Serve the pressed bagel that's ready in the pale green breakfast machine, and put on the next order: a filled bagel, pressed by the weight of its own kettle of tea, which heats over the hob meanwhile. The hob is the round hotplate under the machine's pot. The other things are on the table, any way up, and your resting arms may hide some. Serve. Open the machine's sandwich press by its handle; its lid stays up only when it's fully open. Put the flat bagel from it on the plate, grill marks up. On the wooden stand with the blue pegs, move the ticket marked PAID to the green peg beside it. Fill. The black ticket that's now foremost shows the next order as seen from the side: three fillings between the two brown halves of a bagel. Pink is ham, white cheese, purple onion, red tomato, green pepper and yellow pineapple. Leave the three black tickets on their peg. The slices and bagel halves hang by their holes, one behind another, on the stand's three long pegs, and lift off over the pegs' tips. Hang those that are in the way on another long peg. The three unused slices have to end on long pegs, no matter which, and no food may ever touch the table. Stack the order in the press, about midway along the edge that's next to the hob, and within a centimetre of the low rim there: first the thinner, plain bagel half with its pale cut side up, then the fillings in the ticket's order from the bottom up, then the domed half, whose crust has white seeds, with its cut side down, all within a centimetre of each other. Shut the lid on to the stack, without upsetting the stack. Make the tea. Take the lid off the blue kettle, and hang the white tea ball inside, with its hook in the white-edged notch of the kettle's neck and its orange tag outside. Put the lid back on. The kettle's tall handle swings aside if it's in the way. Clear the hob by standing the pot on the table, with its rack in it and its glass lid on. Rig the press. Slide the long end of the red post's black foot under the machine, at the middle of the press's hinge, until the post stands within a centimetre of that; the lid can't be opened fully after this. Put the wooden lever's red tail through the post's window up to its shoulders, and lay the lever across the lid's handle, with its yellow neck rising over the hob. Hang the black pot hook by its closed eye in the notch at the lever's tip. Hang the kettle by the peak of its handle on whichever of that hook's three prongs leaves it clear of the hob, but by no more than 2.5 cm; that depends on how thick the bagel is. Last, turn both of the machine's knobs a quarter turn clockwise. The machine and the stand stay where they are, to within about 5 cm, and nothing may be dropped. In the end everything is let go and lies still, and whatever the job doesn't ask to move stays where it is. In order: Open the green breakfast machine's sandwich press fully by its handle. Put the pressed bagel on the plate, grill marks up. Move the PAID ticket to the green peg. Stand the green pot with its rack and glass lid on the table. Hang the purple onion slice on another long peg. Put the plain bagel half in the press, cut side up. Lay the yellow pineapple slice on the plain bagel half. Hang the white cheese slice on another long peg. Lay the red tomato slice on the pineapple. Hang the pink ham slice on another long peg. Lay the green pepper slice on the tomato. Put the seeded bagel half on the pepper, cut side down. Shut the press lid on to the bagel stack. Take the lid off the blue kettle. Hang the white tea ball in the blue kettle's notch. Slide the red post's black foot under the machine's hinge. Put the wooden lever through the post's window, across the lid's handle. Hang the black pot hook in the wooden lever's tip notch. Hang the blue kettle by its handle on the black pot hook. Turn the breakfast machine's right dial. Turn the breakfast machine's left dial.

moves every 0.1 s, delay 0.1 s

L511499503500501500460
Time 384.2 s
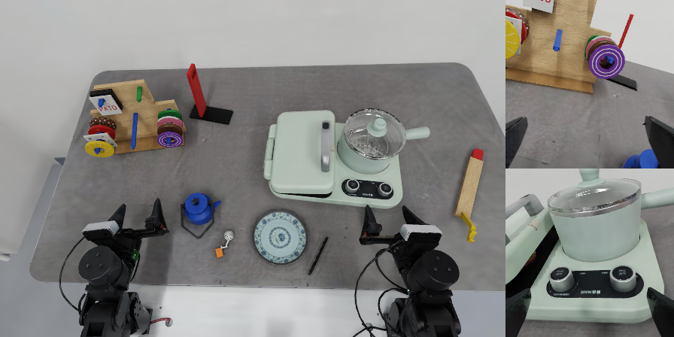C562 R574665313495524597598522500091 L424667315505512599597475498092

L522497505499501501460
L535492509499501501472
L541487512501499501491
L550483515502499500500
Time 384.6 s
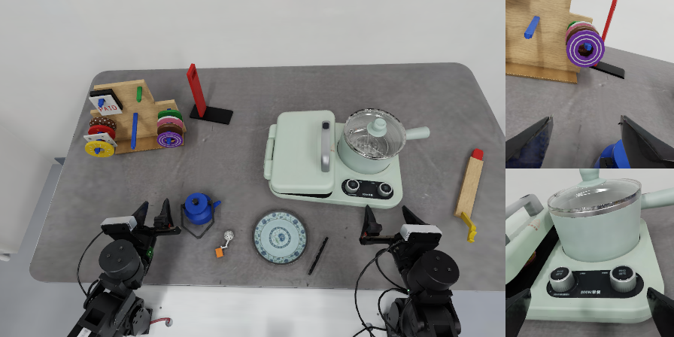C562 R574665313495524597598522500091 L436668317510518598597477494051

L555481517503498499500
L562481518502499498500
L565483518501500499500
L566485518500501499500
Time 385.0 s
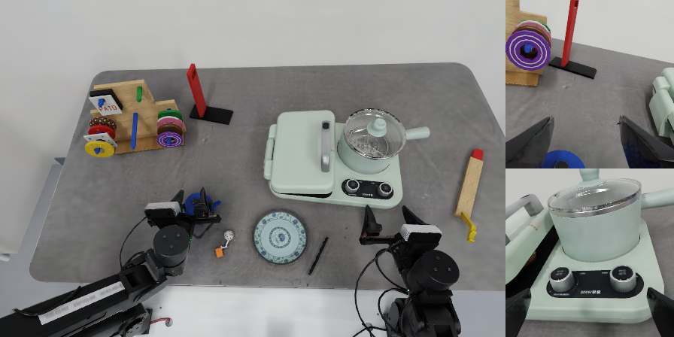C562 R574665313495524597598522500091 L459663322512518598597479492050

L567489517498502500500
L568490516498502501500
L567493516497502502500
L567495516497502503500
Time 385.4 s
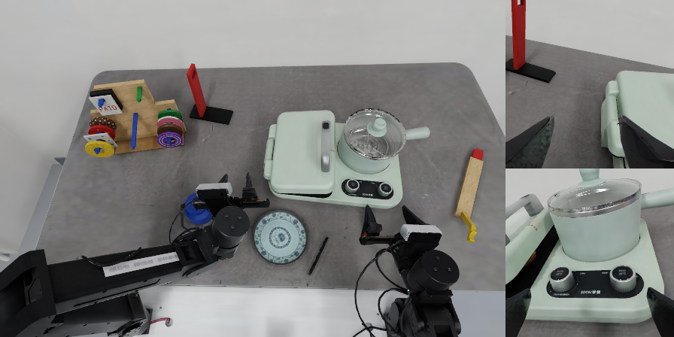C562 R574665313495524597598522500091 L487657329516520597597478489050

L567495515496503504500
L566496515496503504500
L567496515496503504500
L560499513497503504500
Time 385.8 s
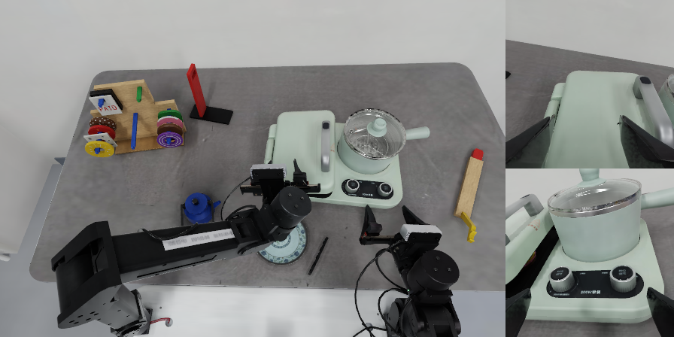C562 R574665313495524597598522500091 L514652335519523595597479486050

L555500511497503504500
L540503508497502504500
L528505505497501504500
L514507502498501504500
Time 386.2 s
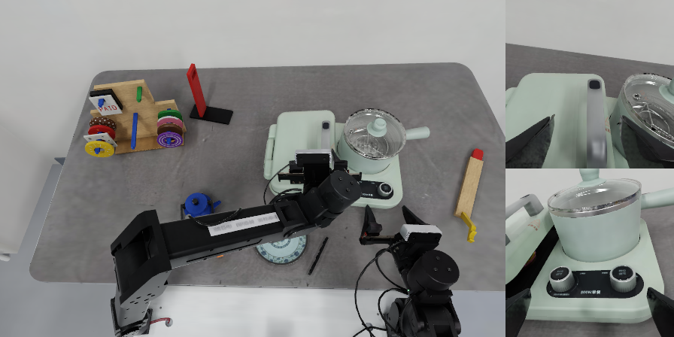C562 R574665313495524597598522500091 L533649339522526594597480483050

L505508500499500503500
L502508499
L502507499
L501507499
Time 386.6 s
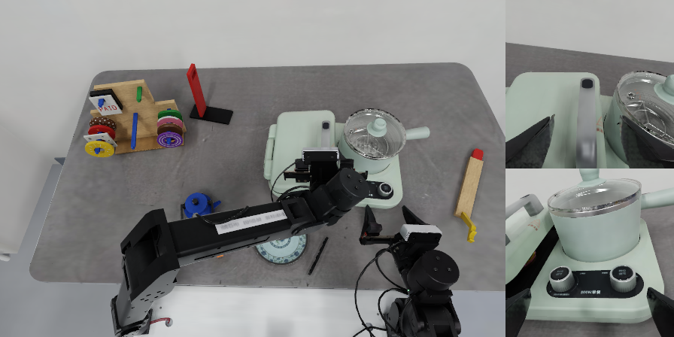C562 R574665313495524597598522500091 L535650339522527594597481483050

L501506500
L501506500
L501507500
L501507500
L501507500
L501507500
L501506500
L500505499
L500502499
hold
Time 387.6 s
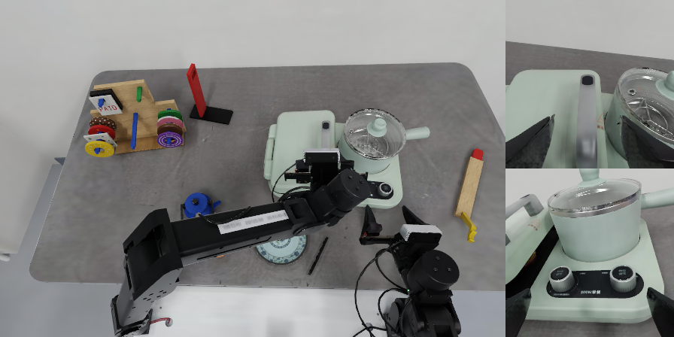C562 R574665313495524597598522500091 L535651339521527594597483483050

hold
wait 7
L502506506
L504512511
L505518518500501499500
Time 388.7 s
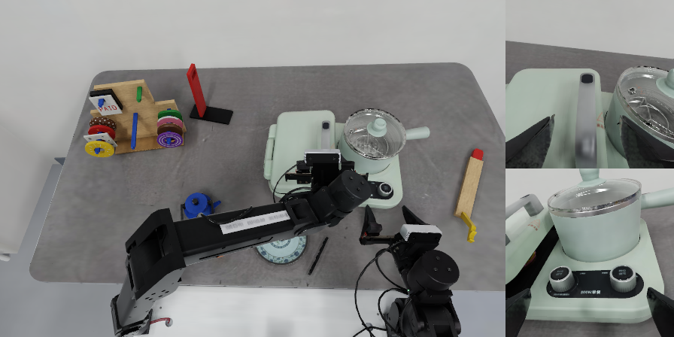C562 R574665313495524597598522500091 L536653340521528594597483484050

L507520522
L507516519
L507512515
L506507512
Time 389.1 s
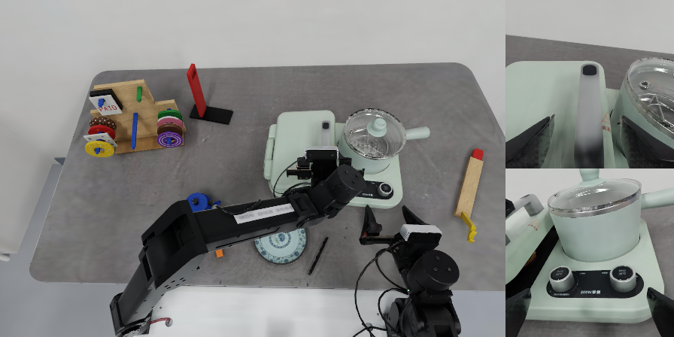C562 R574665313495524597598522500091 L538660346521528594597483484050

L504506512
L502503508
L502500504
L502498501500501499460
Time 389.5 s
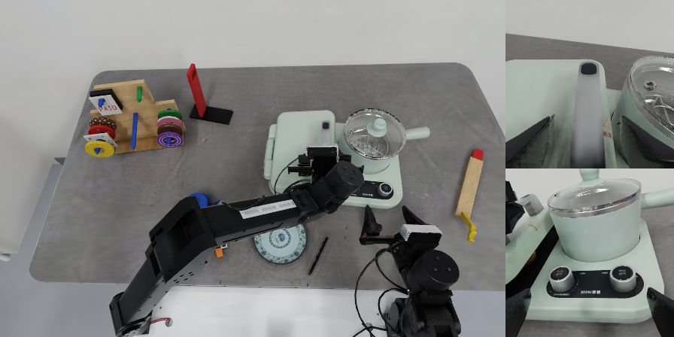C562 R574665313495524597598522500091 L539663350521528594597483483050

L502499501500501499460
L501500501500501499464
L501500501500500499478
L501500500500500499478
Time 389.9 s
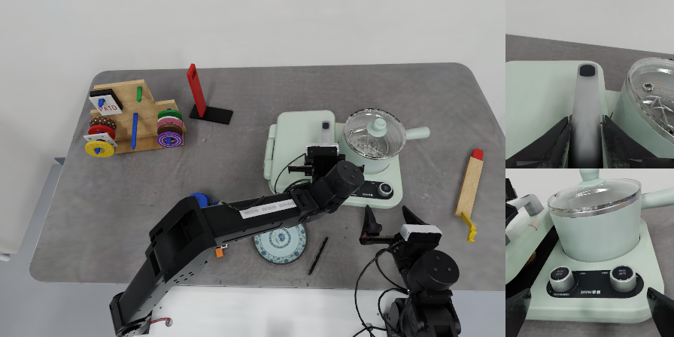C562 R574665313495524597598522500091 L539662350521528594597482483022

L501500500500500499478
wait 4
L496493501499501494490
L492485502499501488490
L482475502498500478490
L475469503497500472490
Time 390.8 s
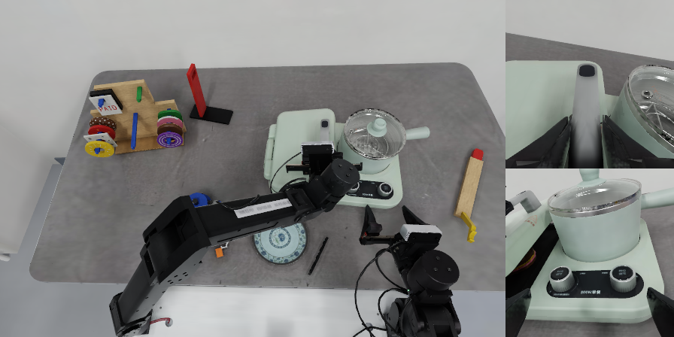C562 R574665313495524597598522500091 L537659350524526593595473483022

L469469504496500470490
L467472504496500470490
L464476504496500470490
L462479504496500470490
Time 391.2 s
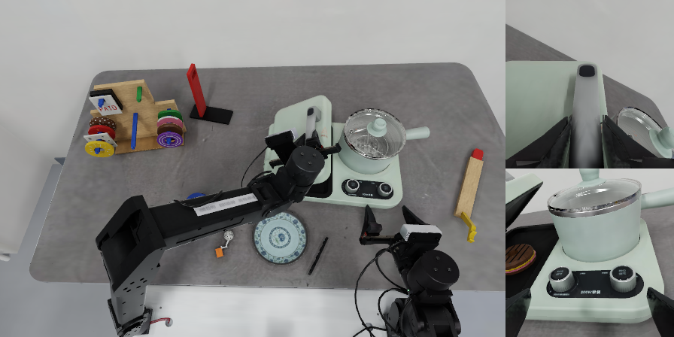C562 R574665313495524597598522500091 L526648351533519592578439485022

L460484505496500470490
L459488505496500470490
L458492505496501470490
L458496505496501470490
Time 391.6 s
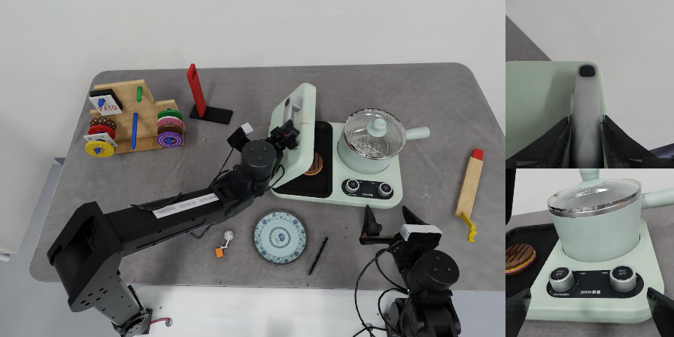C562 R574665313495524597598522500091 L512641353539510591548413489022

L458501505496501470490
L458505505496501470490
L460509505496501472490
L462512505496501473490
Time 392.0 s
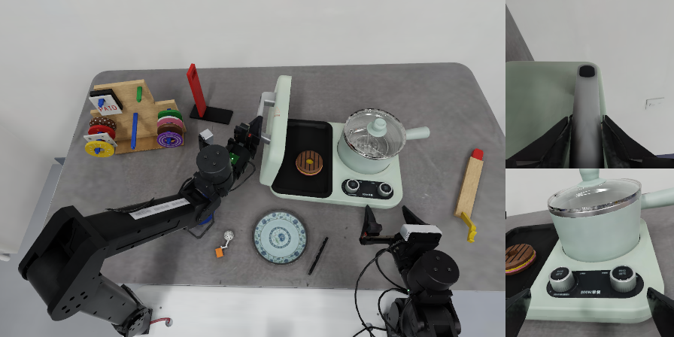C562 R574665313495524597598522500091 L496641355541499591511401493022

L471512504496501479490
L479511503497501484490
L485510502498501489490
L487509502498501490490
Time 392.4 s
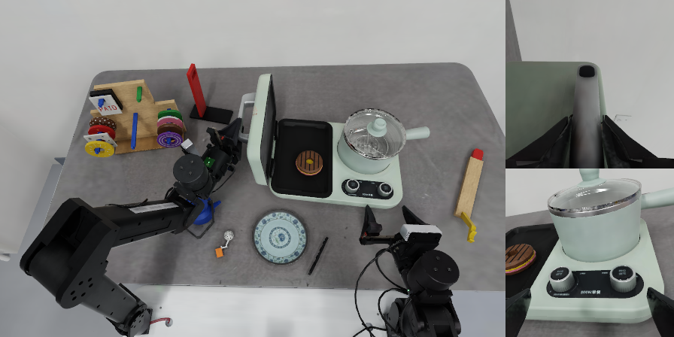C562 R574665313495524597598522500091 L486644357540491591485401497022

L493506501498501495490
L497505501
L497505501498500499524
L496505501498500499524
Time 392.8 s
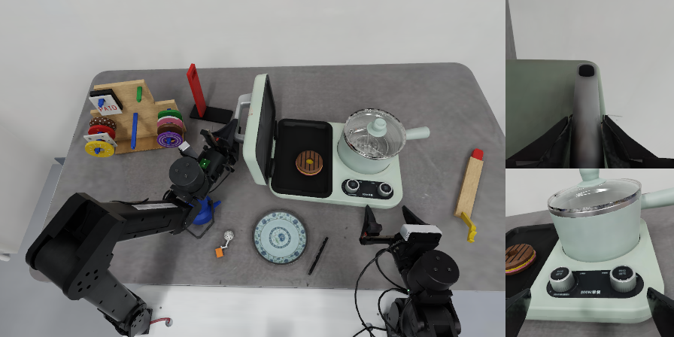C562 R574665313495524597598522500091 L484645357540489591479402497024

L497505501498500500520
L499500499
hold
hold
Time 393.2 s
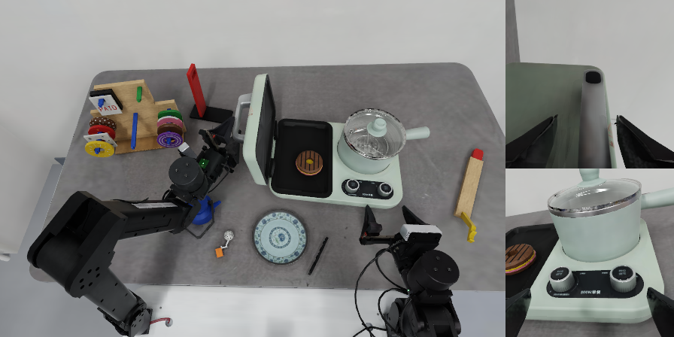C562 R574665313495524597598522500091 L483647358539490591477403500045

L499499498
L499499499
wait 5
R492501506497499498500 L491501493500500502500
R484501511493498497500 L482503487
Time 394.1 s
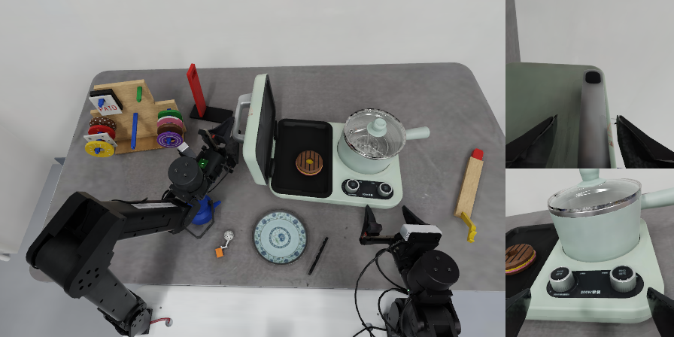C562 R573666314494526596598522500091 L483647357540491591478402500045

R475497520490497495500 L474503483500500503500
R469488528490497494500 L471502481501500505500
R458488536487495492500 L469497479498501512500
R451491541483494491500 L468495478495502519500
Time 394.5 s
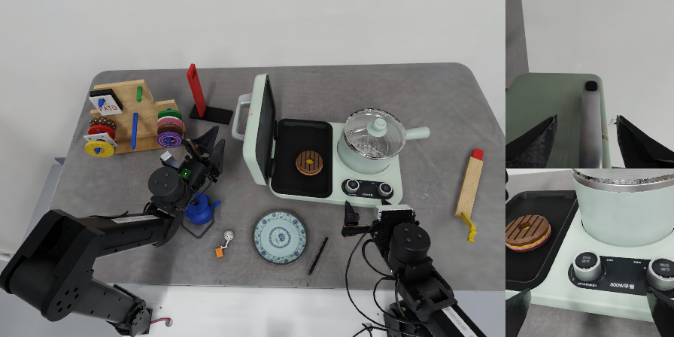C562 R561669322490546588599513504091 L472647351540493592483401500045

R448494542480494491500 L468496477492503524500
R449498540478494490500 L469503476489503527500
R458502532481495491500 L468505475488503528500
R466504525484496493500 L466503474488503529500
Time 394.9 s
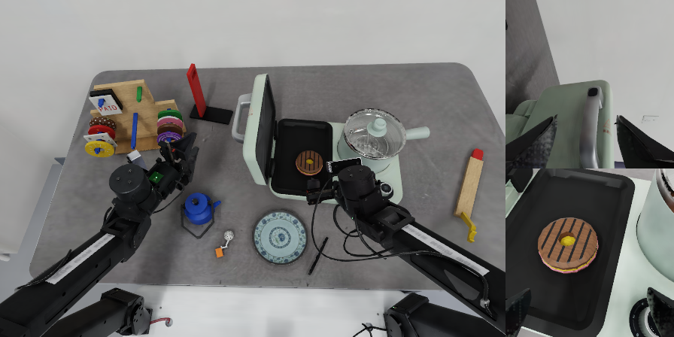C562 R541667339489568572599503512091 L458643343541511591511401507045

R480509518490498496500 L463502472487504531500
R489511515495499498500 L460501470487504533500
R496507509 L457499467487504535500
R497499506 L454499465486504536500
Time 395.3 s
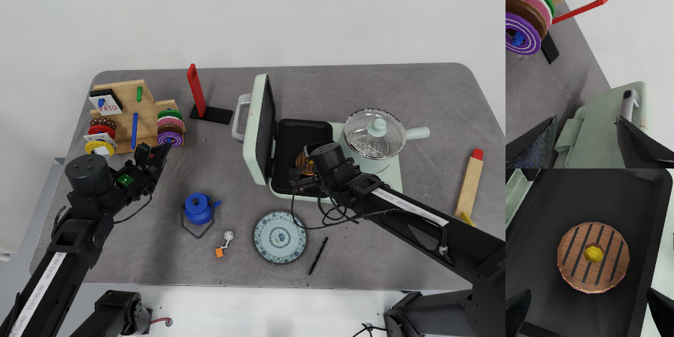C562 R534672345491578562599499515091 L443639334533537587548414518045

R498495505 L453497464486505536500
R498495505 L452496464486505537500
R498495505 L452495464487504537500
R498495505 L451494464487504537500
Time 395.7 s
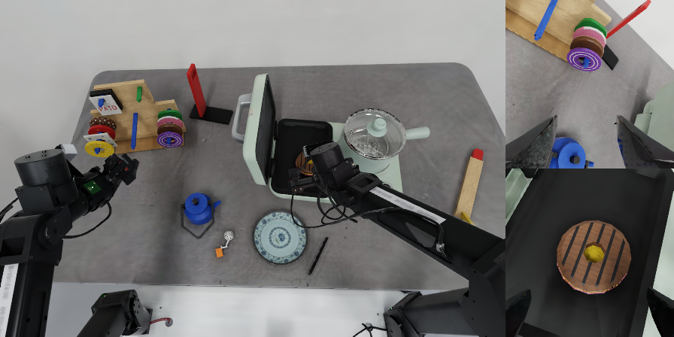C562 R534672346491578562599499515091 L425636322514561578581447526045

R498497504 L455493467488504534500
R499499502 L459493471489504531500
L470495479492503523500
L478495485494502517500
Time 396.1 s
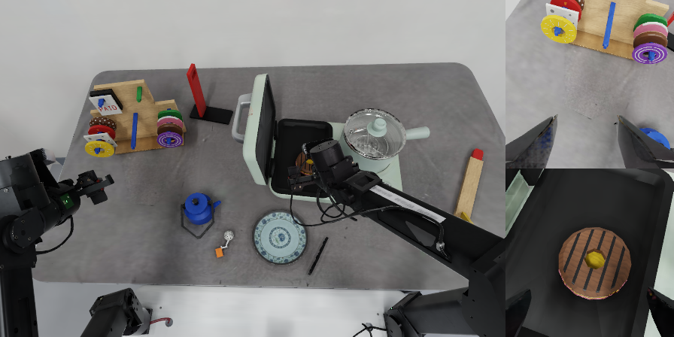C562 R534671347491577563599500515091 L410633311490572569595487528045

L489496492497501509500
L495497496499500504500
L498498499
L499497500
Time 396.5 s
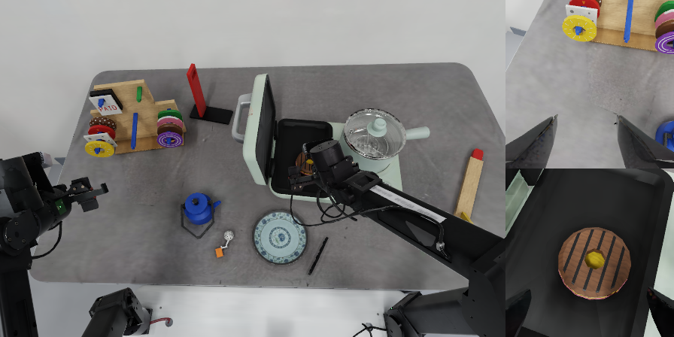C562 R534671347491577563599500515091 L406633309483573566596498526045

L499497500
L499497500
L499498500
L499498500
L499498500
L500498500
L500498500
L500498500
L499498500
L500498500
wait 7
R499507508
R499513516
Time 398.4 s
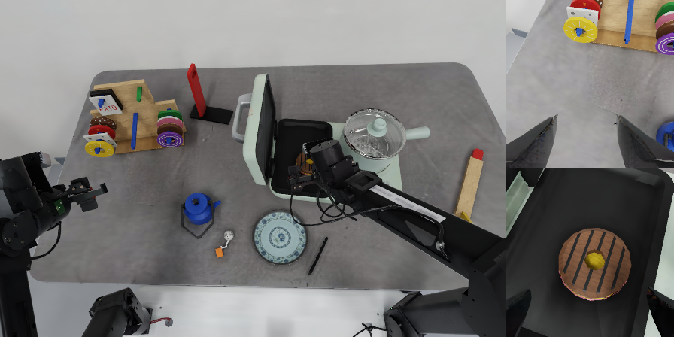C562 R533672347491577563599500515091 L406632309483573566596499526045

R499517521
R498517522
R497514518
R497511513
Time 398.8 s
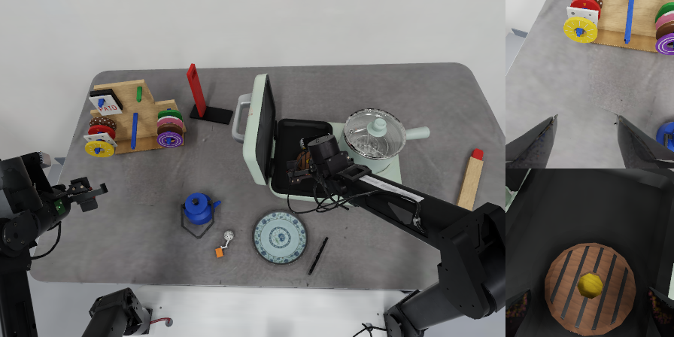C562 R533678355491578562599500514091 L406632309483573566596499526045

R498505506
R499502502
R500500500500500500460
R500501500500500500460
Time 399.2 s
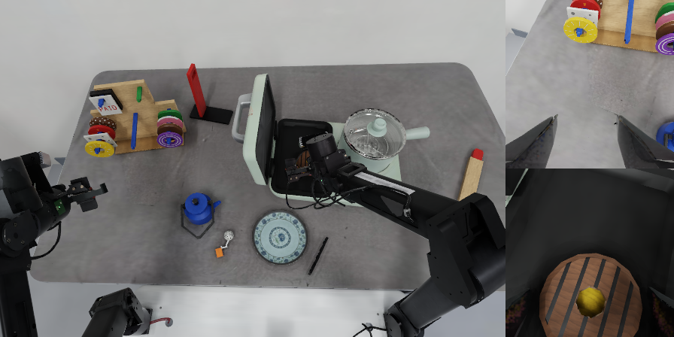C562 R533680357491577563599500514084 L406632309483573567596499526045

R500501500500500500460
R500501500500500500460
R500501499500500500460
R500501499500500500460
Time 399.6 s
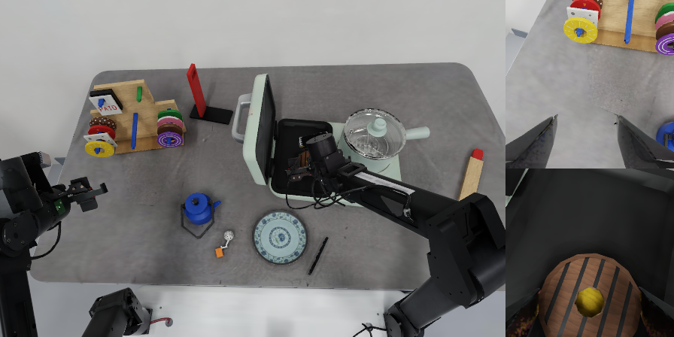C562 R533680357491577563599500514075 L406632309483573567596499526045

hold
hold
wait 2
R500491499
R500482498
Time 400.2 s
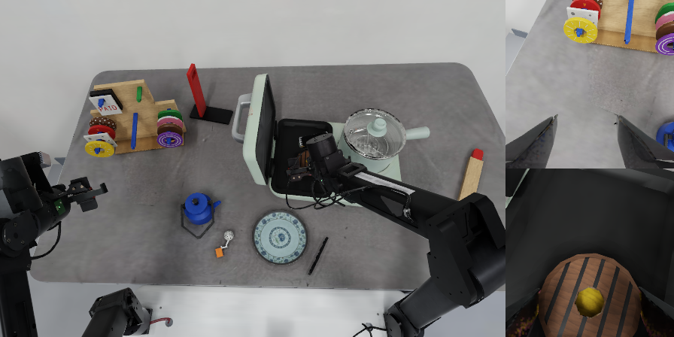C562 R533680357491577563599500514075 L406632309483573567596499526045

R495475488500493500490
R490474478501488500490
R483482464500481500490
R480490456499477499490
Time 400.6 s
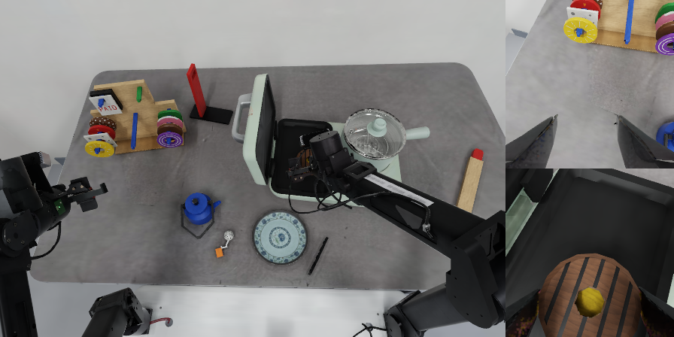C562 R531672352485576563597501523075 L406632309483573567596499526045

R479498453499475499490
R478501454500474499490
R478505454500474499490
R478505454501475500490
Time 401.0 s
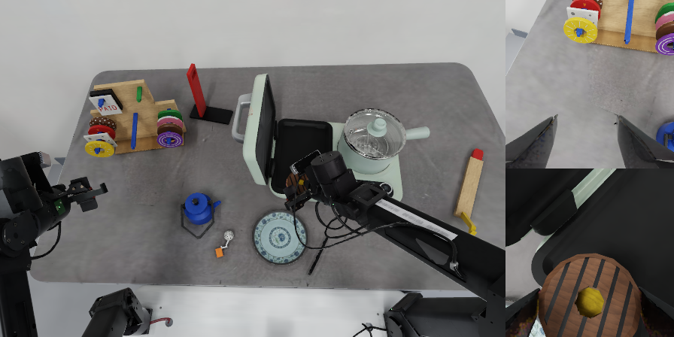C562 R522671335467577554586500551075 L406632309483573567596499526045

R478509454501475500490
R478511455501475501490
R479516459501476501490
R480519462501478501490
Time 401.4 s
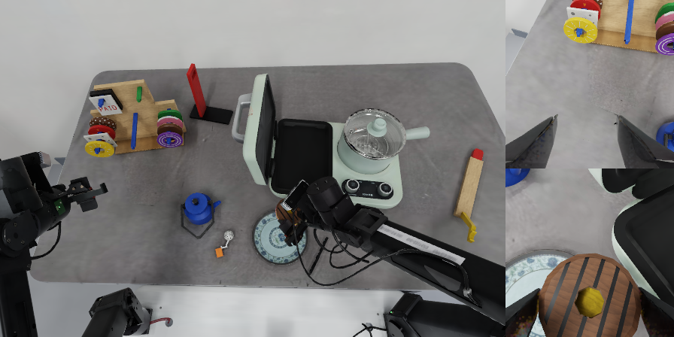C562 R514677318453578541566500575075 L406632309483573567596499526045

R484515473502484502490
R488510481502488502490
R492503492502494502490
R495499497501497501490
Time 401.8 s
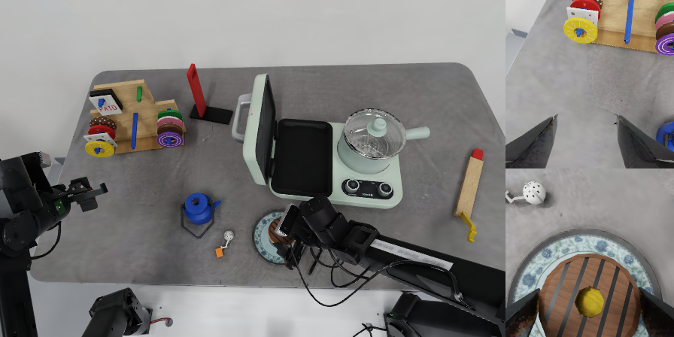C562 R509683308446578532551500586075 L406632309483573567596499526045

R497497500
R498497500
R498497500
R498497500
R498497500
R498498500
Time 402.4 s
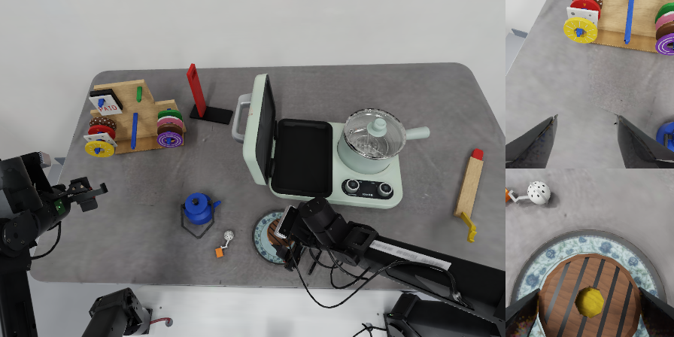C562 R508683307445577532550500587075 L406632309483573567596499526045

hold
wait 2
R498506499
R498514500
R498518500
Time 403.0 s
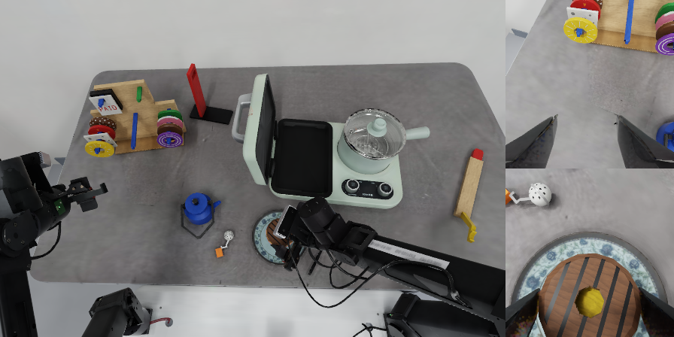C562 R507684308445577532550500587075 L406632309483573567596499526045

R499516500
R499512501
R499510501
R500507501
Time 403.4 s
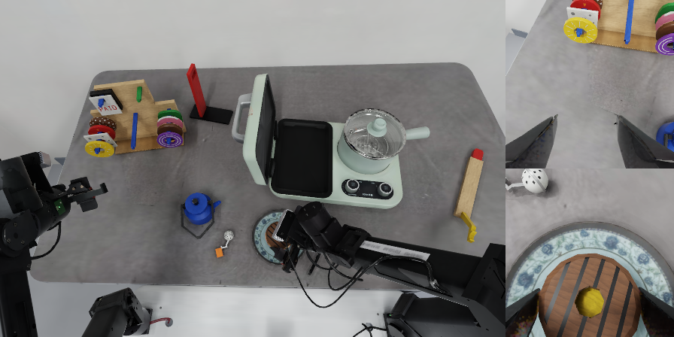C562 R507690308445577531549500587075 L406632309483573567596499526045

R500503500
R500501500500500501514
R501501499500500501514
R501502499500500500512
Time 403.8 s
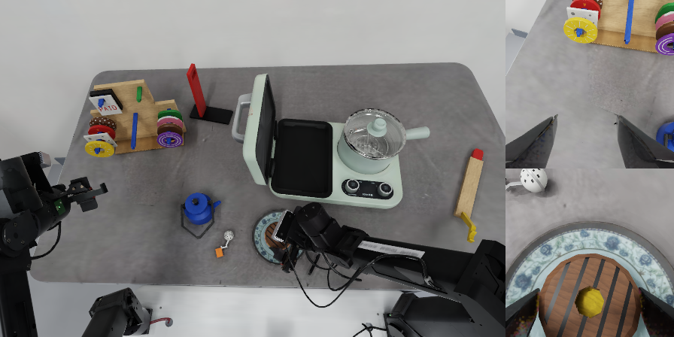C562 R506691308444577532549500587081 L406632309483573567596499526045

R502503499
R503502499
R503502500
R503503499
R503503499
R503502499
R503503499
R503503499
R503503499
R503503499
R503503499
R503503499
R502502500
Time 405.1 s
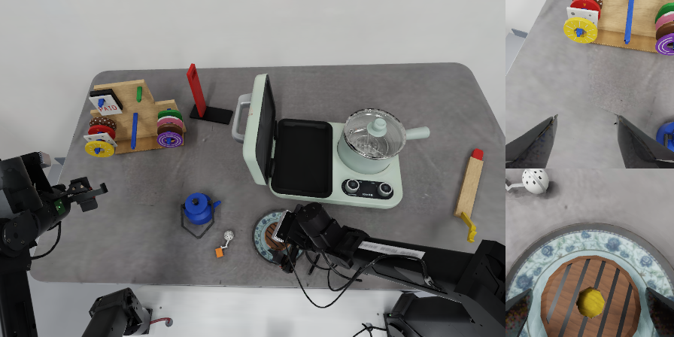C562 R506691308444576532549500587088 L406632309483573567596499526045

R502501500
R502501500
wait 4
R506491498 L498502511503501501528
R510481496 L496505522506502501528
R518473495499503500500 L493509543511504503516
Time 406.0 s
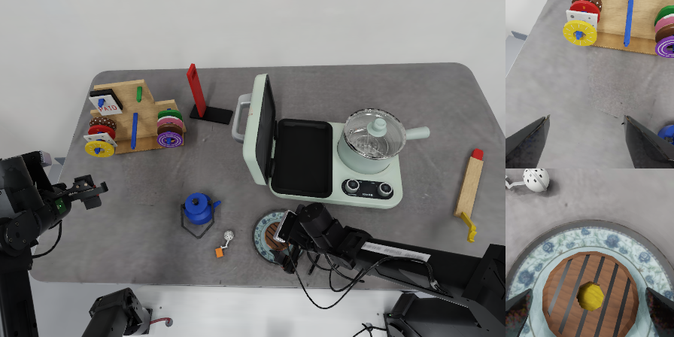C562 R508688307444577532549500587088 L405633311483571568597499526064

R523470495499505500500 L491511559516505504500
R536465499498514500500 L489511570519506504500
R547463503498523499500 L488509574521507505500
R555461506498529499500 L489508576522507506500
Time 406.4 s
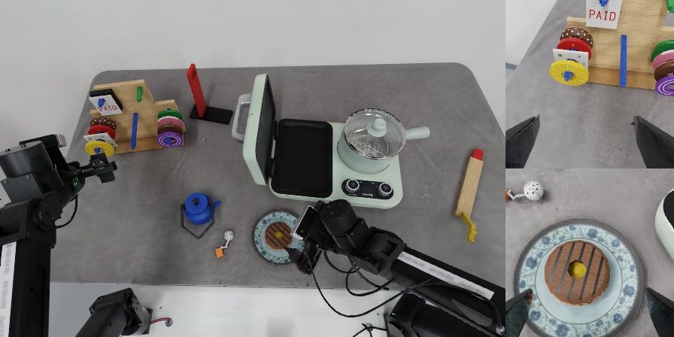C562 R519675306447576539559499581088 L402640332485558580598498521073

R558460505497531499500 L489507576523507506500
R559460505497531499500 L490504568521507505500
R560460504497531499500 L492502560519506505500
R560459504498531499500 L494501543512504504500
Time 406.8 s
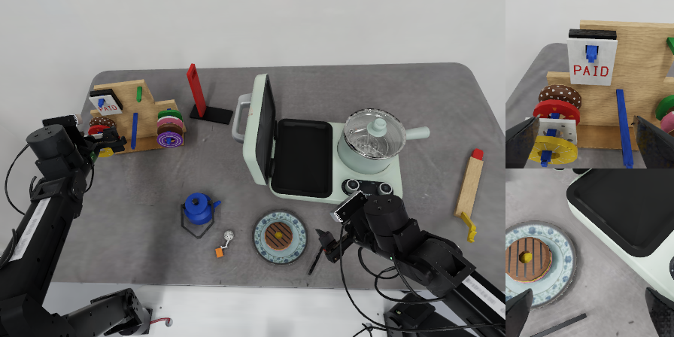C562 R541659309466576556585500553088 L398646358489537592599499513073

R559458503498530500500 L496503530507502503500
R558458503499530500500 L499499516503502501500
R557458503499530500500 L500500507
R550463502499526500500
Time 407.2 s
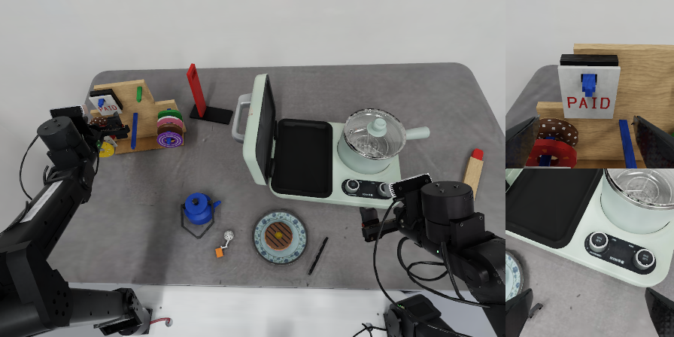C562 R564642310490576564599500515088 L396647368490528595599500510073

R543467502499522501500 L500503501
R530477501499516501500 L500503500
R519484500499510501500 L500502500
R508492499499505501500
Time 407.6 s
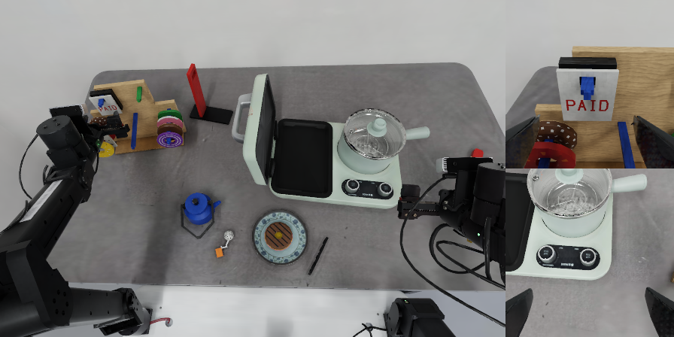C562 R580631310508577564599500488088 L397647368491528595600500510073

R502496500
R500498500
R500498500
R499497500
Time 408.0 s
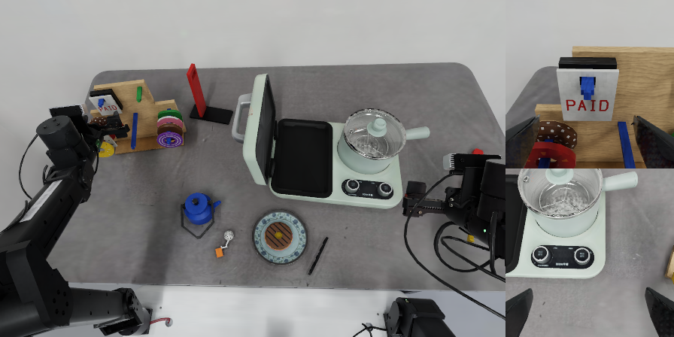C562 R582630310510577562599500485088 L397647368491528595600500510073

R499497500
R499497500
R499498501
R499498501
R499498501
R499498501
R499497501
R499497501
R499497500
R499498500
R500498500
R500498501
R499498501
R499498501
R499498501
R499498501
R499498501
R499498501
R499498500
hold
L499504509
L498507518
L498508523
L498506523
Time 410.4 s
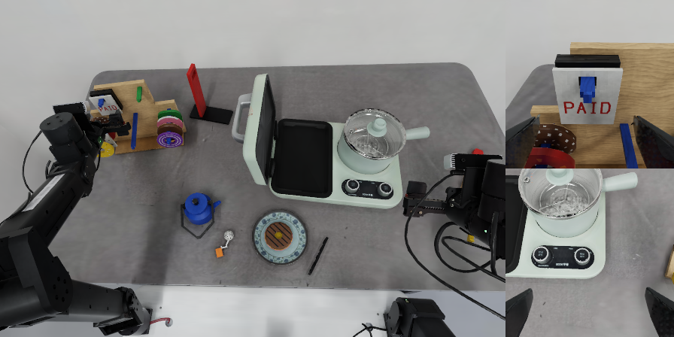C562 R582629310510577563599500485088 L396650373492530595600500509073

L498503519
L499503514
L499500508
L500499503
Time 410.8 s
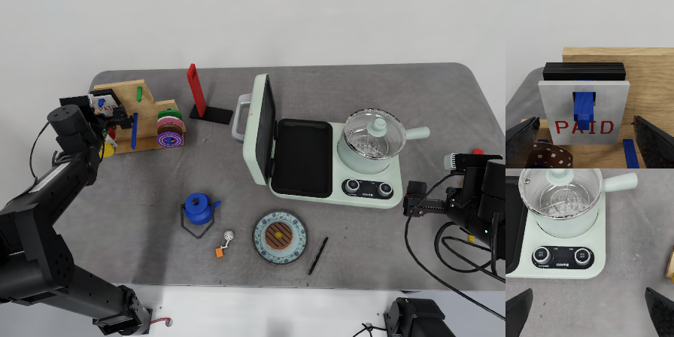C562 R582629310510577563599500485088 L396652379492530595600500509073

L500498501501499501460
L500499501501499501460
L500499501501499500460
L500499501501499500460
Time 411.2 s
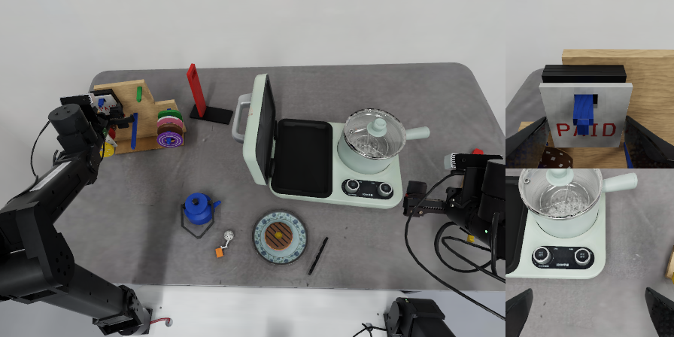C562 R582629310510577563599500485088 L396652379491529595600500509056

L500500500500499500460
L500500500500500500460
L501496500
L501492499
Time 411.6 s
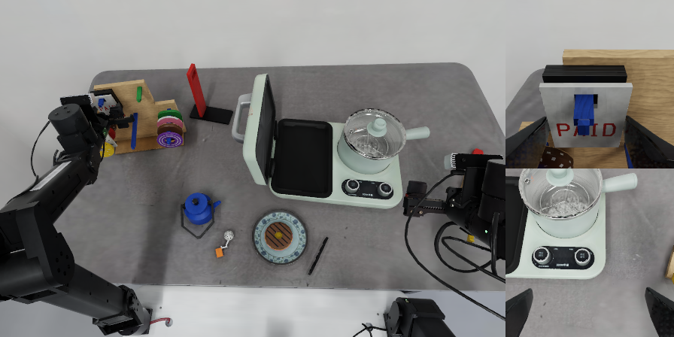C562 R582629310510577563599500485088 L396652379491529595600500509056

L501492494
L502495490
L501497493
L501497497
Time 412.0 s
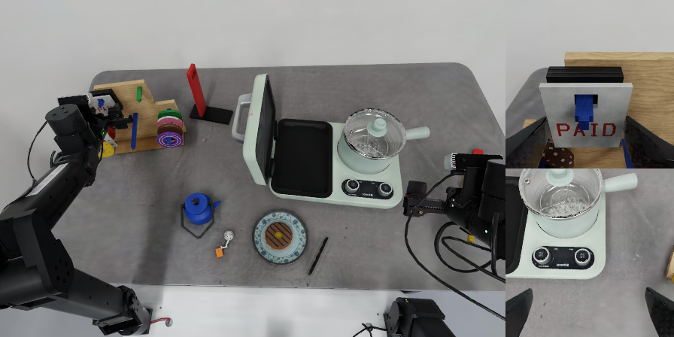C562 R582629310510577563599500485088 L396650377491530595600500509055

L500498499
L500498500
L500497500
L500497500
L500497500
L500498500
L500497500
L500497500
L500497500
L500498500
L500498500
L500498500
L500498500
L500497500
L500498500
L500498501
L500498501
L500498501
L500498501
L500498501
L500498501
L500498501
L500498500
L501499497
L501500493
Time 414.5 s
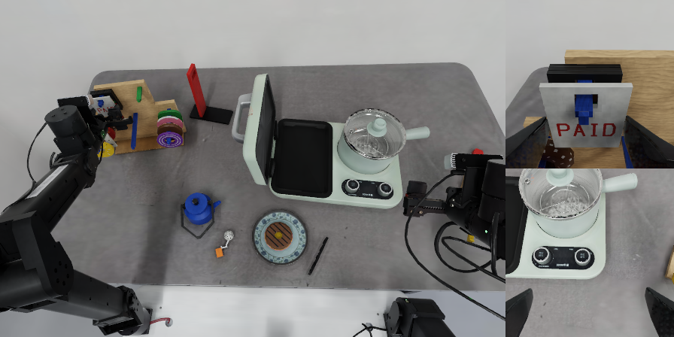C562 R582629310510577563599500485088 L396650377491530595600500509055

L501499488
L502499486
L502500486
L502500487
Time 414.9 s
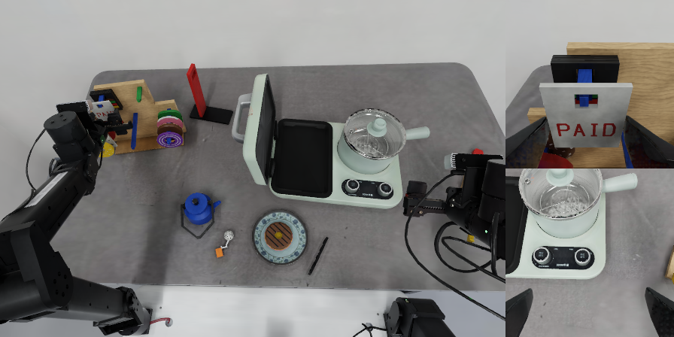C562 R582629310510577563599500485088 L397650372491529595600500509055

L501501492
L501505496
L500506498
L500506498
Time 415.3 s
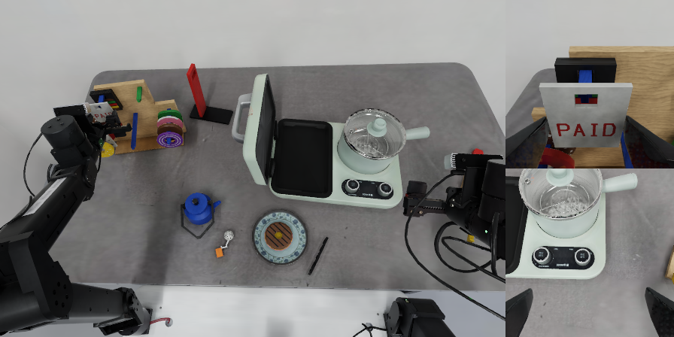C562 R582629310510577563599500485088 L397648370491527596600501509055

L500506498
L501506498
L501506498
L501506498
L501506498
L501505498
L500504499
L500502499
hold
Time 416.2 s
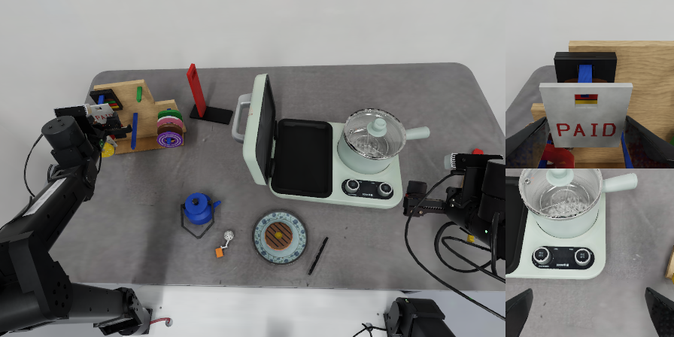C562 R582629310510577563599500485088 L397649370491528595600501509055

hold
L510502501
L520502502
L532502504499499499490
L535501504
L536502504
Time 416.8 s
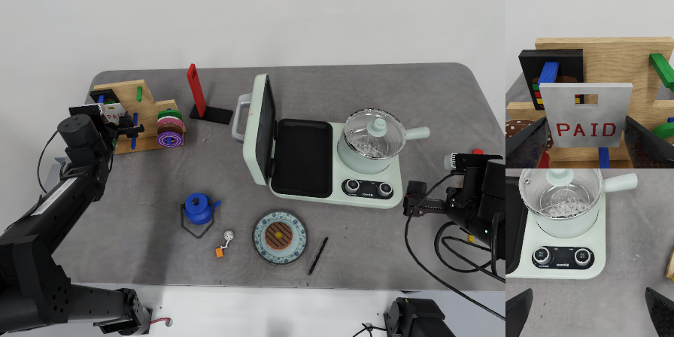C562 R582629310510577563599500485088 L406650371492529595600501508055

L534503504
L526503504
L518502505
L508499507
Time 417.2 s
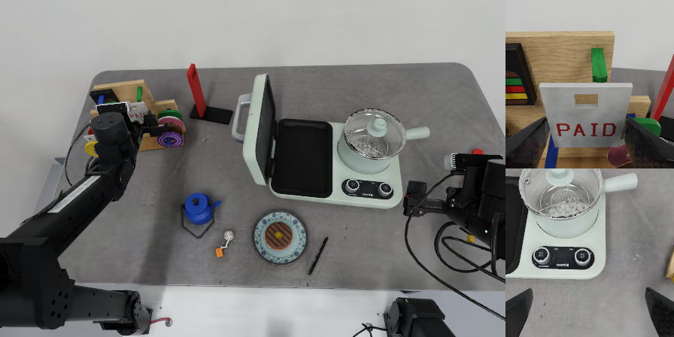C562 R582629310510577563599500485088 L419651372492530595600501508055

L504499509
L500500506
L500500502
hold
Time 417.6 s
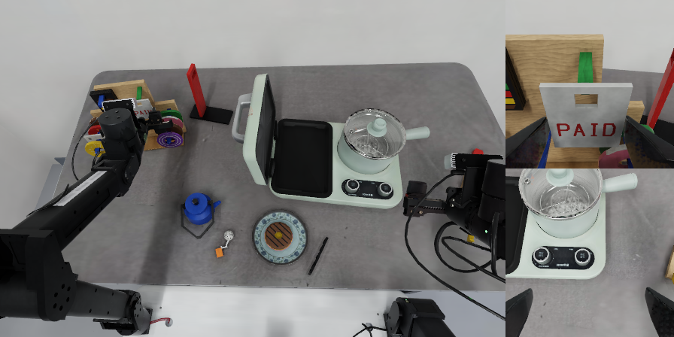C562 R582629310510577563599500485088 L421651374491530595600501509055

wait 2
L499498501
L500498501
L500499500
hold
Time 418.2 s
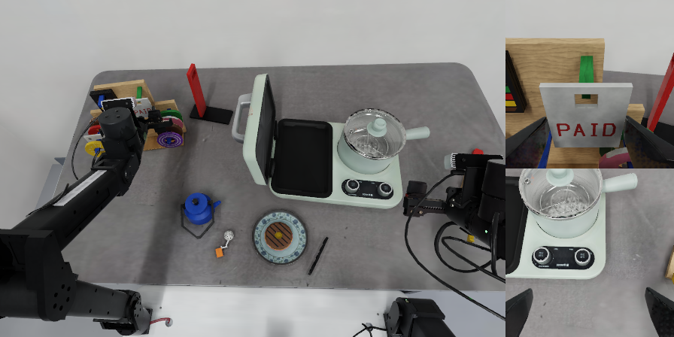C562 R582629310510577563599500485088 L421650375491529595600501509055

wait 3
L499500503
L499500507
L498501510
L498502510
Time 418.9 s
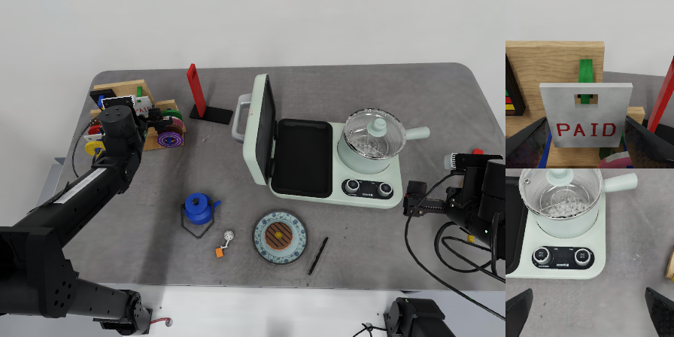C562 R582629310510577563599500485088 L421650376491529595600500510055

L497501510
L498501510
L498502510
L498502510
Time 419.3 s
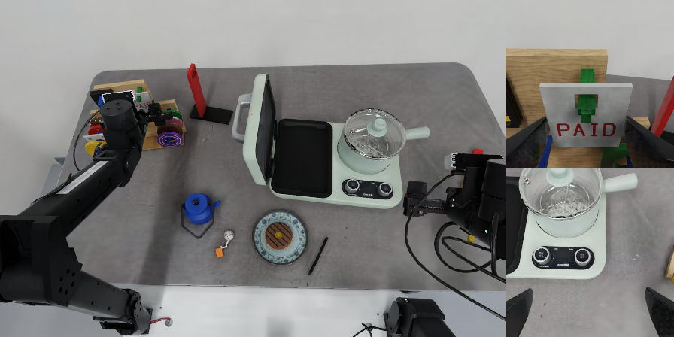C562 R582629310510577563599500485088 L420650380490529595599500510055

L498502509
L498503509
L499503510
L498503510
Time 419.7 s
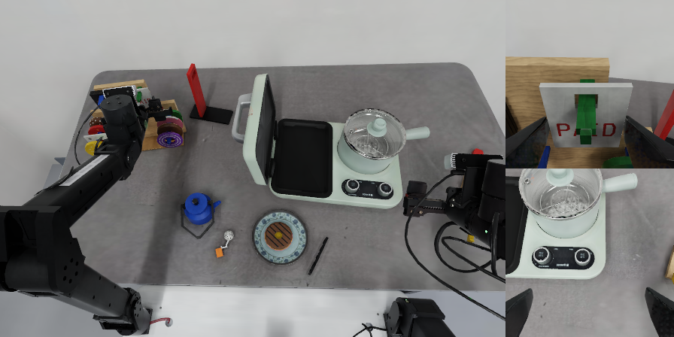C562 R582629310510577563599500485088 L419650383490529595599500510055

L499502506
L499502502
L500503501
L500503501
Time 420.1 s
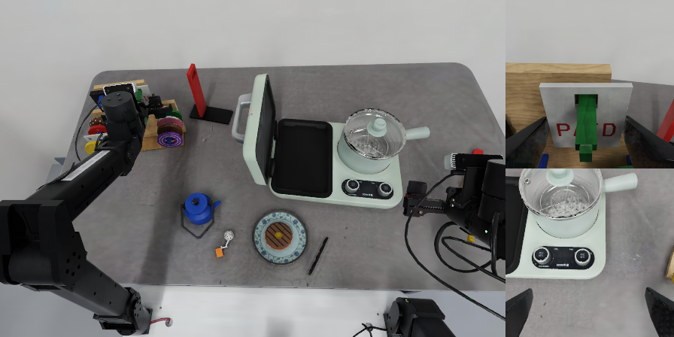C562 R582629310510577563599500485088 L419650385490529595599500510055

L500502500
hold
L500502501
L500502501
hold
L500502500
L500503500
L500502500
L500502500
L500502500
L500502500
L500502500
L500502500
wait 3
R503505506502502505472 L499502500
R506509513503504510472 L500504500
R510518525505507521484 L500502500501500500517
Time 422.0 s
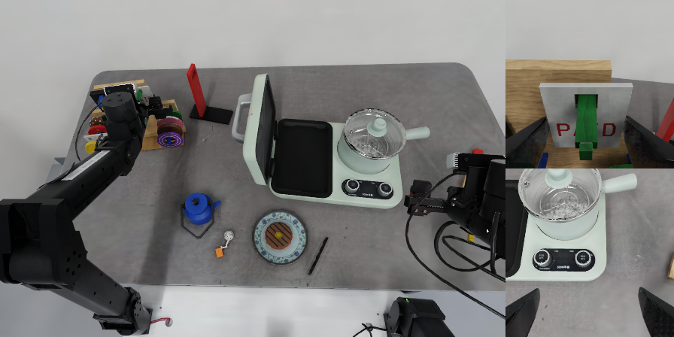C562 R583630311508577564598504482070 L419651385490530595600500510055

R513525535507510529500 L500500501501500500517
R515529542509512535500 L502496491501500500515
R516528545511513538500 L503492482
R518527546511514539500 L505488475500500500500
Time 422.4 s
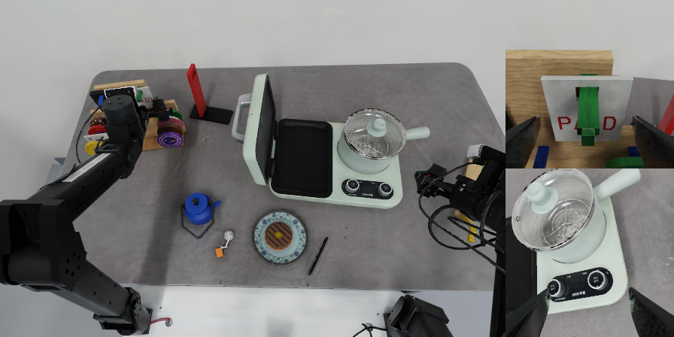C562 R591642323491571570586541470061 L419652383491530595600500510071

R518526546511515539500 L507488473
R518523544511515537500 L511498471493499499511
R519522542511514535500 L515504472488498499511
R519518539510513532500 L522515468480498499506
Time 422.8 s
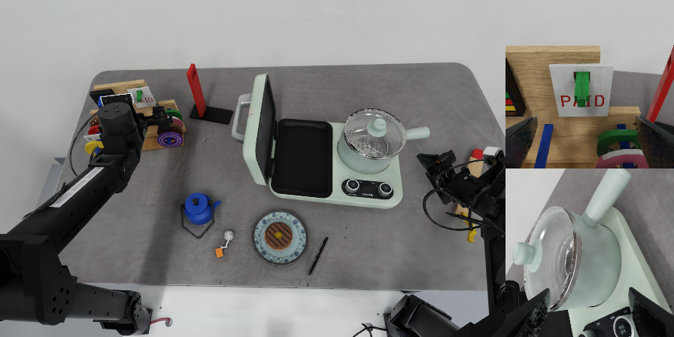C562 R599657338475553581549579463061 L422648373491533594600501509079

R518517536509512531500 L527520464474498499500
R515514532508511527500 L528522463472498499500
R513513529508510524500 L525522463473497500500
R506507525506506514500 L518518471479497500500
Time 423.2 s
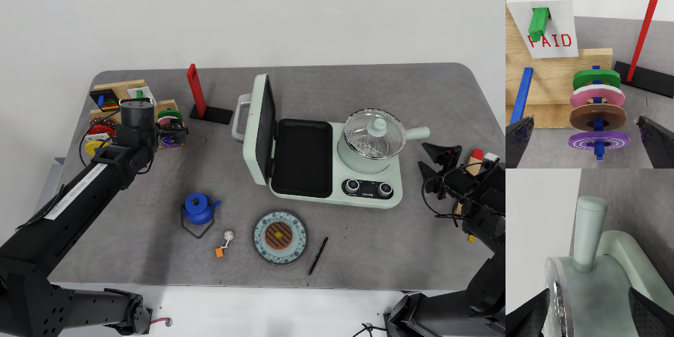C562 R606668350472535589511594467061 L433653361491560580600503509082

R499504521503503507500 L512514477485498500500
R499501513 L504506488493498500500
R501502505 L500501495497498501500
R502502501 L498498499
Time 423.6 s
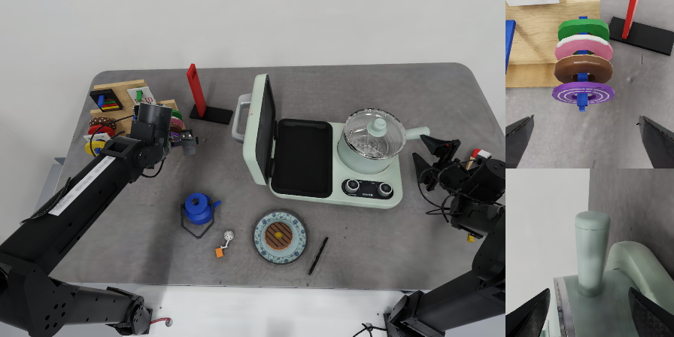C562 R605669356471528592500596471061 L437657355490573568599505509082

R502503500 L499498499
R501503500
R502503500
R501503500
R502503500
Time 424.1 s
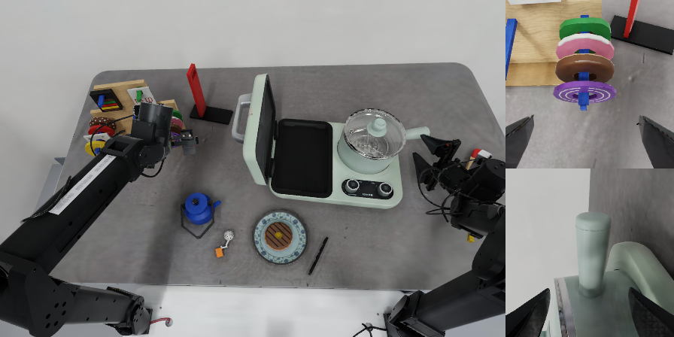C562 R606669356472528592500596471061 L437657354489573568599506510082

R502503500
R501503500
R502503500
R502503500
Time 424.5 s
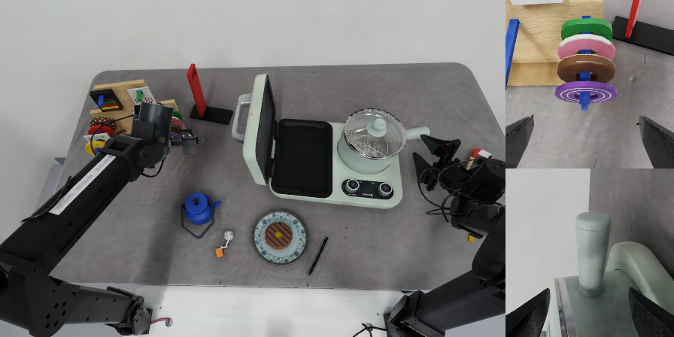C562 R606669356472528592500596471061 L437657354489573568599506510082

R501503500
R502503500
R502503500
R501503500
R501503500
R502503500
R501503500
R501503500
R502503500
R501503500
R501503500
R502503500
R501503500
R499505510
R496508520500502499500
R494510526
R495509526
R497507522
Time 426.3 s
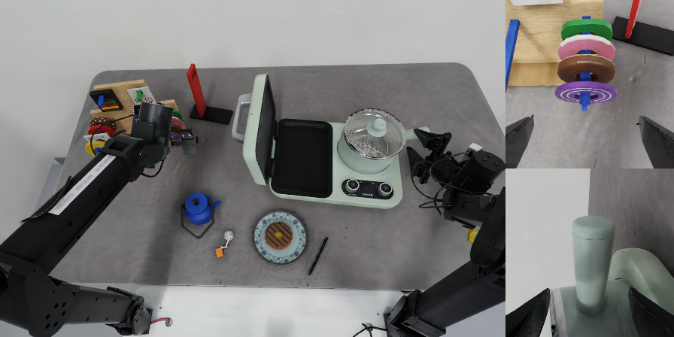C562 R603671363472528592501596471061 L437657354489573568599506510082

R498507517500502500500
R499506509
R501504503
R502503501499501500460
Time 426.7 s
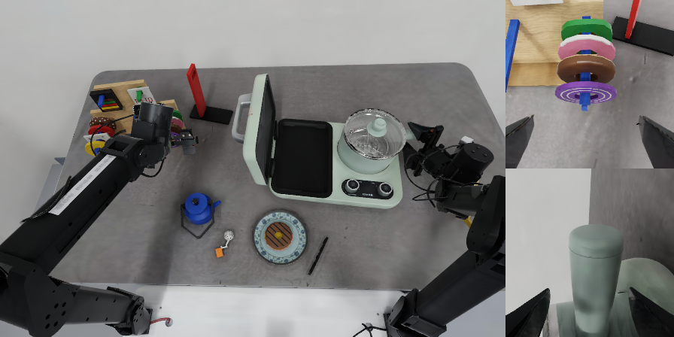C562 R602673369473528592500596471061 L437657354489573568599506510082

R502503500499501500460
R502504500499501500460
R501502500500501499471
R501500501501501498472
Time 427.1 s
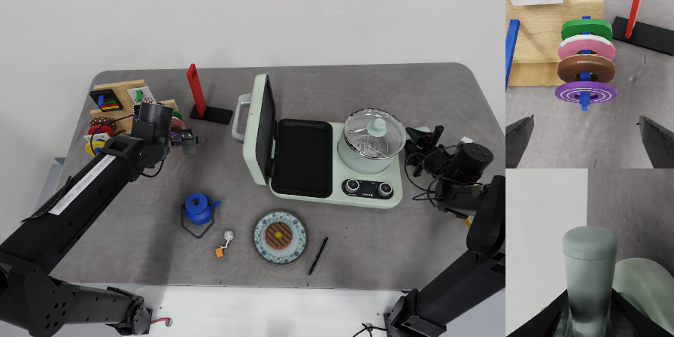C562 R602673368473529592499595470029 L437657354489573568599506510082

R501500501501501499472
R502501500
R502500500
hold
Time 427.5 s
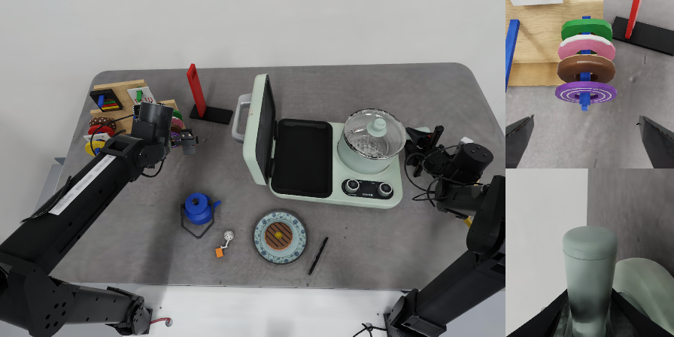C562 R602673368473529592499595470029 L437657354489573568599506510082

hold
hold
hold
hold
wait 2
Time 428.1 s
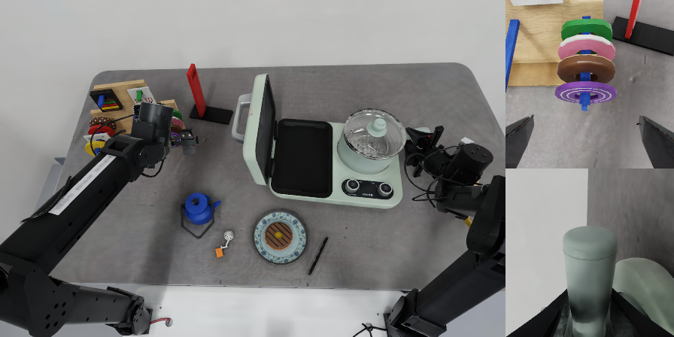C562 R602674368474528592499595470029 L437657354489573568599506510082

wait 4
R501492501504500502490
R501484501507499505490
R500474500510499509490
R499466500512498511490
R498455500511498510490
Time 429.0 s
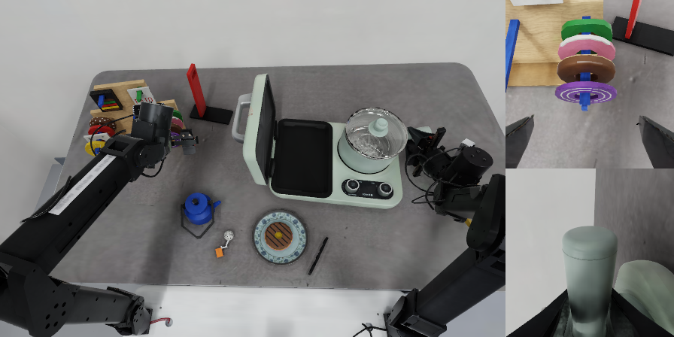C562 R603672368475522594496597476029 L437657354489573568599506510082

R495450500507496508490
R495451500504497507490
R499453501503498506490
R515461505502505505490
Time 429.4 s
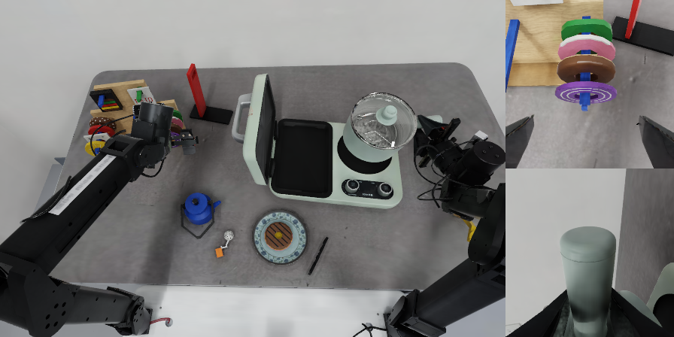C562 R604659369475515596493598483029 L437657354489573568599506510082

R530465510502512505490
R543474514502518505490
R549480515503521505490
R549488516504521505490
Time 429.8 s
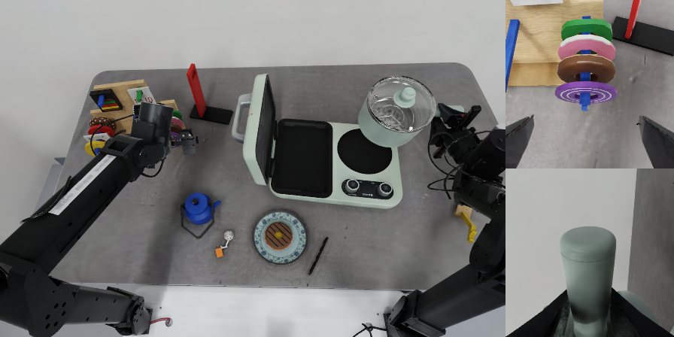C562 R616653372493515599490598484029 L437657354489573568599506510082

R548494517505520505490
R547496517506519504490
R546494516508519503490
R540497516509516502490
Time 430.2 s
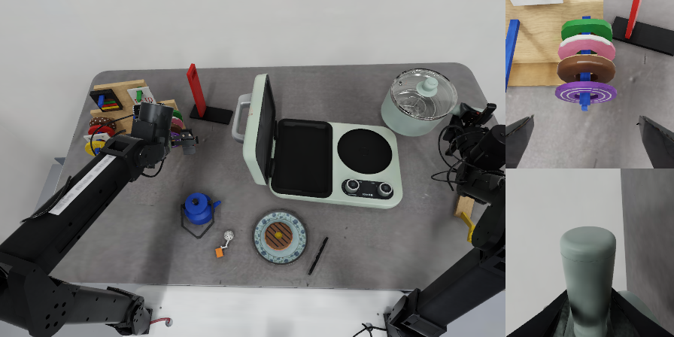C562 R634660375521519596485598484029 L437657354489573568599506510082

R535500515510514502490
R522504512509508502490
R512505509508504501490
R503498508508500501490
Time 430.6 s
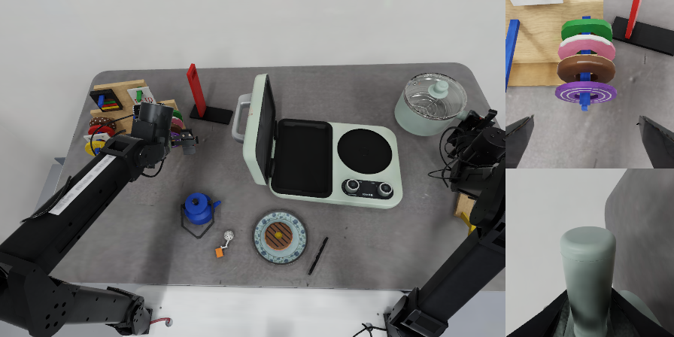C562 R645672377538521590482597485029 L437657354489573568599506510082

R500493508507499500490
R498487509507498500490
R498486509506497500490
R498487508505497500490
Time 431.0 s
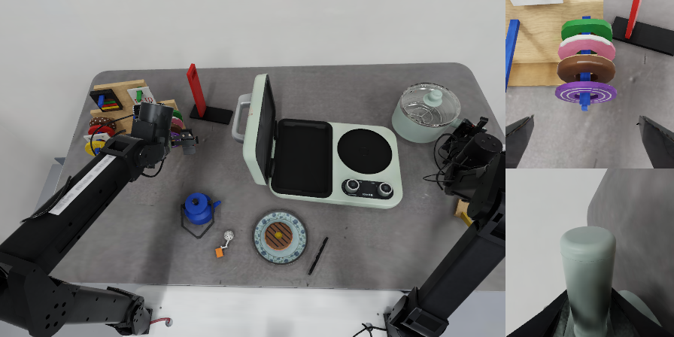C562 R646680377540525588482596481029 L437657354489573568599506510082

R498489508504498501490
R498485508506498501490
R498480508508498502490
R498482508507498501540
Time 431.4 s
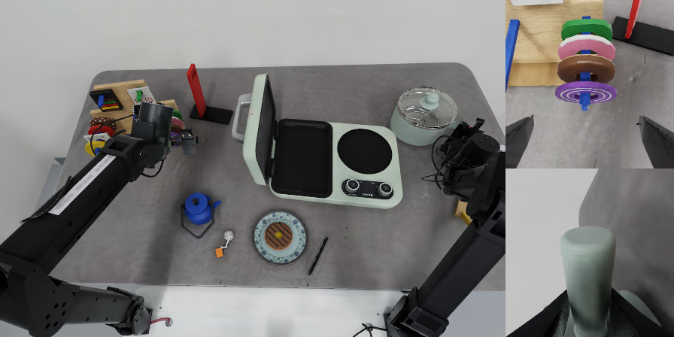C562 R646682377540528587483596477029 L437657354489573568599506510082

R498484508506498501540
R498489507503498501540
R497500504500498502533
R496503504498497502518
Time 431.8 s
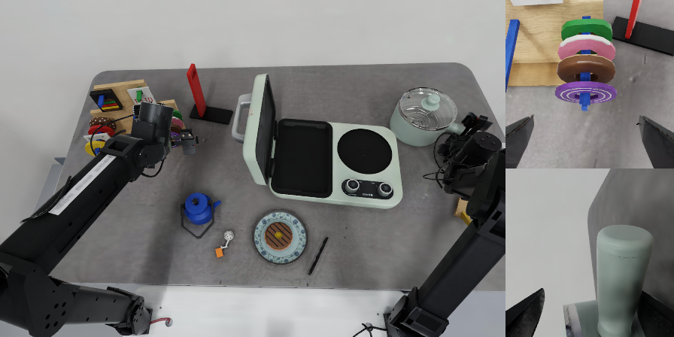C562 R647680378541525588483597481075 L437657354489573568599506510082

R496505504498497502508
R495508502497497503500
R495508501497497503500
R495508501497497503500
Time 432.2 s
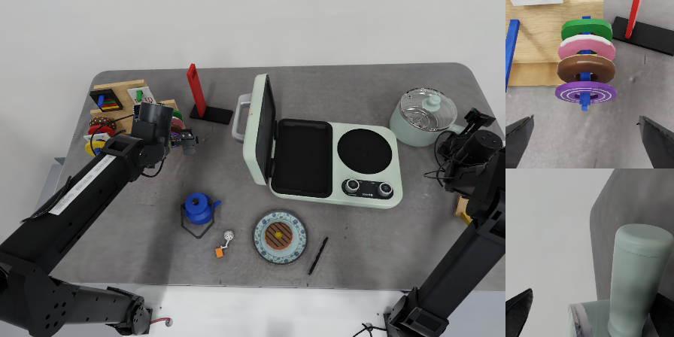C562 R647679379541524588485597481088 L437657354489573568599506510082

R494508501498497503500
R495508501498498504500
R495508501498498504500
R495508501498498504500
R495508501498498504500
R495508501498498504500
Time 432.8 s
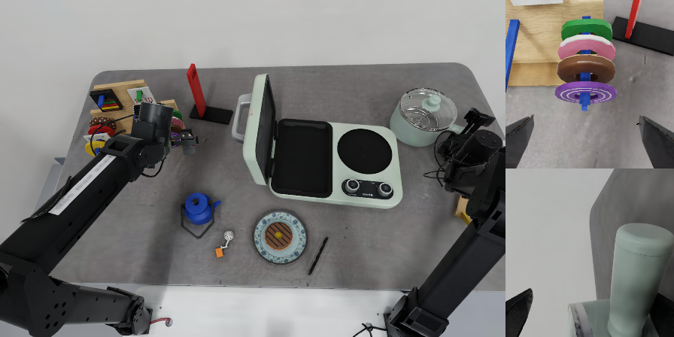C562 R647679379541524588485597480088 L437657354489573568599506510082

R496508500498498503500
R497507500498498503500
R498507499498498503500
R498507499498499503500
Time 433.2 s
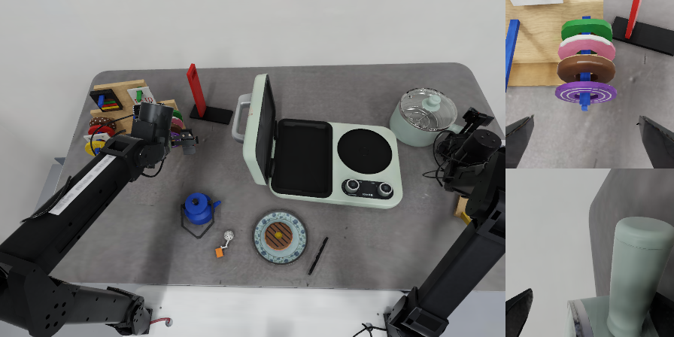C562 R646679380540525588484597480088 L437657354489573568599506510082

R498507499498499503500
R498507499498499503500
R498507499498499503500
R498507499498499503500
R498507499498499503500
R499505499
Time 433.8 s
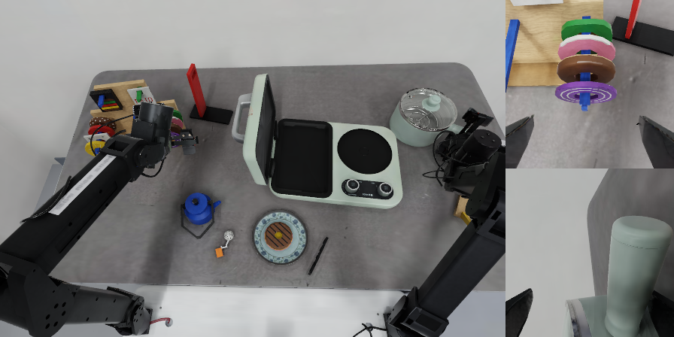C562 R646680380539526588484596479088 L437657354489573568599506510082

R500503500
R500502500
hold
hold
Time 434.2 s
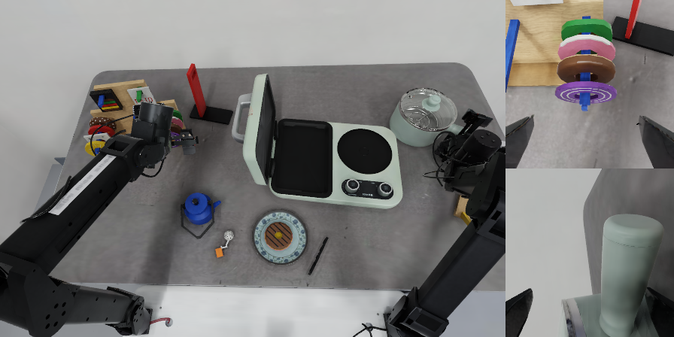C562 R646681379538527588482596478088 L437657354489573568599506510082

R496500490 L498507506
R492499480 L497514512
R487494472498498498500 L496521517
R484487470498496495500 L496524518
R475478466493489486500 L497521518
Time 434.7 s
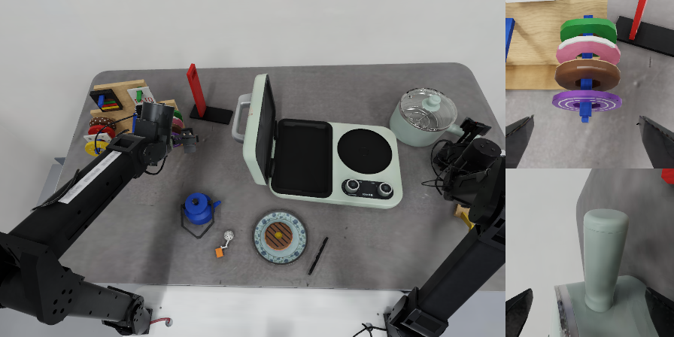C562 R642681371537530588482595475088 L436662359488573567599506511082

R467473461488482479500 L497519517
R460468456484477473500 L498515514
R456470452482475471500 L498513512
R454473450481475470500 L499508507
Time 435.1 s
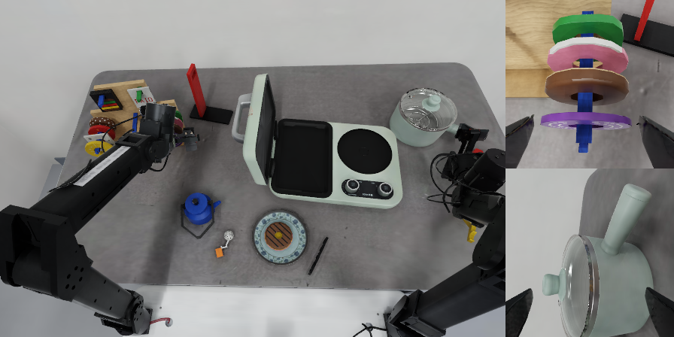C562 R630667357525535590512591461088 L435669364488573567599506511082

R454474449480475470500 L500504503
R454475448479475470500 L501501501501501500460
R453476447478474471500 L501502501500501500460
R453474447479473471500 L501496500500501500460
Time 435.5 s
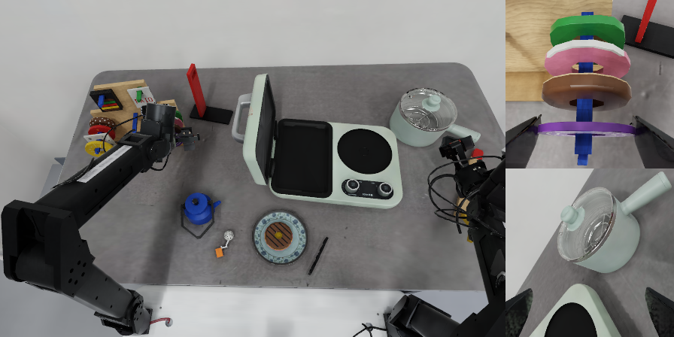C562 R614652340514549586556568453088 L434670365488572568599506511070

R453474446479473471500 L501490499500501499460
R455474446479474471500 L502490490500501499460
R458474446480476471500 L503494481
R465478452482479475500 L501500476
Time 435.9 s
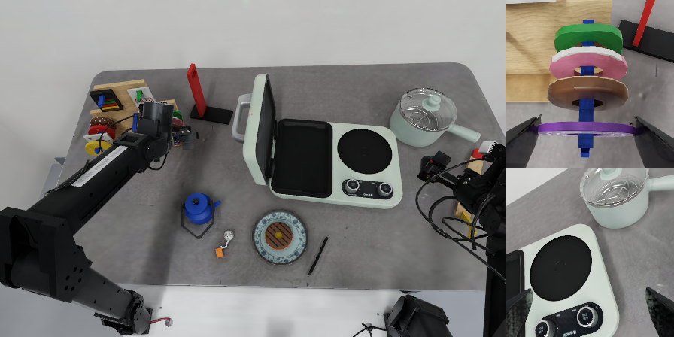C562 R595638324506565576588532465088 L435666363489572569599505511070

R472482457485482478500 L497502475
R482488469489488484500 L481503481
R489491477492492488500 L468503488
R496495488496497493500 L458503492
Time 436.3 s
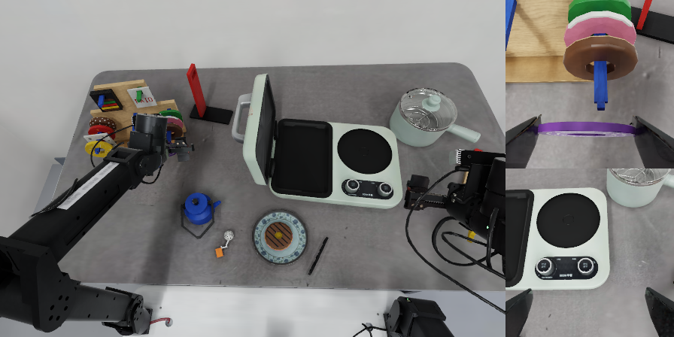C562 R583630312508576565598505483088 L430667355489572568599505511070

R499498494499499497500 L459502492
R501498497 L465501494
R501498498 L471501496
R500498498 L484500502
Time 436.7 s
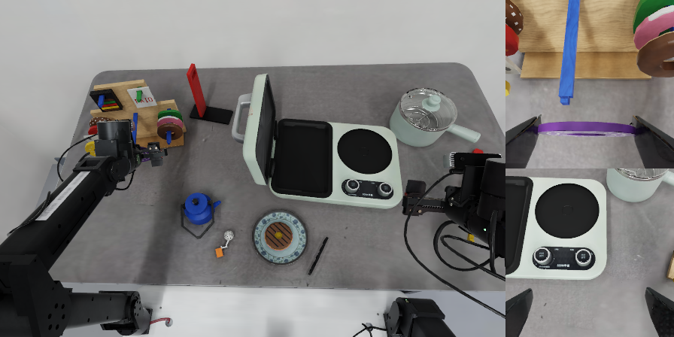C562 R582630311509577563599501485088 L414667352487573568599505513070

R500497499 L493500506
R500497499 L499500511
R500498499 L499499514
R500498499 L498499518
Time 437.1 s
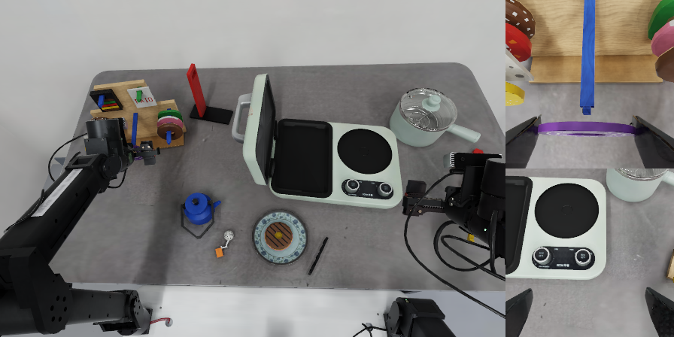C562 R582630311509577563599500485088 L411667355488573568599505511070

R500497499 L497500521
R500497499 L497501524
R500497499 L497500526
R500498499 L497500527
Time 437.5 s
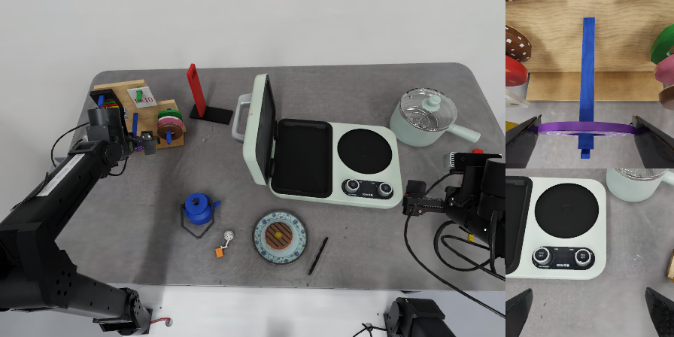C562 R582630311509577563599500485088 L410667363488572568599505511070

R500497499 L496501527
R500498499 L497503525
R500498499 L497504522
L499507513
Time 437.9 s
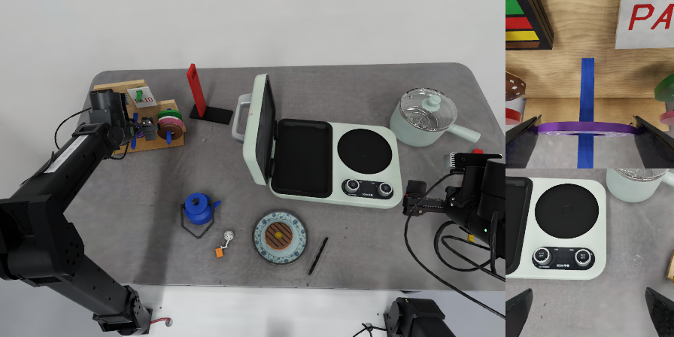C562 R582629310509577563599500485088 L409667373488572569599505511070

L499511505
L500508502
L500505502
L501502501
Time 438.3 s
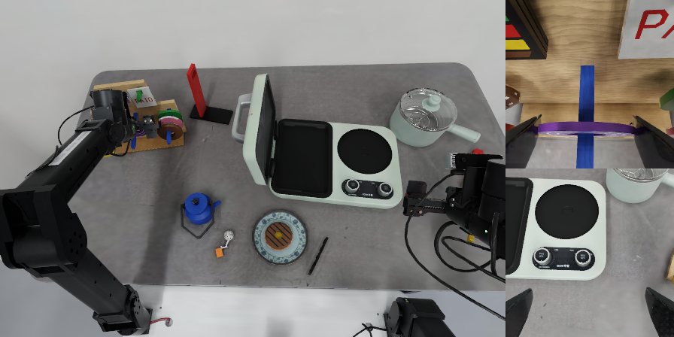C562 R582629310509577563599500485088 L408669375488572568599505511070

L501502501
L501503501
L501502501
L501502501
L501503501
L501503501
L501502501
L501502501
L501503501
L501503501
L501503501
L501502501
L501502501
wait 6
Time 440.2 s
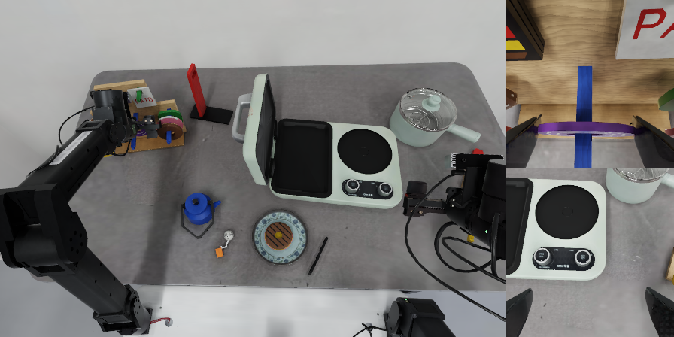C562 R582629310509577564599500485088 L408669376489572568599505511070

L500501500500500501514
L499501500500500501513
L500500499500500500511
L500501499
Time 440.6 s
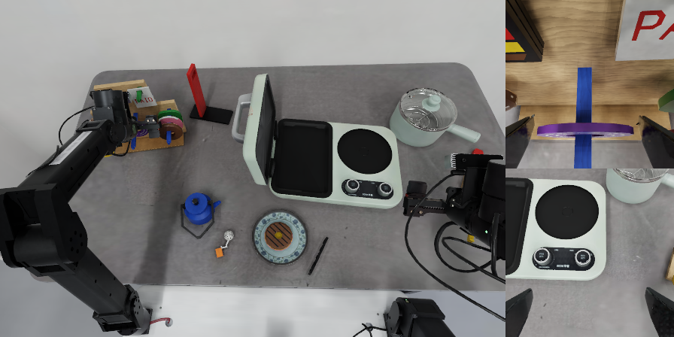C562 R582629310509577564599500485088 L408669376489572568599505510081

hold
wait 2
L501492492
L503484485
L507475481
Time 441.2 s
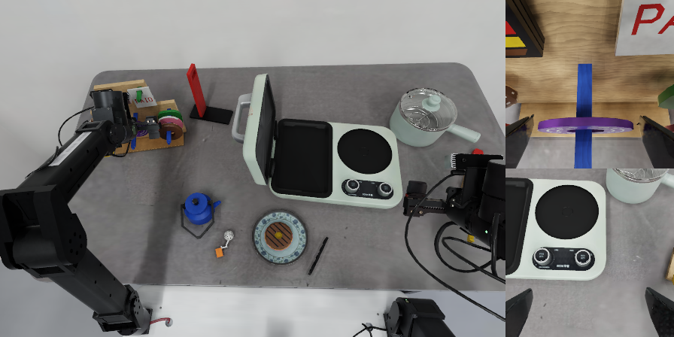C562 R582629310509577564599500485088 L409668374489572568599505510082

L510472479
L523469480499500499500
L532466481499499498500
L543476484499499496500
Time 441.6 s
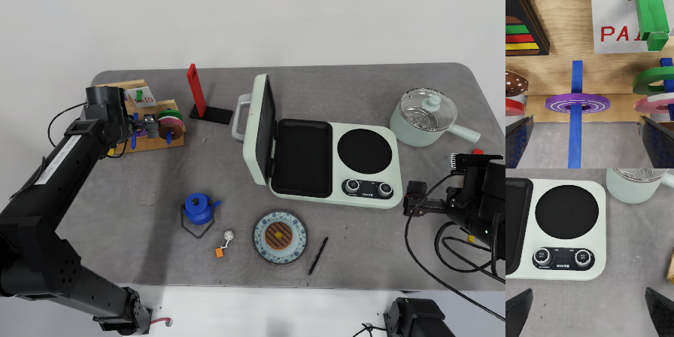C562 R582629310509577564599500485088 L414657368490572569599505509082

L546489484499499496500
L542509486499499496500
L536519488499498497500
L519519499500497498500
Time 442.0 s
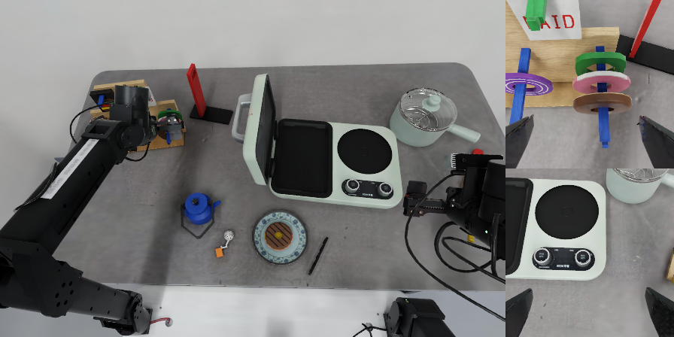C562 R582629310509577564599500485088 L432655362495573568600500508082

L506514508
L498507508
L498502503
hold
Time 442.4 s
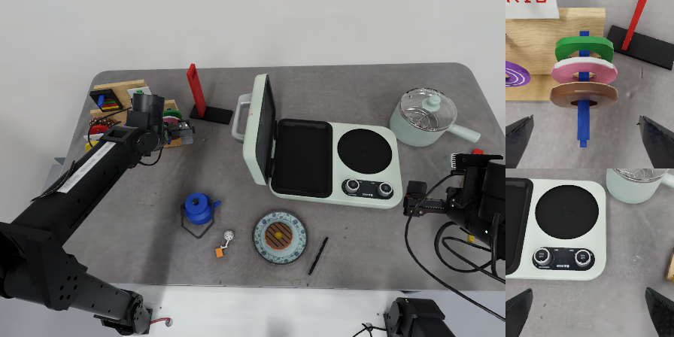C562 R582629310509577564599500485088 L435660363495573568600498509082

hold
hold
hold
hold
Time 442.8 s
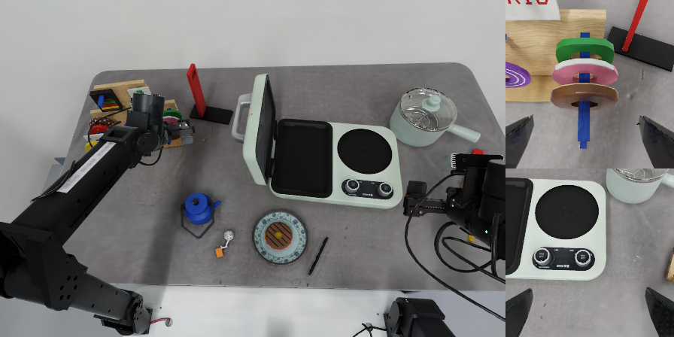C562 R582629310509577564599500485088 L435660363494573568600498510082

hold
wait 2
R490499500498497503500 L499507506
R481498500497494506500 L498515513
R463497499494488511500 L497521517
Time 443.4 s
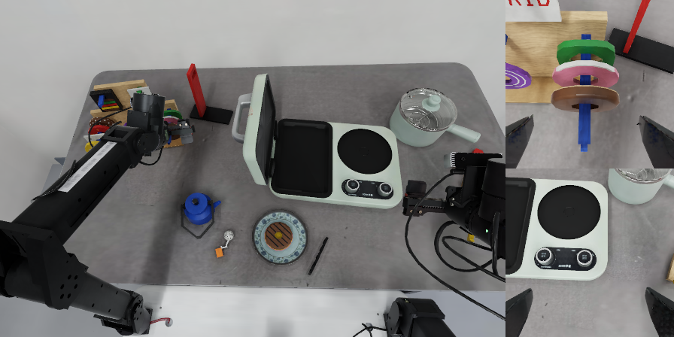C562 R580628311507577563599501488088 L435661365494572569599499510082

R450496498491484515500 L496522518
R442495498489481518500 L498518516
R441496497488481519500 L498514514
R440495497488481520500 L500507509
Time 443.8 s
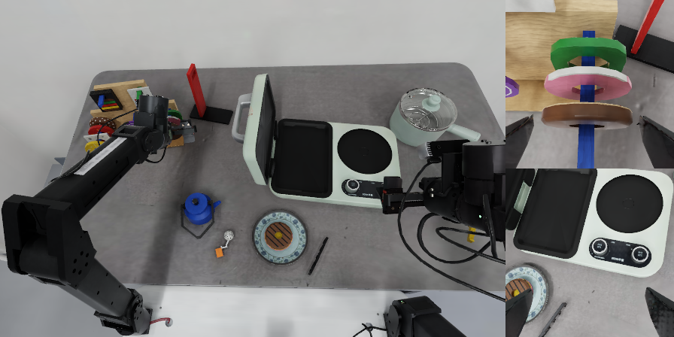C562 R562626312479582554598519508088 L434669370493573568599499511082

R440494496489481519500 L500502505
R440493496489480519500 L501500502500501500460
R440491497489480519500 L501500502500501500460
R444491498490481518500 L501495500500501500460
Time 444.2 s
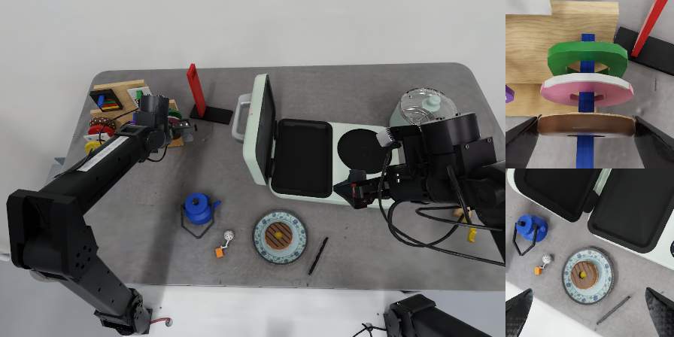C562 R540625313449579533585544528088 L433670372493573568599499511070

R449492498491483516500 L501489499500501500460
R463493498494488513500 L502489489500501500460
R473495498495491509500 L504492479
R486497499497495505500 L506498471
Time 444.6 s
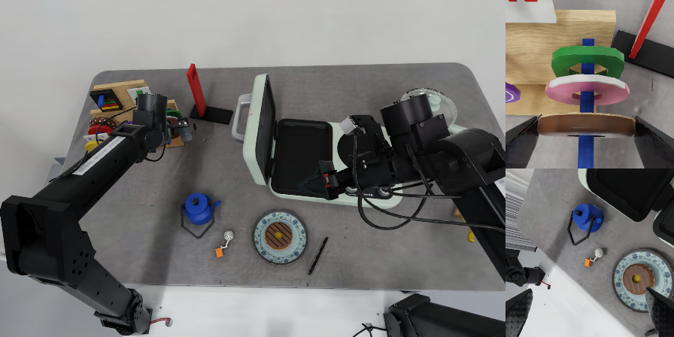C562 R523624314430570514569561538088 L434667369494572569599499511070

R493499499498498502500 L505501468
R498499499 L508499466501501500490
L511496466503503499490
L522488459508509496490
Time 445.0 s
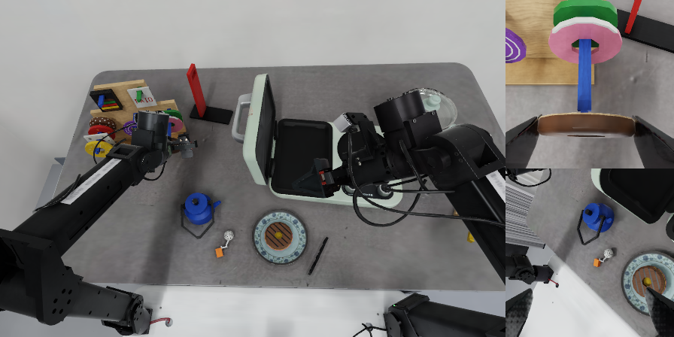C562 R521623314428569512567563539088 L436666356495572569600499509070

L531482452512515494490
L542476451516520493490
L546474454518522492490
L548473460519523492490
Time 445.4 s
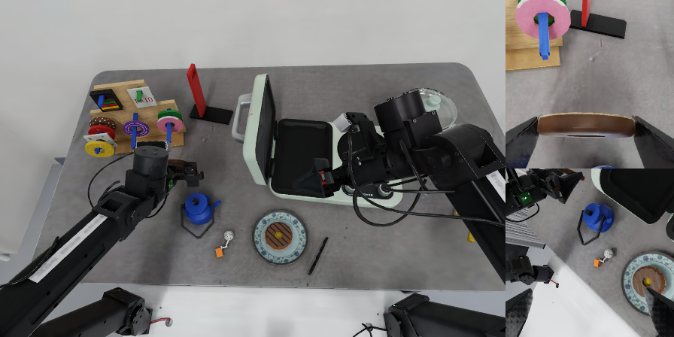C562 R521623314428568511567564539088 L447661336514560579599491489070

L548472465520523492490
L550471469520524492490
L551470471520524492490
L554469474520524491490
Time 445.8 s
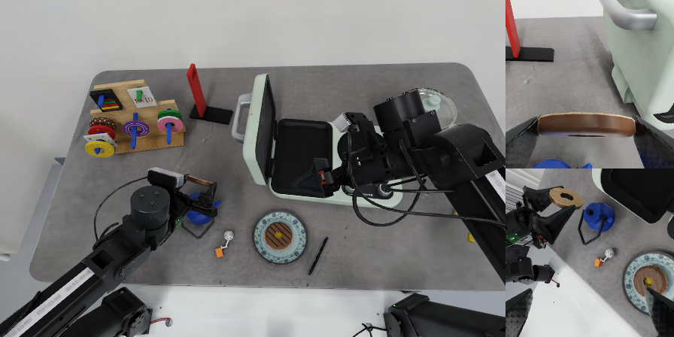C562 R521623314428568511566564539088 L464652322544537582590487457070

L555469476520523491490
L560468480521523491490
L565467483521523491490
L563469488519520492490
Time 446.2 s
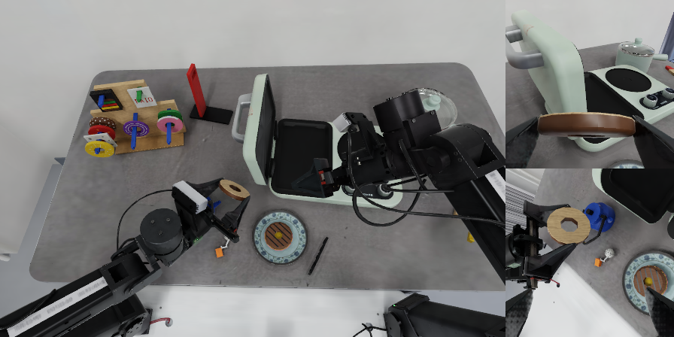C562 R521623314428568511566564539088 L485644314570514570571492430070

L558471491516517492490
L542476495513512494490
L530482496509509495490
L515488498505505497490
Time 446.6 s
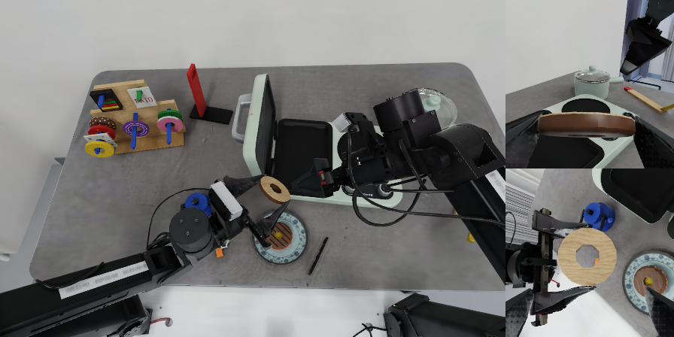C562 R521623314428568511566564539088 L504638312583498556556499417070

L506493498503503499490
L502496498
L502497498
L501497499
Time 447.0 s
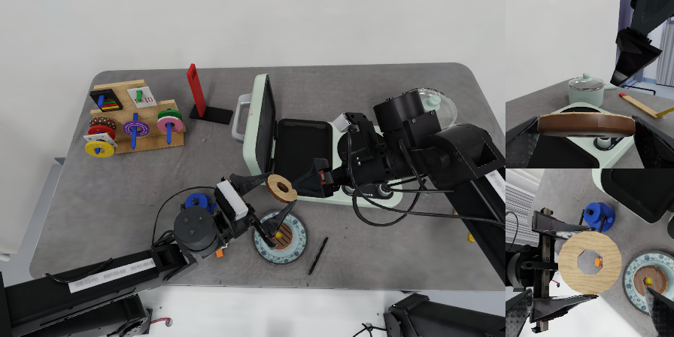C562 R521623314428568511566564539088 L506636311584495554554501416070

L501497499
L501497499
L501497499
L501497499
L501497499
L501498499
hold
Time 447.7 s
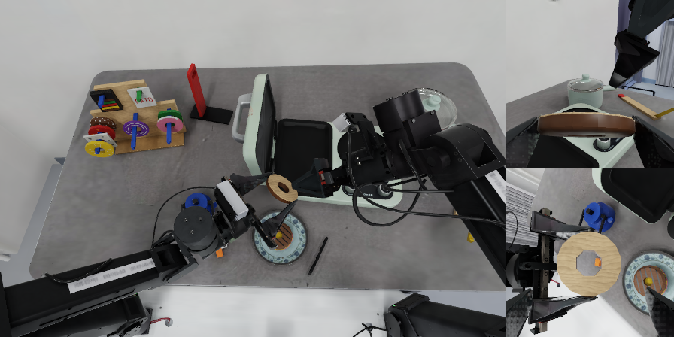C562 R521623314428568511566564539088 L506636311584494554554501416070

hold
hold
R493506501
R487511502
R482517505
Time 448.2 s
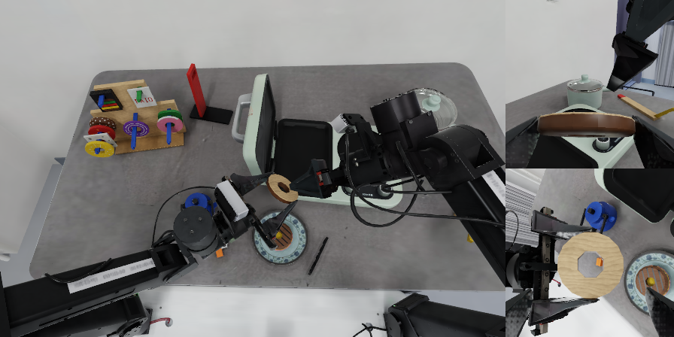C562 R519624314427568510566565539088 L507636311584494553553501415070

R481519507
R483516507
R487512507501501499500
R490509506
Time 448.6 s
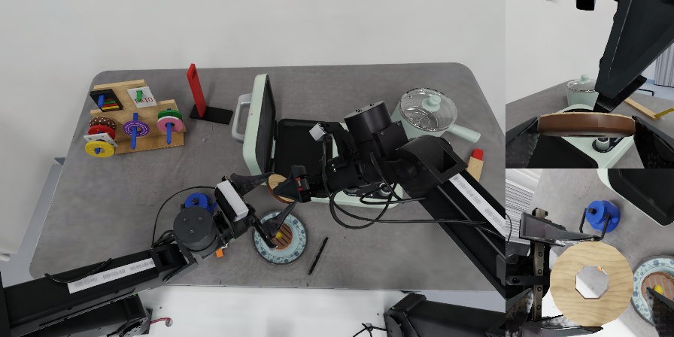C562 R512630315428568509566565539088 L507636311584494553553501415070

R492510505
R496507503
R499503503
R501501503501501500460
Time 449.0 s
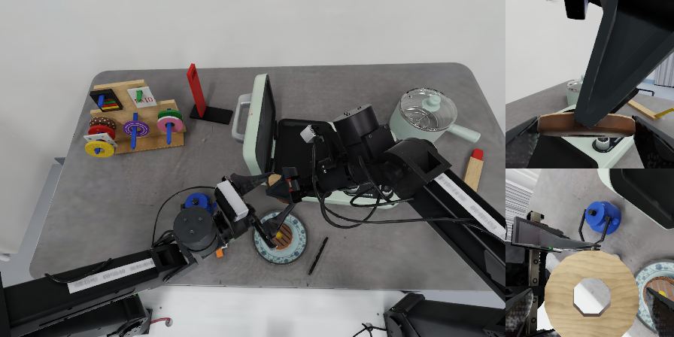C562 R509633316428569509566564539088 L507636311584494553553501415070

R501501503501501500460
R500501502501501500460
R500501501501500500460
R500501502501500500460
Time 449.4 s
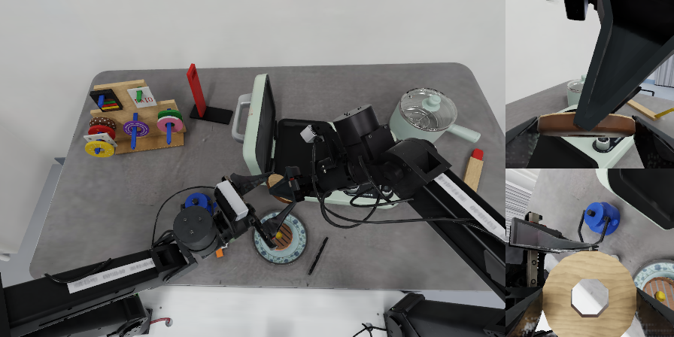C562 R509633316428569509566564539070 L507636311584494553553502415070

R500501502501500500460
hold
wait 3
L500500500500500500517
L500500500500500500517
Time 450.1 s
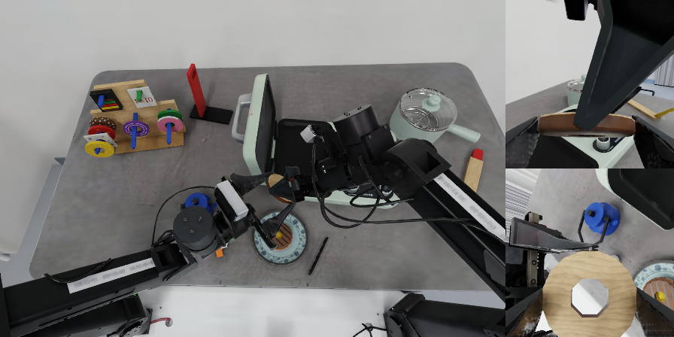C562 R509633316428568509566564539070 L506636311584494553553502415070

L500500500500500500514
hold
L491500494
L482501487
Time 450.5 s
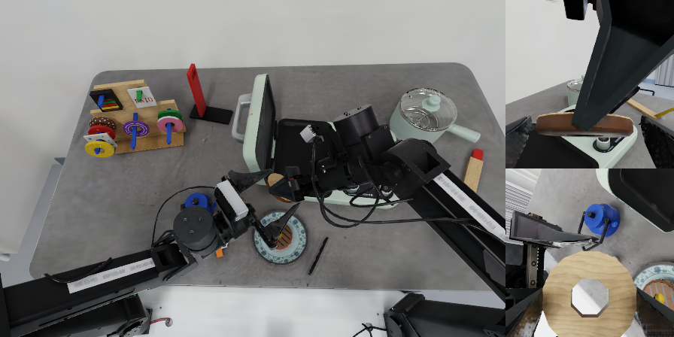C562 R509633316428568510566564540070 L506635311584494553553502416085

L475503483499500500500
L474505483497499501500
R507495500 L474507490493497499500
R514491500500500499490 L474509498489495498500
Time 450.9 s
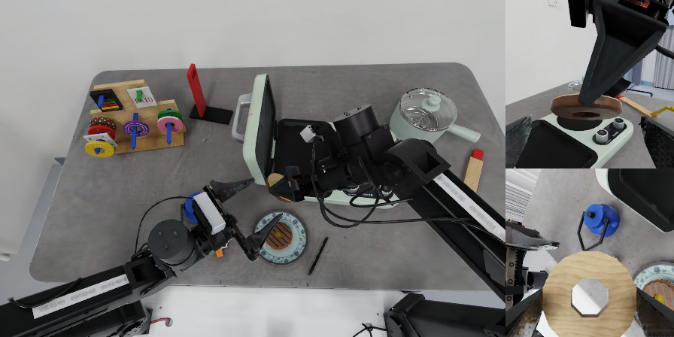C562 R510633316428569510566564539070 L497634305584492553554500416085

R519500509503500496490 L470514514478490495500
R520512517506498493490 L467516525470486491500
R525530531509498488490 L464518531464482487500
R529541541513497484490 L463518532462481483500
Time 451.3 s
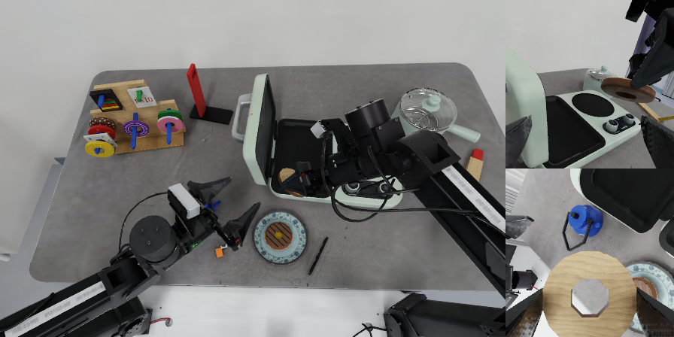C562 R517635321433573513570557542070 L485637311575502566564473428085

R533547547515497482490 L462518532462478480500
R533546549516496482490 L463519531463477479500
R533546550516496482490 L462518530466475477500
R532546550516496481490 L461517529467474476500
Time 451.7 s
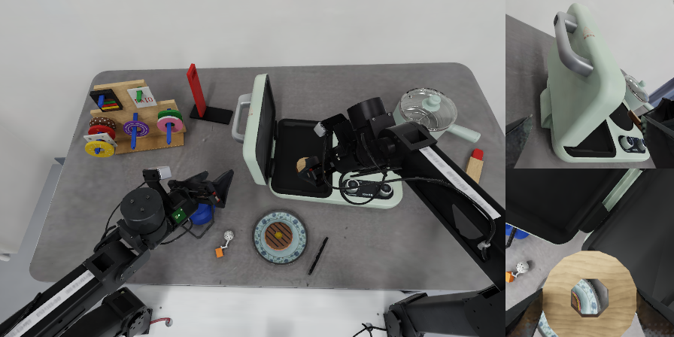C562 R529652337450584524580533551070 L472641323556520580568433470085

R529540546515497483490 L459516527469472474500
R526534541513497486490 L458515526471470473500
R519524531510498490490 L456515523473469472500
R513517522507498493490 L455515521474468472500
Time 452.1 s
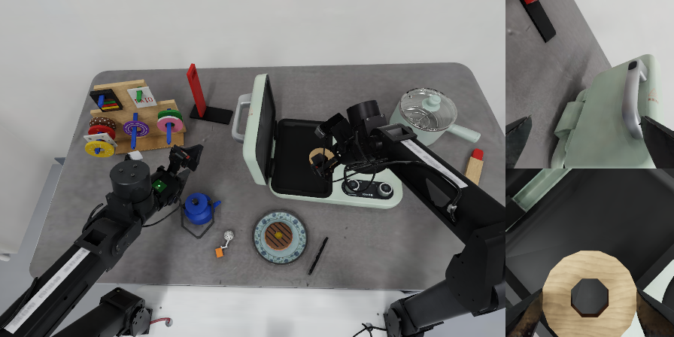C562 R539667352468588536582507557070 L458645334534538586543413522085

R506508511504499496490 L453514517476466472500
R502503505 L452514514478465471500
L450514511480463471500
L449513510480462471500
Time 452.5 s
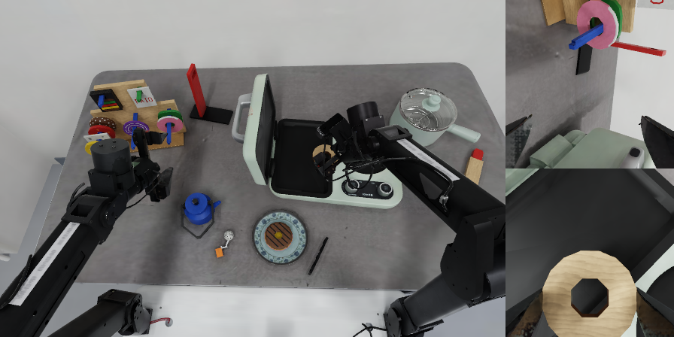C562 R541670356472587540581500558070 L441649343514555582494418556085

L449513507482461471500
L449513505484460471500
L448513503485459470500
L447512503486458471500
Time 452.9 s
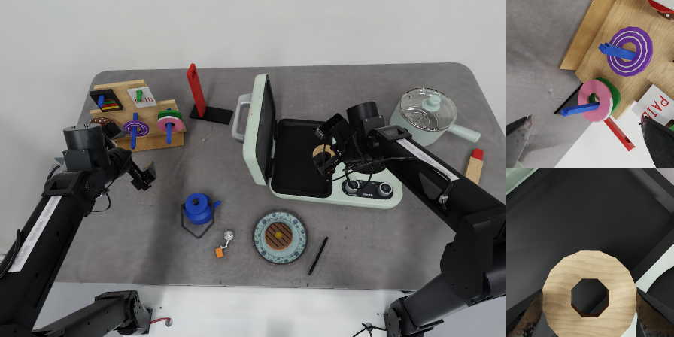C562 R541670356472588539581500558070 L421651349498570571439443555085

L446512501487458471500
L445513500488457472500
L452512499490461475500
L458510498492466478500
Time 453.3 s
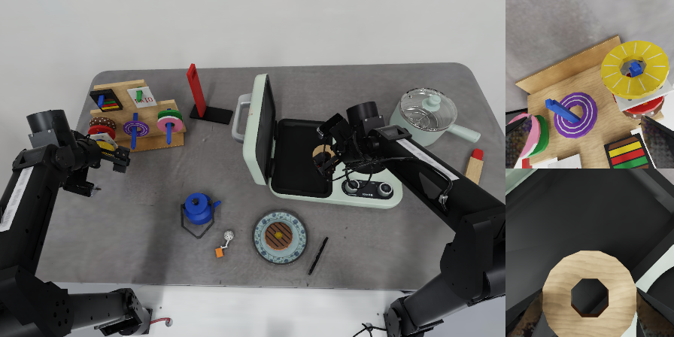C562 R541670356472588539581500558070 L399653353490582556404476517085

L471508497494475484500
L480507497495482488500
L492506497496491493500
L498505496497496497500
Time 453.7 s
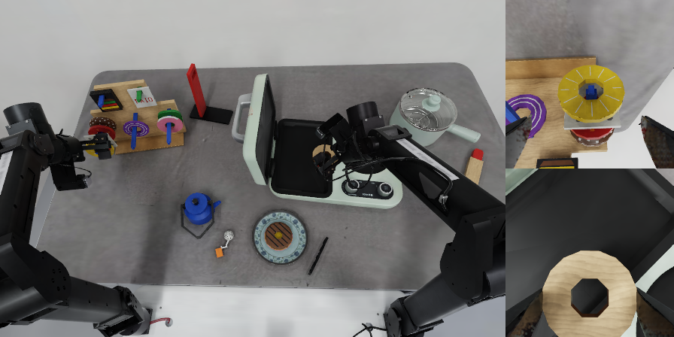C562 R541670356472587540581500558070 L388655354490587549401495488085

L502504496
L502504497
L501504497
L501504496
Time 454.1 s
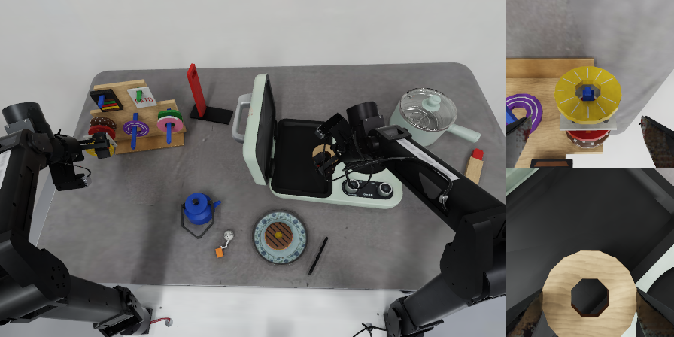C562 R541670356472587540581500558070 L387655354490587548401496487085

L501504496
L501504496
L501504496
L501504496
L501503497
L500502498
hold
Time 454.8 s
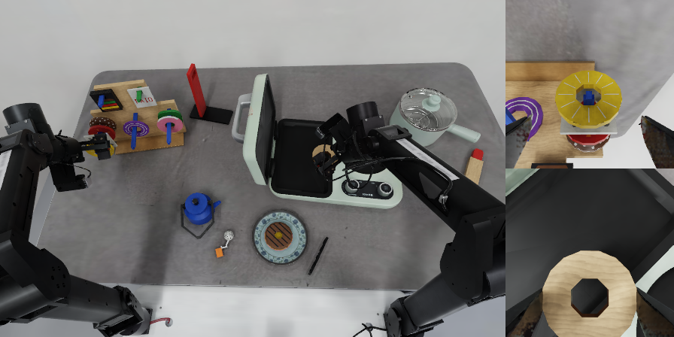C562 R541670356472587540581500558070 L388655353490588547401496487085

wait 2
R495506505
R490513511498500499490
R487518515497500498490
R488519516497500497490
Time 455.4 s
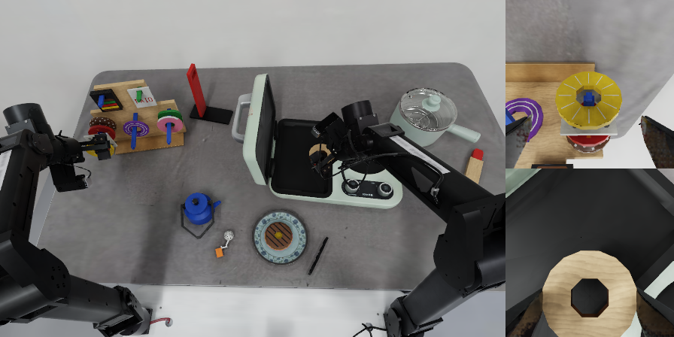C562 R538673359472588538581501559070 L388656353490588547401496487085

R493515511499501497490
R497512506
R500510503
R501512501
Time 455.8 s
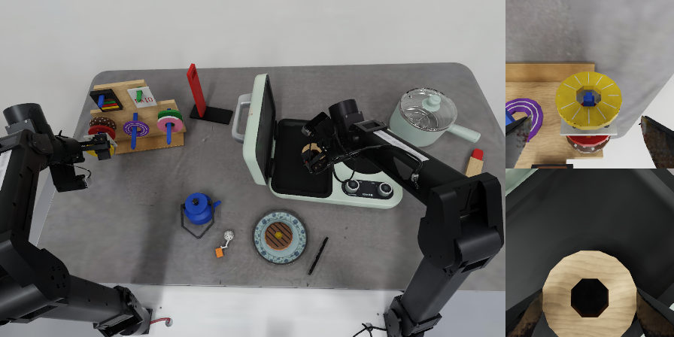C562 R535678363473589537581500559070 L388656353490588547401496487085

R502509499
R502505499
R502503499499501499514
R502503499499501499512
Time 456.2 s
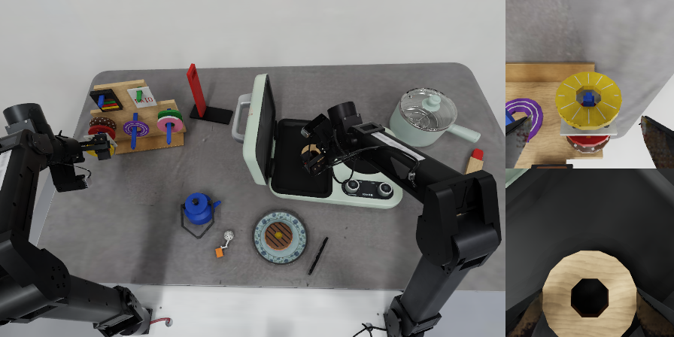C562 R535680363473589537581500559070 L388656353490588547401496487085

R502503499499501499509
R502502498
R502502499
R502502499
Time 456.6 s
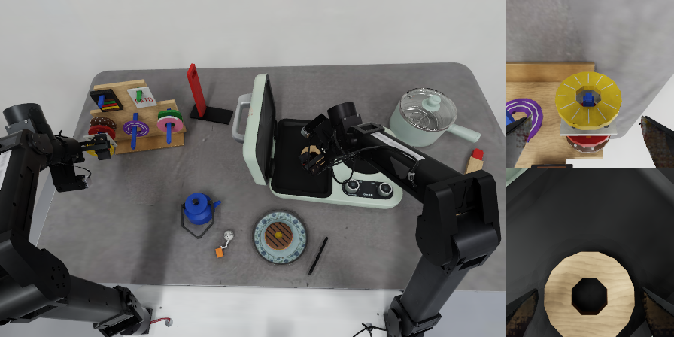C562 R535681363473589537581500559080 L388656353490588547401496487085

R502502499
R502502499
R502502499
R502502499
R501501499
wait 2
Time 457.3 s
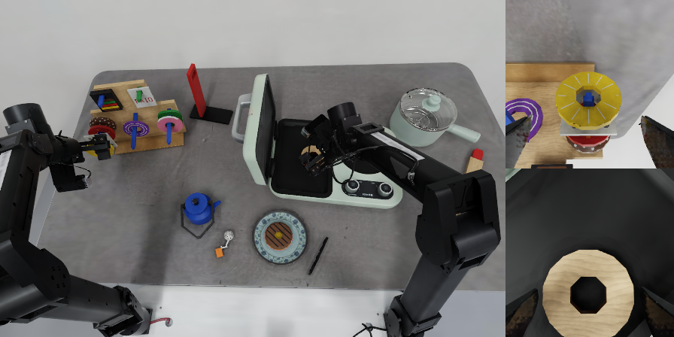C562 R536681363474590536581500558080 L388656353490588547401496487085

hold
R504493496 L499506505
R507486492 L498513509
R513478485501503500500 L497518512
R518476480502506501500 L497518515
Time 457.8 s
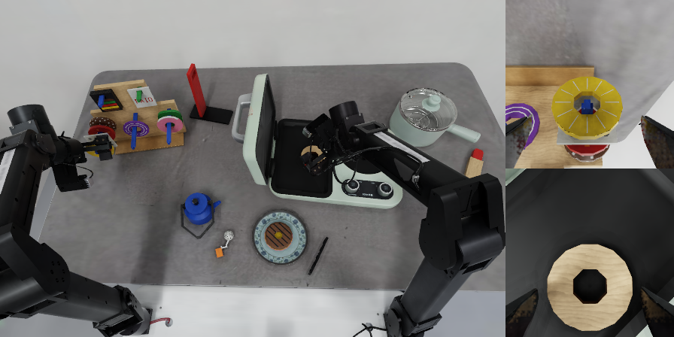C562 R537678361475590537581499558080 L387659355490588546401496487085

R529469469503513501500 L497517515
R537463461505519501500 L497515514
R542457457506522502500 L498512511
R543458456506522502500 L499509510
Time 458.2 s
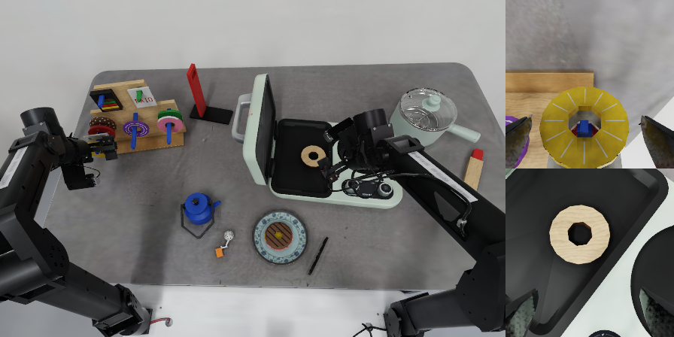C562 R548664348480587546590497543080 L386666359490588546401496487085

R543458454505523502500 L500504507
R543459453505523502500 L500501504
R543459453505523502500 L500499502501500500460
R543460453504522502500 L500499502501500500460
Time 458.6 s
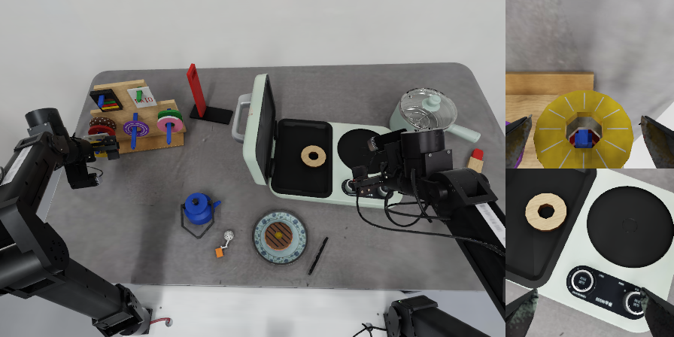C562 R564647330493582557599498516080 L386668361490588546401496487078

R539463457504520502500 L501494501501500500460
R535466461504518501500 L500488500501500500460
R525476471503513501500 L502487491501500500460
R518483480502509501500 L503489482
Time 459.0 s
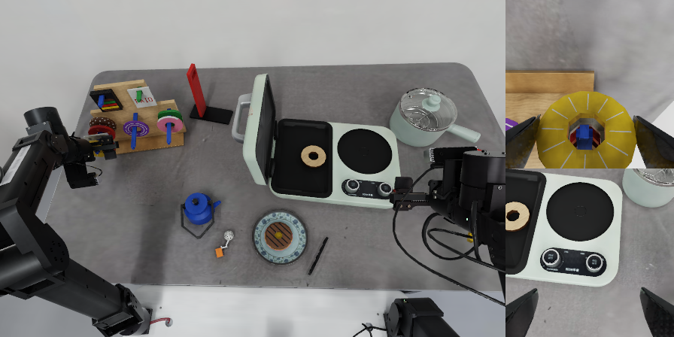C562 R578632314506578563600499491080 L386667360490588546401496486072

R508492490501505500500 L506494478499502502490
R502496495 L509495479498504504490
R500498498 L517490487494511513490
R501498499 L524484494491516521490
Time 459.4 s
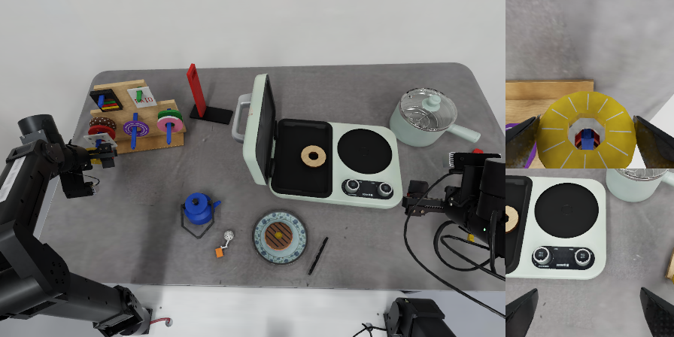C562 R582629310510577563599500485080 L388664352488589544401492489072

R501498499 L532473501490523529490
R501498499 L534465503491527534490
R501498499 L538456508494529536490
R501498499 L539452510497530536490
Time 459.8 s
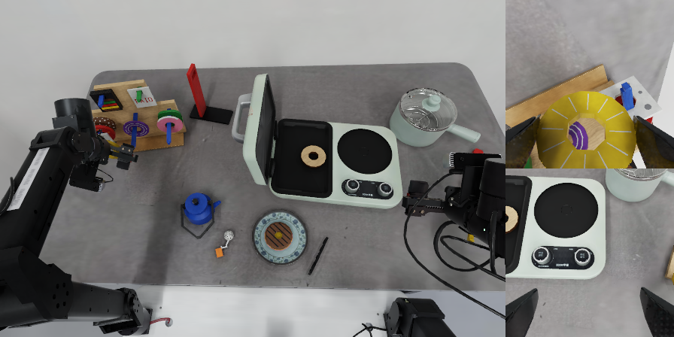C562 R582629310510577563599500485080 L403655353469585542411458520072

R501498499 L542448513500530533490
R500498499 L544447515502529531490
L547448515504527528490
L549450514505526527490
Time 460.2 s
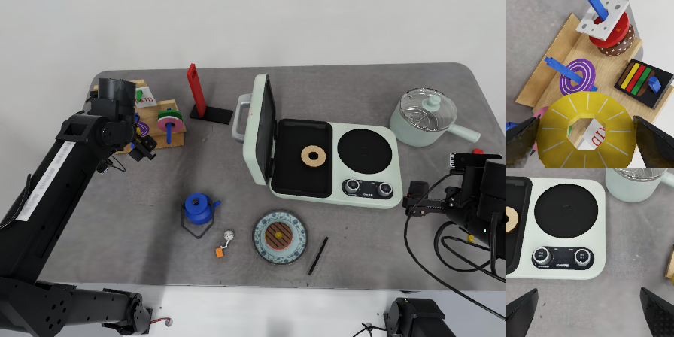C562 R582629310510577563599500485080 L422637357458569559447429546072

L552452512506525525490
L554453511507524523490
L557455509508523522490
L558457507508523521490
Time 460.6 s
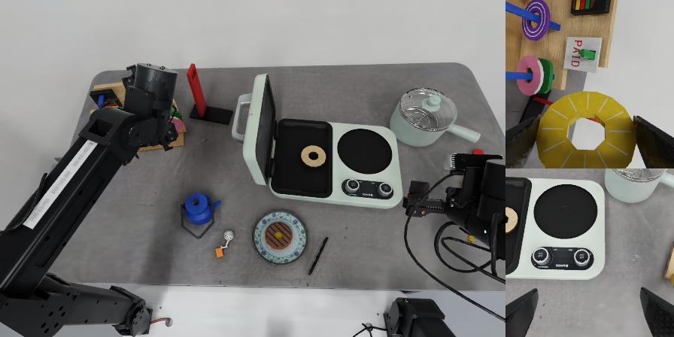C562 R582629310510577563599500484080 L444621360463552577486415550072

L561462505508523520490
L564465503508522520490
L567472501507522521490
L569478499507522521490
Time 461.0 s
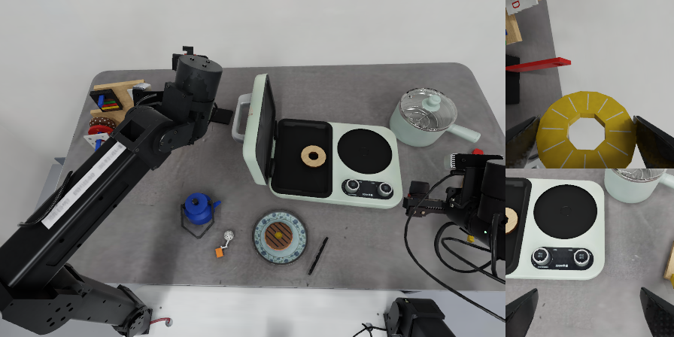C562 R582629310510577563599500484080 L468609360478537591521411541072

L570488497506521522490
L571494496506521522490
L569507495504520523490
L567515495503520524490
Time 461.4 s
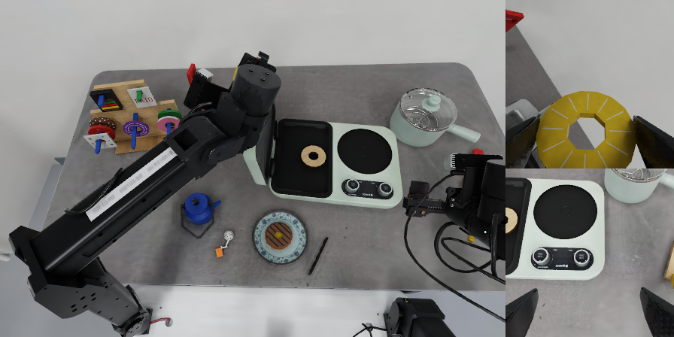C562 R582629310510577563599500484080 L495608357497528596554419525072

L562527495502518525490
L558534495501518525490
L551542495500516525490
L546547495499516524490
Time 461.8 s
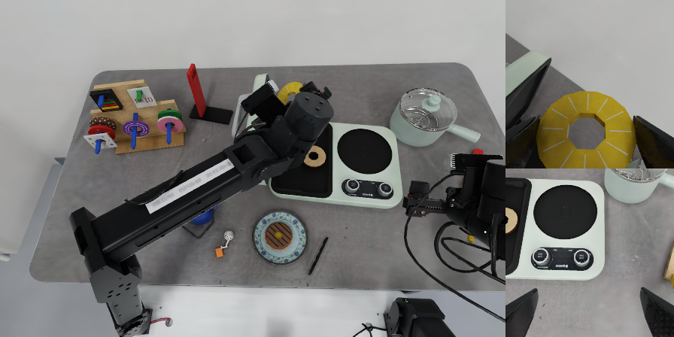C562 R582629310510577563599500484080 L517622354511529595580441509072

L539554495498515524490
L534560495497514524490
L526564495497513524490
L521565494496513523490
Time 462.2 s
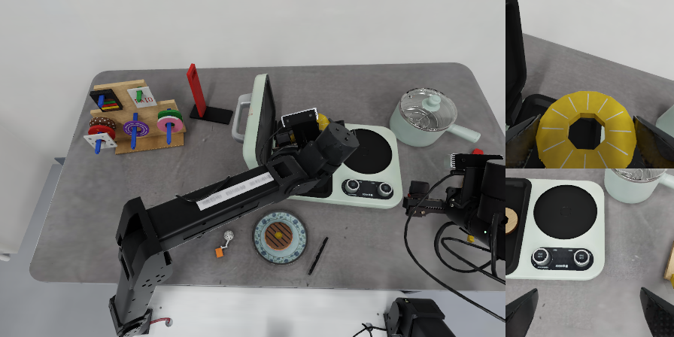C562 R582629310510577563599500484080 L529644352517538591595470495072

L514557495496511519490
L510550496496509516490
L507535497498506511490
L506524498499505508490
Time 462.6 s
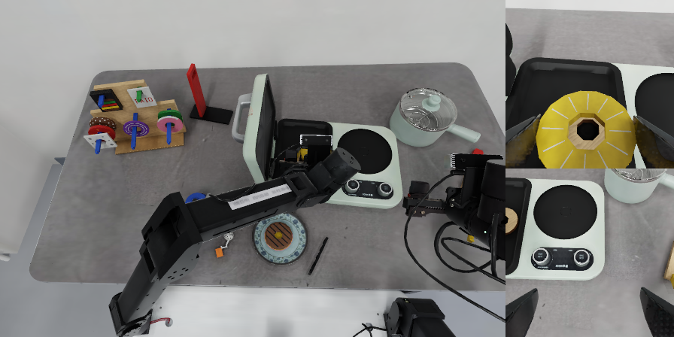C562 R582629310510577563599500484080 L532667350517548586598494484072

L505510499500503504490
L505501500
L504498500
L504498500
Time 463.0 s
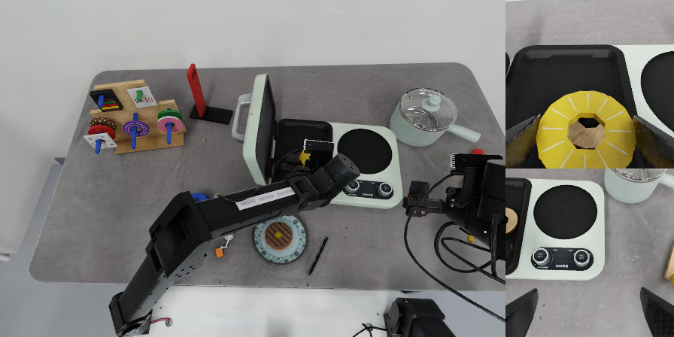C562 R582629310510577563599500484080 L533671349517550585598500481072

L504499500
L503498500
L503498500
L503498500
L503498500
L503498500
L503498500
L503499500
hold
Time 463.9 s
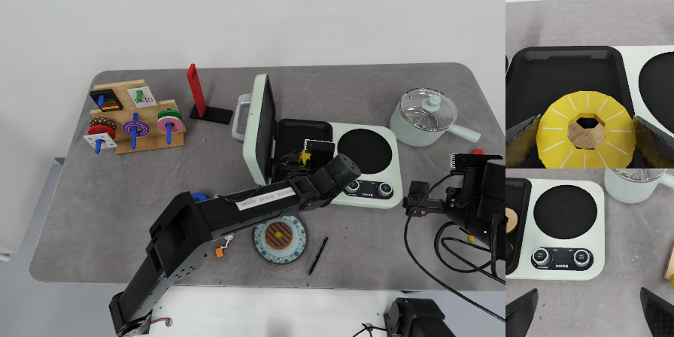C562 R582629310510577563599500484080 L533671349517550585598500480072

hold
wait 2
L501506508501500499490
L502512516502500499490
L502517522502499499490
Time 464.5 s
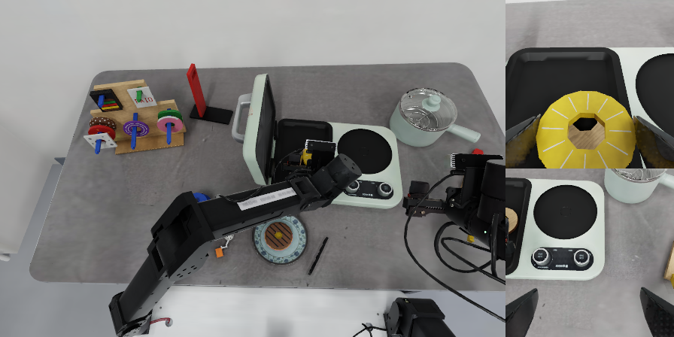C562 R582629310510577563599500484080 L534672350518548586598499480072

L502518525503499499490
L502514517
L502511510
L501508504
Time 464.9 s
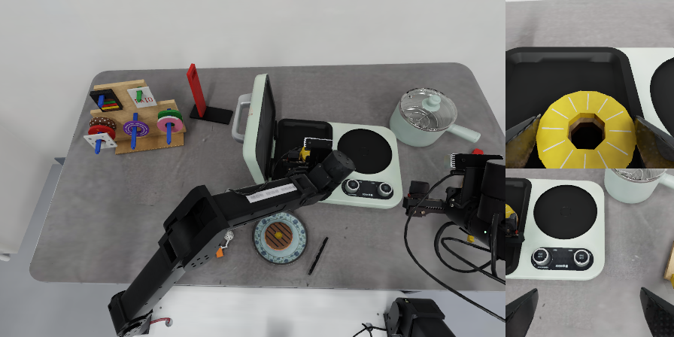C562 R582629310510577563599500484080 L535679357517546587598499481072

L500509502
L499507502
L499505501
L499502501500500500514
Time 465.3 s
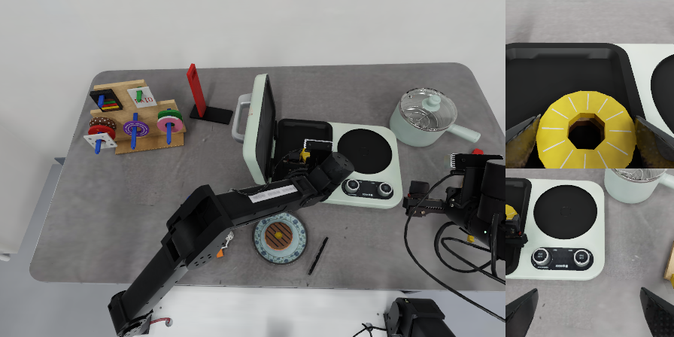C562 R582629310510577563599500484080 L536681358518546587598498481072

L498501501500500500511
L498502501499500500509
L498502501
L498502501
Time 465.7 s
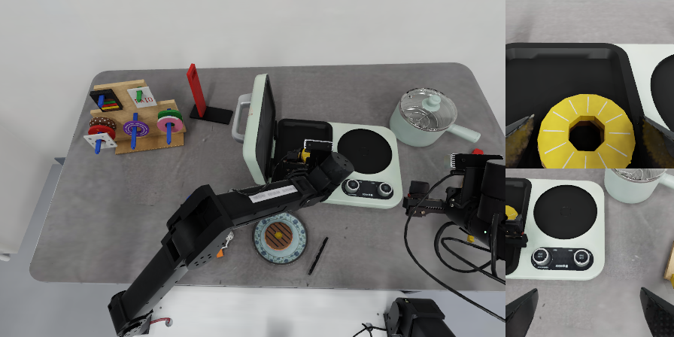C562 R582629310510577563599500484080 L536681358518545587598498481082

L498502501
L498502500
L498502500
L498502500
L498502500
L498502500
L498501500
L499500501
hold
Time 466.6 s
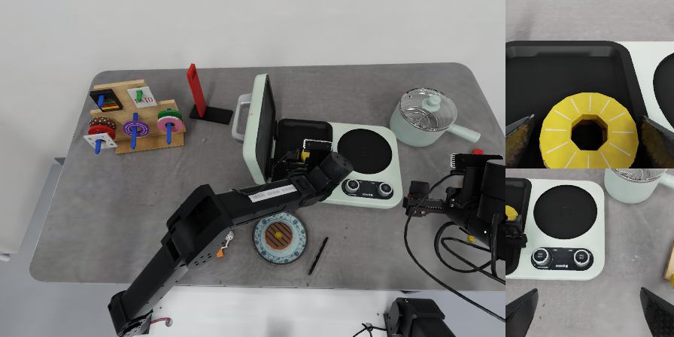C562 R582629310510577563599500484080 L535682358518546587598499481082

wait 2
L500492496
L499485492
L499474488501502501495
L499467486502504502495
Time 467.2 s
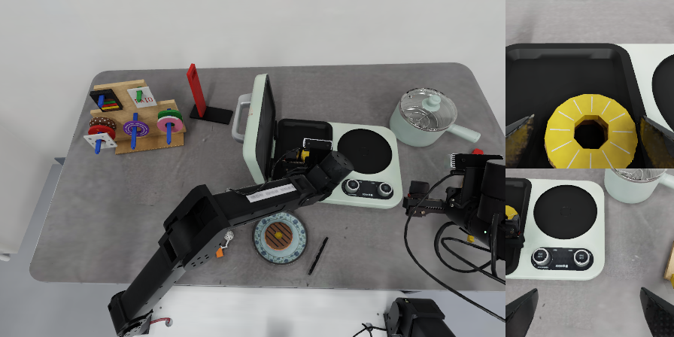C562 R582629310510577563599500484080 L535679357518547587598499480081

L496453482502508506500
L493441480502511509500
L487434479502513510500
L481436479502514511500
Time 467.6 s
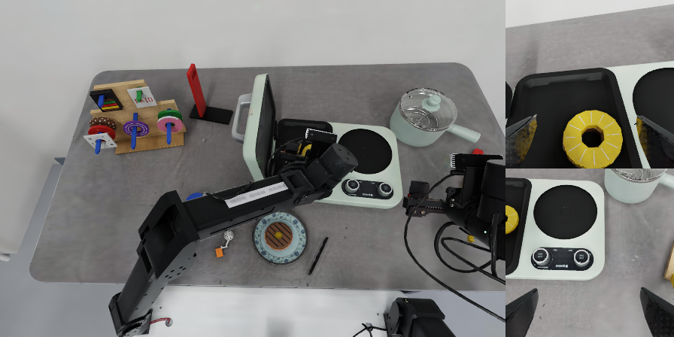C562 R582629310510577563599500484080 L532659351524545586596505471078

L470442482502514513500
L462446485501514514500
L452452492501512514500
L445458496500511514500
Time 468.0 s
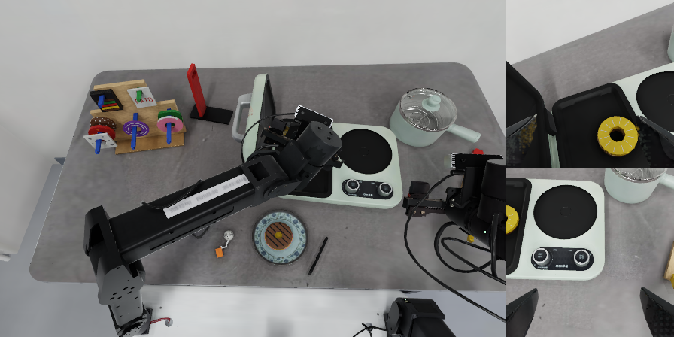C562 R582629310510577563599500484080 L520635345532547583588518456078

L438470502499509513500
L434479505499507512500
L432490511497504510500
L432497514496502509500
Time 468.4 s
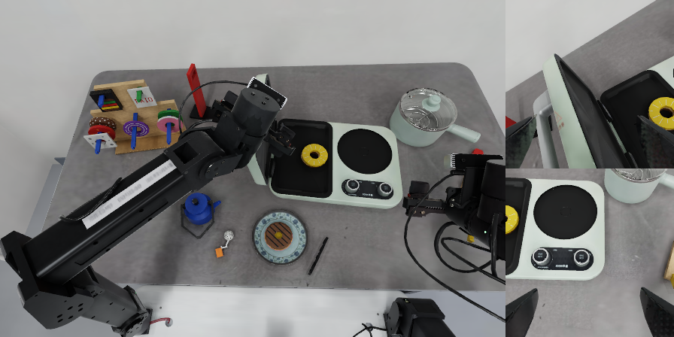C562 R582629310510577563599500484080 L495623348531551580581529449078

L433505516495499506500
L434510516495497504500
L435513516495495501500
L436515515495493500500
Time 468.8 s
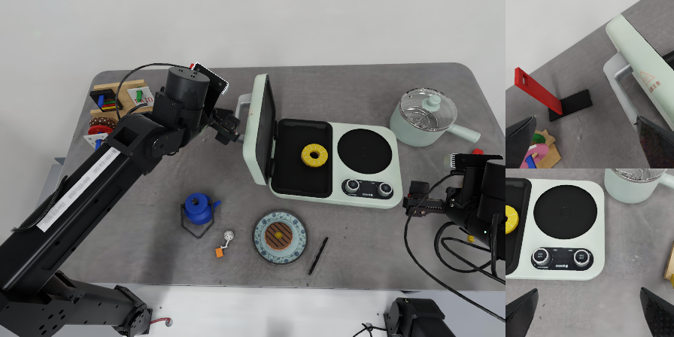C562 R582629310510577563599500484080 L468625356523559578581532452078

L436518513495491498500
L436520511495490497500
L436520509496489495500
L437520507497488494500
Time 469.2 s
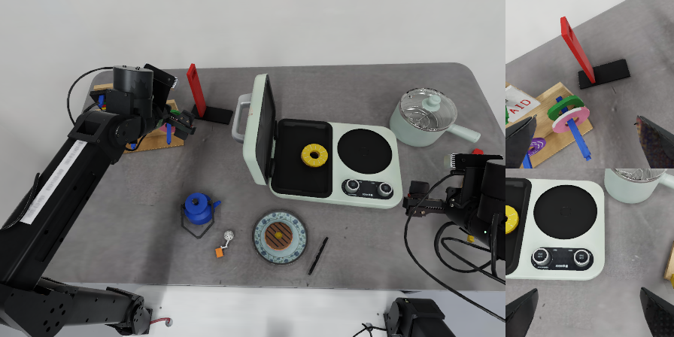C562 R582629310510577563599500484080 L441633361513565575589527462078

L437521502497487493500
L437522500497486492500
L437524495497485491500
L438525492498484490500
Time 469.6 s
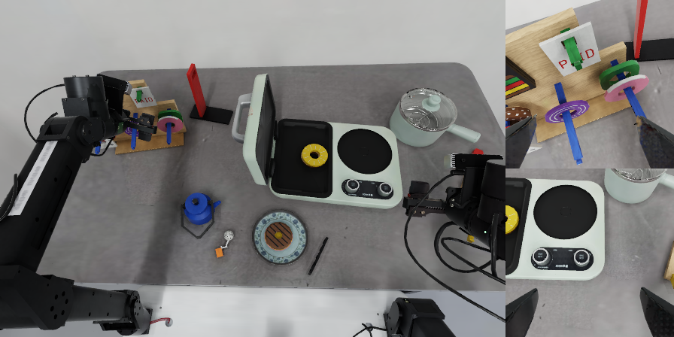C562 R582629310510577563599500484080 L416643362503569572596517479078

L442525488499484489500
L444525486499483489500
L456521488500486491500
L466517490500489492500
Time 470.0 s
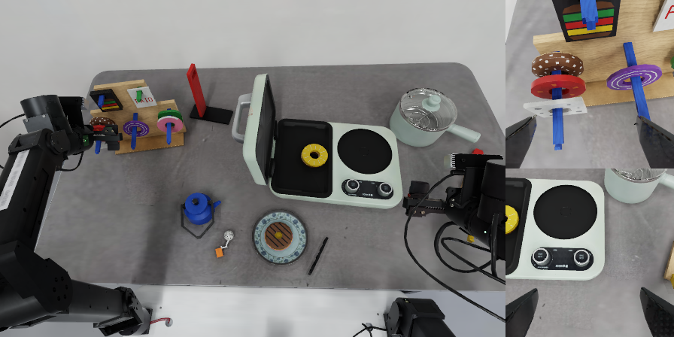C562 R582629310510577563599500484080 L393653357495572569600505502078

L482513500501494495500
L492512508502498498500
L500507509
L501501505
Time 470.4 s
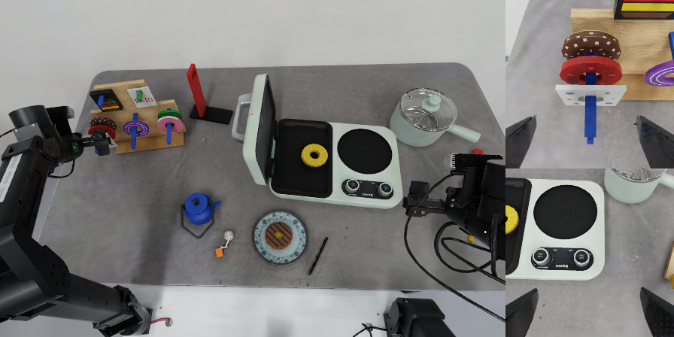C562 R582629310510577563599500484080 L385660356493573568599499511078

L502497503
L502497502
L502498502
L502498502
L502498502
L502498502
L502498502
L502498502
L502498502
L502498501
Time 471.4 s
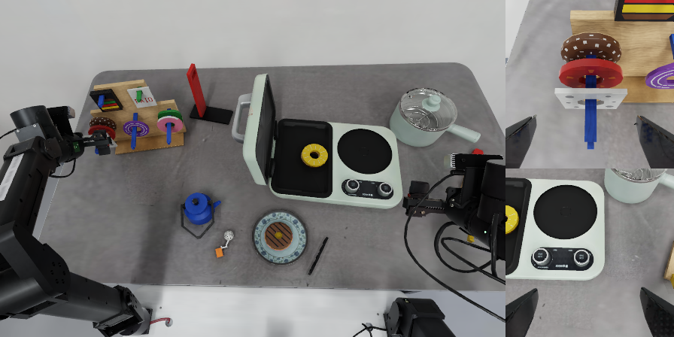C562 R582629310510577563599500484080 L385660357494573568599499510078

L502499501
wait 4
L500506506
L499514513
L499521517
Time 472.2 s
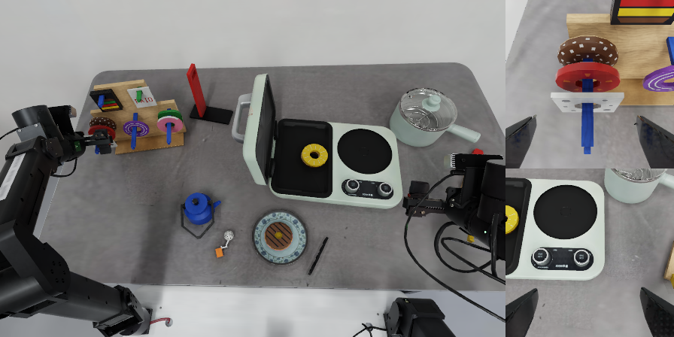C562 R582629310510577563599500484080 L386661359494572569600499509078

L498522517
L497517515
L496514513
L497507508
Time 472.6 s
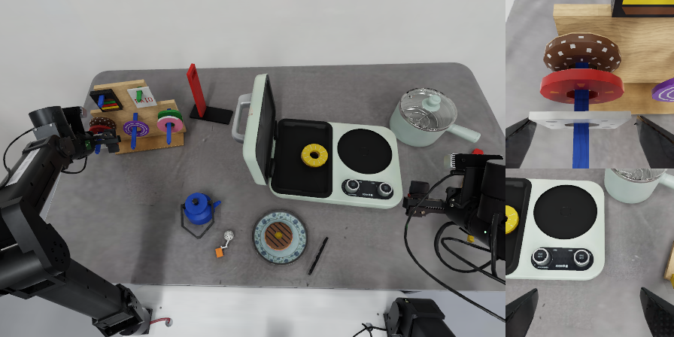C562 R582629310510577563599500484080 L386669364495572569600498509078

L498502504
L498499501500499500460
L498499501500499500460
L499500500500499500460
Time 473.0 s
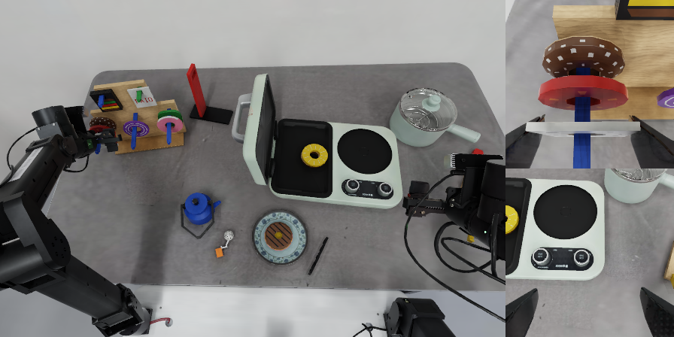C562 R582629310510577563599500484080 L385670366494572569600499509065

L499501500499499500460
L499501500499500500460
L499495499
L500490497
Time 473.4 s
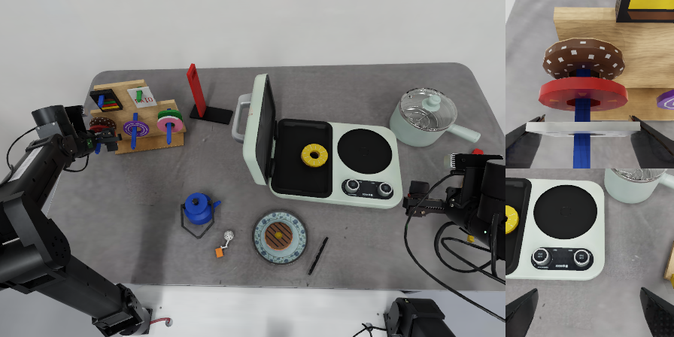C562 R582629310510577563599500484080 L385669366494572569600498510065

L501490487
L502492478
L504498470
L504501467
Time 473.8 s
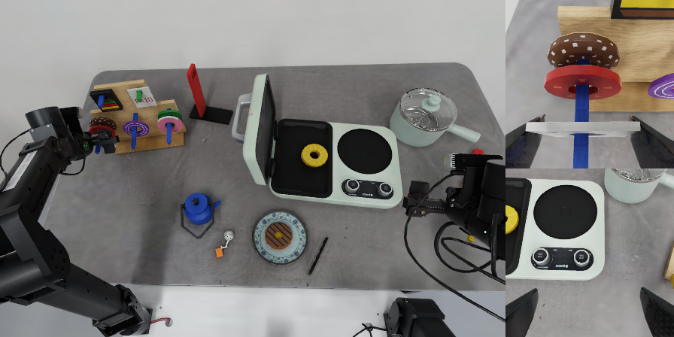C562 R582629310510577563599500484080 L386666360494572569599498510065

L509501473
L514500480
L528501492
L538502501
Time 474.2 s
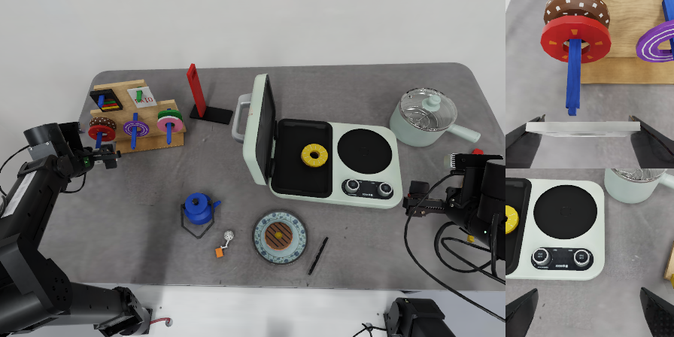C562 R582629310510577563599500484080 L391666351495573568600498509065

L543502505
L541501505
L530499505501497501490
L520499506501497501490
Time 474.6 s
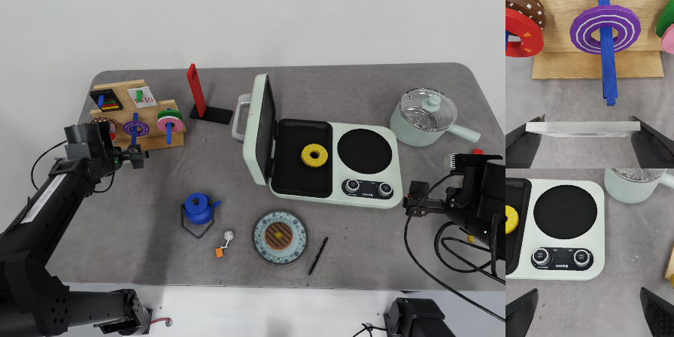C562 R582629310510577563599500484080 L408667352496573568600498507065

L506499508500497501490
L500499511
L495498514
L495499515
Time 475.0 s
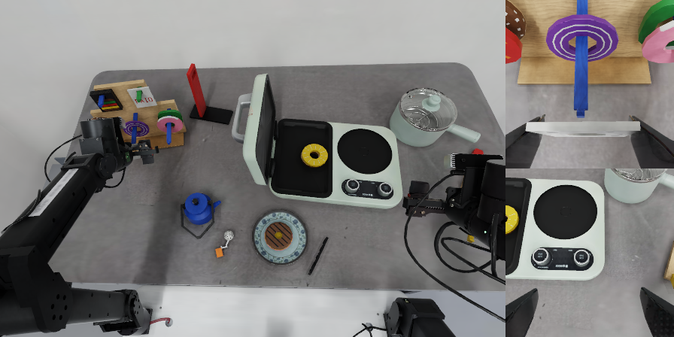C562 R582629310510577563599500484080 L412667355495572569600498509065

L494500520
L494500525
L493500526
L493501524
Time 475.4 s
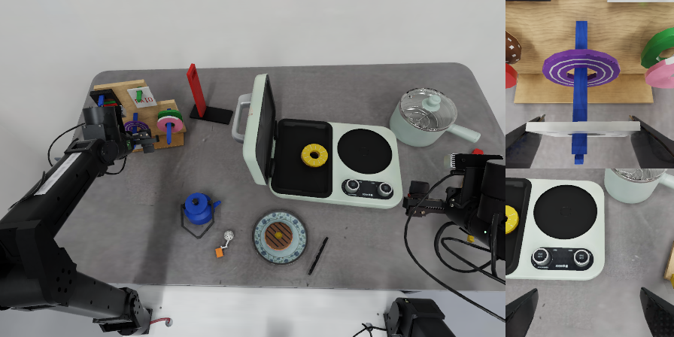C562 R582629310510577563599500484080 L411667364495572569600498509065

L494505515
L496509506
L497506502
L497503501
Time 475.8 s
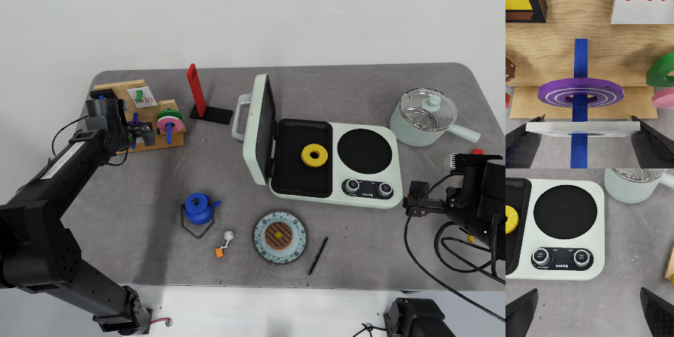C562 R582629310510577563599500484080 L410669369495573568600498509065

L497501501
L497501500
L497501500
L497501500
L497501500
L497501500
L497501500
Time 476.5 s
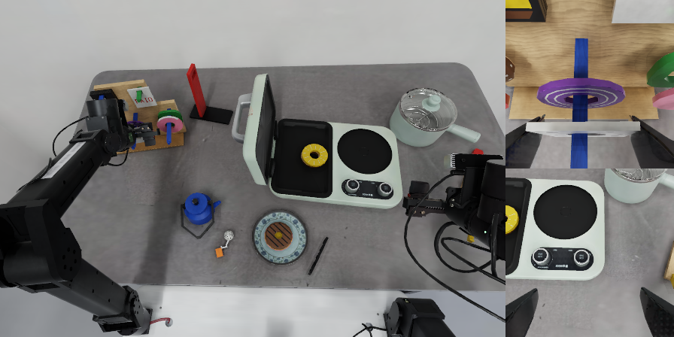C562 R582629310510577563599500484080 L410669369495573569600498510065

hold
hold
hold
hold
L500500500501500500514
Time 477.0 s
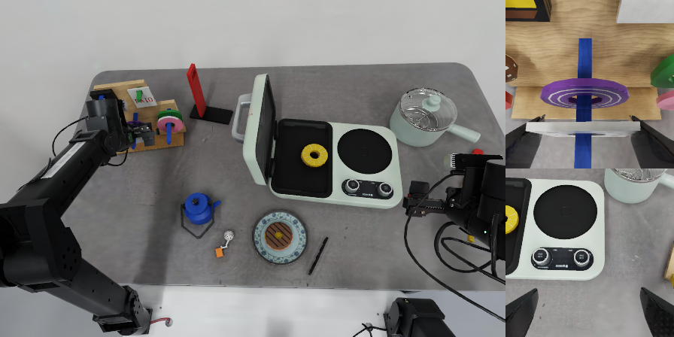C562 R582629310510577563599500484080 L409669369494573568599499510065

L500500500501500500513
L501491493500500500511
L502482487
L503477481500499499500
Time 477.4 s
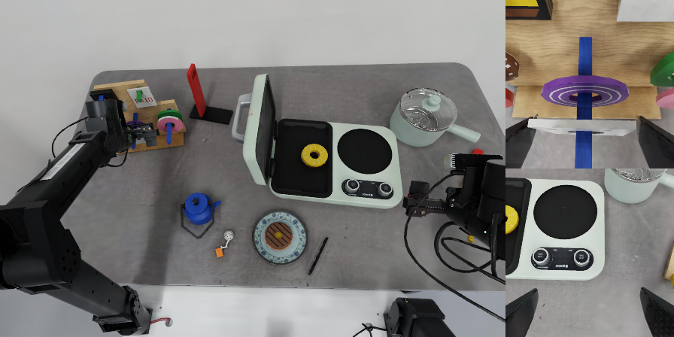C562 R582629310510577563599500484080 L410668368494572569599499510076

L503479478499498498500
L501486476499491492506
L499492476499484486506
L496497475499473475500
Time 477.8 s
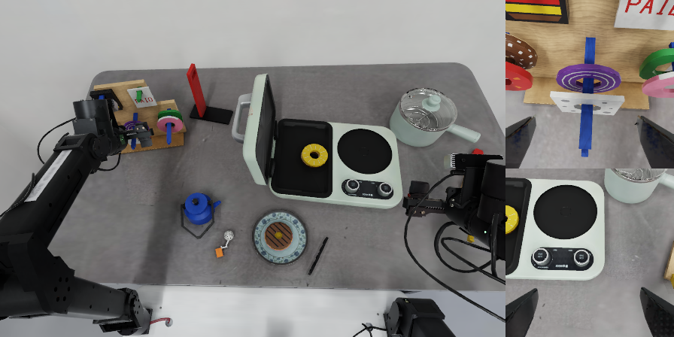C562 R582629310510577563599500484080 L410660361493572569598494517080

L494499476500464468500
L492499480500458464500
L492499484500457464500
L491498490500456464500
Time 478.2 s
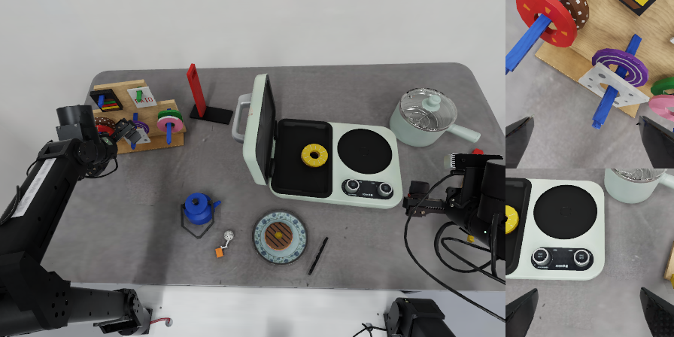C562 R582629310510577563599500484080 L407659353490576565572460557081

L490496494500455464500
L489496497500455465500
L489498497499455465500
L489498498498454466500
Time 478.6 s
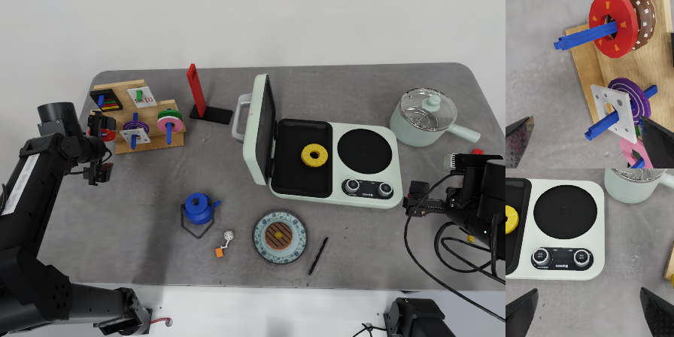C562 R582629310510577563599500484080 L403657353490580559509441581081

L488498498498453466500
L488498500498453466500
L487498501497453466500
L485497504497453467500
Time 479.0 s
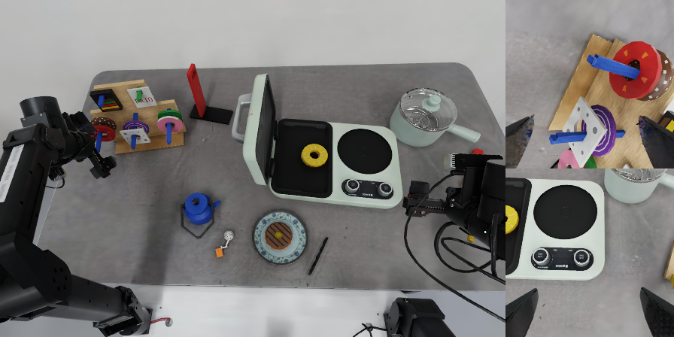C562 R582629310510577563599500484080 L397655355492585552442453566081

L484498506496453467500
L482498511496454468500
L482499515496455468500
L485501514496463474500
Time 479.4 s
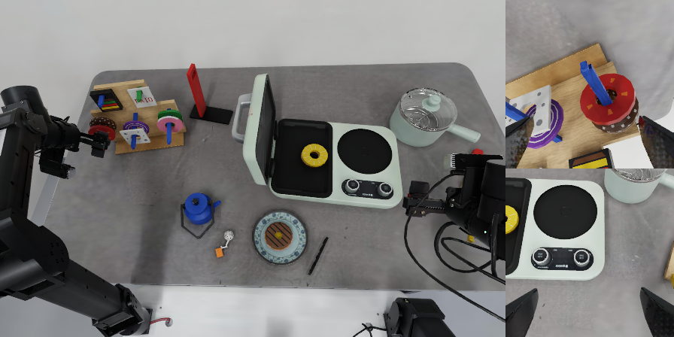C562 R582629310510577563599500484080 L388653361497589546403486520081

L489502512496471479500
L496508509496483486500
L501515507497492492500
L504512502498497496500
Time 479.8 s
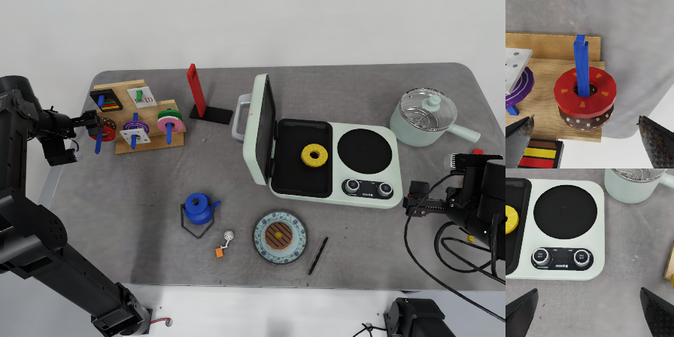C562 R582629310510577563599500484080 L383654368502590544401507488081

L504506500
L503502499
L503501498
L504501498
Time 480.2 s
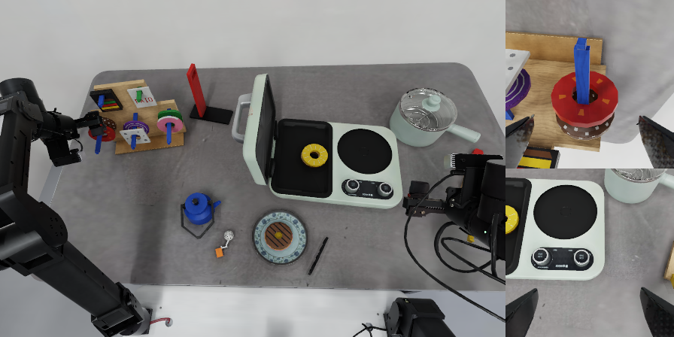C562 R582629310510577563599500484080 L383656369502590544401509487081

L504501497
L503501497
L503501498
L504501498
L503501497
L503501497
L504501497
L504501497
L504501498
L504501498
L503501497
L503501497
L503501498
L503501497
L504501497
L504501497
L503501498
L503501498
L503501497
L503501497
L503501497
L503510502
L503519507
L504526511
L504526511
L503522509
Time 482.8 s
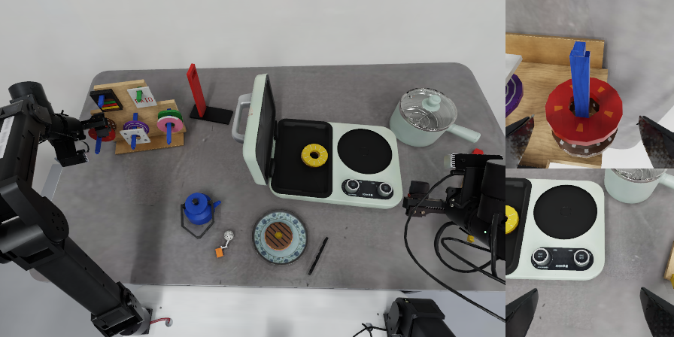C562 R582629310510577563599500484080 L383662372503590543401509487081

L502518507
L502511503
L503506500
L503503498498501498460
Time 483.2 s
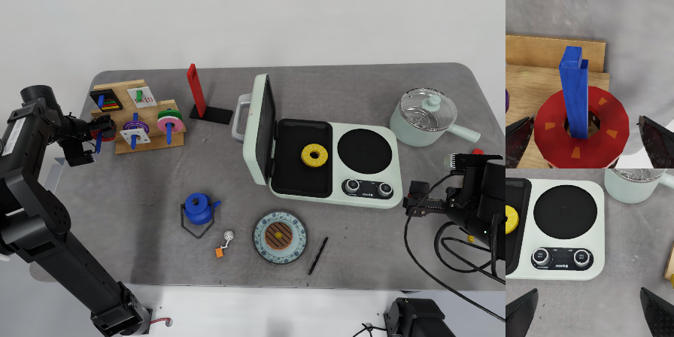C562 R582629310510577563599500484080 L383667375502590544401509487081

L503503498498501498460
L503503497498500499460
L503503496498500499460
L502503496498500499460
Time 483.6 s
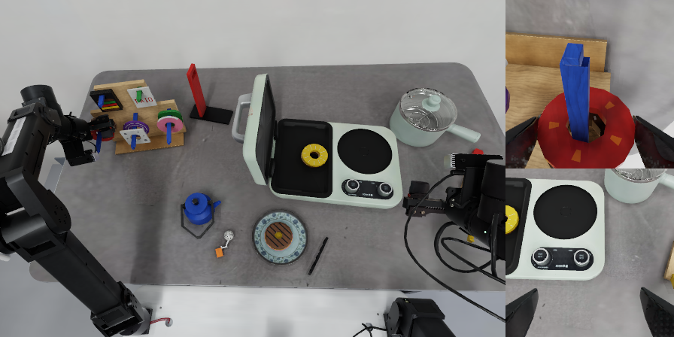C562 R582629310510577563599500484080 L383667375503590544401510487071

L502496496
L502491495
L504491486
L506494476
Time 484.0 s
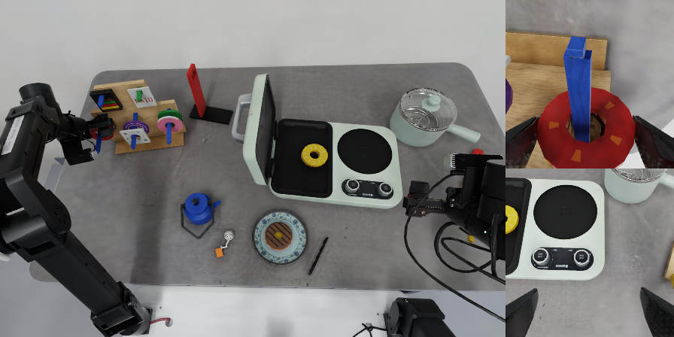C562 R582629310510577563599500484080 L383666375503590544401510487071

L507497469
L507499467
L507500467
L508500467
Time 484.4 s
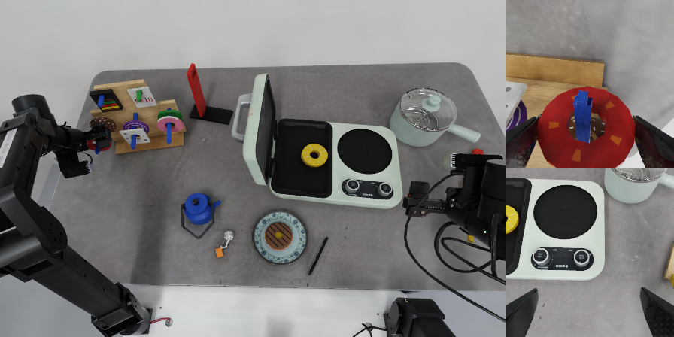C562 R582629310510577563599500484080 L385665363503591542401510486071

L509498470500502500490
L511495474499504501490
L519484483499510509490
L528475490498516516490
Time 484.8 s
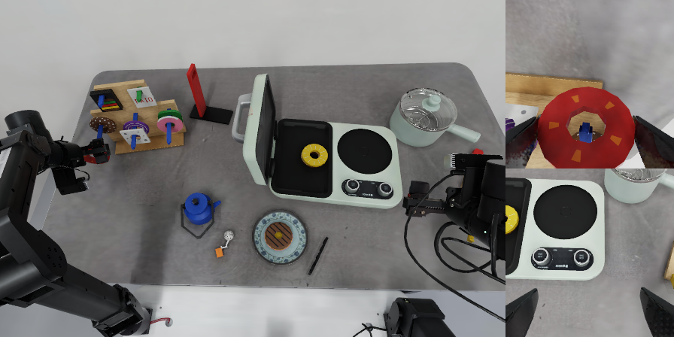C562 R582629310510577563599500484080 L387663353501590543401507489071

L538461494499523525490
L541453493500527531490
L542445493503529534490
L539443494504529535490
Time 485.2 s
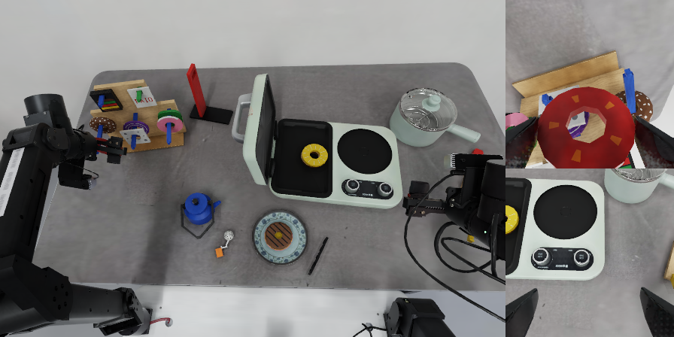C562 R582629310510577563599500484080 L403647352486586548405475517071

L538442496505528534490
L537442497507526533490
L537442498508525532490
L537441500510524531490
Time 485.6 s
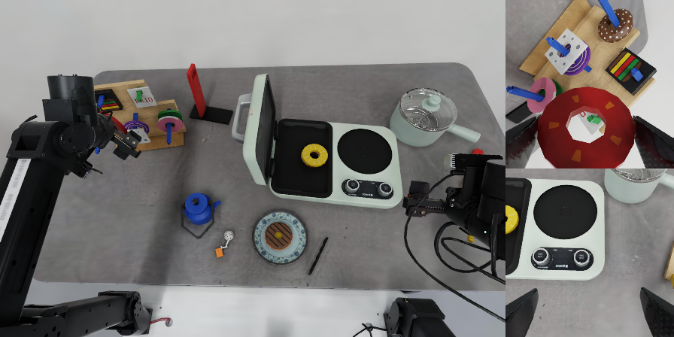C562 R582629310510577563599500484080 L420625351473570566434437541071

L539442501511522530490
L541443503511521529490
L545446505512520528490
L548450506512520528490
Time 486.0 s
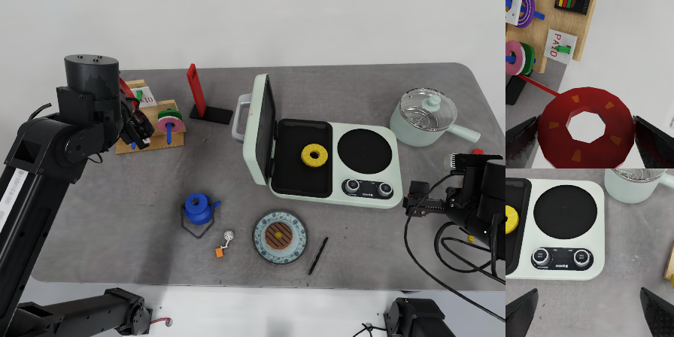C562 R582629310510577563599500484080 L438603351475548584474413542071

L555458508511519528490
L558463509510518528490
L563477510508517528490
L566487511506517527490
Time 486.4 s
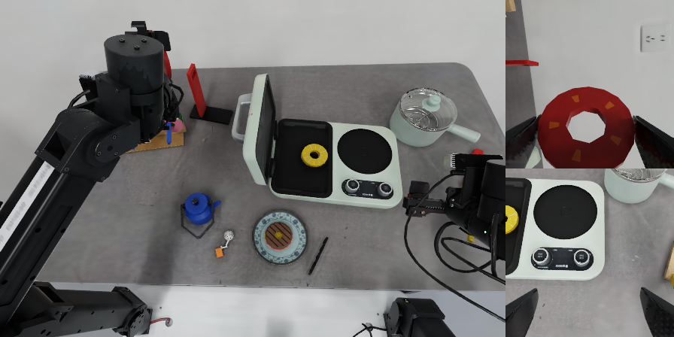C562 R582629310510577563599500484080 L460590353486528595512405530071

L567500511504515527490
L566509509503514527490
L563521507502513526490
L561527506501513525490
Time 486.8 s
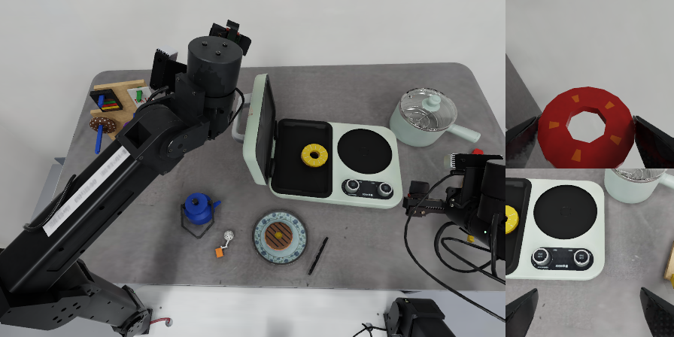C562 R582629310510577563599500484080 L486592357499520598547413518071

L557535504500512525490
L554540502500512525490
L550546500499511524490
L547550499499511524490
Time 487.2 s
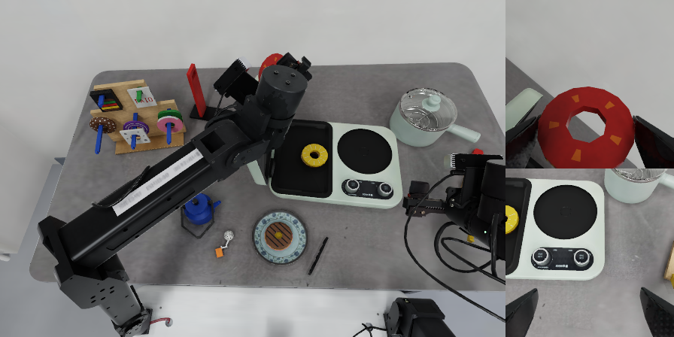C562 R582629310510577563599500484080 L508607358509521597572431508071

L542556497498510524490
L538558495498510524490
L533560493497510524490
L530562492497511524490
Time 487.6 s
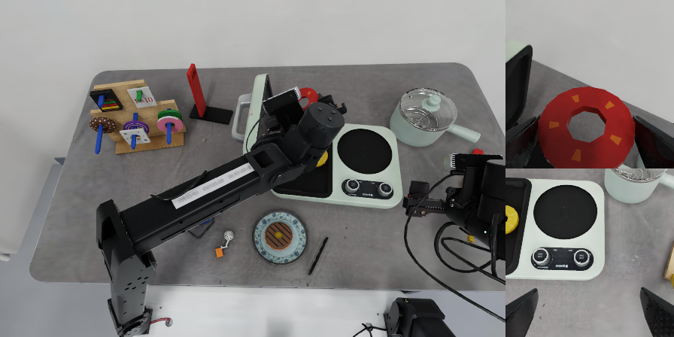C562 R582629310510577563599500484080 L523630356515527595590456499071

L525564490497511523490
L522566488496511523490
L517561488496510520490
L512554488497509518490
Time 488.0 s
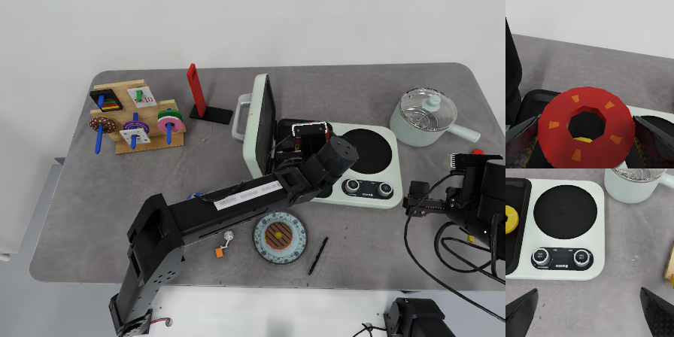C562 R582629310510577563599500484080 L532655352518537591598483488071

L508537492498506513490
L507526494499505509490
L504512497499503505490
L502504498
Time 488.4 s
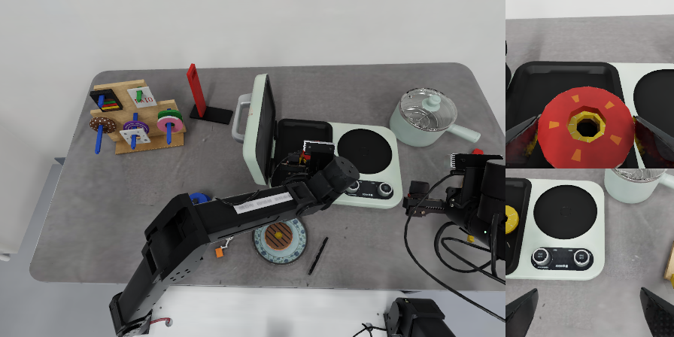C562 R582629310510577563599500484080 L534668349519542589598497481071

L501501498
L501501499
L501501499
L501501499
L501502498
L501502498
L501502499
L501501499
L501501499
L500502499
L500502498
L500502499
L501501499
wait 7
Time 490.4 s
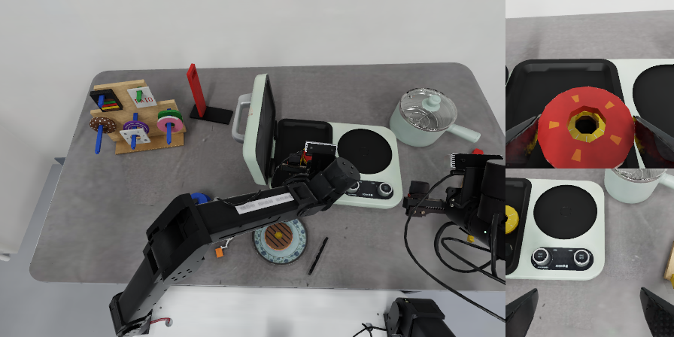C562 R582629310510577563599500484080 L534669349519542589598499480071

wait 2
L500507507
L501513514
L500518521
L500518523499499499490
L500514517
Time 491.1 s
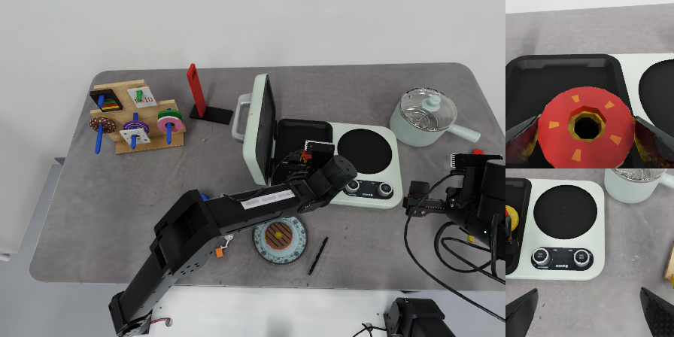C562 R582629310510577563599500484080 L535674354518543588598500480071

L501511509
L501508504
L500507503
L499505503
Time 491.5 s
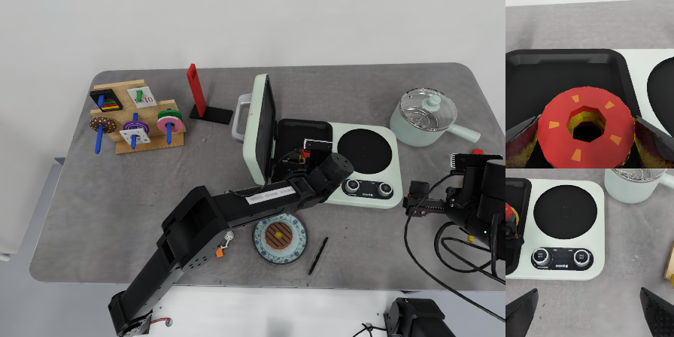C562 R582629310510577563599500484080 L535679357519544588598499480071

L499503502
L499501502500500500514
L499500501500500500509
L499500501500500500508
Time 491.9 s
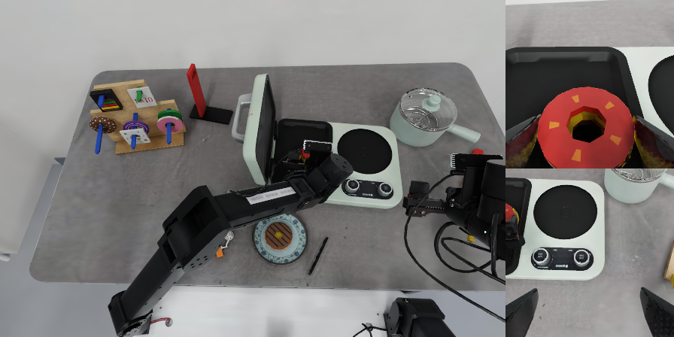C562 R582629310510577563599500484080 L535680357519544588598499480076

L499500502
L499500502
L499500501
L498501501
L498501501
L498501501
L499500502
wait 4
L499493496
L498486492
L500474488501500498505
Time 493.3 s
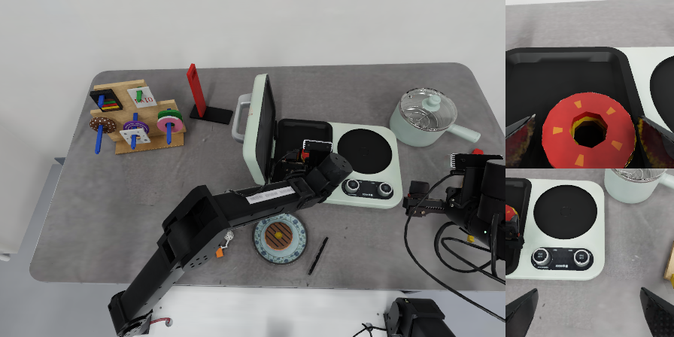C562 R582629310510577563599500484080 L535679357519544588598499479080

L503465488502500495505
L503451487503501492500
L502439486504502490500
L497430488504503490500
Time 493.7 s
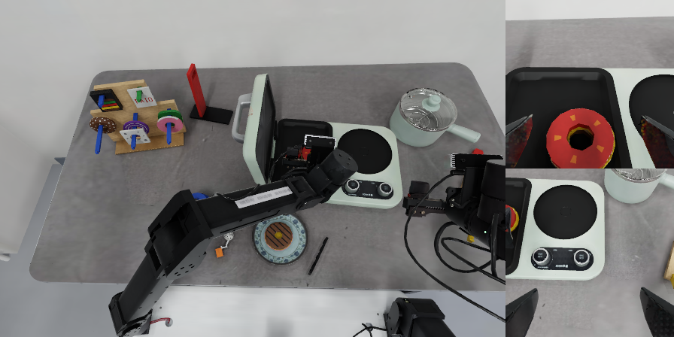C562 R582629310510577563599500484080 L536664353523540589597493478084

L491429490503504491500
L478435496502504495500
L467439501501504497500
L453449508500503501500
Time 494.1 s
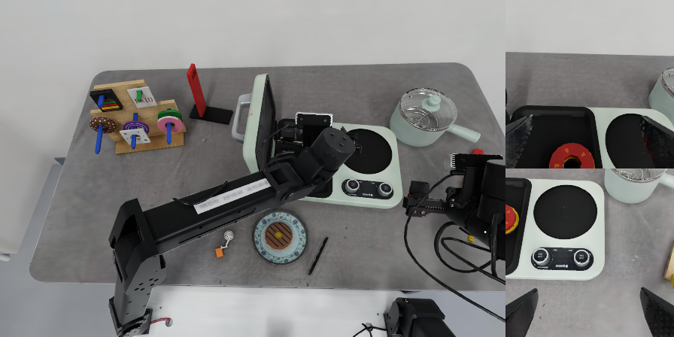C562 R582629310510577563599500484080 L531638350532533589595483473084

L445459512499502504500
L438476516497500507500
L435489517496499509500
L432503517494498510500
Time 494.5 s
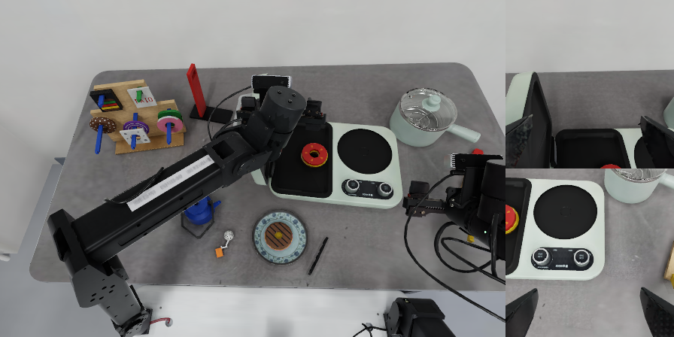C562 R582629310510577563599500484080 L509622357530535589595486473084

L432510516492497510500
L434518514491496509500
L435524512490495509500
L437529510490493508500
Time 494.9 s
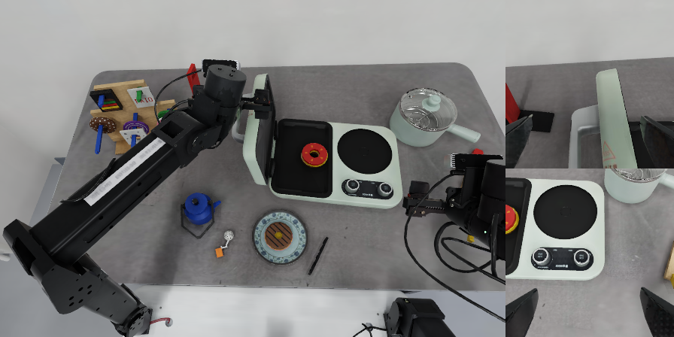C562 R582629310510577563599500484080 L483626365520546586598495480084

L437532508489492506500
L439535504489491505500
L440536501489490504500
L442538498489490502500
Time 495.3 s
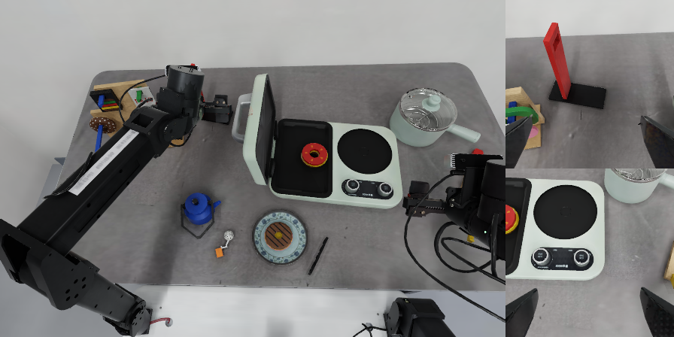C562 R582629310510577563599500484080 L458639369505560580600502493084

L443539496489489501500
L453535495490490501500
L462531495492492501500
L478524501495495500500
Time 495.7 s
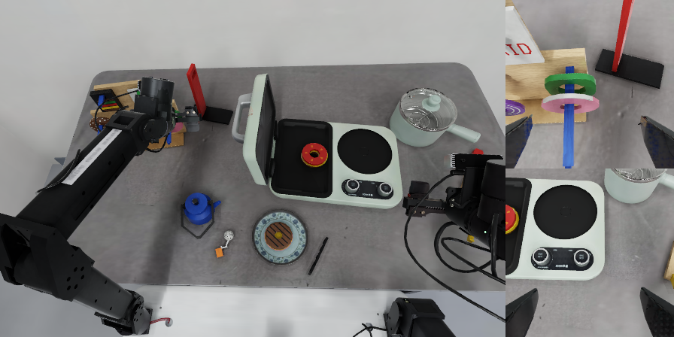C562 R582629310510577563599500484080 L438653369492570571600505507084

L489518507
L499508507
L500501503
L500498501
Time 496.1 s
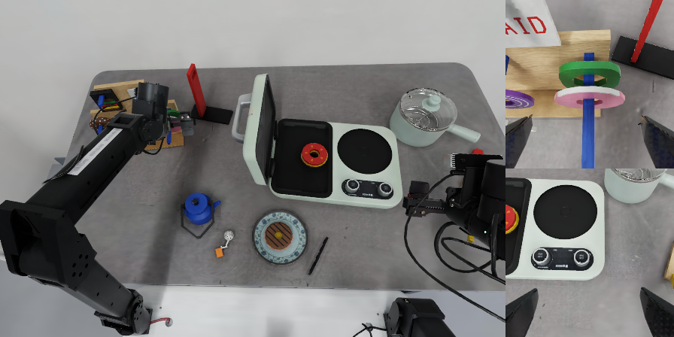C562 R582629310510577563599500484080 L434660370489573568599505510084

L500498500
L500498500
L501498500
L501498500
hold
hold
L500498500
L501498500
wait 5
L499506506
L498514513
L497521517
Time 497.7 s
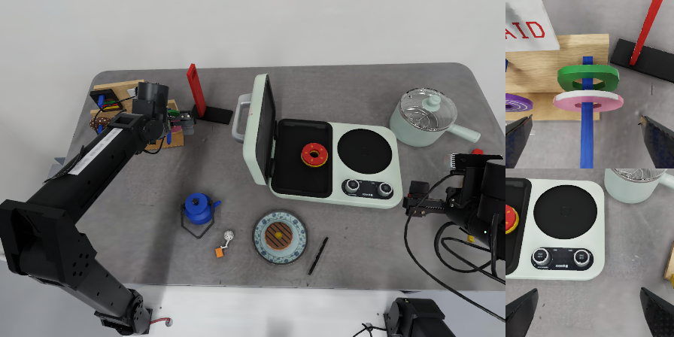C562 R582629310510577563599500484080 L434661372490572568599505510084

L497522518
L497517516
L497514513
L498508507
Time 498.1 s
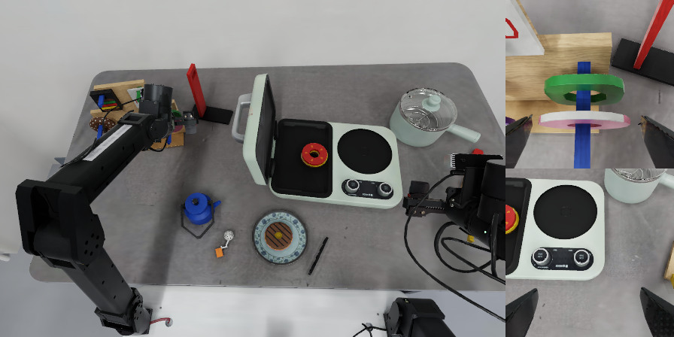C562 R582629310510577563599500484080 L433668377490572568599505510084

L499504504
L499501502500500500460
L499502501500500500460
L499503500500500500460
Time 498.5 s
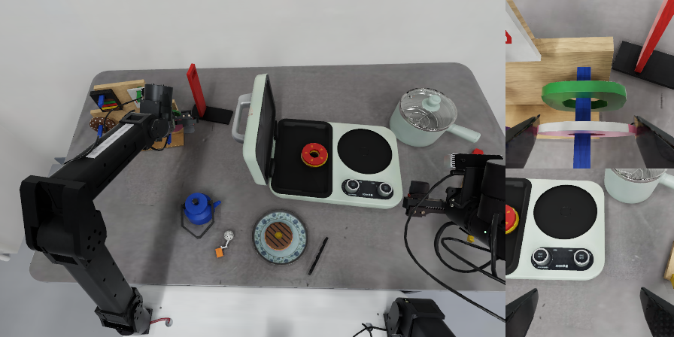C562 R582629310510577563599500484080 L433669379490572569599505510072

L499503500500500501460
L499503500499500500460
L499497498
L499491497
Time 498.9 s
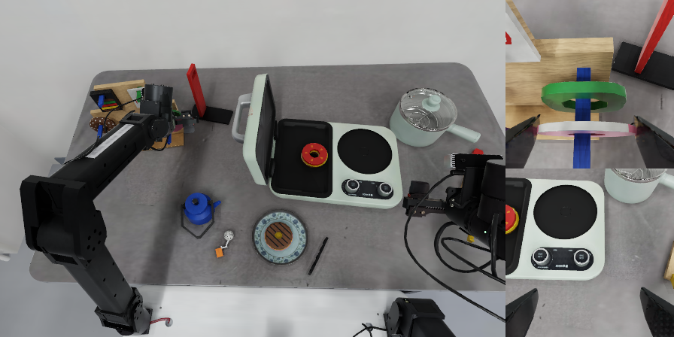C562 R582629310510577563599500484080 L433669379490572569599505510072

L500492488
L502494479
L504499470
L504501467
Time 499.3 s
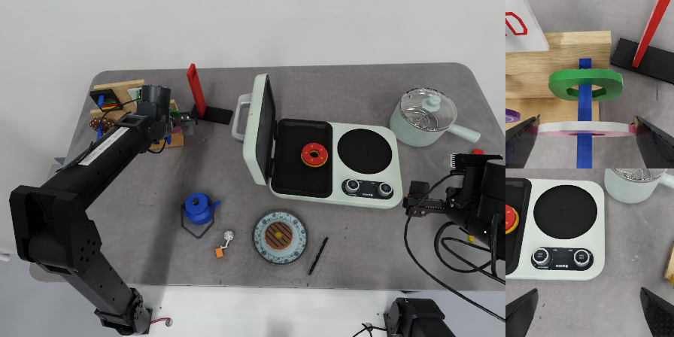C562 R582629310510577563599500484080 L434666373490572568599505509072

L504501467
L504500469
L498500472
L492500476
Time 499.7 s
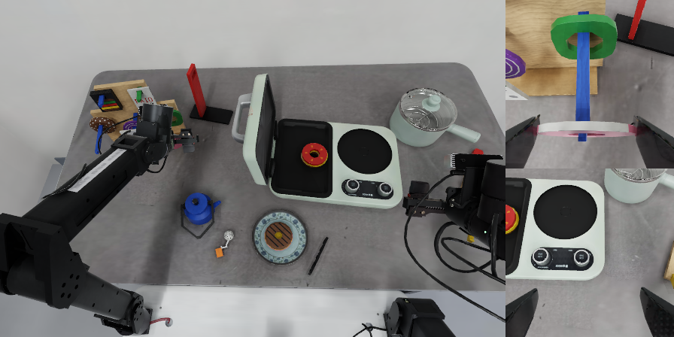C562 R582629310510577563599500484080 L435666361491573568600505509072

L476501483
L462502489
L455502492
L456502492
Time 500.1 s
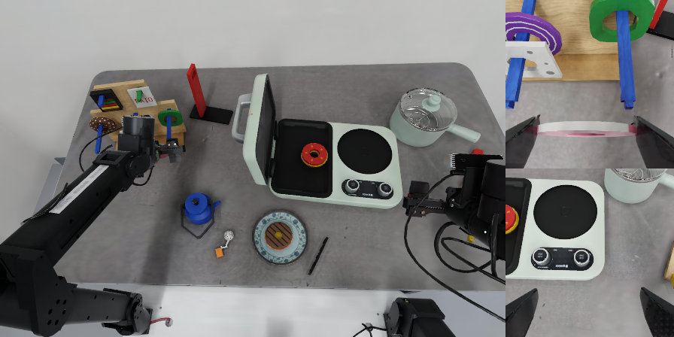C562 R582629310510577563599500484080 L425667354489573568599504511072

L466502494
L473501497
L487500503
L494499508
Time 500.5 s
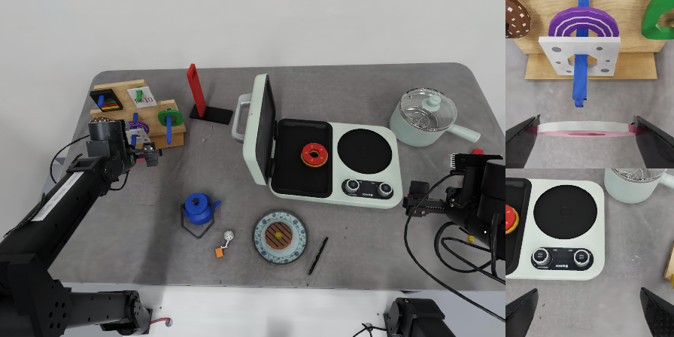C562 R582629310510577563599500484080 L412667353489573568599505511072

L498499513
L497499515
L496500519
L496501522
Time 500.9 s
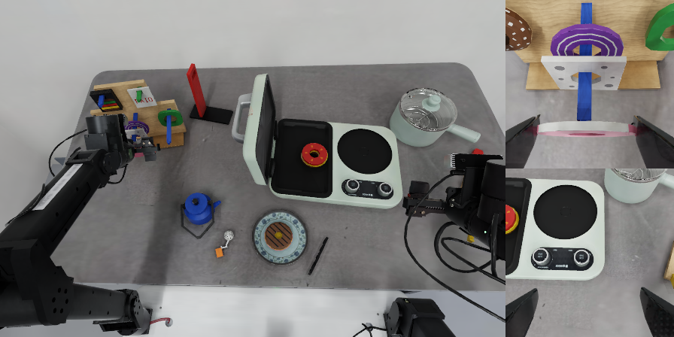C562 R582629310510577563599500484080 L411667357490572568599505510072

L497505515
L498509507
L499507502
L499504500
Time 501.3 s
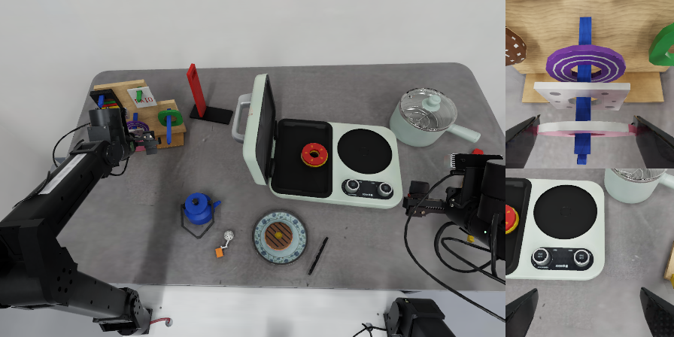C562 R582629310510577563599500484080 L410669362489572568599505510072

hold
hold
L499501500500501501514
L499501500500501501513
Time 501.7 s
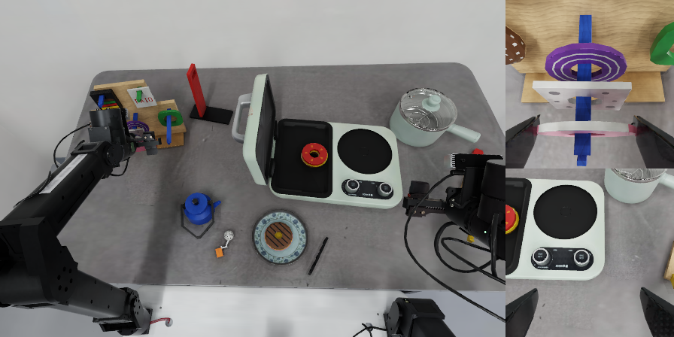C562 R582629310510577563599500484080 L410669362489572568599505510073

L499501500500500500511
hold
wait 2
L501493493
L503484486
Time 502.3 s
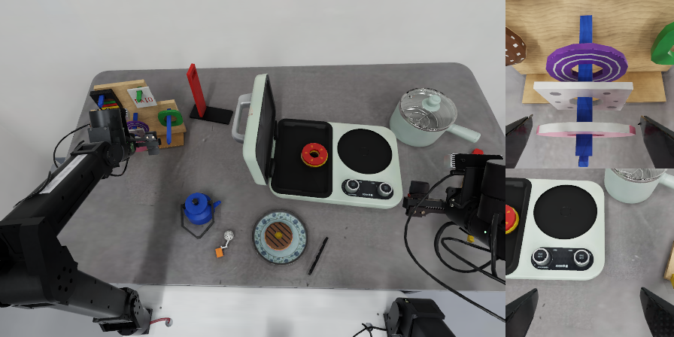C562 R582629310510577563599500484080 L410669362489572568599505510084

L505478481499501501500
L506479479498502502500
L507481479496510508496
L507481480494516515500
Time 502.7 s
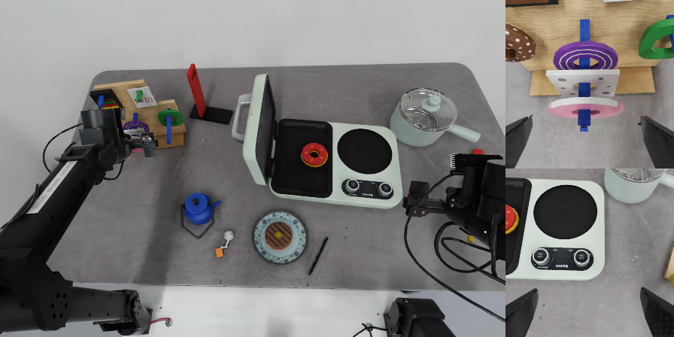C562 R582629310510577563599500484080 L412661356490572569600507507083

L510482483492528525500
L511483485489536532500
L511486491488541536500
L510489496488542537500
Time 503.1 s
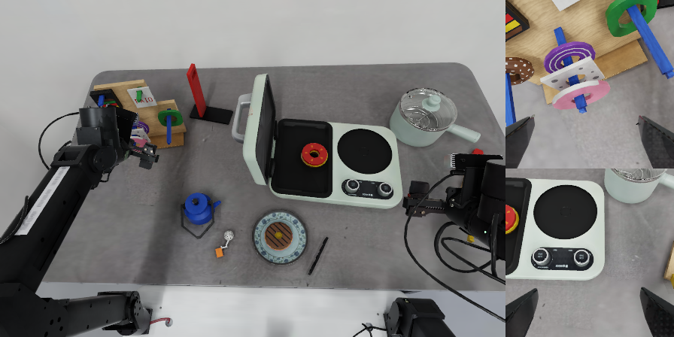C562 R582629310510577563599500484080 L415653351491575566589535471081

L510493501487543536500
L510495504487543536500
L511497507486543536500
L512498509486544536500
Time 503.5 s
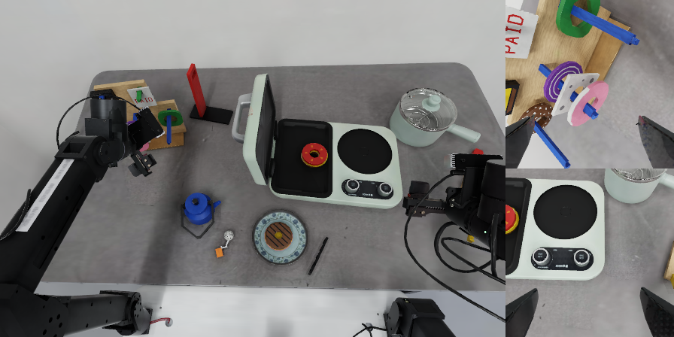C562 R582629310510577563599500484080 L418649353490579560539559429081

L512500510486544536500
L512501510486544536500
L513502511486544535500
L514502513485543535500
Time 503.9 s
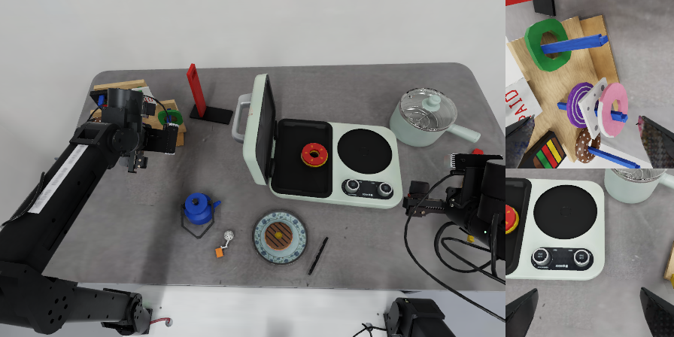C562 R582629310510577563599500484080 L423648359485582555471549418081

L515506516485543535500
L515509519484544535500
L515513523484543534500
L516514527485542534500
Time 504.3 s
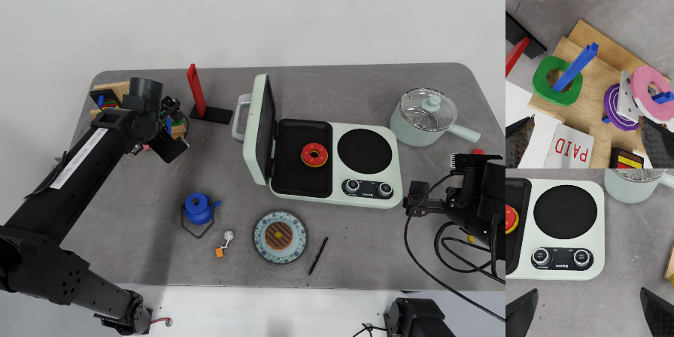C562 R582629310510577563599500484080 L430650367478583552418513444081

L514516526487535528500
L511515524489528523500
L503515518493517514500
L498516512496509508500
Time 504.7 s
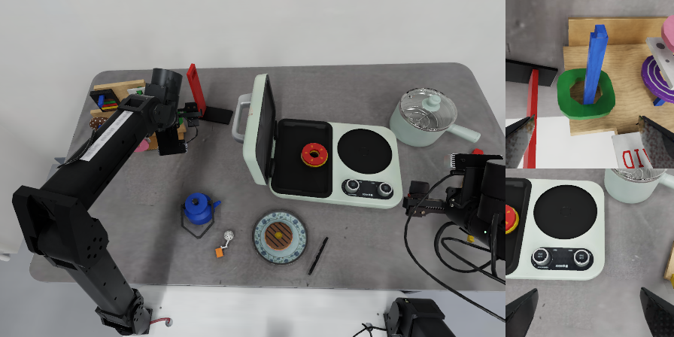C562 R582629310510577563599500484080 L437655377473582551404480481081

L497511506498503504500
L498506501
L499504498
L499503498
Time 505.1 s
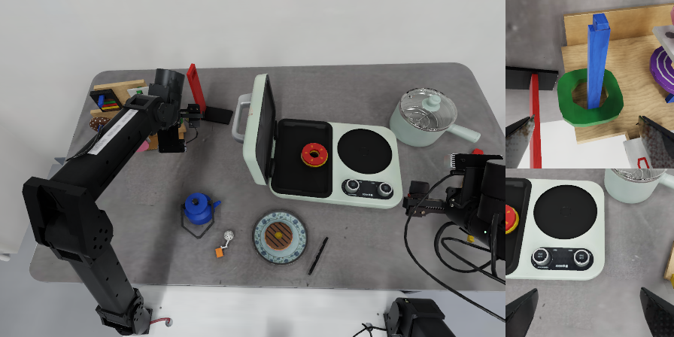C562 R582629310510577563599500484080 L437658380472581552404476486081

L499503498
L499503498
L499503497
L499503497
L499503498
L499503498
L499503497
L499503497
L499503498
L499503498
L499503498
L499503498
L499502498
L499502498
L499502498
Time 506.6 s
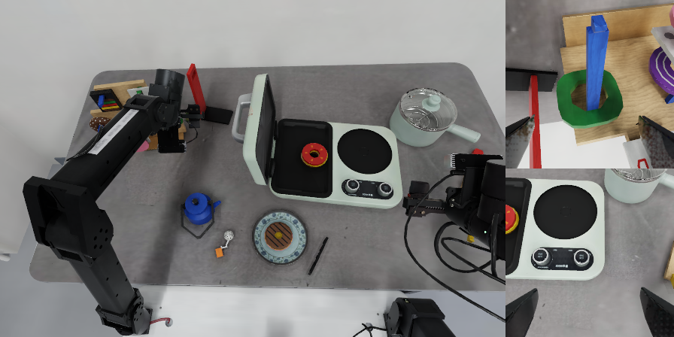C562 R582629310510577563599500484080 L436658380472581551404475486081

L500502498
L500502498
L499502498
L500502498
L500501499
hold
L496509504
L493518510
L490523514
L490523515
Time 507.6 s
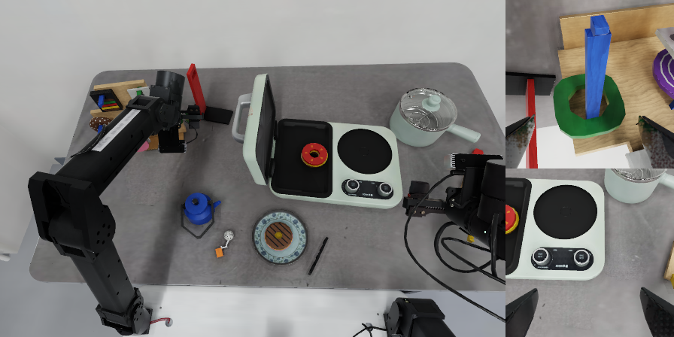C562 R582629310510577563599500484080 L435662383471581551404474486081

L493518513
L496516511
L498508506
L499503503
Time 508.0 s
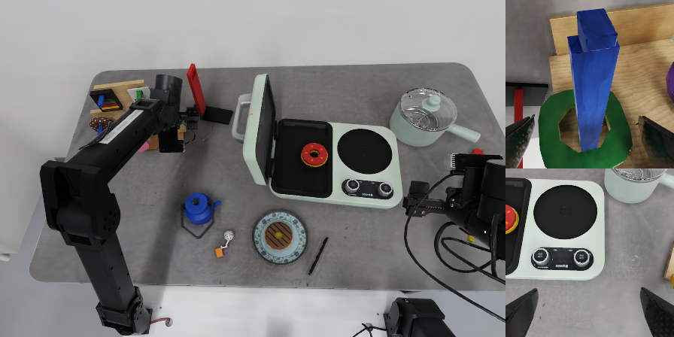C562 R582629310510577563599500484080 L432669387471581550404474486081

L500501501500501500460
L500501500500501499460
L500501500500501500460
L500501499499501500460
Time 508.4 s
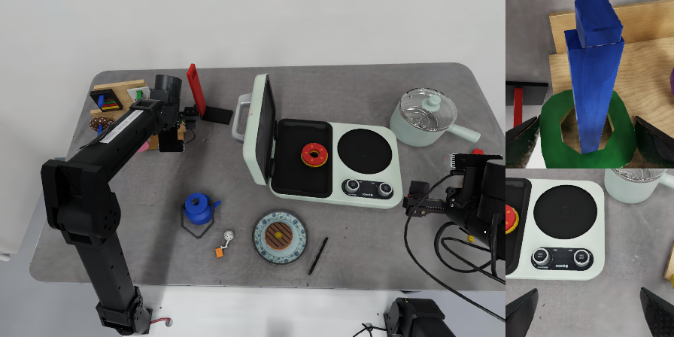C562 R582629310510577563599500484080 L432669388471581551404474487070

L500501499499500500460
L500495498
L500489498
L501487492
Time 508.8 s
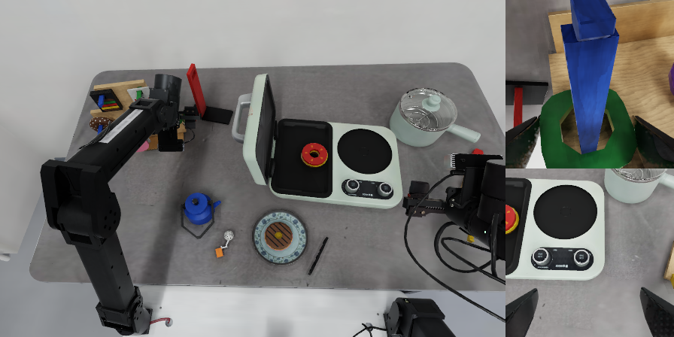C562 R582629310510577563599500484080 L432668388471581551404474487070

L502488486
L504493477
L505499471
L505500468
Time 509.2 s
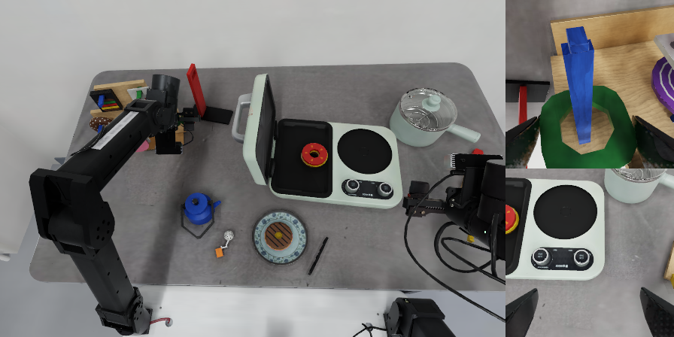C562 R582629310510577563599500484080 L433665381471582550404474487070

L505498469
L505497469
L505498469
L505498469
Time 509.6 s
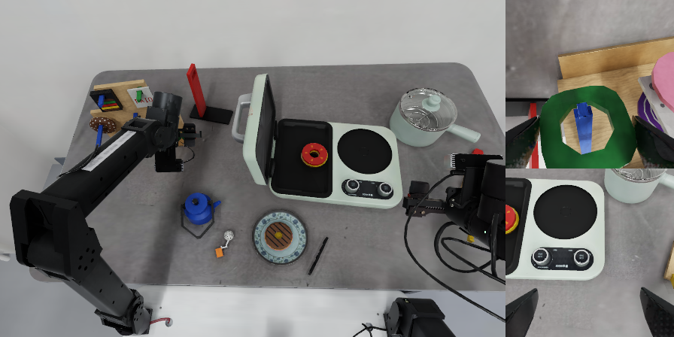C562 R582629310510577563599500484080 L435665369471582550404474488070

L504498470
L505487477502497498490
L507477485503495496490
L511457490505490491490
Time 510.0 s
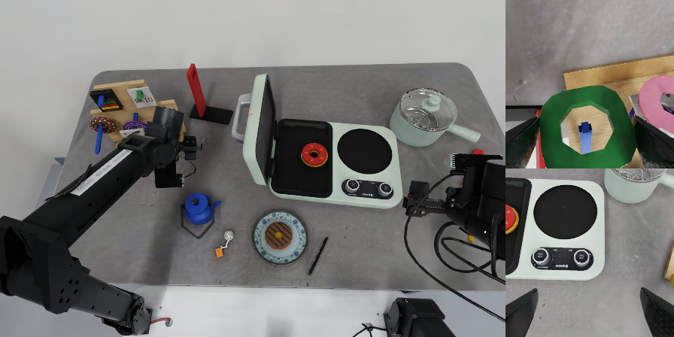C562 R582629310510577563599500484080 L437662359472581551404476486070

L514443491506486488490
L518435491508482485490
L520437490508479483490
L525440492509475478490
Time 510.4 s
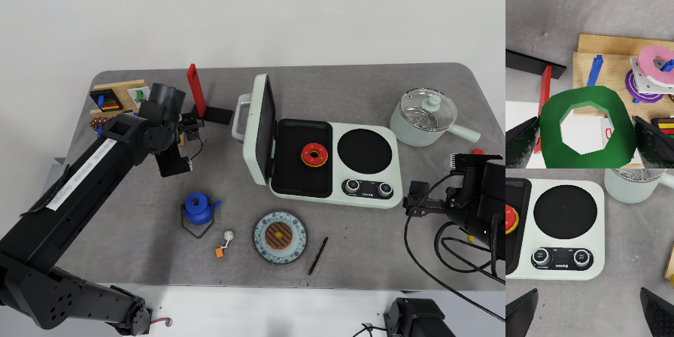C562 R582629310510577563599500484080 L443639357477580556405494469070

L528443494510473474490
L535453496511469469490
L540460497512466465490
L545475499512465462490
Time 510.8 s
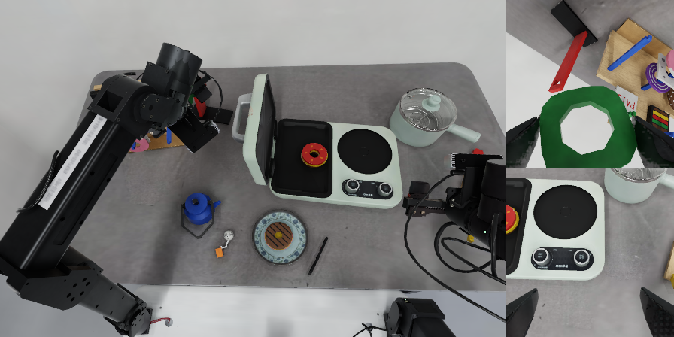C562 R582629310510577563599500484080 L455617357485578561425531442070

L546485501512464460490
L549494501511464458490
L552498501511465456490
L554503498510466455490
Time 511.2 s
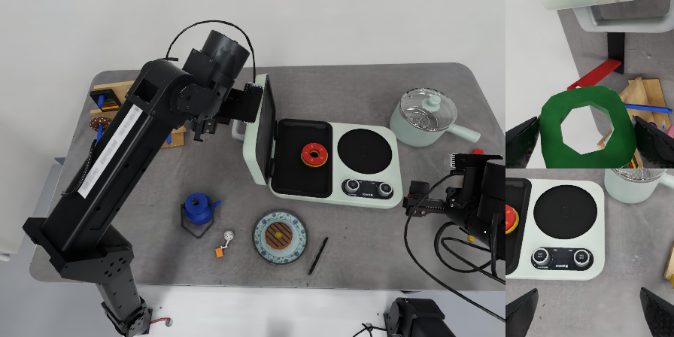C562 R582629310510577563599500484080 L473612356496573568478565428070

L555506498509466454490
L557515497508467453490
L558523497507468453490
L557533497506471456490
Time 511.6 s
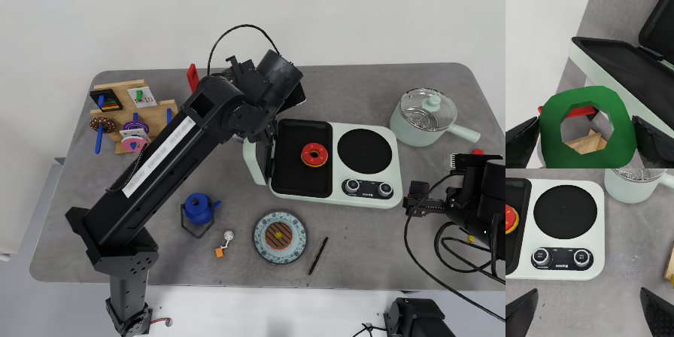C562 R582629310510577563599500484080 L494618353506567574542566437070

L555541498505473458490
L550547500504477462490
L547550501503480465490
L543551501503482469490
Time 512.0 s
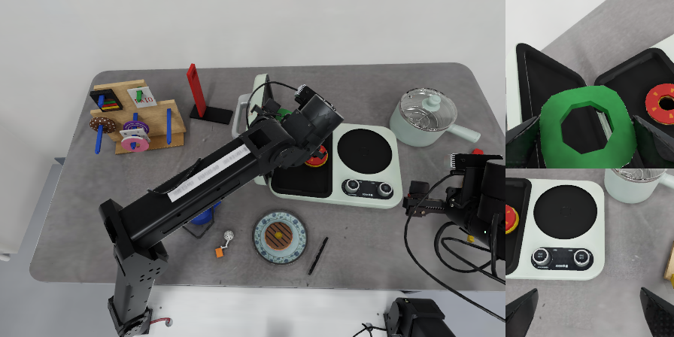C562 R582629310510577563599500484080 L514637350513561578582538457070

L542552501502484472490
L536548501502487477490
L530543502502489480490
L521529502502491485490
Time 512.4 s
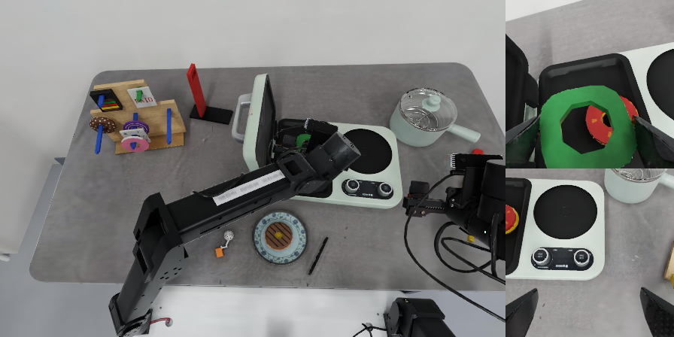C562 R582629310510577563599500484080 L529659348517557580595511472070

L515520502501493489490
L508507502501496493490
L503501502502497497490
L501497502502498498490
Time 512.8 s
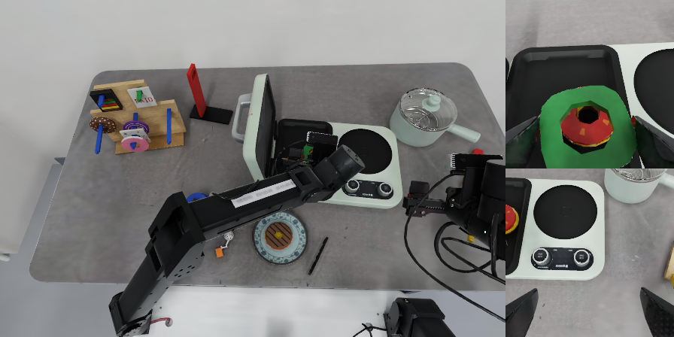C562 R582629310510577563599500484080 L534667348518555581598500478070

L500498501
hold
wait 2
L501505508
L502512515
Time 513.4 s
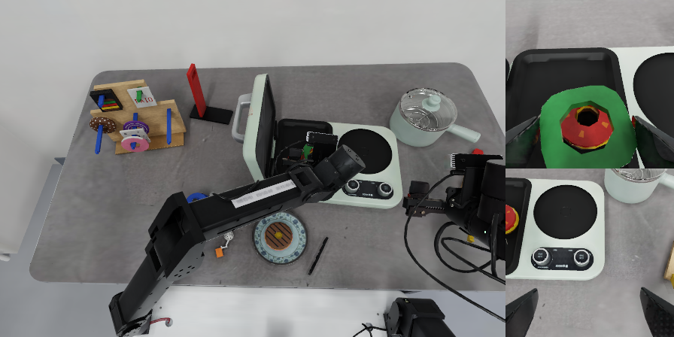C562 R582629310510577563599500484080 L534667349518554582598499479070

L502518522
L502519524
L502515517
L503512508
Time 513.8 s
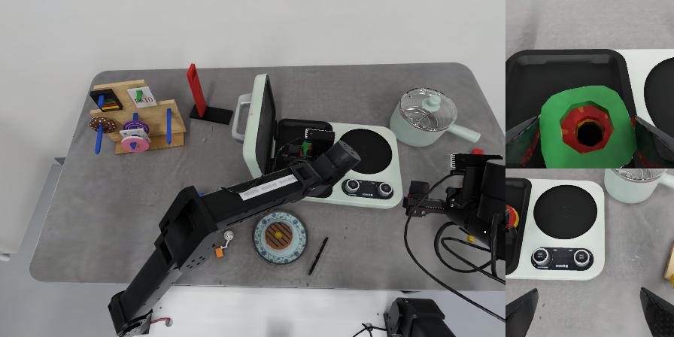C562 R582629310510577563599500484080 L534673356516554583598499481070

L503509503
L502510502
L500508501
L500505501
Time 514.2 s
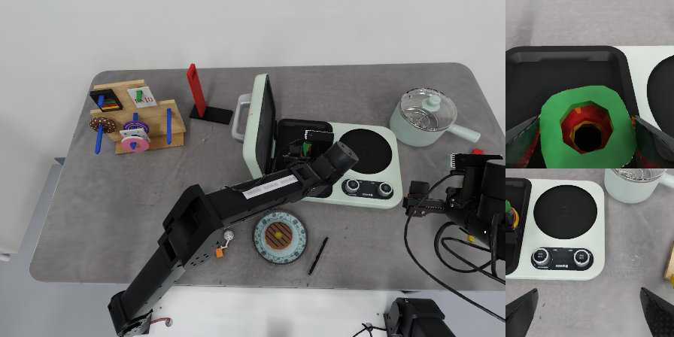C562 R582629310510577563599500484080 L535676357517554583598499480070

L500502501500500499514
L500501501500500499510
L500501501500500499509
hold
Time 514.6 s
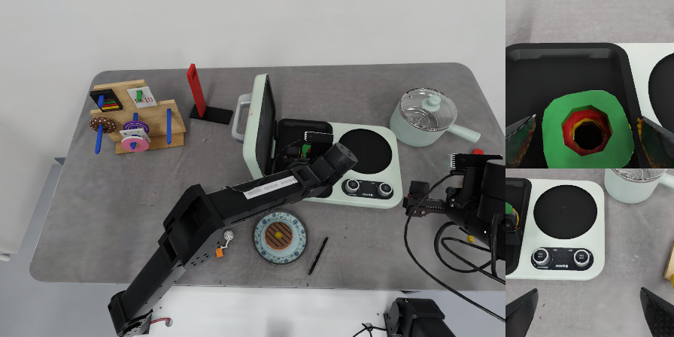C562 R582629310510577563599500484080 L535677357517553583598499480080

hold
hold
hold
hold
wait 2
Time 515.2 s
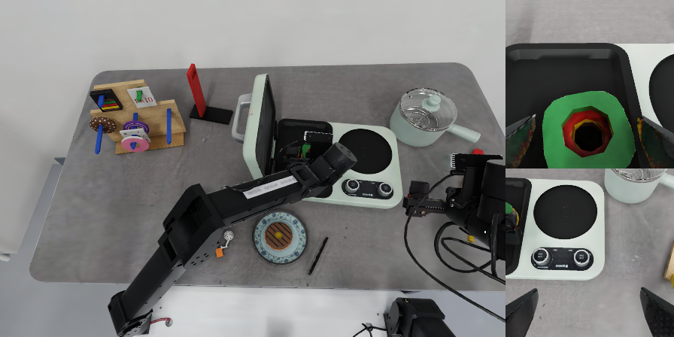C562 R582629310510577563599500484080 L535677357517553583598498480080

hold
L500492496
L499485492
L500474490500499496500
L502468490501498492500
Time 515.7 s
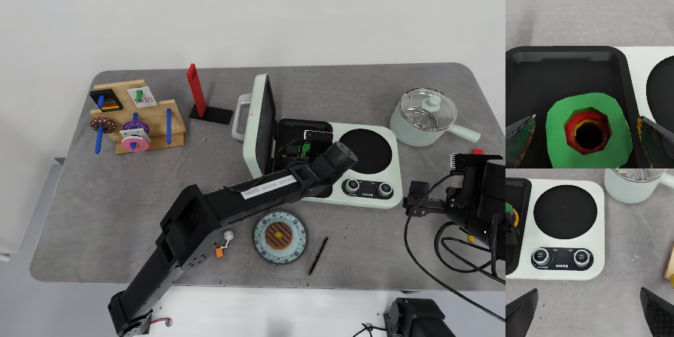C562 R582629310510577563599500484080 L535674356518553583598497480080

L503454491501496482500
L504441492502495475500
L501430492501494468500
L496427492500493465500
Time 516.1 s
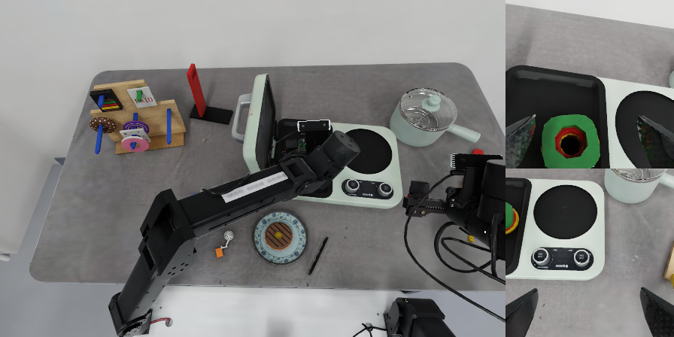C562 R582629310510577563599500484080 L535655353526547585595473486080

L486431493498492463500
L477434495496491462500
L465440497493491460500
L457445498492490459500
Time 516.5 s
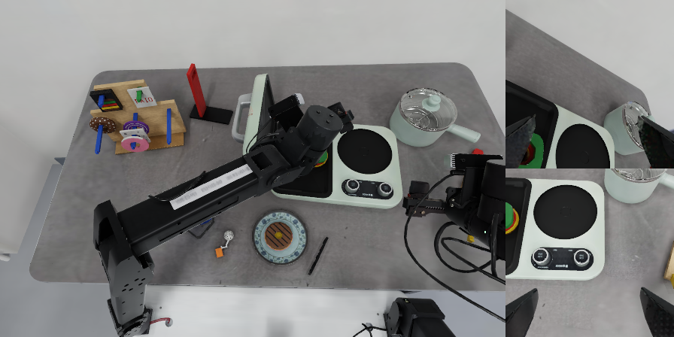C562 R582629310510577563599500484080 L529628351536535587573432496080

L446459500489488459500
L438470502486487460500
L434489505483487463500
L432501506482486465500
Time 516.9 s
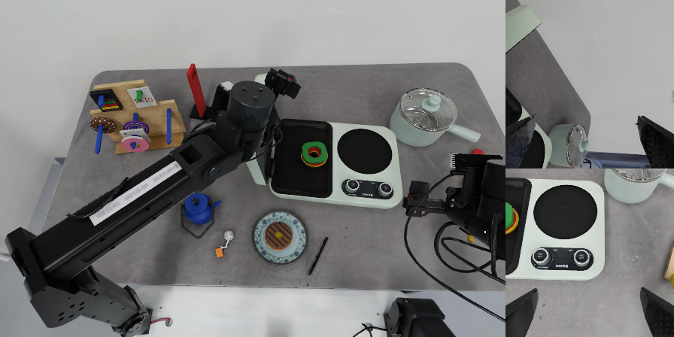C562 R582629310510577563599500484080 L507613352537529588530406518080

L433515507481484468500
L435522507481484470500
L436528507481483473500
L437530507480482474500
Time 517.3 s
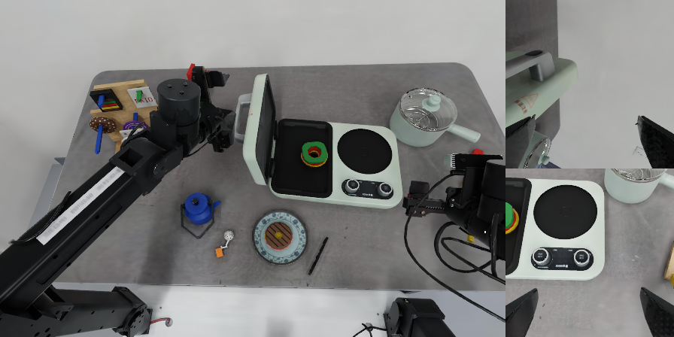C562 R582629310510577563599500484080 L480618357530537588486410542080

L438533505480480475500
L438535504480479475500
L438535504481478475500
L437534504481477475500
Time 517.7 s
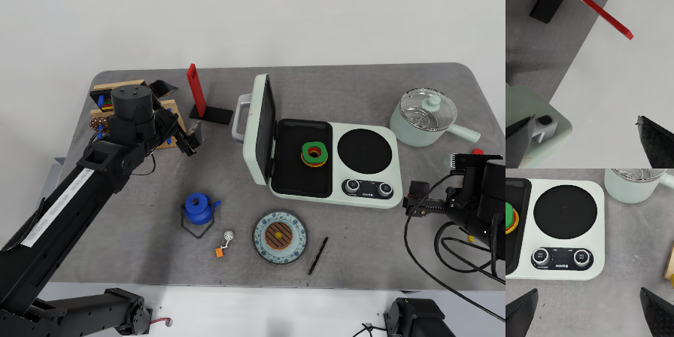C562 R582629310510577563599500484080 L455630361520551584448433553080

L437532504482476475500
L436532503482476475500
L436530503483475475500
L435527503484474475500
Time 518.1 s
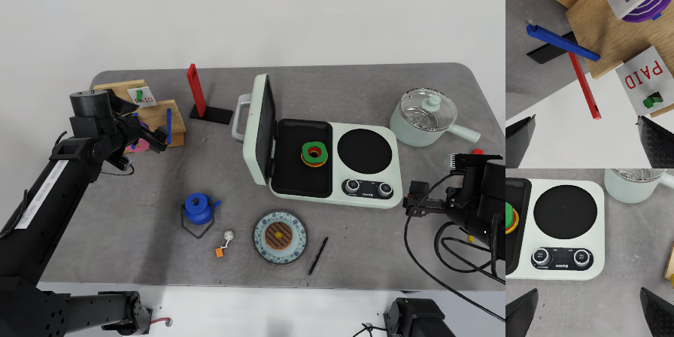C562 R582629310510577563599500484080 L429641365511565575416466542080

L435522503487474476500
L434521503488474477500
L437519503489476478500
L440517502491477479500
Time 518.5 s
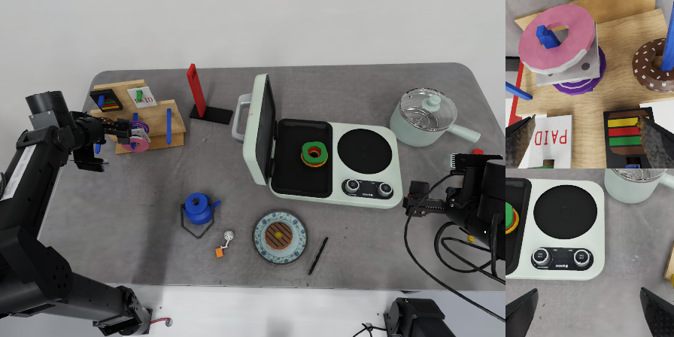C562 R582629310510577563599500484080 L401649369506574567401498512080

L452515501493482483500
L463513502495486487500
L482513505497493491500
L495514508498497495500
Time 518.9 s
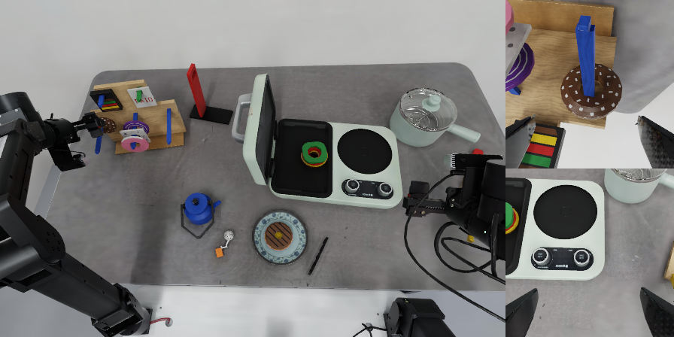C562 R582629310510577563599500484080 L382655371505578562402516489080

L503509507499500497500
L503503504
L502500501
L503500500
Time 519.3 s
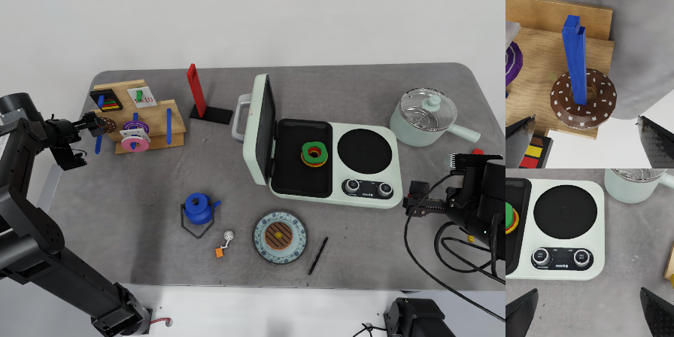C562 R582629310510577563599500484080 L381658373506579561403518487080

L503501500
L502501500
L502501500
L503501499
L503501499
L502501499
L502501499
L502501499
L503501499
L502501499
L502501499
L502500500
L502500500
L502501499
L502501499
L502501499
L502501499
L502501499
L502501499
L502501500
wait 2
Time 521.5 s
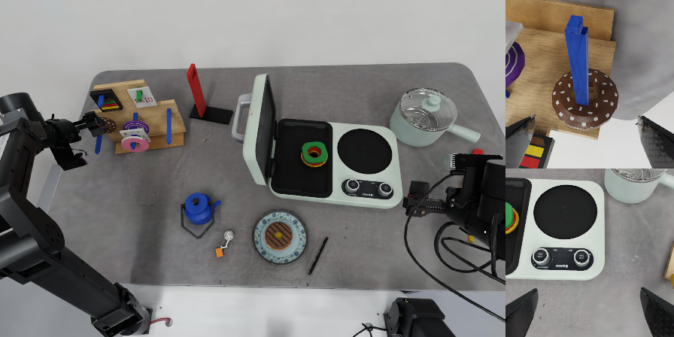C562 R582629310510577563599500484080 L381658373507579561403519487080

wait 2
L501508506
L502516513
L502520518
L501519518
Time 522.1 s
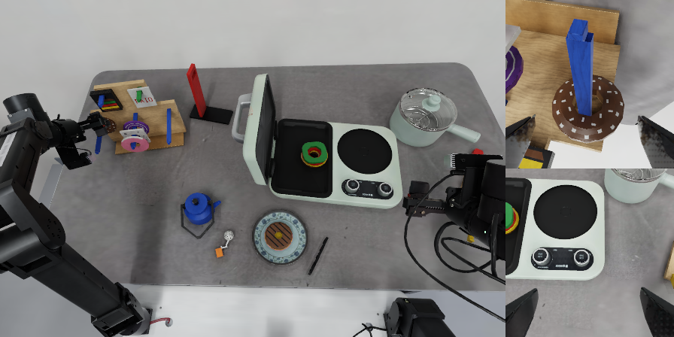C562 R582629310510577563599500484080 L382662376509579561403520488080

L499515516
L498512514
L497506509
L498501504
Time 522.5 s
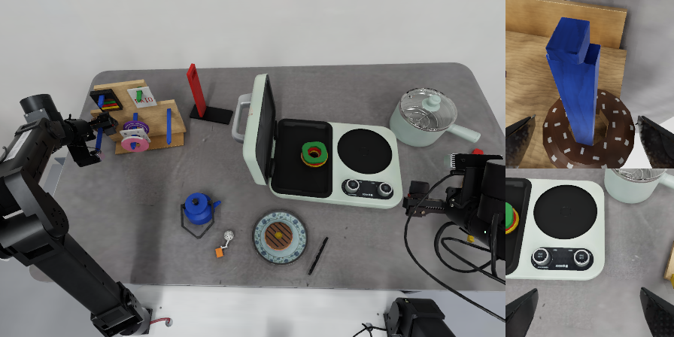C562 R582629310510577563599500484080 L383668381509579560403520488080

L497498502500499501460
L498499501500499501460
L498500501500499501460
L499501500500499501460
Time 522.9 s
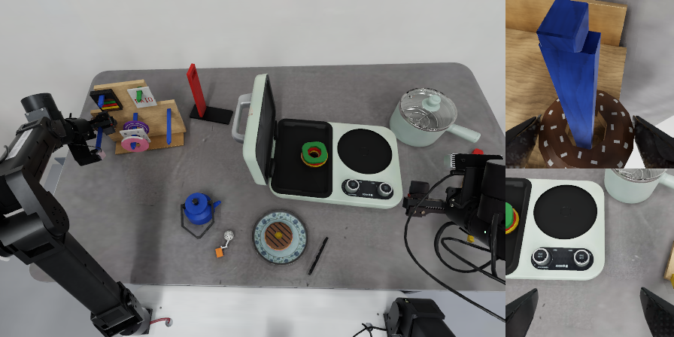C562 R582629310510577563599500484080 L383668381508579561403520487071

L498500500500499501460
L498494500
L499488499
L500488489
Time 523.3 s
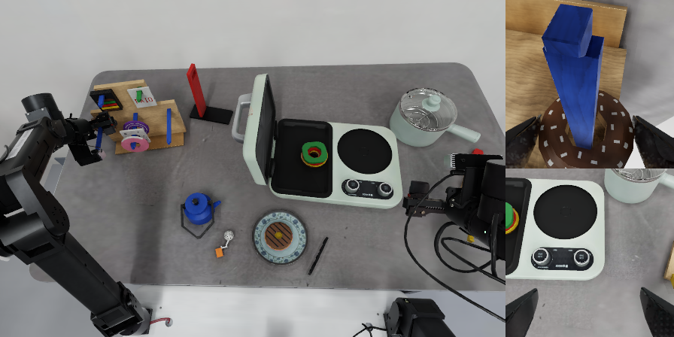C562 R582629310510577563599500484080 L383668381508579560403520487071

L501490480
L502495473
L503498470
L503498469
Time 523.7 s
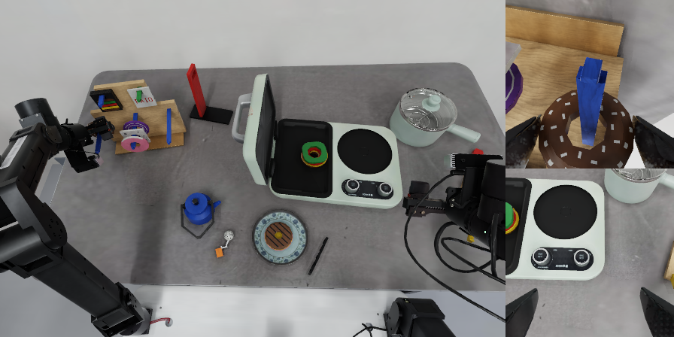C562 R582629310510577563599500484080 L384665373507580560403520486071

L503497469
L503496470
L503497470
L504494473502502502490
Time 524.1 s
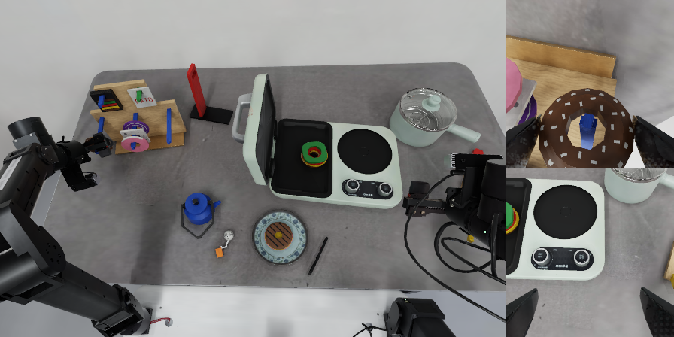C562 R582629310510577563599500484080 L386665360507580560403520485071

L505491477502502504490
L510476488503504510490
L514464497504506516490
L521448501505509524490
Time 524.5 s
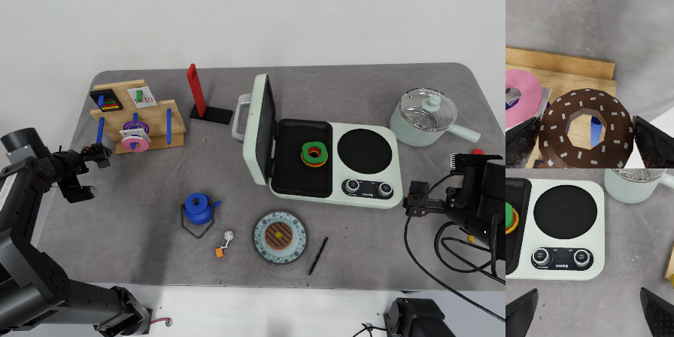C562 R582629310510577563599500484080 L389660353504578562401513489071

L524439500506510528490
L525434496507509530490
L524434492507508530490
L523435488508508529490
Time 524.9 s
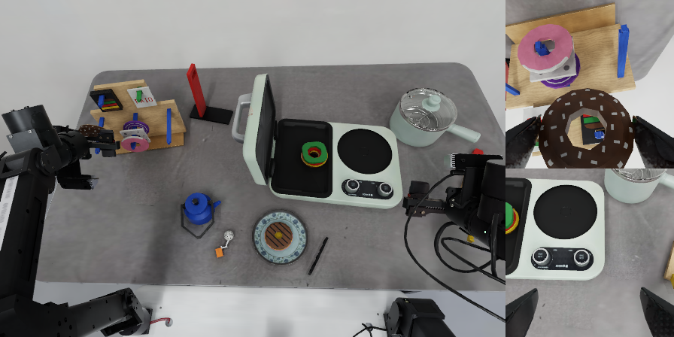C562 R582629310510577563599500484080 L401637353488570570402481503071

L523435485508507528490
L522435482508507528490
L521435479509506528490
L520435476509506528490
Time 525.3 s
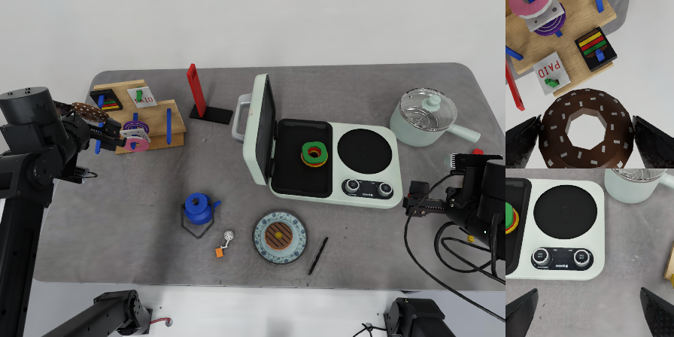C562 R582629310510577563599500484080 L413612347476555580414449509071

L520434475508506528490
L520436476507507530490
L521437476506508532490
L527443484504509535490
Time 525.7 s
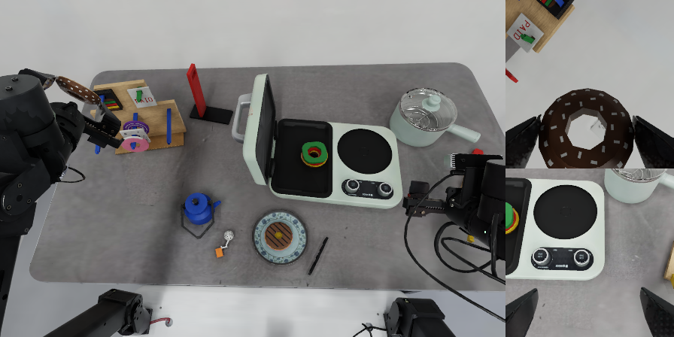C562 R582629310510577563599500484080 L424588337471535589437423509071

L531450492502510537490
L541468507497512538490
L550480515494513539490
L556496521493513538490
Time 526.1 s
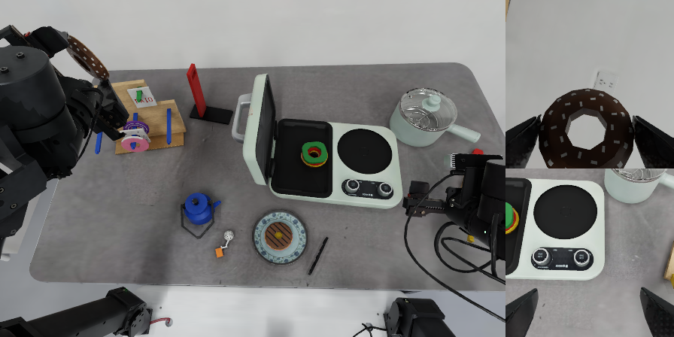C562 R582629310510577563599500484080 L440572336475520595477404514071

L557506523493513536490
L556513522494513532490
L557517521494513530490
L556523519494512528490
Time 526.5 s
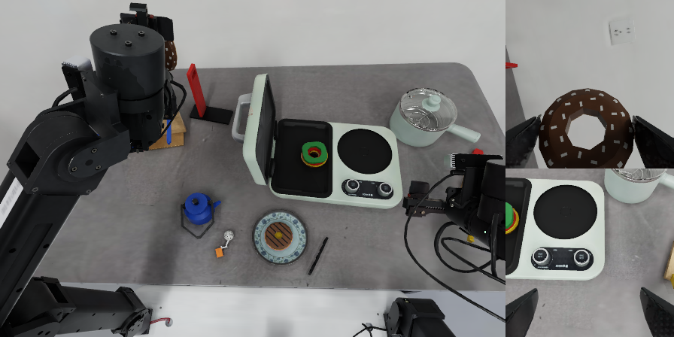C562 R582629310510577563599500484080 L465578345486521597523406524071

L555528518494512527490
L553533515495512526490
L552535513495513525490
L551539511495513524490
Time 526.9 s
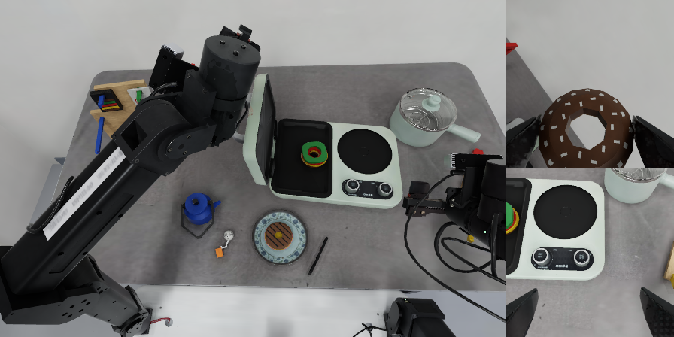C562 R582629310510577563599500484080 L487591351496527596557422524071

L549542510495514523490
L547545507495514522490
L546548506495514521490
L544552504495514521490
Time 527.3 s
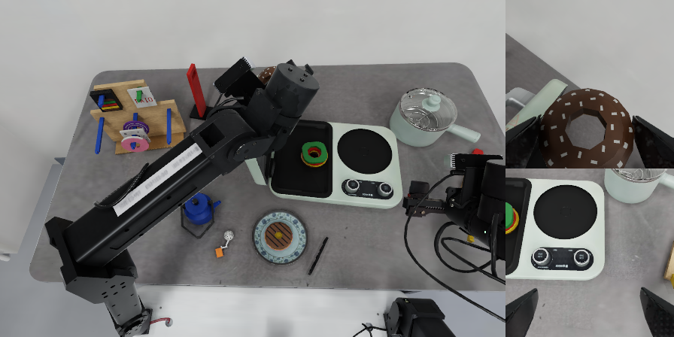C562 R582629310510577563599500484080 L506610353504534594581444517071

L542555502495515521490
L539557500495515521490
L537557499495515520490
L533560497495515520490
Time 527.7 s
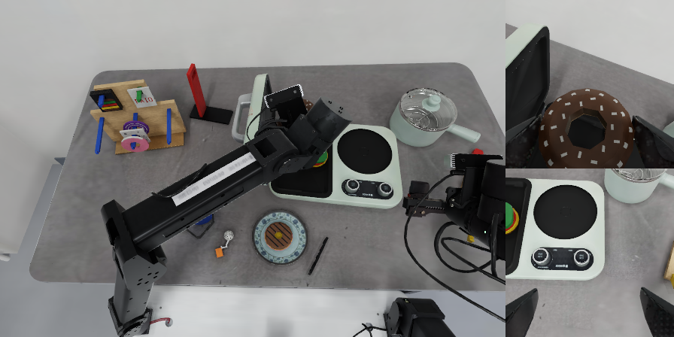C562 R582629310510577563599500484080 L521633353512545589595469503071

L530561495495515519490
L524556494495514517490
L520549494496513514490
L514533497498509510490
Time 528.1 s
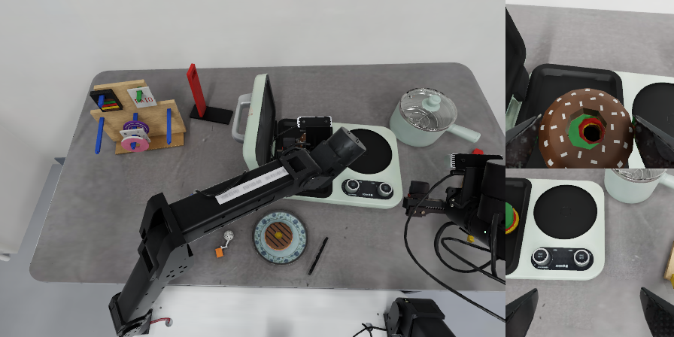C562 R582629310510577563599500484080 L531656349516556581599492486071

L511522499499506507490
L506508501501503503490
L502500502
L501497503
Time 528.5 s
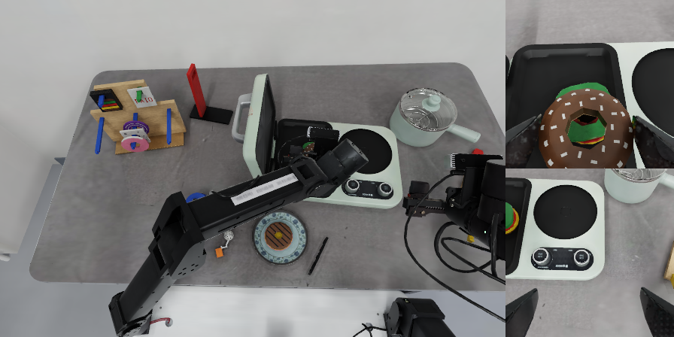C562 R582629310510577563599500484080 L534665348517560578598499479071

L500496503
L500496503
L500496503
L500496503
L500496503
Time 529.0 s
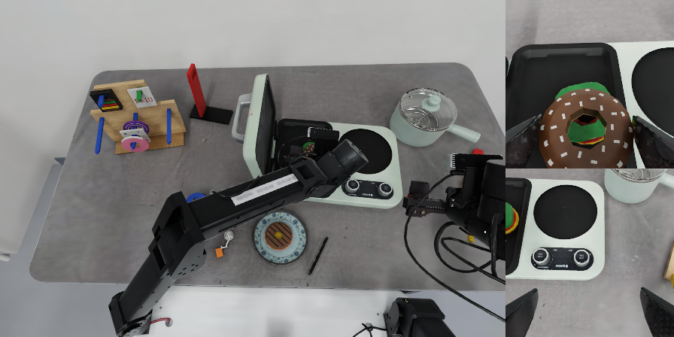C562 R582629310510577563599500484080 L534665348518559579598499479071

L500496502
L499496502
L499497502
L499497502
L499497502
L499496502
L500496502
L500496502
L499496502
L499496502
L499496502
L499497502
L499496502
L499496502
L499496502
L499496502
L499496502
L500502510
L501508518
L502515524
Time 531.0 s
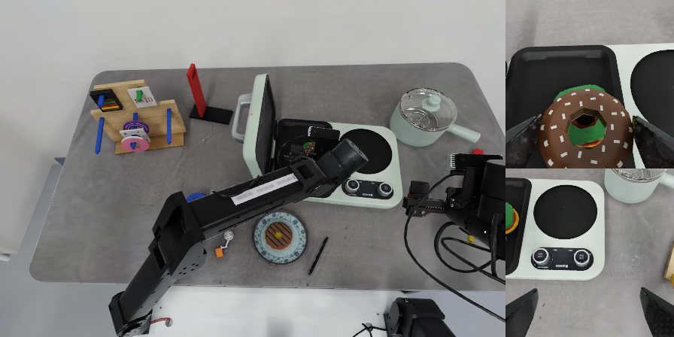C562 R582629310510577563599500484080 L535665350518558579598499478071

L502521525
L502517517
L502513510
L502510505
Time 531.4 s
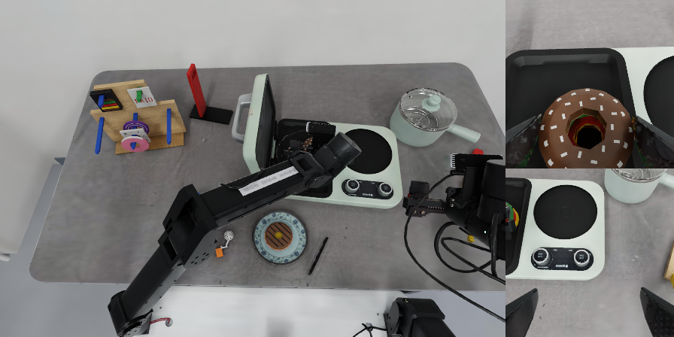C562 R582629310510577563599500484080 L535672357517559579598499479071

L501511503
L500509502
L500505502
L500502502500500501514
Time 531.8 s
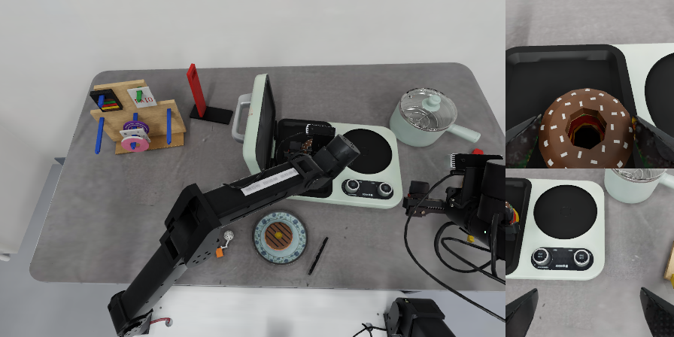C562 R582629310510577563599500484080 L535674357518558579598499479071

L500503502500500501510
L499503501500500501508
L499503501
L499503501
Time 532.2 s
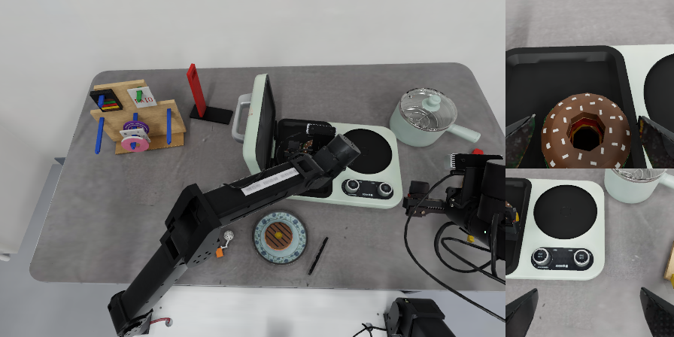C562 R582629310510577563599500484080 L535674358518558579598499479080

L499503501
L499503501
L499503501
L499502502
L500502501
L500502501
L499502502
L499502501
L500502501
L500502501
L499502501
L499502501
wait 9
L499493496
L499486492
L497475493499499497469
L497465495499498494469
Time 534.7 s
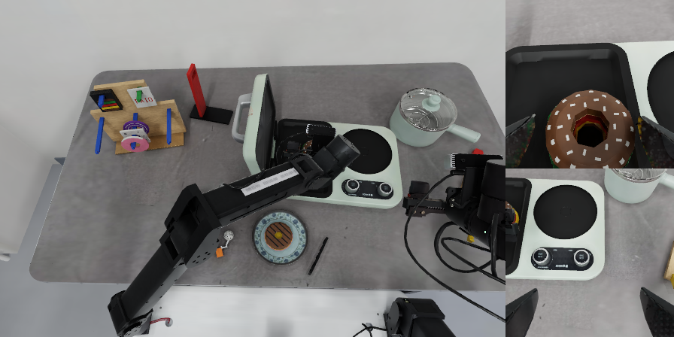C562 R582629310510577563599500484080 L534673357517559579598501479074

L494451504499496489482
L491441510498495485500
L486434513498494482500
L483433514498493480500
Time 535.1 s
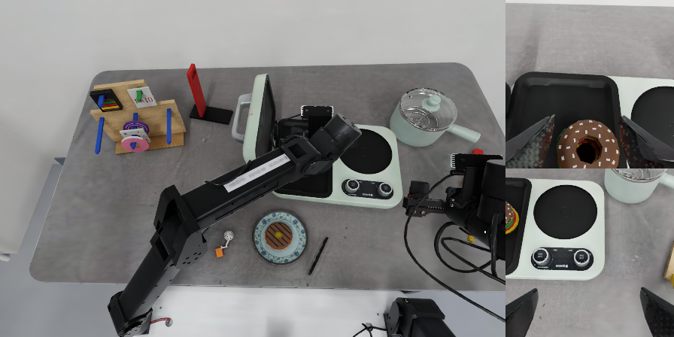C562 R582629310510577563599500484080 L532655359521556580598487484050

L481436514497492477500
L478439514497492474500
L470446516497491468500
L464448517498491463500
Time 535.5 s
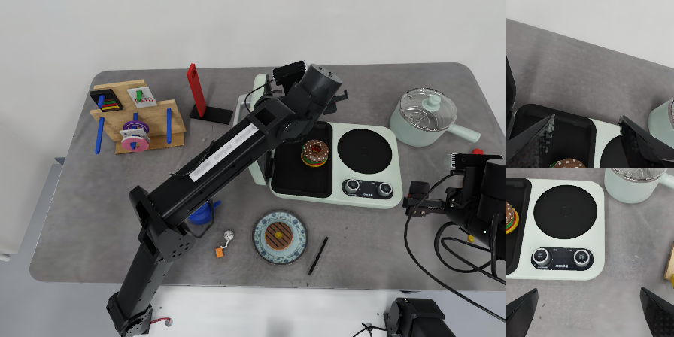C562 R582629310510577563599500484080 L524631367528551581590458496050

L459455515499491458500
L455462512501492456500
L453469502503494455500
L450471495504496455500
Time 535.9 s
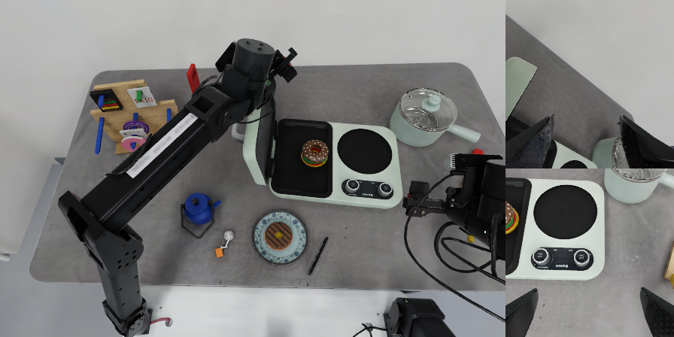C562 R582629310510577563599500484080 L506619373538537585560420508050

L452482485506499459500
L453493479507501462500
L462512474507503468500
L466523472507504473500
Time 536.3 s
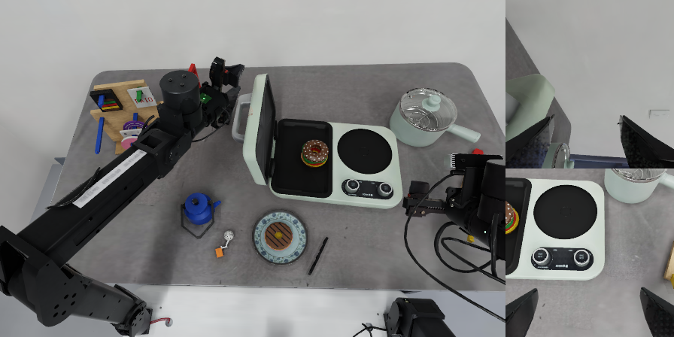C562 R582629310510577563599500484080 L485620368546514588516402508050

L474533472507505478500
L478537473507505482500
L484534476507504486500
L487533479507504488500
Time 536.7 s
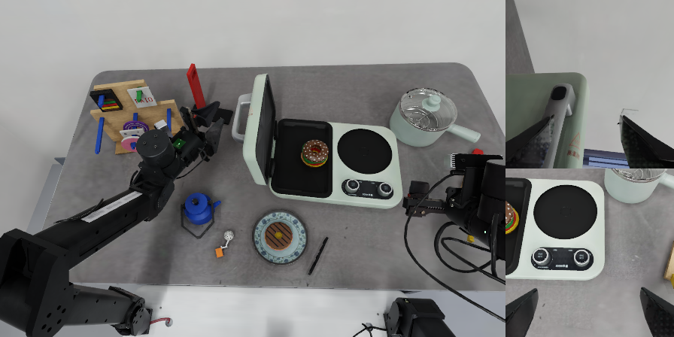C562 R582629310510577563599500484080 L473639359549500587491401505050

L492521484507504491500
L495510488506503493500
L499498492505503496500
L502495495503502498500
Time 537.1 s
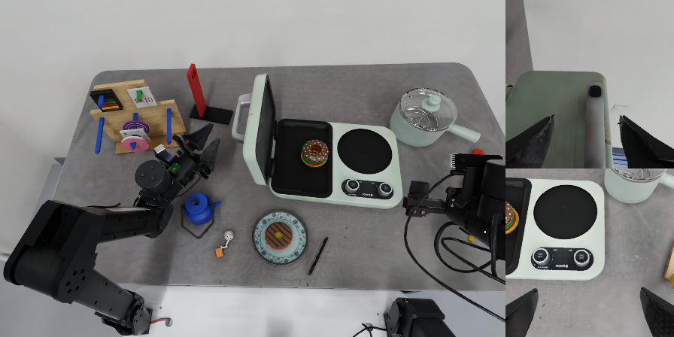C562 R582629310510577563599500484080 L469650354550491586481402501050

L503494497502502499500
L503496497
L503496497
L503496497
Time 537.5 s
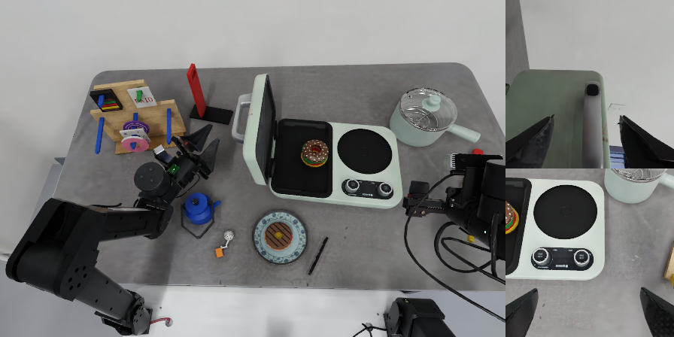C562 R582629310510577563599500484080 L469649354550490586480402500050

L503497498
L503497498
L503496497
L503496497
L502496497
L502496497
L503496497
L503496497
L503496498
L503495498
L503495497
L503496497
L502496497
L502496497
L503496497
L503496498
L503496498
L502496497
L503496497
L503496497
L510495501
L518493505
L526492509
L529492512501501501500
L526494511
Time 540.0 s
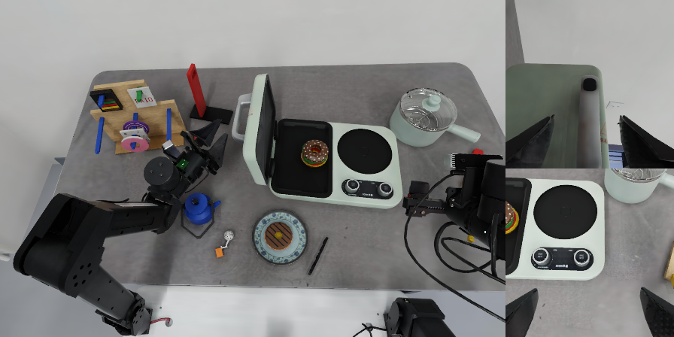C562 R582629310510577563599500484080 L476647357551488585479402499050

L520496509
L515497507
L513497505
L509497502
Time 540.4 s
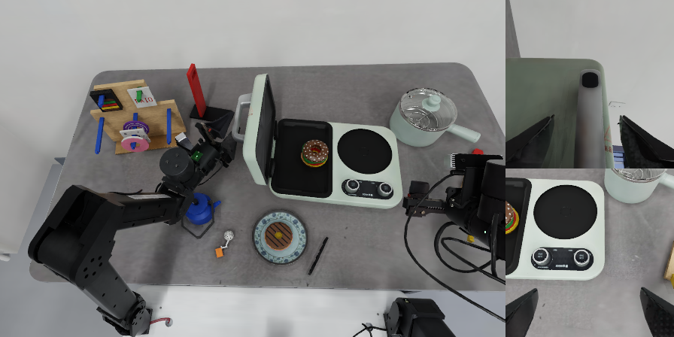C562 R582629310510577563599500484080 L483646361551489585480402499050

L505498500
L503498498500502501460
L503498498500502501460
L502498498501501501463
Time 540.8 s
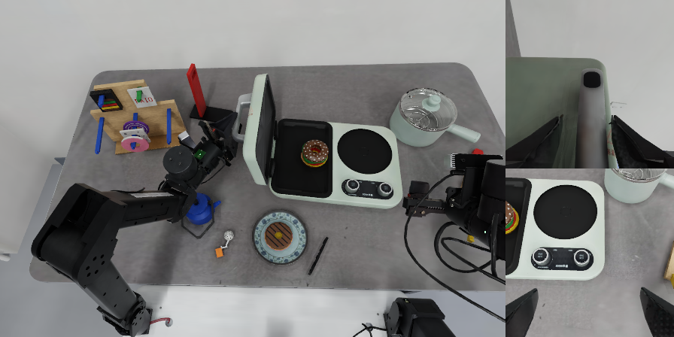C562 R582629310510577563599500484080 L484646362551489585480402499029

L503501498500502501479
L503500498500502501478
L503501498500502501478
L503501498
L503500498
L503500498
L503501498
L503500498
L503501498
L503501498
L503500498
L503500498
L503501498
L503501498
L503501498
L503501498
L503500498
L503500498
L503501498
L503501498
L503501498
L503501498
L503500498
L503501498
L503501498
L503500498
L503501498
L503501498
L510497497501501507490
L517494496501501512490
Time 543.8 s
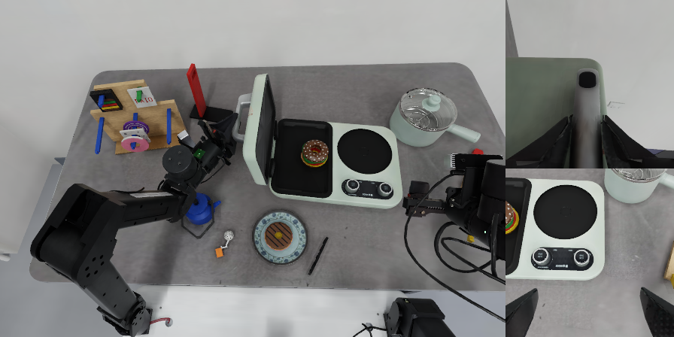C562 R582629310510577563599500484080 L484645362551489585481402498022

L529491495502501521490
L537490494502501527490
L542493493503501530490
L542496494502501529490
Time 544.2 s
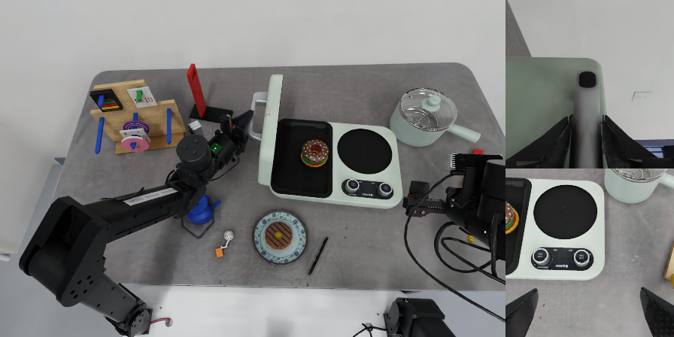C562 R582629310510577563599500484080 L495641360553499585507400495022

L542500494502501529490
L542504493502500529490
L540508494503500529490
L539511494503500528490
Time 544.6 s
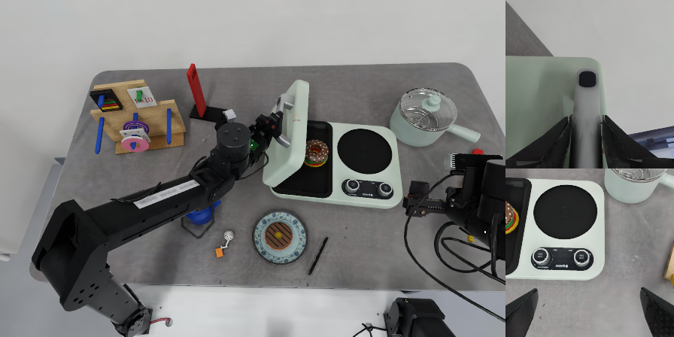C562 R582629310510577563599500484080 L510641358550515585545411490022

L537515494503500528490
L536517495502500528490
L532519495502500527490
L528520495502500525490
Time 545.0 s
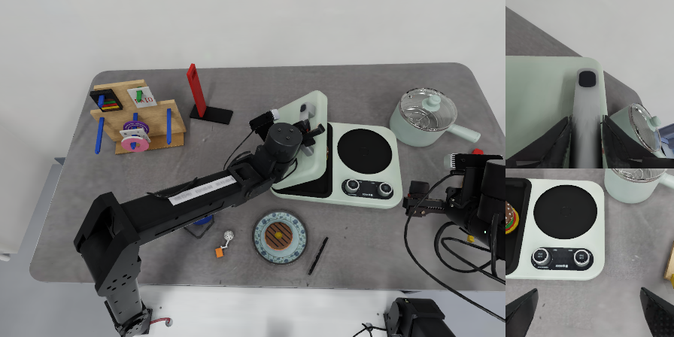C562 R582629310510577563599500484080 L525646356542528586574434486022

L520516497502500518490
L512511497501499512490
L507507498501499508490
L505506498500499506490
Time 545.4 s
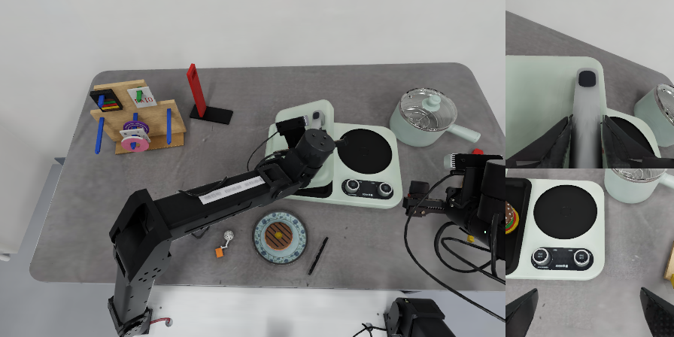C562 R582629310510577563599500484080 L532652355535535587587453484022

L504505498500499505490
L504505498500499505490
L504505498501499505490
L504505498501499505490
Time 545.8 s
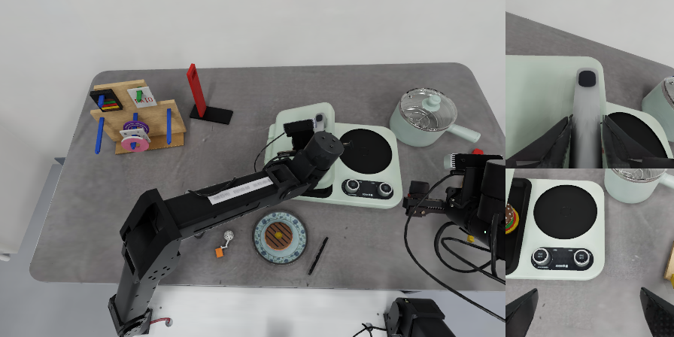C562 R582629310510577563599500484080 L534654355532536587590459484022

L504504498500499504490
L504505498500500505490
L504505498500500504490
L504504498
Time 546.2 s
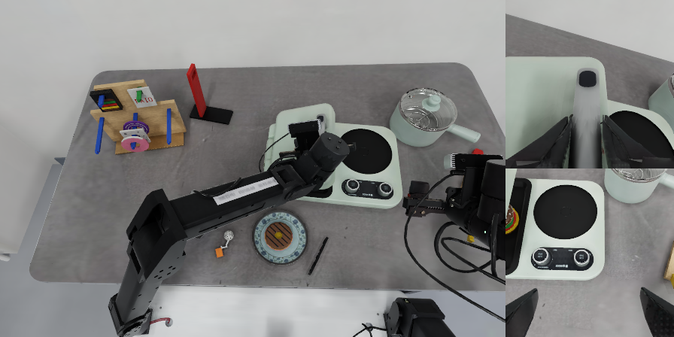C562 R582629310510577563599500484080 L535655355529537588592464485022

L504504498500501500524
L504504498500501500524
L503503499500501500520
L500498501
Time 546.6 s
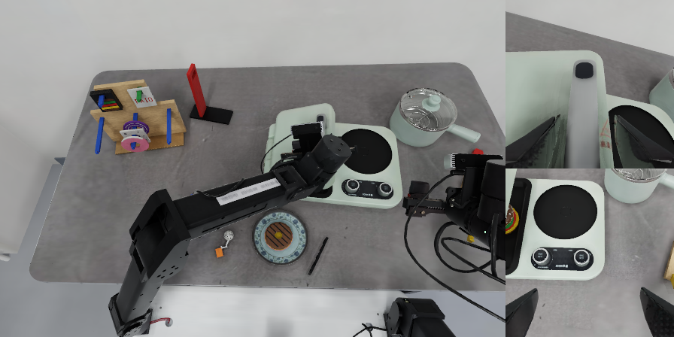C562 R582629310510577563599500484080 L536657354531538587592466483043

L499497501
L498497501
L498497501
L499496502
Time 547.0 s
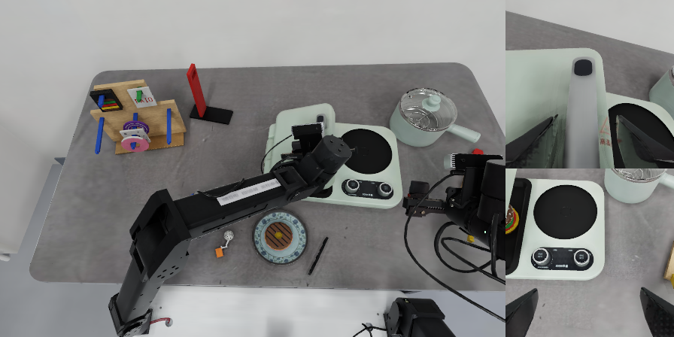C562 R582629310510577563599500484080 L536657354531539587592466482045

L499495502
L499495502
L499495502
L499496502
L499496502
L499496502
L499496502
L499496502
L499496502
L498497501
L498497501
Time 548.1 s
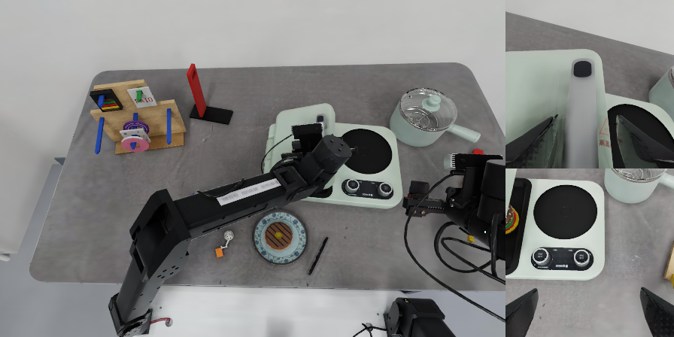C562 R582629310510577563599500484080 L536657354531538587592466482045

L499498500
hold
L495490496
L491481491500499499500
L485473486500498498500
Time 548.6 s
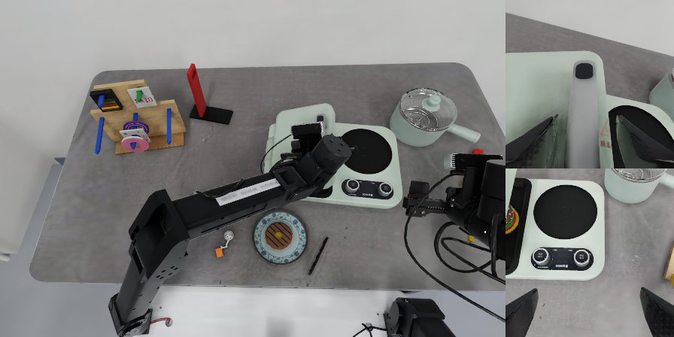C562 R582629310510577563599500484080 L535655353530538587592466483045

L482471484499498498500
L475484483495496500488
L469496482492493501488
L455510478487489502493
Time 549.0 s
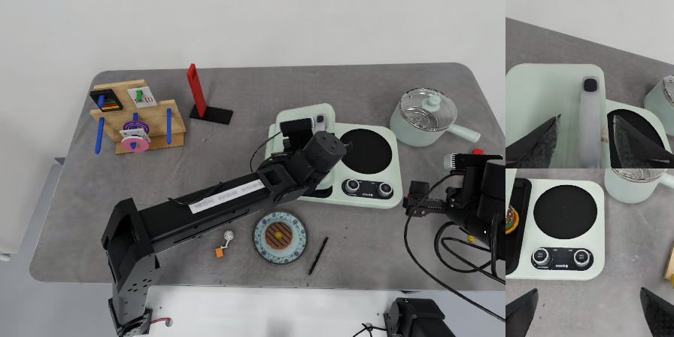C562 R582629310510577563599500484080 L528646348529540587592463487037

L444518475483486503500
L435521473480483503500
L432522471478482504500
L431523469478482504500
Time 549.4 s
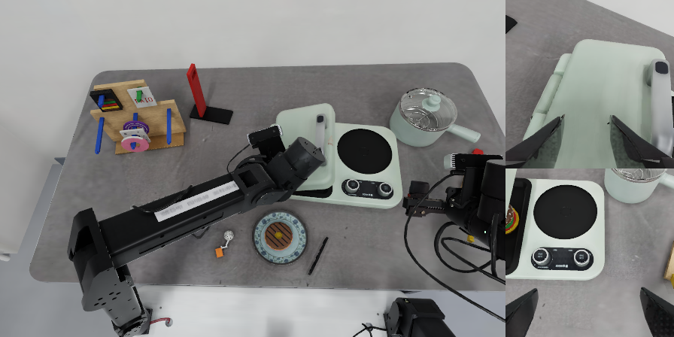C562 R582629310510577563599500484080 L508651339512559580594467510034

L431523468478483503500
L432522468478483503500
L432521467478482503500
L435520468479483504500
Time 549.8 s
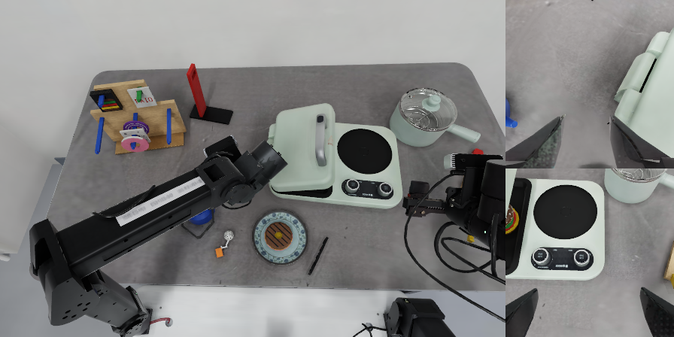C562 R582629310510577563599500484080 L484658330494579561590478538034

L436519468479484504500
L448516473483487503500
L458513478486489502500
L474513488492494501500
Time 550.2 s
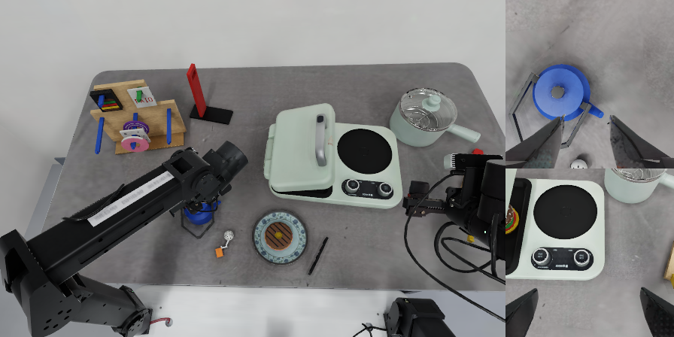C562 R582629310510577563599500484080 L463664321481590539582493557034

L484515496496497501500
L493509499
L497502500
L498499498
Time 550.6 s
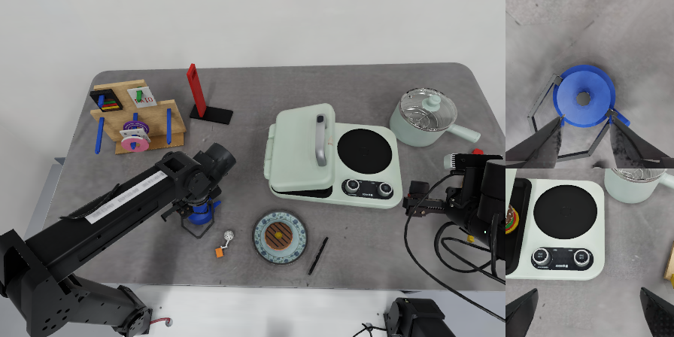C562 R582629310510577563599500484080 L458669320479592533579497561034

L497499498
L497499498
L497499498
L497500498
L497499498
L498499498
L498499498
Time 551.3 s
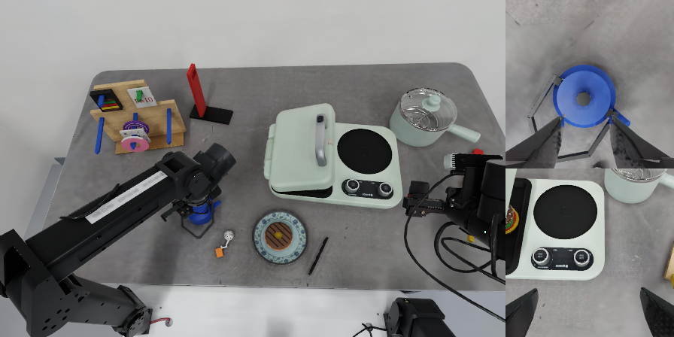C562 R582629310510577563599500484080 L458669320479592533579497561034

L498499499
L498499499
L498499498
L498499498
L498499498
L498499499
L498499499
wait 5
L496508502
L494517505
L494523508
L496524510
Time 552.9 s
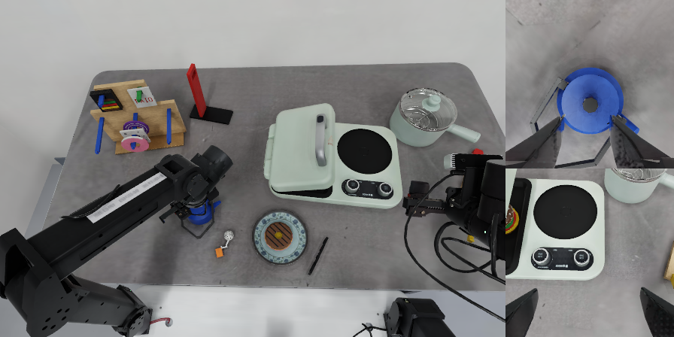C562 R582629310510577563599500484080 L456673320477592532579498561034

L498520509
L499515507
L500508505
L501503503
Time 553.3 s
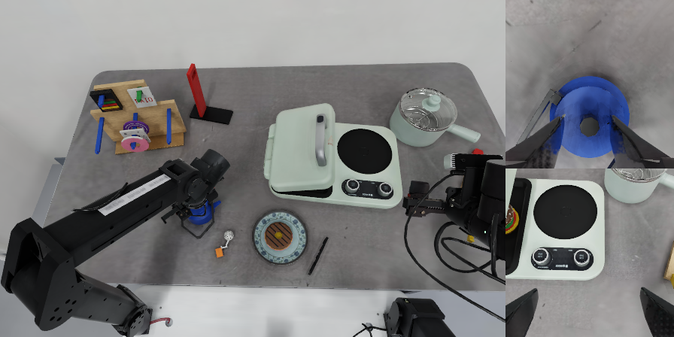C562 R582629310510577563599500484080 L454680323478592532579498561034

L501501502501500500466
L501501501501500500466
L501501501500500500480
L501501500500500500486
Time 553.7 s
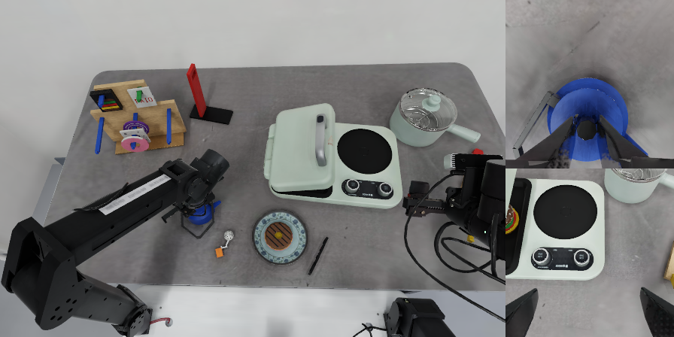C562 R582629310510577563599500484080 L454680323478592533579497561014

L501501500500500500486
L501501500500500500486
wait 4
R496501505498494497460 L500492500
R491501510496488494460 L500484500
R480503518494476487465 L496476499501501500490
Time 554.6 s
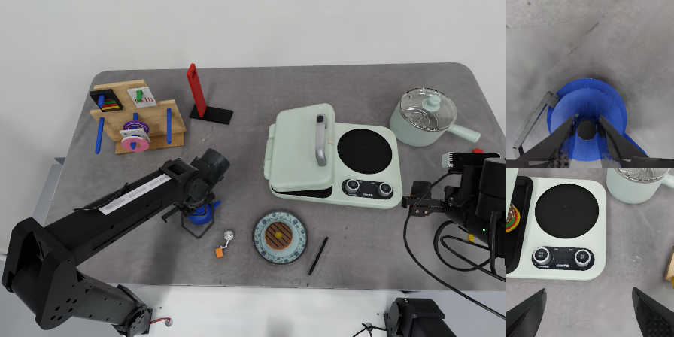C562 R581629311509578562599498488057 L455679323478592533579497561014

R472504523492468482484 L492473497502502501490
R464507525491462478494 L477468492504505503490
R459508525491459476500 L463464489506508505490
R454511522492457476500 L452459487508510506490
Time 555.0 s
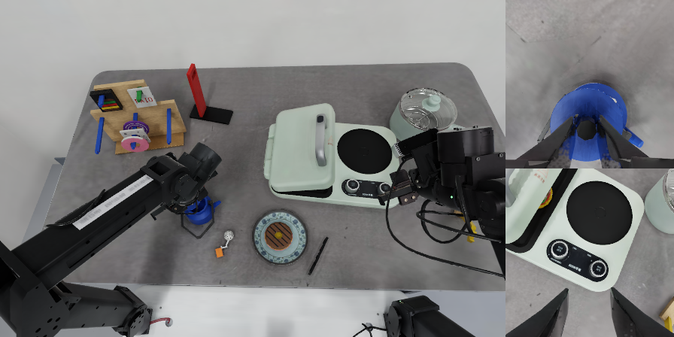C562 R567632322502583555593478531032 L450668321479590538581495558014

R451512519493456476500 L449457486508512507490
R447515514494455476500 L448456486509513508490
R444517510495455476500 L449456486509514508490
R440519504495455476500 L450457485508514508490
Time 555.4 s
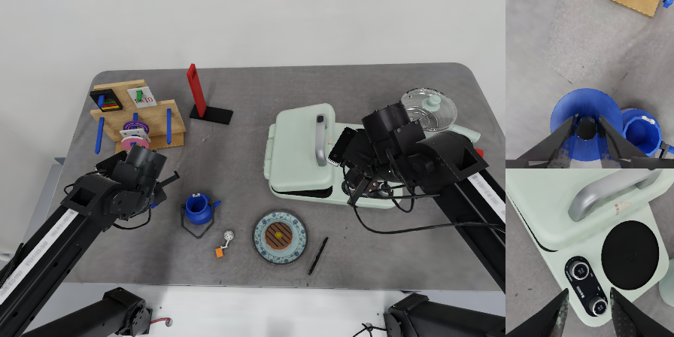C562 R544638329498588547551461576032 L430652316478583551588494547014

R439521500496454476500 L453457486508515507490
R439523493496455476500 L460461488507514505490
R440524488497455477500 L467465490507514505490
R441525482498456478500 L479475494505512504490
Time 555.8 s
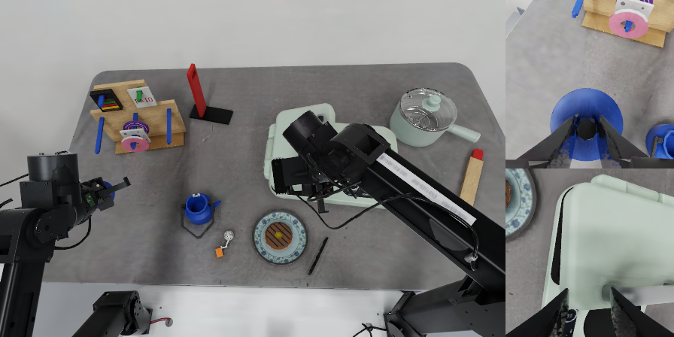C562 R518647327499591541488460591032 L411638310479576561593497537014

R443526478498457478500 L487481497505510503490
R445528472498458478500 L496489500503507501490
R448529469499458478500 L501493501503505501490
R452529464499459479500 L502495502502503500490
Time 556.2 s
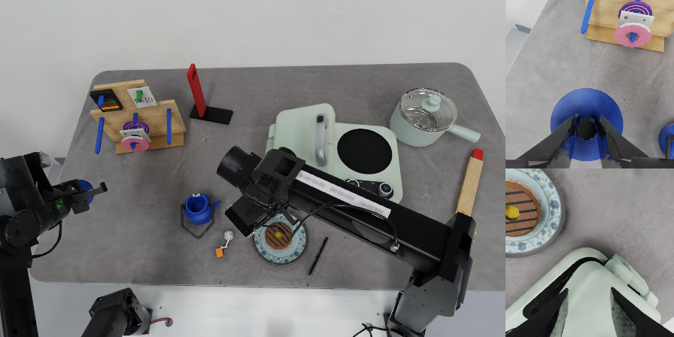C562 R494658317501592539433472569032 L405633309482574565596499529014

R454530461500460479500 L501495502
R458531457500460479500 L502495502
R461533454501461479500 L502495501503501500490
R469530456501465480500 L502495502503501500490
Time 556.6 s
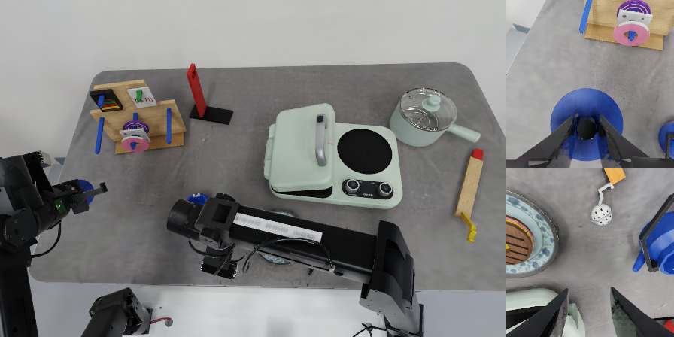C562 R476670300503591541404491526032 L405633309482574565596499528015

R475528458501468482500 L502495502503501500490
R484523469501475485500 L502496502
R489520476501480487500 L501496502
R496519491501489491500 L501495502
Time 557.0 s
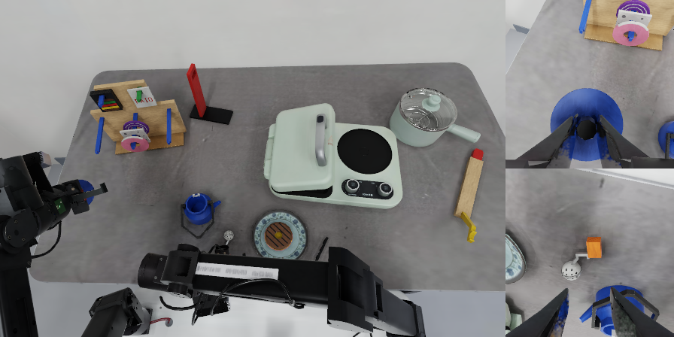C562 R467679284503590543401509488032 L405633308482574565596499528015

R502519501500495494500 L501495502
R504514504500498496500 L501495502503501500490
R505509503500499497500 L501495502503501500490
R505506501500499497500 L502495502503501500490
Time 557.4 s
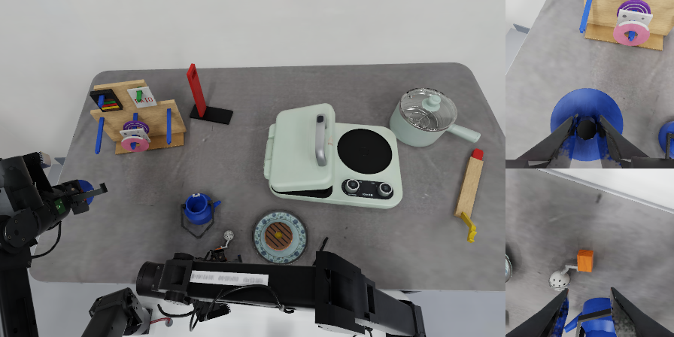C562 R466684284504590544402513482032 L405633308482574565596499528015

R504505499499499497500 L502495503503501500490
R504503499 L502495503503501500490
R504503499 L501495502503501501490
R504503499 L501495502
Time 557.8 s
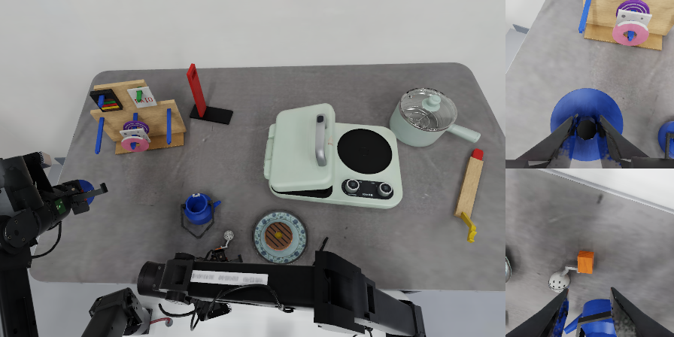C562 R466684284504589545403513482032 L405633308482574565596499528015

R504503499 L501495502
R504503499 L501495503
R504503499 L501495503
R504503500 L500495503
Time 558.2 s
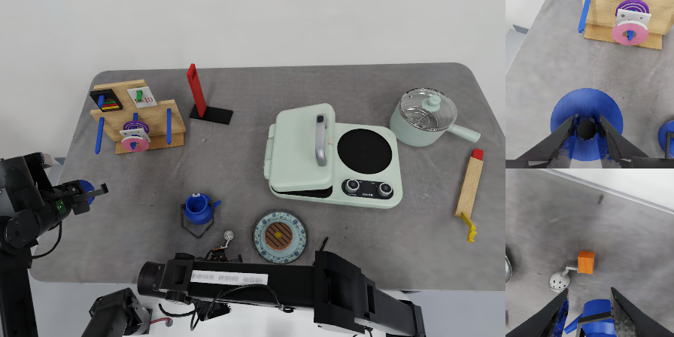C562 R466684284504589545403514481032 L405633308482574565596499527015

R503502500 L500495502
R502502500 L500495502
R502502500 L501495503
R501502499 L501495503
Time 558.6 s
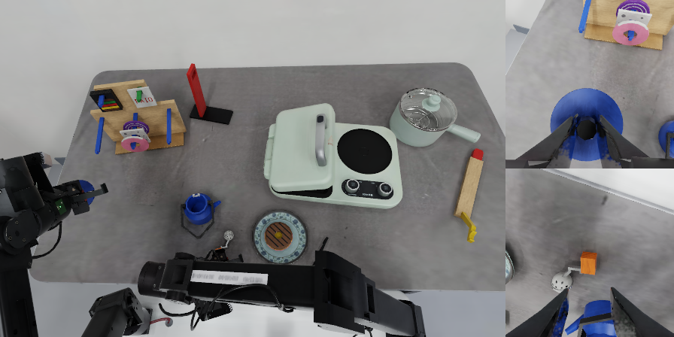C562 R467684284505589544403515481032 L405633308482574565596499527015

R501502500 L501495503
R501502500 L500495502
R501502499 L500495502
R502502500 L500496502
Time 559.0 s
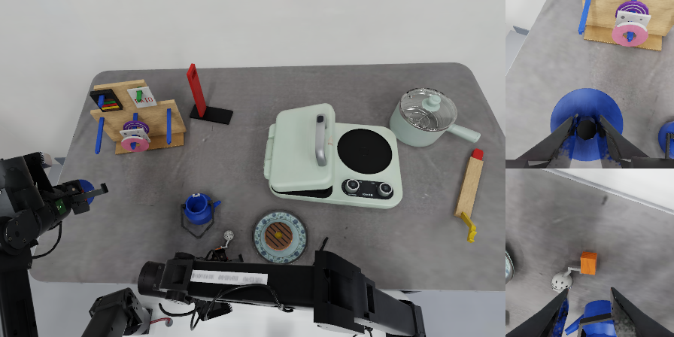C562 R467684284505589544403515481032 L405633308482573565596499527015

R501502499 L501496502
R501502499 L501496502
R502502500 L501496502
R501502500 L501497502
R501502499 L501496502
R501502499 L501497501
R501502500 L501497501
R502511503 L501497501
R503520507500499499500 L500498501
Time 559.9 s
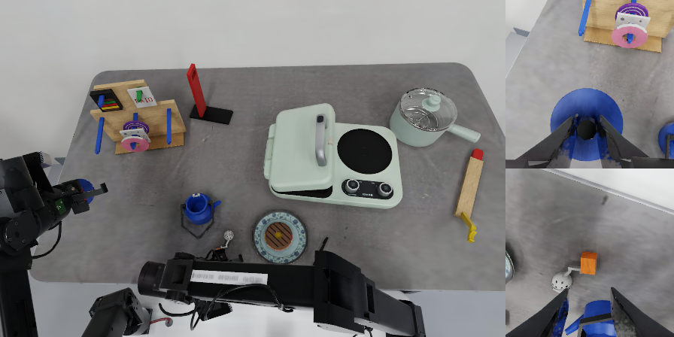C562 R467685284505589544403515481032 L405632309482573566596499527015

R504526510500498499500 L500498501
R503527512500498500500 L501498501
R501522509 L501498501
R499517507 L501498501
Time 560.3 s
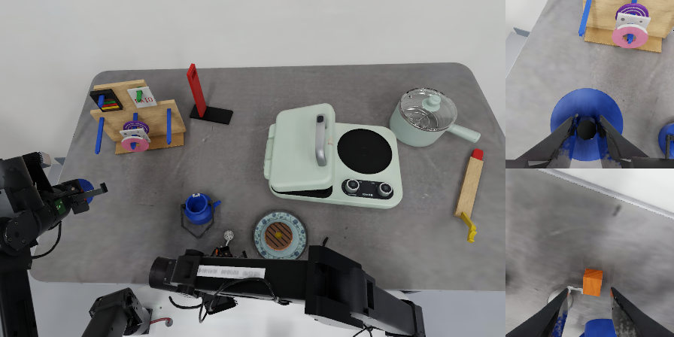C562 R468693287505589544403516480032 L405632309482573566596499527015

R499510503 L501498501
R500506501 L501498501
R501503500499499499468 L501498501
R501503500499499499468 L501498501
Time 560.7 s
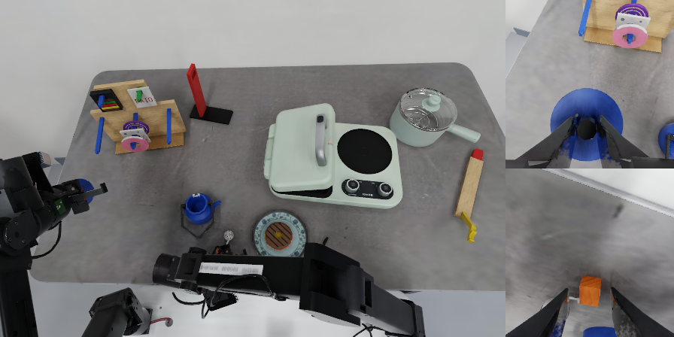C562 R468696289504589545403515479025 L405632309482573566596499527015

R501503500499500499482 L501498501
R501503500499500500486
R501502500499500500486
R501503499499500500486
R502503499
R501503499
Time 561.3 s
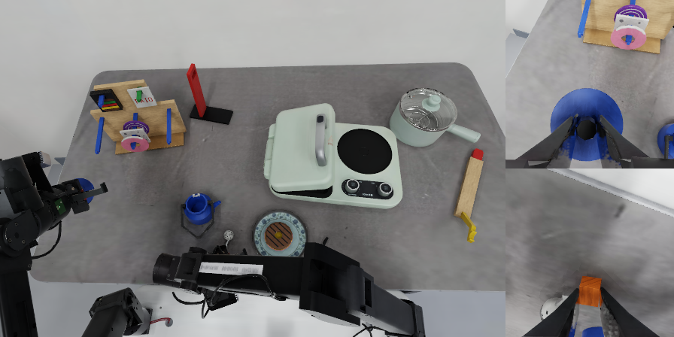C562 R468696289504589545404515478015 L405632309482572567596499527015

R501503499
R501503499
R501503499
R501503499
R501503499
R501502499
R501502498
R501502498
R501502498
R501502499
R501502499
R501502498
R500502498
R501502499
R501502499
R500502498
R501502498
R501502499
R501502499
R501502498
R501502498
R501502498
R501502499
R501492499
R501482499
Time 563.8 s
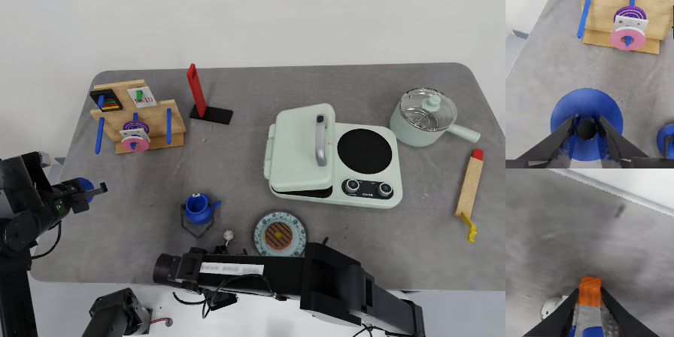C562 R468696289504589545404515478015 L405632309482572567596499527015

R499466504494506504490
R496453512491512509490
R495450518485518514490
R496454521481522515490
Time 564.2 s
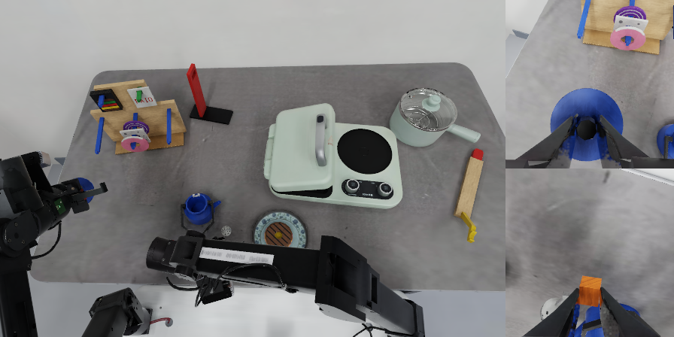C562 R466683291500594535401505485015 L405632309482572567596499527015

R495462520478524516490
R494468519478524517490
R493478518477524516490
R491481517477524517490
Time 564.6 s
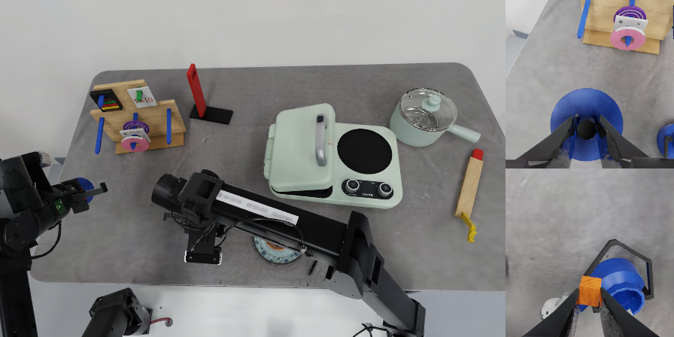C562 R463667302485598511403483517015 L405632309482572567596499527015

R490483518477524518490
R489484519477524518490
R487484521477524519490
R486485521477525519490
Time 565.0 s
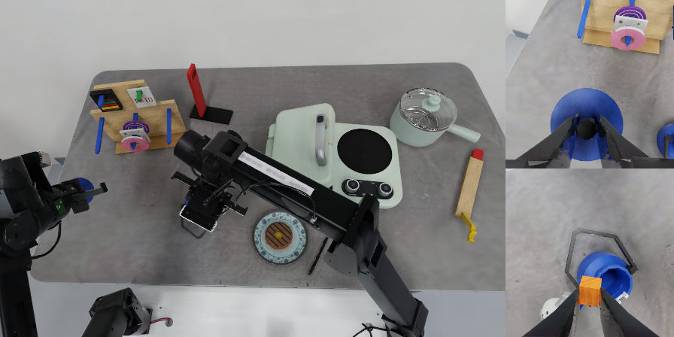C562 R460660311463592491419472551015 L405632309482572567596499527015

R485487521477525520490
R485486521477525520490
R484487523478525521490
R484490525478525521490
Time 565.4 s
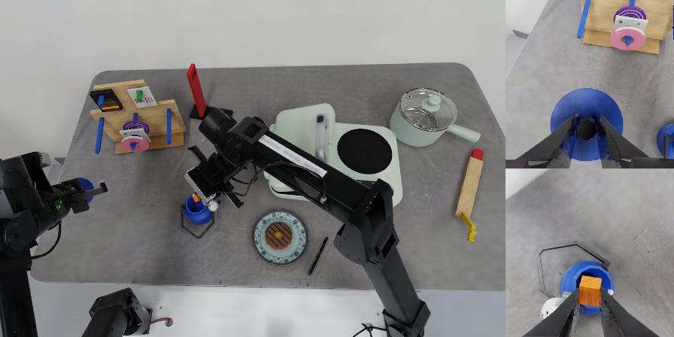C562 R458658321439577482446476581015 L405632309482572567596499527015

R484497526478525521490
R484500526478524521490
R485503524482521519490
R486504522485519517490
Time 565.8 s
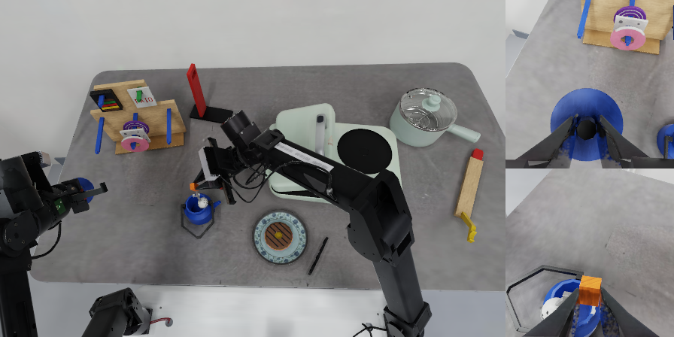C562 R456662331418556485477493597015 L405632309482572567596499527015

R490505515491512511490
R493506510497506507490
R495511506500503504490
R497516504
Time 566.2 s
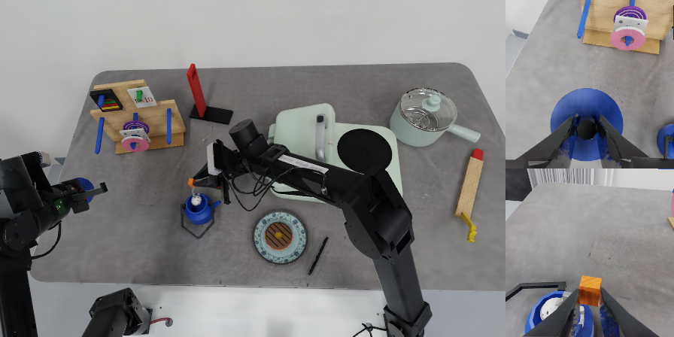C562 R454666336411544491491502600015 L405632309482572567596499527015

R497515505
R496513507
R497510506
R497509504
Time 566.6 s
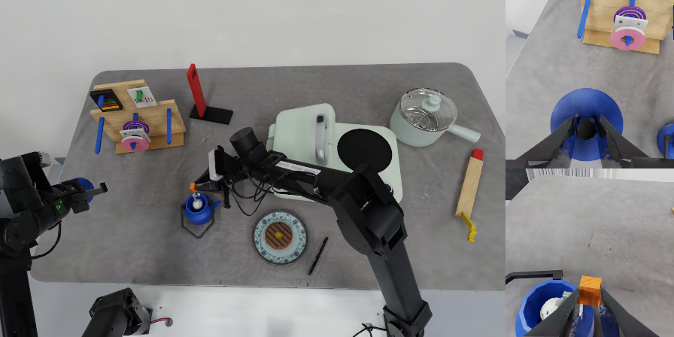C562 R454674336411544491491503600015 L405632309482572567596499527015

R498503504
R498499503
R498497503
R498497503
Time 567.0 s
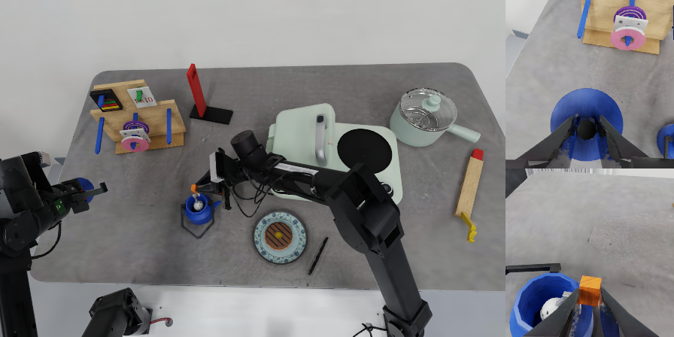C562 R454676336410544491491502600015 L405632309482572567596499527015

R498497503
R498497503
R498497503
R498498502
R499498502
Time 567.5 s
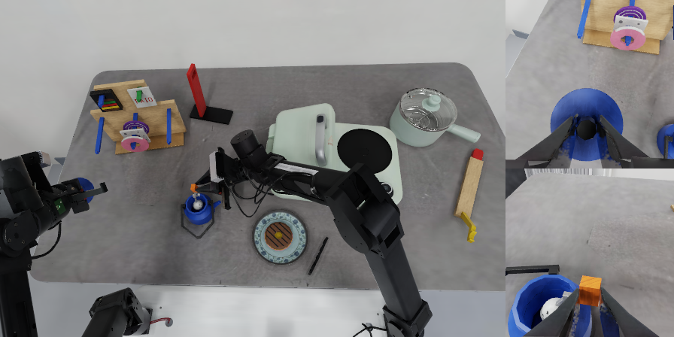C562 R454675336410543492491502600015 L405632309482572567596499527015

R499499502
R499499502
R499499502
R499499502
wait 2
R500500503500500499490
R501502504500500498490
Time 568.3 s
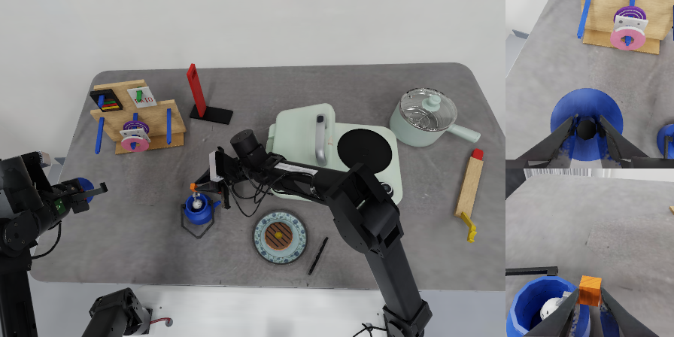C562 R453675337410543492492502600015 L405632309482572567596499527015

R501502502
R501503500
hold
hold
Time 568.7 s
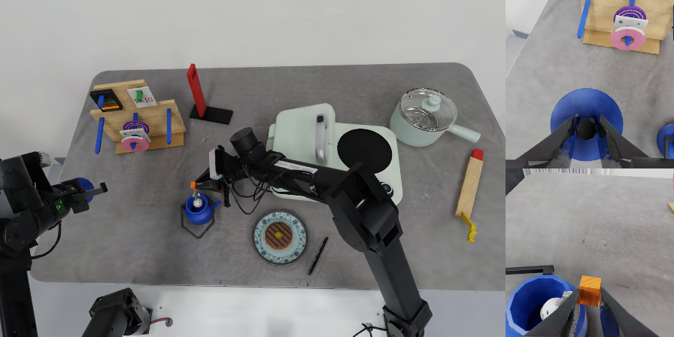C562 R453675338410544492492503600015 L405632309482572567596499527015

hold
R501504500
R501507500
R501509500
R500509500501499500490
R500506500
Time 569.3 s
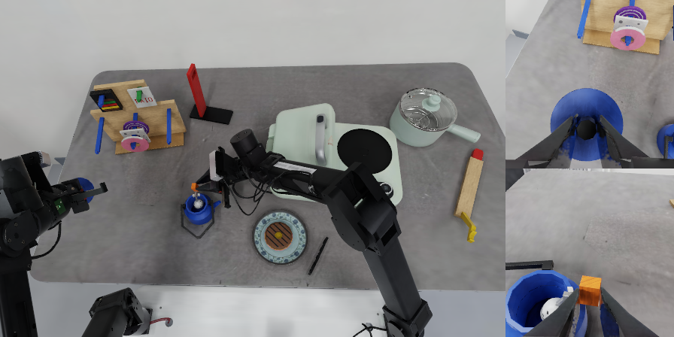C562 R453678338411544492492502600015 L405632309482572567596499527015

R500502500
hold
hold
R500499500500500501514
R500500500500500501512
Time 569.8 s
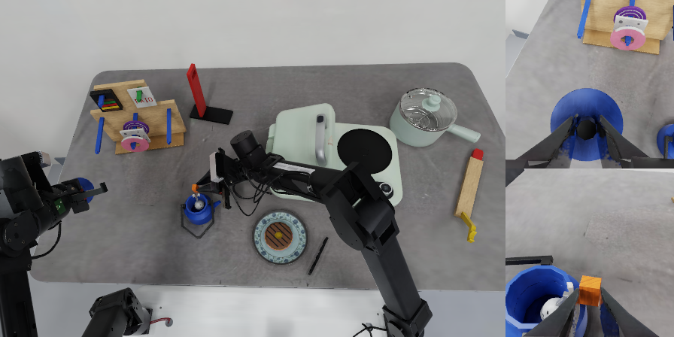C562 R453679338411544491492502600016 L405632309482572567596499527015

R500500499500499501509
hold
R501501498
hold
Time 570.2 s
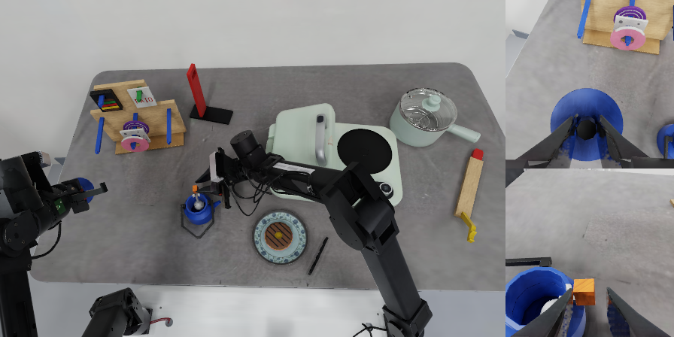C562 R453679338410544492491501600026 L405632309482572567596499527015

L507506502498500499490
R501501498 L515512505497500498490
R509497500 L529525509494499498490
R518492501 L538533512492497498490
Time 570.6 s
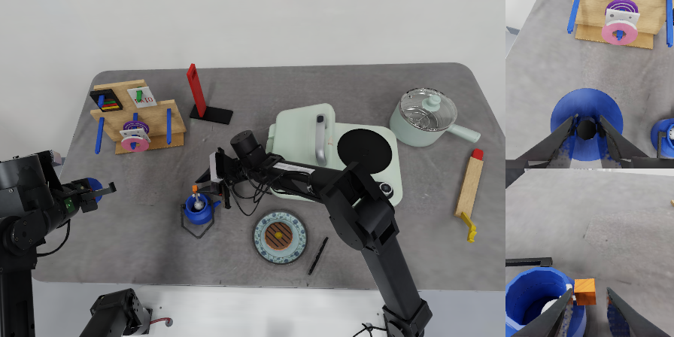C562 R454679338410544491491501600026 L411635310485574565597498524015

R526487501499501499500 L544538513491495497490
R528482500500502500500 L545539514491494497490
R537479491499507499500 L547539515491494496490
R545476484498511498500 L548539516491495496490
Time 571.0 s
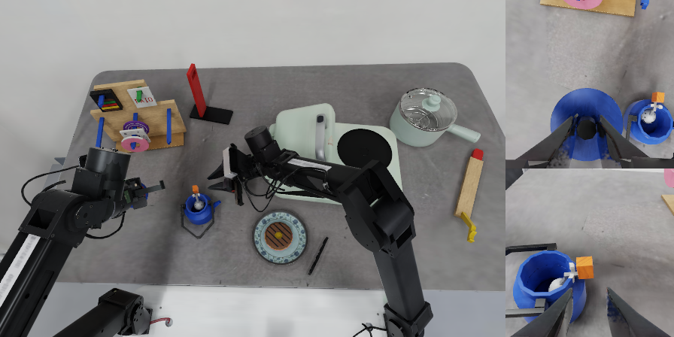C562 R464675338411545494494503600026 L429649315488583554597498525015

R553470482497517498500 L548538516492495497490
R558468481497521497500 L547538516492496497490
R563468481496524496500 L538534514494496498490
R563470482495525496500 L530530511495497498490
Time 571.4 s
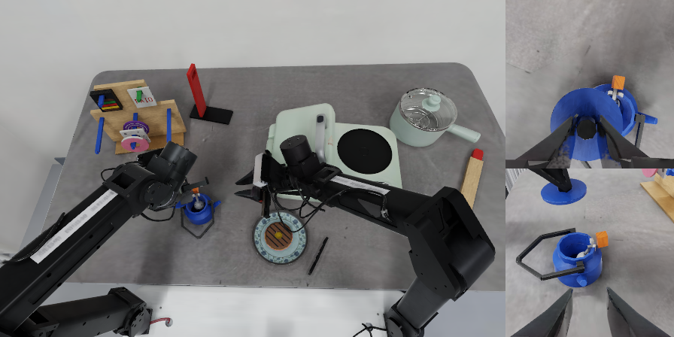C562 R485664329413548510515505599026 L448664321490590542596498528015

R564473481494527495500 L516524506498498499490
R565475481493528494500 L506521502
R567476481492530494500 L499512500
R568478481492531494500 L498505500
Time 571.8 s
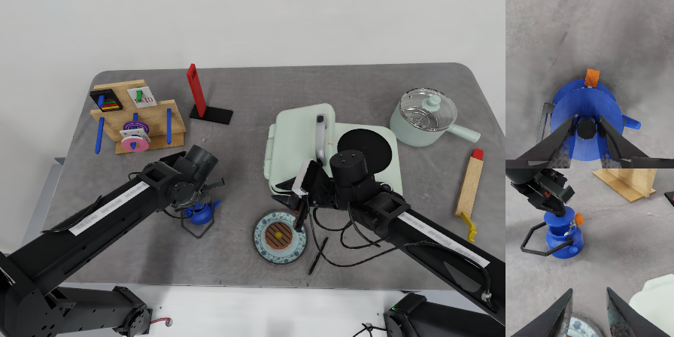C562 R509651321423553536546508588026 L455673323492591540595496529015

R567481481491531493500 L498501500
R566481481491531493500 L497502499
R565480482492531494500 L497502499
R564478482493531494500 L497502499
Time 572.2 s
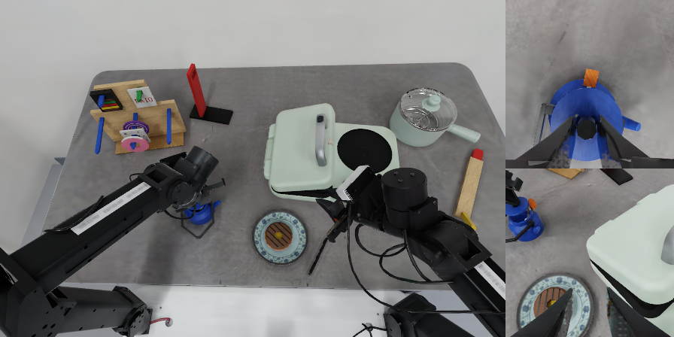C562 R534642314445562556577510564026 L455673323492591540595496529015

R562480484493532494500 L497501499
R560481485493532494500 L497501499
R560484491493531494500 L497501499
R560486495494531494500 L497501499
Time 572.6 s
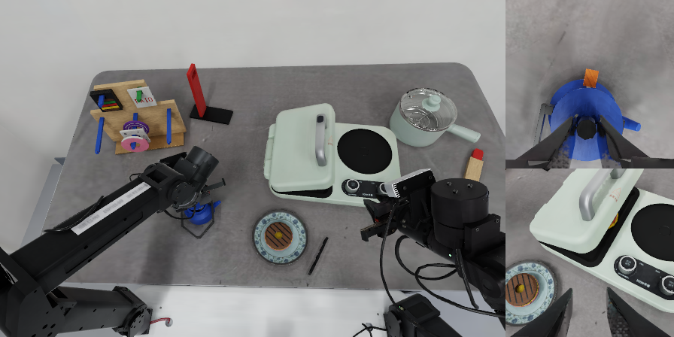C562 R556633309475570567596508529026 L455673323492591540595496529015

R555490501494528495500 L497501499
R552492505495526495500 L497501499
R539495506497518496500
R528496505499512496500
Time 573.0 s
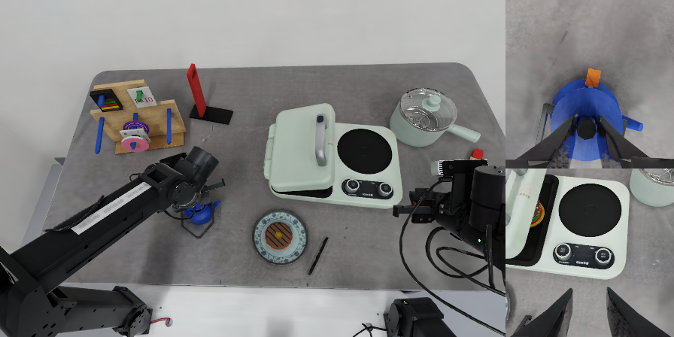C562 R577630310503576565600503492026 L454674323491591540595496530015

R514497502500506498500
R505497499501502499500
R502497498
R501497498
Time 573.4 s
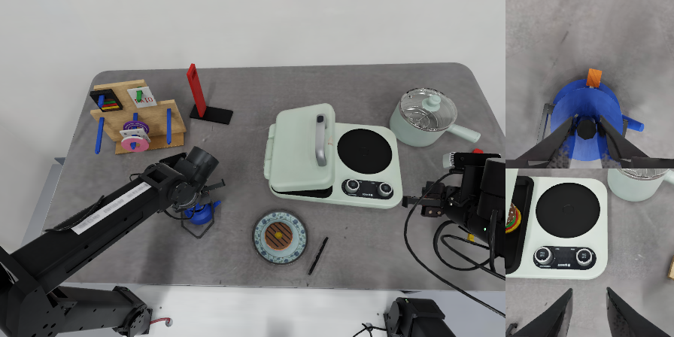C562 R581630311509577563599501485026 L454674323491591540595497530015

R501497498
R501497498
R500497498
R500497498
R500497498
R501497498
R501497498
R500497498
R500497498
R500497498
R500497498
R501497498
R501498499
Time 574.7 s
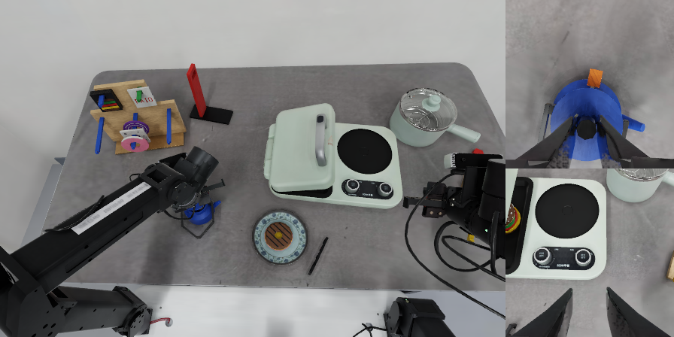C562 R582629310509577563599501485026 L454674323490591540595497530015

R500498499
R500498499
R501498499
R501498499
R500498499
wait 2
R501498499
R501498499 L500506500
L500512500
L501512501
L501509503
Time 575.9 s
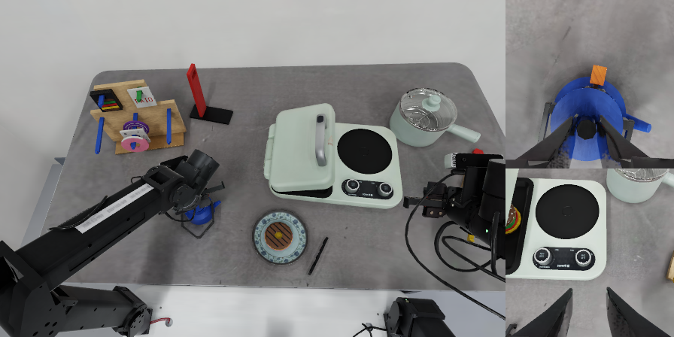C562 R582629310509577563599501485026 L454677322490592539595498530015

L501507503
L501508502
L502505502
L502501502
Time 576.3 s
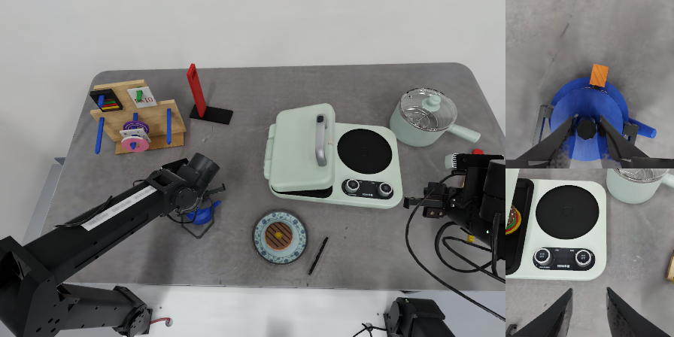C562 R582629310509577564599501485026 L454680322490591539595497530015

L501500501500500500514
L501500501500500500514
L501500501500500500511
hold
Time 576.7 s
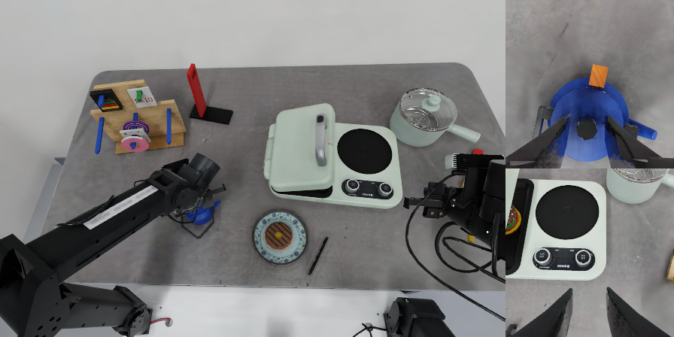C562 R582629310509577564599501485026 L454680323490591539595498530026

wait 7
L502490496
L503479492
L502473496501500500514
L500475502501500501514
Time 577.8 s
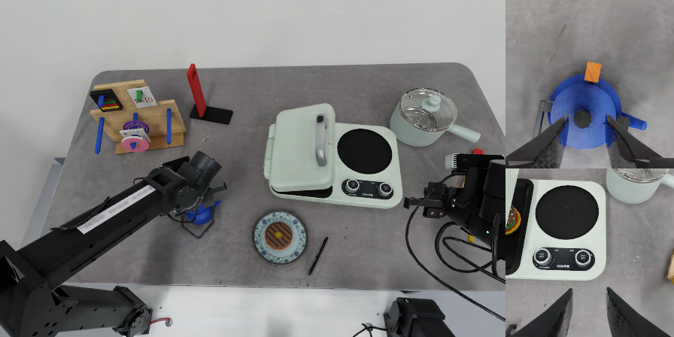C562 R582629310509577564599501485026 L455675322491591540595497530030

L497480522504502502508
L495483540506504502500
L493483559509506503500
L494480570511508503500
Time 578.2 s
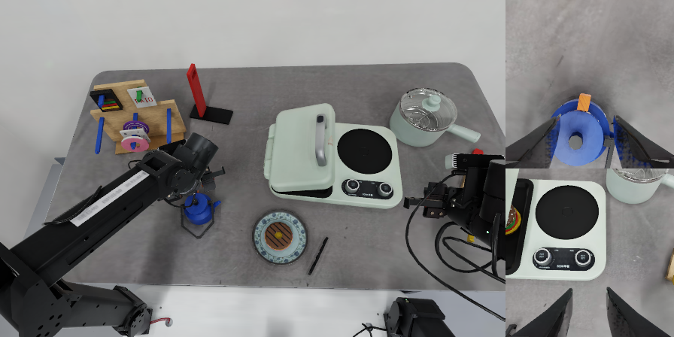C562 R582629310509577564599501485026 L454667332490589545596497528040

L494479574513508503500
L494479574513508503500
L495479574512508504500
L495478574512509504500
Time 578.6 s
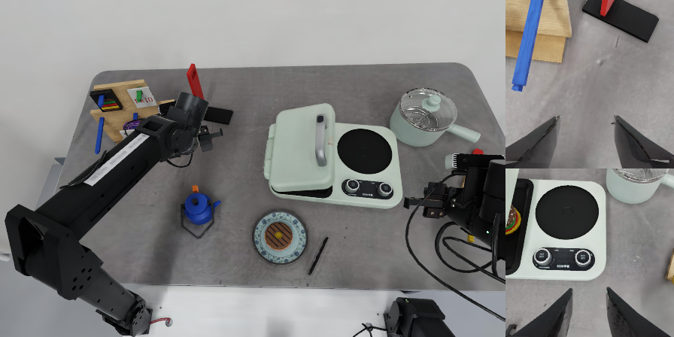C562 R582629310509577564599501485026 L452660359491580559598496520040

L495479573512509503500
L495479573512509502500
L497483564510508502500
L498487554508507502500
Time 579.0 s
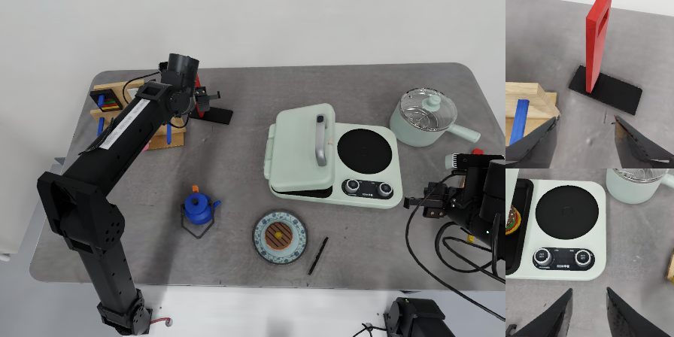C562 R582629310509577564599501485026 L450653387494570571599497511040

L500499536505505501500
L500509524502503501500
L501509513
L502504507
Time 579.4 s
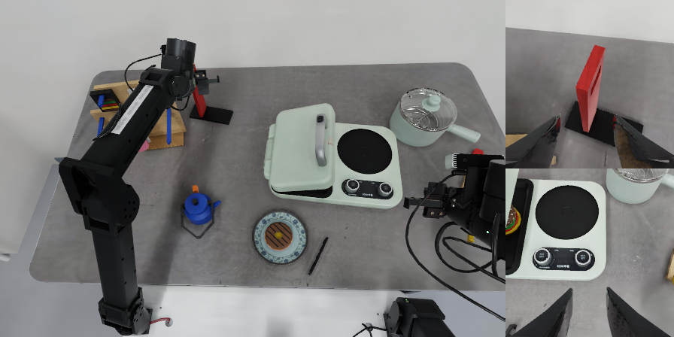C562 R582629310509577564599501485026 L449652399495566575600499507040

L502500503
L501500503
L501501503
L501501502
L502501502
L502501503
L502501503
L502501502
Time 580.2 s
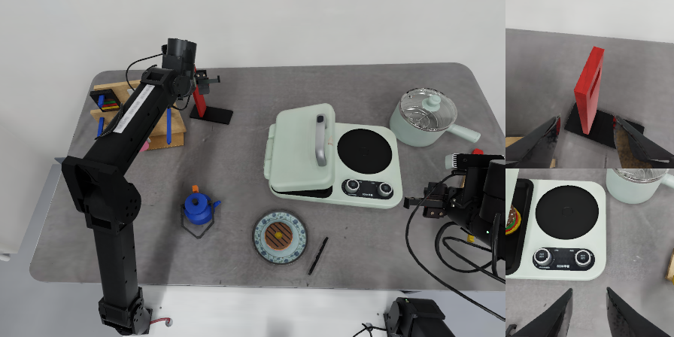C562 R582629310509577564599501485026 L449653400495566575600500507040

L501502502
L501502502
L501501503
L502501503
L502501502
L501501502
L501501502
L501501502
L502501503
L502501503
L502501503
L501501502
L501501502
L501501502
L502502502
L501508509500502499500
L500514517
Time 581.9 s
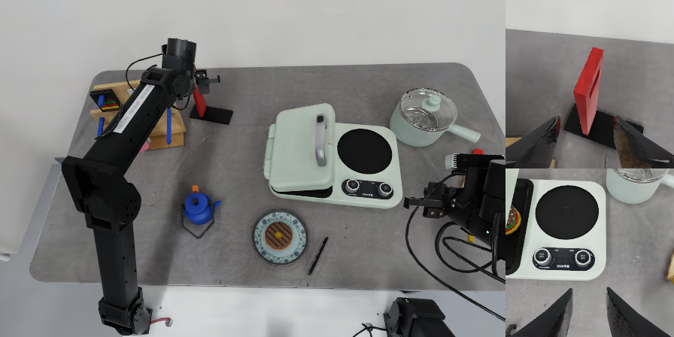C562 R582629310509577564599501485026 L450653401496566575600499506040

L499520521500503499500
L499521521
L500515518
L502511514
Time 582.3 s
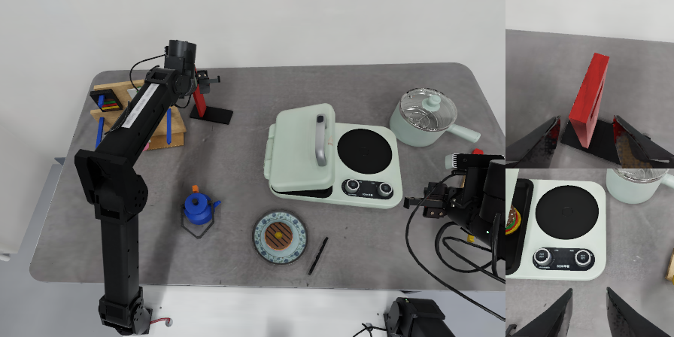C562 R582629310509577564599501485026 L449660407497566575600499505040

L501506508
L501503504
L501501503501501500460
L501501503501501500460
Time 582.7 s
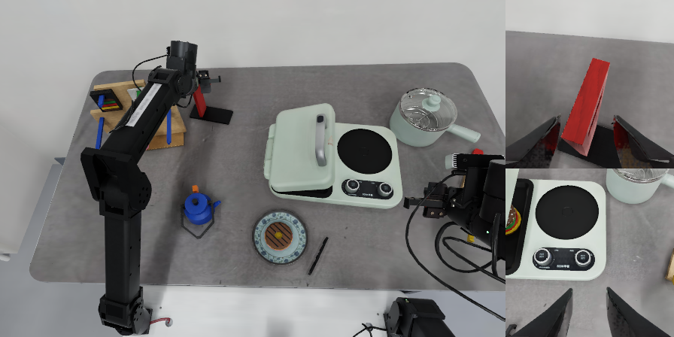C562 R582629310509577564599501485026 L449661409497566575600499504033

L501501502500501500473
L500502502500500500489
L499503501500500500490
L500503500500500500490
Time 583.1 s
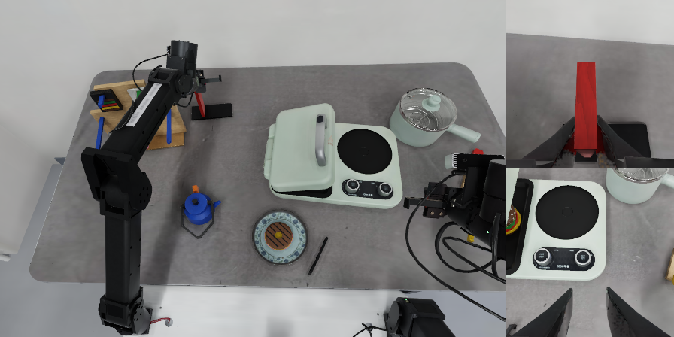C562 R582629310509577564599501485026 L449661410498566575600499504010

L499502501500500500490
L500502501
L500503501
L499503501
L499502501
L500503501
L499503501
L499503501
L500503501
L500502501
L499503501
L499502501
L499502501
L500502501
L499503501
L499503501
L499502501
L500502501
L500503501
L499503501
L499502501
L499502501
L499503501
L499502501
L500502501
L500503501
L499492500
L499481500
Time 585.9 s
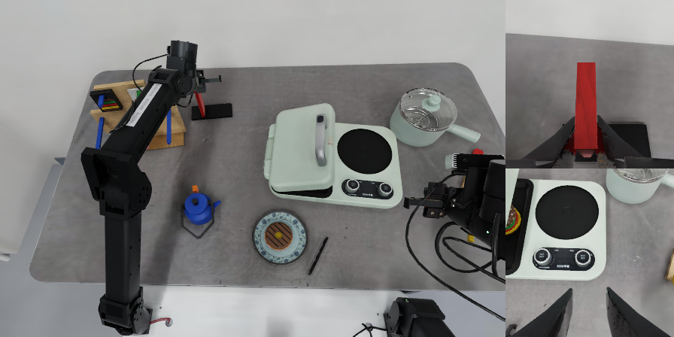C562 R582629310509577564599501485026 L449661410498566575600499504010

L500471499
L502463500503501499490
L509465492506502499490
L516471482507503498490
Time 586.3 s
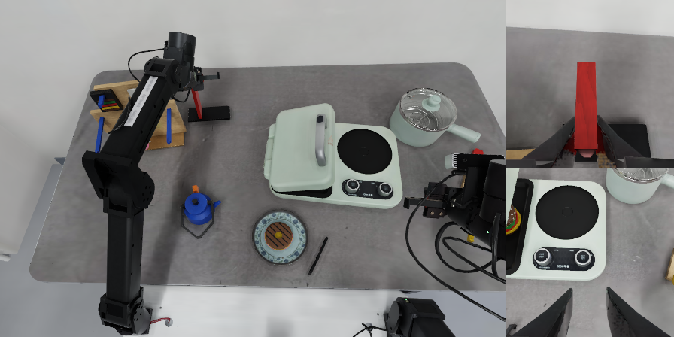C562 R582629310509577564599501485026 L448657407497570571600501503010

L527479463506505498490
L535479453508506497490
L538477449510506496490
L539476449511505496490
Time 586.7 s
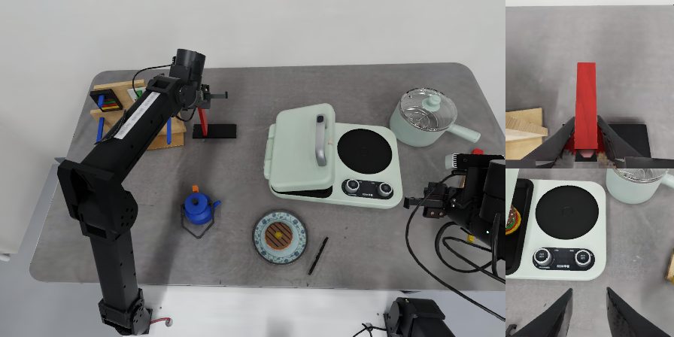C562 R582629310509577564599501485026 L457657387501573569600502496010

L534477453511504496490
L530479456510503496490
L524486471509502496490
L520491483509500496490
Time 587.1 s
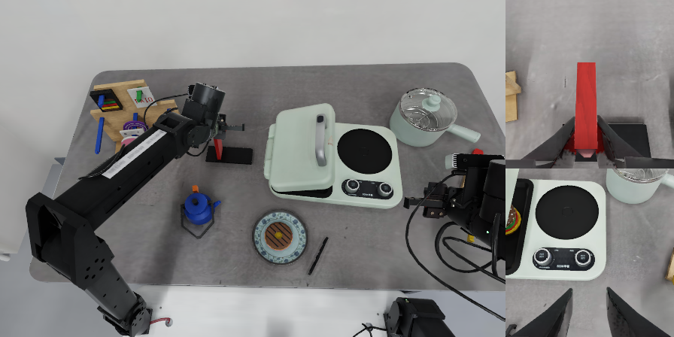C562 R582629310509577564599501485026 L468656365508571570599501487010

L514497499509498496490
L511499507508498496490
L507492512508498496490
L504490510507498497490
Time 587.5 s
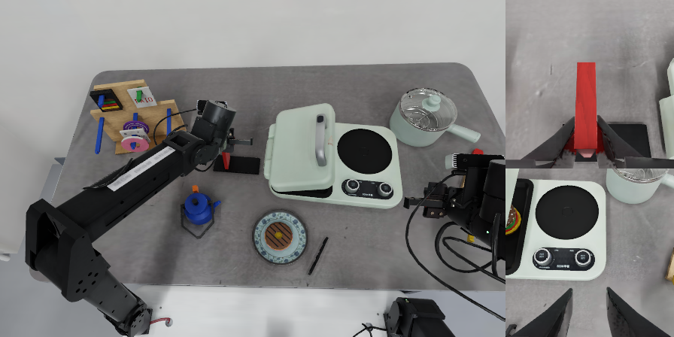C562 R582629310509577564599501485026 L472660361510569571599500487010

L502489507506498498490
L502489507505499498490
L502488506505499498490
L502488506505499498490
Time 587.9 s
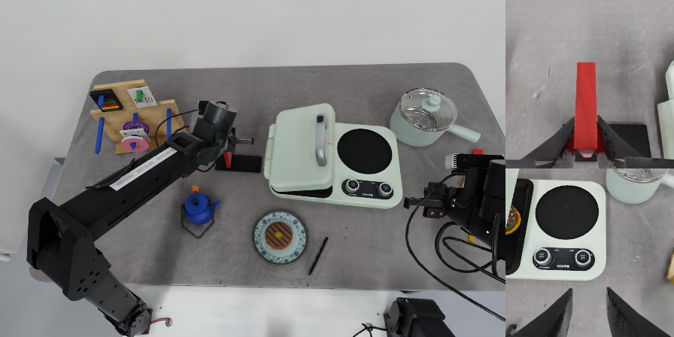C562 R582629310509577564599501485026 L473661361510568572599499487010

L502489506505499498490
L501489507505499498490
L501488506505499498490
L502488506505499498490
L501488506505499498490
L501488506505499498490
L502489506505499499490
L502488506505499499490
L501488506505499498490
L501489507504499498490
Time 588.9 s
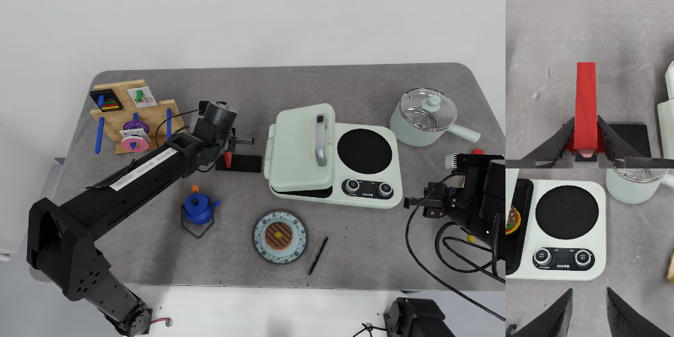C562 R582629310509577564599501485026 L473661361510568572599499487010

L501489507504499498490
L501489506504499498490
L501489506505499498490
L501489506505499498490
L501489506505499498490
L501488506504499499490
L501488506504499499490
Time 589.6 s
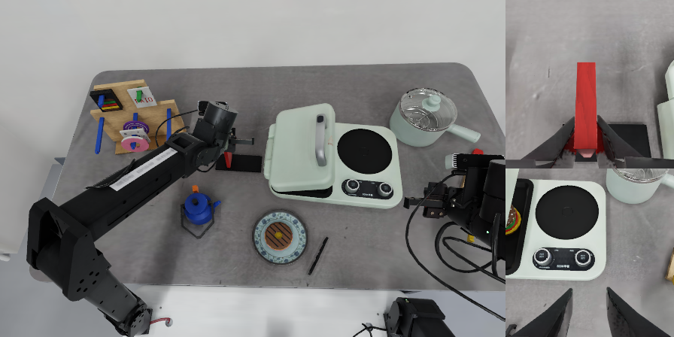C562 R582629310509577564599501485026 L473661361510568573599499487010

L501489506504499499490
L501489506504499498490
L501489506504499498490
L506492506504499498490
L511496506504499498490
L519496505504499498490
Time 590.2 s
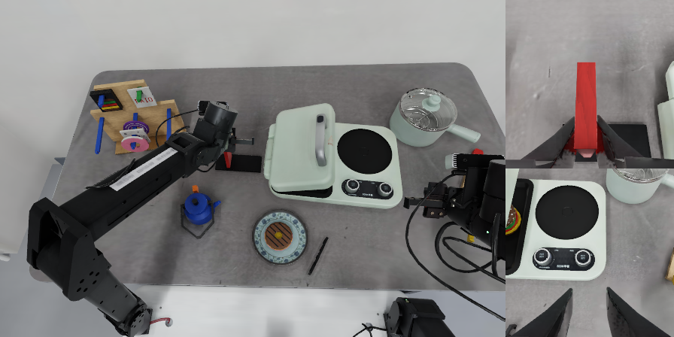C562 R582629310509577564599501485026 L473661361509568573599500488010

L523496503503500498490
L526495502
L526495501
L526495500
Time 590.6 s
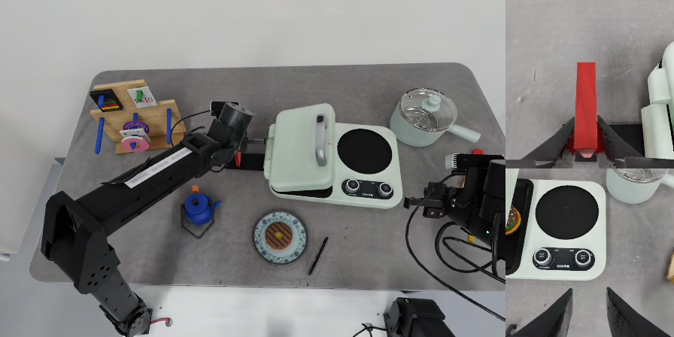C562 R582629310509577564599501485026 L481661361510567574599499488010

L526495500
L526495501
L526496501
L521496501
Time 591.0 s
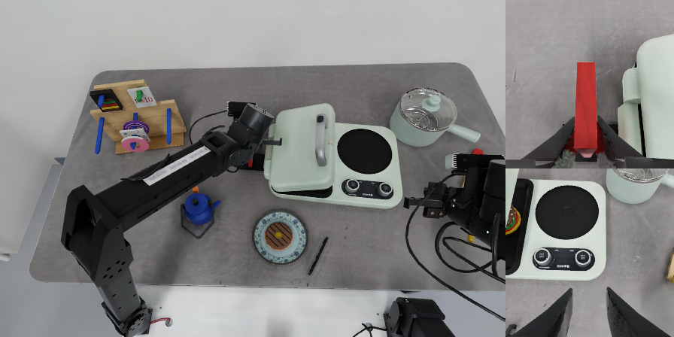C562 R582629310509577564599501485026 L491661361510567574599499487010

L517496501
L513496501
L512495501
L509498501
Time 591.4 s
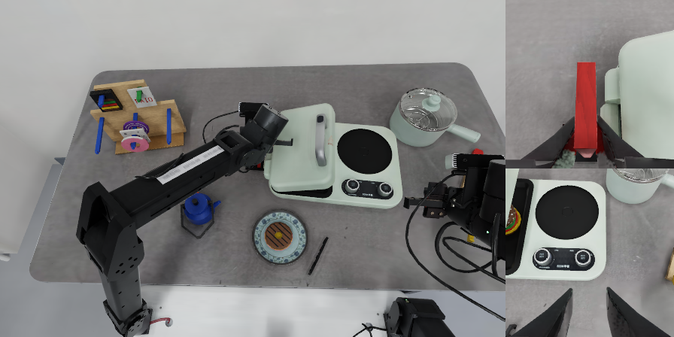C562 R582629310509577564599501485026 L496661360510567574599499487010

L506500501
L503500502
L503499502
L502499502
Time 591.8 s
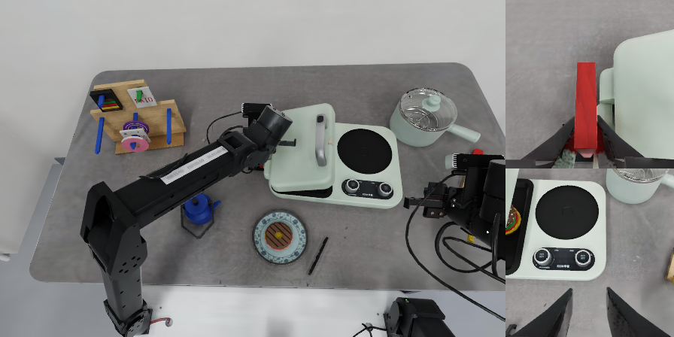C562 R582629310509577564599501485026 L498661360510566574599499488010

L502499502
L502499502
L502499502
L502499502
L502499502
L502499501
L502499501
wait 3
R508507504501502500534 L501499501500500500514
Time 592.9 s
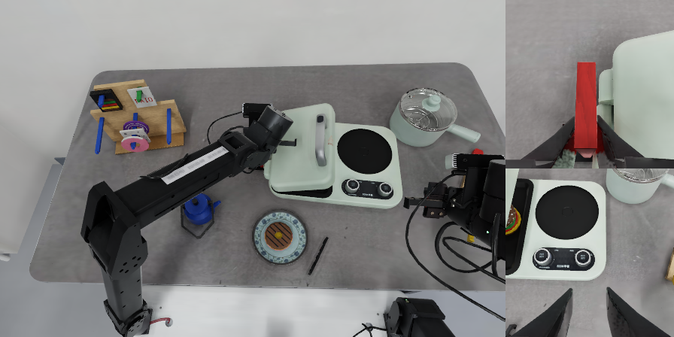C562 R582629310509577564599501485026 L498661360510566575599499488010

R516514507501504499534 L501499501500500500514
R530527515501505499521 L499493492499500500512
R541534521502506499505 L497491481
R549540525503507499500 L495485473497500502500
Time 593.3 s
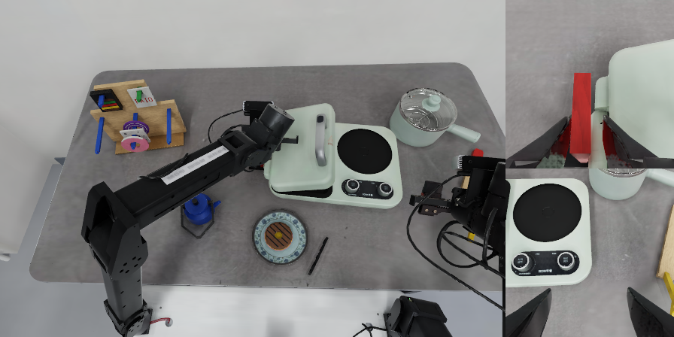C562 R591637313515577562597500477059 L499658360511564576599497488023

R550539527504507498500 L493483471497500502500
R552539528505507498500 L485487472497499503500
R553539528505507498500 L478490473496498503500
R553538528505508498500 L460493471495496503500
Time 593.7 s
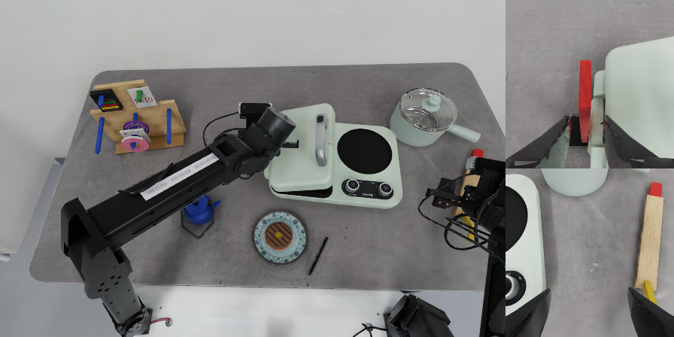C562 R611654321523576561594500465060 L497650351511564576599497489023

R553538528505508498500 L445495469495494502500
R554538528505509498500 L434495467495493502500
R554539527505509498500 L431494466495492502500
R549535524505508498500 L432494464494493502500
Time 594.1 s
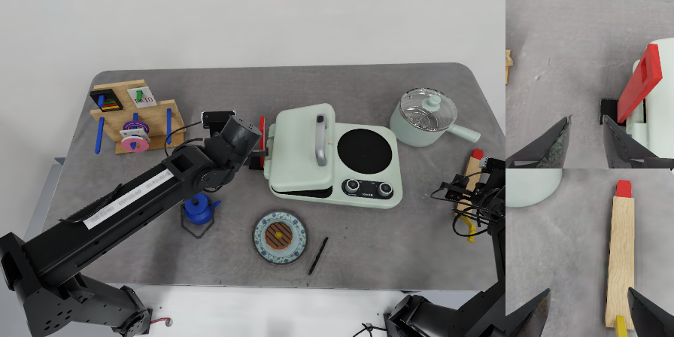C562 R631671329531574560589500454060 L477645342504565576600497497023

R546530522504508498500 L432495464494493501500
R532520520503505498500 L432495463494493501500
R520516517502503499500 L433495463494494502500
R509508510 L434496462493494502500
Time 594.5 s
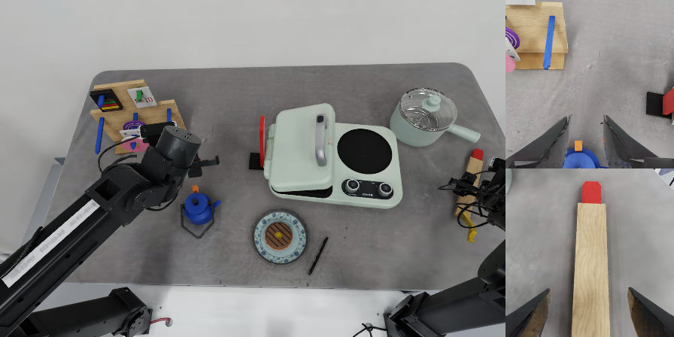C562 R645682336537572559585500447060 L451639331496566575599496509023

R503503504 L435496462493494502500
L435496461493495501500
L436496461492496501500
L445497464493497500500
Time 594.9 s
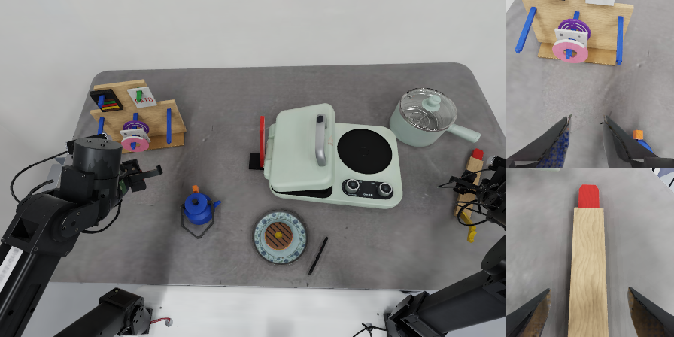C562 R647683337537572559585500447060 L425634320486568572598496522023

L454498468493499500500
L469500475495501499500
L481501481496502499500
L495503489496503498500
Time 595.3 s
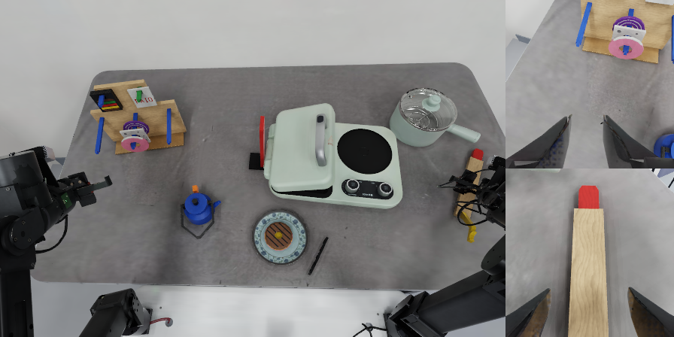C562 R647683338537571559585500447060 L406631311480570568596499529023

L503504493497503498500
L506506495497503498500
L506506495498502498500
L506505495498502498500
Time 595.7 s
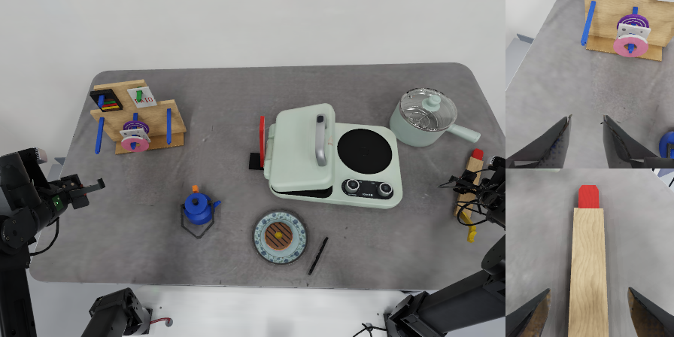C562 R647684338537571559585500447060 L404630310480571568596500528023

L505505495498502498500
L505505495498502498500
L505505495498502498500
L505505495498502498500
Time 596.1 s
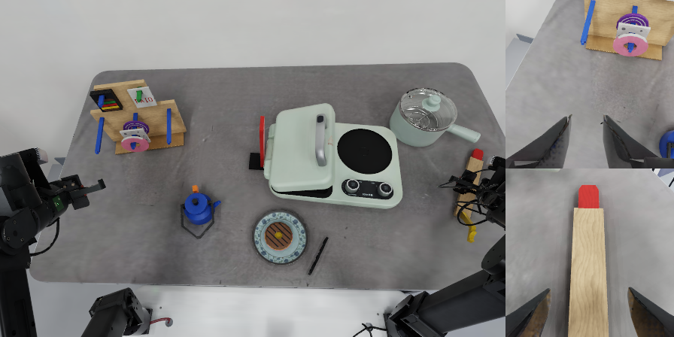C562 R647684338537571559585500447060 L404630310480571568596500528023

L505505495498502497500
L505505495498502497500
L506505495498502498500
L506505495498501498500
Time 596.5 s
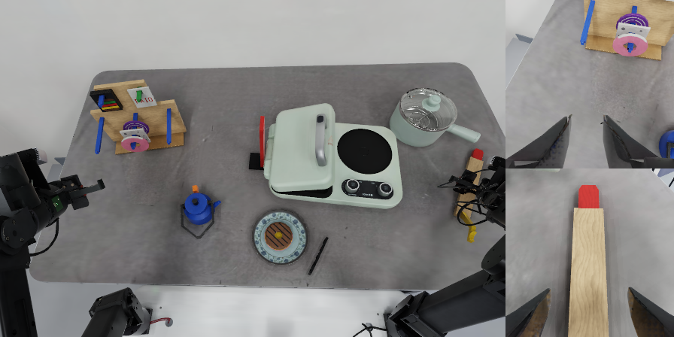C562 R647684338537571559585500447060 L404630310481571568596499528023

L505505495498501498500
L504505495498501498500
L504505495498501498500
L504505495498501498500
L504505495498501498500
L504505495498501497500
L504505495498501497500
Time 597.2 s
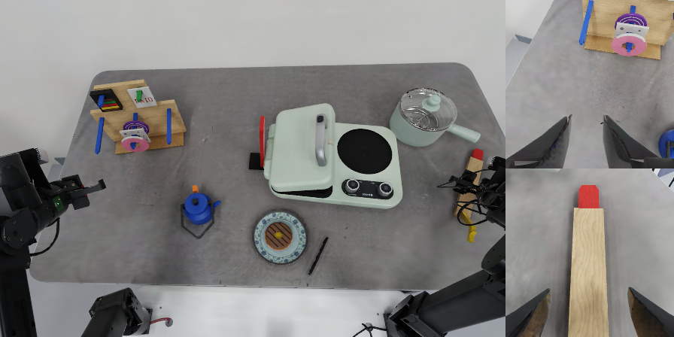C562 R647684338537571559585500447060 L404630310481571568596500527023

L505505495498501498500
L506504495498501498500
L505504495498501498500
L504505495498501498500
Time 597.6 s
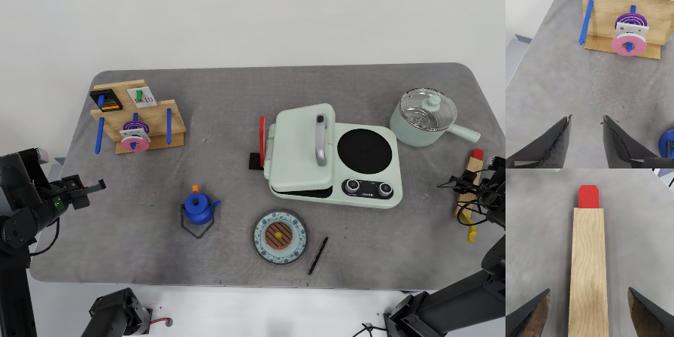C562 R647684338537571559585500447060 L405630310481571568596500527023

L504505495498501498500
L504505495498501498500
R503507506 L505505495498501497500
R507514512 L504505495498501497500
R509518515 L504505495498501498500
R509517516 L505505495498501498500
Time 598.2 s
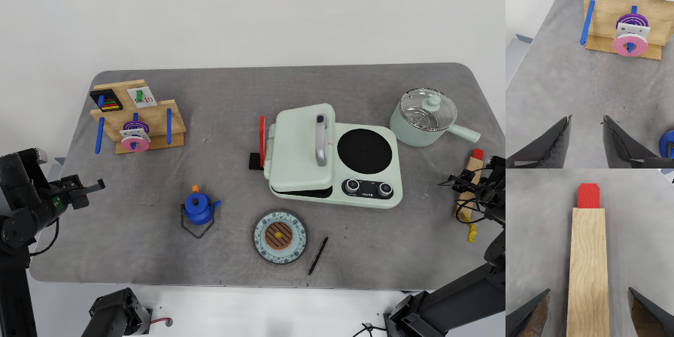C562 R648687340537572559585500447060 L404630310481571568596500528023

R507513514 L505505495498501498500
R506510510 L505505495498501498500
R503505505 L505505495498501498500
R501502502 L505505495498501498500
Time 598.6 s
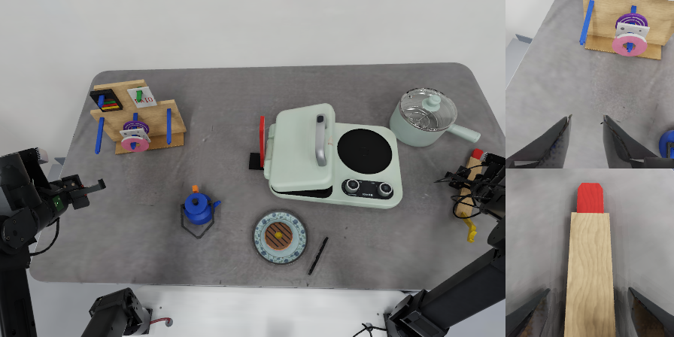C562 R651692345537572559585500447060 L404630310481571568596500527023

R500500501501500499460 L505505495498501498500
R500501500501500499460 L504505495498501498500
R500501499500500500460 L504505494498501498500
R499502498499500501465 L504505495498501497500
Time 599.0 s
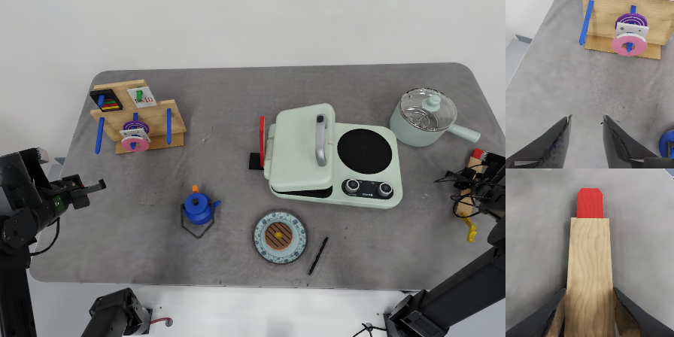C562 R651692346538570560585500447036 L405630310481571568596500527023

R499503498499500501466 L505505495498501497500
R499503498499500501465 L505505495498501497500
R499503498 L505505495498501498500
R499502498 L506505495498502498500
R499503498 L505505495498502498500
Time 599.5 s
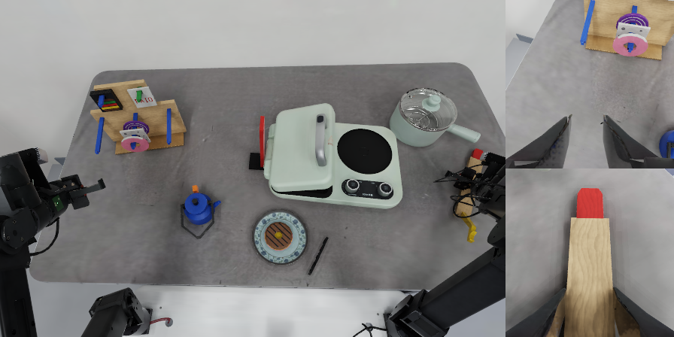C562 R651692346538570560585500447036 L404630310481571568596500528023

R499503498 L505505495498501497500
R499503498 L505505495498501498500
R499502498 L505505495498501498500
R499503498 L505505495498501498500
R499503498 L505505495498501498500
R499502498 L505505495498501497500
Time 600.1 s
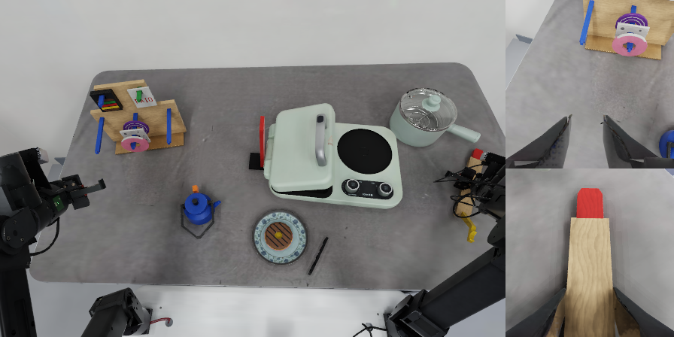C562 R651692346538570560585500447036 L405630310481571568596500527023

R499502498 L504505495498501497500
R499503498 L504505494498501498500
R499503498 L505505495498502498500
R499502498 L505505495498501498500
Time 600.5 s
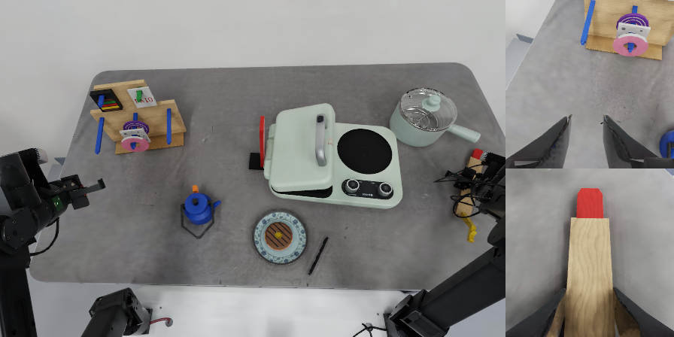C562 R651692346538570560585500447036 L404630310481571568596500528023

R499502498 L505505495498501497500
R499503498 L505505495498501497500
R499503498 L505505495498501498500
R499502498 L506505495498502498500
R499502498 L505505495498502498500
R500502498 L505505495498501497500
R499503498 L505505495498501497500
R499503498 L505505495498501497500
R499502498 L505505495498501498500
R499502498 L505505495498501498500
R499502498 L505505495498501498500
R499503498 L505505495498501498500
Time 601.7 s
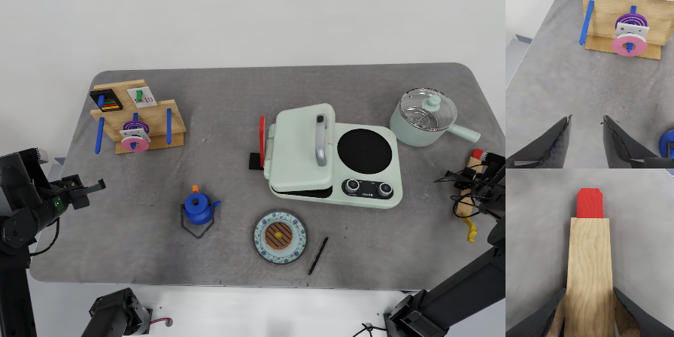C562 R651692346538570560585500447036 L405630310481571568596500527023

R499503498 L505505495498501498500
R499492498 L504505495498501497500
R498482497 L504505495498501497500
R487473490499497500490 L505505495498501498500
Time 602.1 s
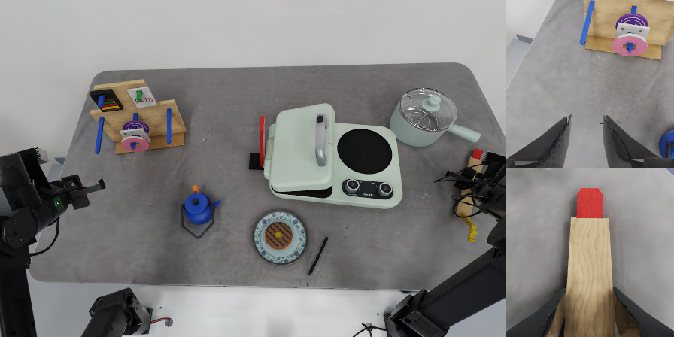C562 R651691345537571559585500447036 L404630310481571568596500528023

R477468485500494499490 L506505495498502498500
R460469475500489499490 L505505495498501498500
R448472469499486500490 L504505495498501498500
R442471467499482500490 L504505495498501498500
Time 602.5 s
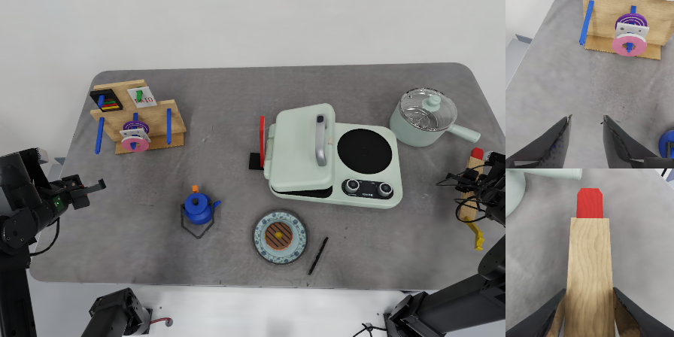C562 R641679338533571562588500453036 L405630310481571568596500527023

R442470467499480499490 L505505495498501497500
R441470467499478499490 L505505495498501497500
R441471467498476499490 L504505495498501498500
R443473471498474500490 L505505495498501498500
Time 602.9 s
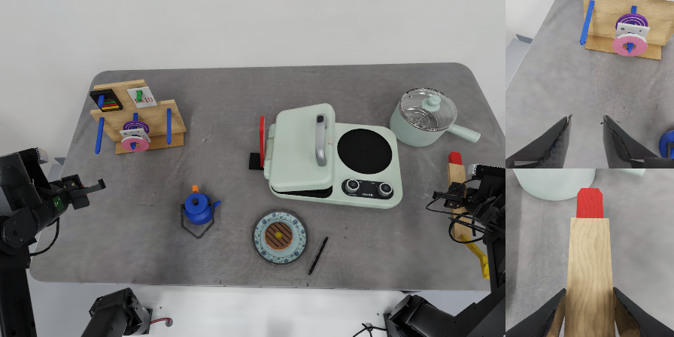C562 R620667326519571567597498475036 L404630310481571568596500527023

R446474475498473500490 L505505495498501498500
R451474482498473500490 L505505495498501497500
R454474487499473499490 L504505495498501497500
R457476492499473499490 L504505495498501498500
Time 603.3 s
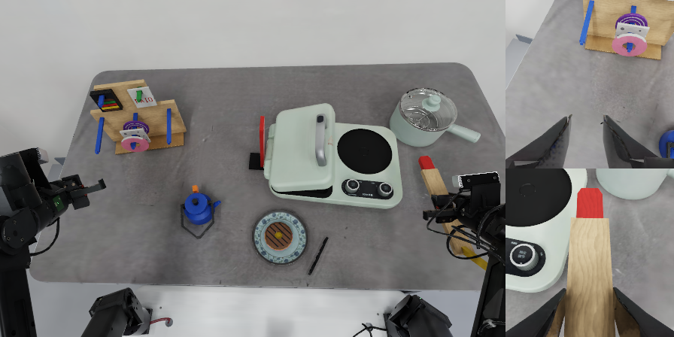C562 R601657319498573568600497506036 L404630310481571568596500528023

R459477495499472500490 L505505495498502498500
R462478498500472500490 L505505495498501498500
R462479499500473500490 L505505495498501498500
R462478502500473500490 L505505495498501498500
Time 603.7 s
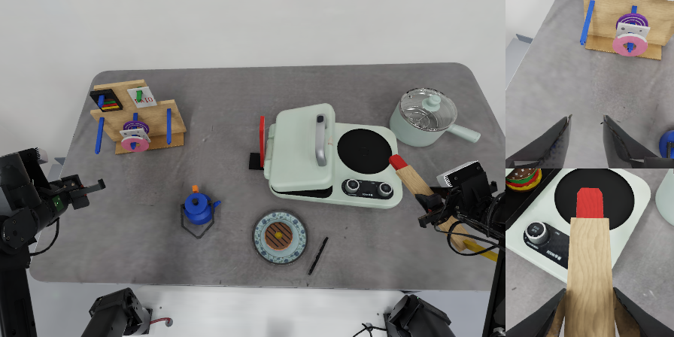C562 R587649319477575562592497538036 L404630310481571568596500527023

R463478504500473500490 L505505495498501498500
R463480508500473500490 L505505495498501497500
R462481510500473501490 L504505494498501498500
R461483517500474501490 L504505494498501498500
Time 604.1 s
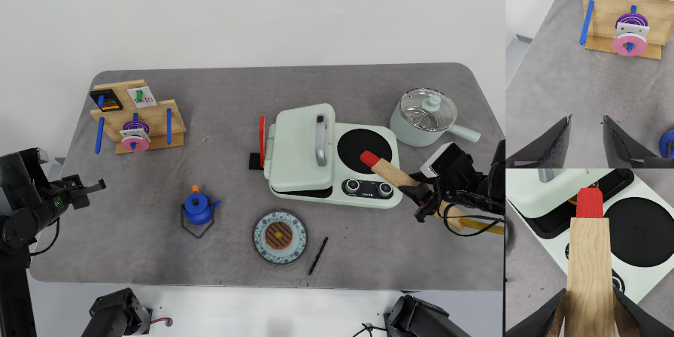C562 R574642323460577549575496566036 L404630310481571568596500527023

R460485521500474501490 L505505495498501497500
R456488530500474501490 L505505495498501497500
R453491536499474501490 L505505495498501497500
R451495543499476501490 L505505495498501498500
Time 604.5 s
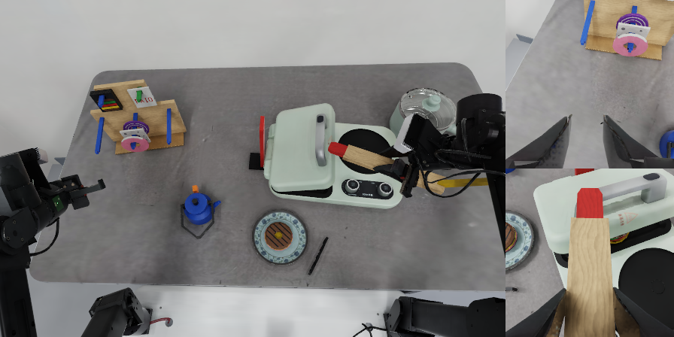C562 R558638335447578533549497587036 L404630310481571568596500528023

R451498545499478501490 L505505495498501498500
R453501545499481501490 L505505495498502498500
R456503541498483501490 L505505495498501497500
R465505531498488501490 L505505495498501497500
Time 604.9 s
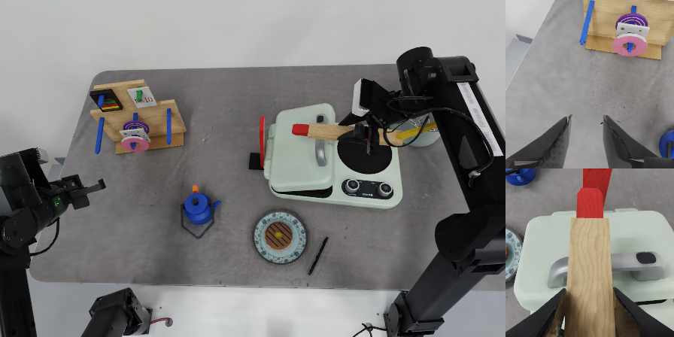C562 R540638355440579517524497597036 L404630310481571568596500527023

R472507521498491501490 L505505495498501497500
R480508509498494502490 L505505495498501498500
R486511503499497502490 L505505495498501498500
R488512499 L505505495498501498500
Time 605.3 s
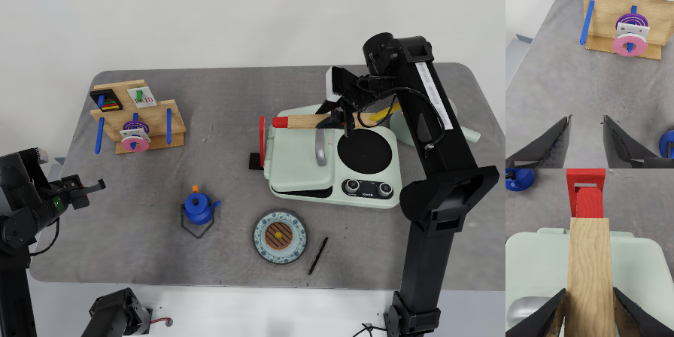C562 R530642364439579510514499599036 L404630310481571568596500527023

R488512500 L504505495498501498500
R491504499 L504505495498501498500
R496498499 L504505495498501497500
R498495498 L505505495498501497500
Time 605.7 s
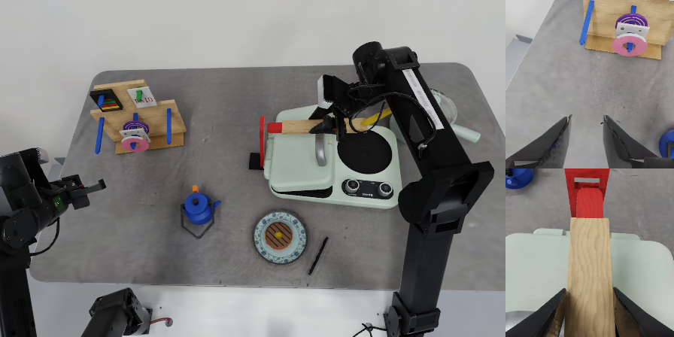C562 R527647364439579509512498599036 L404630310481571568596500527023

R498496497 L505505495498501497500
R499496497 L506505495498502498500
R499496497 L506505495498502498500
R498496497 L505505495498501498500
R498497497 L505505495498501498500
R498497497 L505505495498501497500
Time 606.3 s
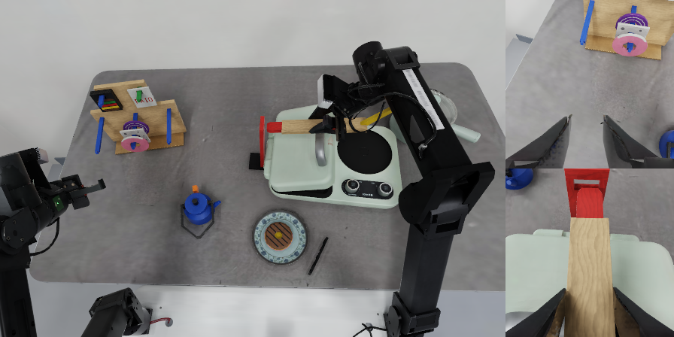C562 R527647364439579509513498599036 L404630310481571568596500527023

R499496498 L505505495498501497500
R499496498 L505505495498501498500
R498496497 L505505495498501498500
R498497497 L505505495498501498500
R498497497 L504505494498501498500
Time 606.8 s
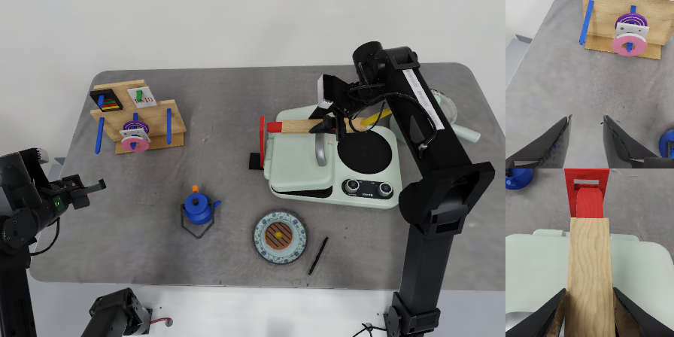C562 R527647364439579509513498599036 L405630310481571568596500527023

R499497498 L504505495498501498500
R499496498 L504505495498501497500
R498496497 L505505495498501497500
R498496497 L505505495498501497500
R498497497 L505505495498502498500
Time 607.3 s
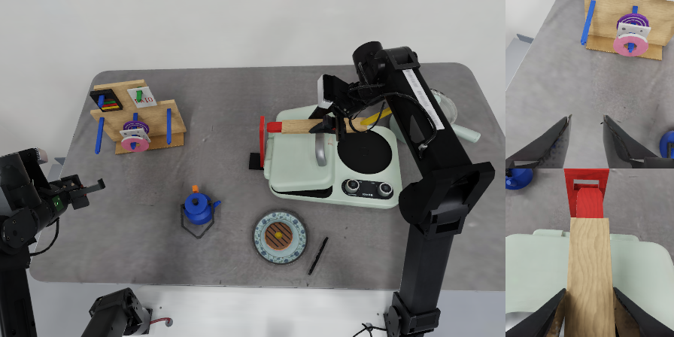C562 R527647364439579509513498599036 L404630310480571568596500528023

R499497497 L506505495498502498500
R499497497 L506505495498502497500
R498497497 L505505495498501497500
R498496497 L505505495498501498500
R498496497 L505505495498501498500
R499496497 L505505495498501498500
R499496498 L505505495498501498500
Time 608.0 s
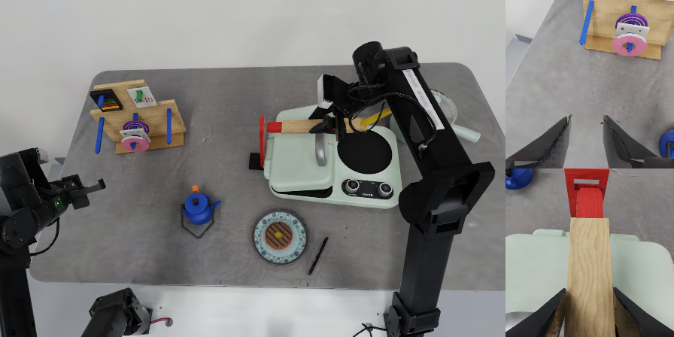C562 R527647364439579509513498599036 L405630310481571568596500527023

R499496497 L505505495498501498500
R498496497 L504505495498501498500
R498497497 L504505495498501498500
R499497497 L504505495498501498500
R498497498499499501490 L504505495498501497500
R497498498 L504505495498501497500
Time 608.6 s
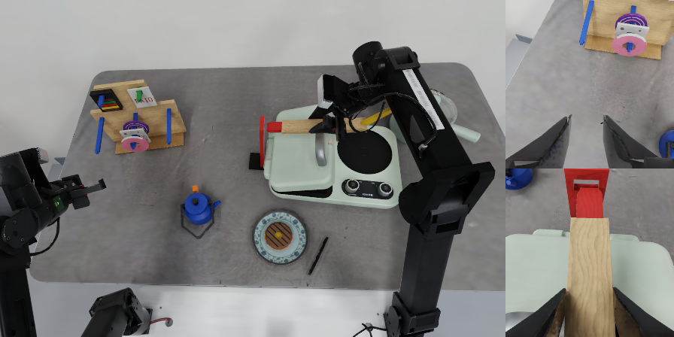C562 R527647364439579509513498599036 L404630310481571568596500527023

R498499498 L505505495498501497500
R499501498 L506505495498502498500
R499500498 L506504495498502498500
R498499497 L505505495498502498500
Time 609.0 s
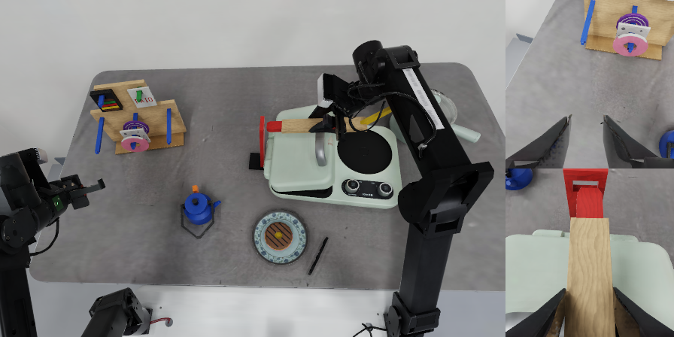C562 R527646364439579509513498599036 L404630310481571568596500528023

R498499497 L505505495498501498500
R499499498 L505505495498501498500
R499499498 L505505495498501498500
R499499498 L504505495498501498500
R499499497 L505505494498501498500
R499499497 L505505495498501498500
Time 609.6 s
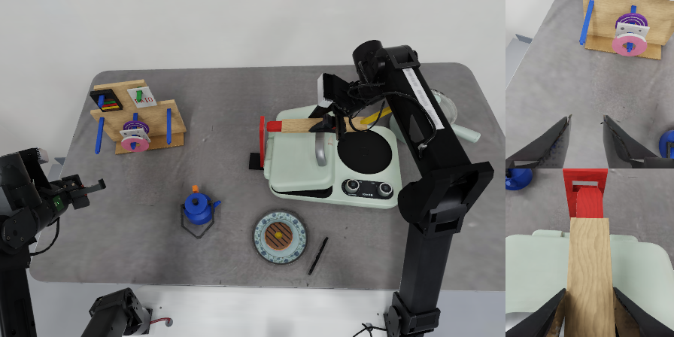C562 R527646364439579509513498599036 L405630310481571568596500527023

R499500498 L505505495498501497500
R499499498 L504505495498501497500
R498499498 L504505495498501498500
R498499498 L505505495498502498500
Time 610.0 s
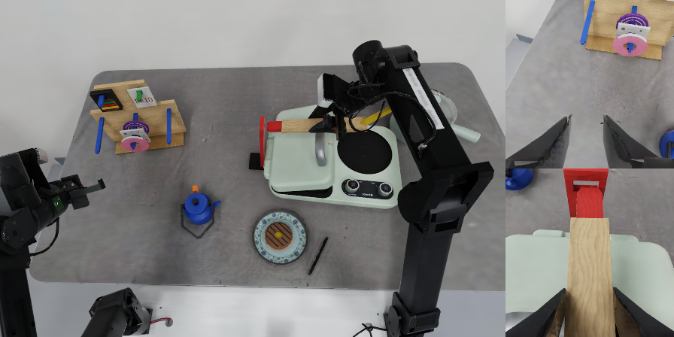C562 R527646364439579509513498599036 L404630310481571568596500528023

R499499498 L505505495498501498500
R499499498 L505505495498501498500
R499500498 L505505495498501497500
R499500498 L505505495498501497500
R498499498 L505505495498501498500
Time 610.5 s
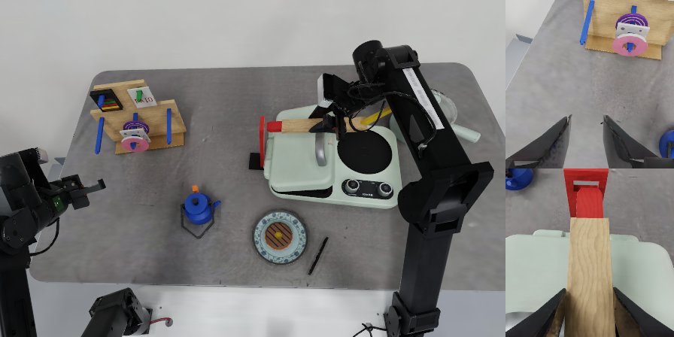C562 R527646364439579509513498599036 L404630310481571568596500528023

R498499498 L505505495498501498500
R499499498 L505505495498501498500
R499499498 L504505495498501498500
R499499498 L504505495498501498500
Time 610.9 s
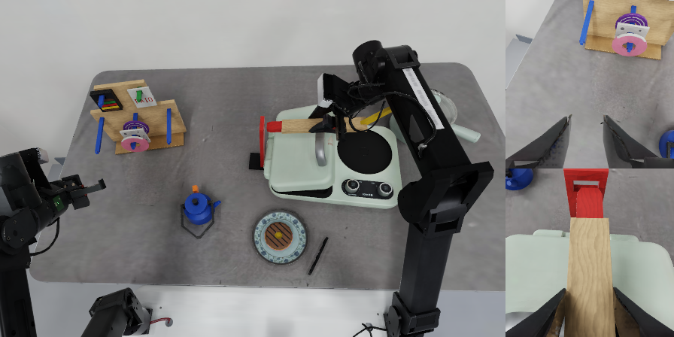C562 R527646364439579509513498599036 L404630310481571568596500527023

R498499498 L505505495498501497500
R498499498 L505505495498501497500
R499499498 L504505495498501498500
R499499497 L505505495498501498500
R494499498 L505505495498501497500
R490499498 L505505495498501497500
R486499499 L504505495498501498500
R486500500 L505505495498501498500
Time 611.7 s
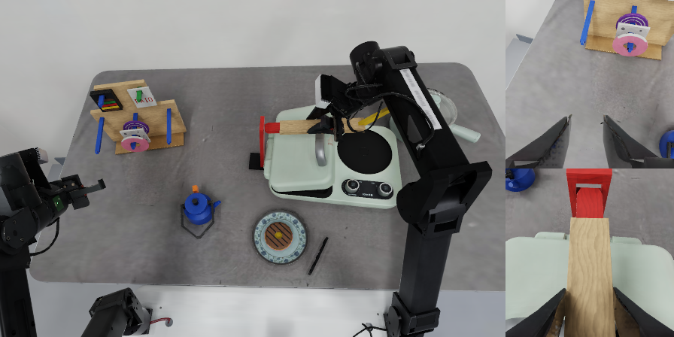C562 R525647364439579508512499599036 L404630310481571568596500528023

R487501501 L505505495498501498500
R488501501 L505505495498501497500
R487501501 L504505495498501498500
R487501502 L504505495498501498500
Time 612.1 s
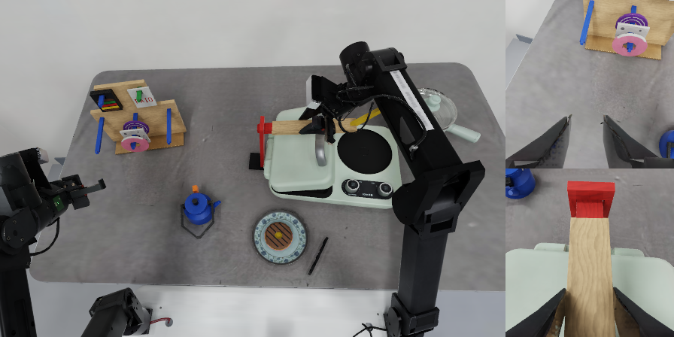C562 R521647364438578508512499599036 L404630310481571568596500527023

R487501502 L505505495498501498500
R488501502 L505505495498501497500
R493500501 L505505495498501497500
R497500501 L505505495498501498500
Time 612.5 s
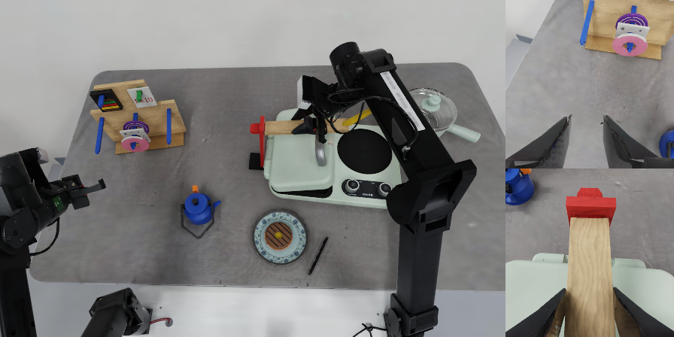C562 R516647364438578508512499599036 L404630310481571568596500528023

L505505495498502498500
L505505495498502498500
L504505495498501497500
L505505495498501497500
L505505495498502498500
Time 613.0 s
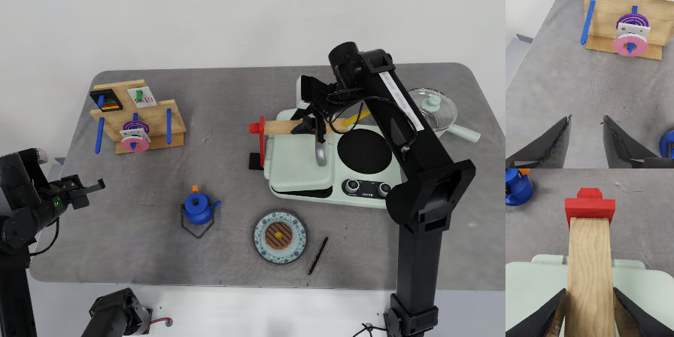C562 R516647364439578508512499599036 L404630310480571568596500528023

L506505495498502498500
L506505495498502498500
L505505495498501498500
L505505495498501498500
L505505495498501497500
L505505495498501497500
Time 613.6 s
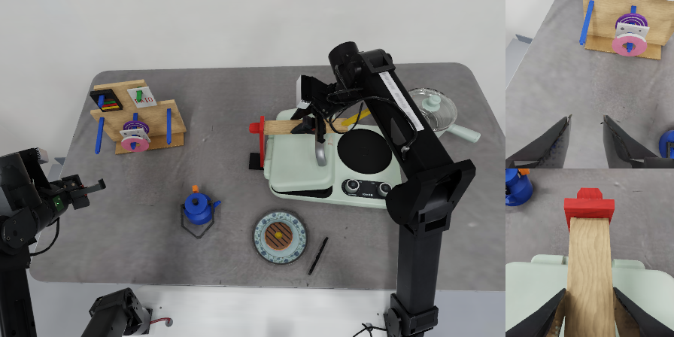C562 R516647365439578509512499599036 L404630310481571568596500527023

L504505495498501498500
L505505495498501498500
L505505495498501498500
L505505495498501497500
L504505495498501498500
L504505495498501498500
L505505495498501498500
L505505495498501497500
L505505495498501497500
L505505495498501498500
L505505495498502498500
L505505495498501498500
L505505495498501497500
R500501500 L505505495498501497500
R500503500 L504505495498501498500
R500503500 L505505495498501498500
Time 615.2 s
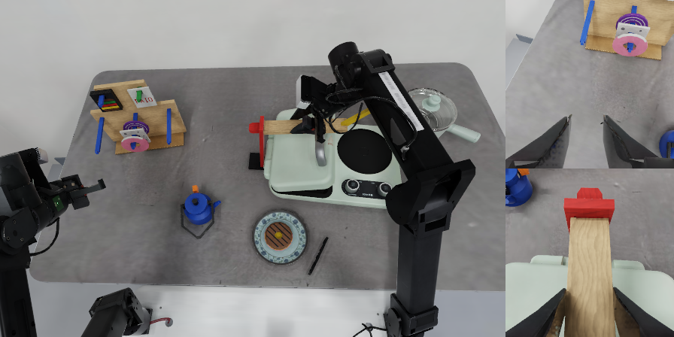C562 R516648365438578509512499599036 L404630310481571568596500528023

L505505495498501498500
R501500500499500500514 L505505495498501497500
R501500500499500500514 L504505495498501498500
R501500499500500500511 L504505495498501498500
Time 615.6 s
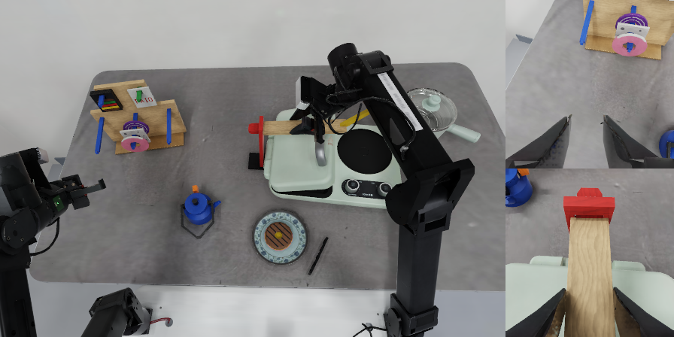C562 R515648365437578508512499599041 L404630310481571568596500527023

R503502499 L505505495498501498500
R503502500 L505505495498501497500
R504500501 L505505495498501497500
R504500500 L504505495498501498500
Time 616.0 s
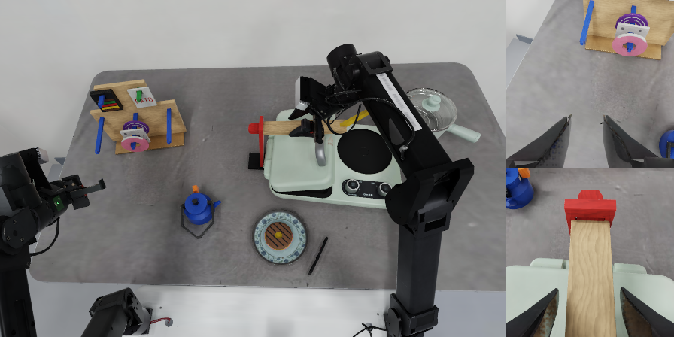C562 R515648365437577508511499599048 L404630310481571568596500527023

R511491500 L505505495498502498500
R518483499 L505505495498501498500
R522479496500500498483 L505505495498501497500
R524482494499499497482 L505505495498501497500
R519489482500494493490 L505505495498501498500
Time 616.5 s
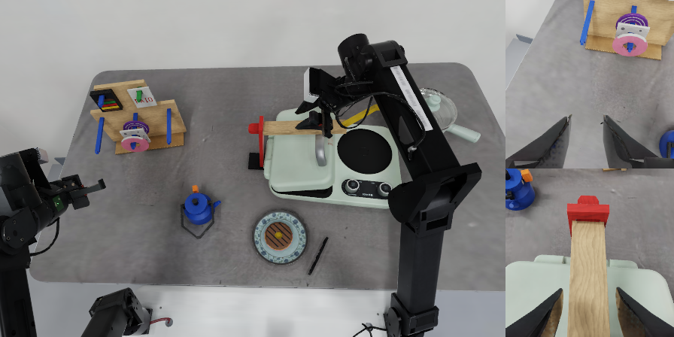C562 R519641364437577510512497599037 L404630310481571568596500528023

R515497471502491489500 L505505495498502497500
R513505458507485483500 L505505495498501497500
R512509450511481479500 L505505495498501498500
R512516448513479478500 L505505495498502498500
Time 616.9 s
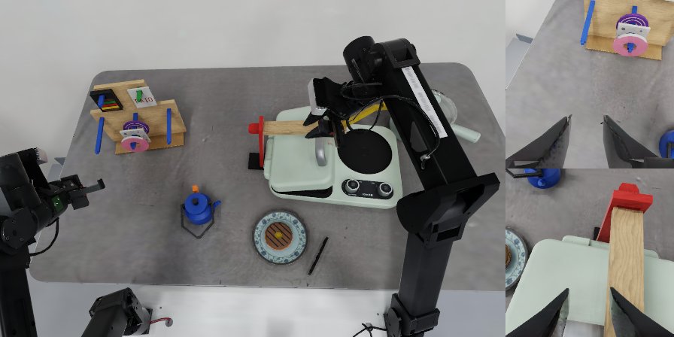C562 R522640351446584504497493600031 L404630310481571568596500528023

R512520451513479477500 L505505495498501498500
R513523452513479477500 L505505495498501498500
R513525453513479478500 L505505495498501498500
R513526453513479478500 L504505494498501498500
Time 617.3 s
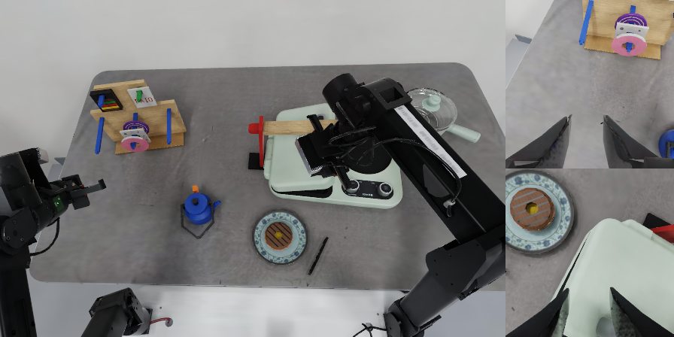C562 R522648329469595505467484593031 L405630310481571568596500527023

R512526453513479478500 L504505495498501498500
R512528453513480478500 L505505495498501497500
R513530454513480478500 L505505495498501497500
R513533455513481479500 L504505495498501498500
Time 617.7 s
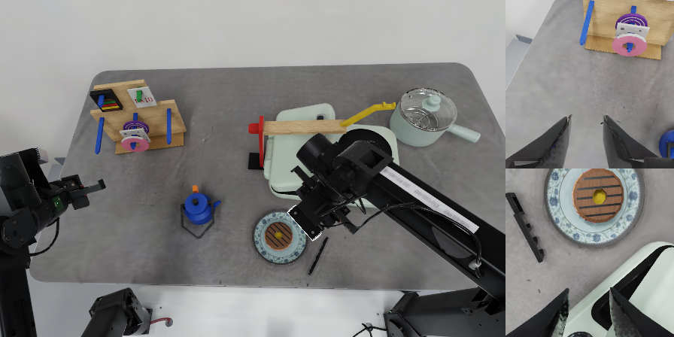C562 R523660306491599512437485576031 L404630310481571568596500527023

R512535456514481479500 L505505495498501498500
R510533465512485483500 L505505495498501497500
R509530474511489486500 L505505495498501497500
R508523490508495492500 L505505495498501498500
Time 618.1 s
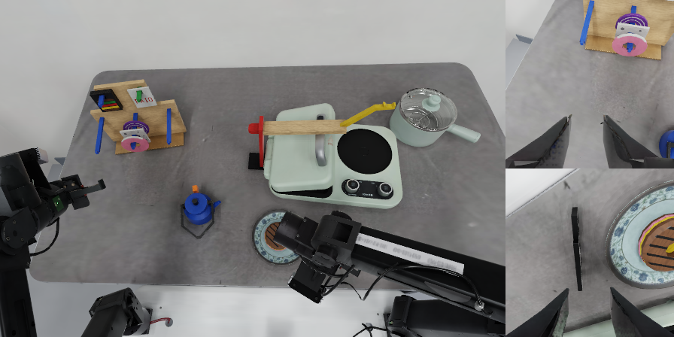C562 R525676287510597524417494556031 L404630310481571568596500527023

R508519502505498496500 L505505495498501498500
R505509507504500498500 L505505495498501498500
R504502506503500498500 L504505495498501498500
R504498505503500498500 L504505495498501497500
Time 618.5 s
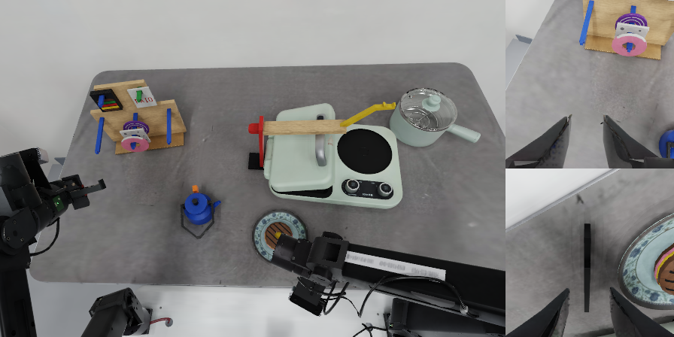C562 R526683285512595528415495553031 L405630310481571568596500527023

R505498504502500498500 L504505495498501497500
R506498504502500498500 L505505495498501497500
R506498504502500498500 L506505495498502498500
R505498503502500498500 L506505495498502498500
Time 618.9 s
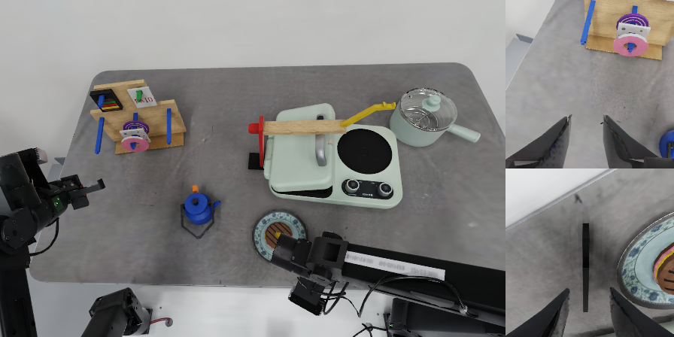C562 R526683285512595529415495553031 L404630310481571568596500528023

R505498503502500497500 L505505495498501498500
R506498503502500497500 L505505495498501498500
R506497504502500498500 L505505495498501498500
R505497504 L505505495498501498500
R505497504 L504505495498501498500
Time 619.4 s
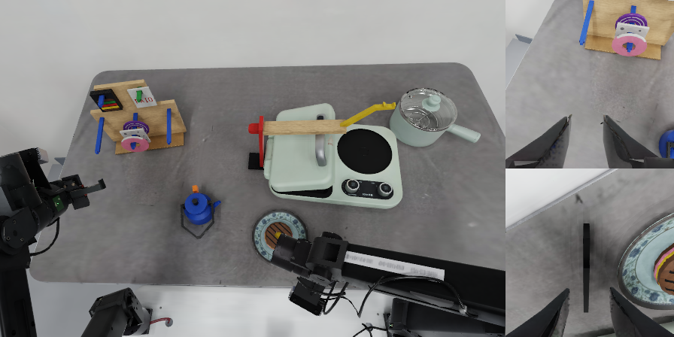C562 R526683285512595529415495553031 L405630310481571568596500527023

R505498504502500498500 L504505495498501498500
R505498504502500498500 L504505495498501497500
R505498503502500498500 L505505495498501497500
R506498503502500497500 L505505495498501497500
R506498503502500497500 L505505495498501498500
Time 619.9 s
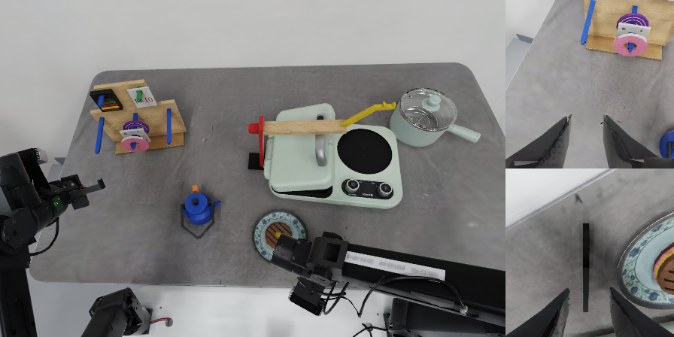C562 R526683285512595529415495553031 L404630310481571568596500528023

R505498504502500498500 L506505495498502498500
R505497504 L505505495498502498500
R505497504502500498500 L505505495498501497500
R506498504502500498500 L505505495498501498500
R505498504502500498500 L505505495498501498500
R505497503502500498500 L505505495498501498500
R505497503502500497500 L505505495498501498500
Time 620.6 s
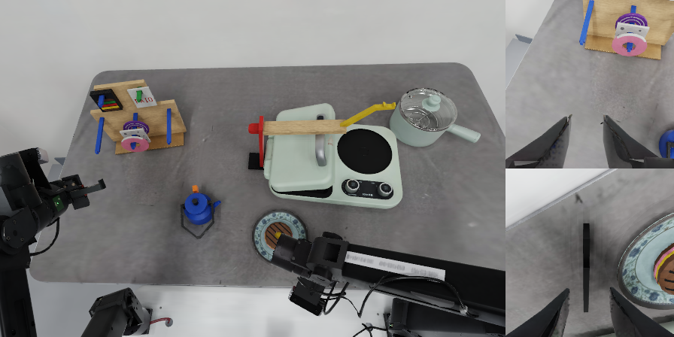C562 R526683285512595529415495553031 L405630310481571568596500527023

R505497504502500498500 L505505495498501497500
R505497504502500498500 L504505495498501497500
R505497504 L504505494498501498500
R505497504 L505505495498502498500
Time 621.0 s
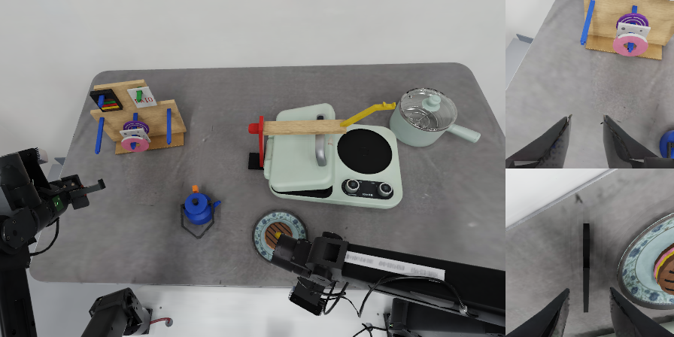C562 R526683285512595529415495553031 L404630310481571568596500528023

R505497504 L505505495498501497500
R505497503 L505505495498501497500
R505497504 L506505495498501497500
R504498503 L506505495498502498500
R504498502 L505505495498502498500
R504498502 L505505495498501498500
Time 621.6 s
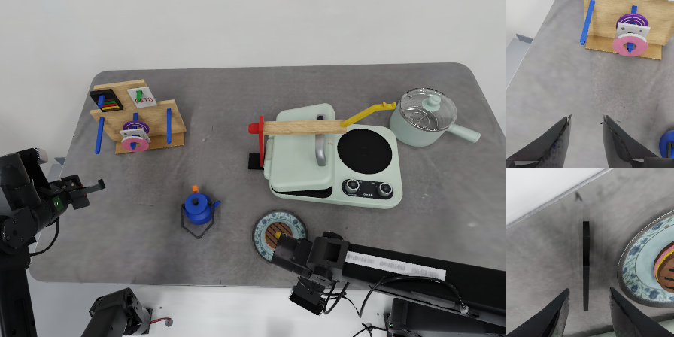C562 R526683285512595529415495553031 L404630310481571568596500528023

R504498502 L505505495498501498500
R504498502 L505505495498501497500
R504498502 L505505495498501498500
R503499502 L505505495498501498500
R502499502 L505505495498501498500
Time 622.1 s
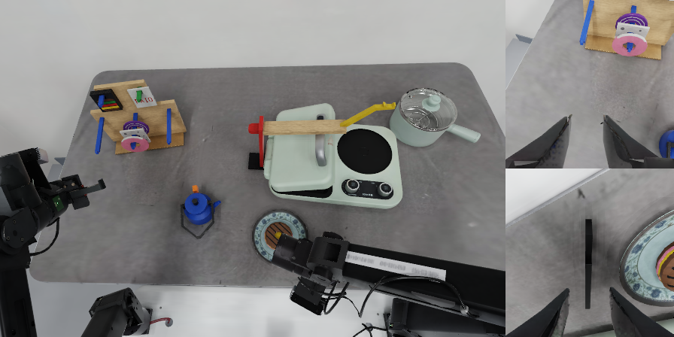C562 R527682285513594530415495553031 L405630310481571568596500527023

L504505495498501498500
L504505495498501498500
L504505495498501497500
L504505495498501497500
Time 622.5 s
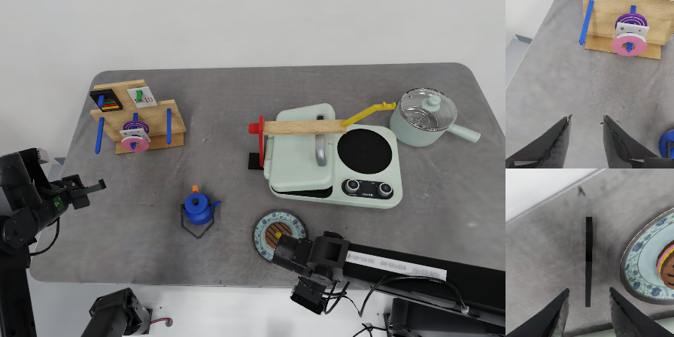C562 R527682286514594530415495553031 L404630310481571568596500527023

L505505495498501497500
L506505495498502498500
L506504495498501498500
L505504495498501498500
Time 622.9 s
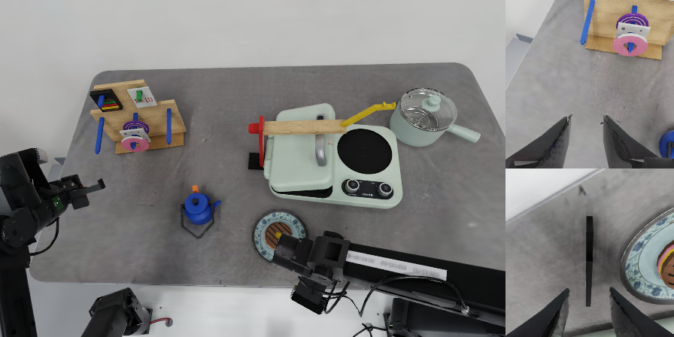C562 R527682286514594530415496553031 L404630310481571568596500527023

L504505494498501498500
L504505494498501498500
L505505495498501497500
L505505495498501497500
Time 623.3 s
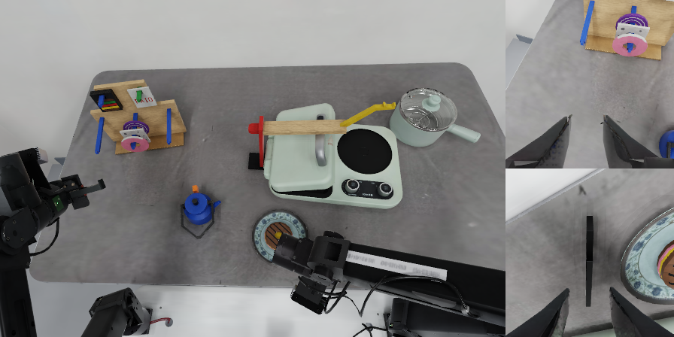C562 R527682286514594530415496553031 L404630310481571568596500527023

L505505495498501497500
L505505495498501498500
L505505495498501498500
L504504496
L503504496
L503504496
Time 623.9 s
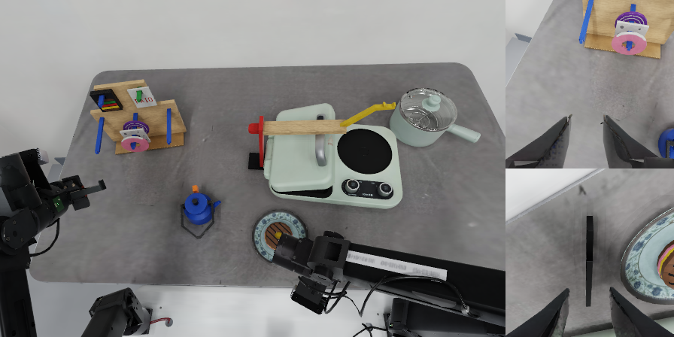C562 R527682286514594530415496553031 L405631310481571568596500527023

L503503497
L503502498
L502502498
L502502498
R501509503 L502502498
R503518506 L502502498
R504525508 L502502498
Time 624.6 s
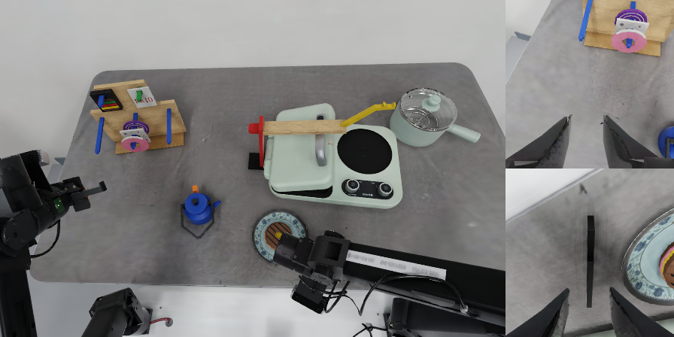C562 R528684286514594530415496553031 L405631309482572567596499527023

R503525509 L502502498
R501521508 L502502498
R500516506 L502502498
R499509503 L502502499
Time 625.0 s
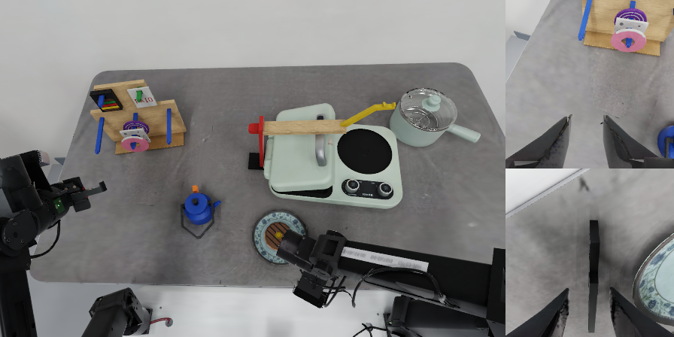C562 R530692289514594530415496553031 L405631309482572567596499527023

R499504501
R500502500500500500470
R500502500500500500470
R500502500500500500483
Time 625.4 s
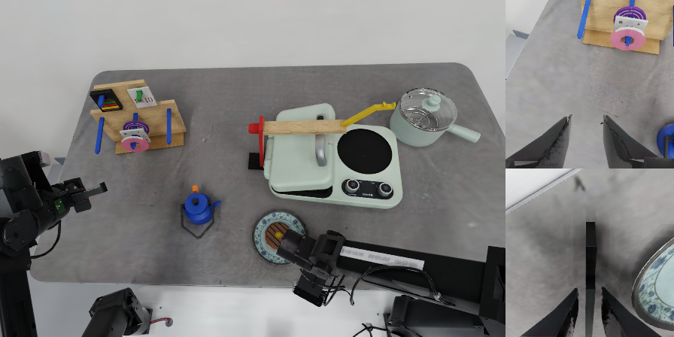C562 R530693290514594530415495553011 L405632309482572567596499527023

R501502500
R501502500
R501502500
R501502500
R501502500
R501502499
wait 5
R500492499
R501483499
R501474500
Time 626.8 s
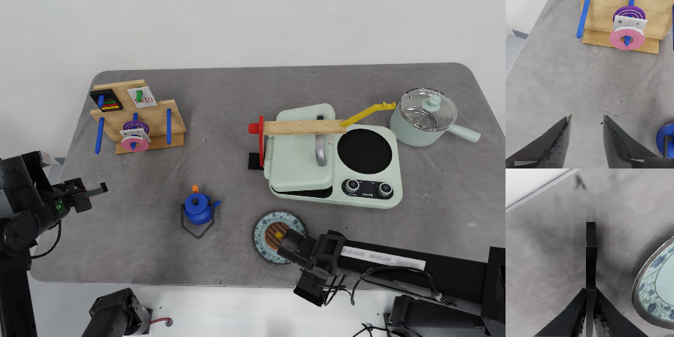C562 R530692290514594530415495553006 L406632309483572567596499526023

R501470499
R505469497500502501496
R510468496501504502496
R521461493502510508496
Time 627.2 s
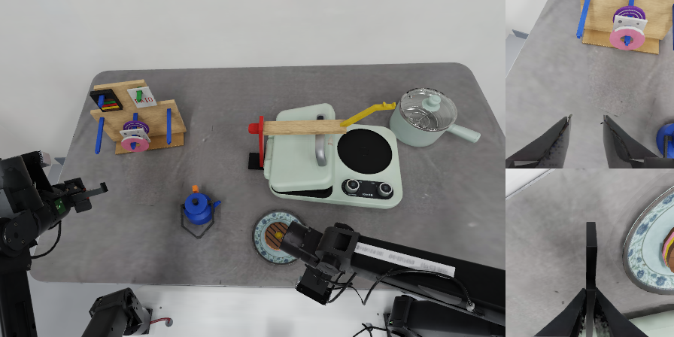C562 R531681290512594531416493553006 L406632309483572567596499526023

R531454491503515513496
R537447490504521519495
R538445490505524523496
R533447495506528526496
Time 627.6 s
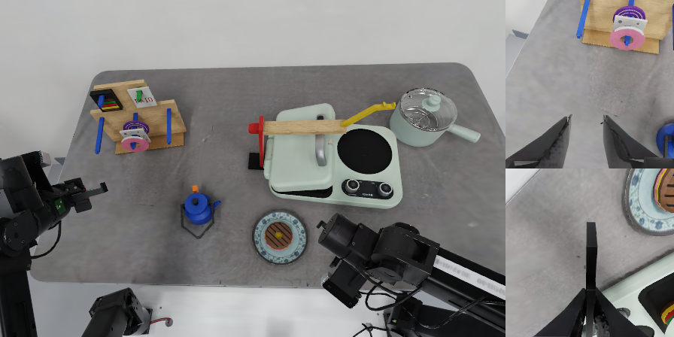C562 R542662288501593536431474568006 L406632309483572567596499526023

R528450499506530528496
R521457507507531530495
R515462513508530531496
R510466522509529532496
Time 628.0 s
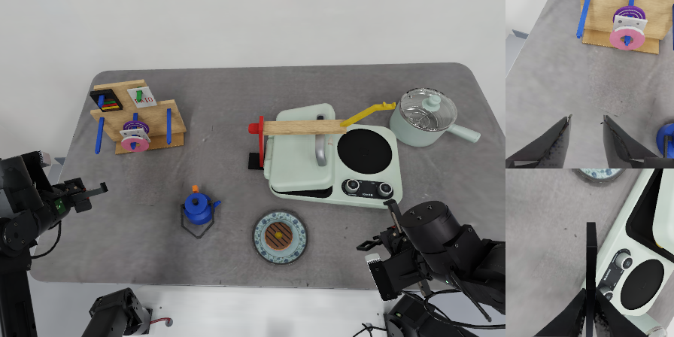C562 R554643290486586549476449583006 L406632309483572567596499526023

R506467528510529533495
R505469532512528533496
R506469535512528533495
R507472539512529534496
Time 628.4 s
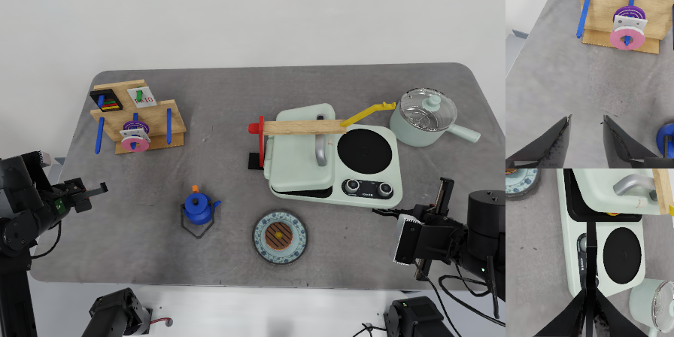C562 R561631301479572566531441574006 L406632309483572567596499526023

R508475541512530534496
R511479548512531533496
R513482553512532533496
R517491561512532533496
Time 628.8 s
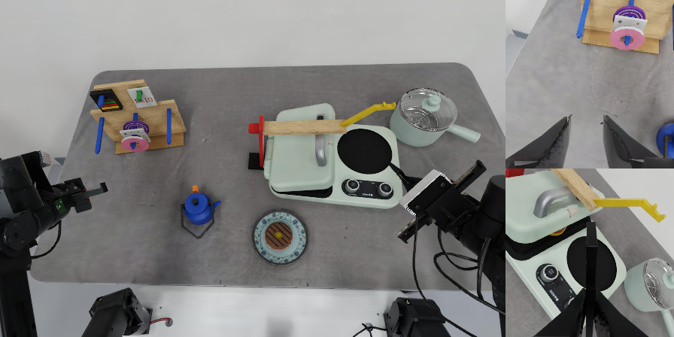C562 R567625316483555582576454546006 L406632309483572567596499526023

R518496566513531532495
R517502568512528528496
R516504566512525525496
R514504556511520520496
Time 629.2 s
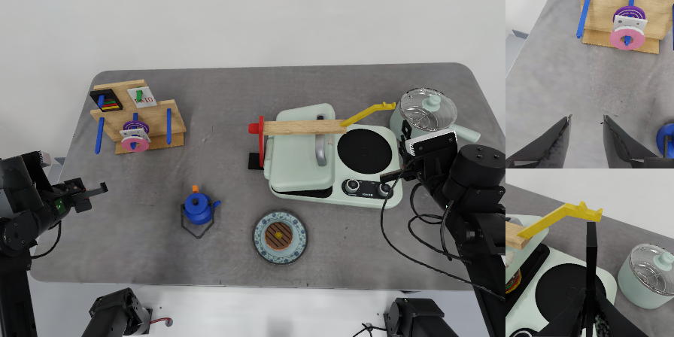C562 R576630339499544590598482510006 L406632309483572567596499526023

R511502547511517516496
R503499533509511511495
R496499522507507508495
R490496511505504504495
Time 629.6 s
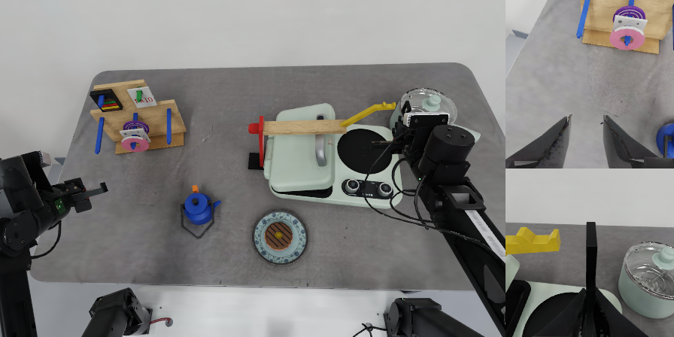C562 R579635354508538592600499491006 L406632309483572567596499526023

R486497506504502502495
R491496503503502501495
R497495502503501501495
R501494502503501501495
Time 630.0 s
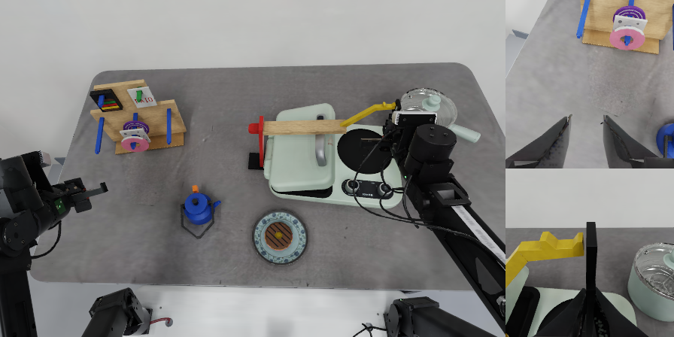C562 R575637356509537592600501490006 L406632309483572567596499526023

R500494502503501501495
R500493502503501501495
R500493502503501501495
R500493502503501501495
R500493502503501501495
R500493502503501501495
R500493502503501501495
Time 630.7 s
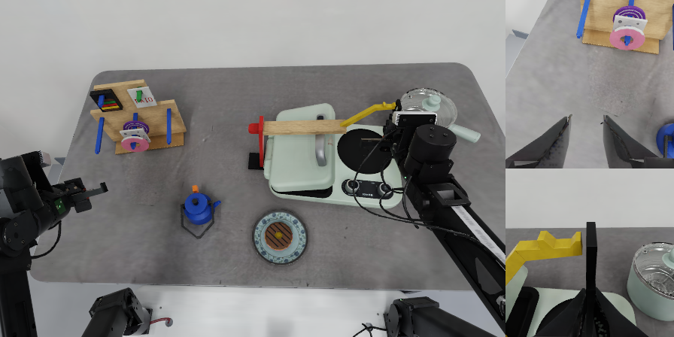C562 R576637356509537593599501489006 L406632309483572567596499526023

R500495502
R500496501
R499498501
R499498501
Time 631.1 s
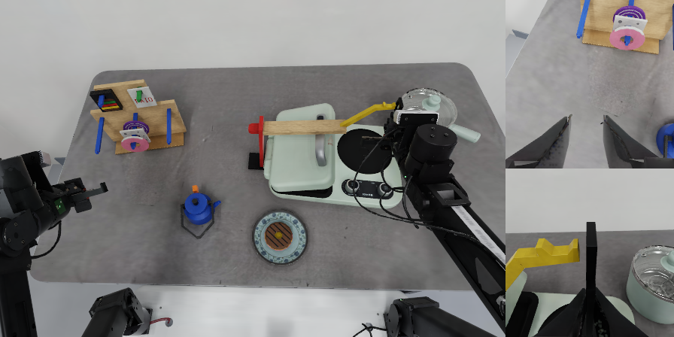C562 R576635356510535593599502488006 L406632309483572567596499526023

R500498501
hold
hold
R499498501
R499498501
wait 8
R500500501499499501495
R497500502
R493502501
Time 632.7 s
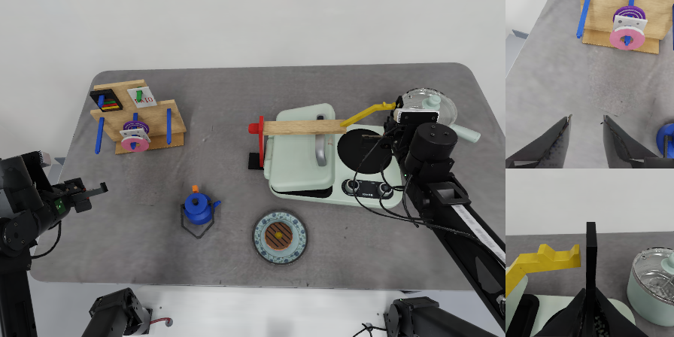C562 R576635357510534593599502489006 L406632309483572567596499526023

R492503500
R492503499
R493503499
R493503500
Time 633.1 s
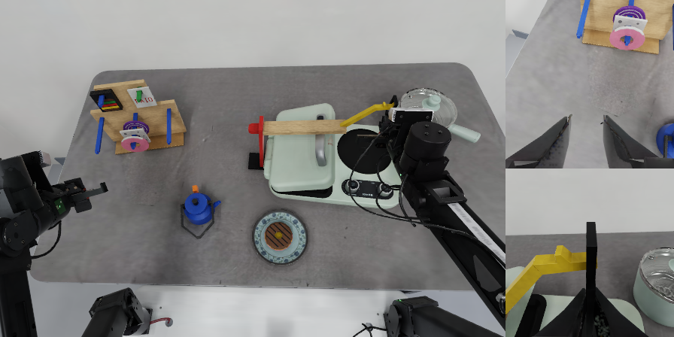C562 R572635357508535593599503490006 L406632309483572567596499526023

R497502500
hold
hold
hold
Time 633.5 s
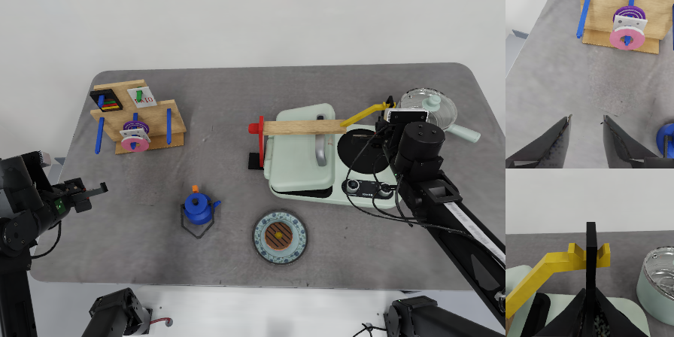C562 R571635357509535593599503490006 L406632309483572567596499526023

hold
R500503499 L508508499500501499500
R500506499 L517517498499502499500
R500508499501501500495 L531533496498504499500
R500509499 L540543495498504500500
R500505500 L546550494498503500500
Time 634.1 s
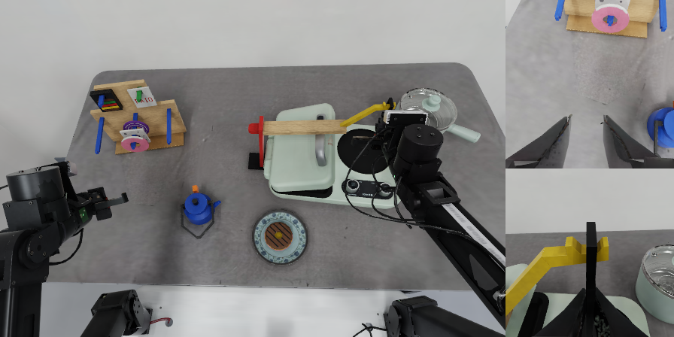C562 R571637357510535593599503489006 L415641307488575565598499519023

R500502500 L546549495499501499500
R500502500500500500517 L546550496499501499500
R500502500500500500517 L546549496499501498500
R500499490500500500513 L541543498500500498500
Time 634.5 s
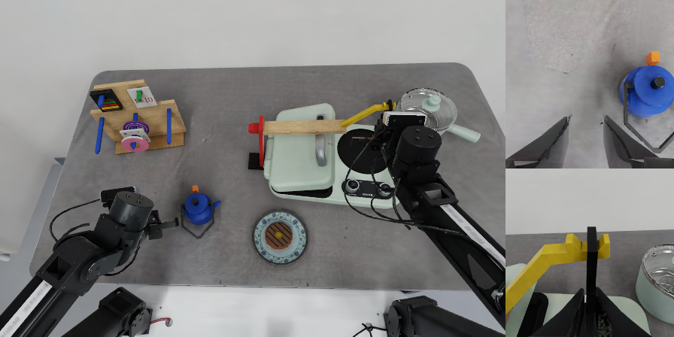C562 R571637357510534594599503489014 L434662304494579562599500510023

R500497481 L535536500501500498500
R498495474499499500500 L520526506
R497497473 L507519511
R489499477497495499500 L501508510
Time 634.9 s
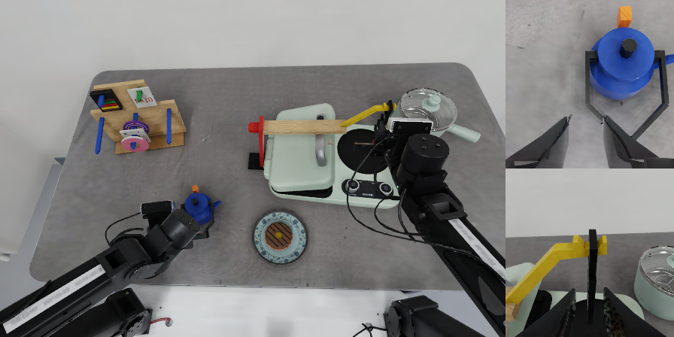C562 R570633350509532594599504489022 L445676303496580560600498509023

R482500481497492499500 L500502505
R464502484498483499500 L499499502
R449503486499476499500 L498499501
R439509486499471499500 L498499501
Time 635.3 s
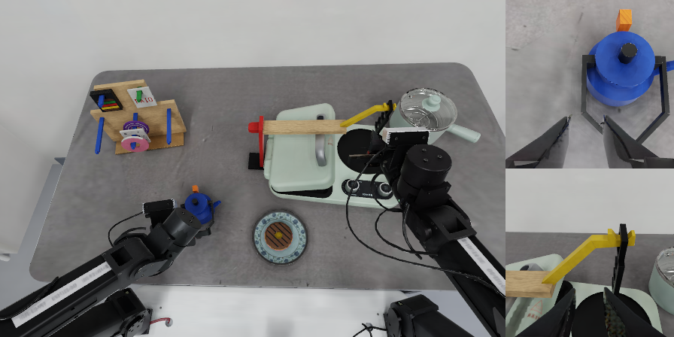C562 R561631344496532595600504503022 L446678304497579561599497510023

R437511485499470499500 L498500501
R435514485500469499500 L498500501
R435515485501469499500 L498500501
R435517484502468499500 L498499501
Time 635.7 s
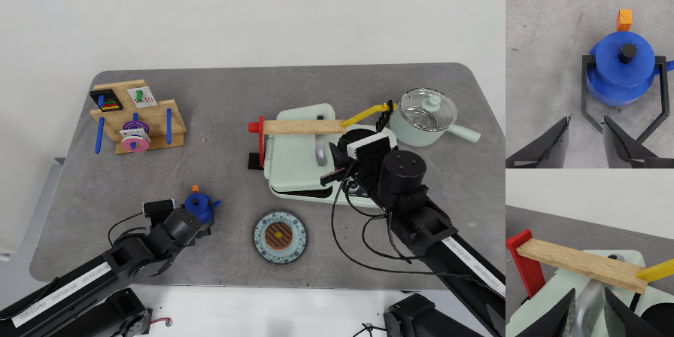C562 R538635341462533586592504539022 L446678304497579561599497510023

R435517484502468500500 L498499501
R435519484502468500500 L498499501
R435520483502469500500 L498499501
R436520483503469501500 L498499501
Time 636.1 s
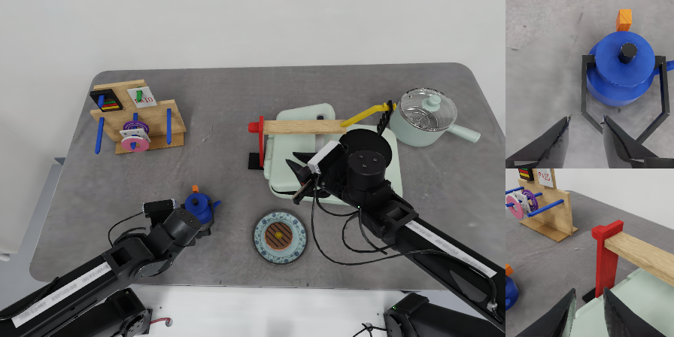C562 R513643337431534565570504572022 L446678304497579561599497510023

R437522483503469501500
R445524485503472501500
R452524486503475501500
R467518489503482501500
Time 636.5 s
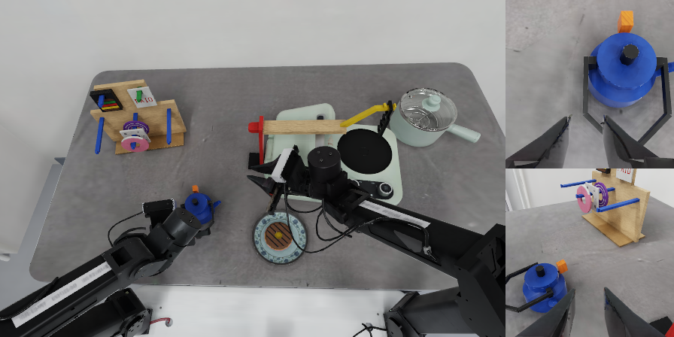C562 R490653333413532537540504592022 L446678305496579562599498510023

R477513491502487501500
R488506494501493501500
R495503496501496500500
R499502497
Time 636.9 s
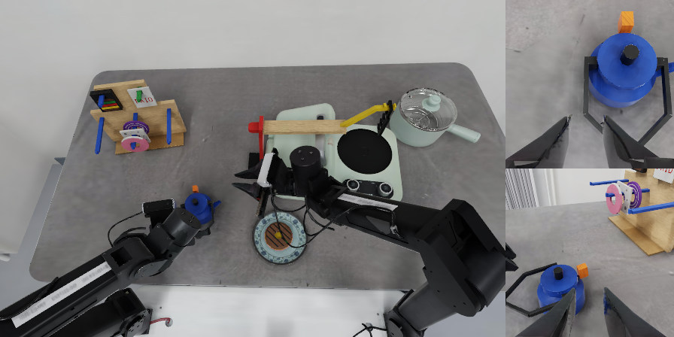C562 R482657332408531525528503596022 L446678305496579562599498510023

R500502497
R500503497
R500503497
R500503497
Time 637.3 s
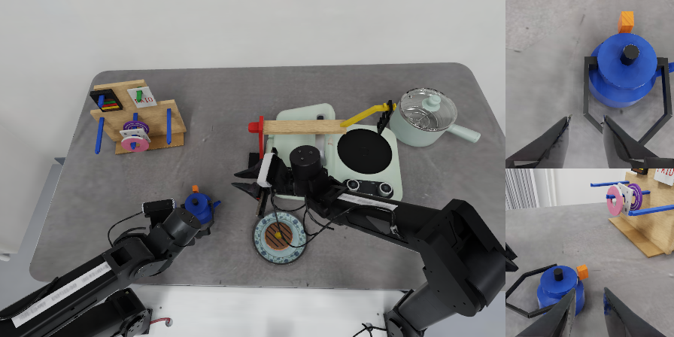C562 R482656332408531525527502596022 L446678305496579562599498510023

R500503497
R500503497
R500503498
R500503499
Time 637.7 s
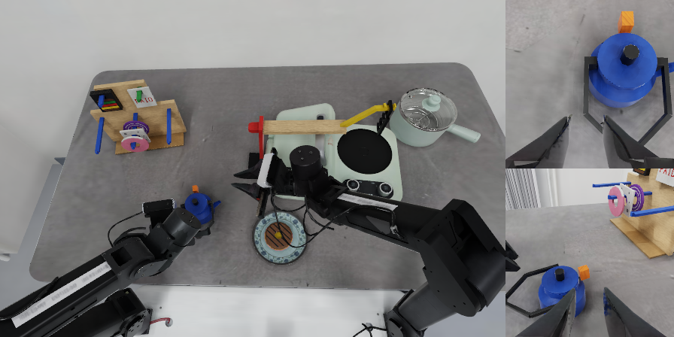C562 R482656331408531524526502597022 L446678305496579562599498510023

R500503499
R501502499
hold
R501502499
R500502499
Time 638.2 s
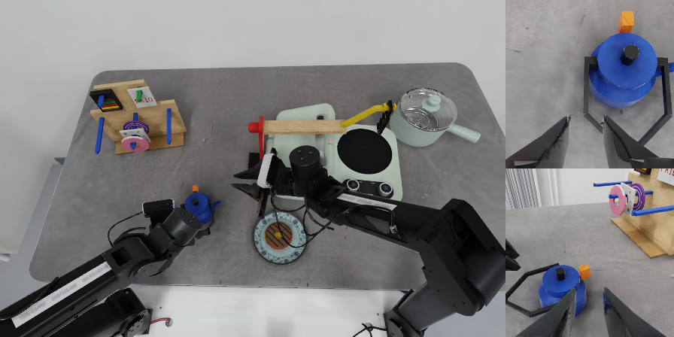C562 R482657331408531524526502597022 L446678305496579562599498510023

hold
hold
hold
R501502499
hold
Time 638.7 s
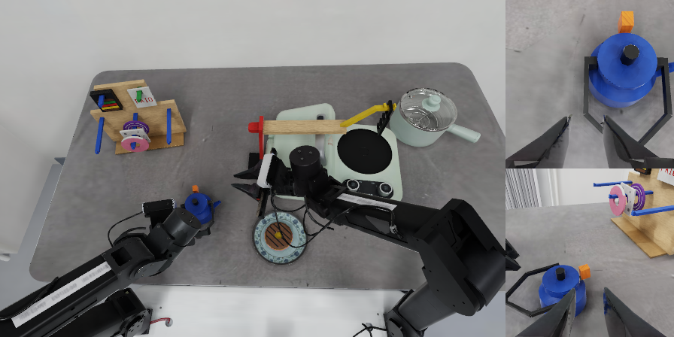C562 R482657331408531524526502597022 L446678305496579562599498510023

hold
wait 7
L499508505
L499515511
L500519513
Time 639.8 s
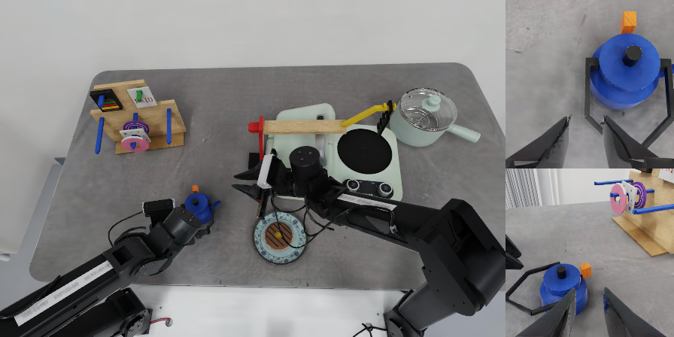C562 R482657331408531524526502597022 L445680306495579561599499511023

L502518514
L503515512
L503512510
L503506506
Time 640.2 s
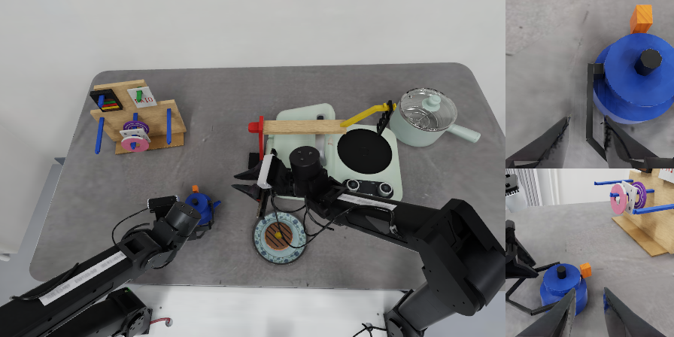C562 R482657331408531524526502597022 L444686310494579561599499511023

L503502502
L502501500501501499476
L502501500500501499476
L502501500500501499489
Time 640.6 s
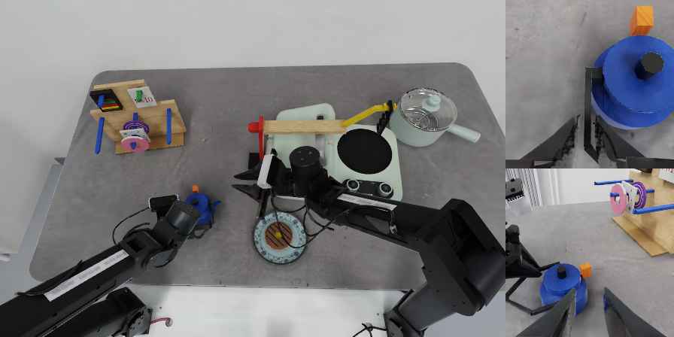C562 R482657331408531524526502597022 L444687311495578562599499510008

L502501500500501499495
L502501500500501499495
L502501500500501499495
L502501500
L502501500
L502501499
L502501499
L503500499
L503500500
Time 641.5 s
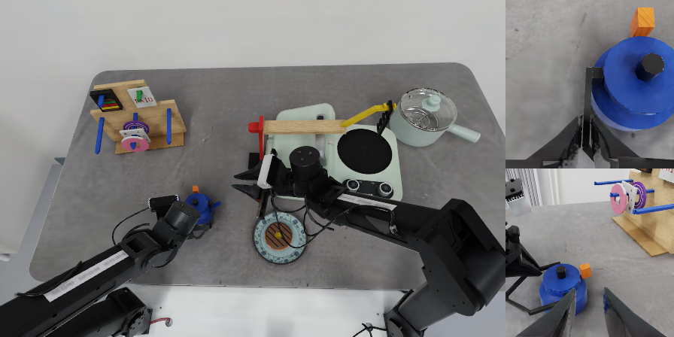C562 R482657331408531524526502597022 L444687311495578562600499510005

L502501499
L502500499
L502501500
L502501500
L502500500
L502500500
L502500500
L502500500
L502500500
L502501500
L502501499
L502500500
L502500500
L502500500
L502501499
L502501500
L502501500
L502500500
L502500500
L505498498494495497495
L507497496489490496495
L508495494484484494495
L508494493482480493495
L508494493481478492495
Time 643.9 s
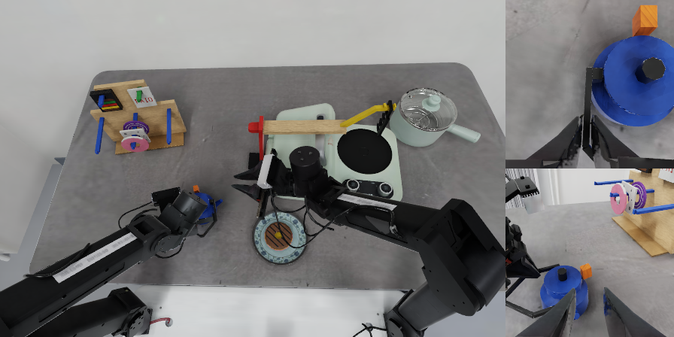C562 R482657331408531524526502597022 L447685311491587548597497522005

L507494493481478491495
L506494494482478490495
L506494494482479490495
L506494495482479489495
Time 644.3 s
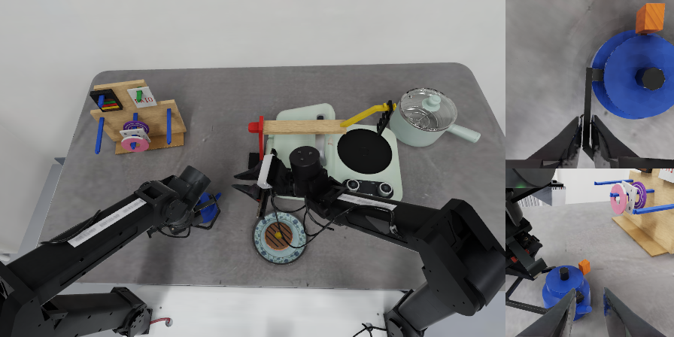C562 R482657331408531524526502597022 L451682310493597524588495548005

L507494496482479487495
L507494496483480486495
L508494496484480485495
L508494496485480484495
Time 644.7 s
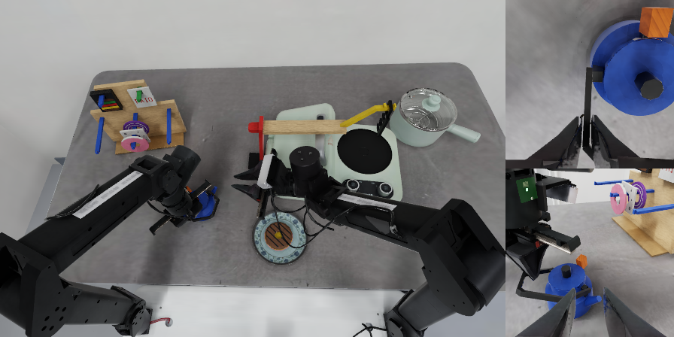C562 R482657331408531524526502597022 L453679312506600504571493570005

L508494496485480483495
L508495496486480482495
L508495497487480481495
L507495497488482479495
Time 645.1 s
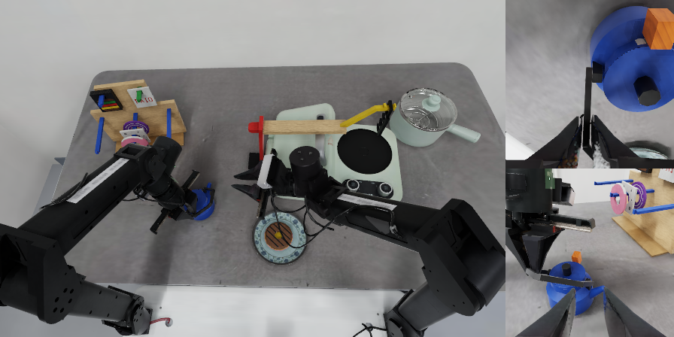C562 R482657331408531524526502597022 L454677313527596493549493587005

L506495497488483477495
R492505502 L506495497489484475495
R485510503 L505495498490486475495
R477514506 L501496498491492474495
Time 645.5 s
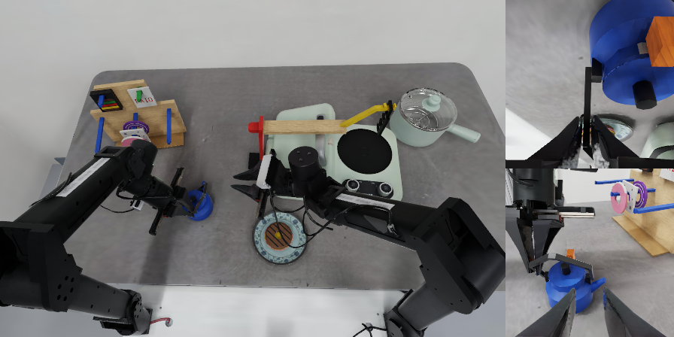C562 R481659331408531523525502597022 L454675315554583491526493596005

R472515508 L498497498492497472495
R470516509 L497498496494500476495
R471517508 L497499495495502480495
R476513508 L498500495497502489495
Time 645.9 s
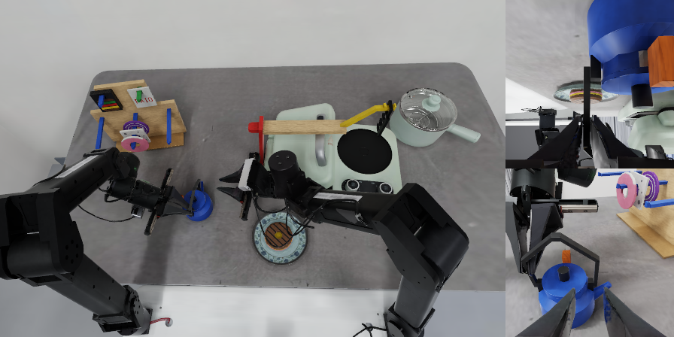C562 R471665333408532522524502597022 L452674316579561489518495598005

R481510507 L500501494498502496495
R490505505 L501501494
R496501503 L501502495
R498499503 L501502495
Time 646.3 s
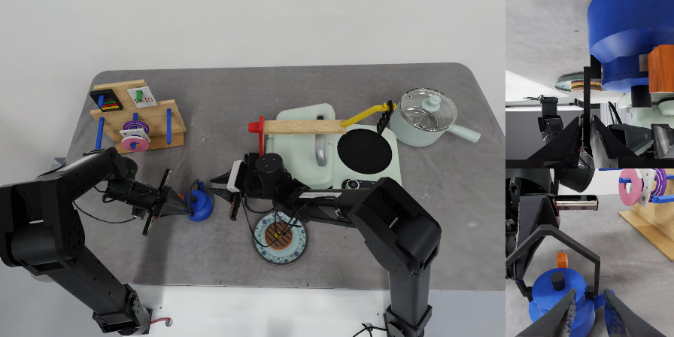C562 R465669334408532523525502597022 L451674316582555488518494598005

R498499502 L501502495
R499500502 L501502495
R499500502 L501502495
R499500502 L501502495
R499500502 L500501496
R499500502 L499501497
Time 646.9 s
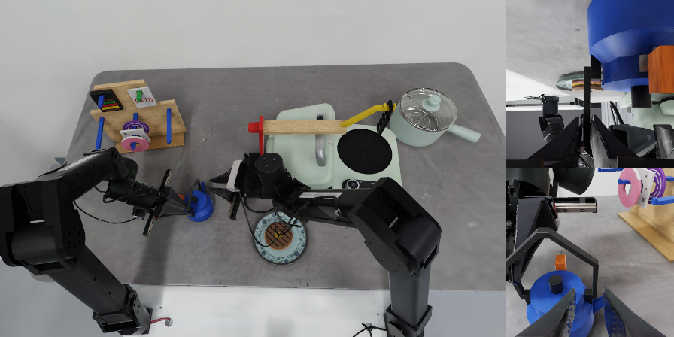C562 R465669335408532523525501597022 L451674316583555487519495598005

R499500502 L499501497
L499501497
L499501497
L499501497
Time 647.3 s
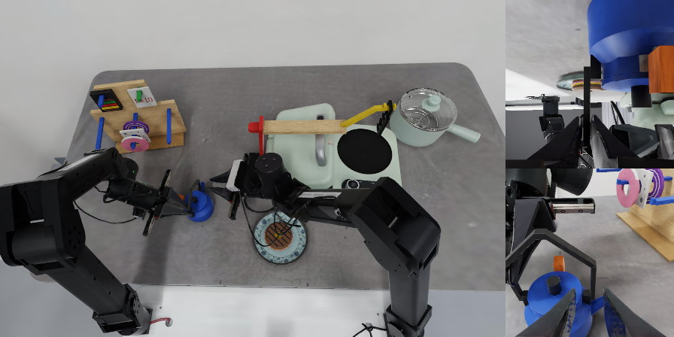C562 R465669335408531524525502597022 L451674316583555487519495598005

L499501497
L499501498
L500501498
hold
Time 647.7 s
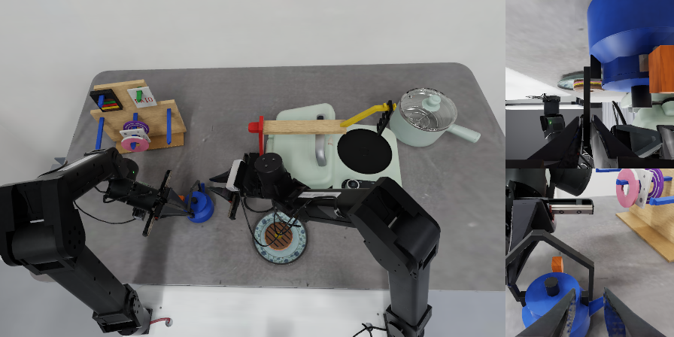C562 R465669335408531524526502597022 L451674315583555486519496598005

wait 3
R492503502500500504500
R485506504501499507500
R482506504501499507500
R483501504502499507500
R485499503501499504500
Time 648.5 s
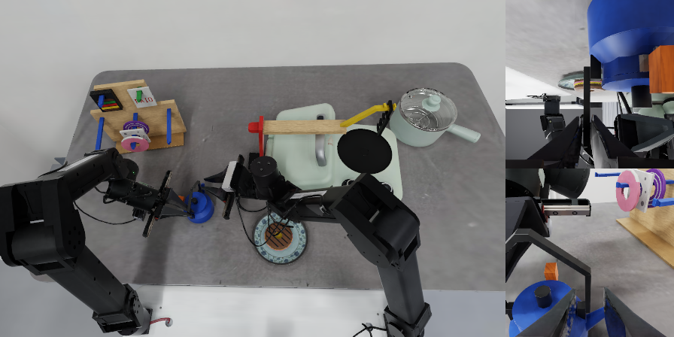C562 R460672337406525524525502597022 L451674315583555486519496598005

R488501502
R493501500
R498503499
R501504500499500499479
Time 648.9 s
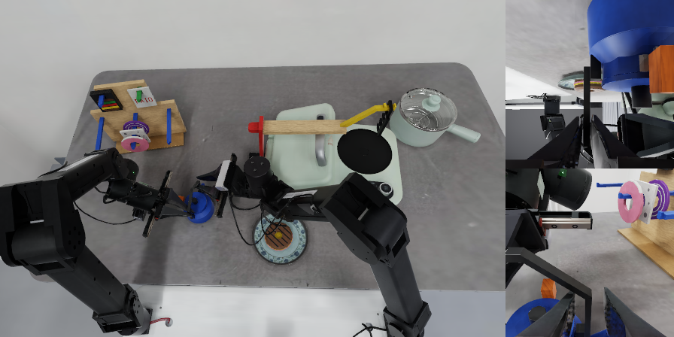C562 R456671338405522523524502597022 L451674315583555486519496598005

R501503500500500500479
R501503501500501500491
R502502502500501500494
R502502501499501499494
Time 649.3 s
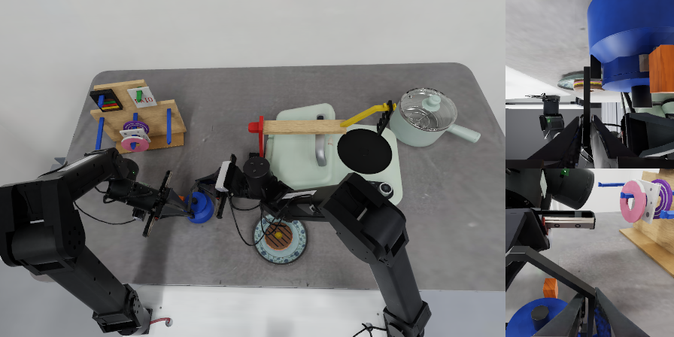C562 R456671337405521523524502597007 L451674315582555486519497598005

R502502501499501499494
R502502501
R502502501
R502502501
R502502501
R502502501
R501502501
R501502500
R500502500
R500502500
R500502500
R500502501
R501502501
hold
R500502500
hold
hold
hold
R500502500
R500502500
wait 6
L499501500501500500517
L499501500501500500518
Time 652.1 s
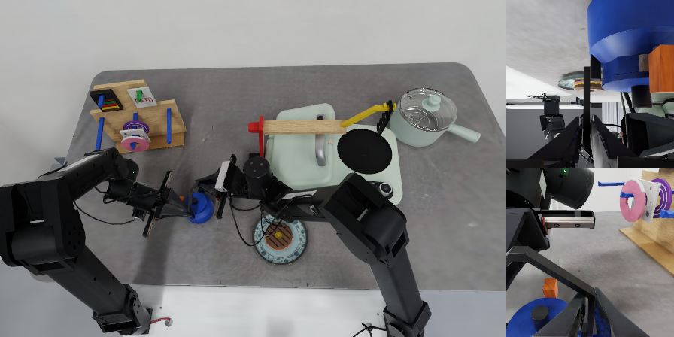C562 R456671337405522523524502597007 L451674315582555486519496598007

L500499501500499499513
L504492506499496495500
L497485508499496495500
L488480510499496494500
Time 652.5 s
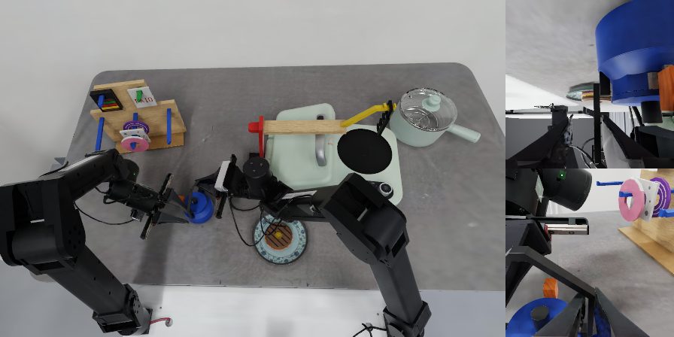C562 R456671337405522524525503597007 L450676313578560483524496597021

L480474510500495494500
L479471510501495494500
R498500499499499494494 L480469509504498498500
R495500499498500487494 L482470508507500501500
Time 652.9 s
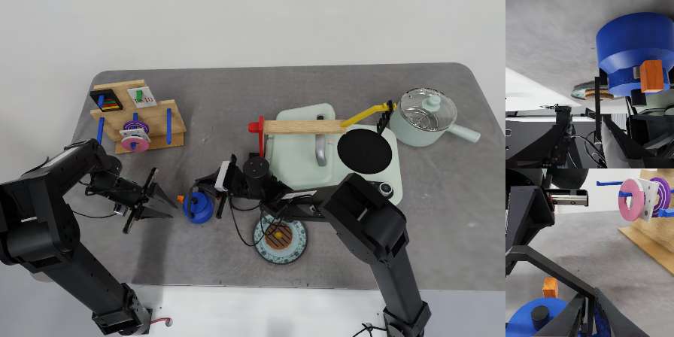C562 R456671337406523524525503597007 L440671315576562482525496597021

R497490500498500489494 L485470505512502507500
R499480499499500494494 L488470504516504510500
R500469498 L490471503518506512500
R499457499503499502494 L490473503518507513500
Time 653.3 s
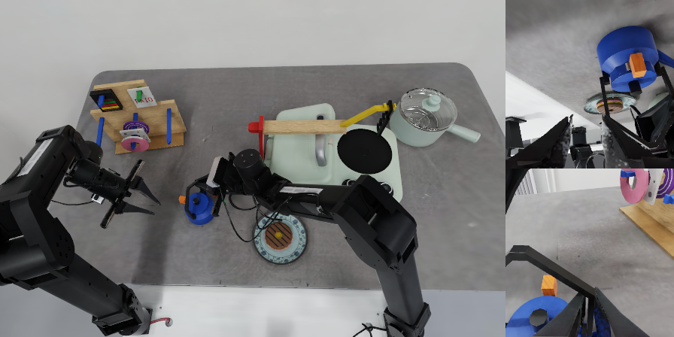C562 R455671337411539523527505596007 L432663315562577486537486592021

R503450499505500505494 L491473503519507513500
R508448497506500507494 L491473503519508513500
R522457493505502507494 L491473503520508512500
R532465489504503506494 L491474503520509512500
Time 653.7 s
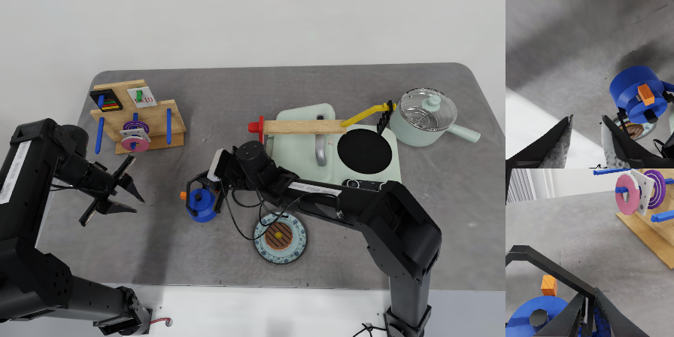C562 R459661335412540525529504596007 L425656313539592497555479581021

R538467489504505506494 L492474504521509513500
R538465489505505507494 L492475505521510513500
R538465488505505507494 L492475505521511513500
R538465488506505507494 L492475505521511513500
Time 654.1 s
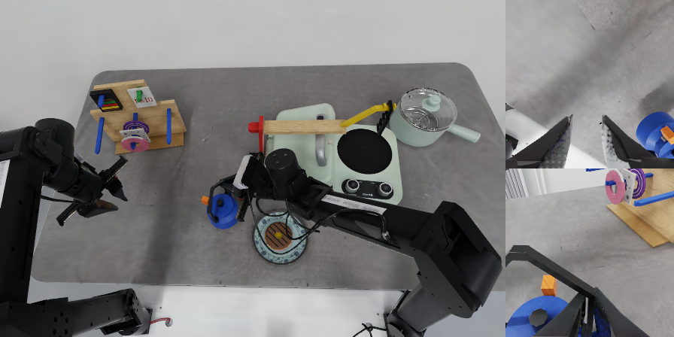C562 R476657330414541531536504593007 L419648311515598515572479566021

R539466489505506507494 L492475505522512512500
R539468489505507506494 L492475505522513512500
R540469488505507506494 L493475505522513513500
R540470488505507506494 L493475506522513513500
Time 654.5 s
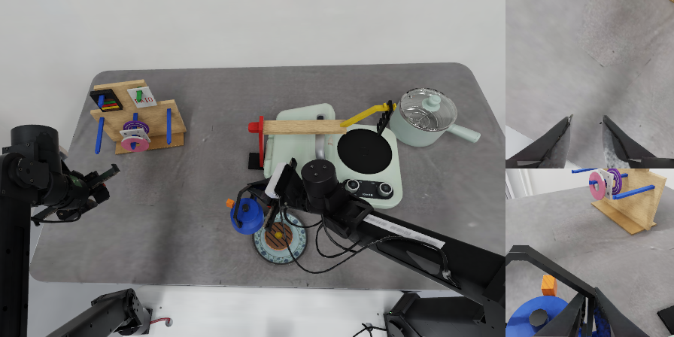C562 R493651324417540540545503589007 L412641309495593536585485550021

R540471489505508506494 L493475506522514513500
R540471489505509506494 L492474507522515514500
R541473489505510505494 L496477508519513511500
R542474489505510505495 L500480508517512507500
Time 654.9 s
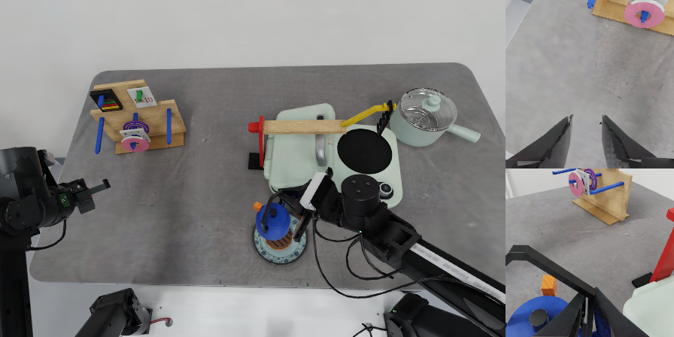C562 R511647318423538551556503583007 L405635307480581556594499535021

R543476491504511505495 L506487509512509501500
R543476492505512505495 L511490510508507496500
R543477493505514505495 L513492510507505494500
R544479494505515504495 L513492509507505493500
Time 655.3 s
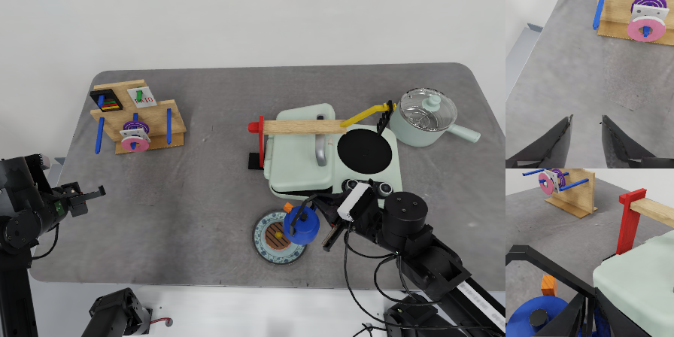C562 R529644314433538564569503572007 L402633307476575562595505530021

R545480496505517504495 L513492508507505493500
R545481497506517504495 L513493509507505493500
R545481500506518504495 L513492509507504494500
R544480502507518503495 L513492509507504494500
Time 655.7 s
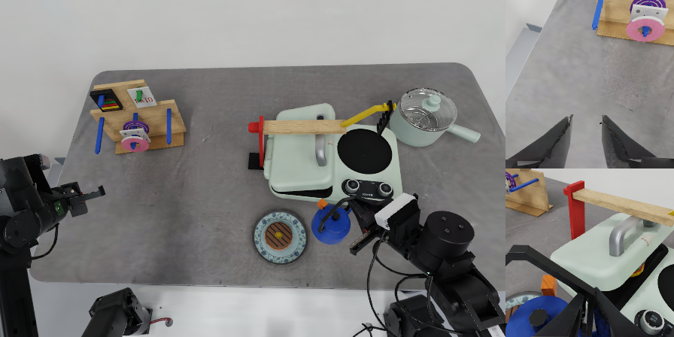C562 R548642312451537579586503552007 L403633307477575562595505530021

R542481508507518503495 L513492508507504493500
R540481515509517502495 L513492508507504493500
R535482523510515501495 L513493508507504493500
R532483530510513500495 L513492508507504493500
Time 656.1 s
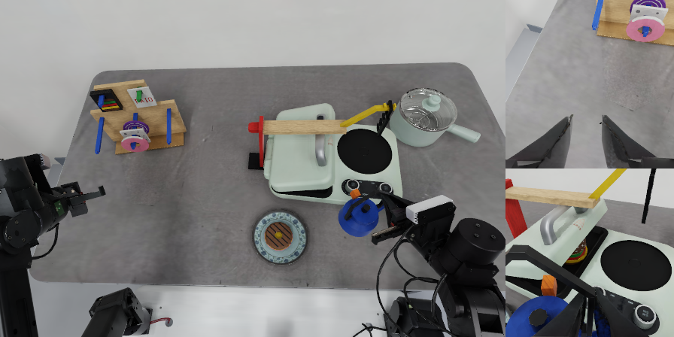C562 R566643314474538589597505526007 L402633307476575562595506530021

R530484535510512500495 L513492509507504493500
R531484538511512500495 L513492509507504493500
R529484540511510499495 L513492509507504493500
R529483541511509499495 L513492509507504493500
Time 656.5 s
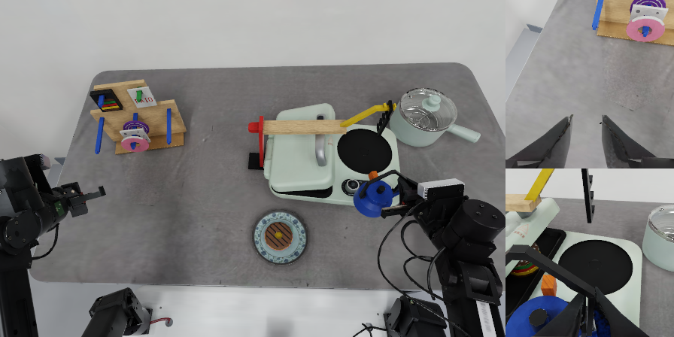C562 R579647326490539592599506508007 L402633307476575562595506530021

R529483542512508498495 L513492509507504493500
R529481543512507498495 L511494507505504494500
R529478544513506497495 L508497504503503496500
R528478543513506497495 L505498502502502497500
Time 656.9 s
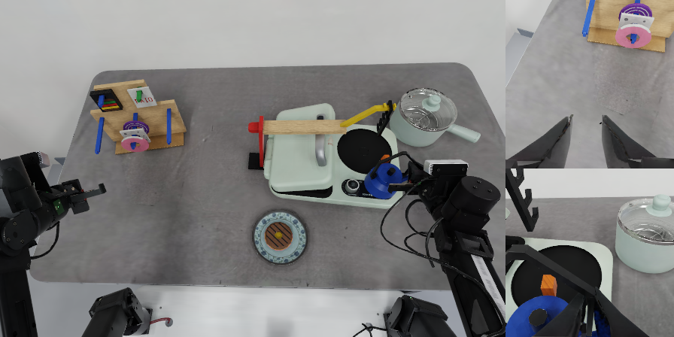C562 R591653339501540592600506496006 L404632308481573566596501528021

R523478539512504497495 L505499502501501498500
R518478535511503498495 L505499502
R510476531511501498495 L504499502
R506476528511500498495 L503499502
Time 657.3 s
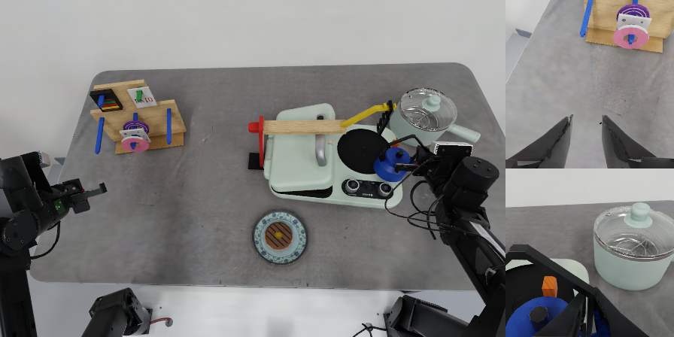C562 R599655350508539592599506489006 L405632308481573566596500527021

R502474527510499497495 L504499502
R500474527510499498495 L504500501
R499475528510499498495 L504500501
R499476528510499498495 L503500501
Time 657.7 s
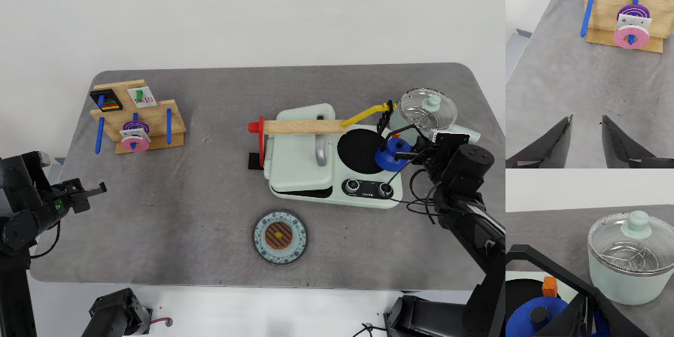C562 R601656358509538592599506488006 L405632309481573566596500528021

R497476525510498498495 L503499501
R494475523510498498495 L504500501501502498500
R487476516510499498495 L504500501501502498500
R481477511509499499495 L504500502501502498500
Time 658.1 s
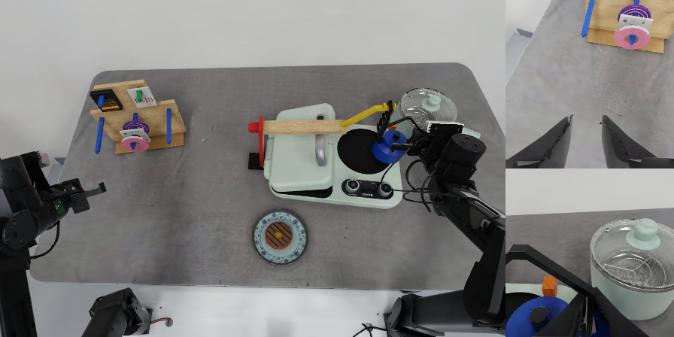C562 R600657364509538592599505488006 L405632308481573566596500528021

R479478509509499499495 L504500502501502498500
R479479507509499499495 L504500502501502498500
R478479506509499499495 L504500502501502498500
R478478506509499500495 L505500502501502498500
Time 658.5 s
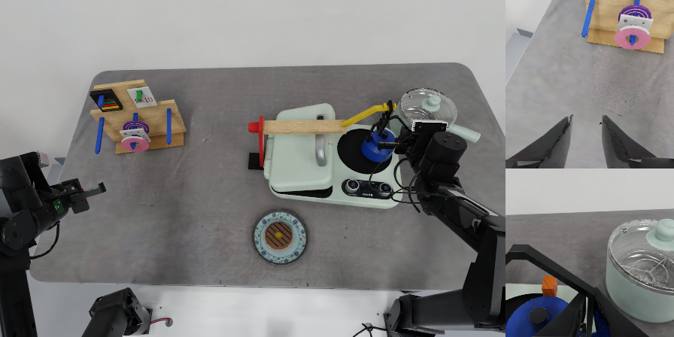C562 R593658366509538592599504489006 L405632308481573566596500528021

R479476506510499500495 L505499502501502498500
R480476506510499500495 L503499501
R485476503510500500495 L503499501
R491477500509500500495 L503500501
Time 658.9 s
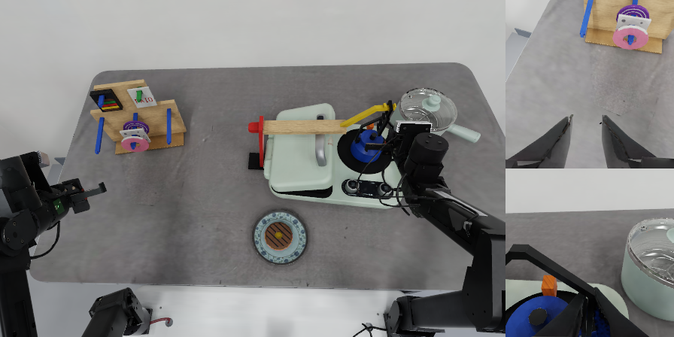C562 R585658366509538592599503489006 L405632308481573566596499528021

R496477501509499501495 L503500501
R497477504509499501495 L503499501
R498476505509499501495 L503499501
R498476505509499500495 L503499501
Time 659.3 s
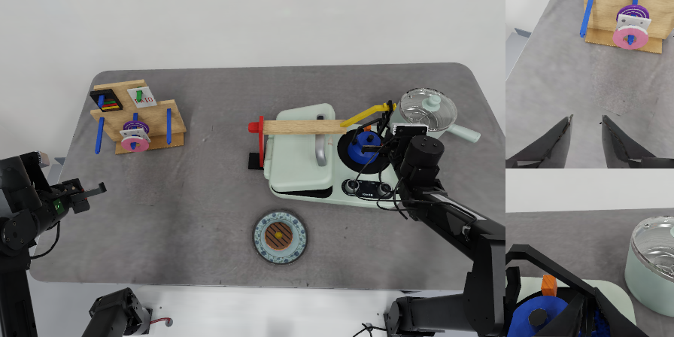C562 R584658365509538592599504489006 L405632308482573566596499528021

R498476505509499500495 L503500501
R498477506509499500495 L503499501
R497476506509499500495 L502499501
R497476506509499500495 L502499501
R498476506509499500495 L502500501
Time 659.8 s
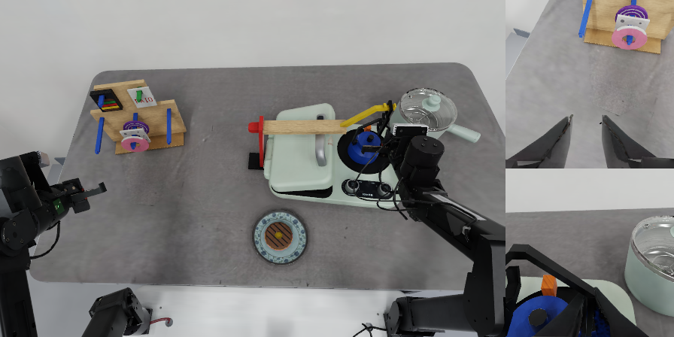C562 R584658364509538592599504489006 L405632309482573566596499527021

R498476506509499500495 L502500501
R497476506509499501495 L502500501
R497477506509498501495 L502500501
R497476506509499500495 L502500501
R497476506509499500495
R497477506509499500495
R497476506509498500495
R498476506509498500495
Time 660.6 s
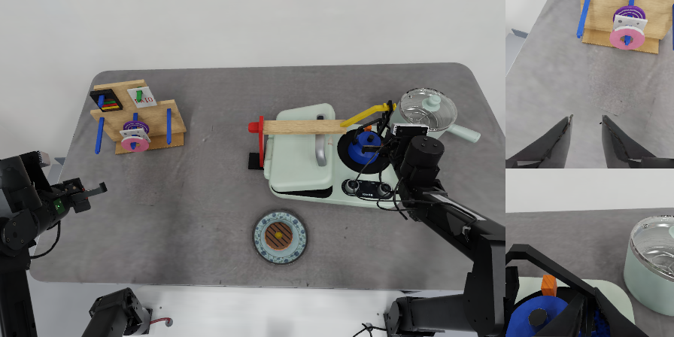C562 R584659364510538592599504488006 L406631309483573567596498527021

R497476506509499500495
R496476506509498500495
R497477506509498500495
R497476506509498500495
R497476506509498500495
R497477506509498500495
R496476506509498500495
R496476506509498500495
R497476506509498500495
R497476506509498500495
R496476506509498500495
R497476506509498500495
R497476506509498500495
R496476506509498500495
R497476506509498500495
R497476506509498500495
R496476506509498500495
R496476506509498500495
R497476506509498500495
R497476506509498500495
R496476506509498500495
R496476506509498500495
R497476506509498500495
R497476506509498500495
R496476506509498500495
R496476506509498500495
R497476506509498500495
R497476506509498500495
R497476506509498500495
R497476506509498500495
R497476506509498500495
R497480505508499500495
R498486504505499500495
R499492502
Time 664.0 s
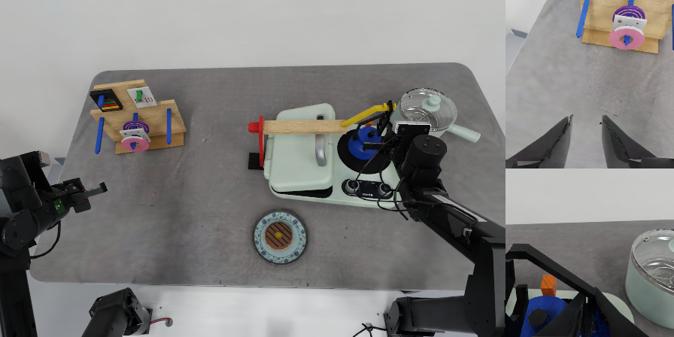C562 R584654365508532594599504490006 L406632309483573567596498526021

R499494501
R499495501
R499496501
R499496501
R499496501
R499494500502500498495
R499493499502501495495
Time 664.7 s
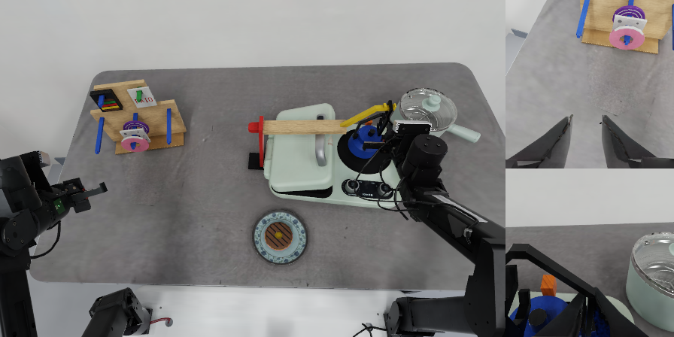C562 R584654365508531595599504490006 L406632309483573567596498526021

R500494499502501496495
R501497500
hold
hold
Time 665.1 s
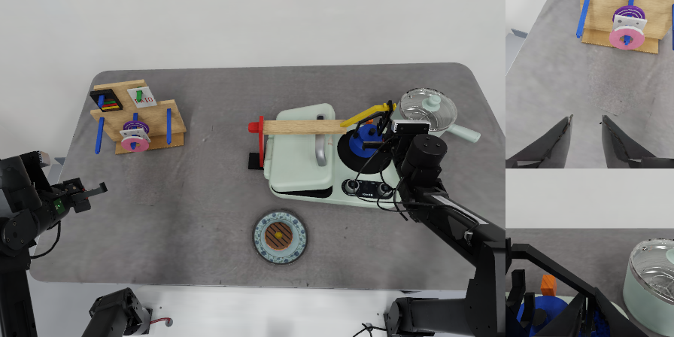C562 R583652365509530595600501490006 L406632309483573567596498526021

R500499497
R500500495
R500500494
R500499494
R500498494
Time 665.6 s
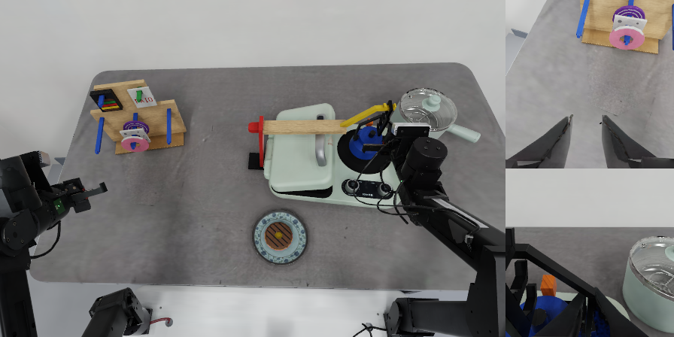C562 R583653363509530595600501490006 L406632309483573567596498526021

R501498494
R501499494
R500500493
R500500496
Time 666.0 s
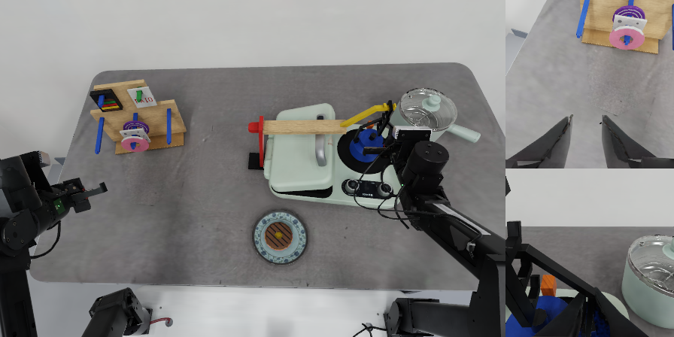C562 R583652361509530595600501490006 L406632309483573567596498526021

hold
hold
hold
R501503499
R501507499
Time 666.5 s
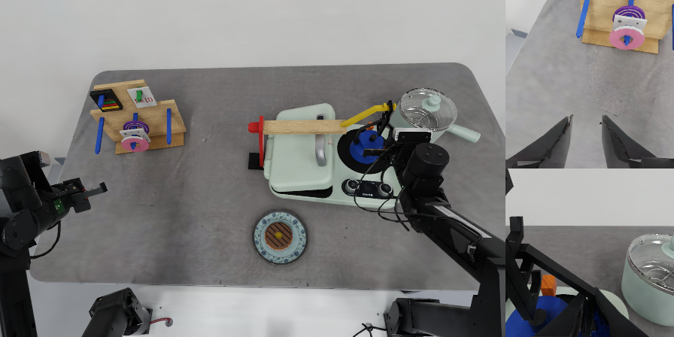C562 R583653360509529595600501490006 L406632309483573567596498526021

R500510499500501499495
R500511499
R501510500
R501514499500500500495
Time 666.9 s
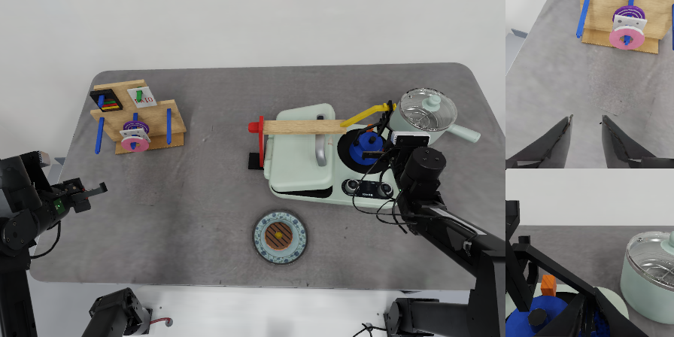C562 R583655360510527596599500489006 L406632309483573567596498526021

R501513498
R500513497497500500495
R500513497495500500495
R500513497495500500495
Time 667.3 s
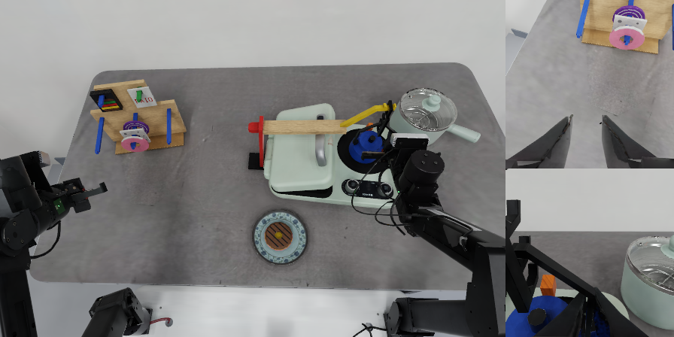C562 R583655360510524597599501489006 L406632309483573567596498526021

R500513497495500500495
R500513497495500500495
R500513497495500500495
R500513497495500500495
R500512497495500500495
R500511498496500500495
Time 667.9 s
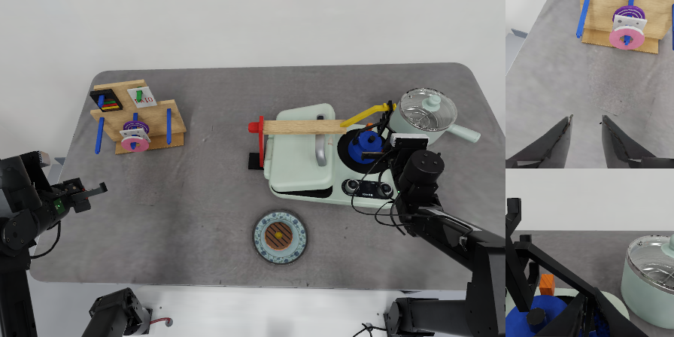C562 R583655360510524596599501489006 L406632309483573567596498526021

R500510498497501500496
R500508498497501500496
R501508498497501500496
R502508498497501500496
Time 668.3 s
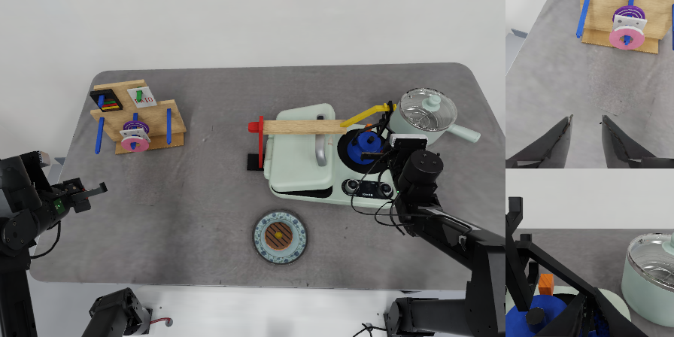C562 R583656360510525596599500489006 L406632309483573567596498526021

R501508498497501500496
R501508498497501500496
R501508498497501500496
R501508498497501500496
R501508498497501500496
R502508498497501500496
R502508498497501500496
R501507498
R501507498
R501507498
R501507498
R501507498497500500514
R501506498497500500514
R500505498498500500510
R500495501
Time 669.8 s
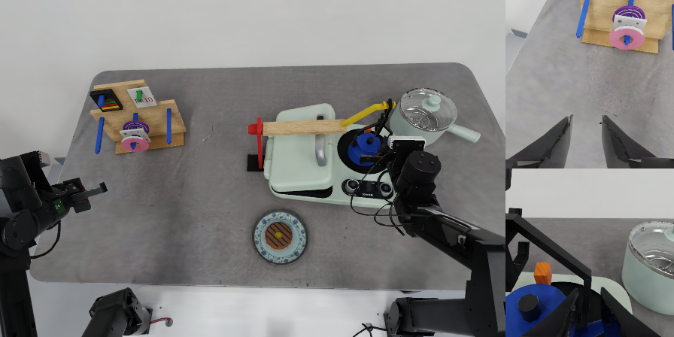C562 R583659359510530595599500489017 L406632309483573567596498526021

R500493502503500500500
R500492502503500500500
R500492502503500500500
R499489493503500500500
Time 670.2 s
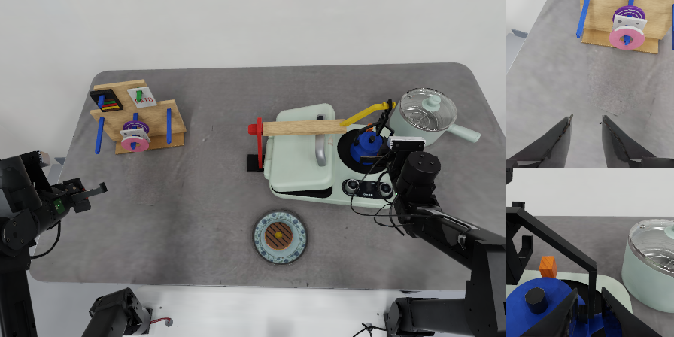C562 R583660359511531595599500489018 L406632309483573567596498526021

R499485484503500500500
R499482477503500500500
R498482474
R498485476
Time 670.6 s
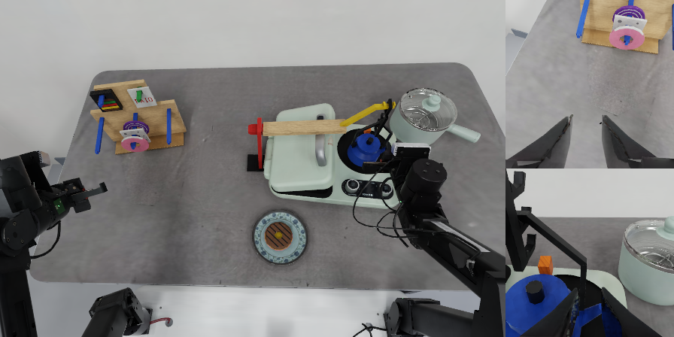C562 R583656352511530595599500488018 L406632309483573567596498526021

R498487478
R499490488
R499493497
R499494501
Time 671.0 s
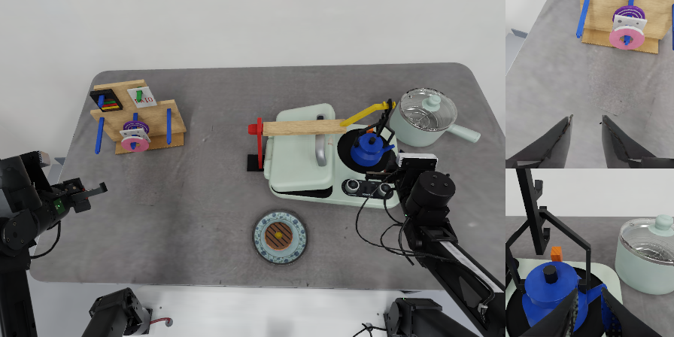C562 R582654345511530595599500488018 L406632309483573567596498526021

R499493501503500500500
R500492501503500500500
R500492502503499500500
R500492502503499500500
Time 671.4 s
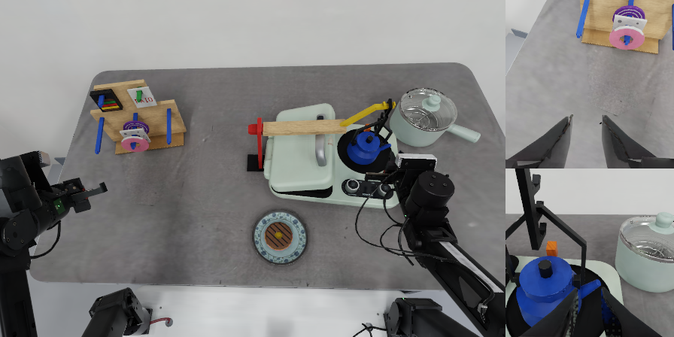C562 R582654345511531595599500488018 L406632309483573567596498526021

R499491502504499500500
R499491502504499500500
R499491502504499500500
R499491502503499500500
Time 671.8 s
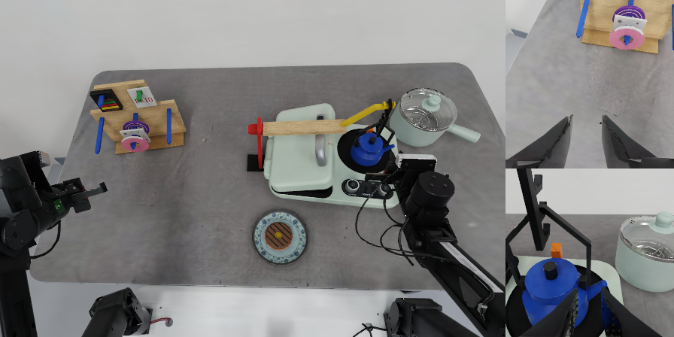C562 R582654345511531595599500488018 L406632309483573567596498526021

R499491502503499500500
R499491502503499500500
R499490503504499500500
R499490503504499500500
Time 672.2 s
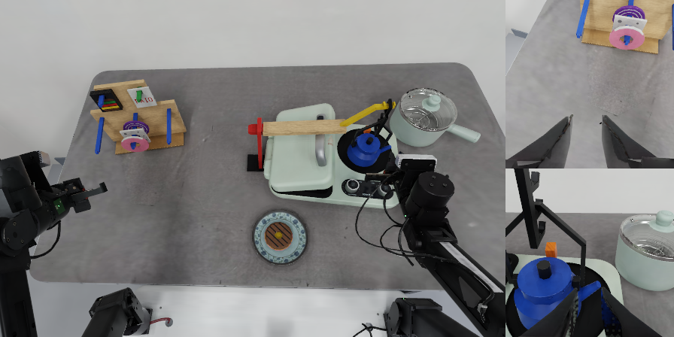C562 R582655345511531594599500488018 L406632309483573567596498526021

R499489503504499500500
R499489502504499500500
R499489502504499500500
R499489503504499500500
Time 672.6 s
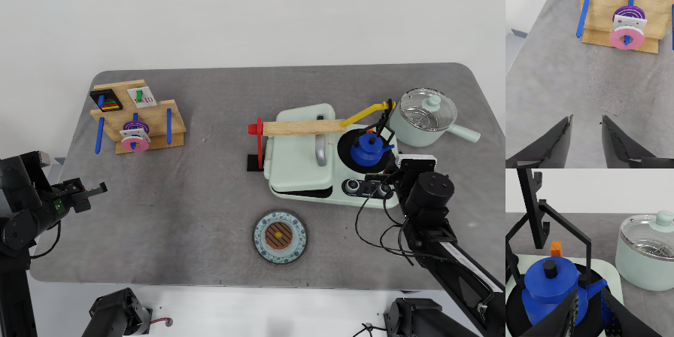C562 R582655345511531594599500488018 L406632309483573567596498526021

R499490503504499500500
R499490503504499500500
R499489503504499500500
R499489503504499500500
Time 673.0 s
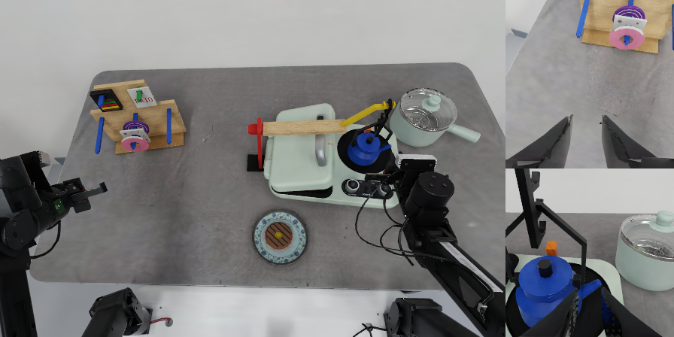C562 R582655345511531594599500488018 L406632309483573567596498526021

R499490502504499500500
R499489502504499500500
R499489503504500500500
R499490503504499500500
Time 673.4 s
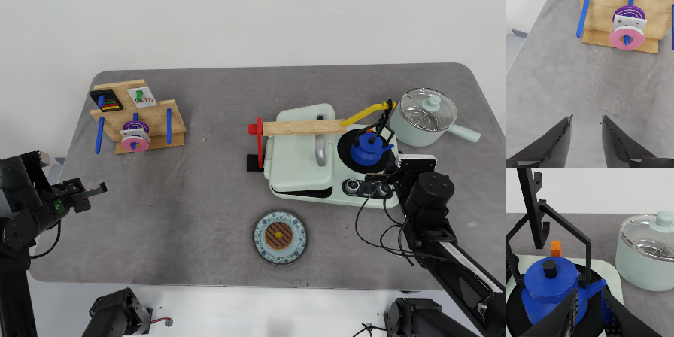C562 R582655345511531594599500488018 L406632309483573567596498526021

R499490502504499500500
R499489502504499500500
R499489503504499500500
R499490503504499500500
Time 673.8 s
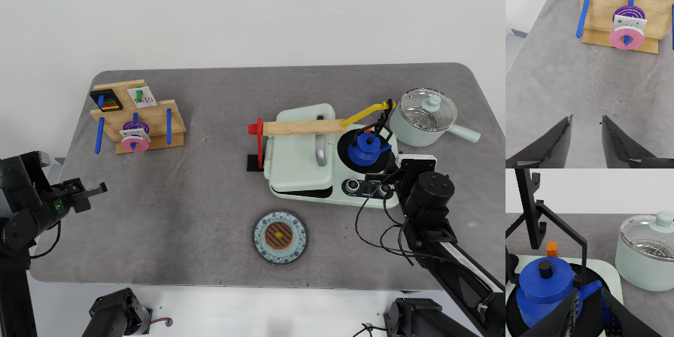C562 R582655345511531594599500488018 L406632309483573567596498526021

R499490502504499500500
R499489502504499500500
R499489503504499500500
R499490503504499500500
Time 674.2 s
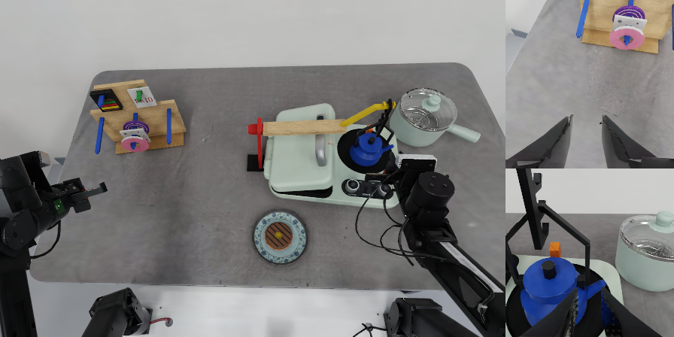C562 R582655345511531594599500488018 L406632309483573567596498526021

R499490502504499500500
R499490502504499500500
R499490503504499500500
R499490503504499500500
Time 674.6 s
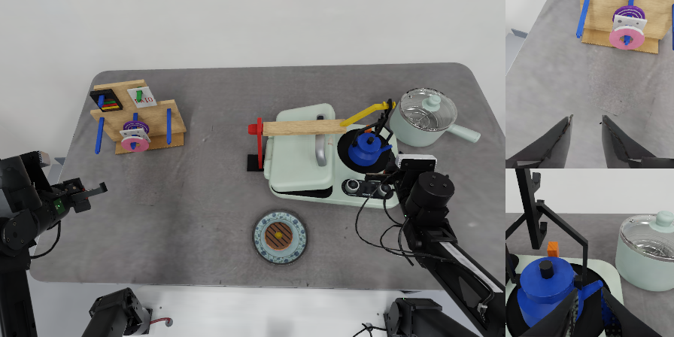C562 R582655345511531594599500488018 L406632309483573567596498526021

R499490502504499500500
R499489502504499500500
R499489502504499500500
R499490502504499500500
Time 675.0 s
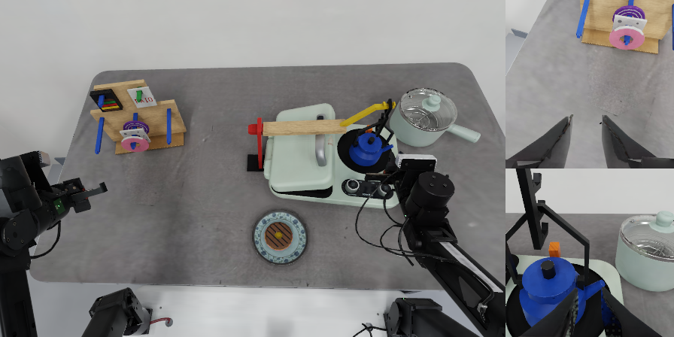C562 R582655345511531594599500488018 L406632309483573567596498526021

R499490503504500500500
R499490502504500500500
R499490502504499500500
R499490502504499500500
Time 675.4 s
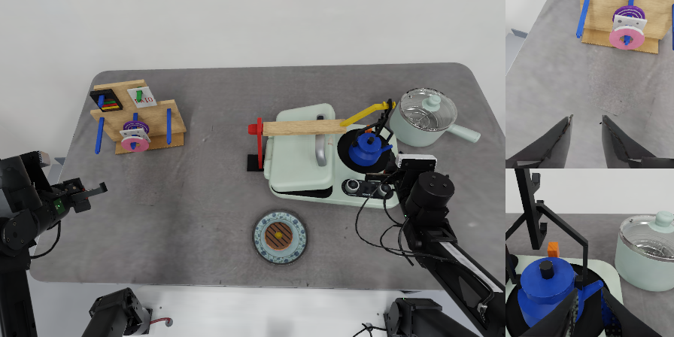C562 R582655345511531594599500488018 L406632309483573567596498526021

R499490502504499500500
R498490502504499500500
R498490503504499500500
R499490502504499500500
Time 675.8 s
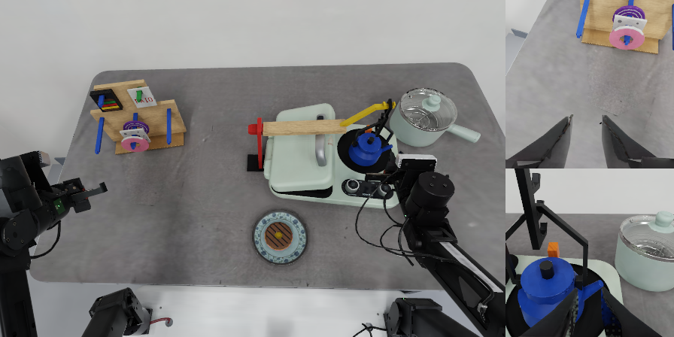C562 R582655345511531594599500488018 L406632309483573567596498526021

R499490502504499500500
R498490502504499500500
R498490502504499500500
R499490502504499500500
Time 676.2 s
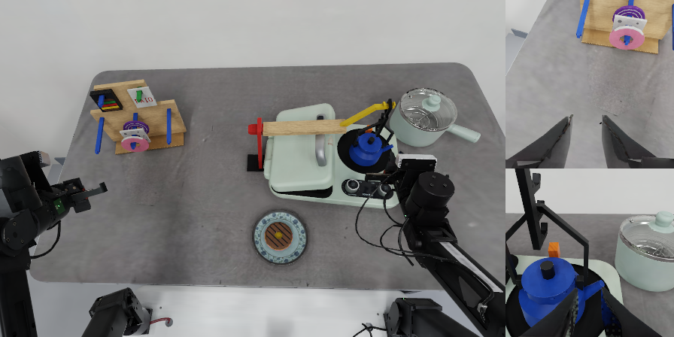C562 R582655345511531594599500488018 L406632309483573567596498526021

R499490502504499500500
R498490502504499500500
R498490502504499500500
R499490502504499500500
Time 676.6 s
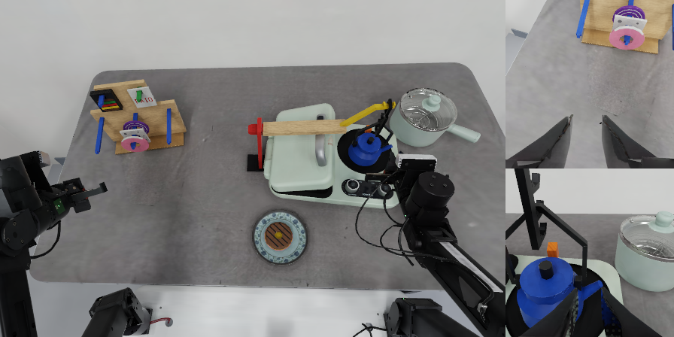C562 R582655345511531594599500488018 L406632309483573567596498526021

R499490502504499500500
R498490502504499500500
R498490502504499500500
R499490502504499500500
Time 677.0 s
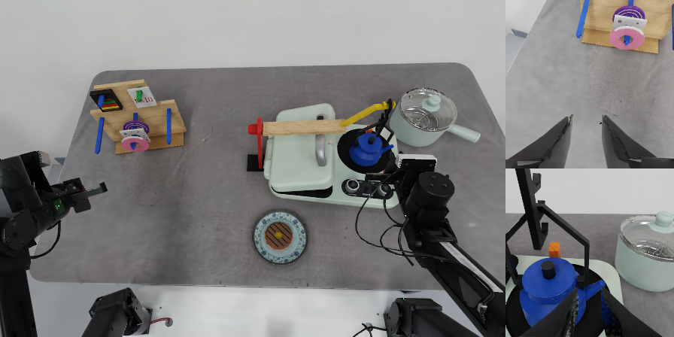C562 R582655345511531594599500488018 L406632309483573567596498526021

R499490502504499500500
R498490502504499500500
R498490502504499500500
R499490502504499500500
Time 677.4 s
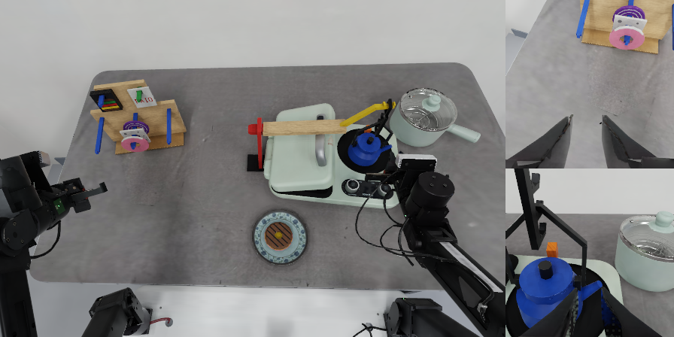C562 R582655345511531594599500488018 L406632309483573567596498526021

R499490502504499500500
R499490502504499500500
R499490502504499500500
R498490502504499500500
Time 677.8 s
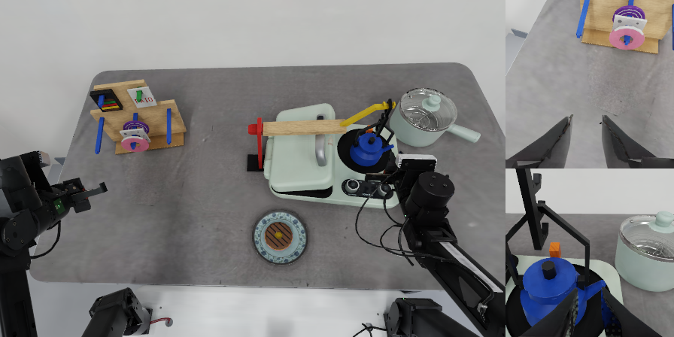C562 R582655345511531594599500488018 L406632309483573567596498526021

R499490502504499500500
R499490502504499500500
R498490502504499500500
R498490502504499500500
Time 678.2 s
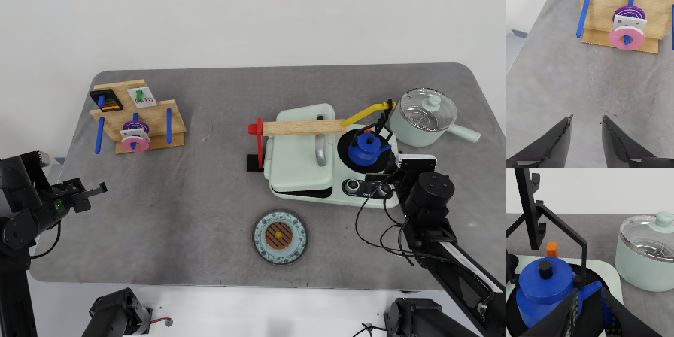C562 R582655345511531594599500488018 L406632309483573567596498526021

R499490502504499500500
R499490502504500500500
R499490502504499500500
R499490502504499500500
R499490502504499500500
R499490502504499500500
R498490502504499500500
R498490502504499500500
R499490502504499500500
R499490502504499500500
R499490502504499500500
R499490502504499500500
R499490502504499500500
R499490503504499500500
R499490502504499500500
R499492502
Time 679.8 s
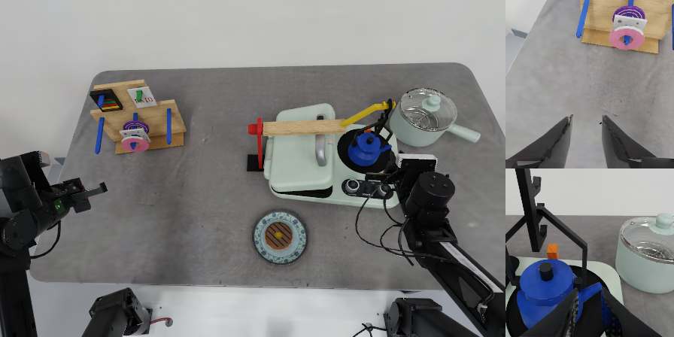C562 R582654345511530595599500489018 L406632309483573567596498526021

R499493502
R499493502
R499494502
R499494502
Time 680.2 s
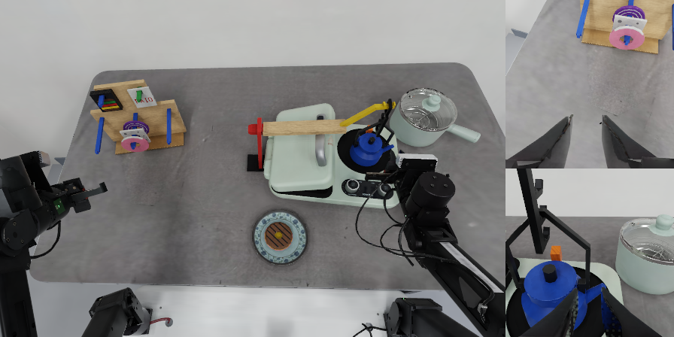C562 R582654345511530595599500489018 L406632309483573567596498526021

R499493501
R499493501
R499494501
R499495502
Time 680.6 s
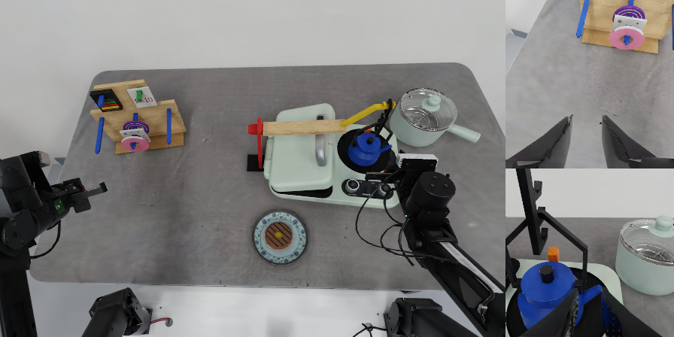C562 R582654345511529595599500489018 L406632309483573567596498526021

R499495502
R499495501
R499494501
R499494501
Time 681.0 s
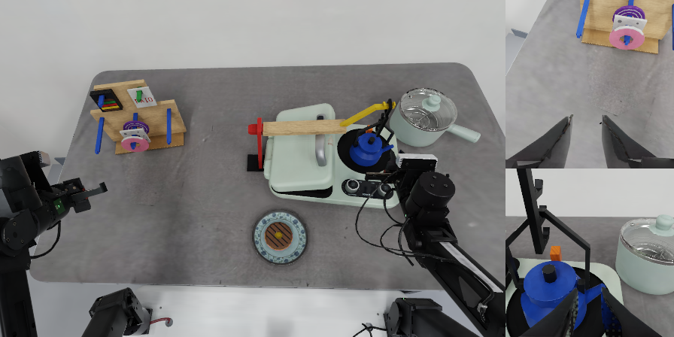C562 R582654345511529595599500489018 L406632309483573567596498526021

R499494501
R499494502
R499495501
R499497501
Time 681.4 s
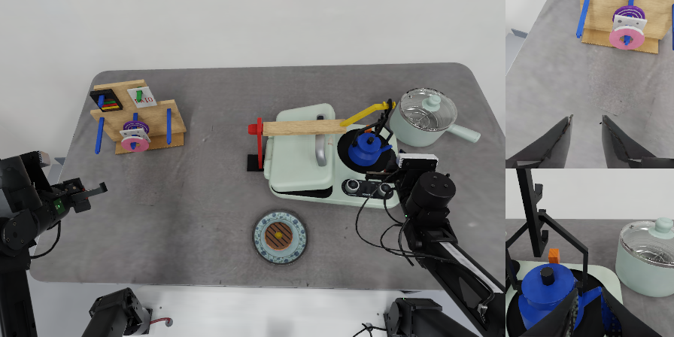C562 R582653345511528595599500489018 L406632309483573567596498526021

R499497501
R499498501
R500497501
R500497501
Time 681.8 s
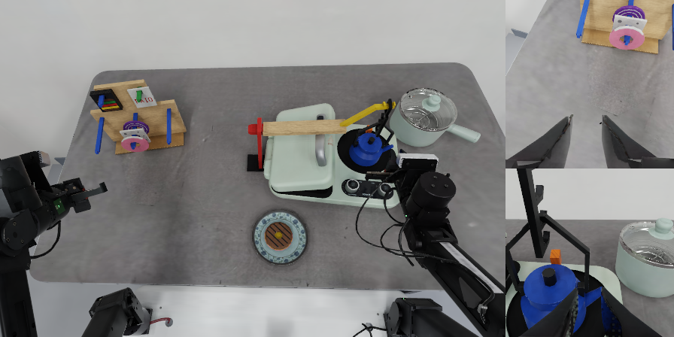C562 R582653345511528595599500489018 L406632309483573567596498526021

R499498501
R500498501
R500497501
R500497501
R500498501
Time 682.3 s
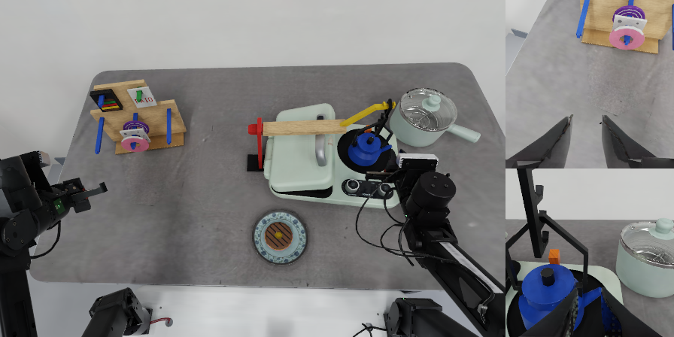C562 R582653345511528595599500489018 L406632309483573567596498526021

R500498501
R500498501
R500498501
R500497501
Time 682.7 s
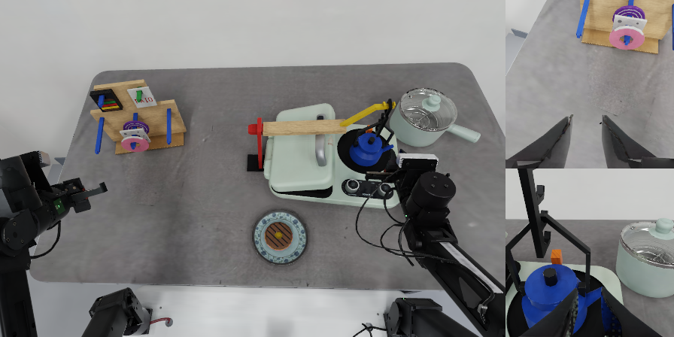C562 R582653345511528595599500489018 L406632309483573567596498526021

R500498501
hold
R500498500
R500498500
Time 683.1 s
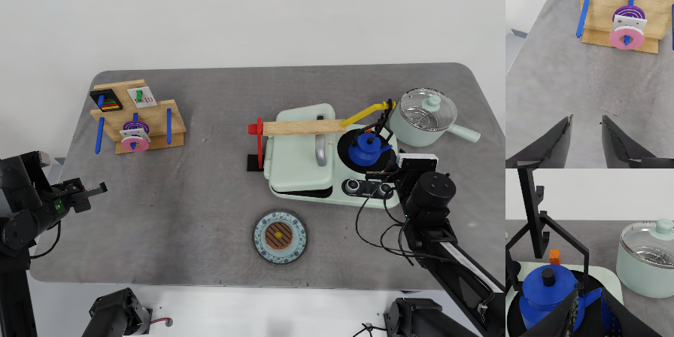C562 R582653345510528595599500489018 L406632309483573567596498526021

hold
hold
hold
hold
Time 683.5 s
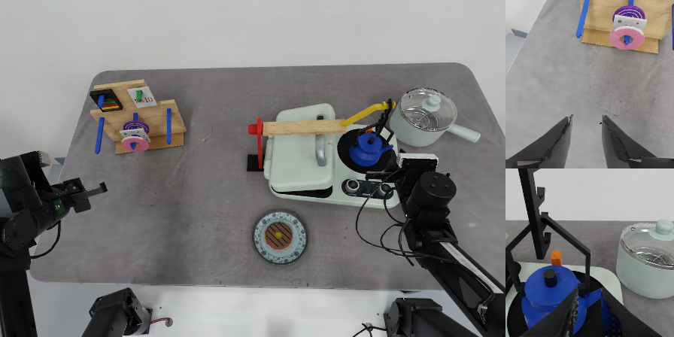C562 R582653345510528596599500489018 L406632309483573567596498526021

hold
hold
hold
hold
hold
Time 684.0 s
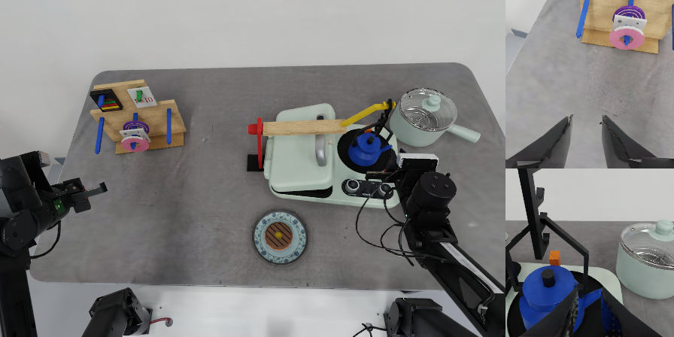C562 R582652345510528596599500489018 L406632309483573567596498526021

hold
hold
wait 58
L511503504502501500510
L521507509503502500510
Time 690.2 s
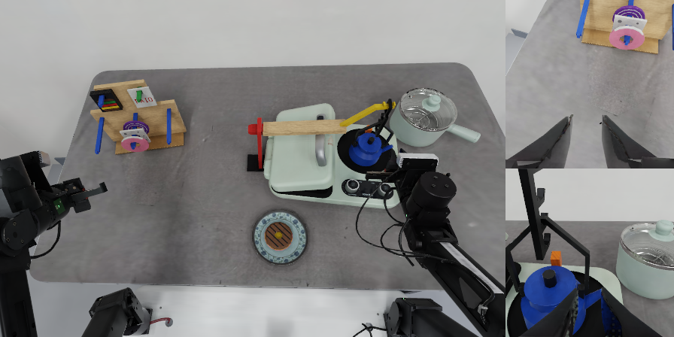C562 R582652345510528596599500489018 L406632309484572567597498526023

L539511518506503501506
L551515524508503502500
L559517528510503501500
L559516530511501500500
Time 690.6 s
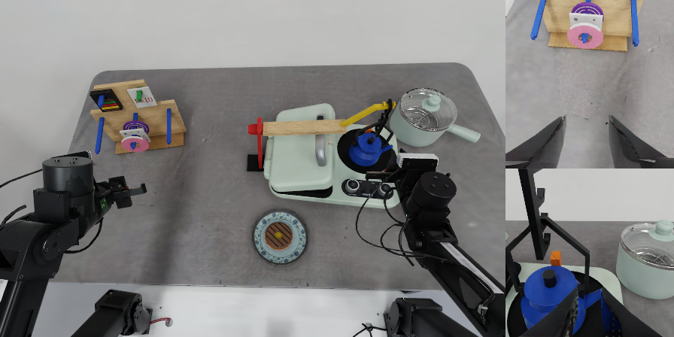C562 R582652345510528596599500489018 L424638315490568572599499515031

L561516531511501500500
L562515531512502500500
L563515531512503500500
L564515532512504500500
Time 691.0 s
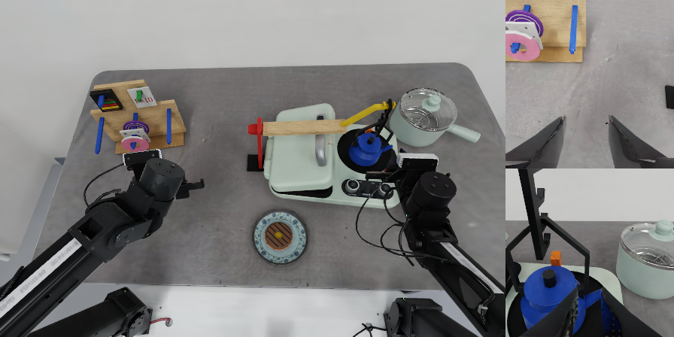C562 R582652345510528596599500489018 L449647325494560580600498508031

L564515532512504500500
L565515532512504500500
L565513532512505500500
L565513531511505500500
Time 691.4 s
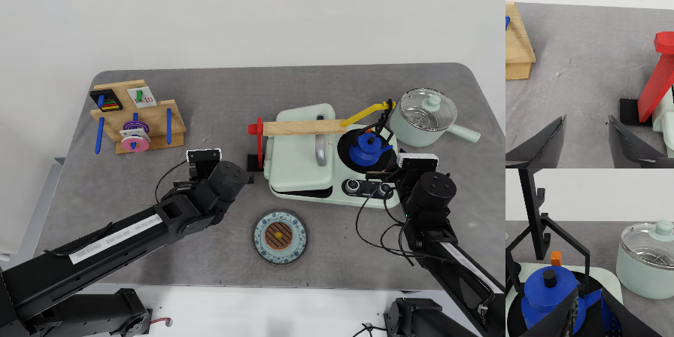C562 R582652345510528596599500489018 L475656336500550587600498500031

L556511528510505501500
L547510524509504501500
L527507522506502501500
L512507520503500501500
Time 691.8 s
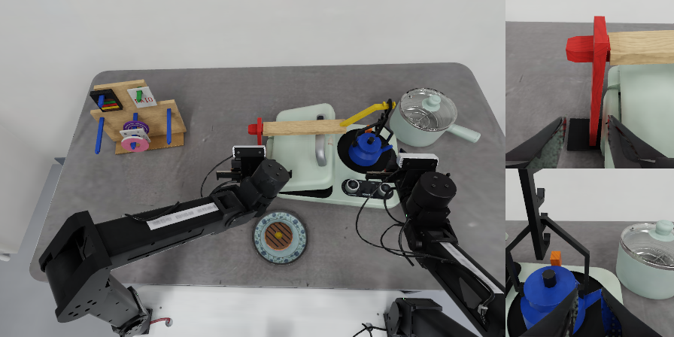C562 R582652345510528596599500489018 L495661345507541591600499493031

L502504513
L500503506
L500502502
L500502502
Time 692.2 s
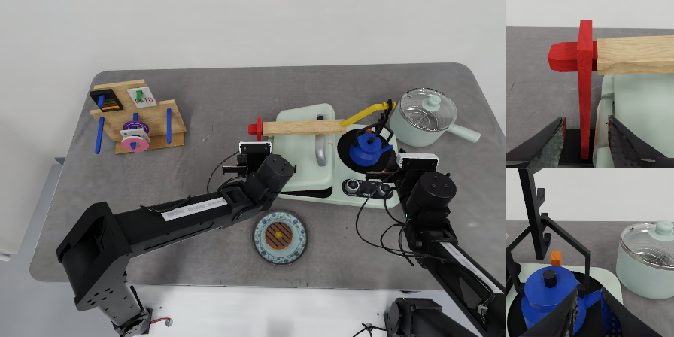C562 R582652345510528596599500489018 L497662349506539592600499494031

L500502502
L500502501
L500503501
L499503501
L499503501
L499503501
L499503501
L499503501
L500503501
hold
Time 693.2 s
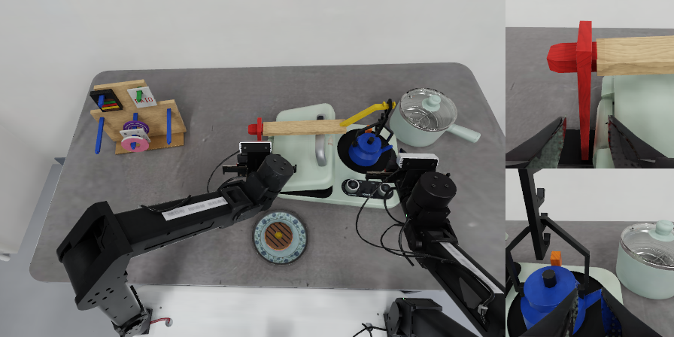C562 R582652345510528596599500489018 L497663349506539592600499494031

hold
hold
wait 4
L499503508
L499507515
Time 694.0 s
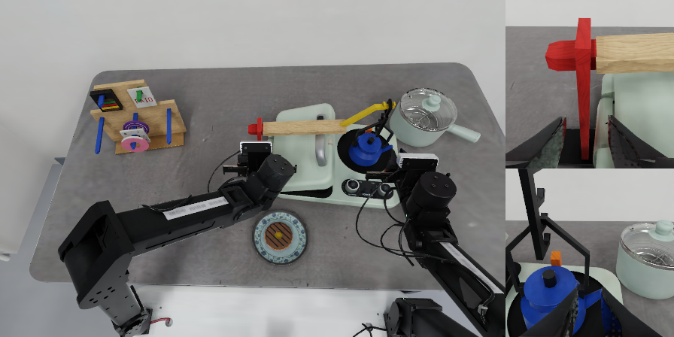C562 R582652345510528596599500489018 L497663349506539592600500494031

L500509519500501500500
L501509520
L502507517
L501506514
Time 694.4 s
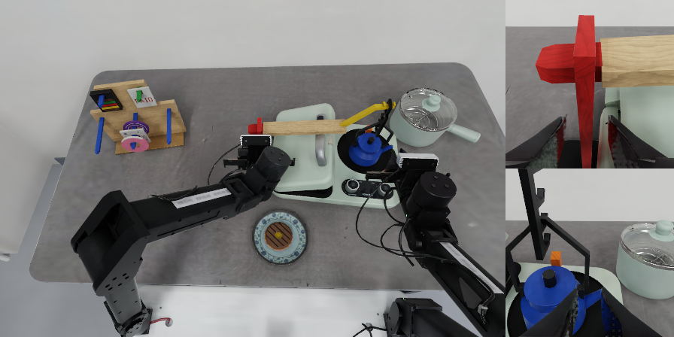C562 R582652345510528596599500489018 L497667356506539592600500494031

L501503507
L501501503
L502500500500501500468
L501500500500501500468
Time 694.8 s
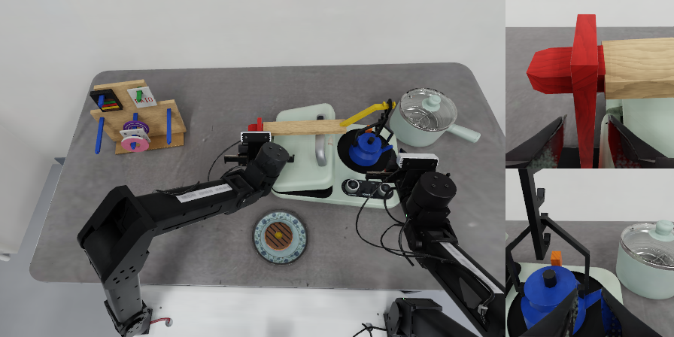C562 R582652345510528596599500489018 L497668359506539592600500493024

L501500500500501499482
L501500500500501499490
L501500500500501500490
L501501500500501500490
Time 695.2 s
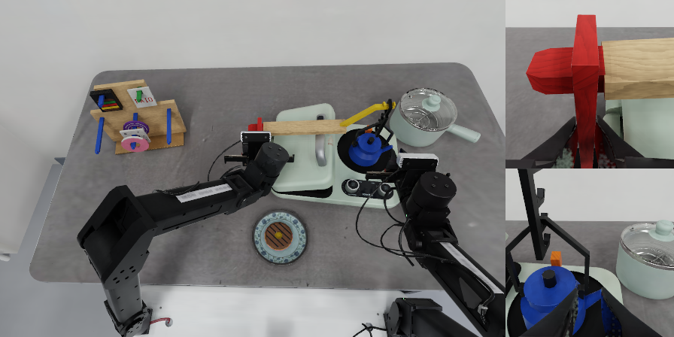C562 R582652345510528596599500489018 L497668359506539592600500493010

hold
hold
hold
hold
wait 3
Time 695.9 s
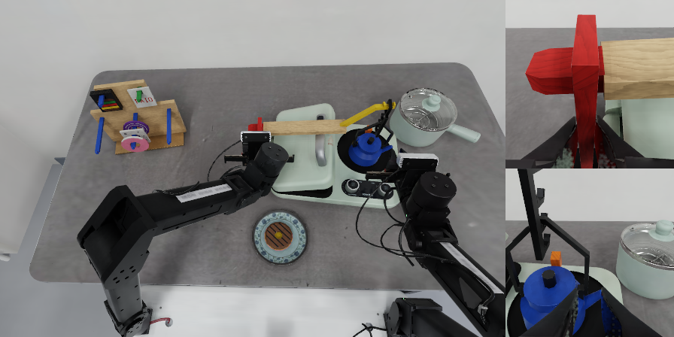C562 R582652345510528596599500489018 L497668359507539592600500493010

L503500501
L504500503
L505500504
L506500504
L504500502
L504500500
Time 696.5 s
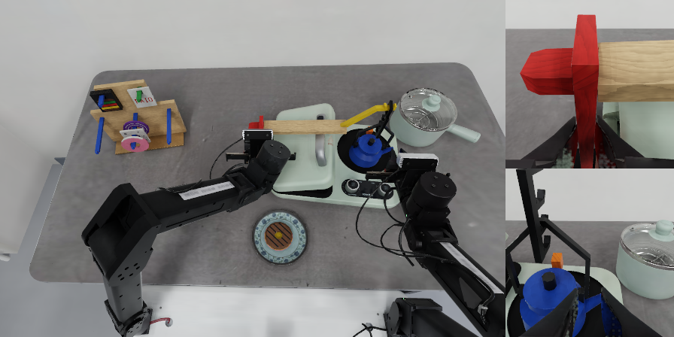C562 R582652345510528596599500489018 L498668361506539592600500493010

L503500499
L503500499
L503500499
L503500499
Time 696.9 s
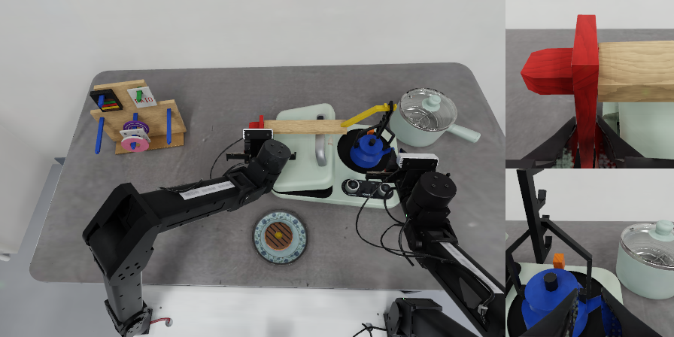C562 R582652345510528596599500489018 L498668361506539592600500493010

L503500499
L503500499
L503500499
L503500499
L502500499
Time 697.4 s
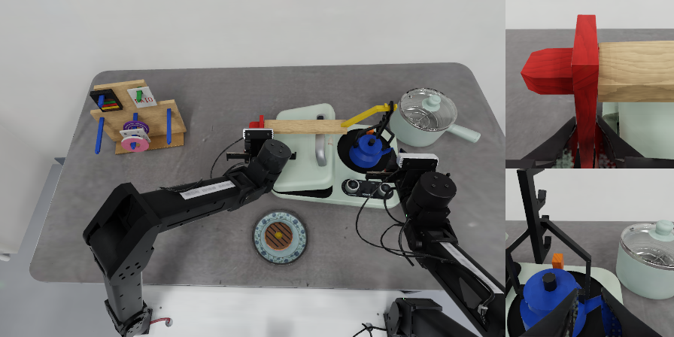C562 R582652345510528596599500489018 L498668361506539592600500493010

L502500499
L502500499
L502500499
L502500499
L502501499
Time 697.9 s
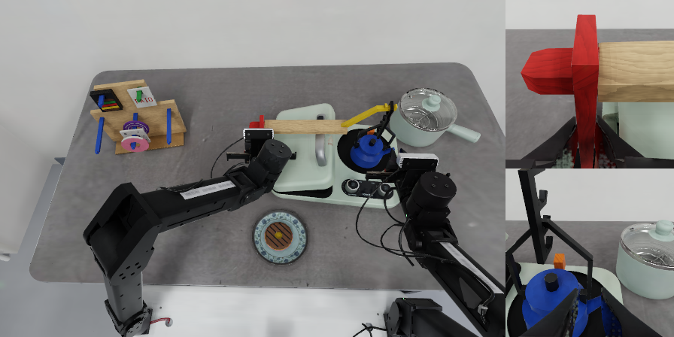C562 R582652345510528596599500489018 L498668361506539592600500493010

L502501499
hold
L502500499
L502500499
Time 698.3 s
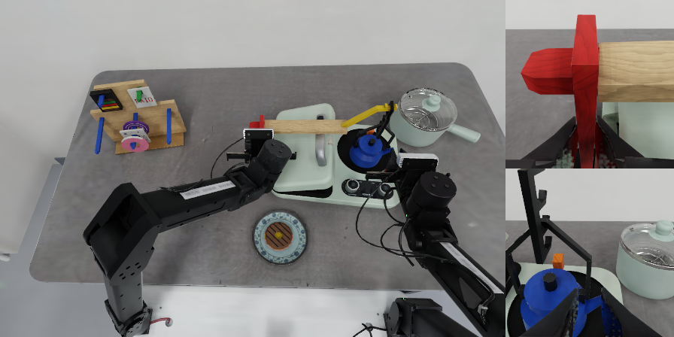C562 R582652345510528596599500489018 L498668361506539592600500493010

L502500499
hold
hold
hold
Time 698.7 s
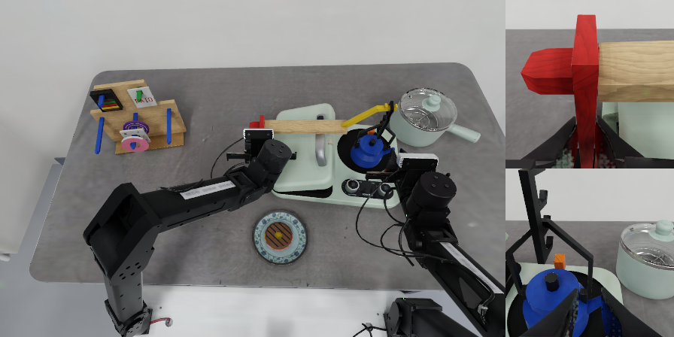C562 R582652345510528596599500489018 L498668361506539592600500493010

hold
hold
hold
hold
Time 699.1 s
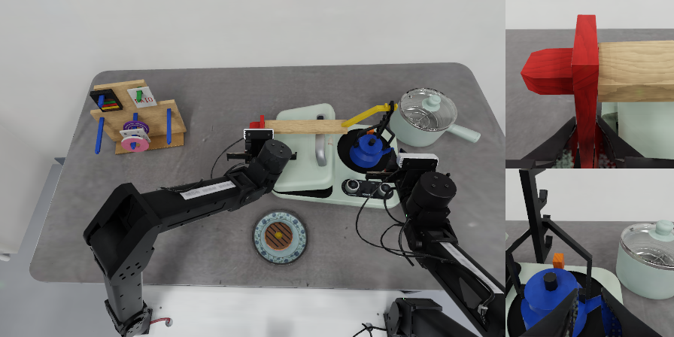C562 R582652345510528596599500489018 L498668361506539592600500493010

hold
hold
hold
hold
hold
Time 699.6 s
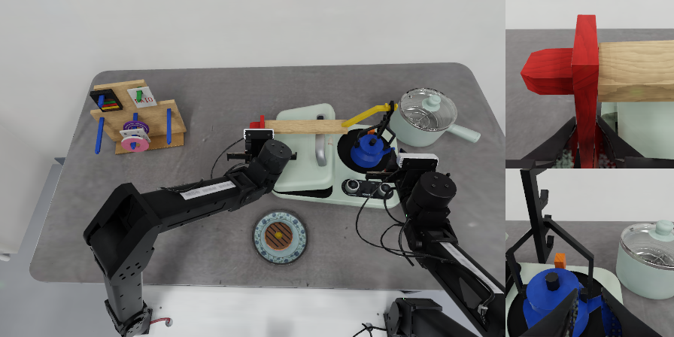C562 R582652345510528596599500489018 L499668361506539592600500493010

hold
hold
hold
hold
hold
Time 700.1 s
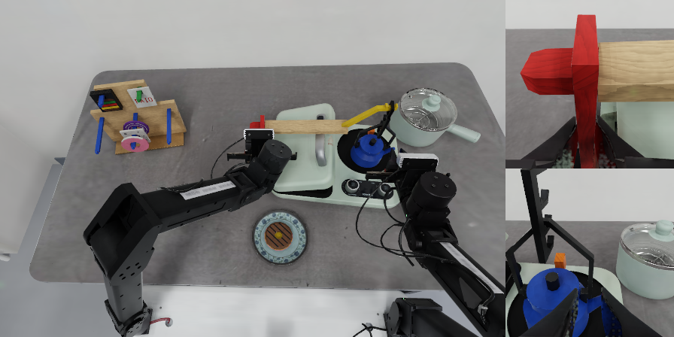C562 R582652345510527596599500489018 L499668361507539592600500493010

hold
hold
hold
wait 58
R500504496495496499528 L500500500500500500518
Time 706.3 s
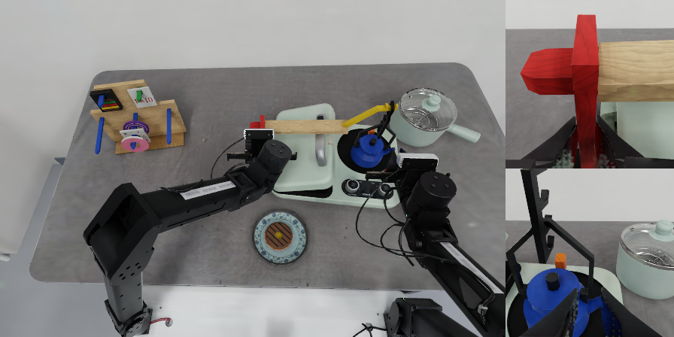C562 R582652345510527596599500489018 L499668361507539592600500493010

R501507492490492497528 L500500500500500500518
R500513486484487496516 L499495491500499500514
R499518481479483495500 L493489483501496501500
R499521479477481495500 L491484475502495501500
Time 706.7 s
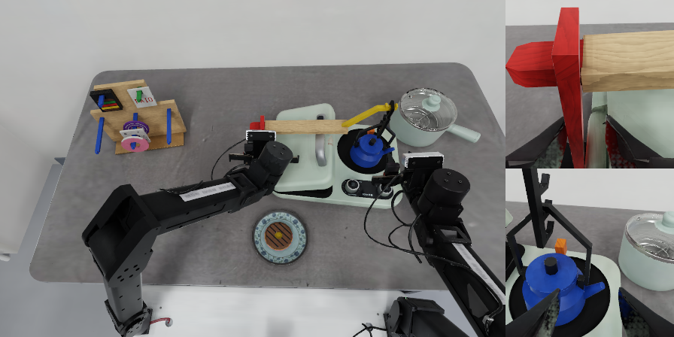C562 R583654343502539592600496499045 L500668358511541591599500489027

R498522478477481494500 L491481473502495500500
R498522477477481495500 L483480476502494500500
R498521476477480495500 L472482480501492500500
R498520476477480495500 L449482483499488501500
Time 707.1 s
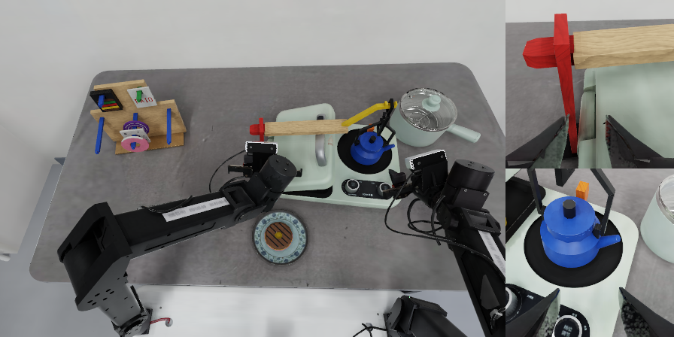C562 R584660338487564576597493522045 L500662346514542590599498486027

R498520475478480495500 L434480481497487501500
R498518478481483496500 L424478479495486501500
R497516482484485498500 L421479477494486502500
R495516491490490499500 L421479475494486502500
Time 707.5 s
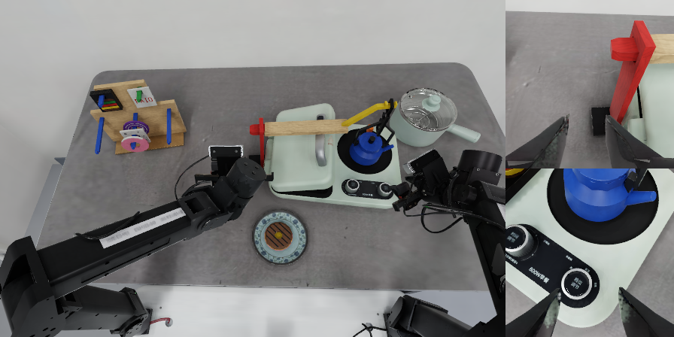C562 R584666332478582553590496543045 L480655337507549587600496494027

R493516499495495500500 L421480475494487502500
R495510501 L421480474493487502500
R497505500 L421480473493487503500
R498502499 L421479473493488503500
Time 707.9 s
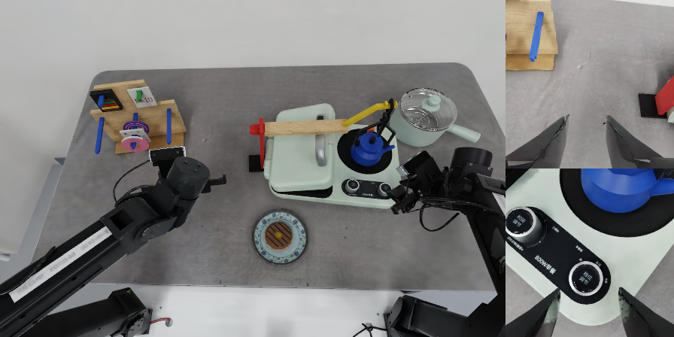C562 R582671332475585547587498549045 L455647327499558581600493505027

R498502498 L422478473493489503500
R499502498 L423478471493490504500
R499502498 L425479470492490504500
R498503498 L431481472493491504500
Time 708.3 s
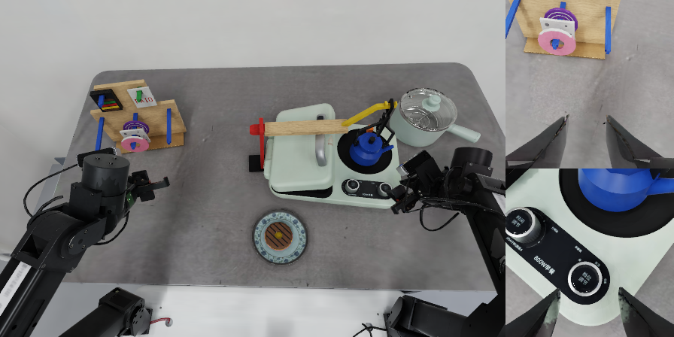C562 R582671332475585547587498549045 L428638318492567574598493517027

R498503498 L438484474493493504500
R498502498 L454488480494495504500
R498502498 L466491485496496505500
R498502498 L479496490497497505500
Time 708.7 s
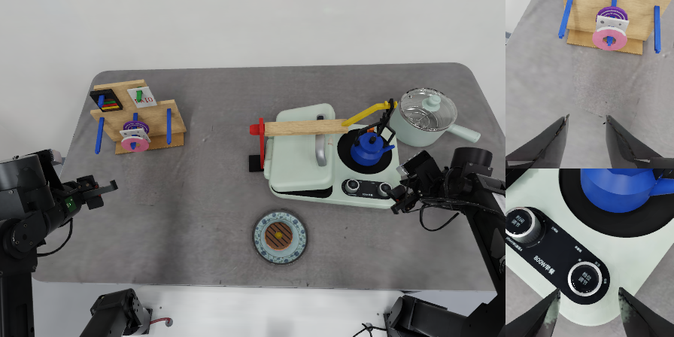C562 R582671332475585547587498549045 L410632311488572569597494523027

R498502498 L486498494499496505500
R498502498 L489498496499496504500
R498502498 L488498496500495504500
R499502498 L488498496500495504500
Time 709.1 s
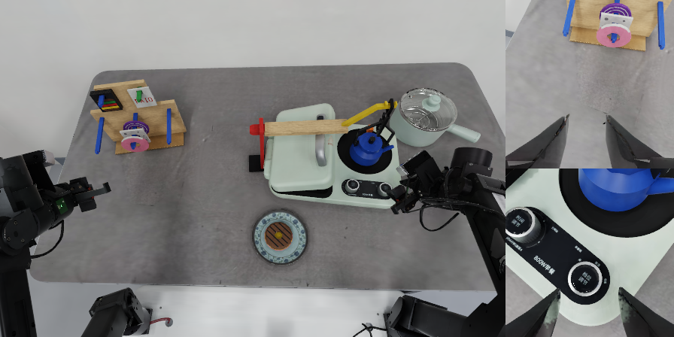C562 R582671332475585547587498549045 L408632310489573568597494522027

R499501499 L488498496500495505500
L488498497500494505500
L488499497500494505500
L488498496500494505500
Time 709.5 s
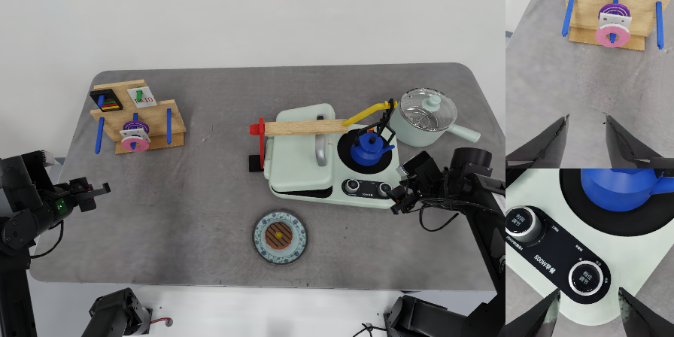C562 R582671332475585547587498549045 L409632309490573568598494521027

L487498496500494505500
L487497497500494505500
L487498497500494504500
L487498497500494504500
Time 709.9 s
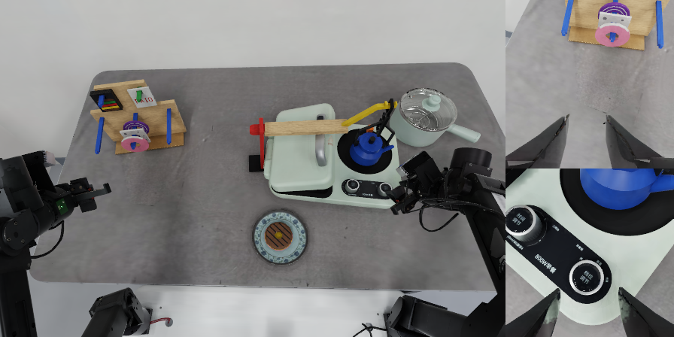C562 R582671332475585547587499549045 L409632309490573568598494521027

L488497497500494505500
L488498497500494505500
L487498497500494505500
L487497496500494505500
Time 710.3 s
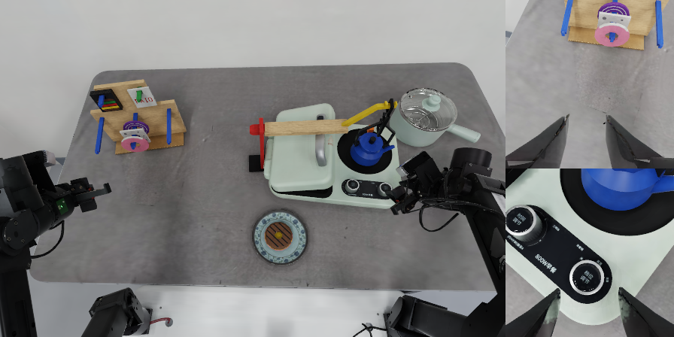C562 R582671332475585546587499549045 L409632309490573568598494521027

L487498496500494505500
L487498496500494505500
L487498496500494505500
L487498497500494504500
L487498497500494504500
L490498498500495504500
L491498498500496504500
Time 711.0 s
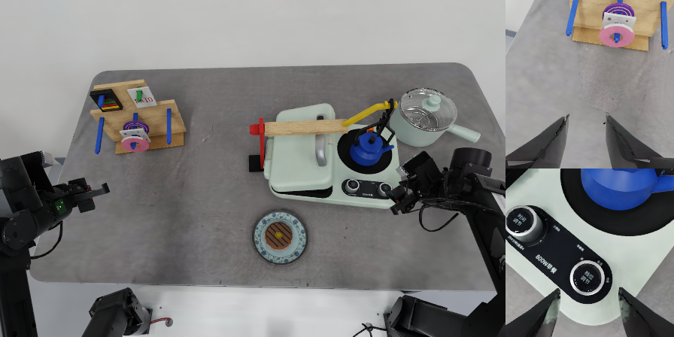C562 R582671332475585546587499549045 L408632309488573567597495523027

L491498498500496503500
L492498498500496503500
L492498498500496503500
L492498498500496503500
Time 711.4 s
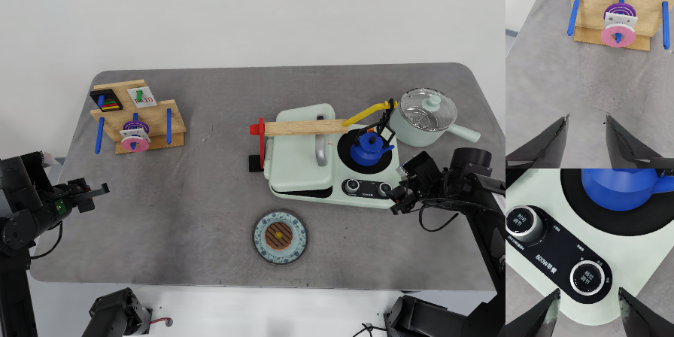C562 R582671332475585546587499549045 L407632309487573567597496523027

L492498498500496503500
L492498498500496503500
L492498498500496503500
L492498498500496503500
L492498498500496503500
L494498499500497502500
L496498500
L498499500
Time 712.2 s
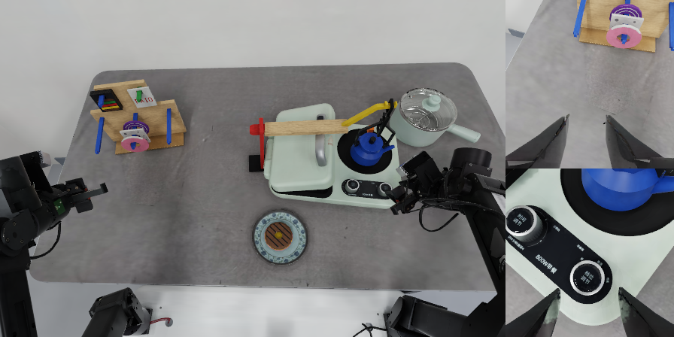C562 R582671332475585546587499549045 L406631309484573567597498525027

hold
hold
hold
hold
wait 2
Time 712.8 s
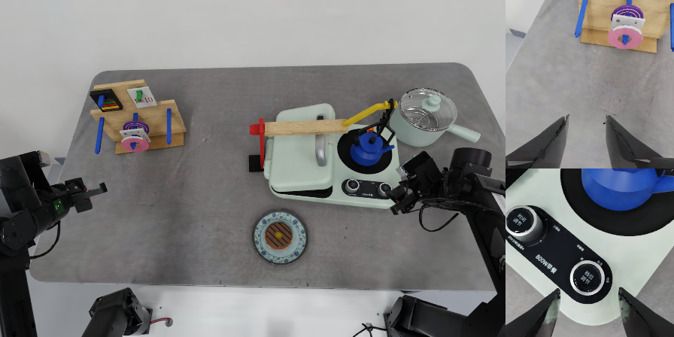C562 R582671332475585546587499549045 L406631309484573567597498526027

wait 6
R498506503
R496512506
R495515508
R496515509
R498512509
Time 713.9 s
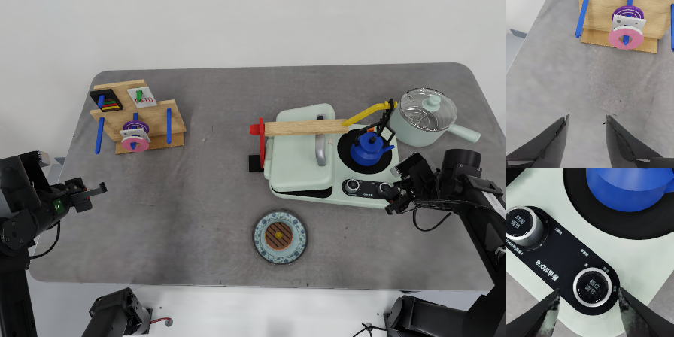C562 R580676333473585546587500550045 L406631309484573567597498526027

R500510508
R501505505
R502503503
R503501502500500499460
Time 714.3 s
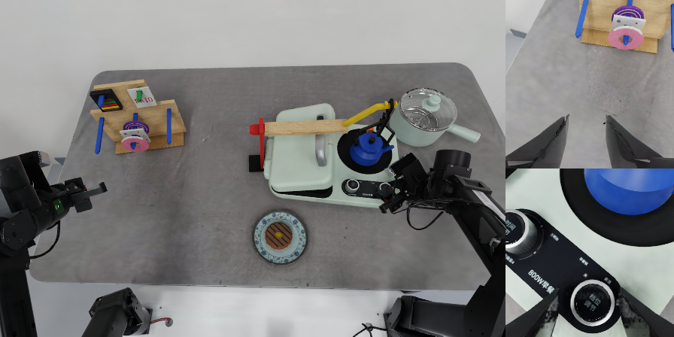C562 R579679335473585546587500550045 L406631309484573567597498526027

R503501501500500499460
R501500500500500499468
R500500500500500499469
R501500500500500499469
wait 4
R502500500500508499490
R502500500500516499490
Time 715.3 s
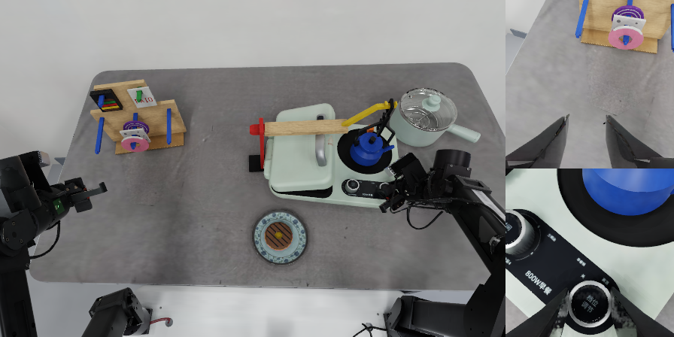C562 R579679336475585547588500548033 L406631309484573567597498526027

R503500501500524500490
R503500501500528500490
R503500501500530500490
R503500501500531500490
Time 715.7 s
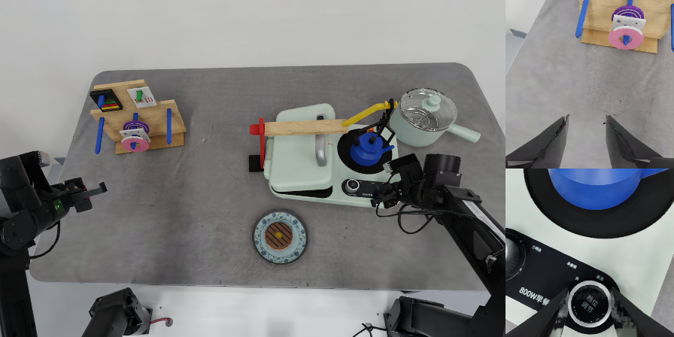C562 R580679336489585552598500521033 L406631309484573567597498526027

R503500500500531500490
R503500500500531500490
R503500500500531500490
R503500500500531500490
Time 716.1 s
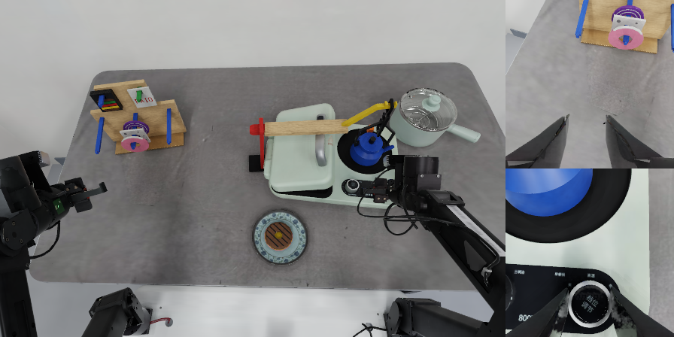C562 R582679335509585552599500483033 L406631309484573567597498526027

R503500499500530500490
R503500499500530500490
R503500499500531500490
R503500499501531500490
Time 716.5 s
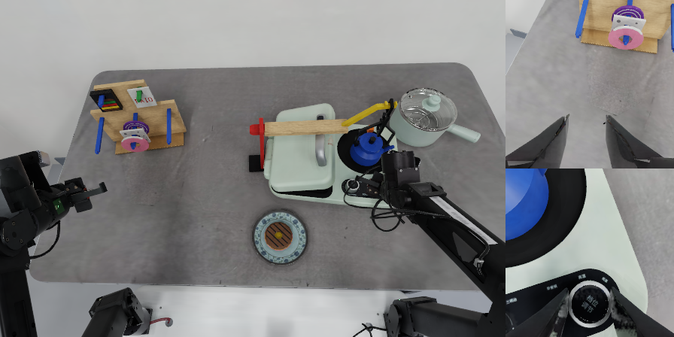C562 R583679334527585544585499448033 L406631309484573567597498526027

R503500499501531500490
R503500499501531500490
R503500498500527500490
R502500498501522500490
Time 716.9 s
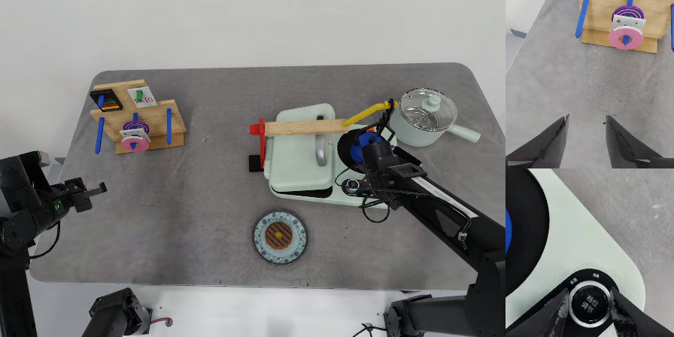C562 R583679333542585531560499420033 L406631309484573567597498526027

R502500499501513499490
R502500499500506499490
R502500500500503499514
R502500500500502499513
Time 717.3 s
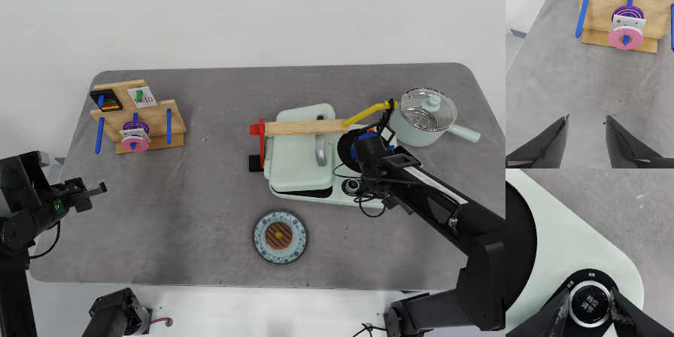C562 R583679332545585525549500413033 L406631309484573567597498526027

R502500500500501499511
hold
hold
hold
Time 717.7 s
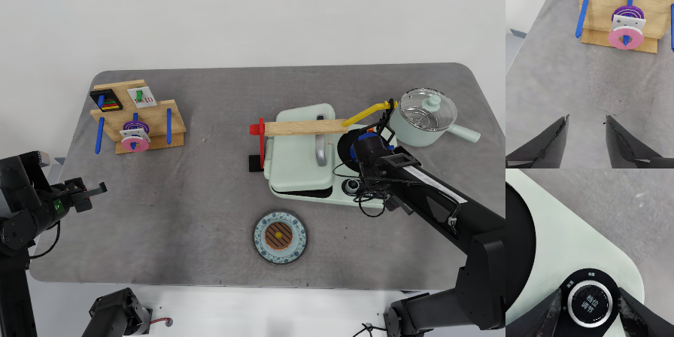C562 R583679332546586525548500412044 L406631309484573567597498526027

hold
hold
hold
hold
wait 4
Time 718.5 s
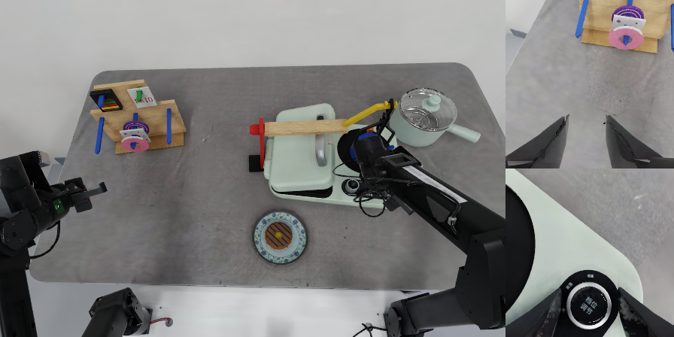C562 R584679332546585525548499412044 L406631309484573567597498526027

R495492497
R491484494
R489480493501497500500
R490481492501493500500
R491488495501482500500
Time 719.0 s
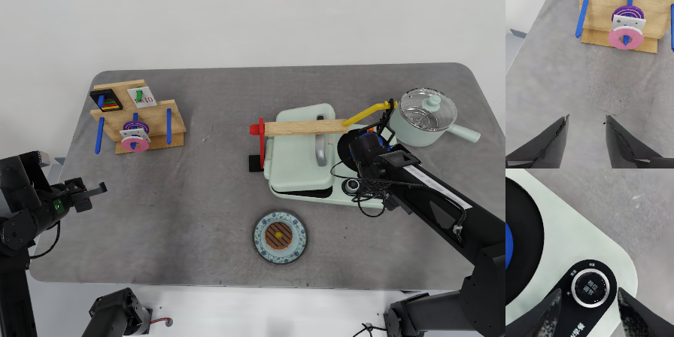C562 R580673330546585527550500413044 L406631309484573567597498526027

R492494499502471500500
R490499502502463500500
R489498505503459500500
R488498506504457500500
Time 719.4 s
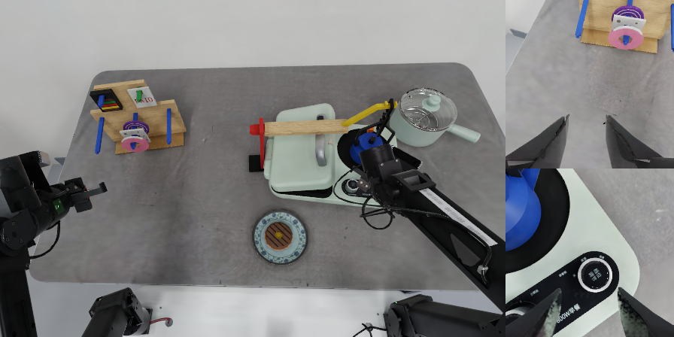C562 R578671330534584542576502435044 L406631309484573567597498526027

R487497506504457500500
R485496506504456500500
R485496505505456500500
R485496503505456500500
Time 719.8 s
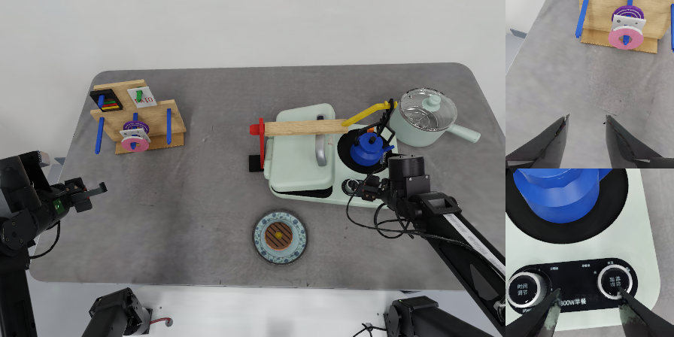C562 R575671332509583556598503480044 L406631309484573567597498526027

R484496503506456500500
R484496502506455500500
R484495502506455500500
R484493501506455501500
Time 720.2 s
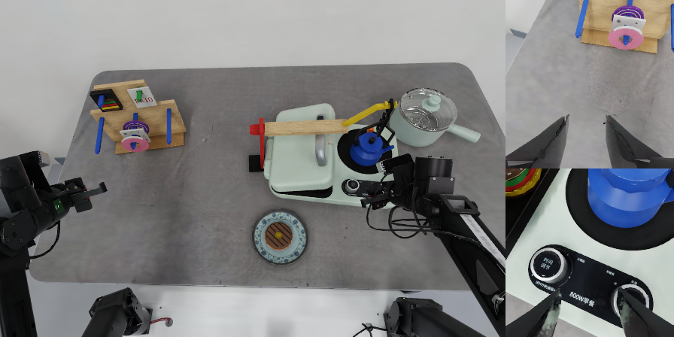C562 R571671333480581556595503530044 L406631309484573567597498526027

R483494499506455501500
R484496498506461502500
R486496498505467502500
R486501501504479503500
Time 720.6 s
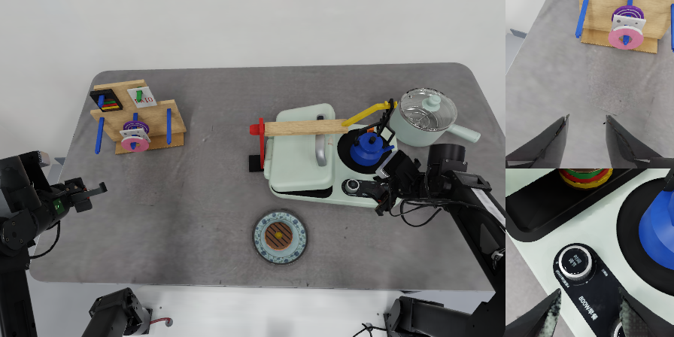C562 R566670334456579543570501571044 L406631309484573567597498526027

R484506503503488503500
R488504503503495503500
R492499502503497503500
R495497501502498503500
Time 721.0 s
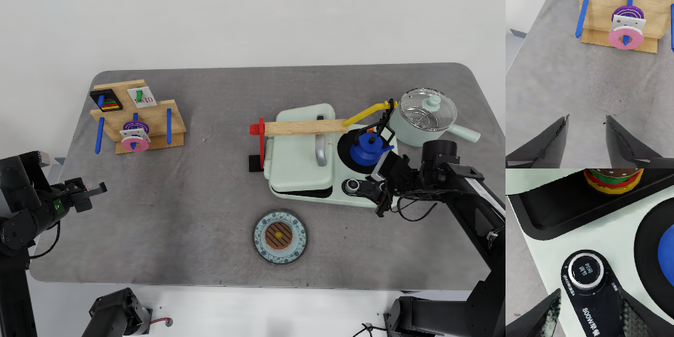C562 R563672335451579538561499580044 L406631309484573567597498526027

R495497500501498503500
R495497500501498503500
R495496500502498503500
R495496500502498503500
R495496501502498503500
R495496501502498503500
R495496500502499503500
R495496501502499503500
R495496501502498503500
R495497500501498503500
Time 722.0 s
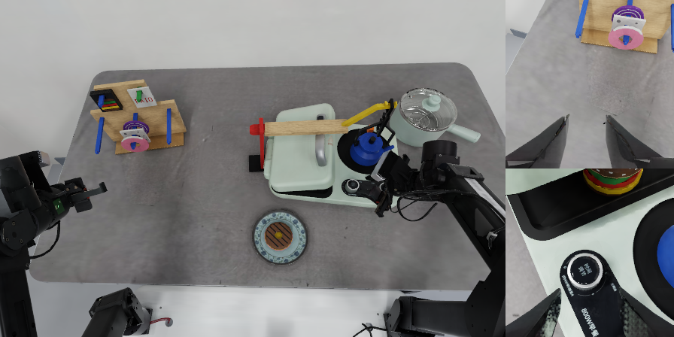C562 R563672335451579538561499580044 L406631309484573567597498526027

R495497500501498503500
R495496500501499503500
R495496500502499503500
R495496500502498503500
R495496501502498503500
R495497500501498503500
R495497500501499503500
R495496500501499503500
R495496500501499503500
R495496500502498503500
R496496500502498503500
R495496500502498503500
R491501503501498503500
R487507505501499503500
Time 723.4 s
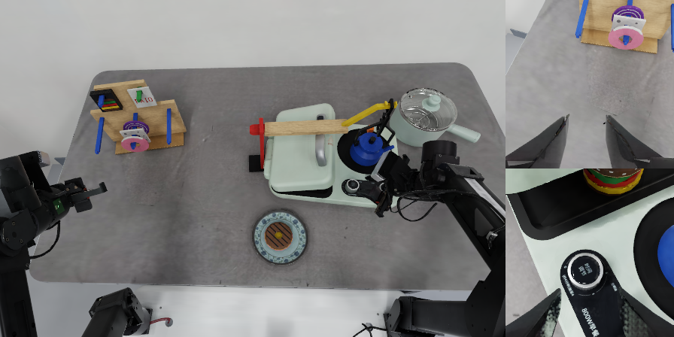C562 R563673335451579538560499580044 L406631309484573567597498526027

R485511507502499503500
R486511507502499503500
R489508507501499503500
R490506506
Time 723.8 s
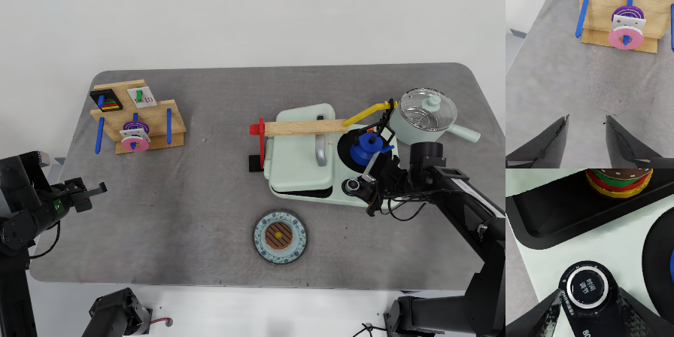C562 R559677337450578538560499580044 L406631309484573567597498526027

R493503503
R495500501
R496499500501500502460
R496499500501500502460
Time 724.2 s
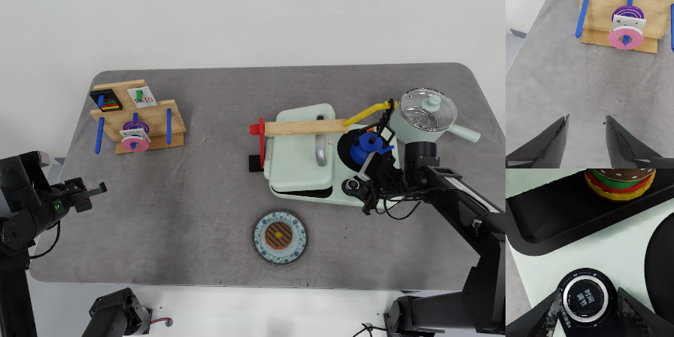C562 R558679338450578537560500580038 L406631309484573567597498526027

R498498502502500501469
R498498502502499501469
R498498502502499501469
R498498502
R498498502
R498498502
R499498502
R499498502
R498498502
R498498502
R498498502
R498498502
R498498502
R499498502
R499498502
R498498502
R498498502
R498498502
R499498502502507501490
R499499503502515502490
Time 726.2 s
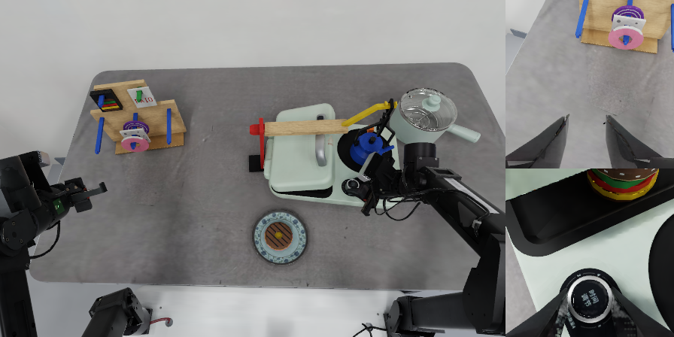C562 R557679338450578538561500579033 L406631309484573567597498526027

R500499503501522501490
R501499504501526501490
R501499504501528501490
R501498504501529500490
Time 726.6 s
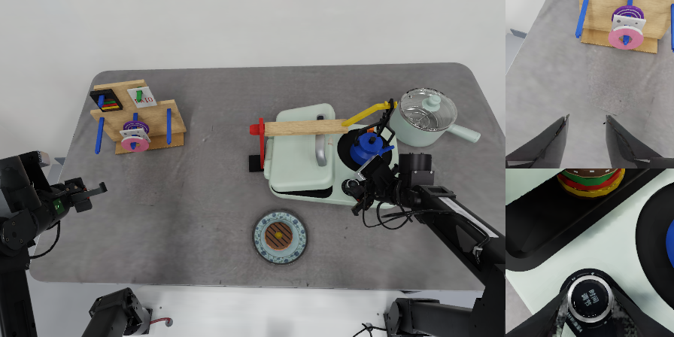C562 R558679338462577551580500559033 L406631309484573567597498526027

R501499504500529500490
R502499504501529501490
R502499504501525501490
R502498504501521501490
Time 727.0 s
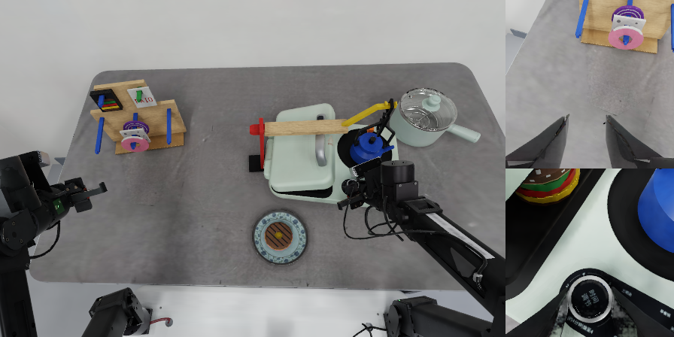C562 R559679337482577561596500528033 L406631309484573567597498526027

R502499504501513501490
R501499503502506501490
R501498503502502500514
R500499503501501500512
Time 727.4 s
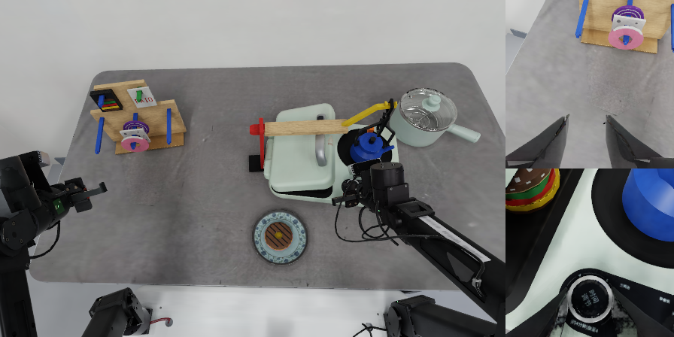C562 R560679337490577563599500515033 L406631309484573567597498526027

R501499503501501500510
hold
hold
hold
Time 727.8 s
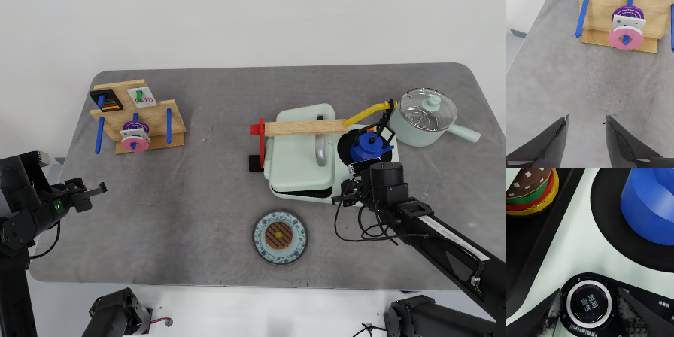C562 R560679338490577564599500515043 L406631309484573567597498526027

R500500500500493500500
R500500500500486500500
R498500499500477500500
R496499498500472499500
R495499497500469499500
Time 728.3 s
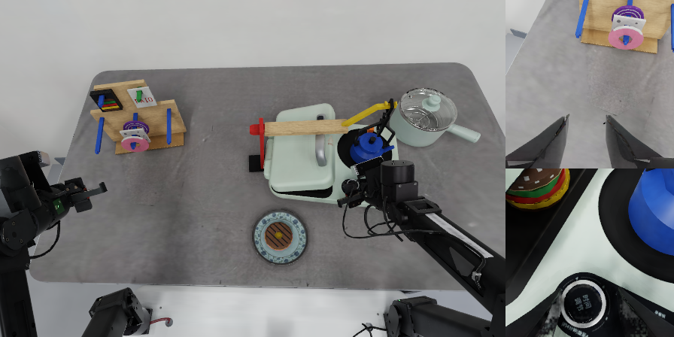C562 R560679339480576561595500531043 L406631309484573567597498526027

R495500497500468499500
R495501496500468499500
R496501495500469499500
R497501494500473500500
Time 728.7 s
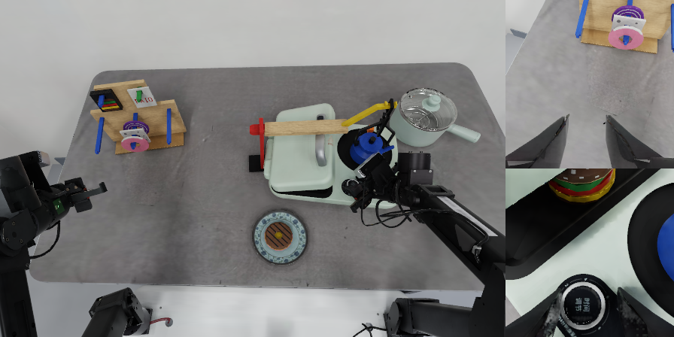C562 R558678339459577550577499564043 L406631309484573567597498526027

R497501494499478500500
R497500495499486500500
R497500495499493501500
R498500496499497501460
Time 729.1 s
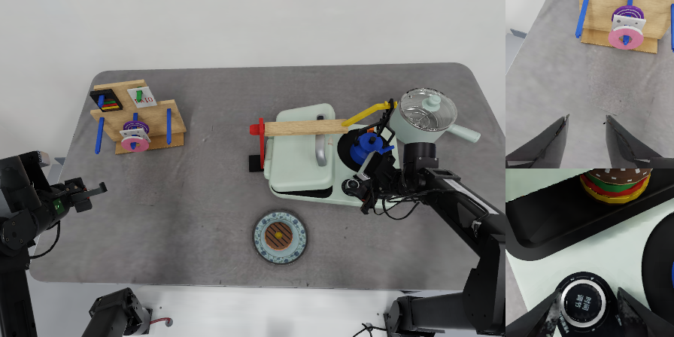C562 R558679339450577540561498579043 L406631309484573567597498526027

R498500497499499502460
R500500500501500500469
R500499500501499500469
R500499500501499500469
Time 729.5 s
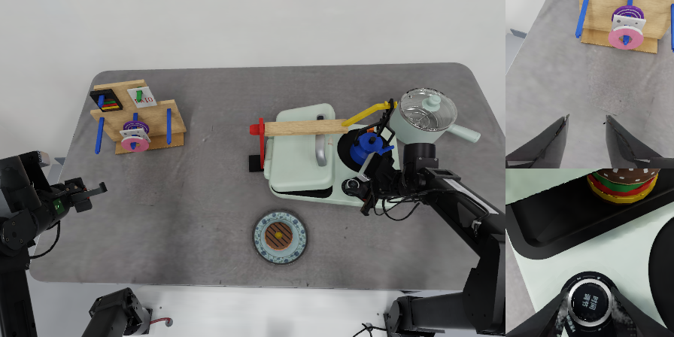C562 R557679338449577538560500580033 L406631309484573567597498526027

R500500501501507500490
R501500501501515500490
R502499502500522500490
R502499502500526500490
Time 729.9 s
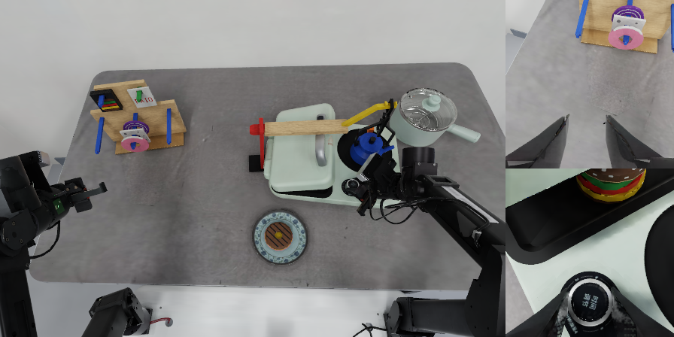C562 R557679338454577545569500572033 L406631309484573567597498526027

R503500502500528500490
R503499502500529501490
R503499502500529501490
R503500502500529501490
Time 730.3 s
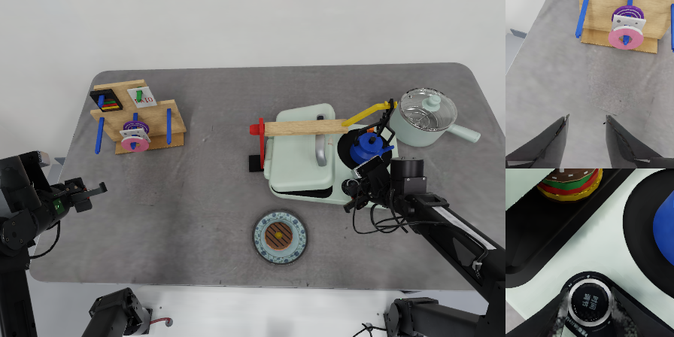C562 R559679338472577558590500544033 L406631309484573567597498526027

R503500502500526501490
R503499502500522501490
R502499501500513500490
R502500501501506500490
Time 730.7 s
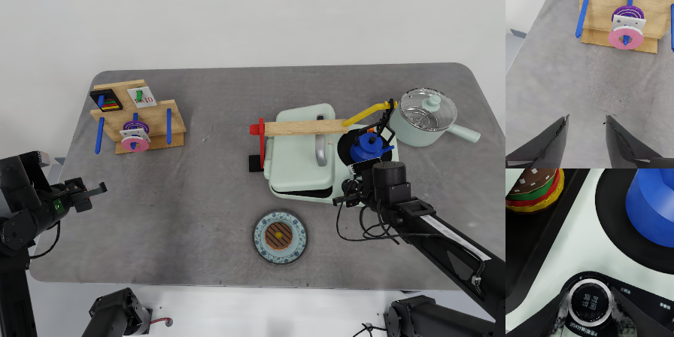C562 R559679338489577563598500517033 L406631309484573567597498526027

R502500501501502500514
R501499501501501500513
R501499501500501500510
hold
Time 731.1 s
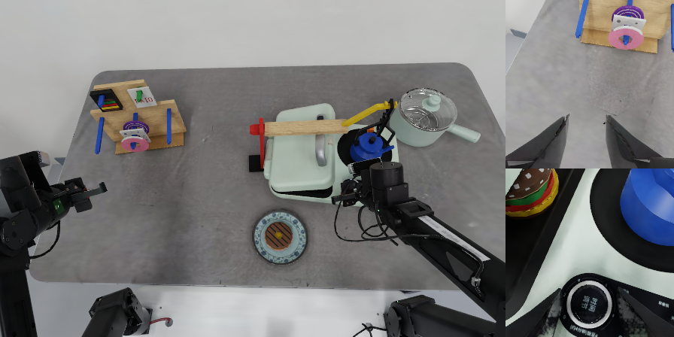C562 R560678338491576564599500515043 L406631309484573567597498526027

hold
hold
hold
hold
hold
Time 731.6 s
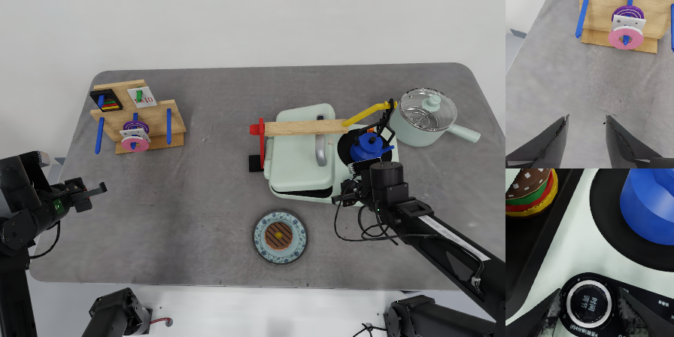C562 R560678338491577564599500514044 L406631309484573567597498526027

hold
hold
R502492493
R503483486
R508472479500502500540
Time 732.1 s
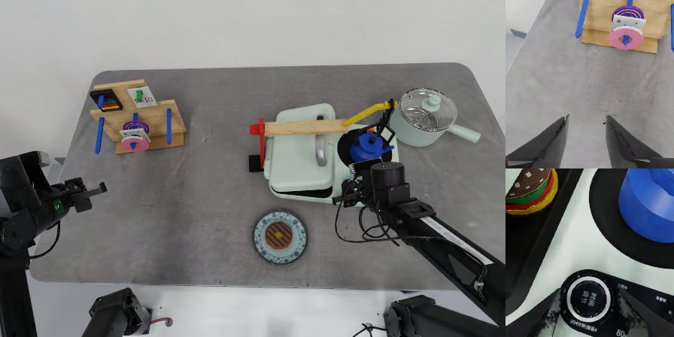C562 R560676336491577564599500514044 L406631309484573567597498526027

R513466476500504500540
R522455471499508500534
R529447468498511500515
R532442465498513499506
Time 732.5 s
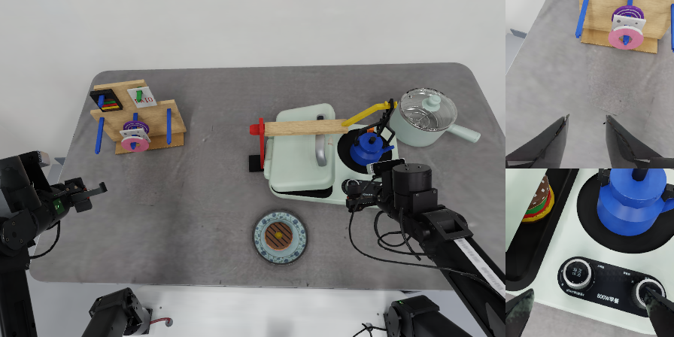C562 R566660328495575566600500507088 L406631309484573567597498526027

R532444463497513499500
R529450465496512500500
R526456468496510500500
R518469476497507500500
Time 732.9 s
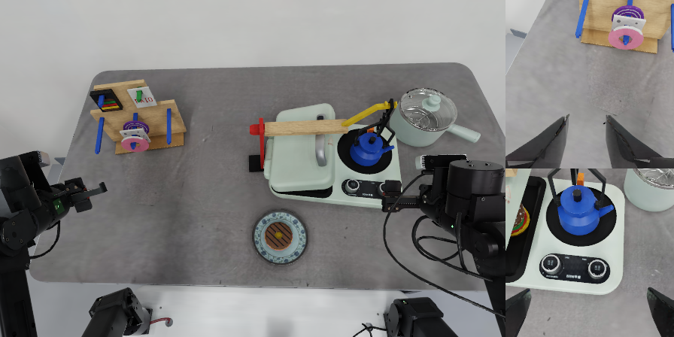C562 R578636316507575566600500490091 L406631309484573567597498526027

R511479482498504500500
R504492490
R500498496
R498501499
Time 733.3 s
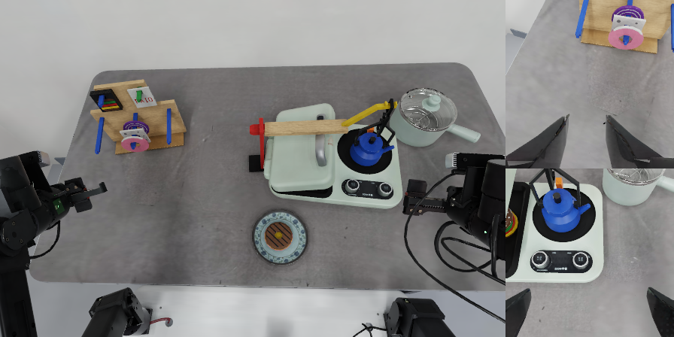C562 R582629310511576564599500483091 L406631309484573567597498526027

hold
hold
hold
hold
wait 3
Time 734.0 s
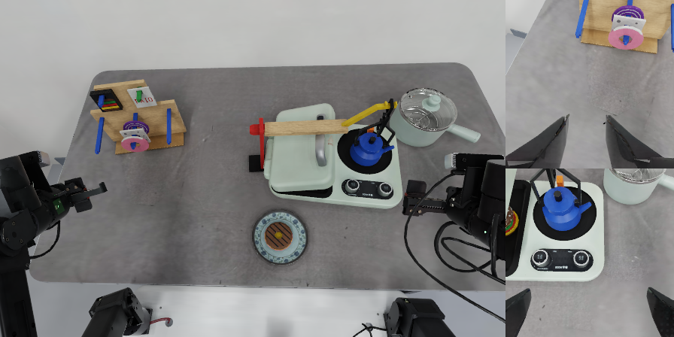C562 R582629310511576564599500484091 L406631309484573567597498526027

hold
hold
hold
hold
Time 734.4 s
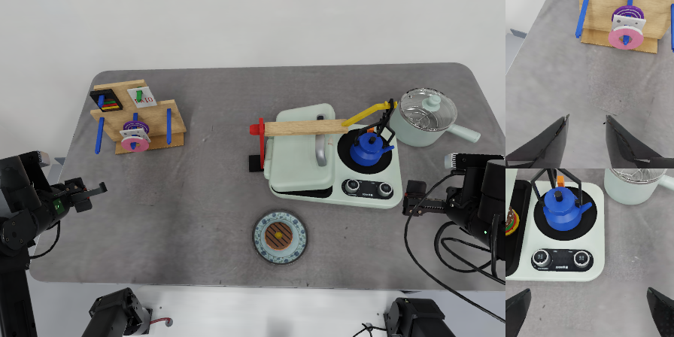C562 R582629310510576564599500484091 L406631309484573567597498526027

hold
hold
hold
hold
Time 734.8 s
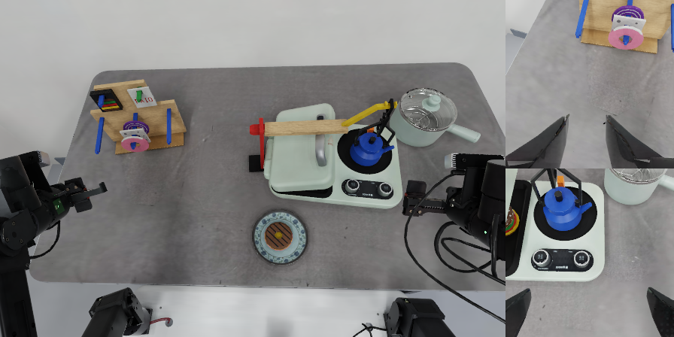C562 R582629310510576564599500484091 L406631309484573567597498526027

done
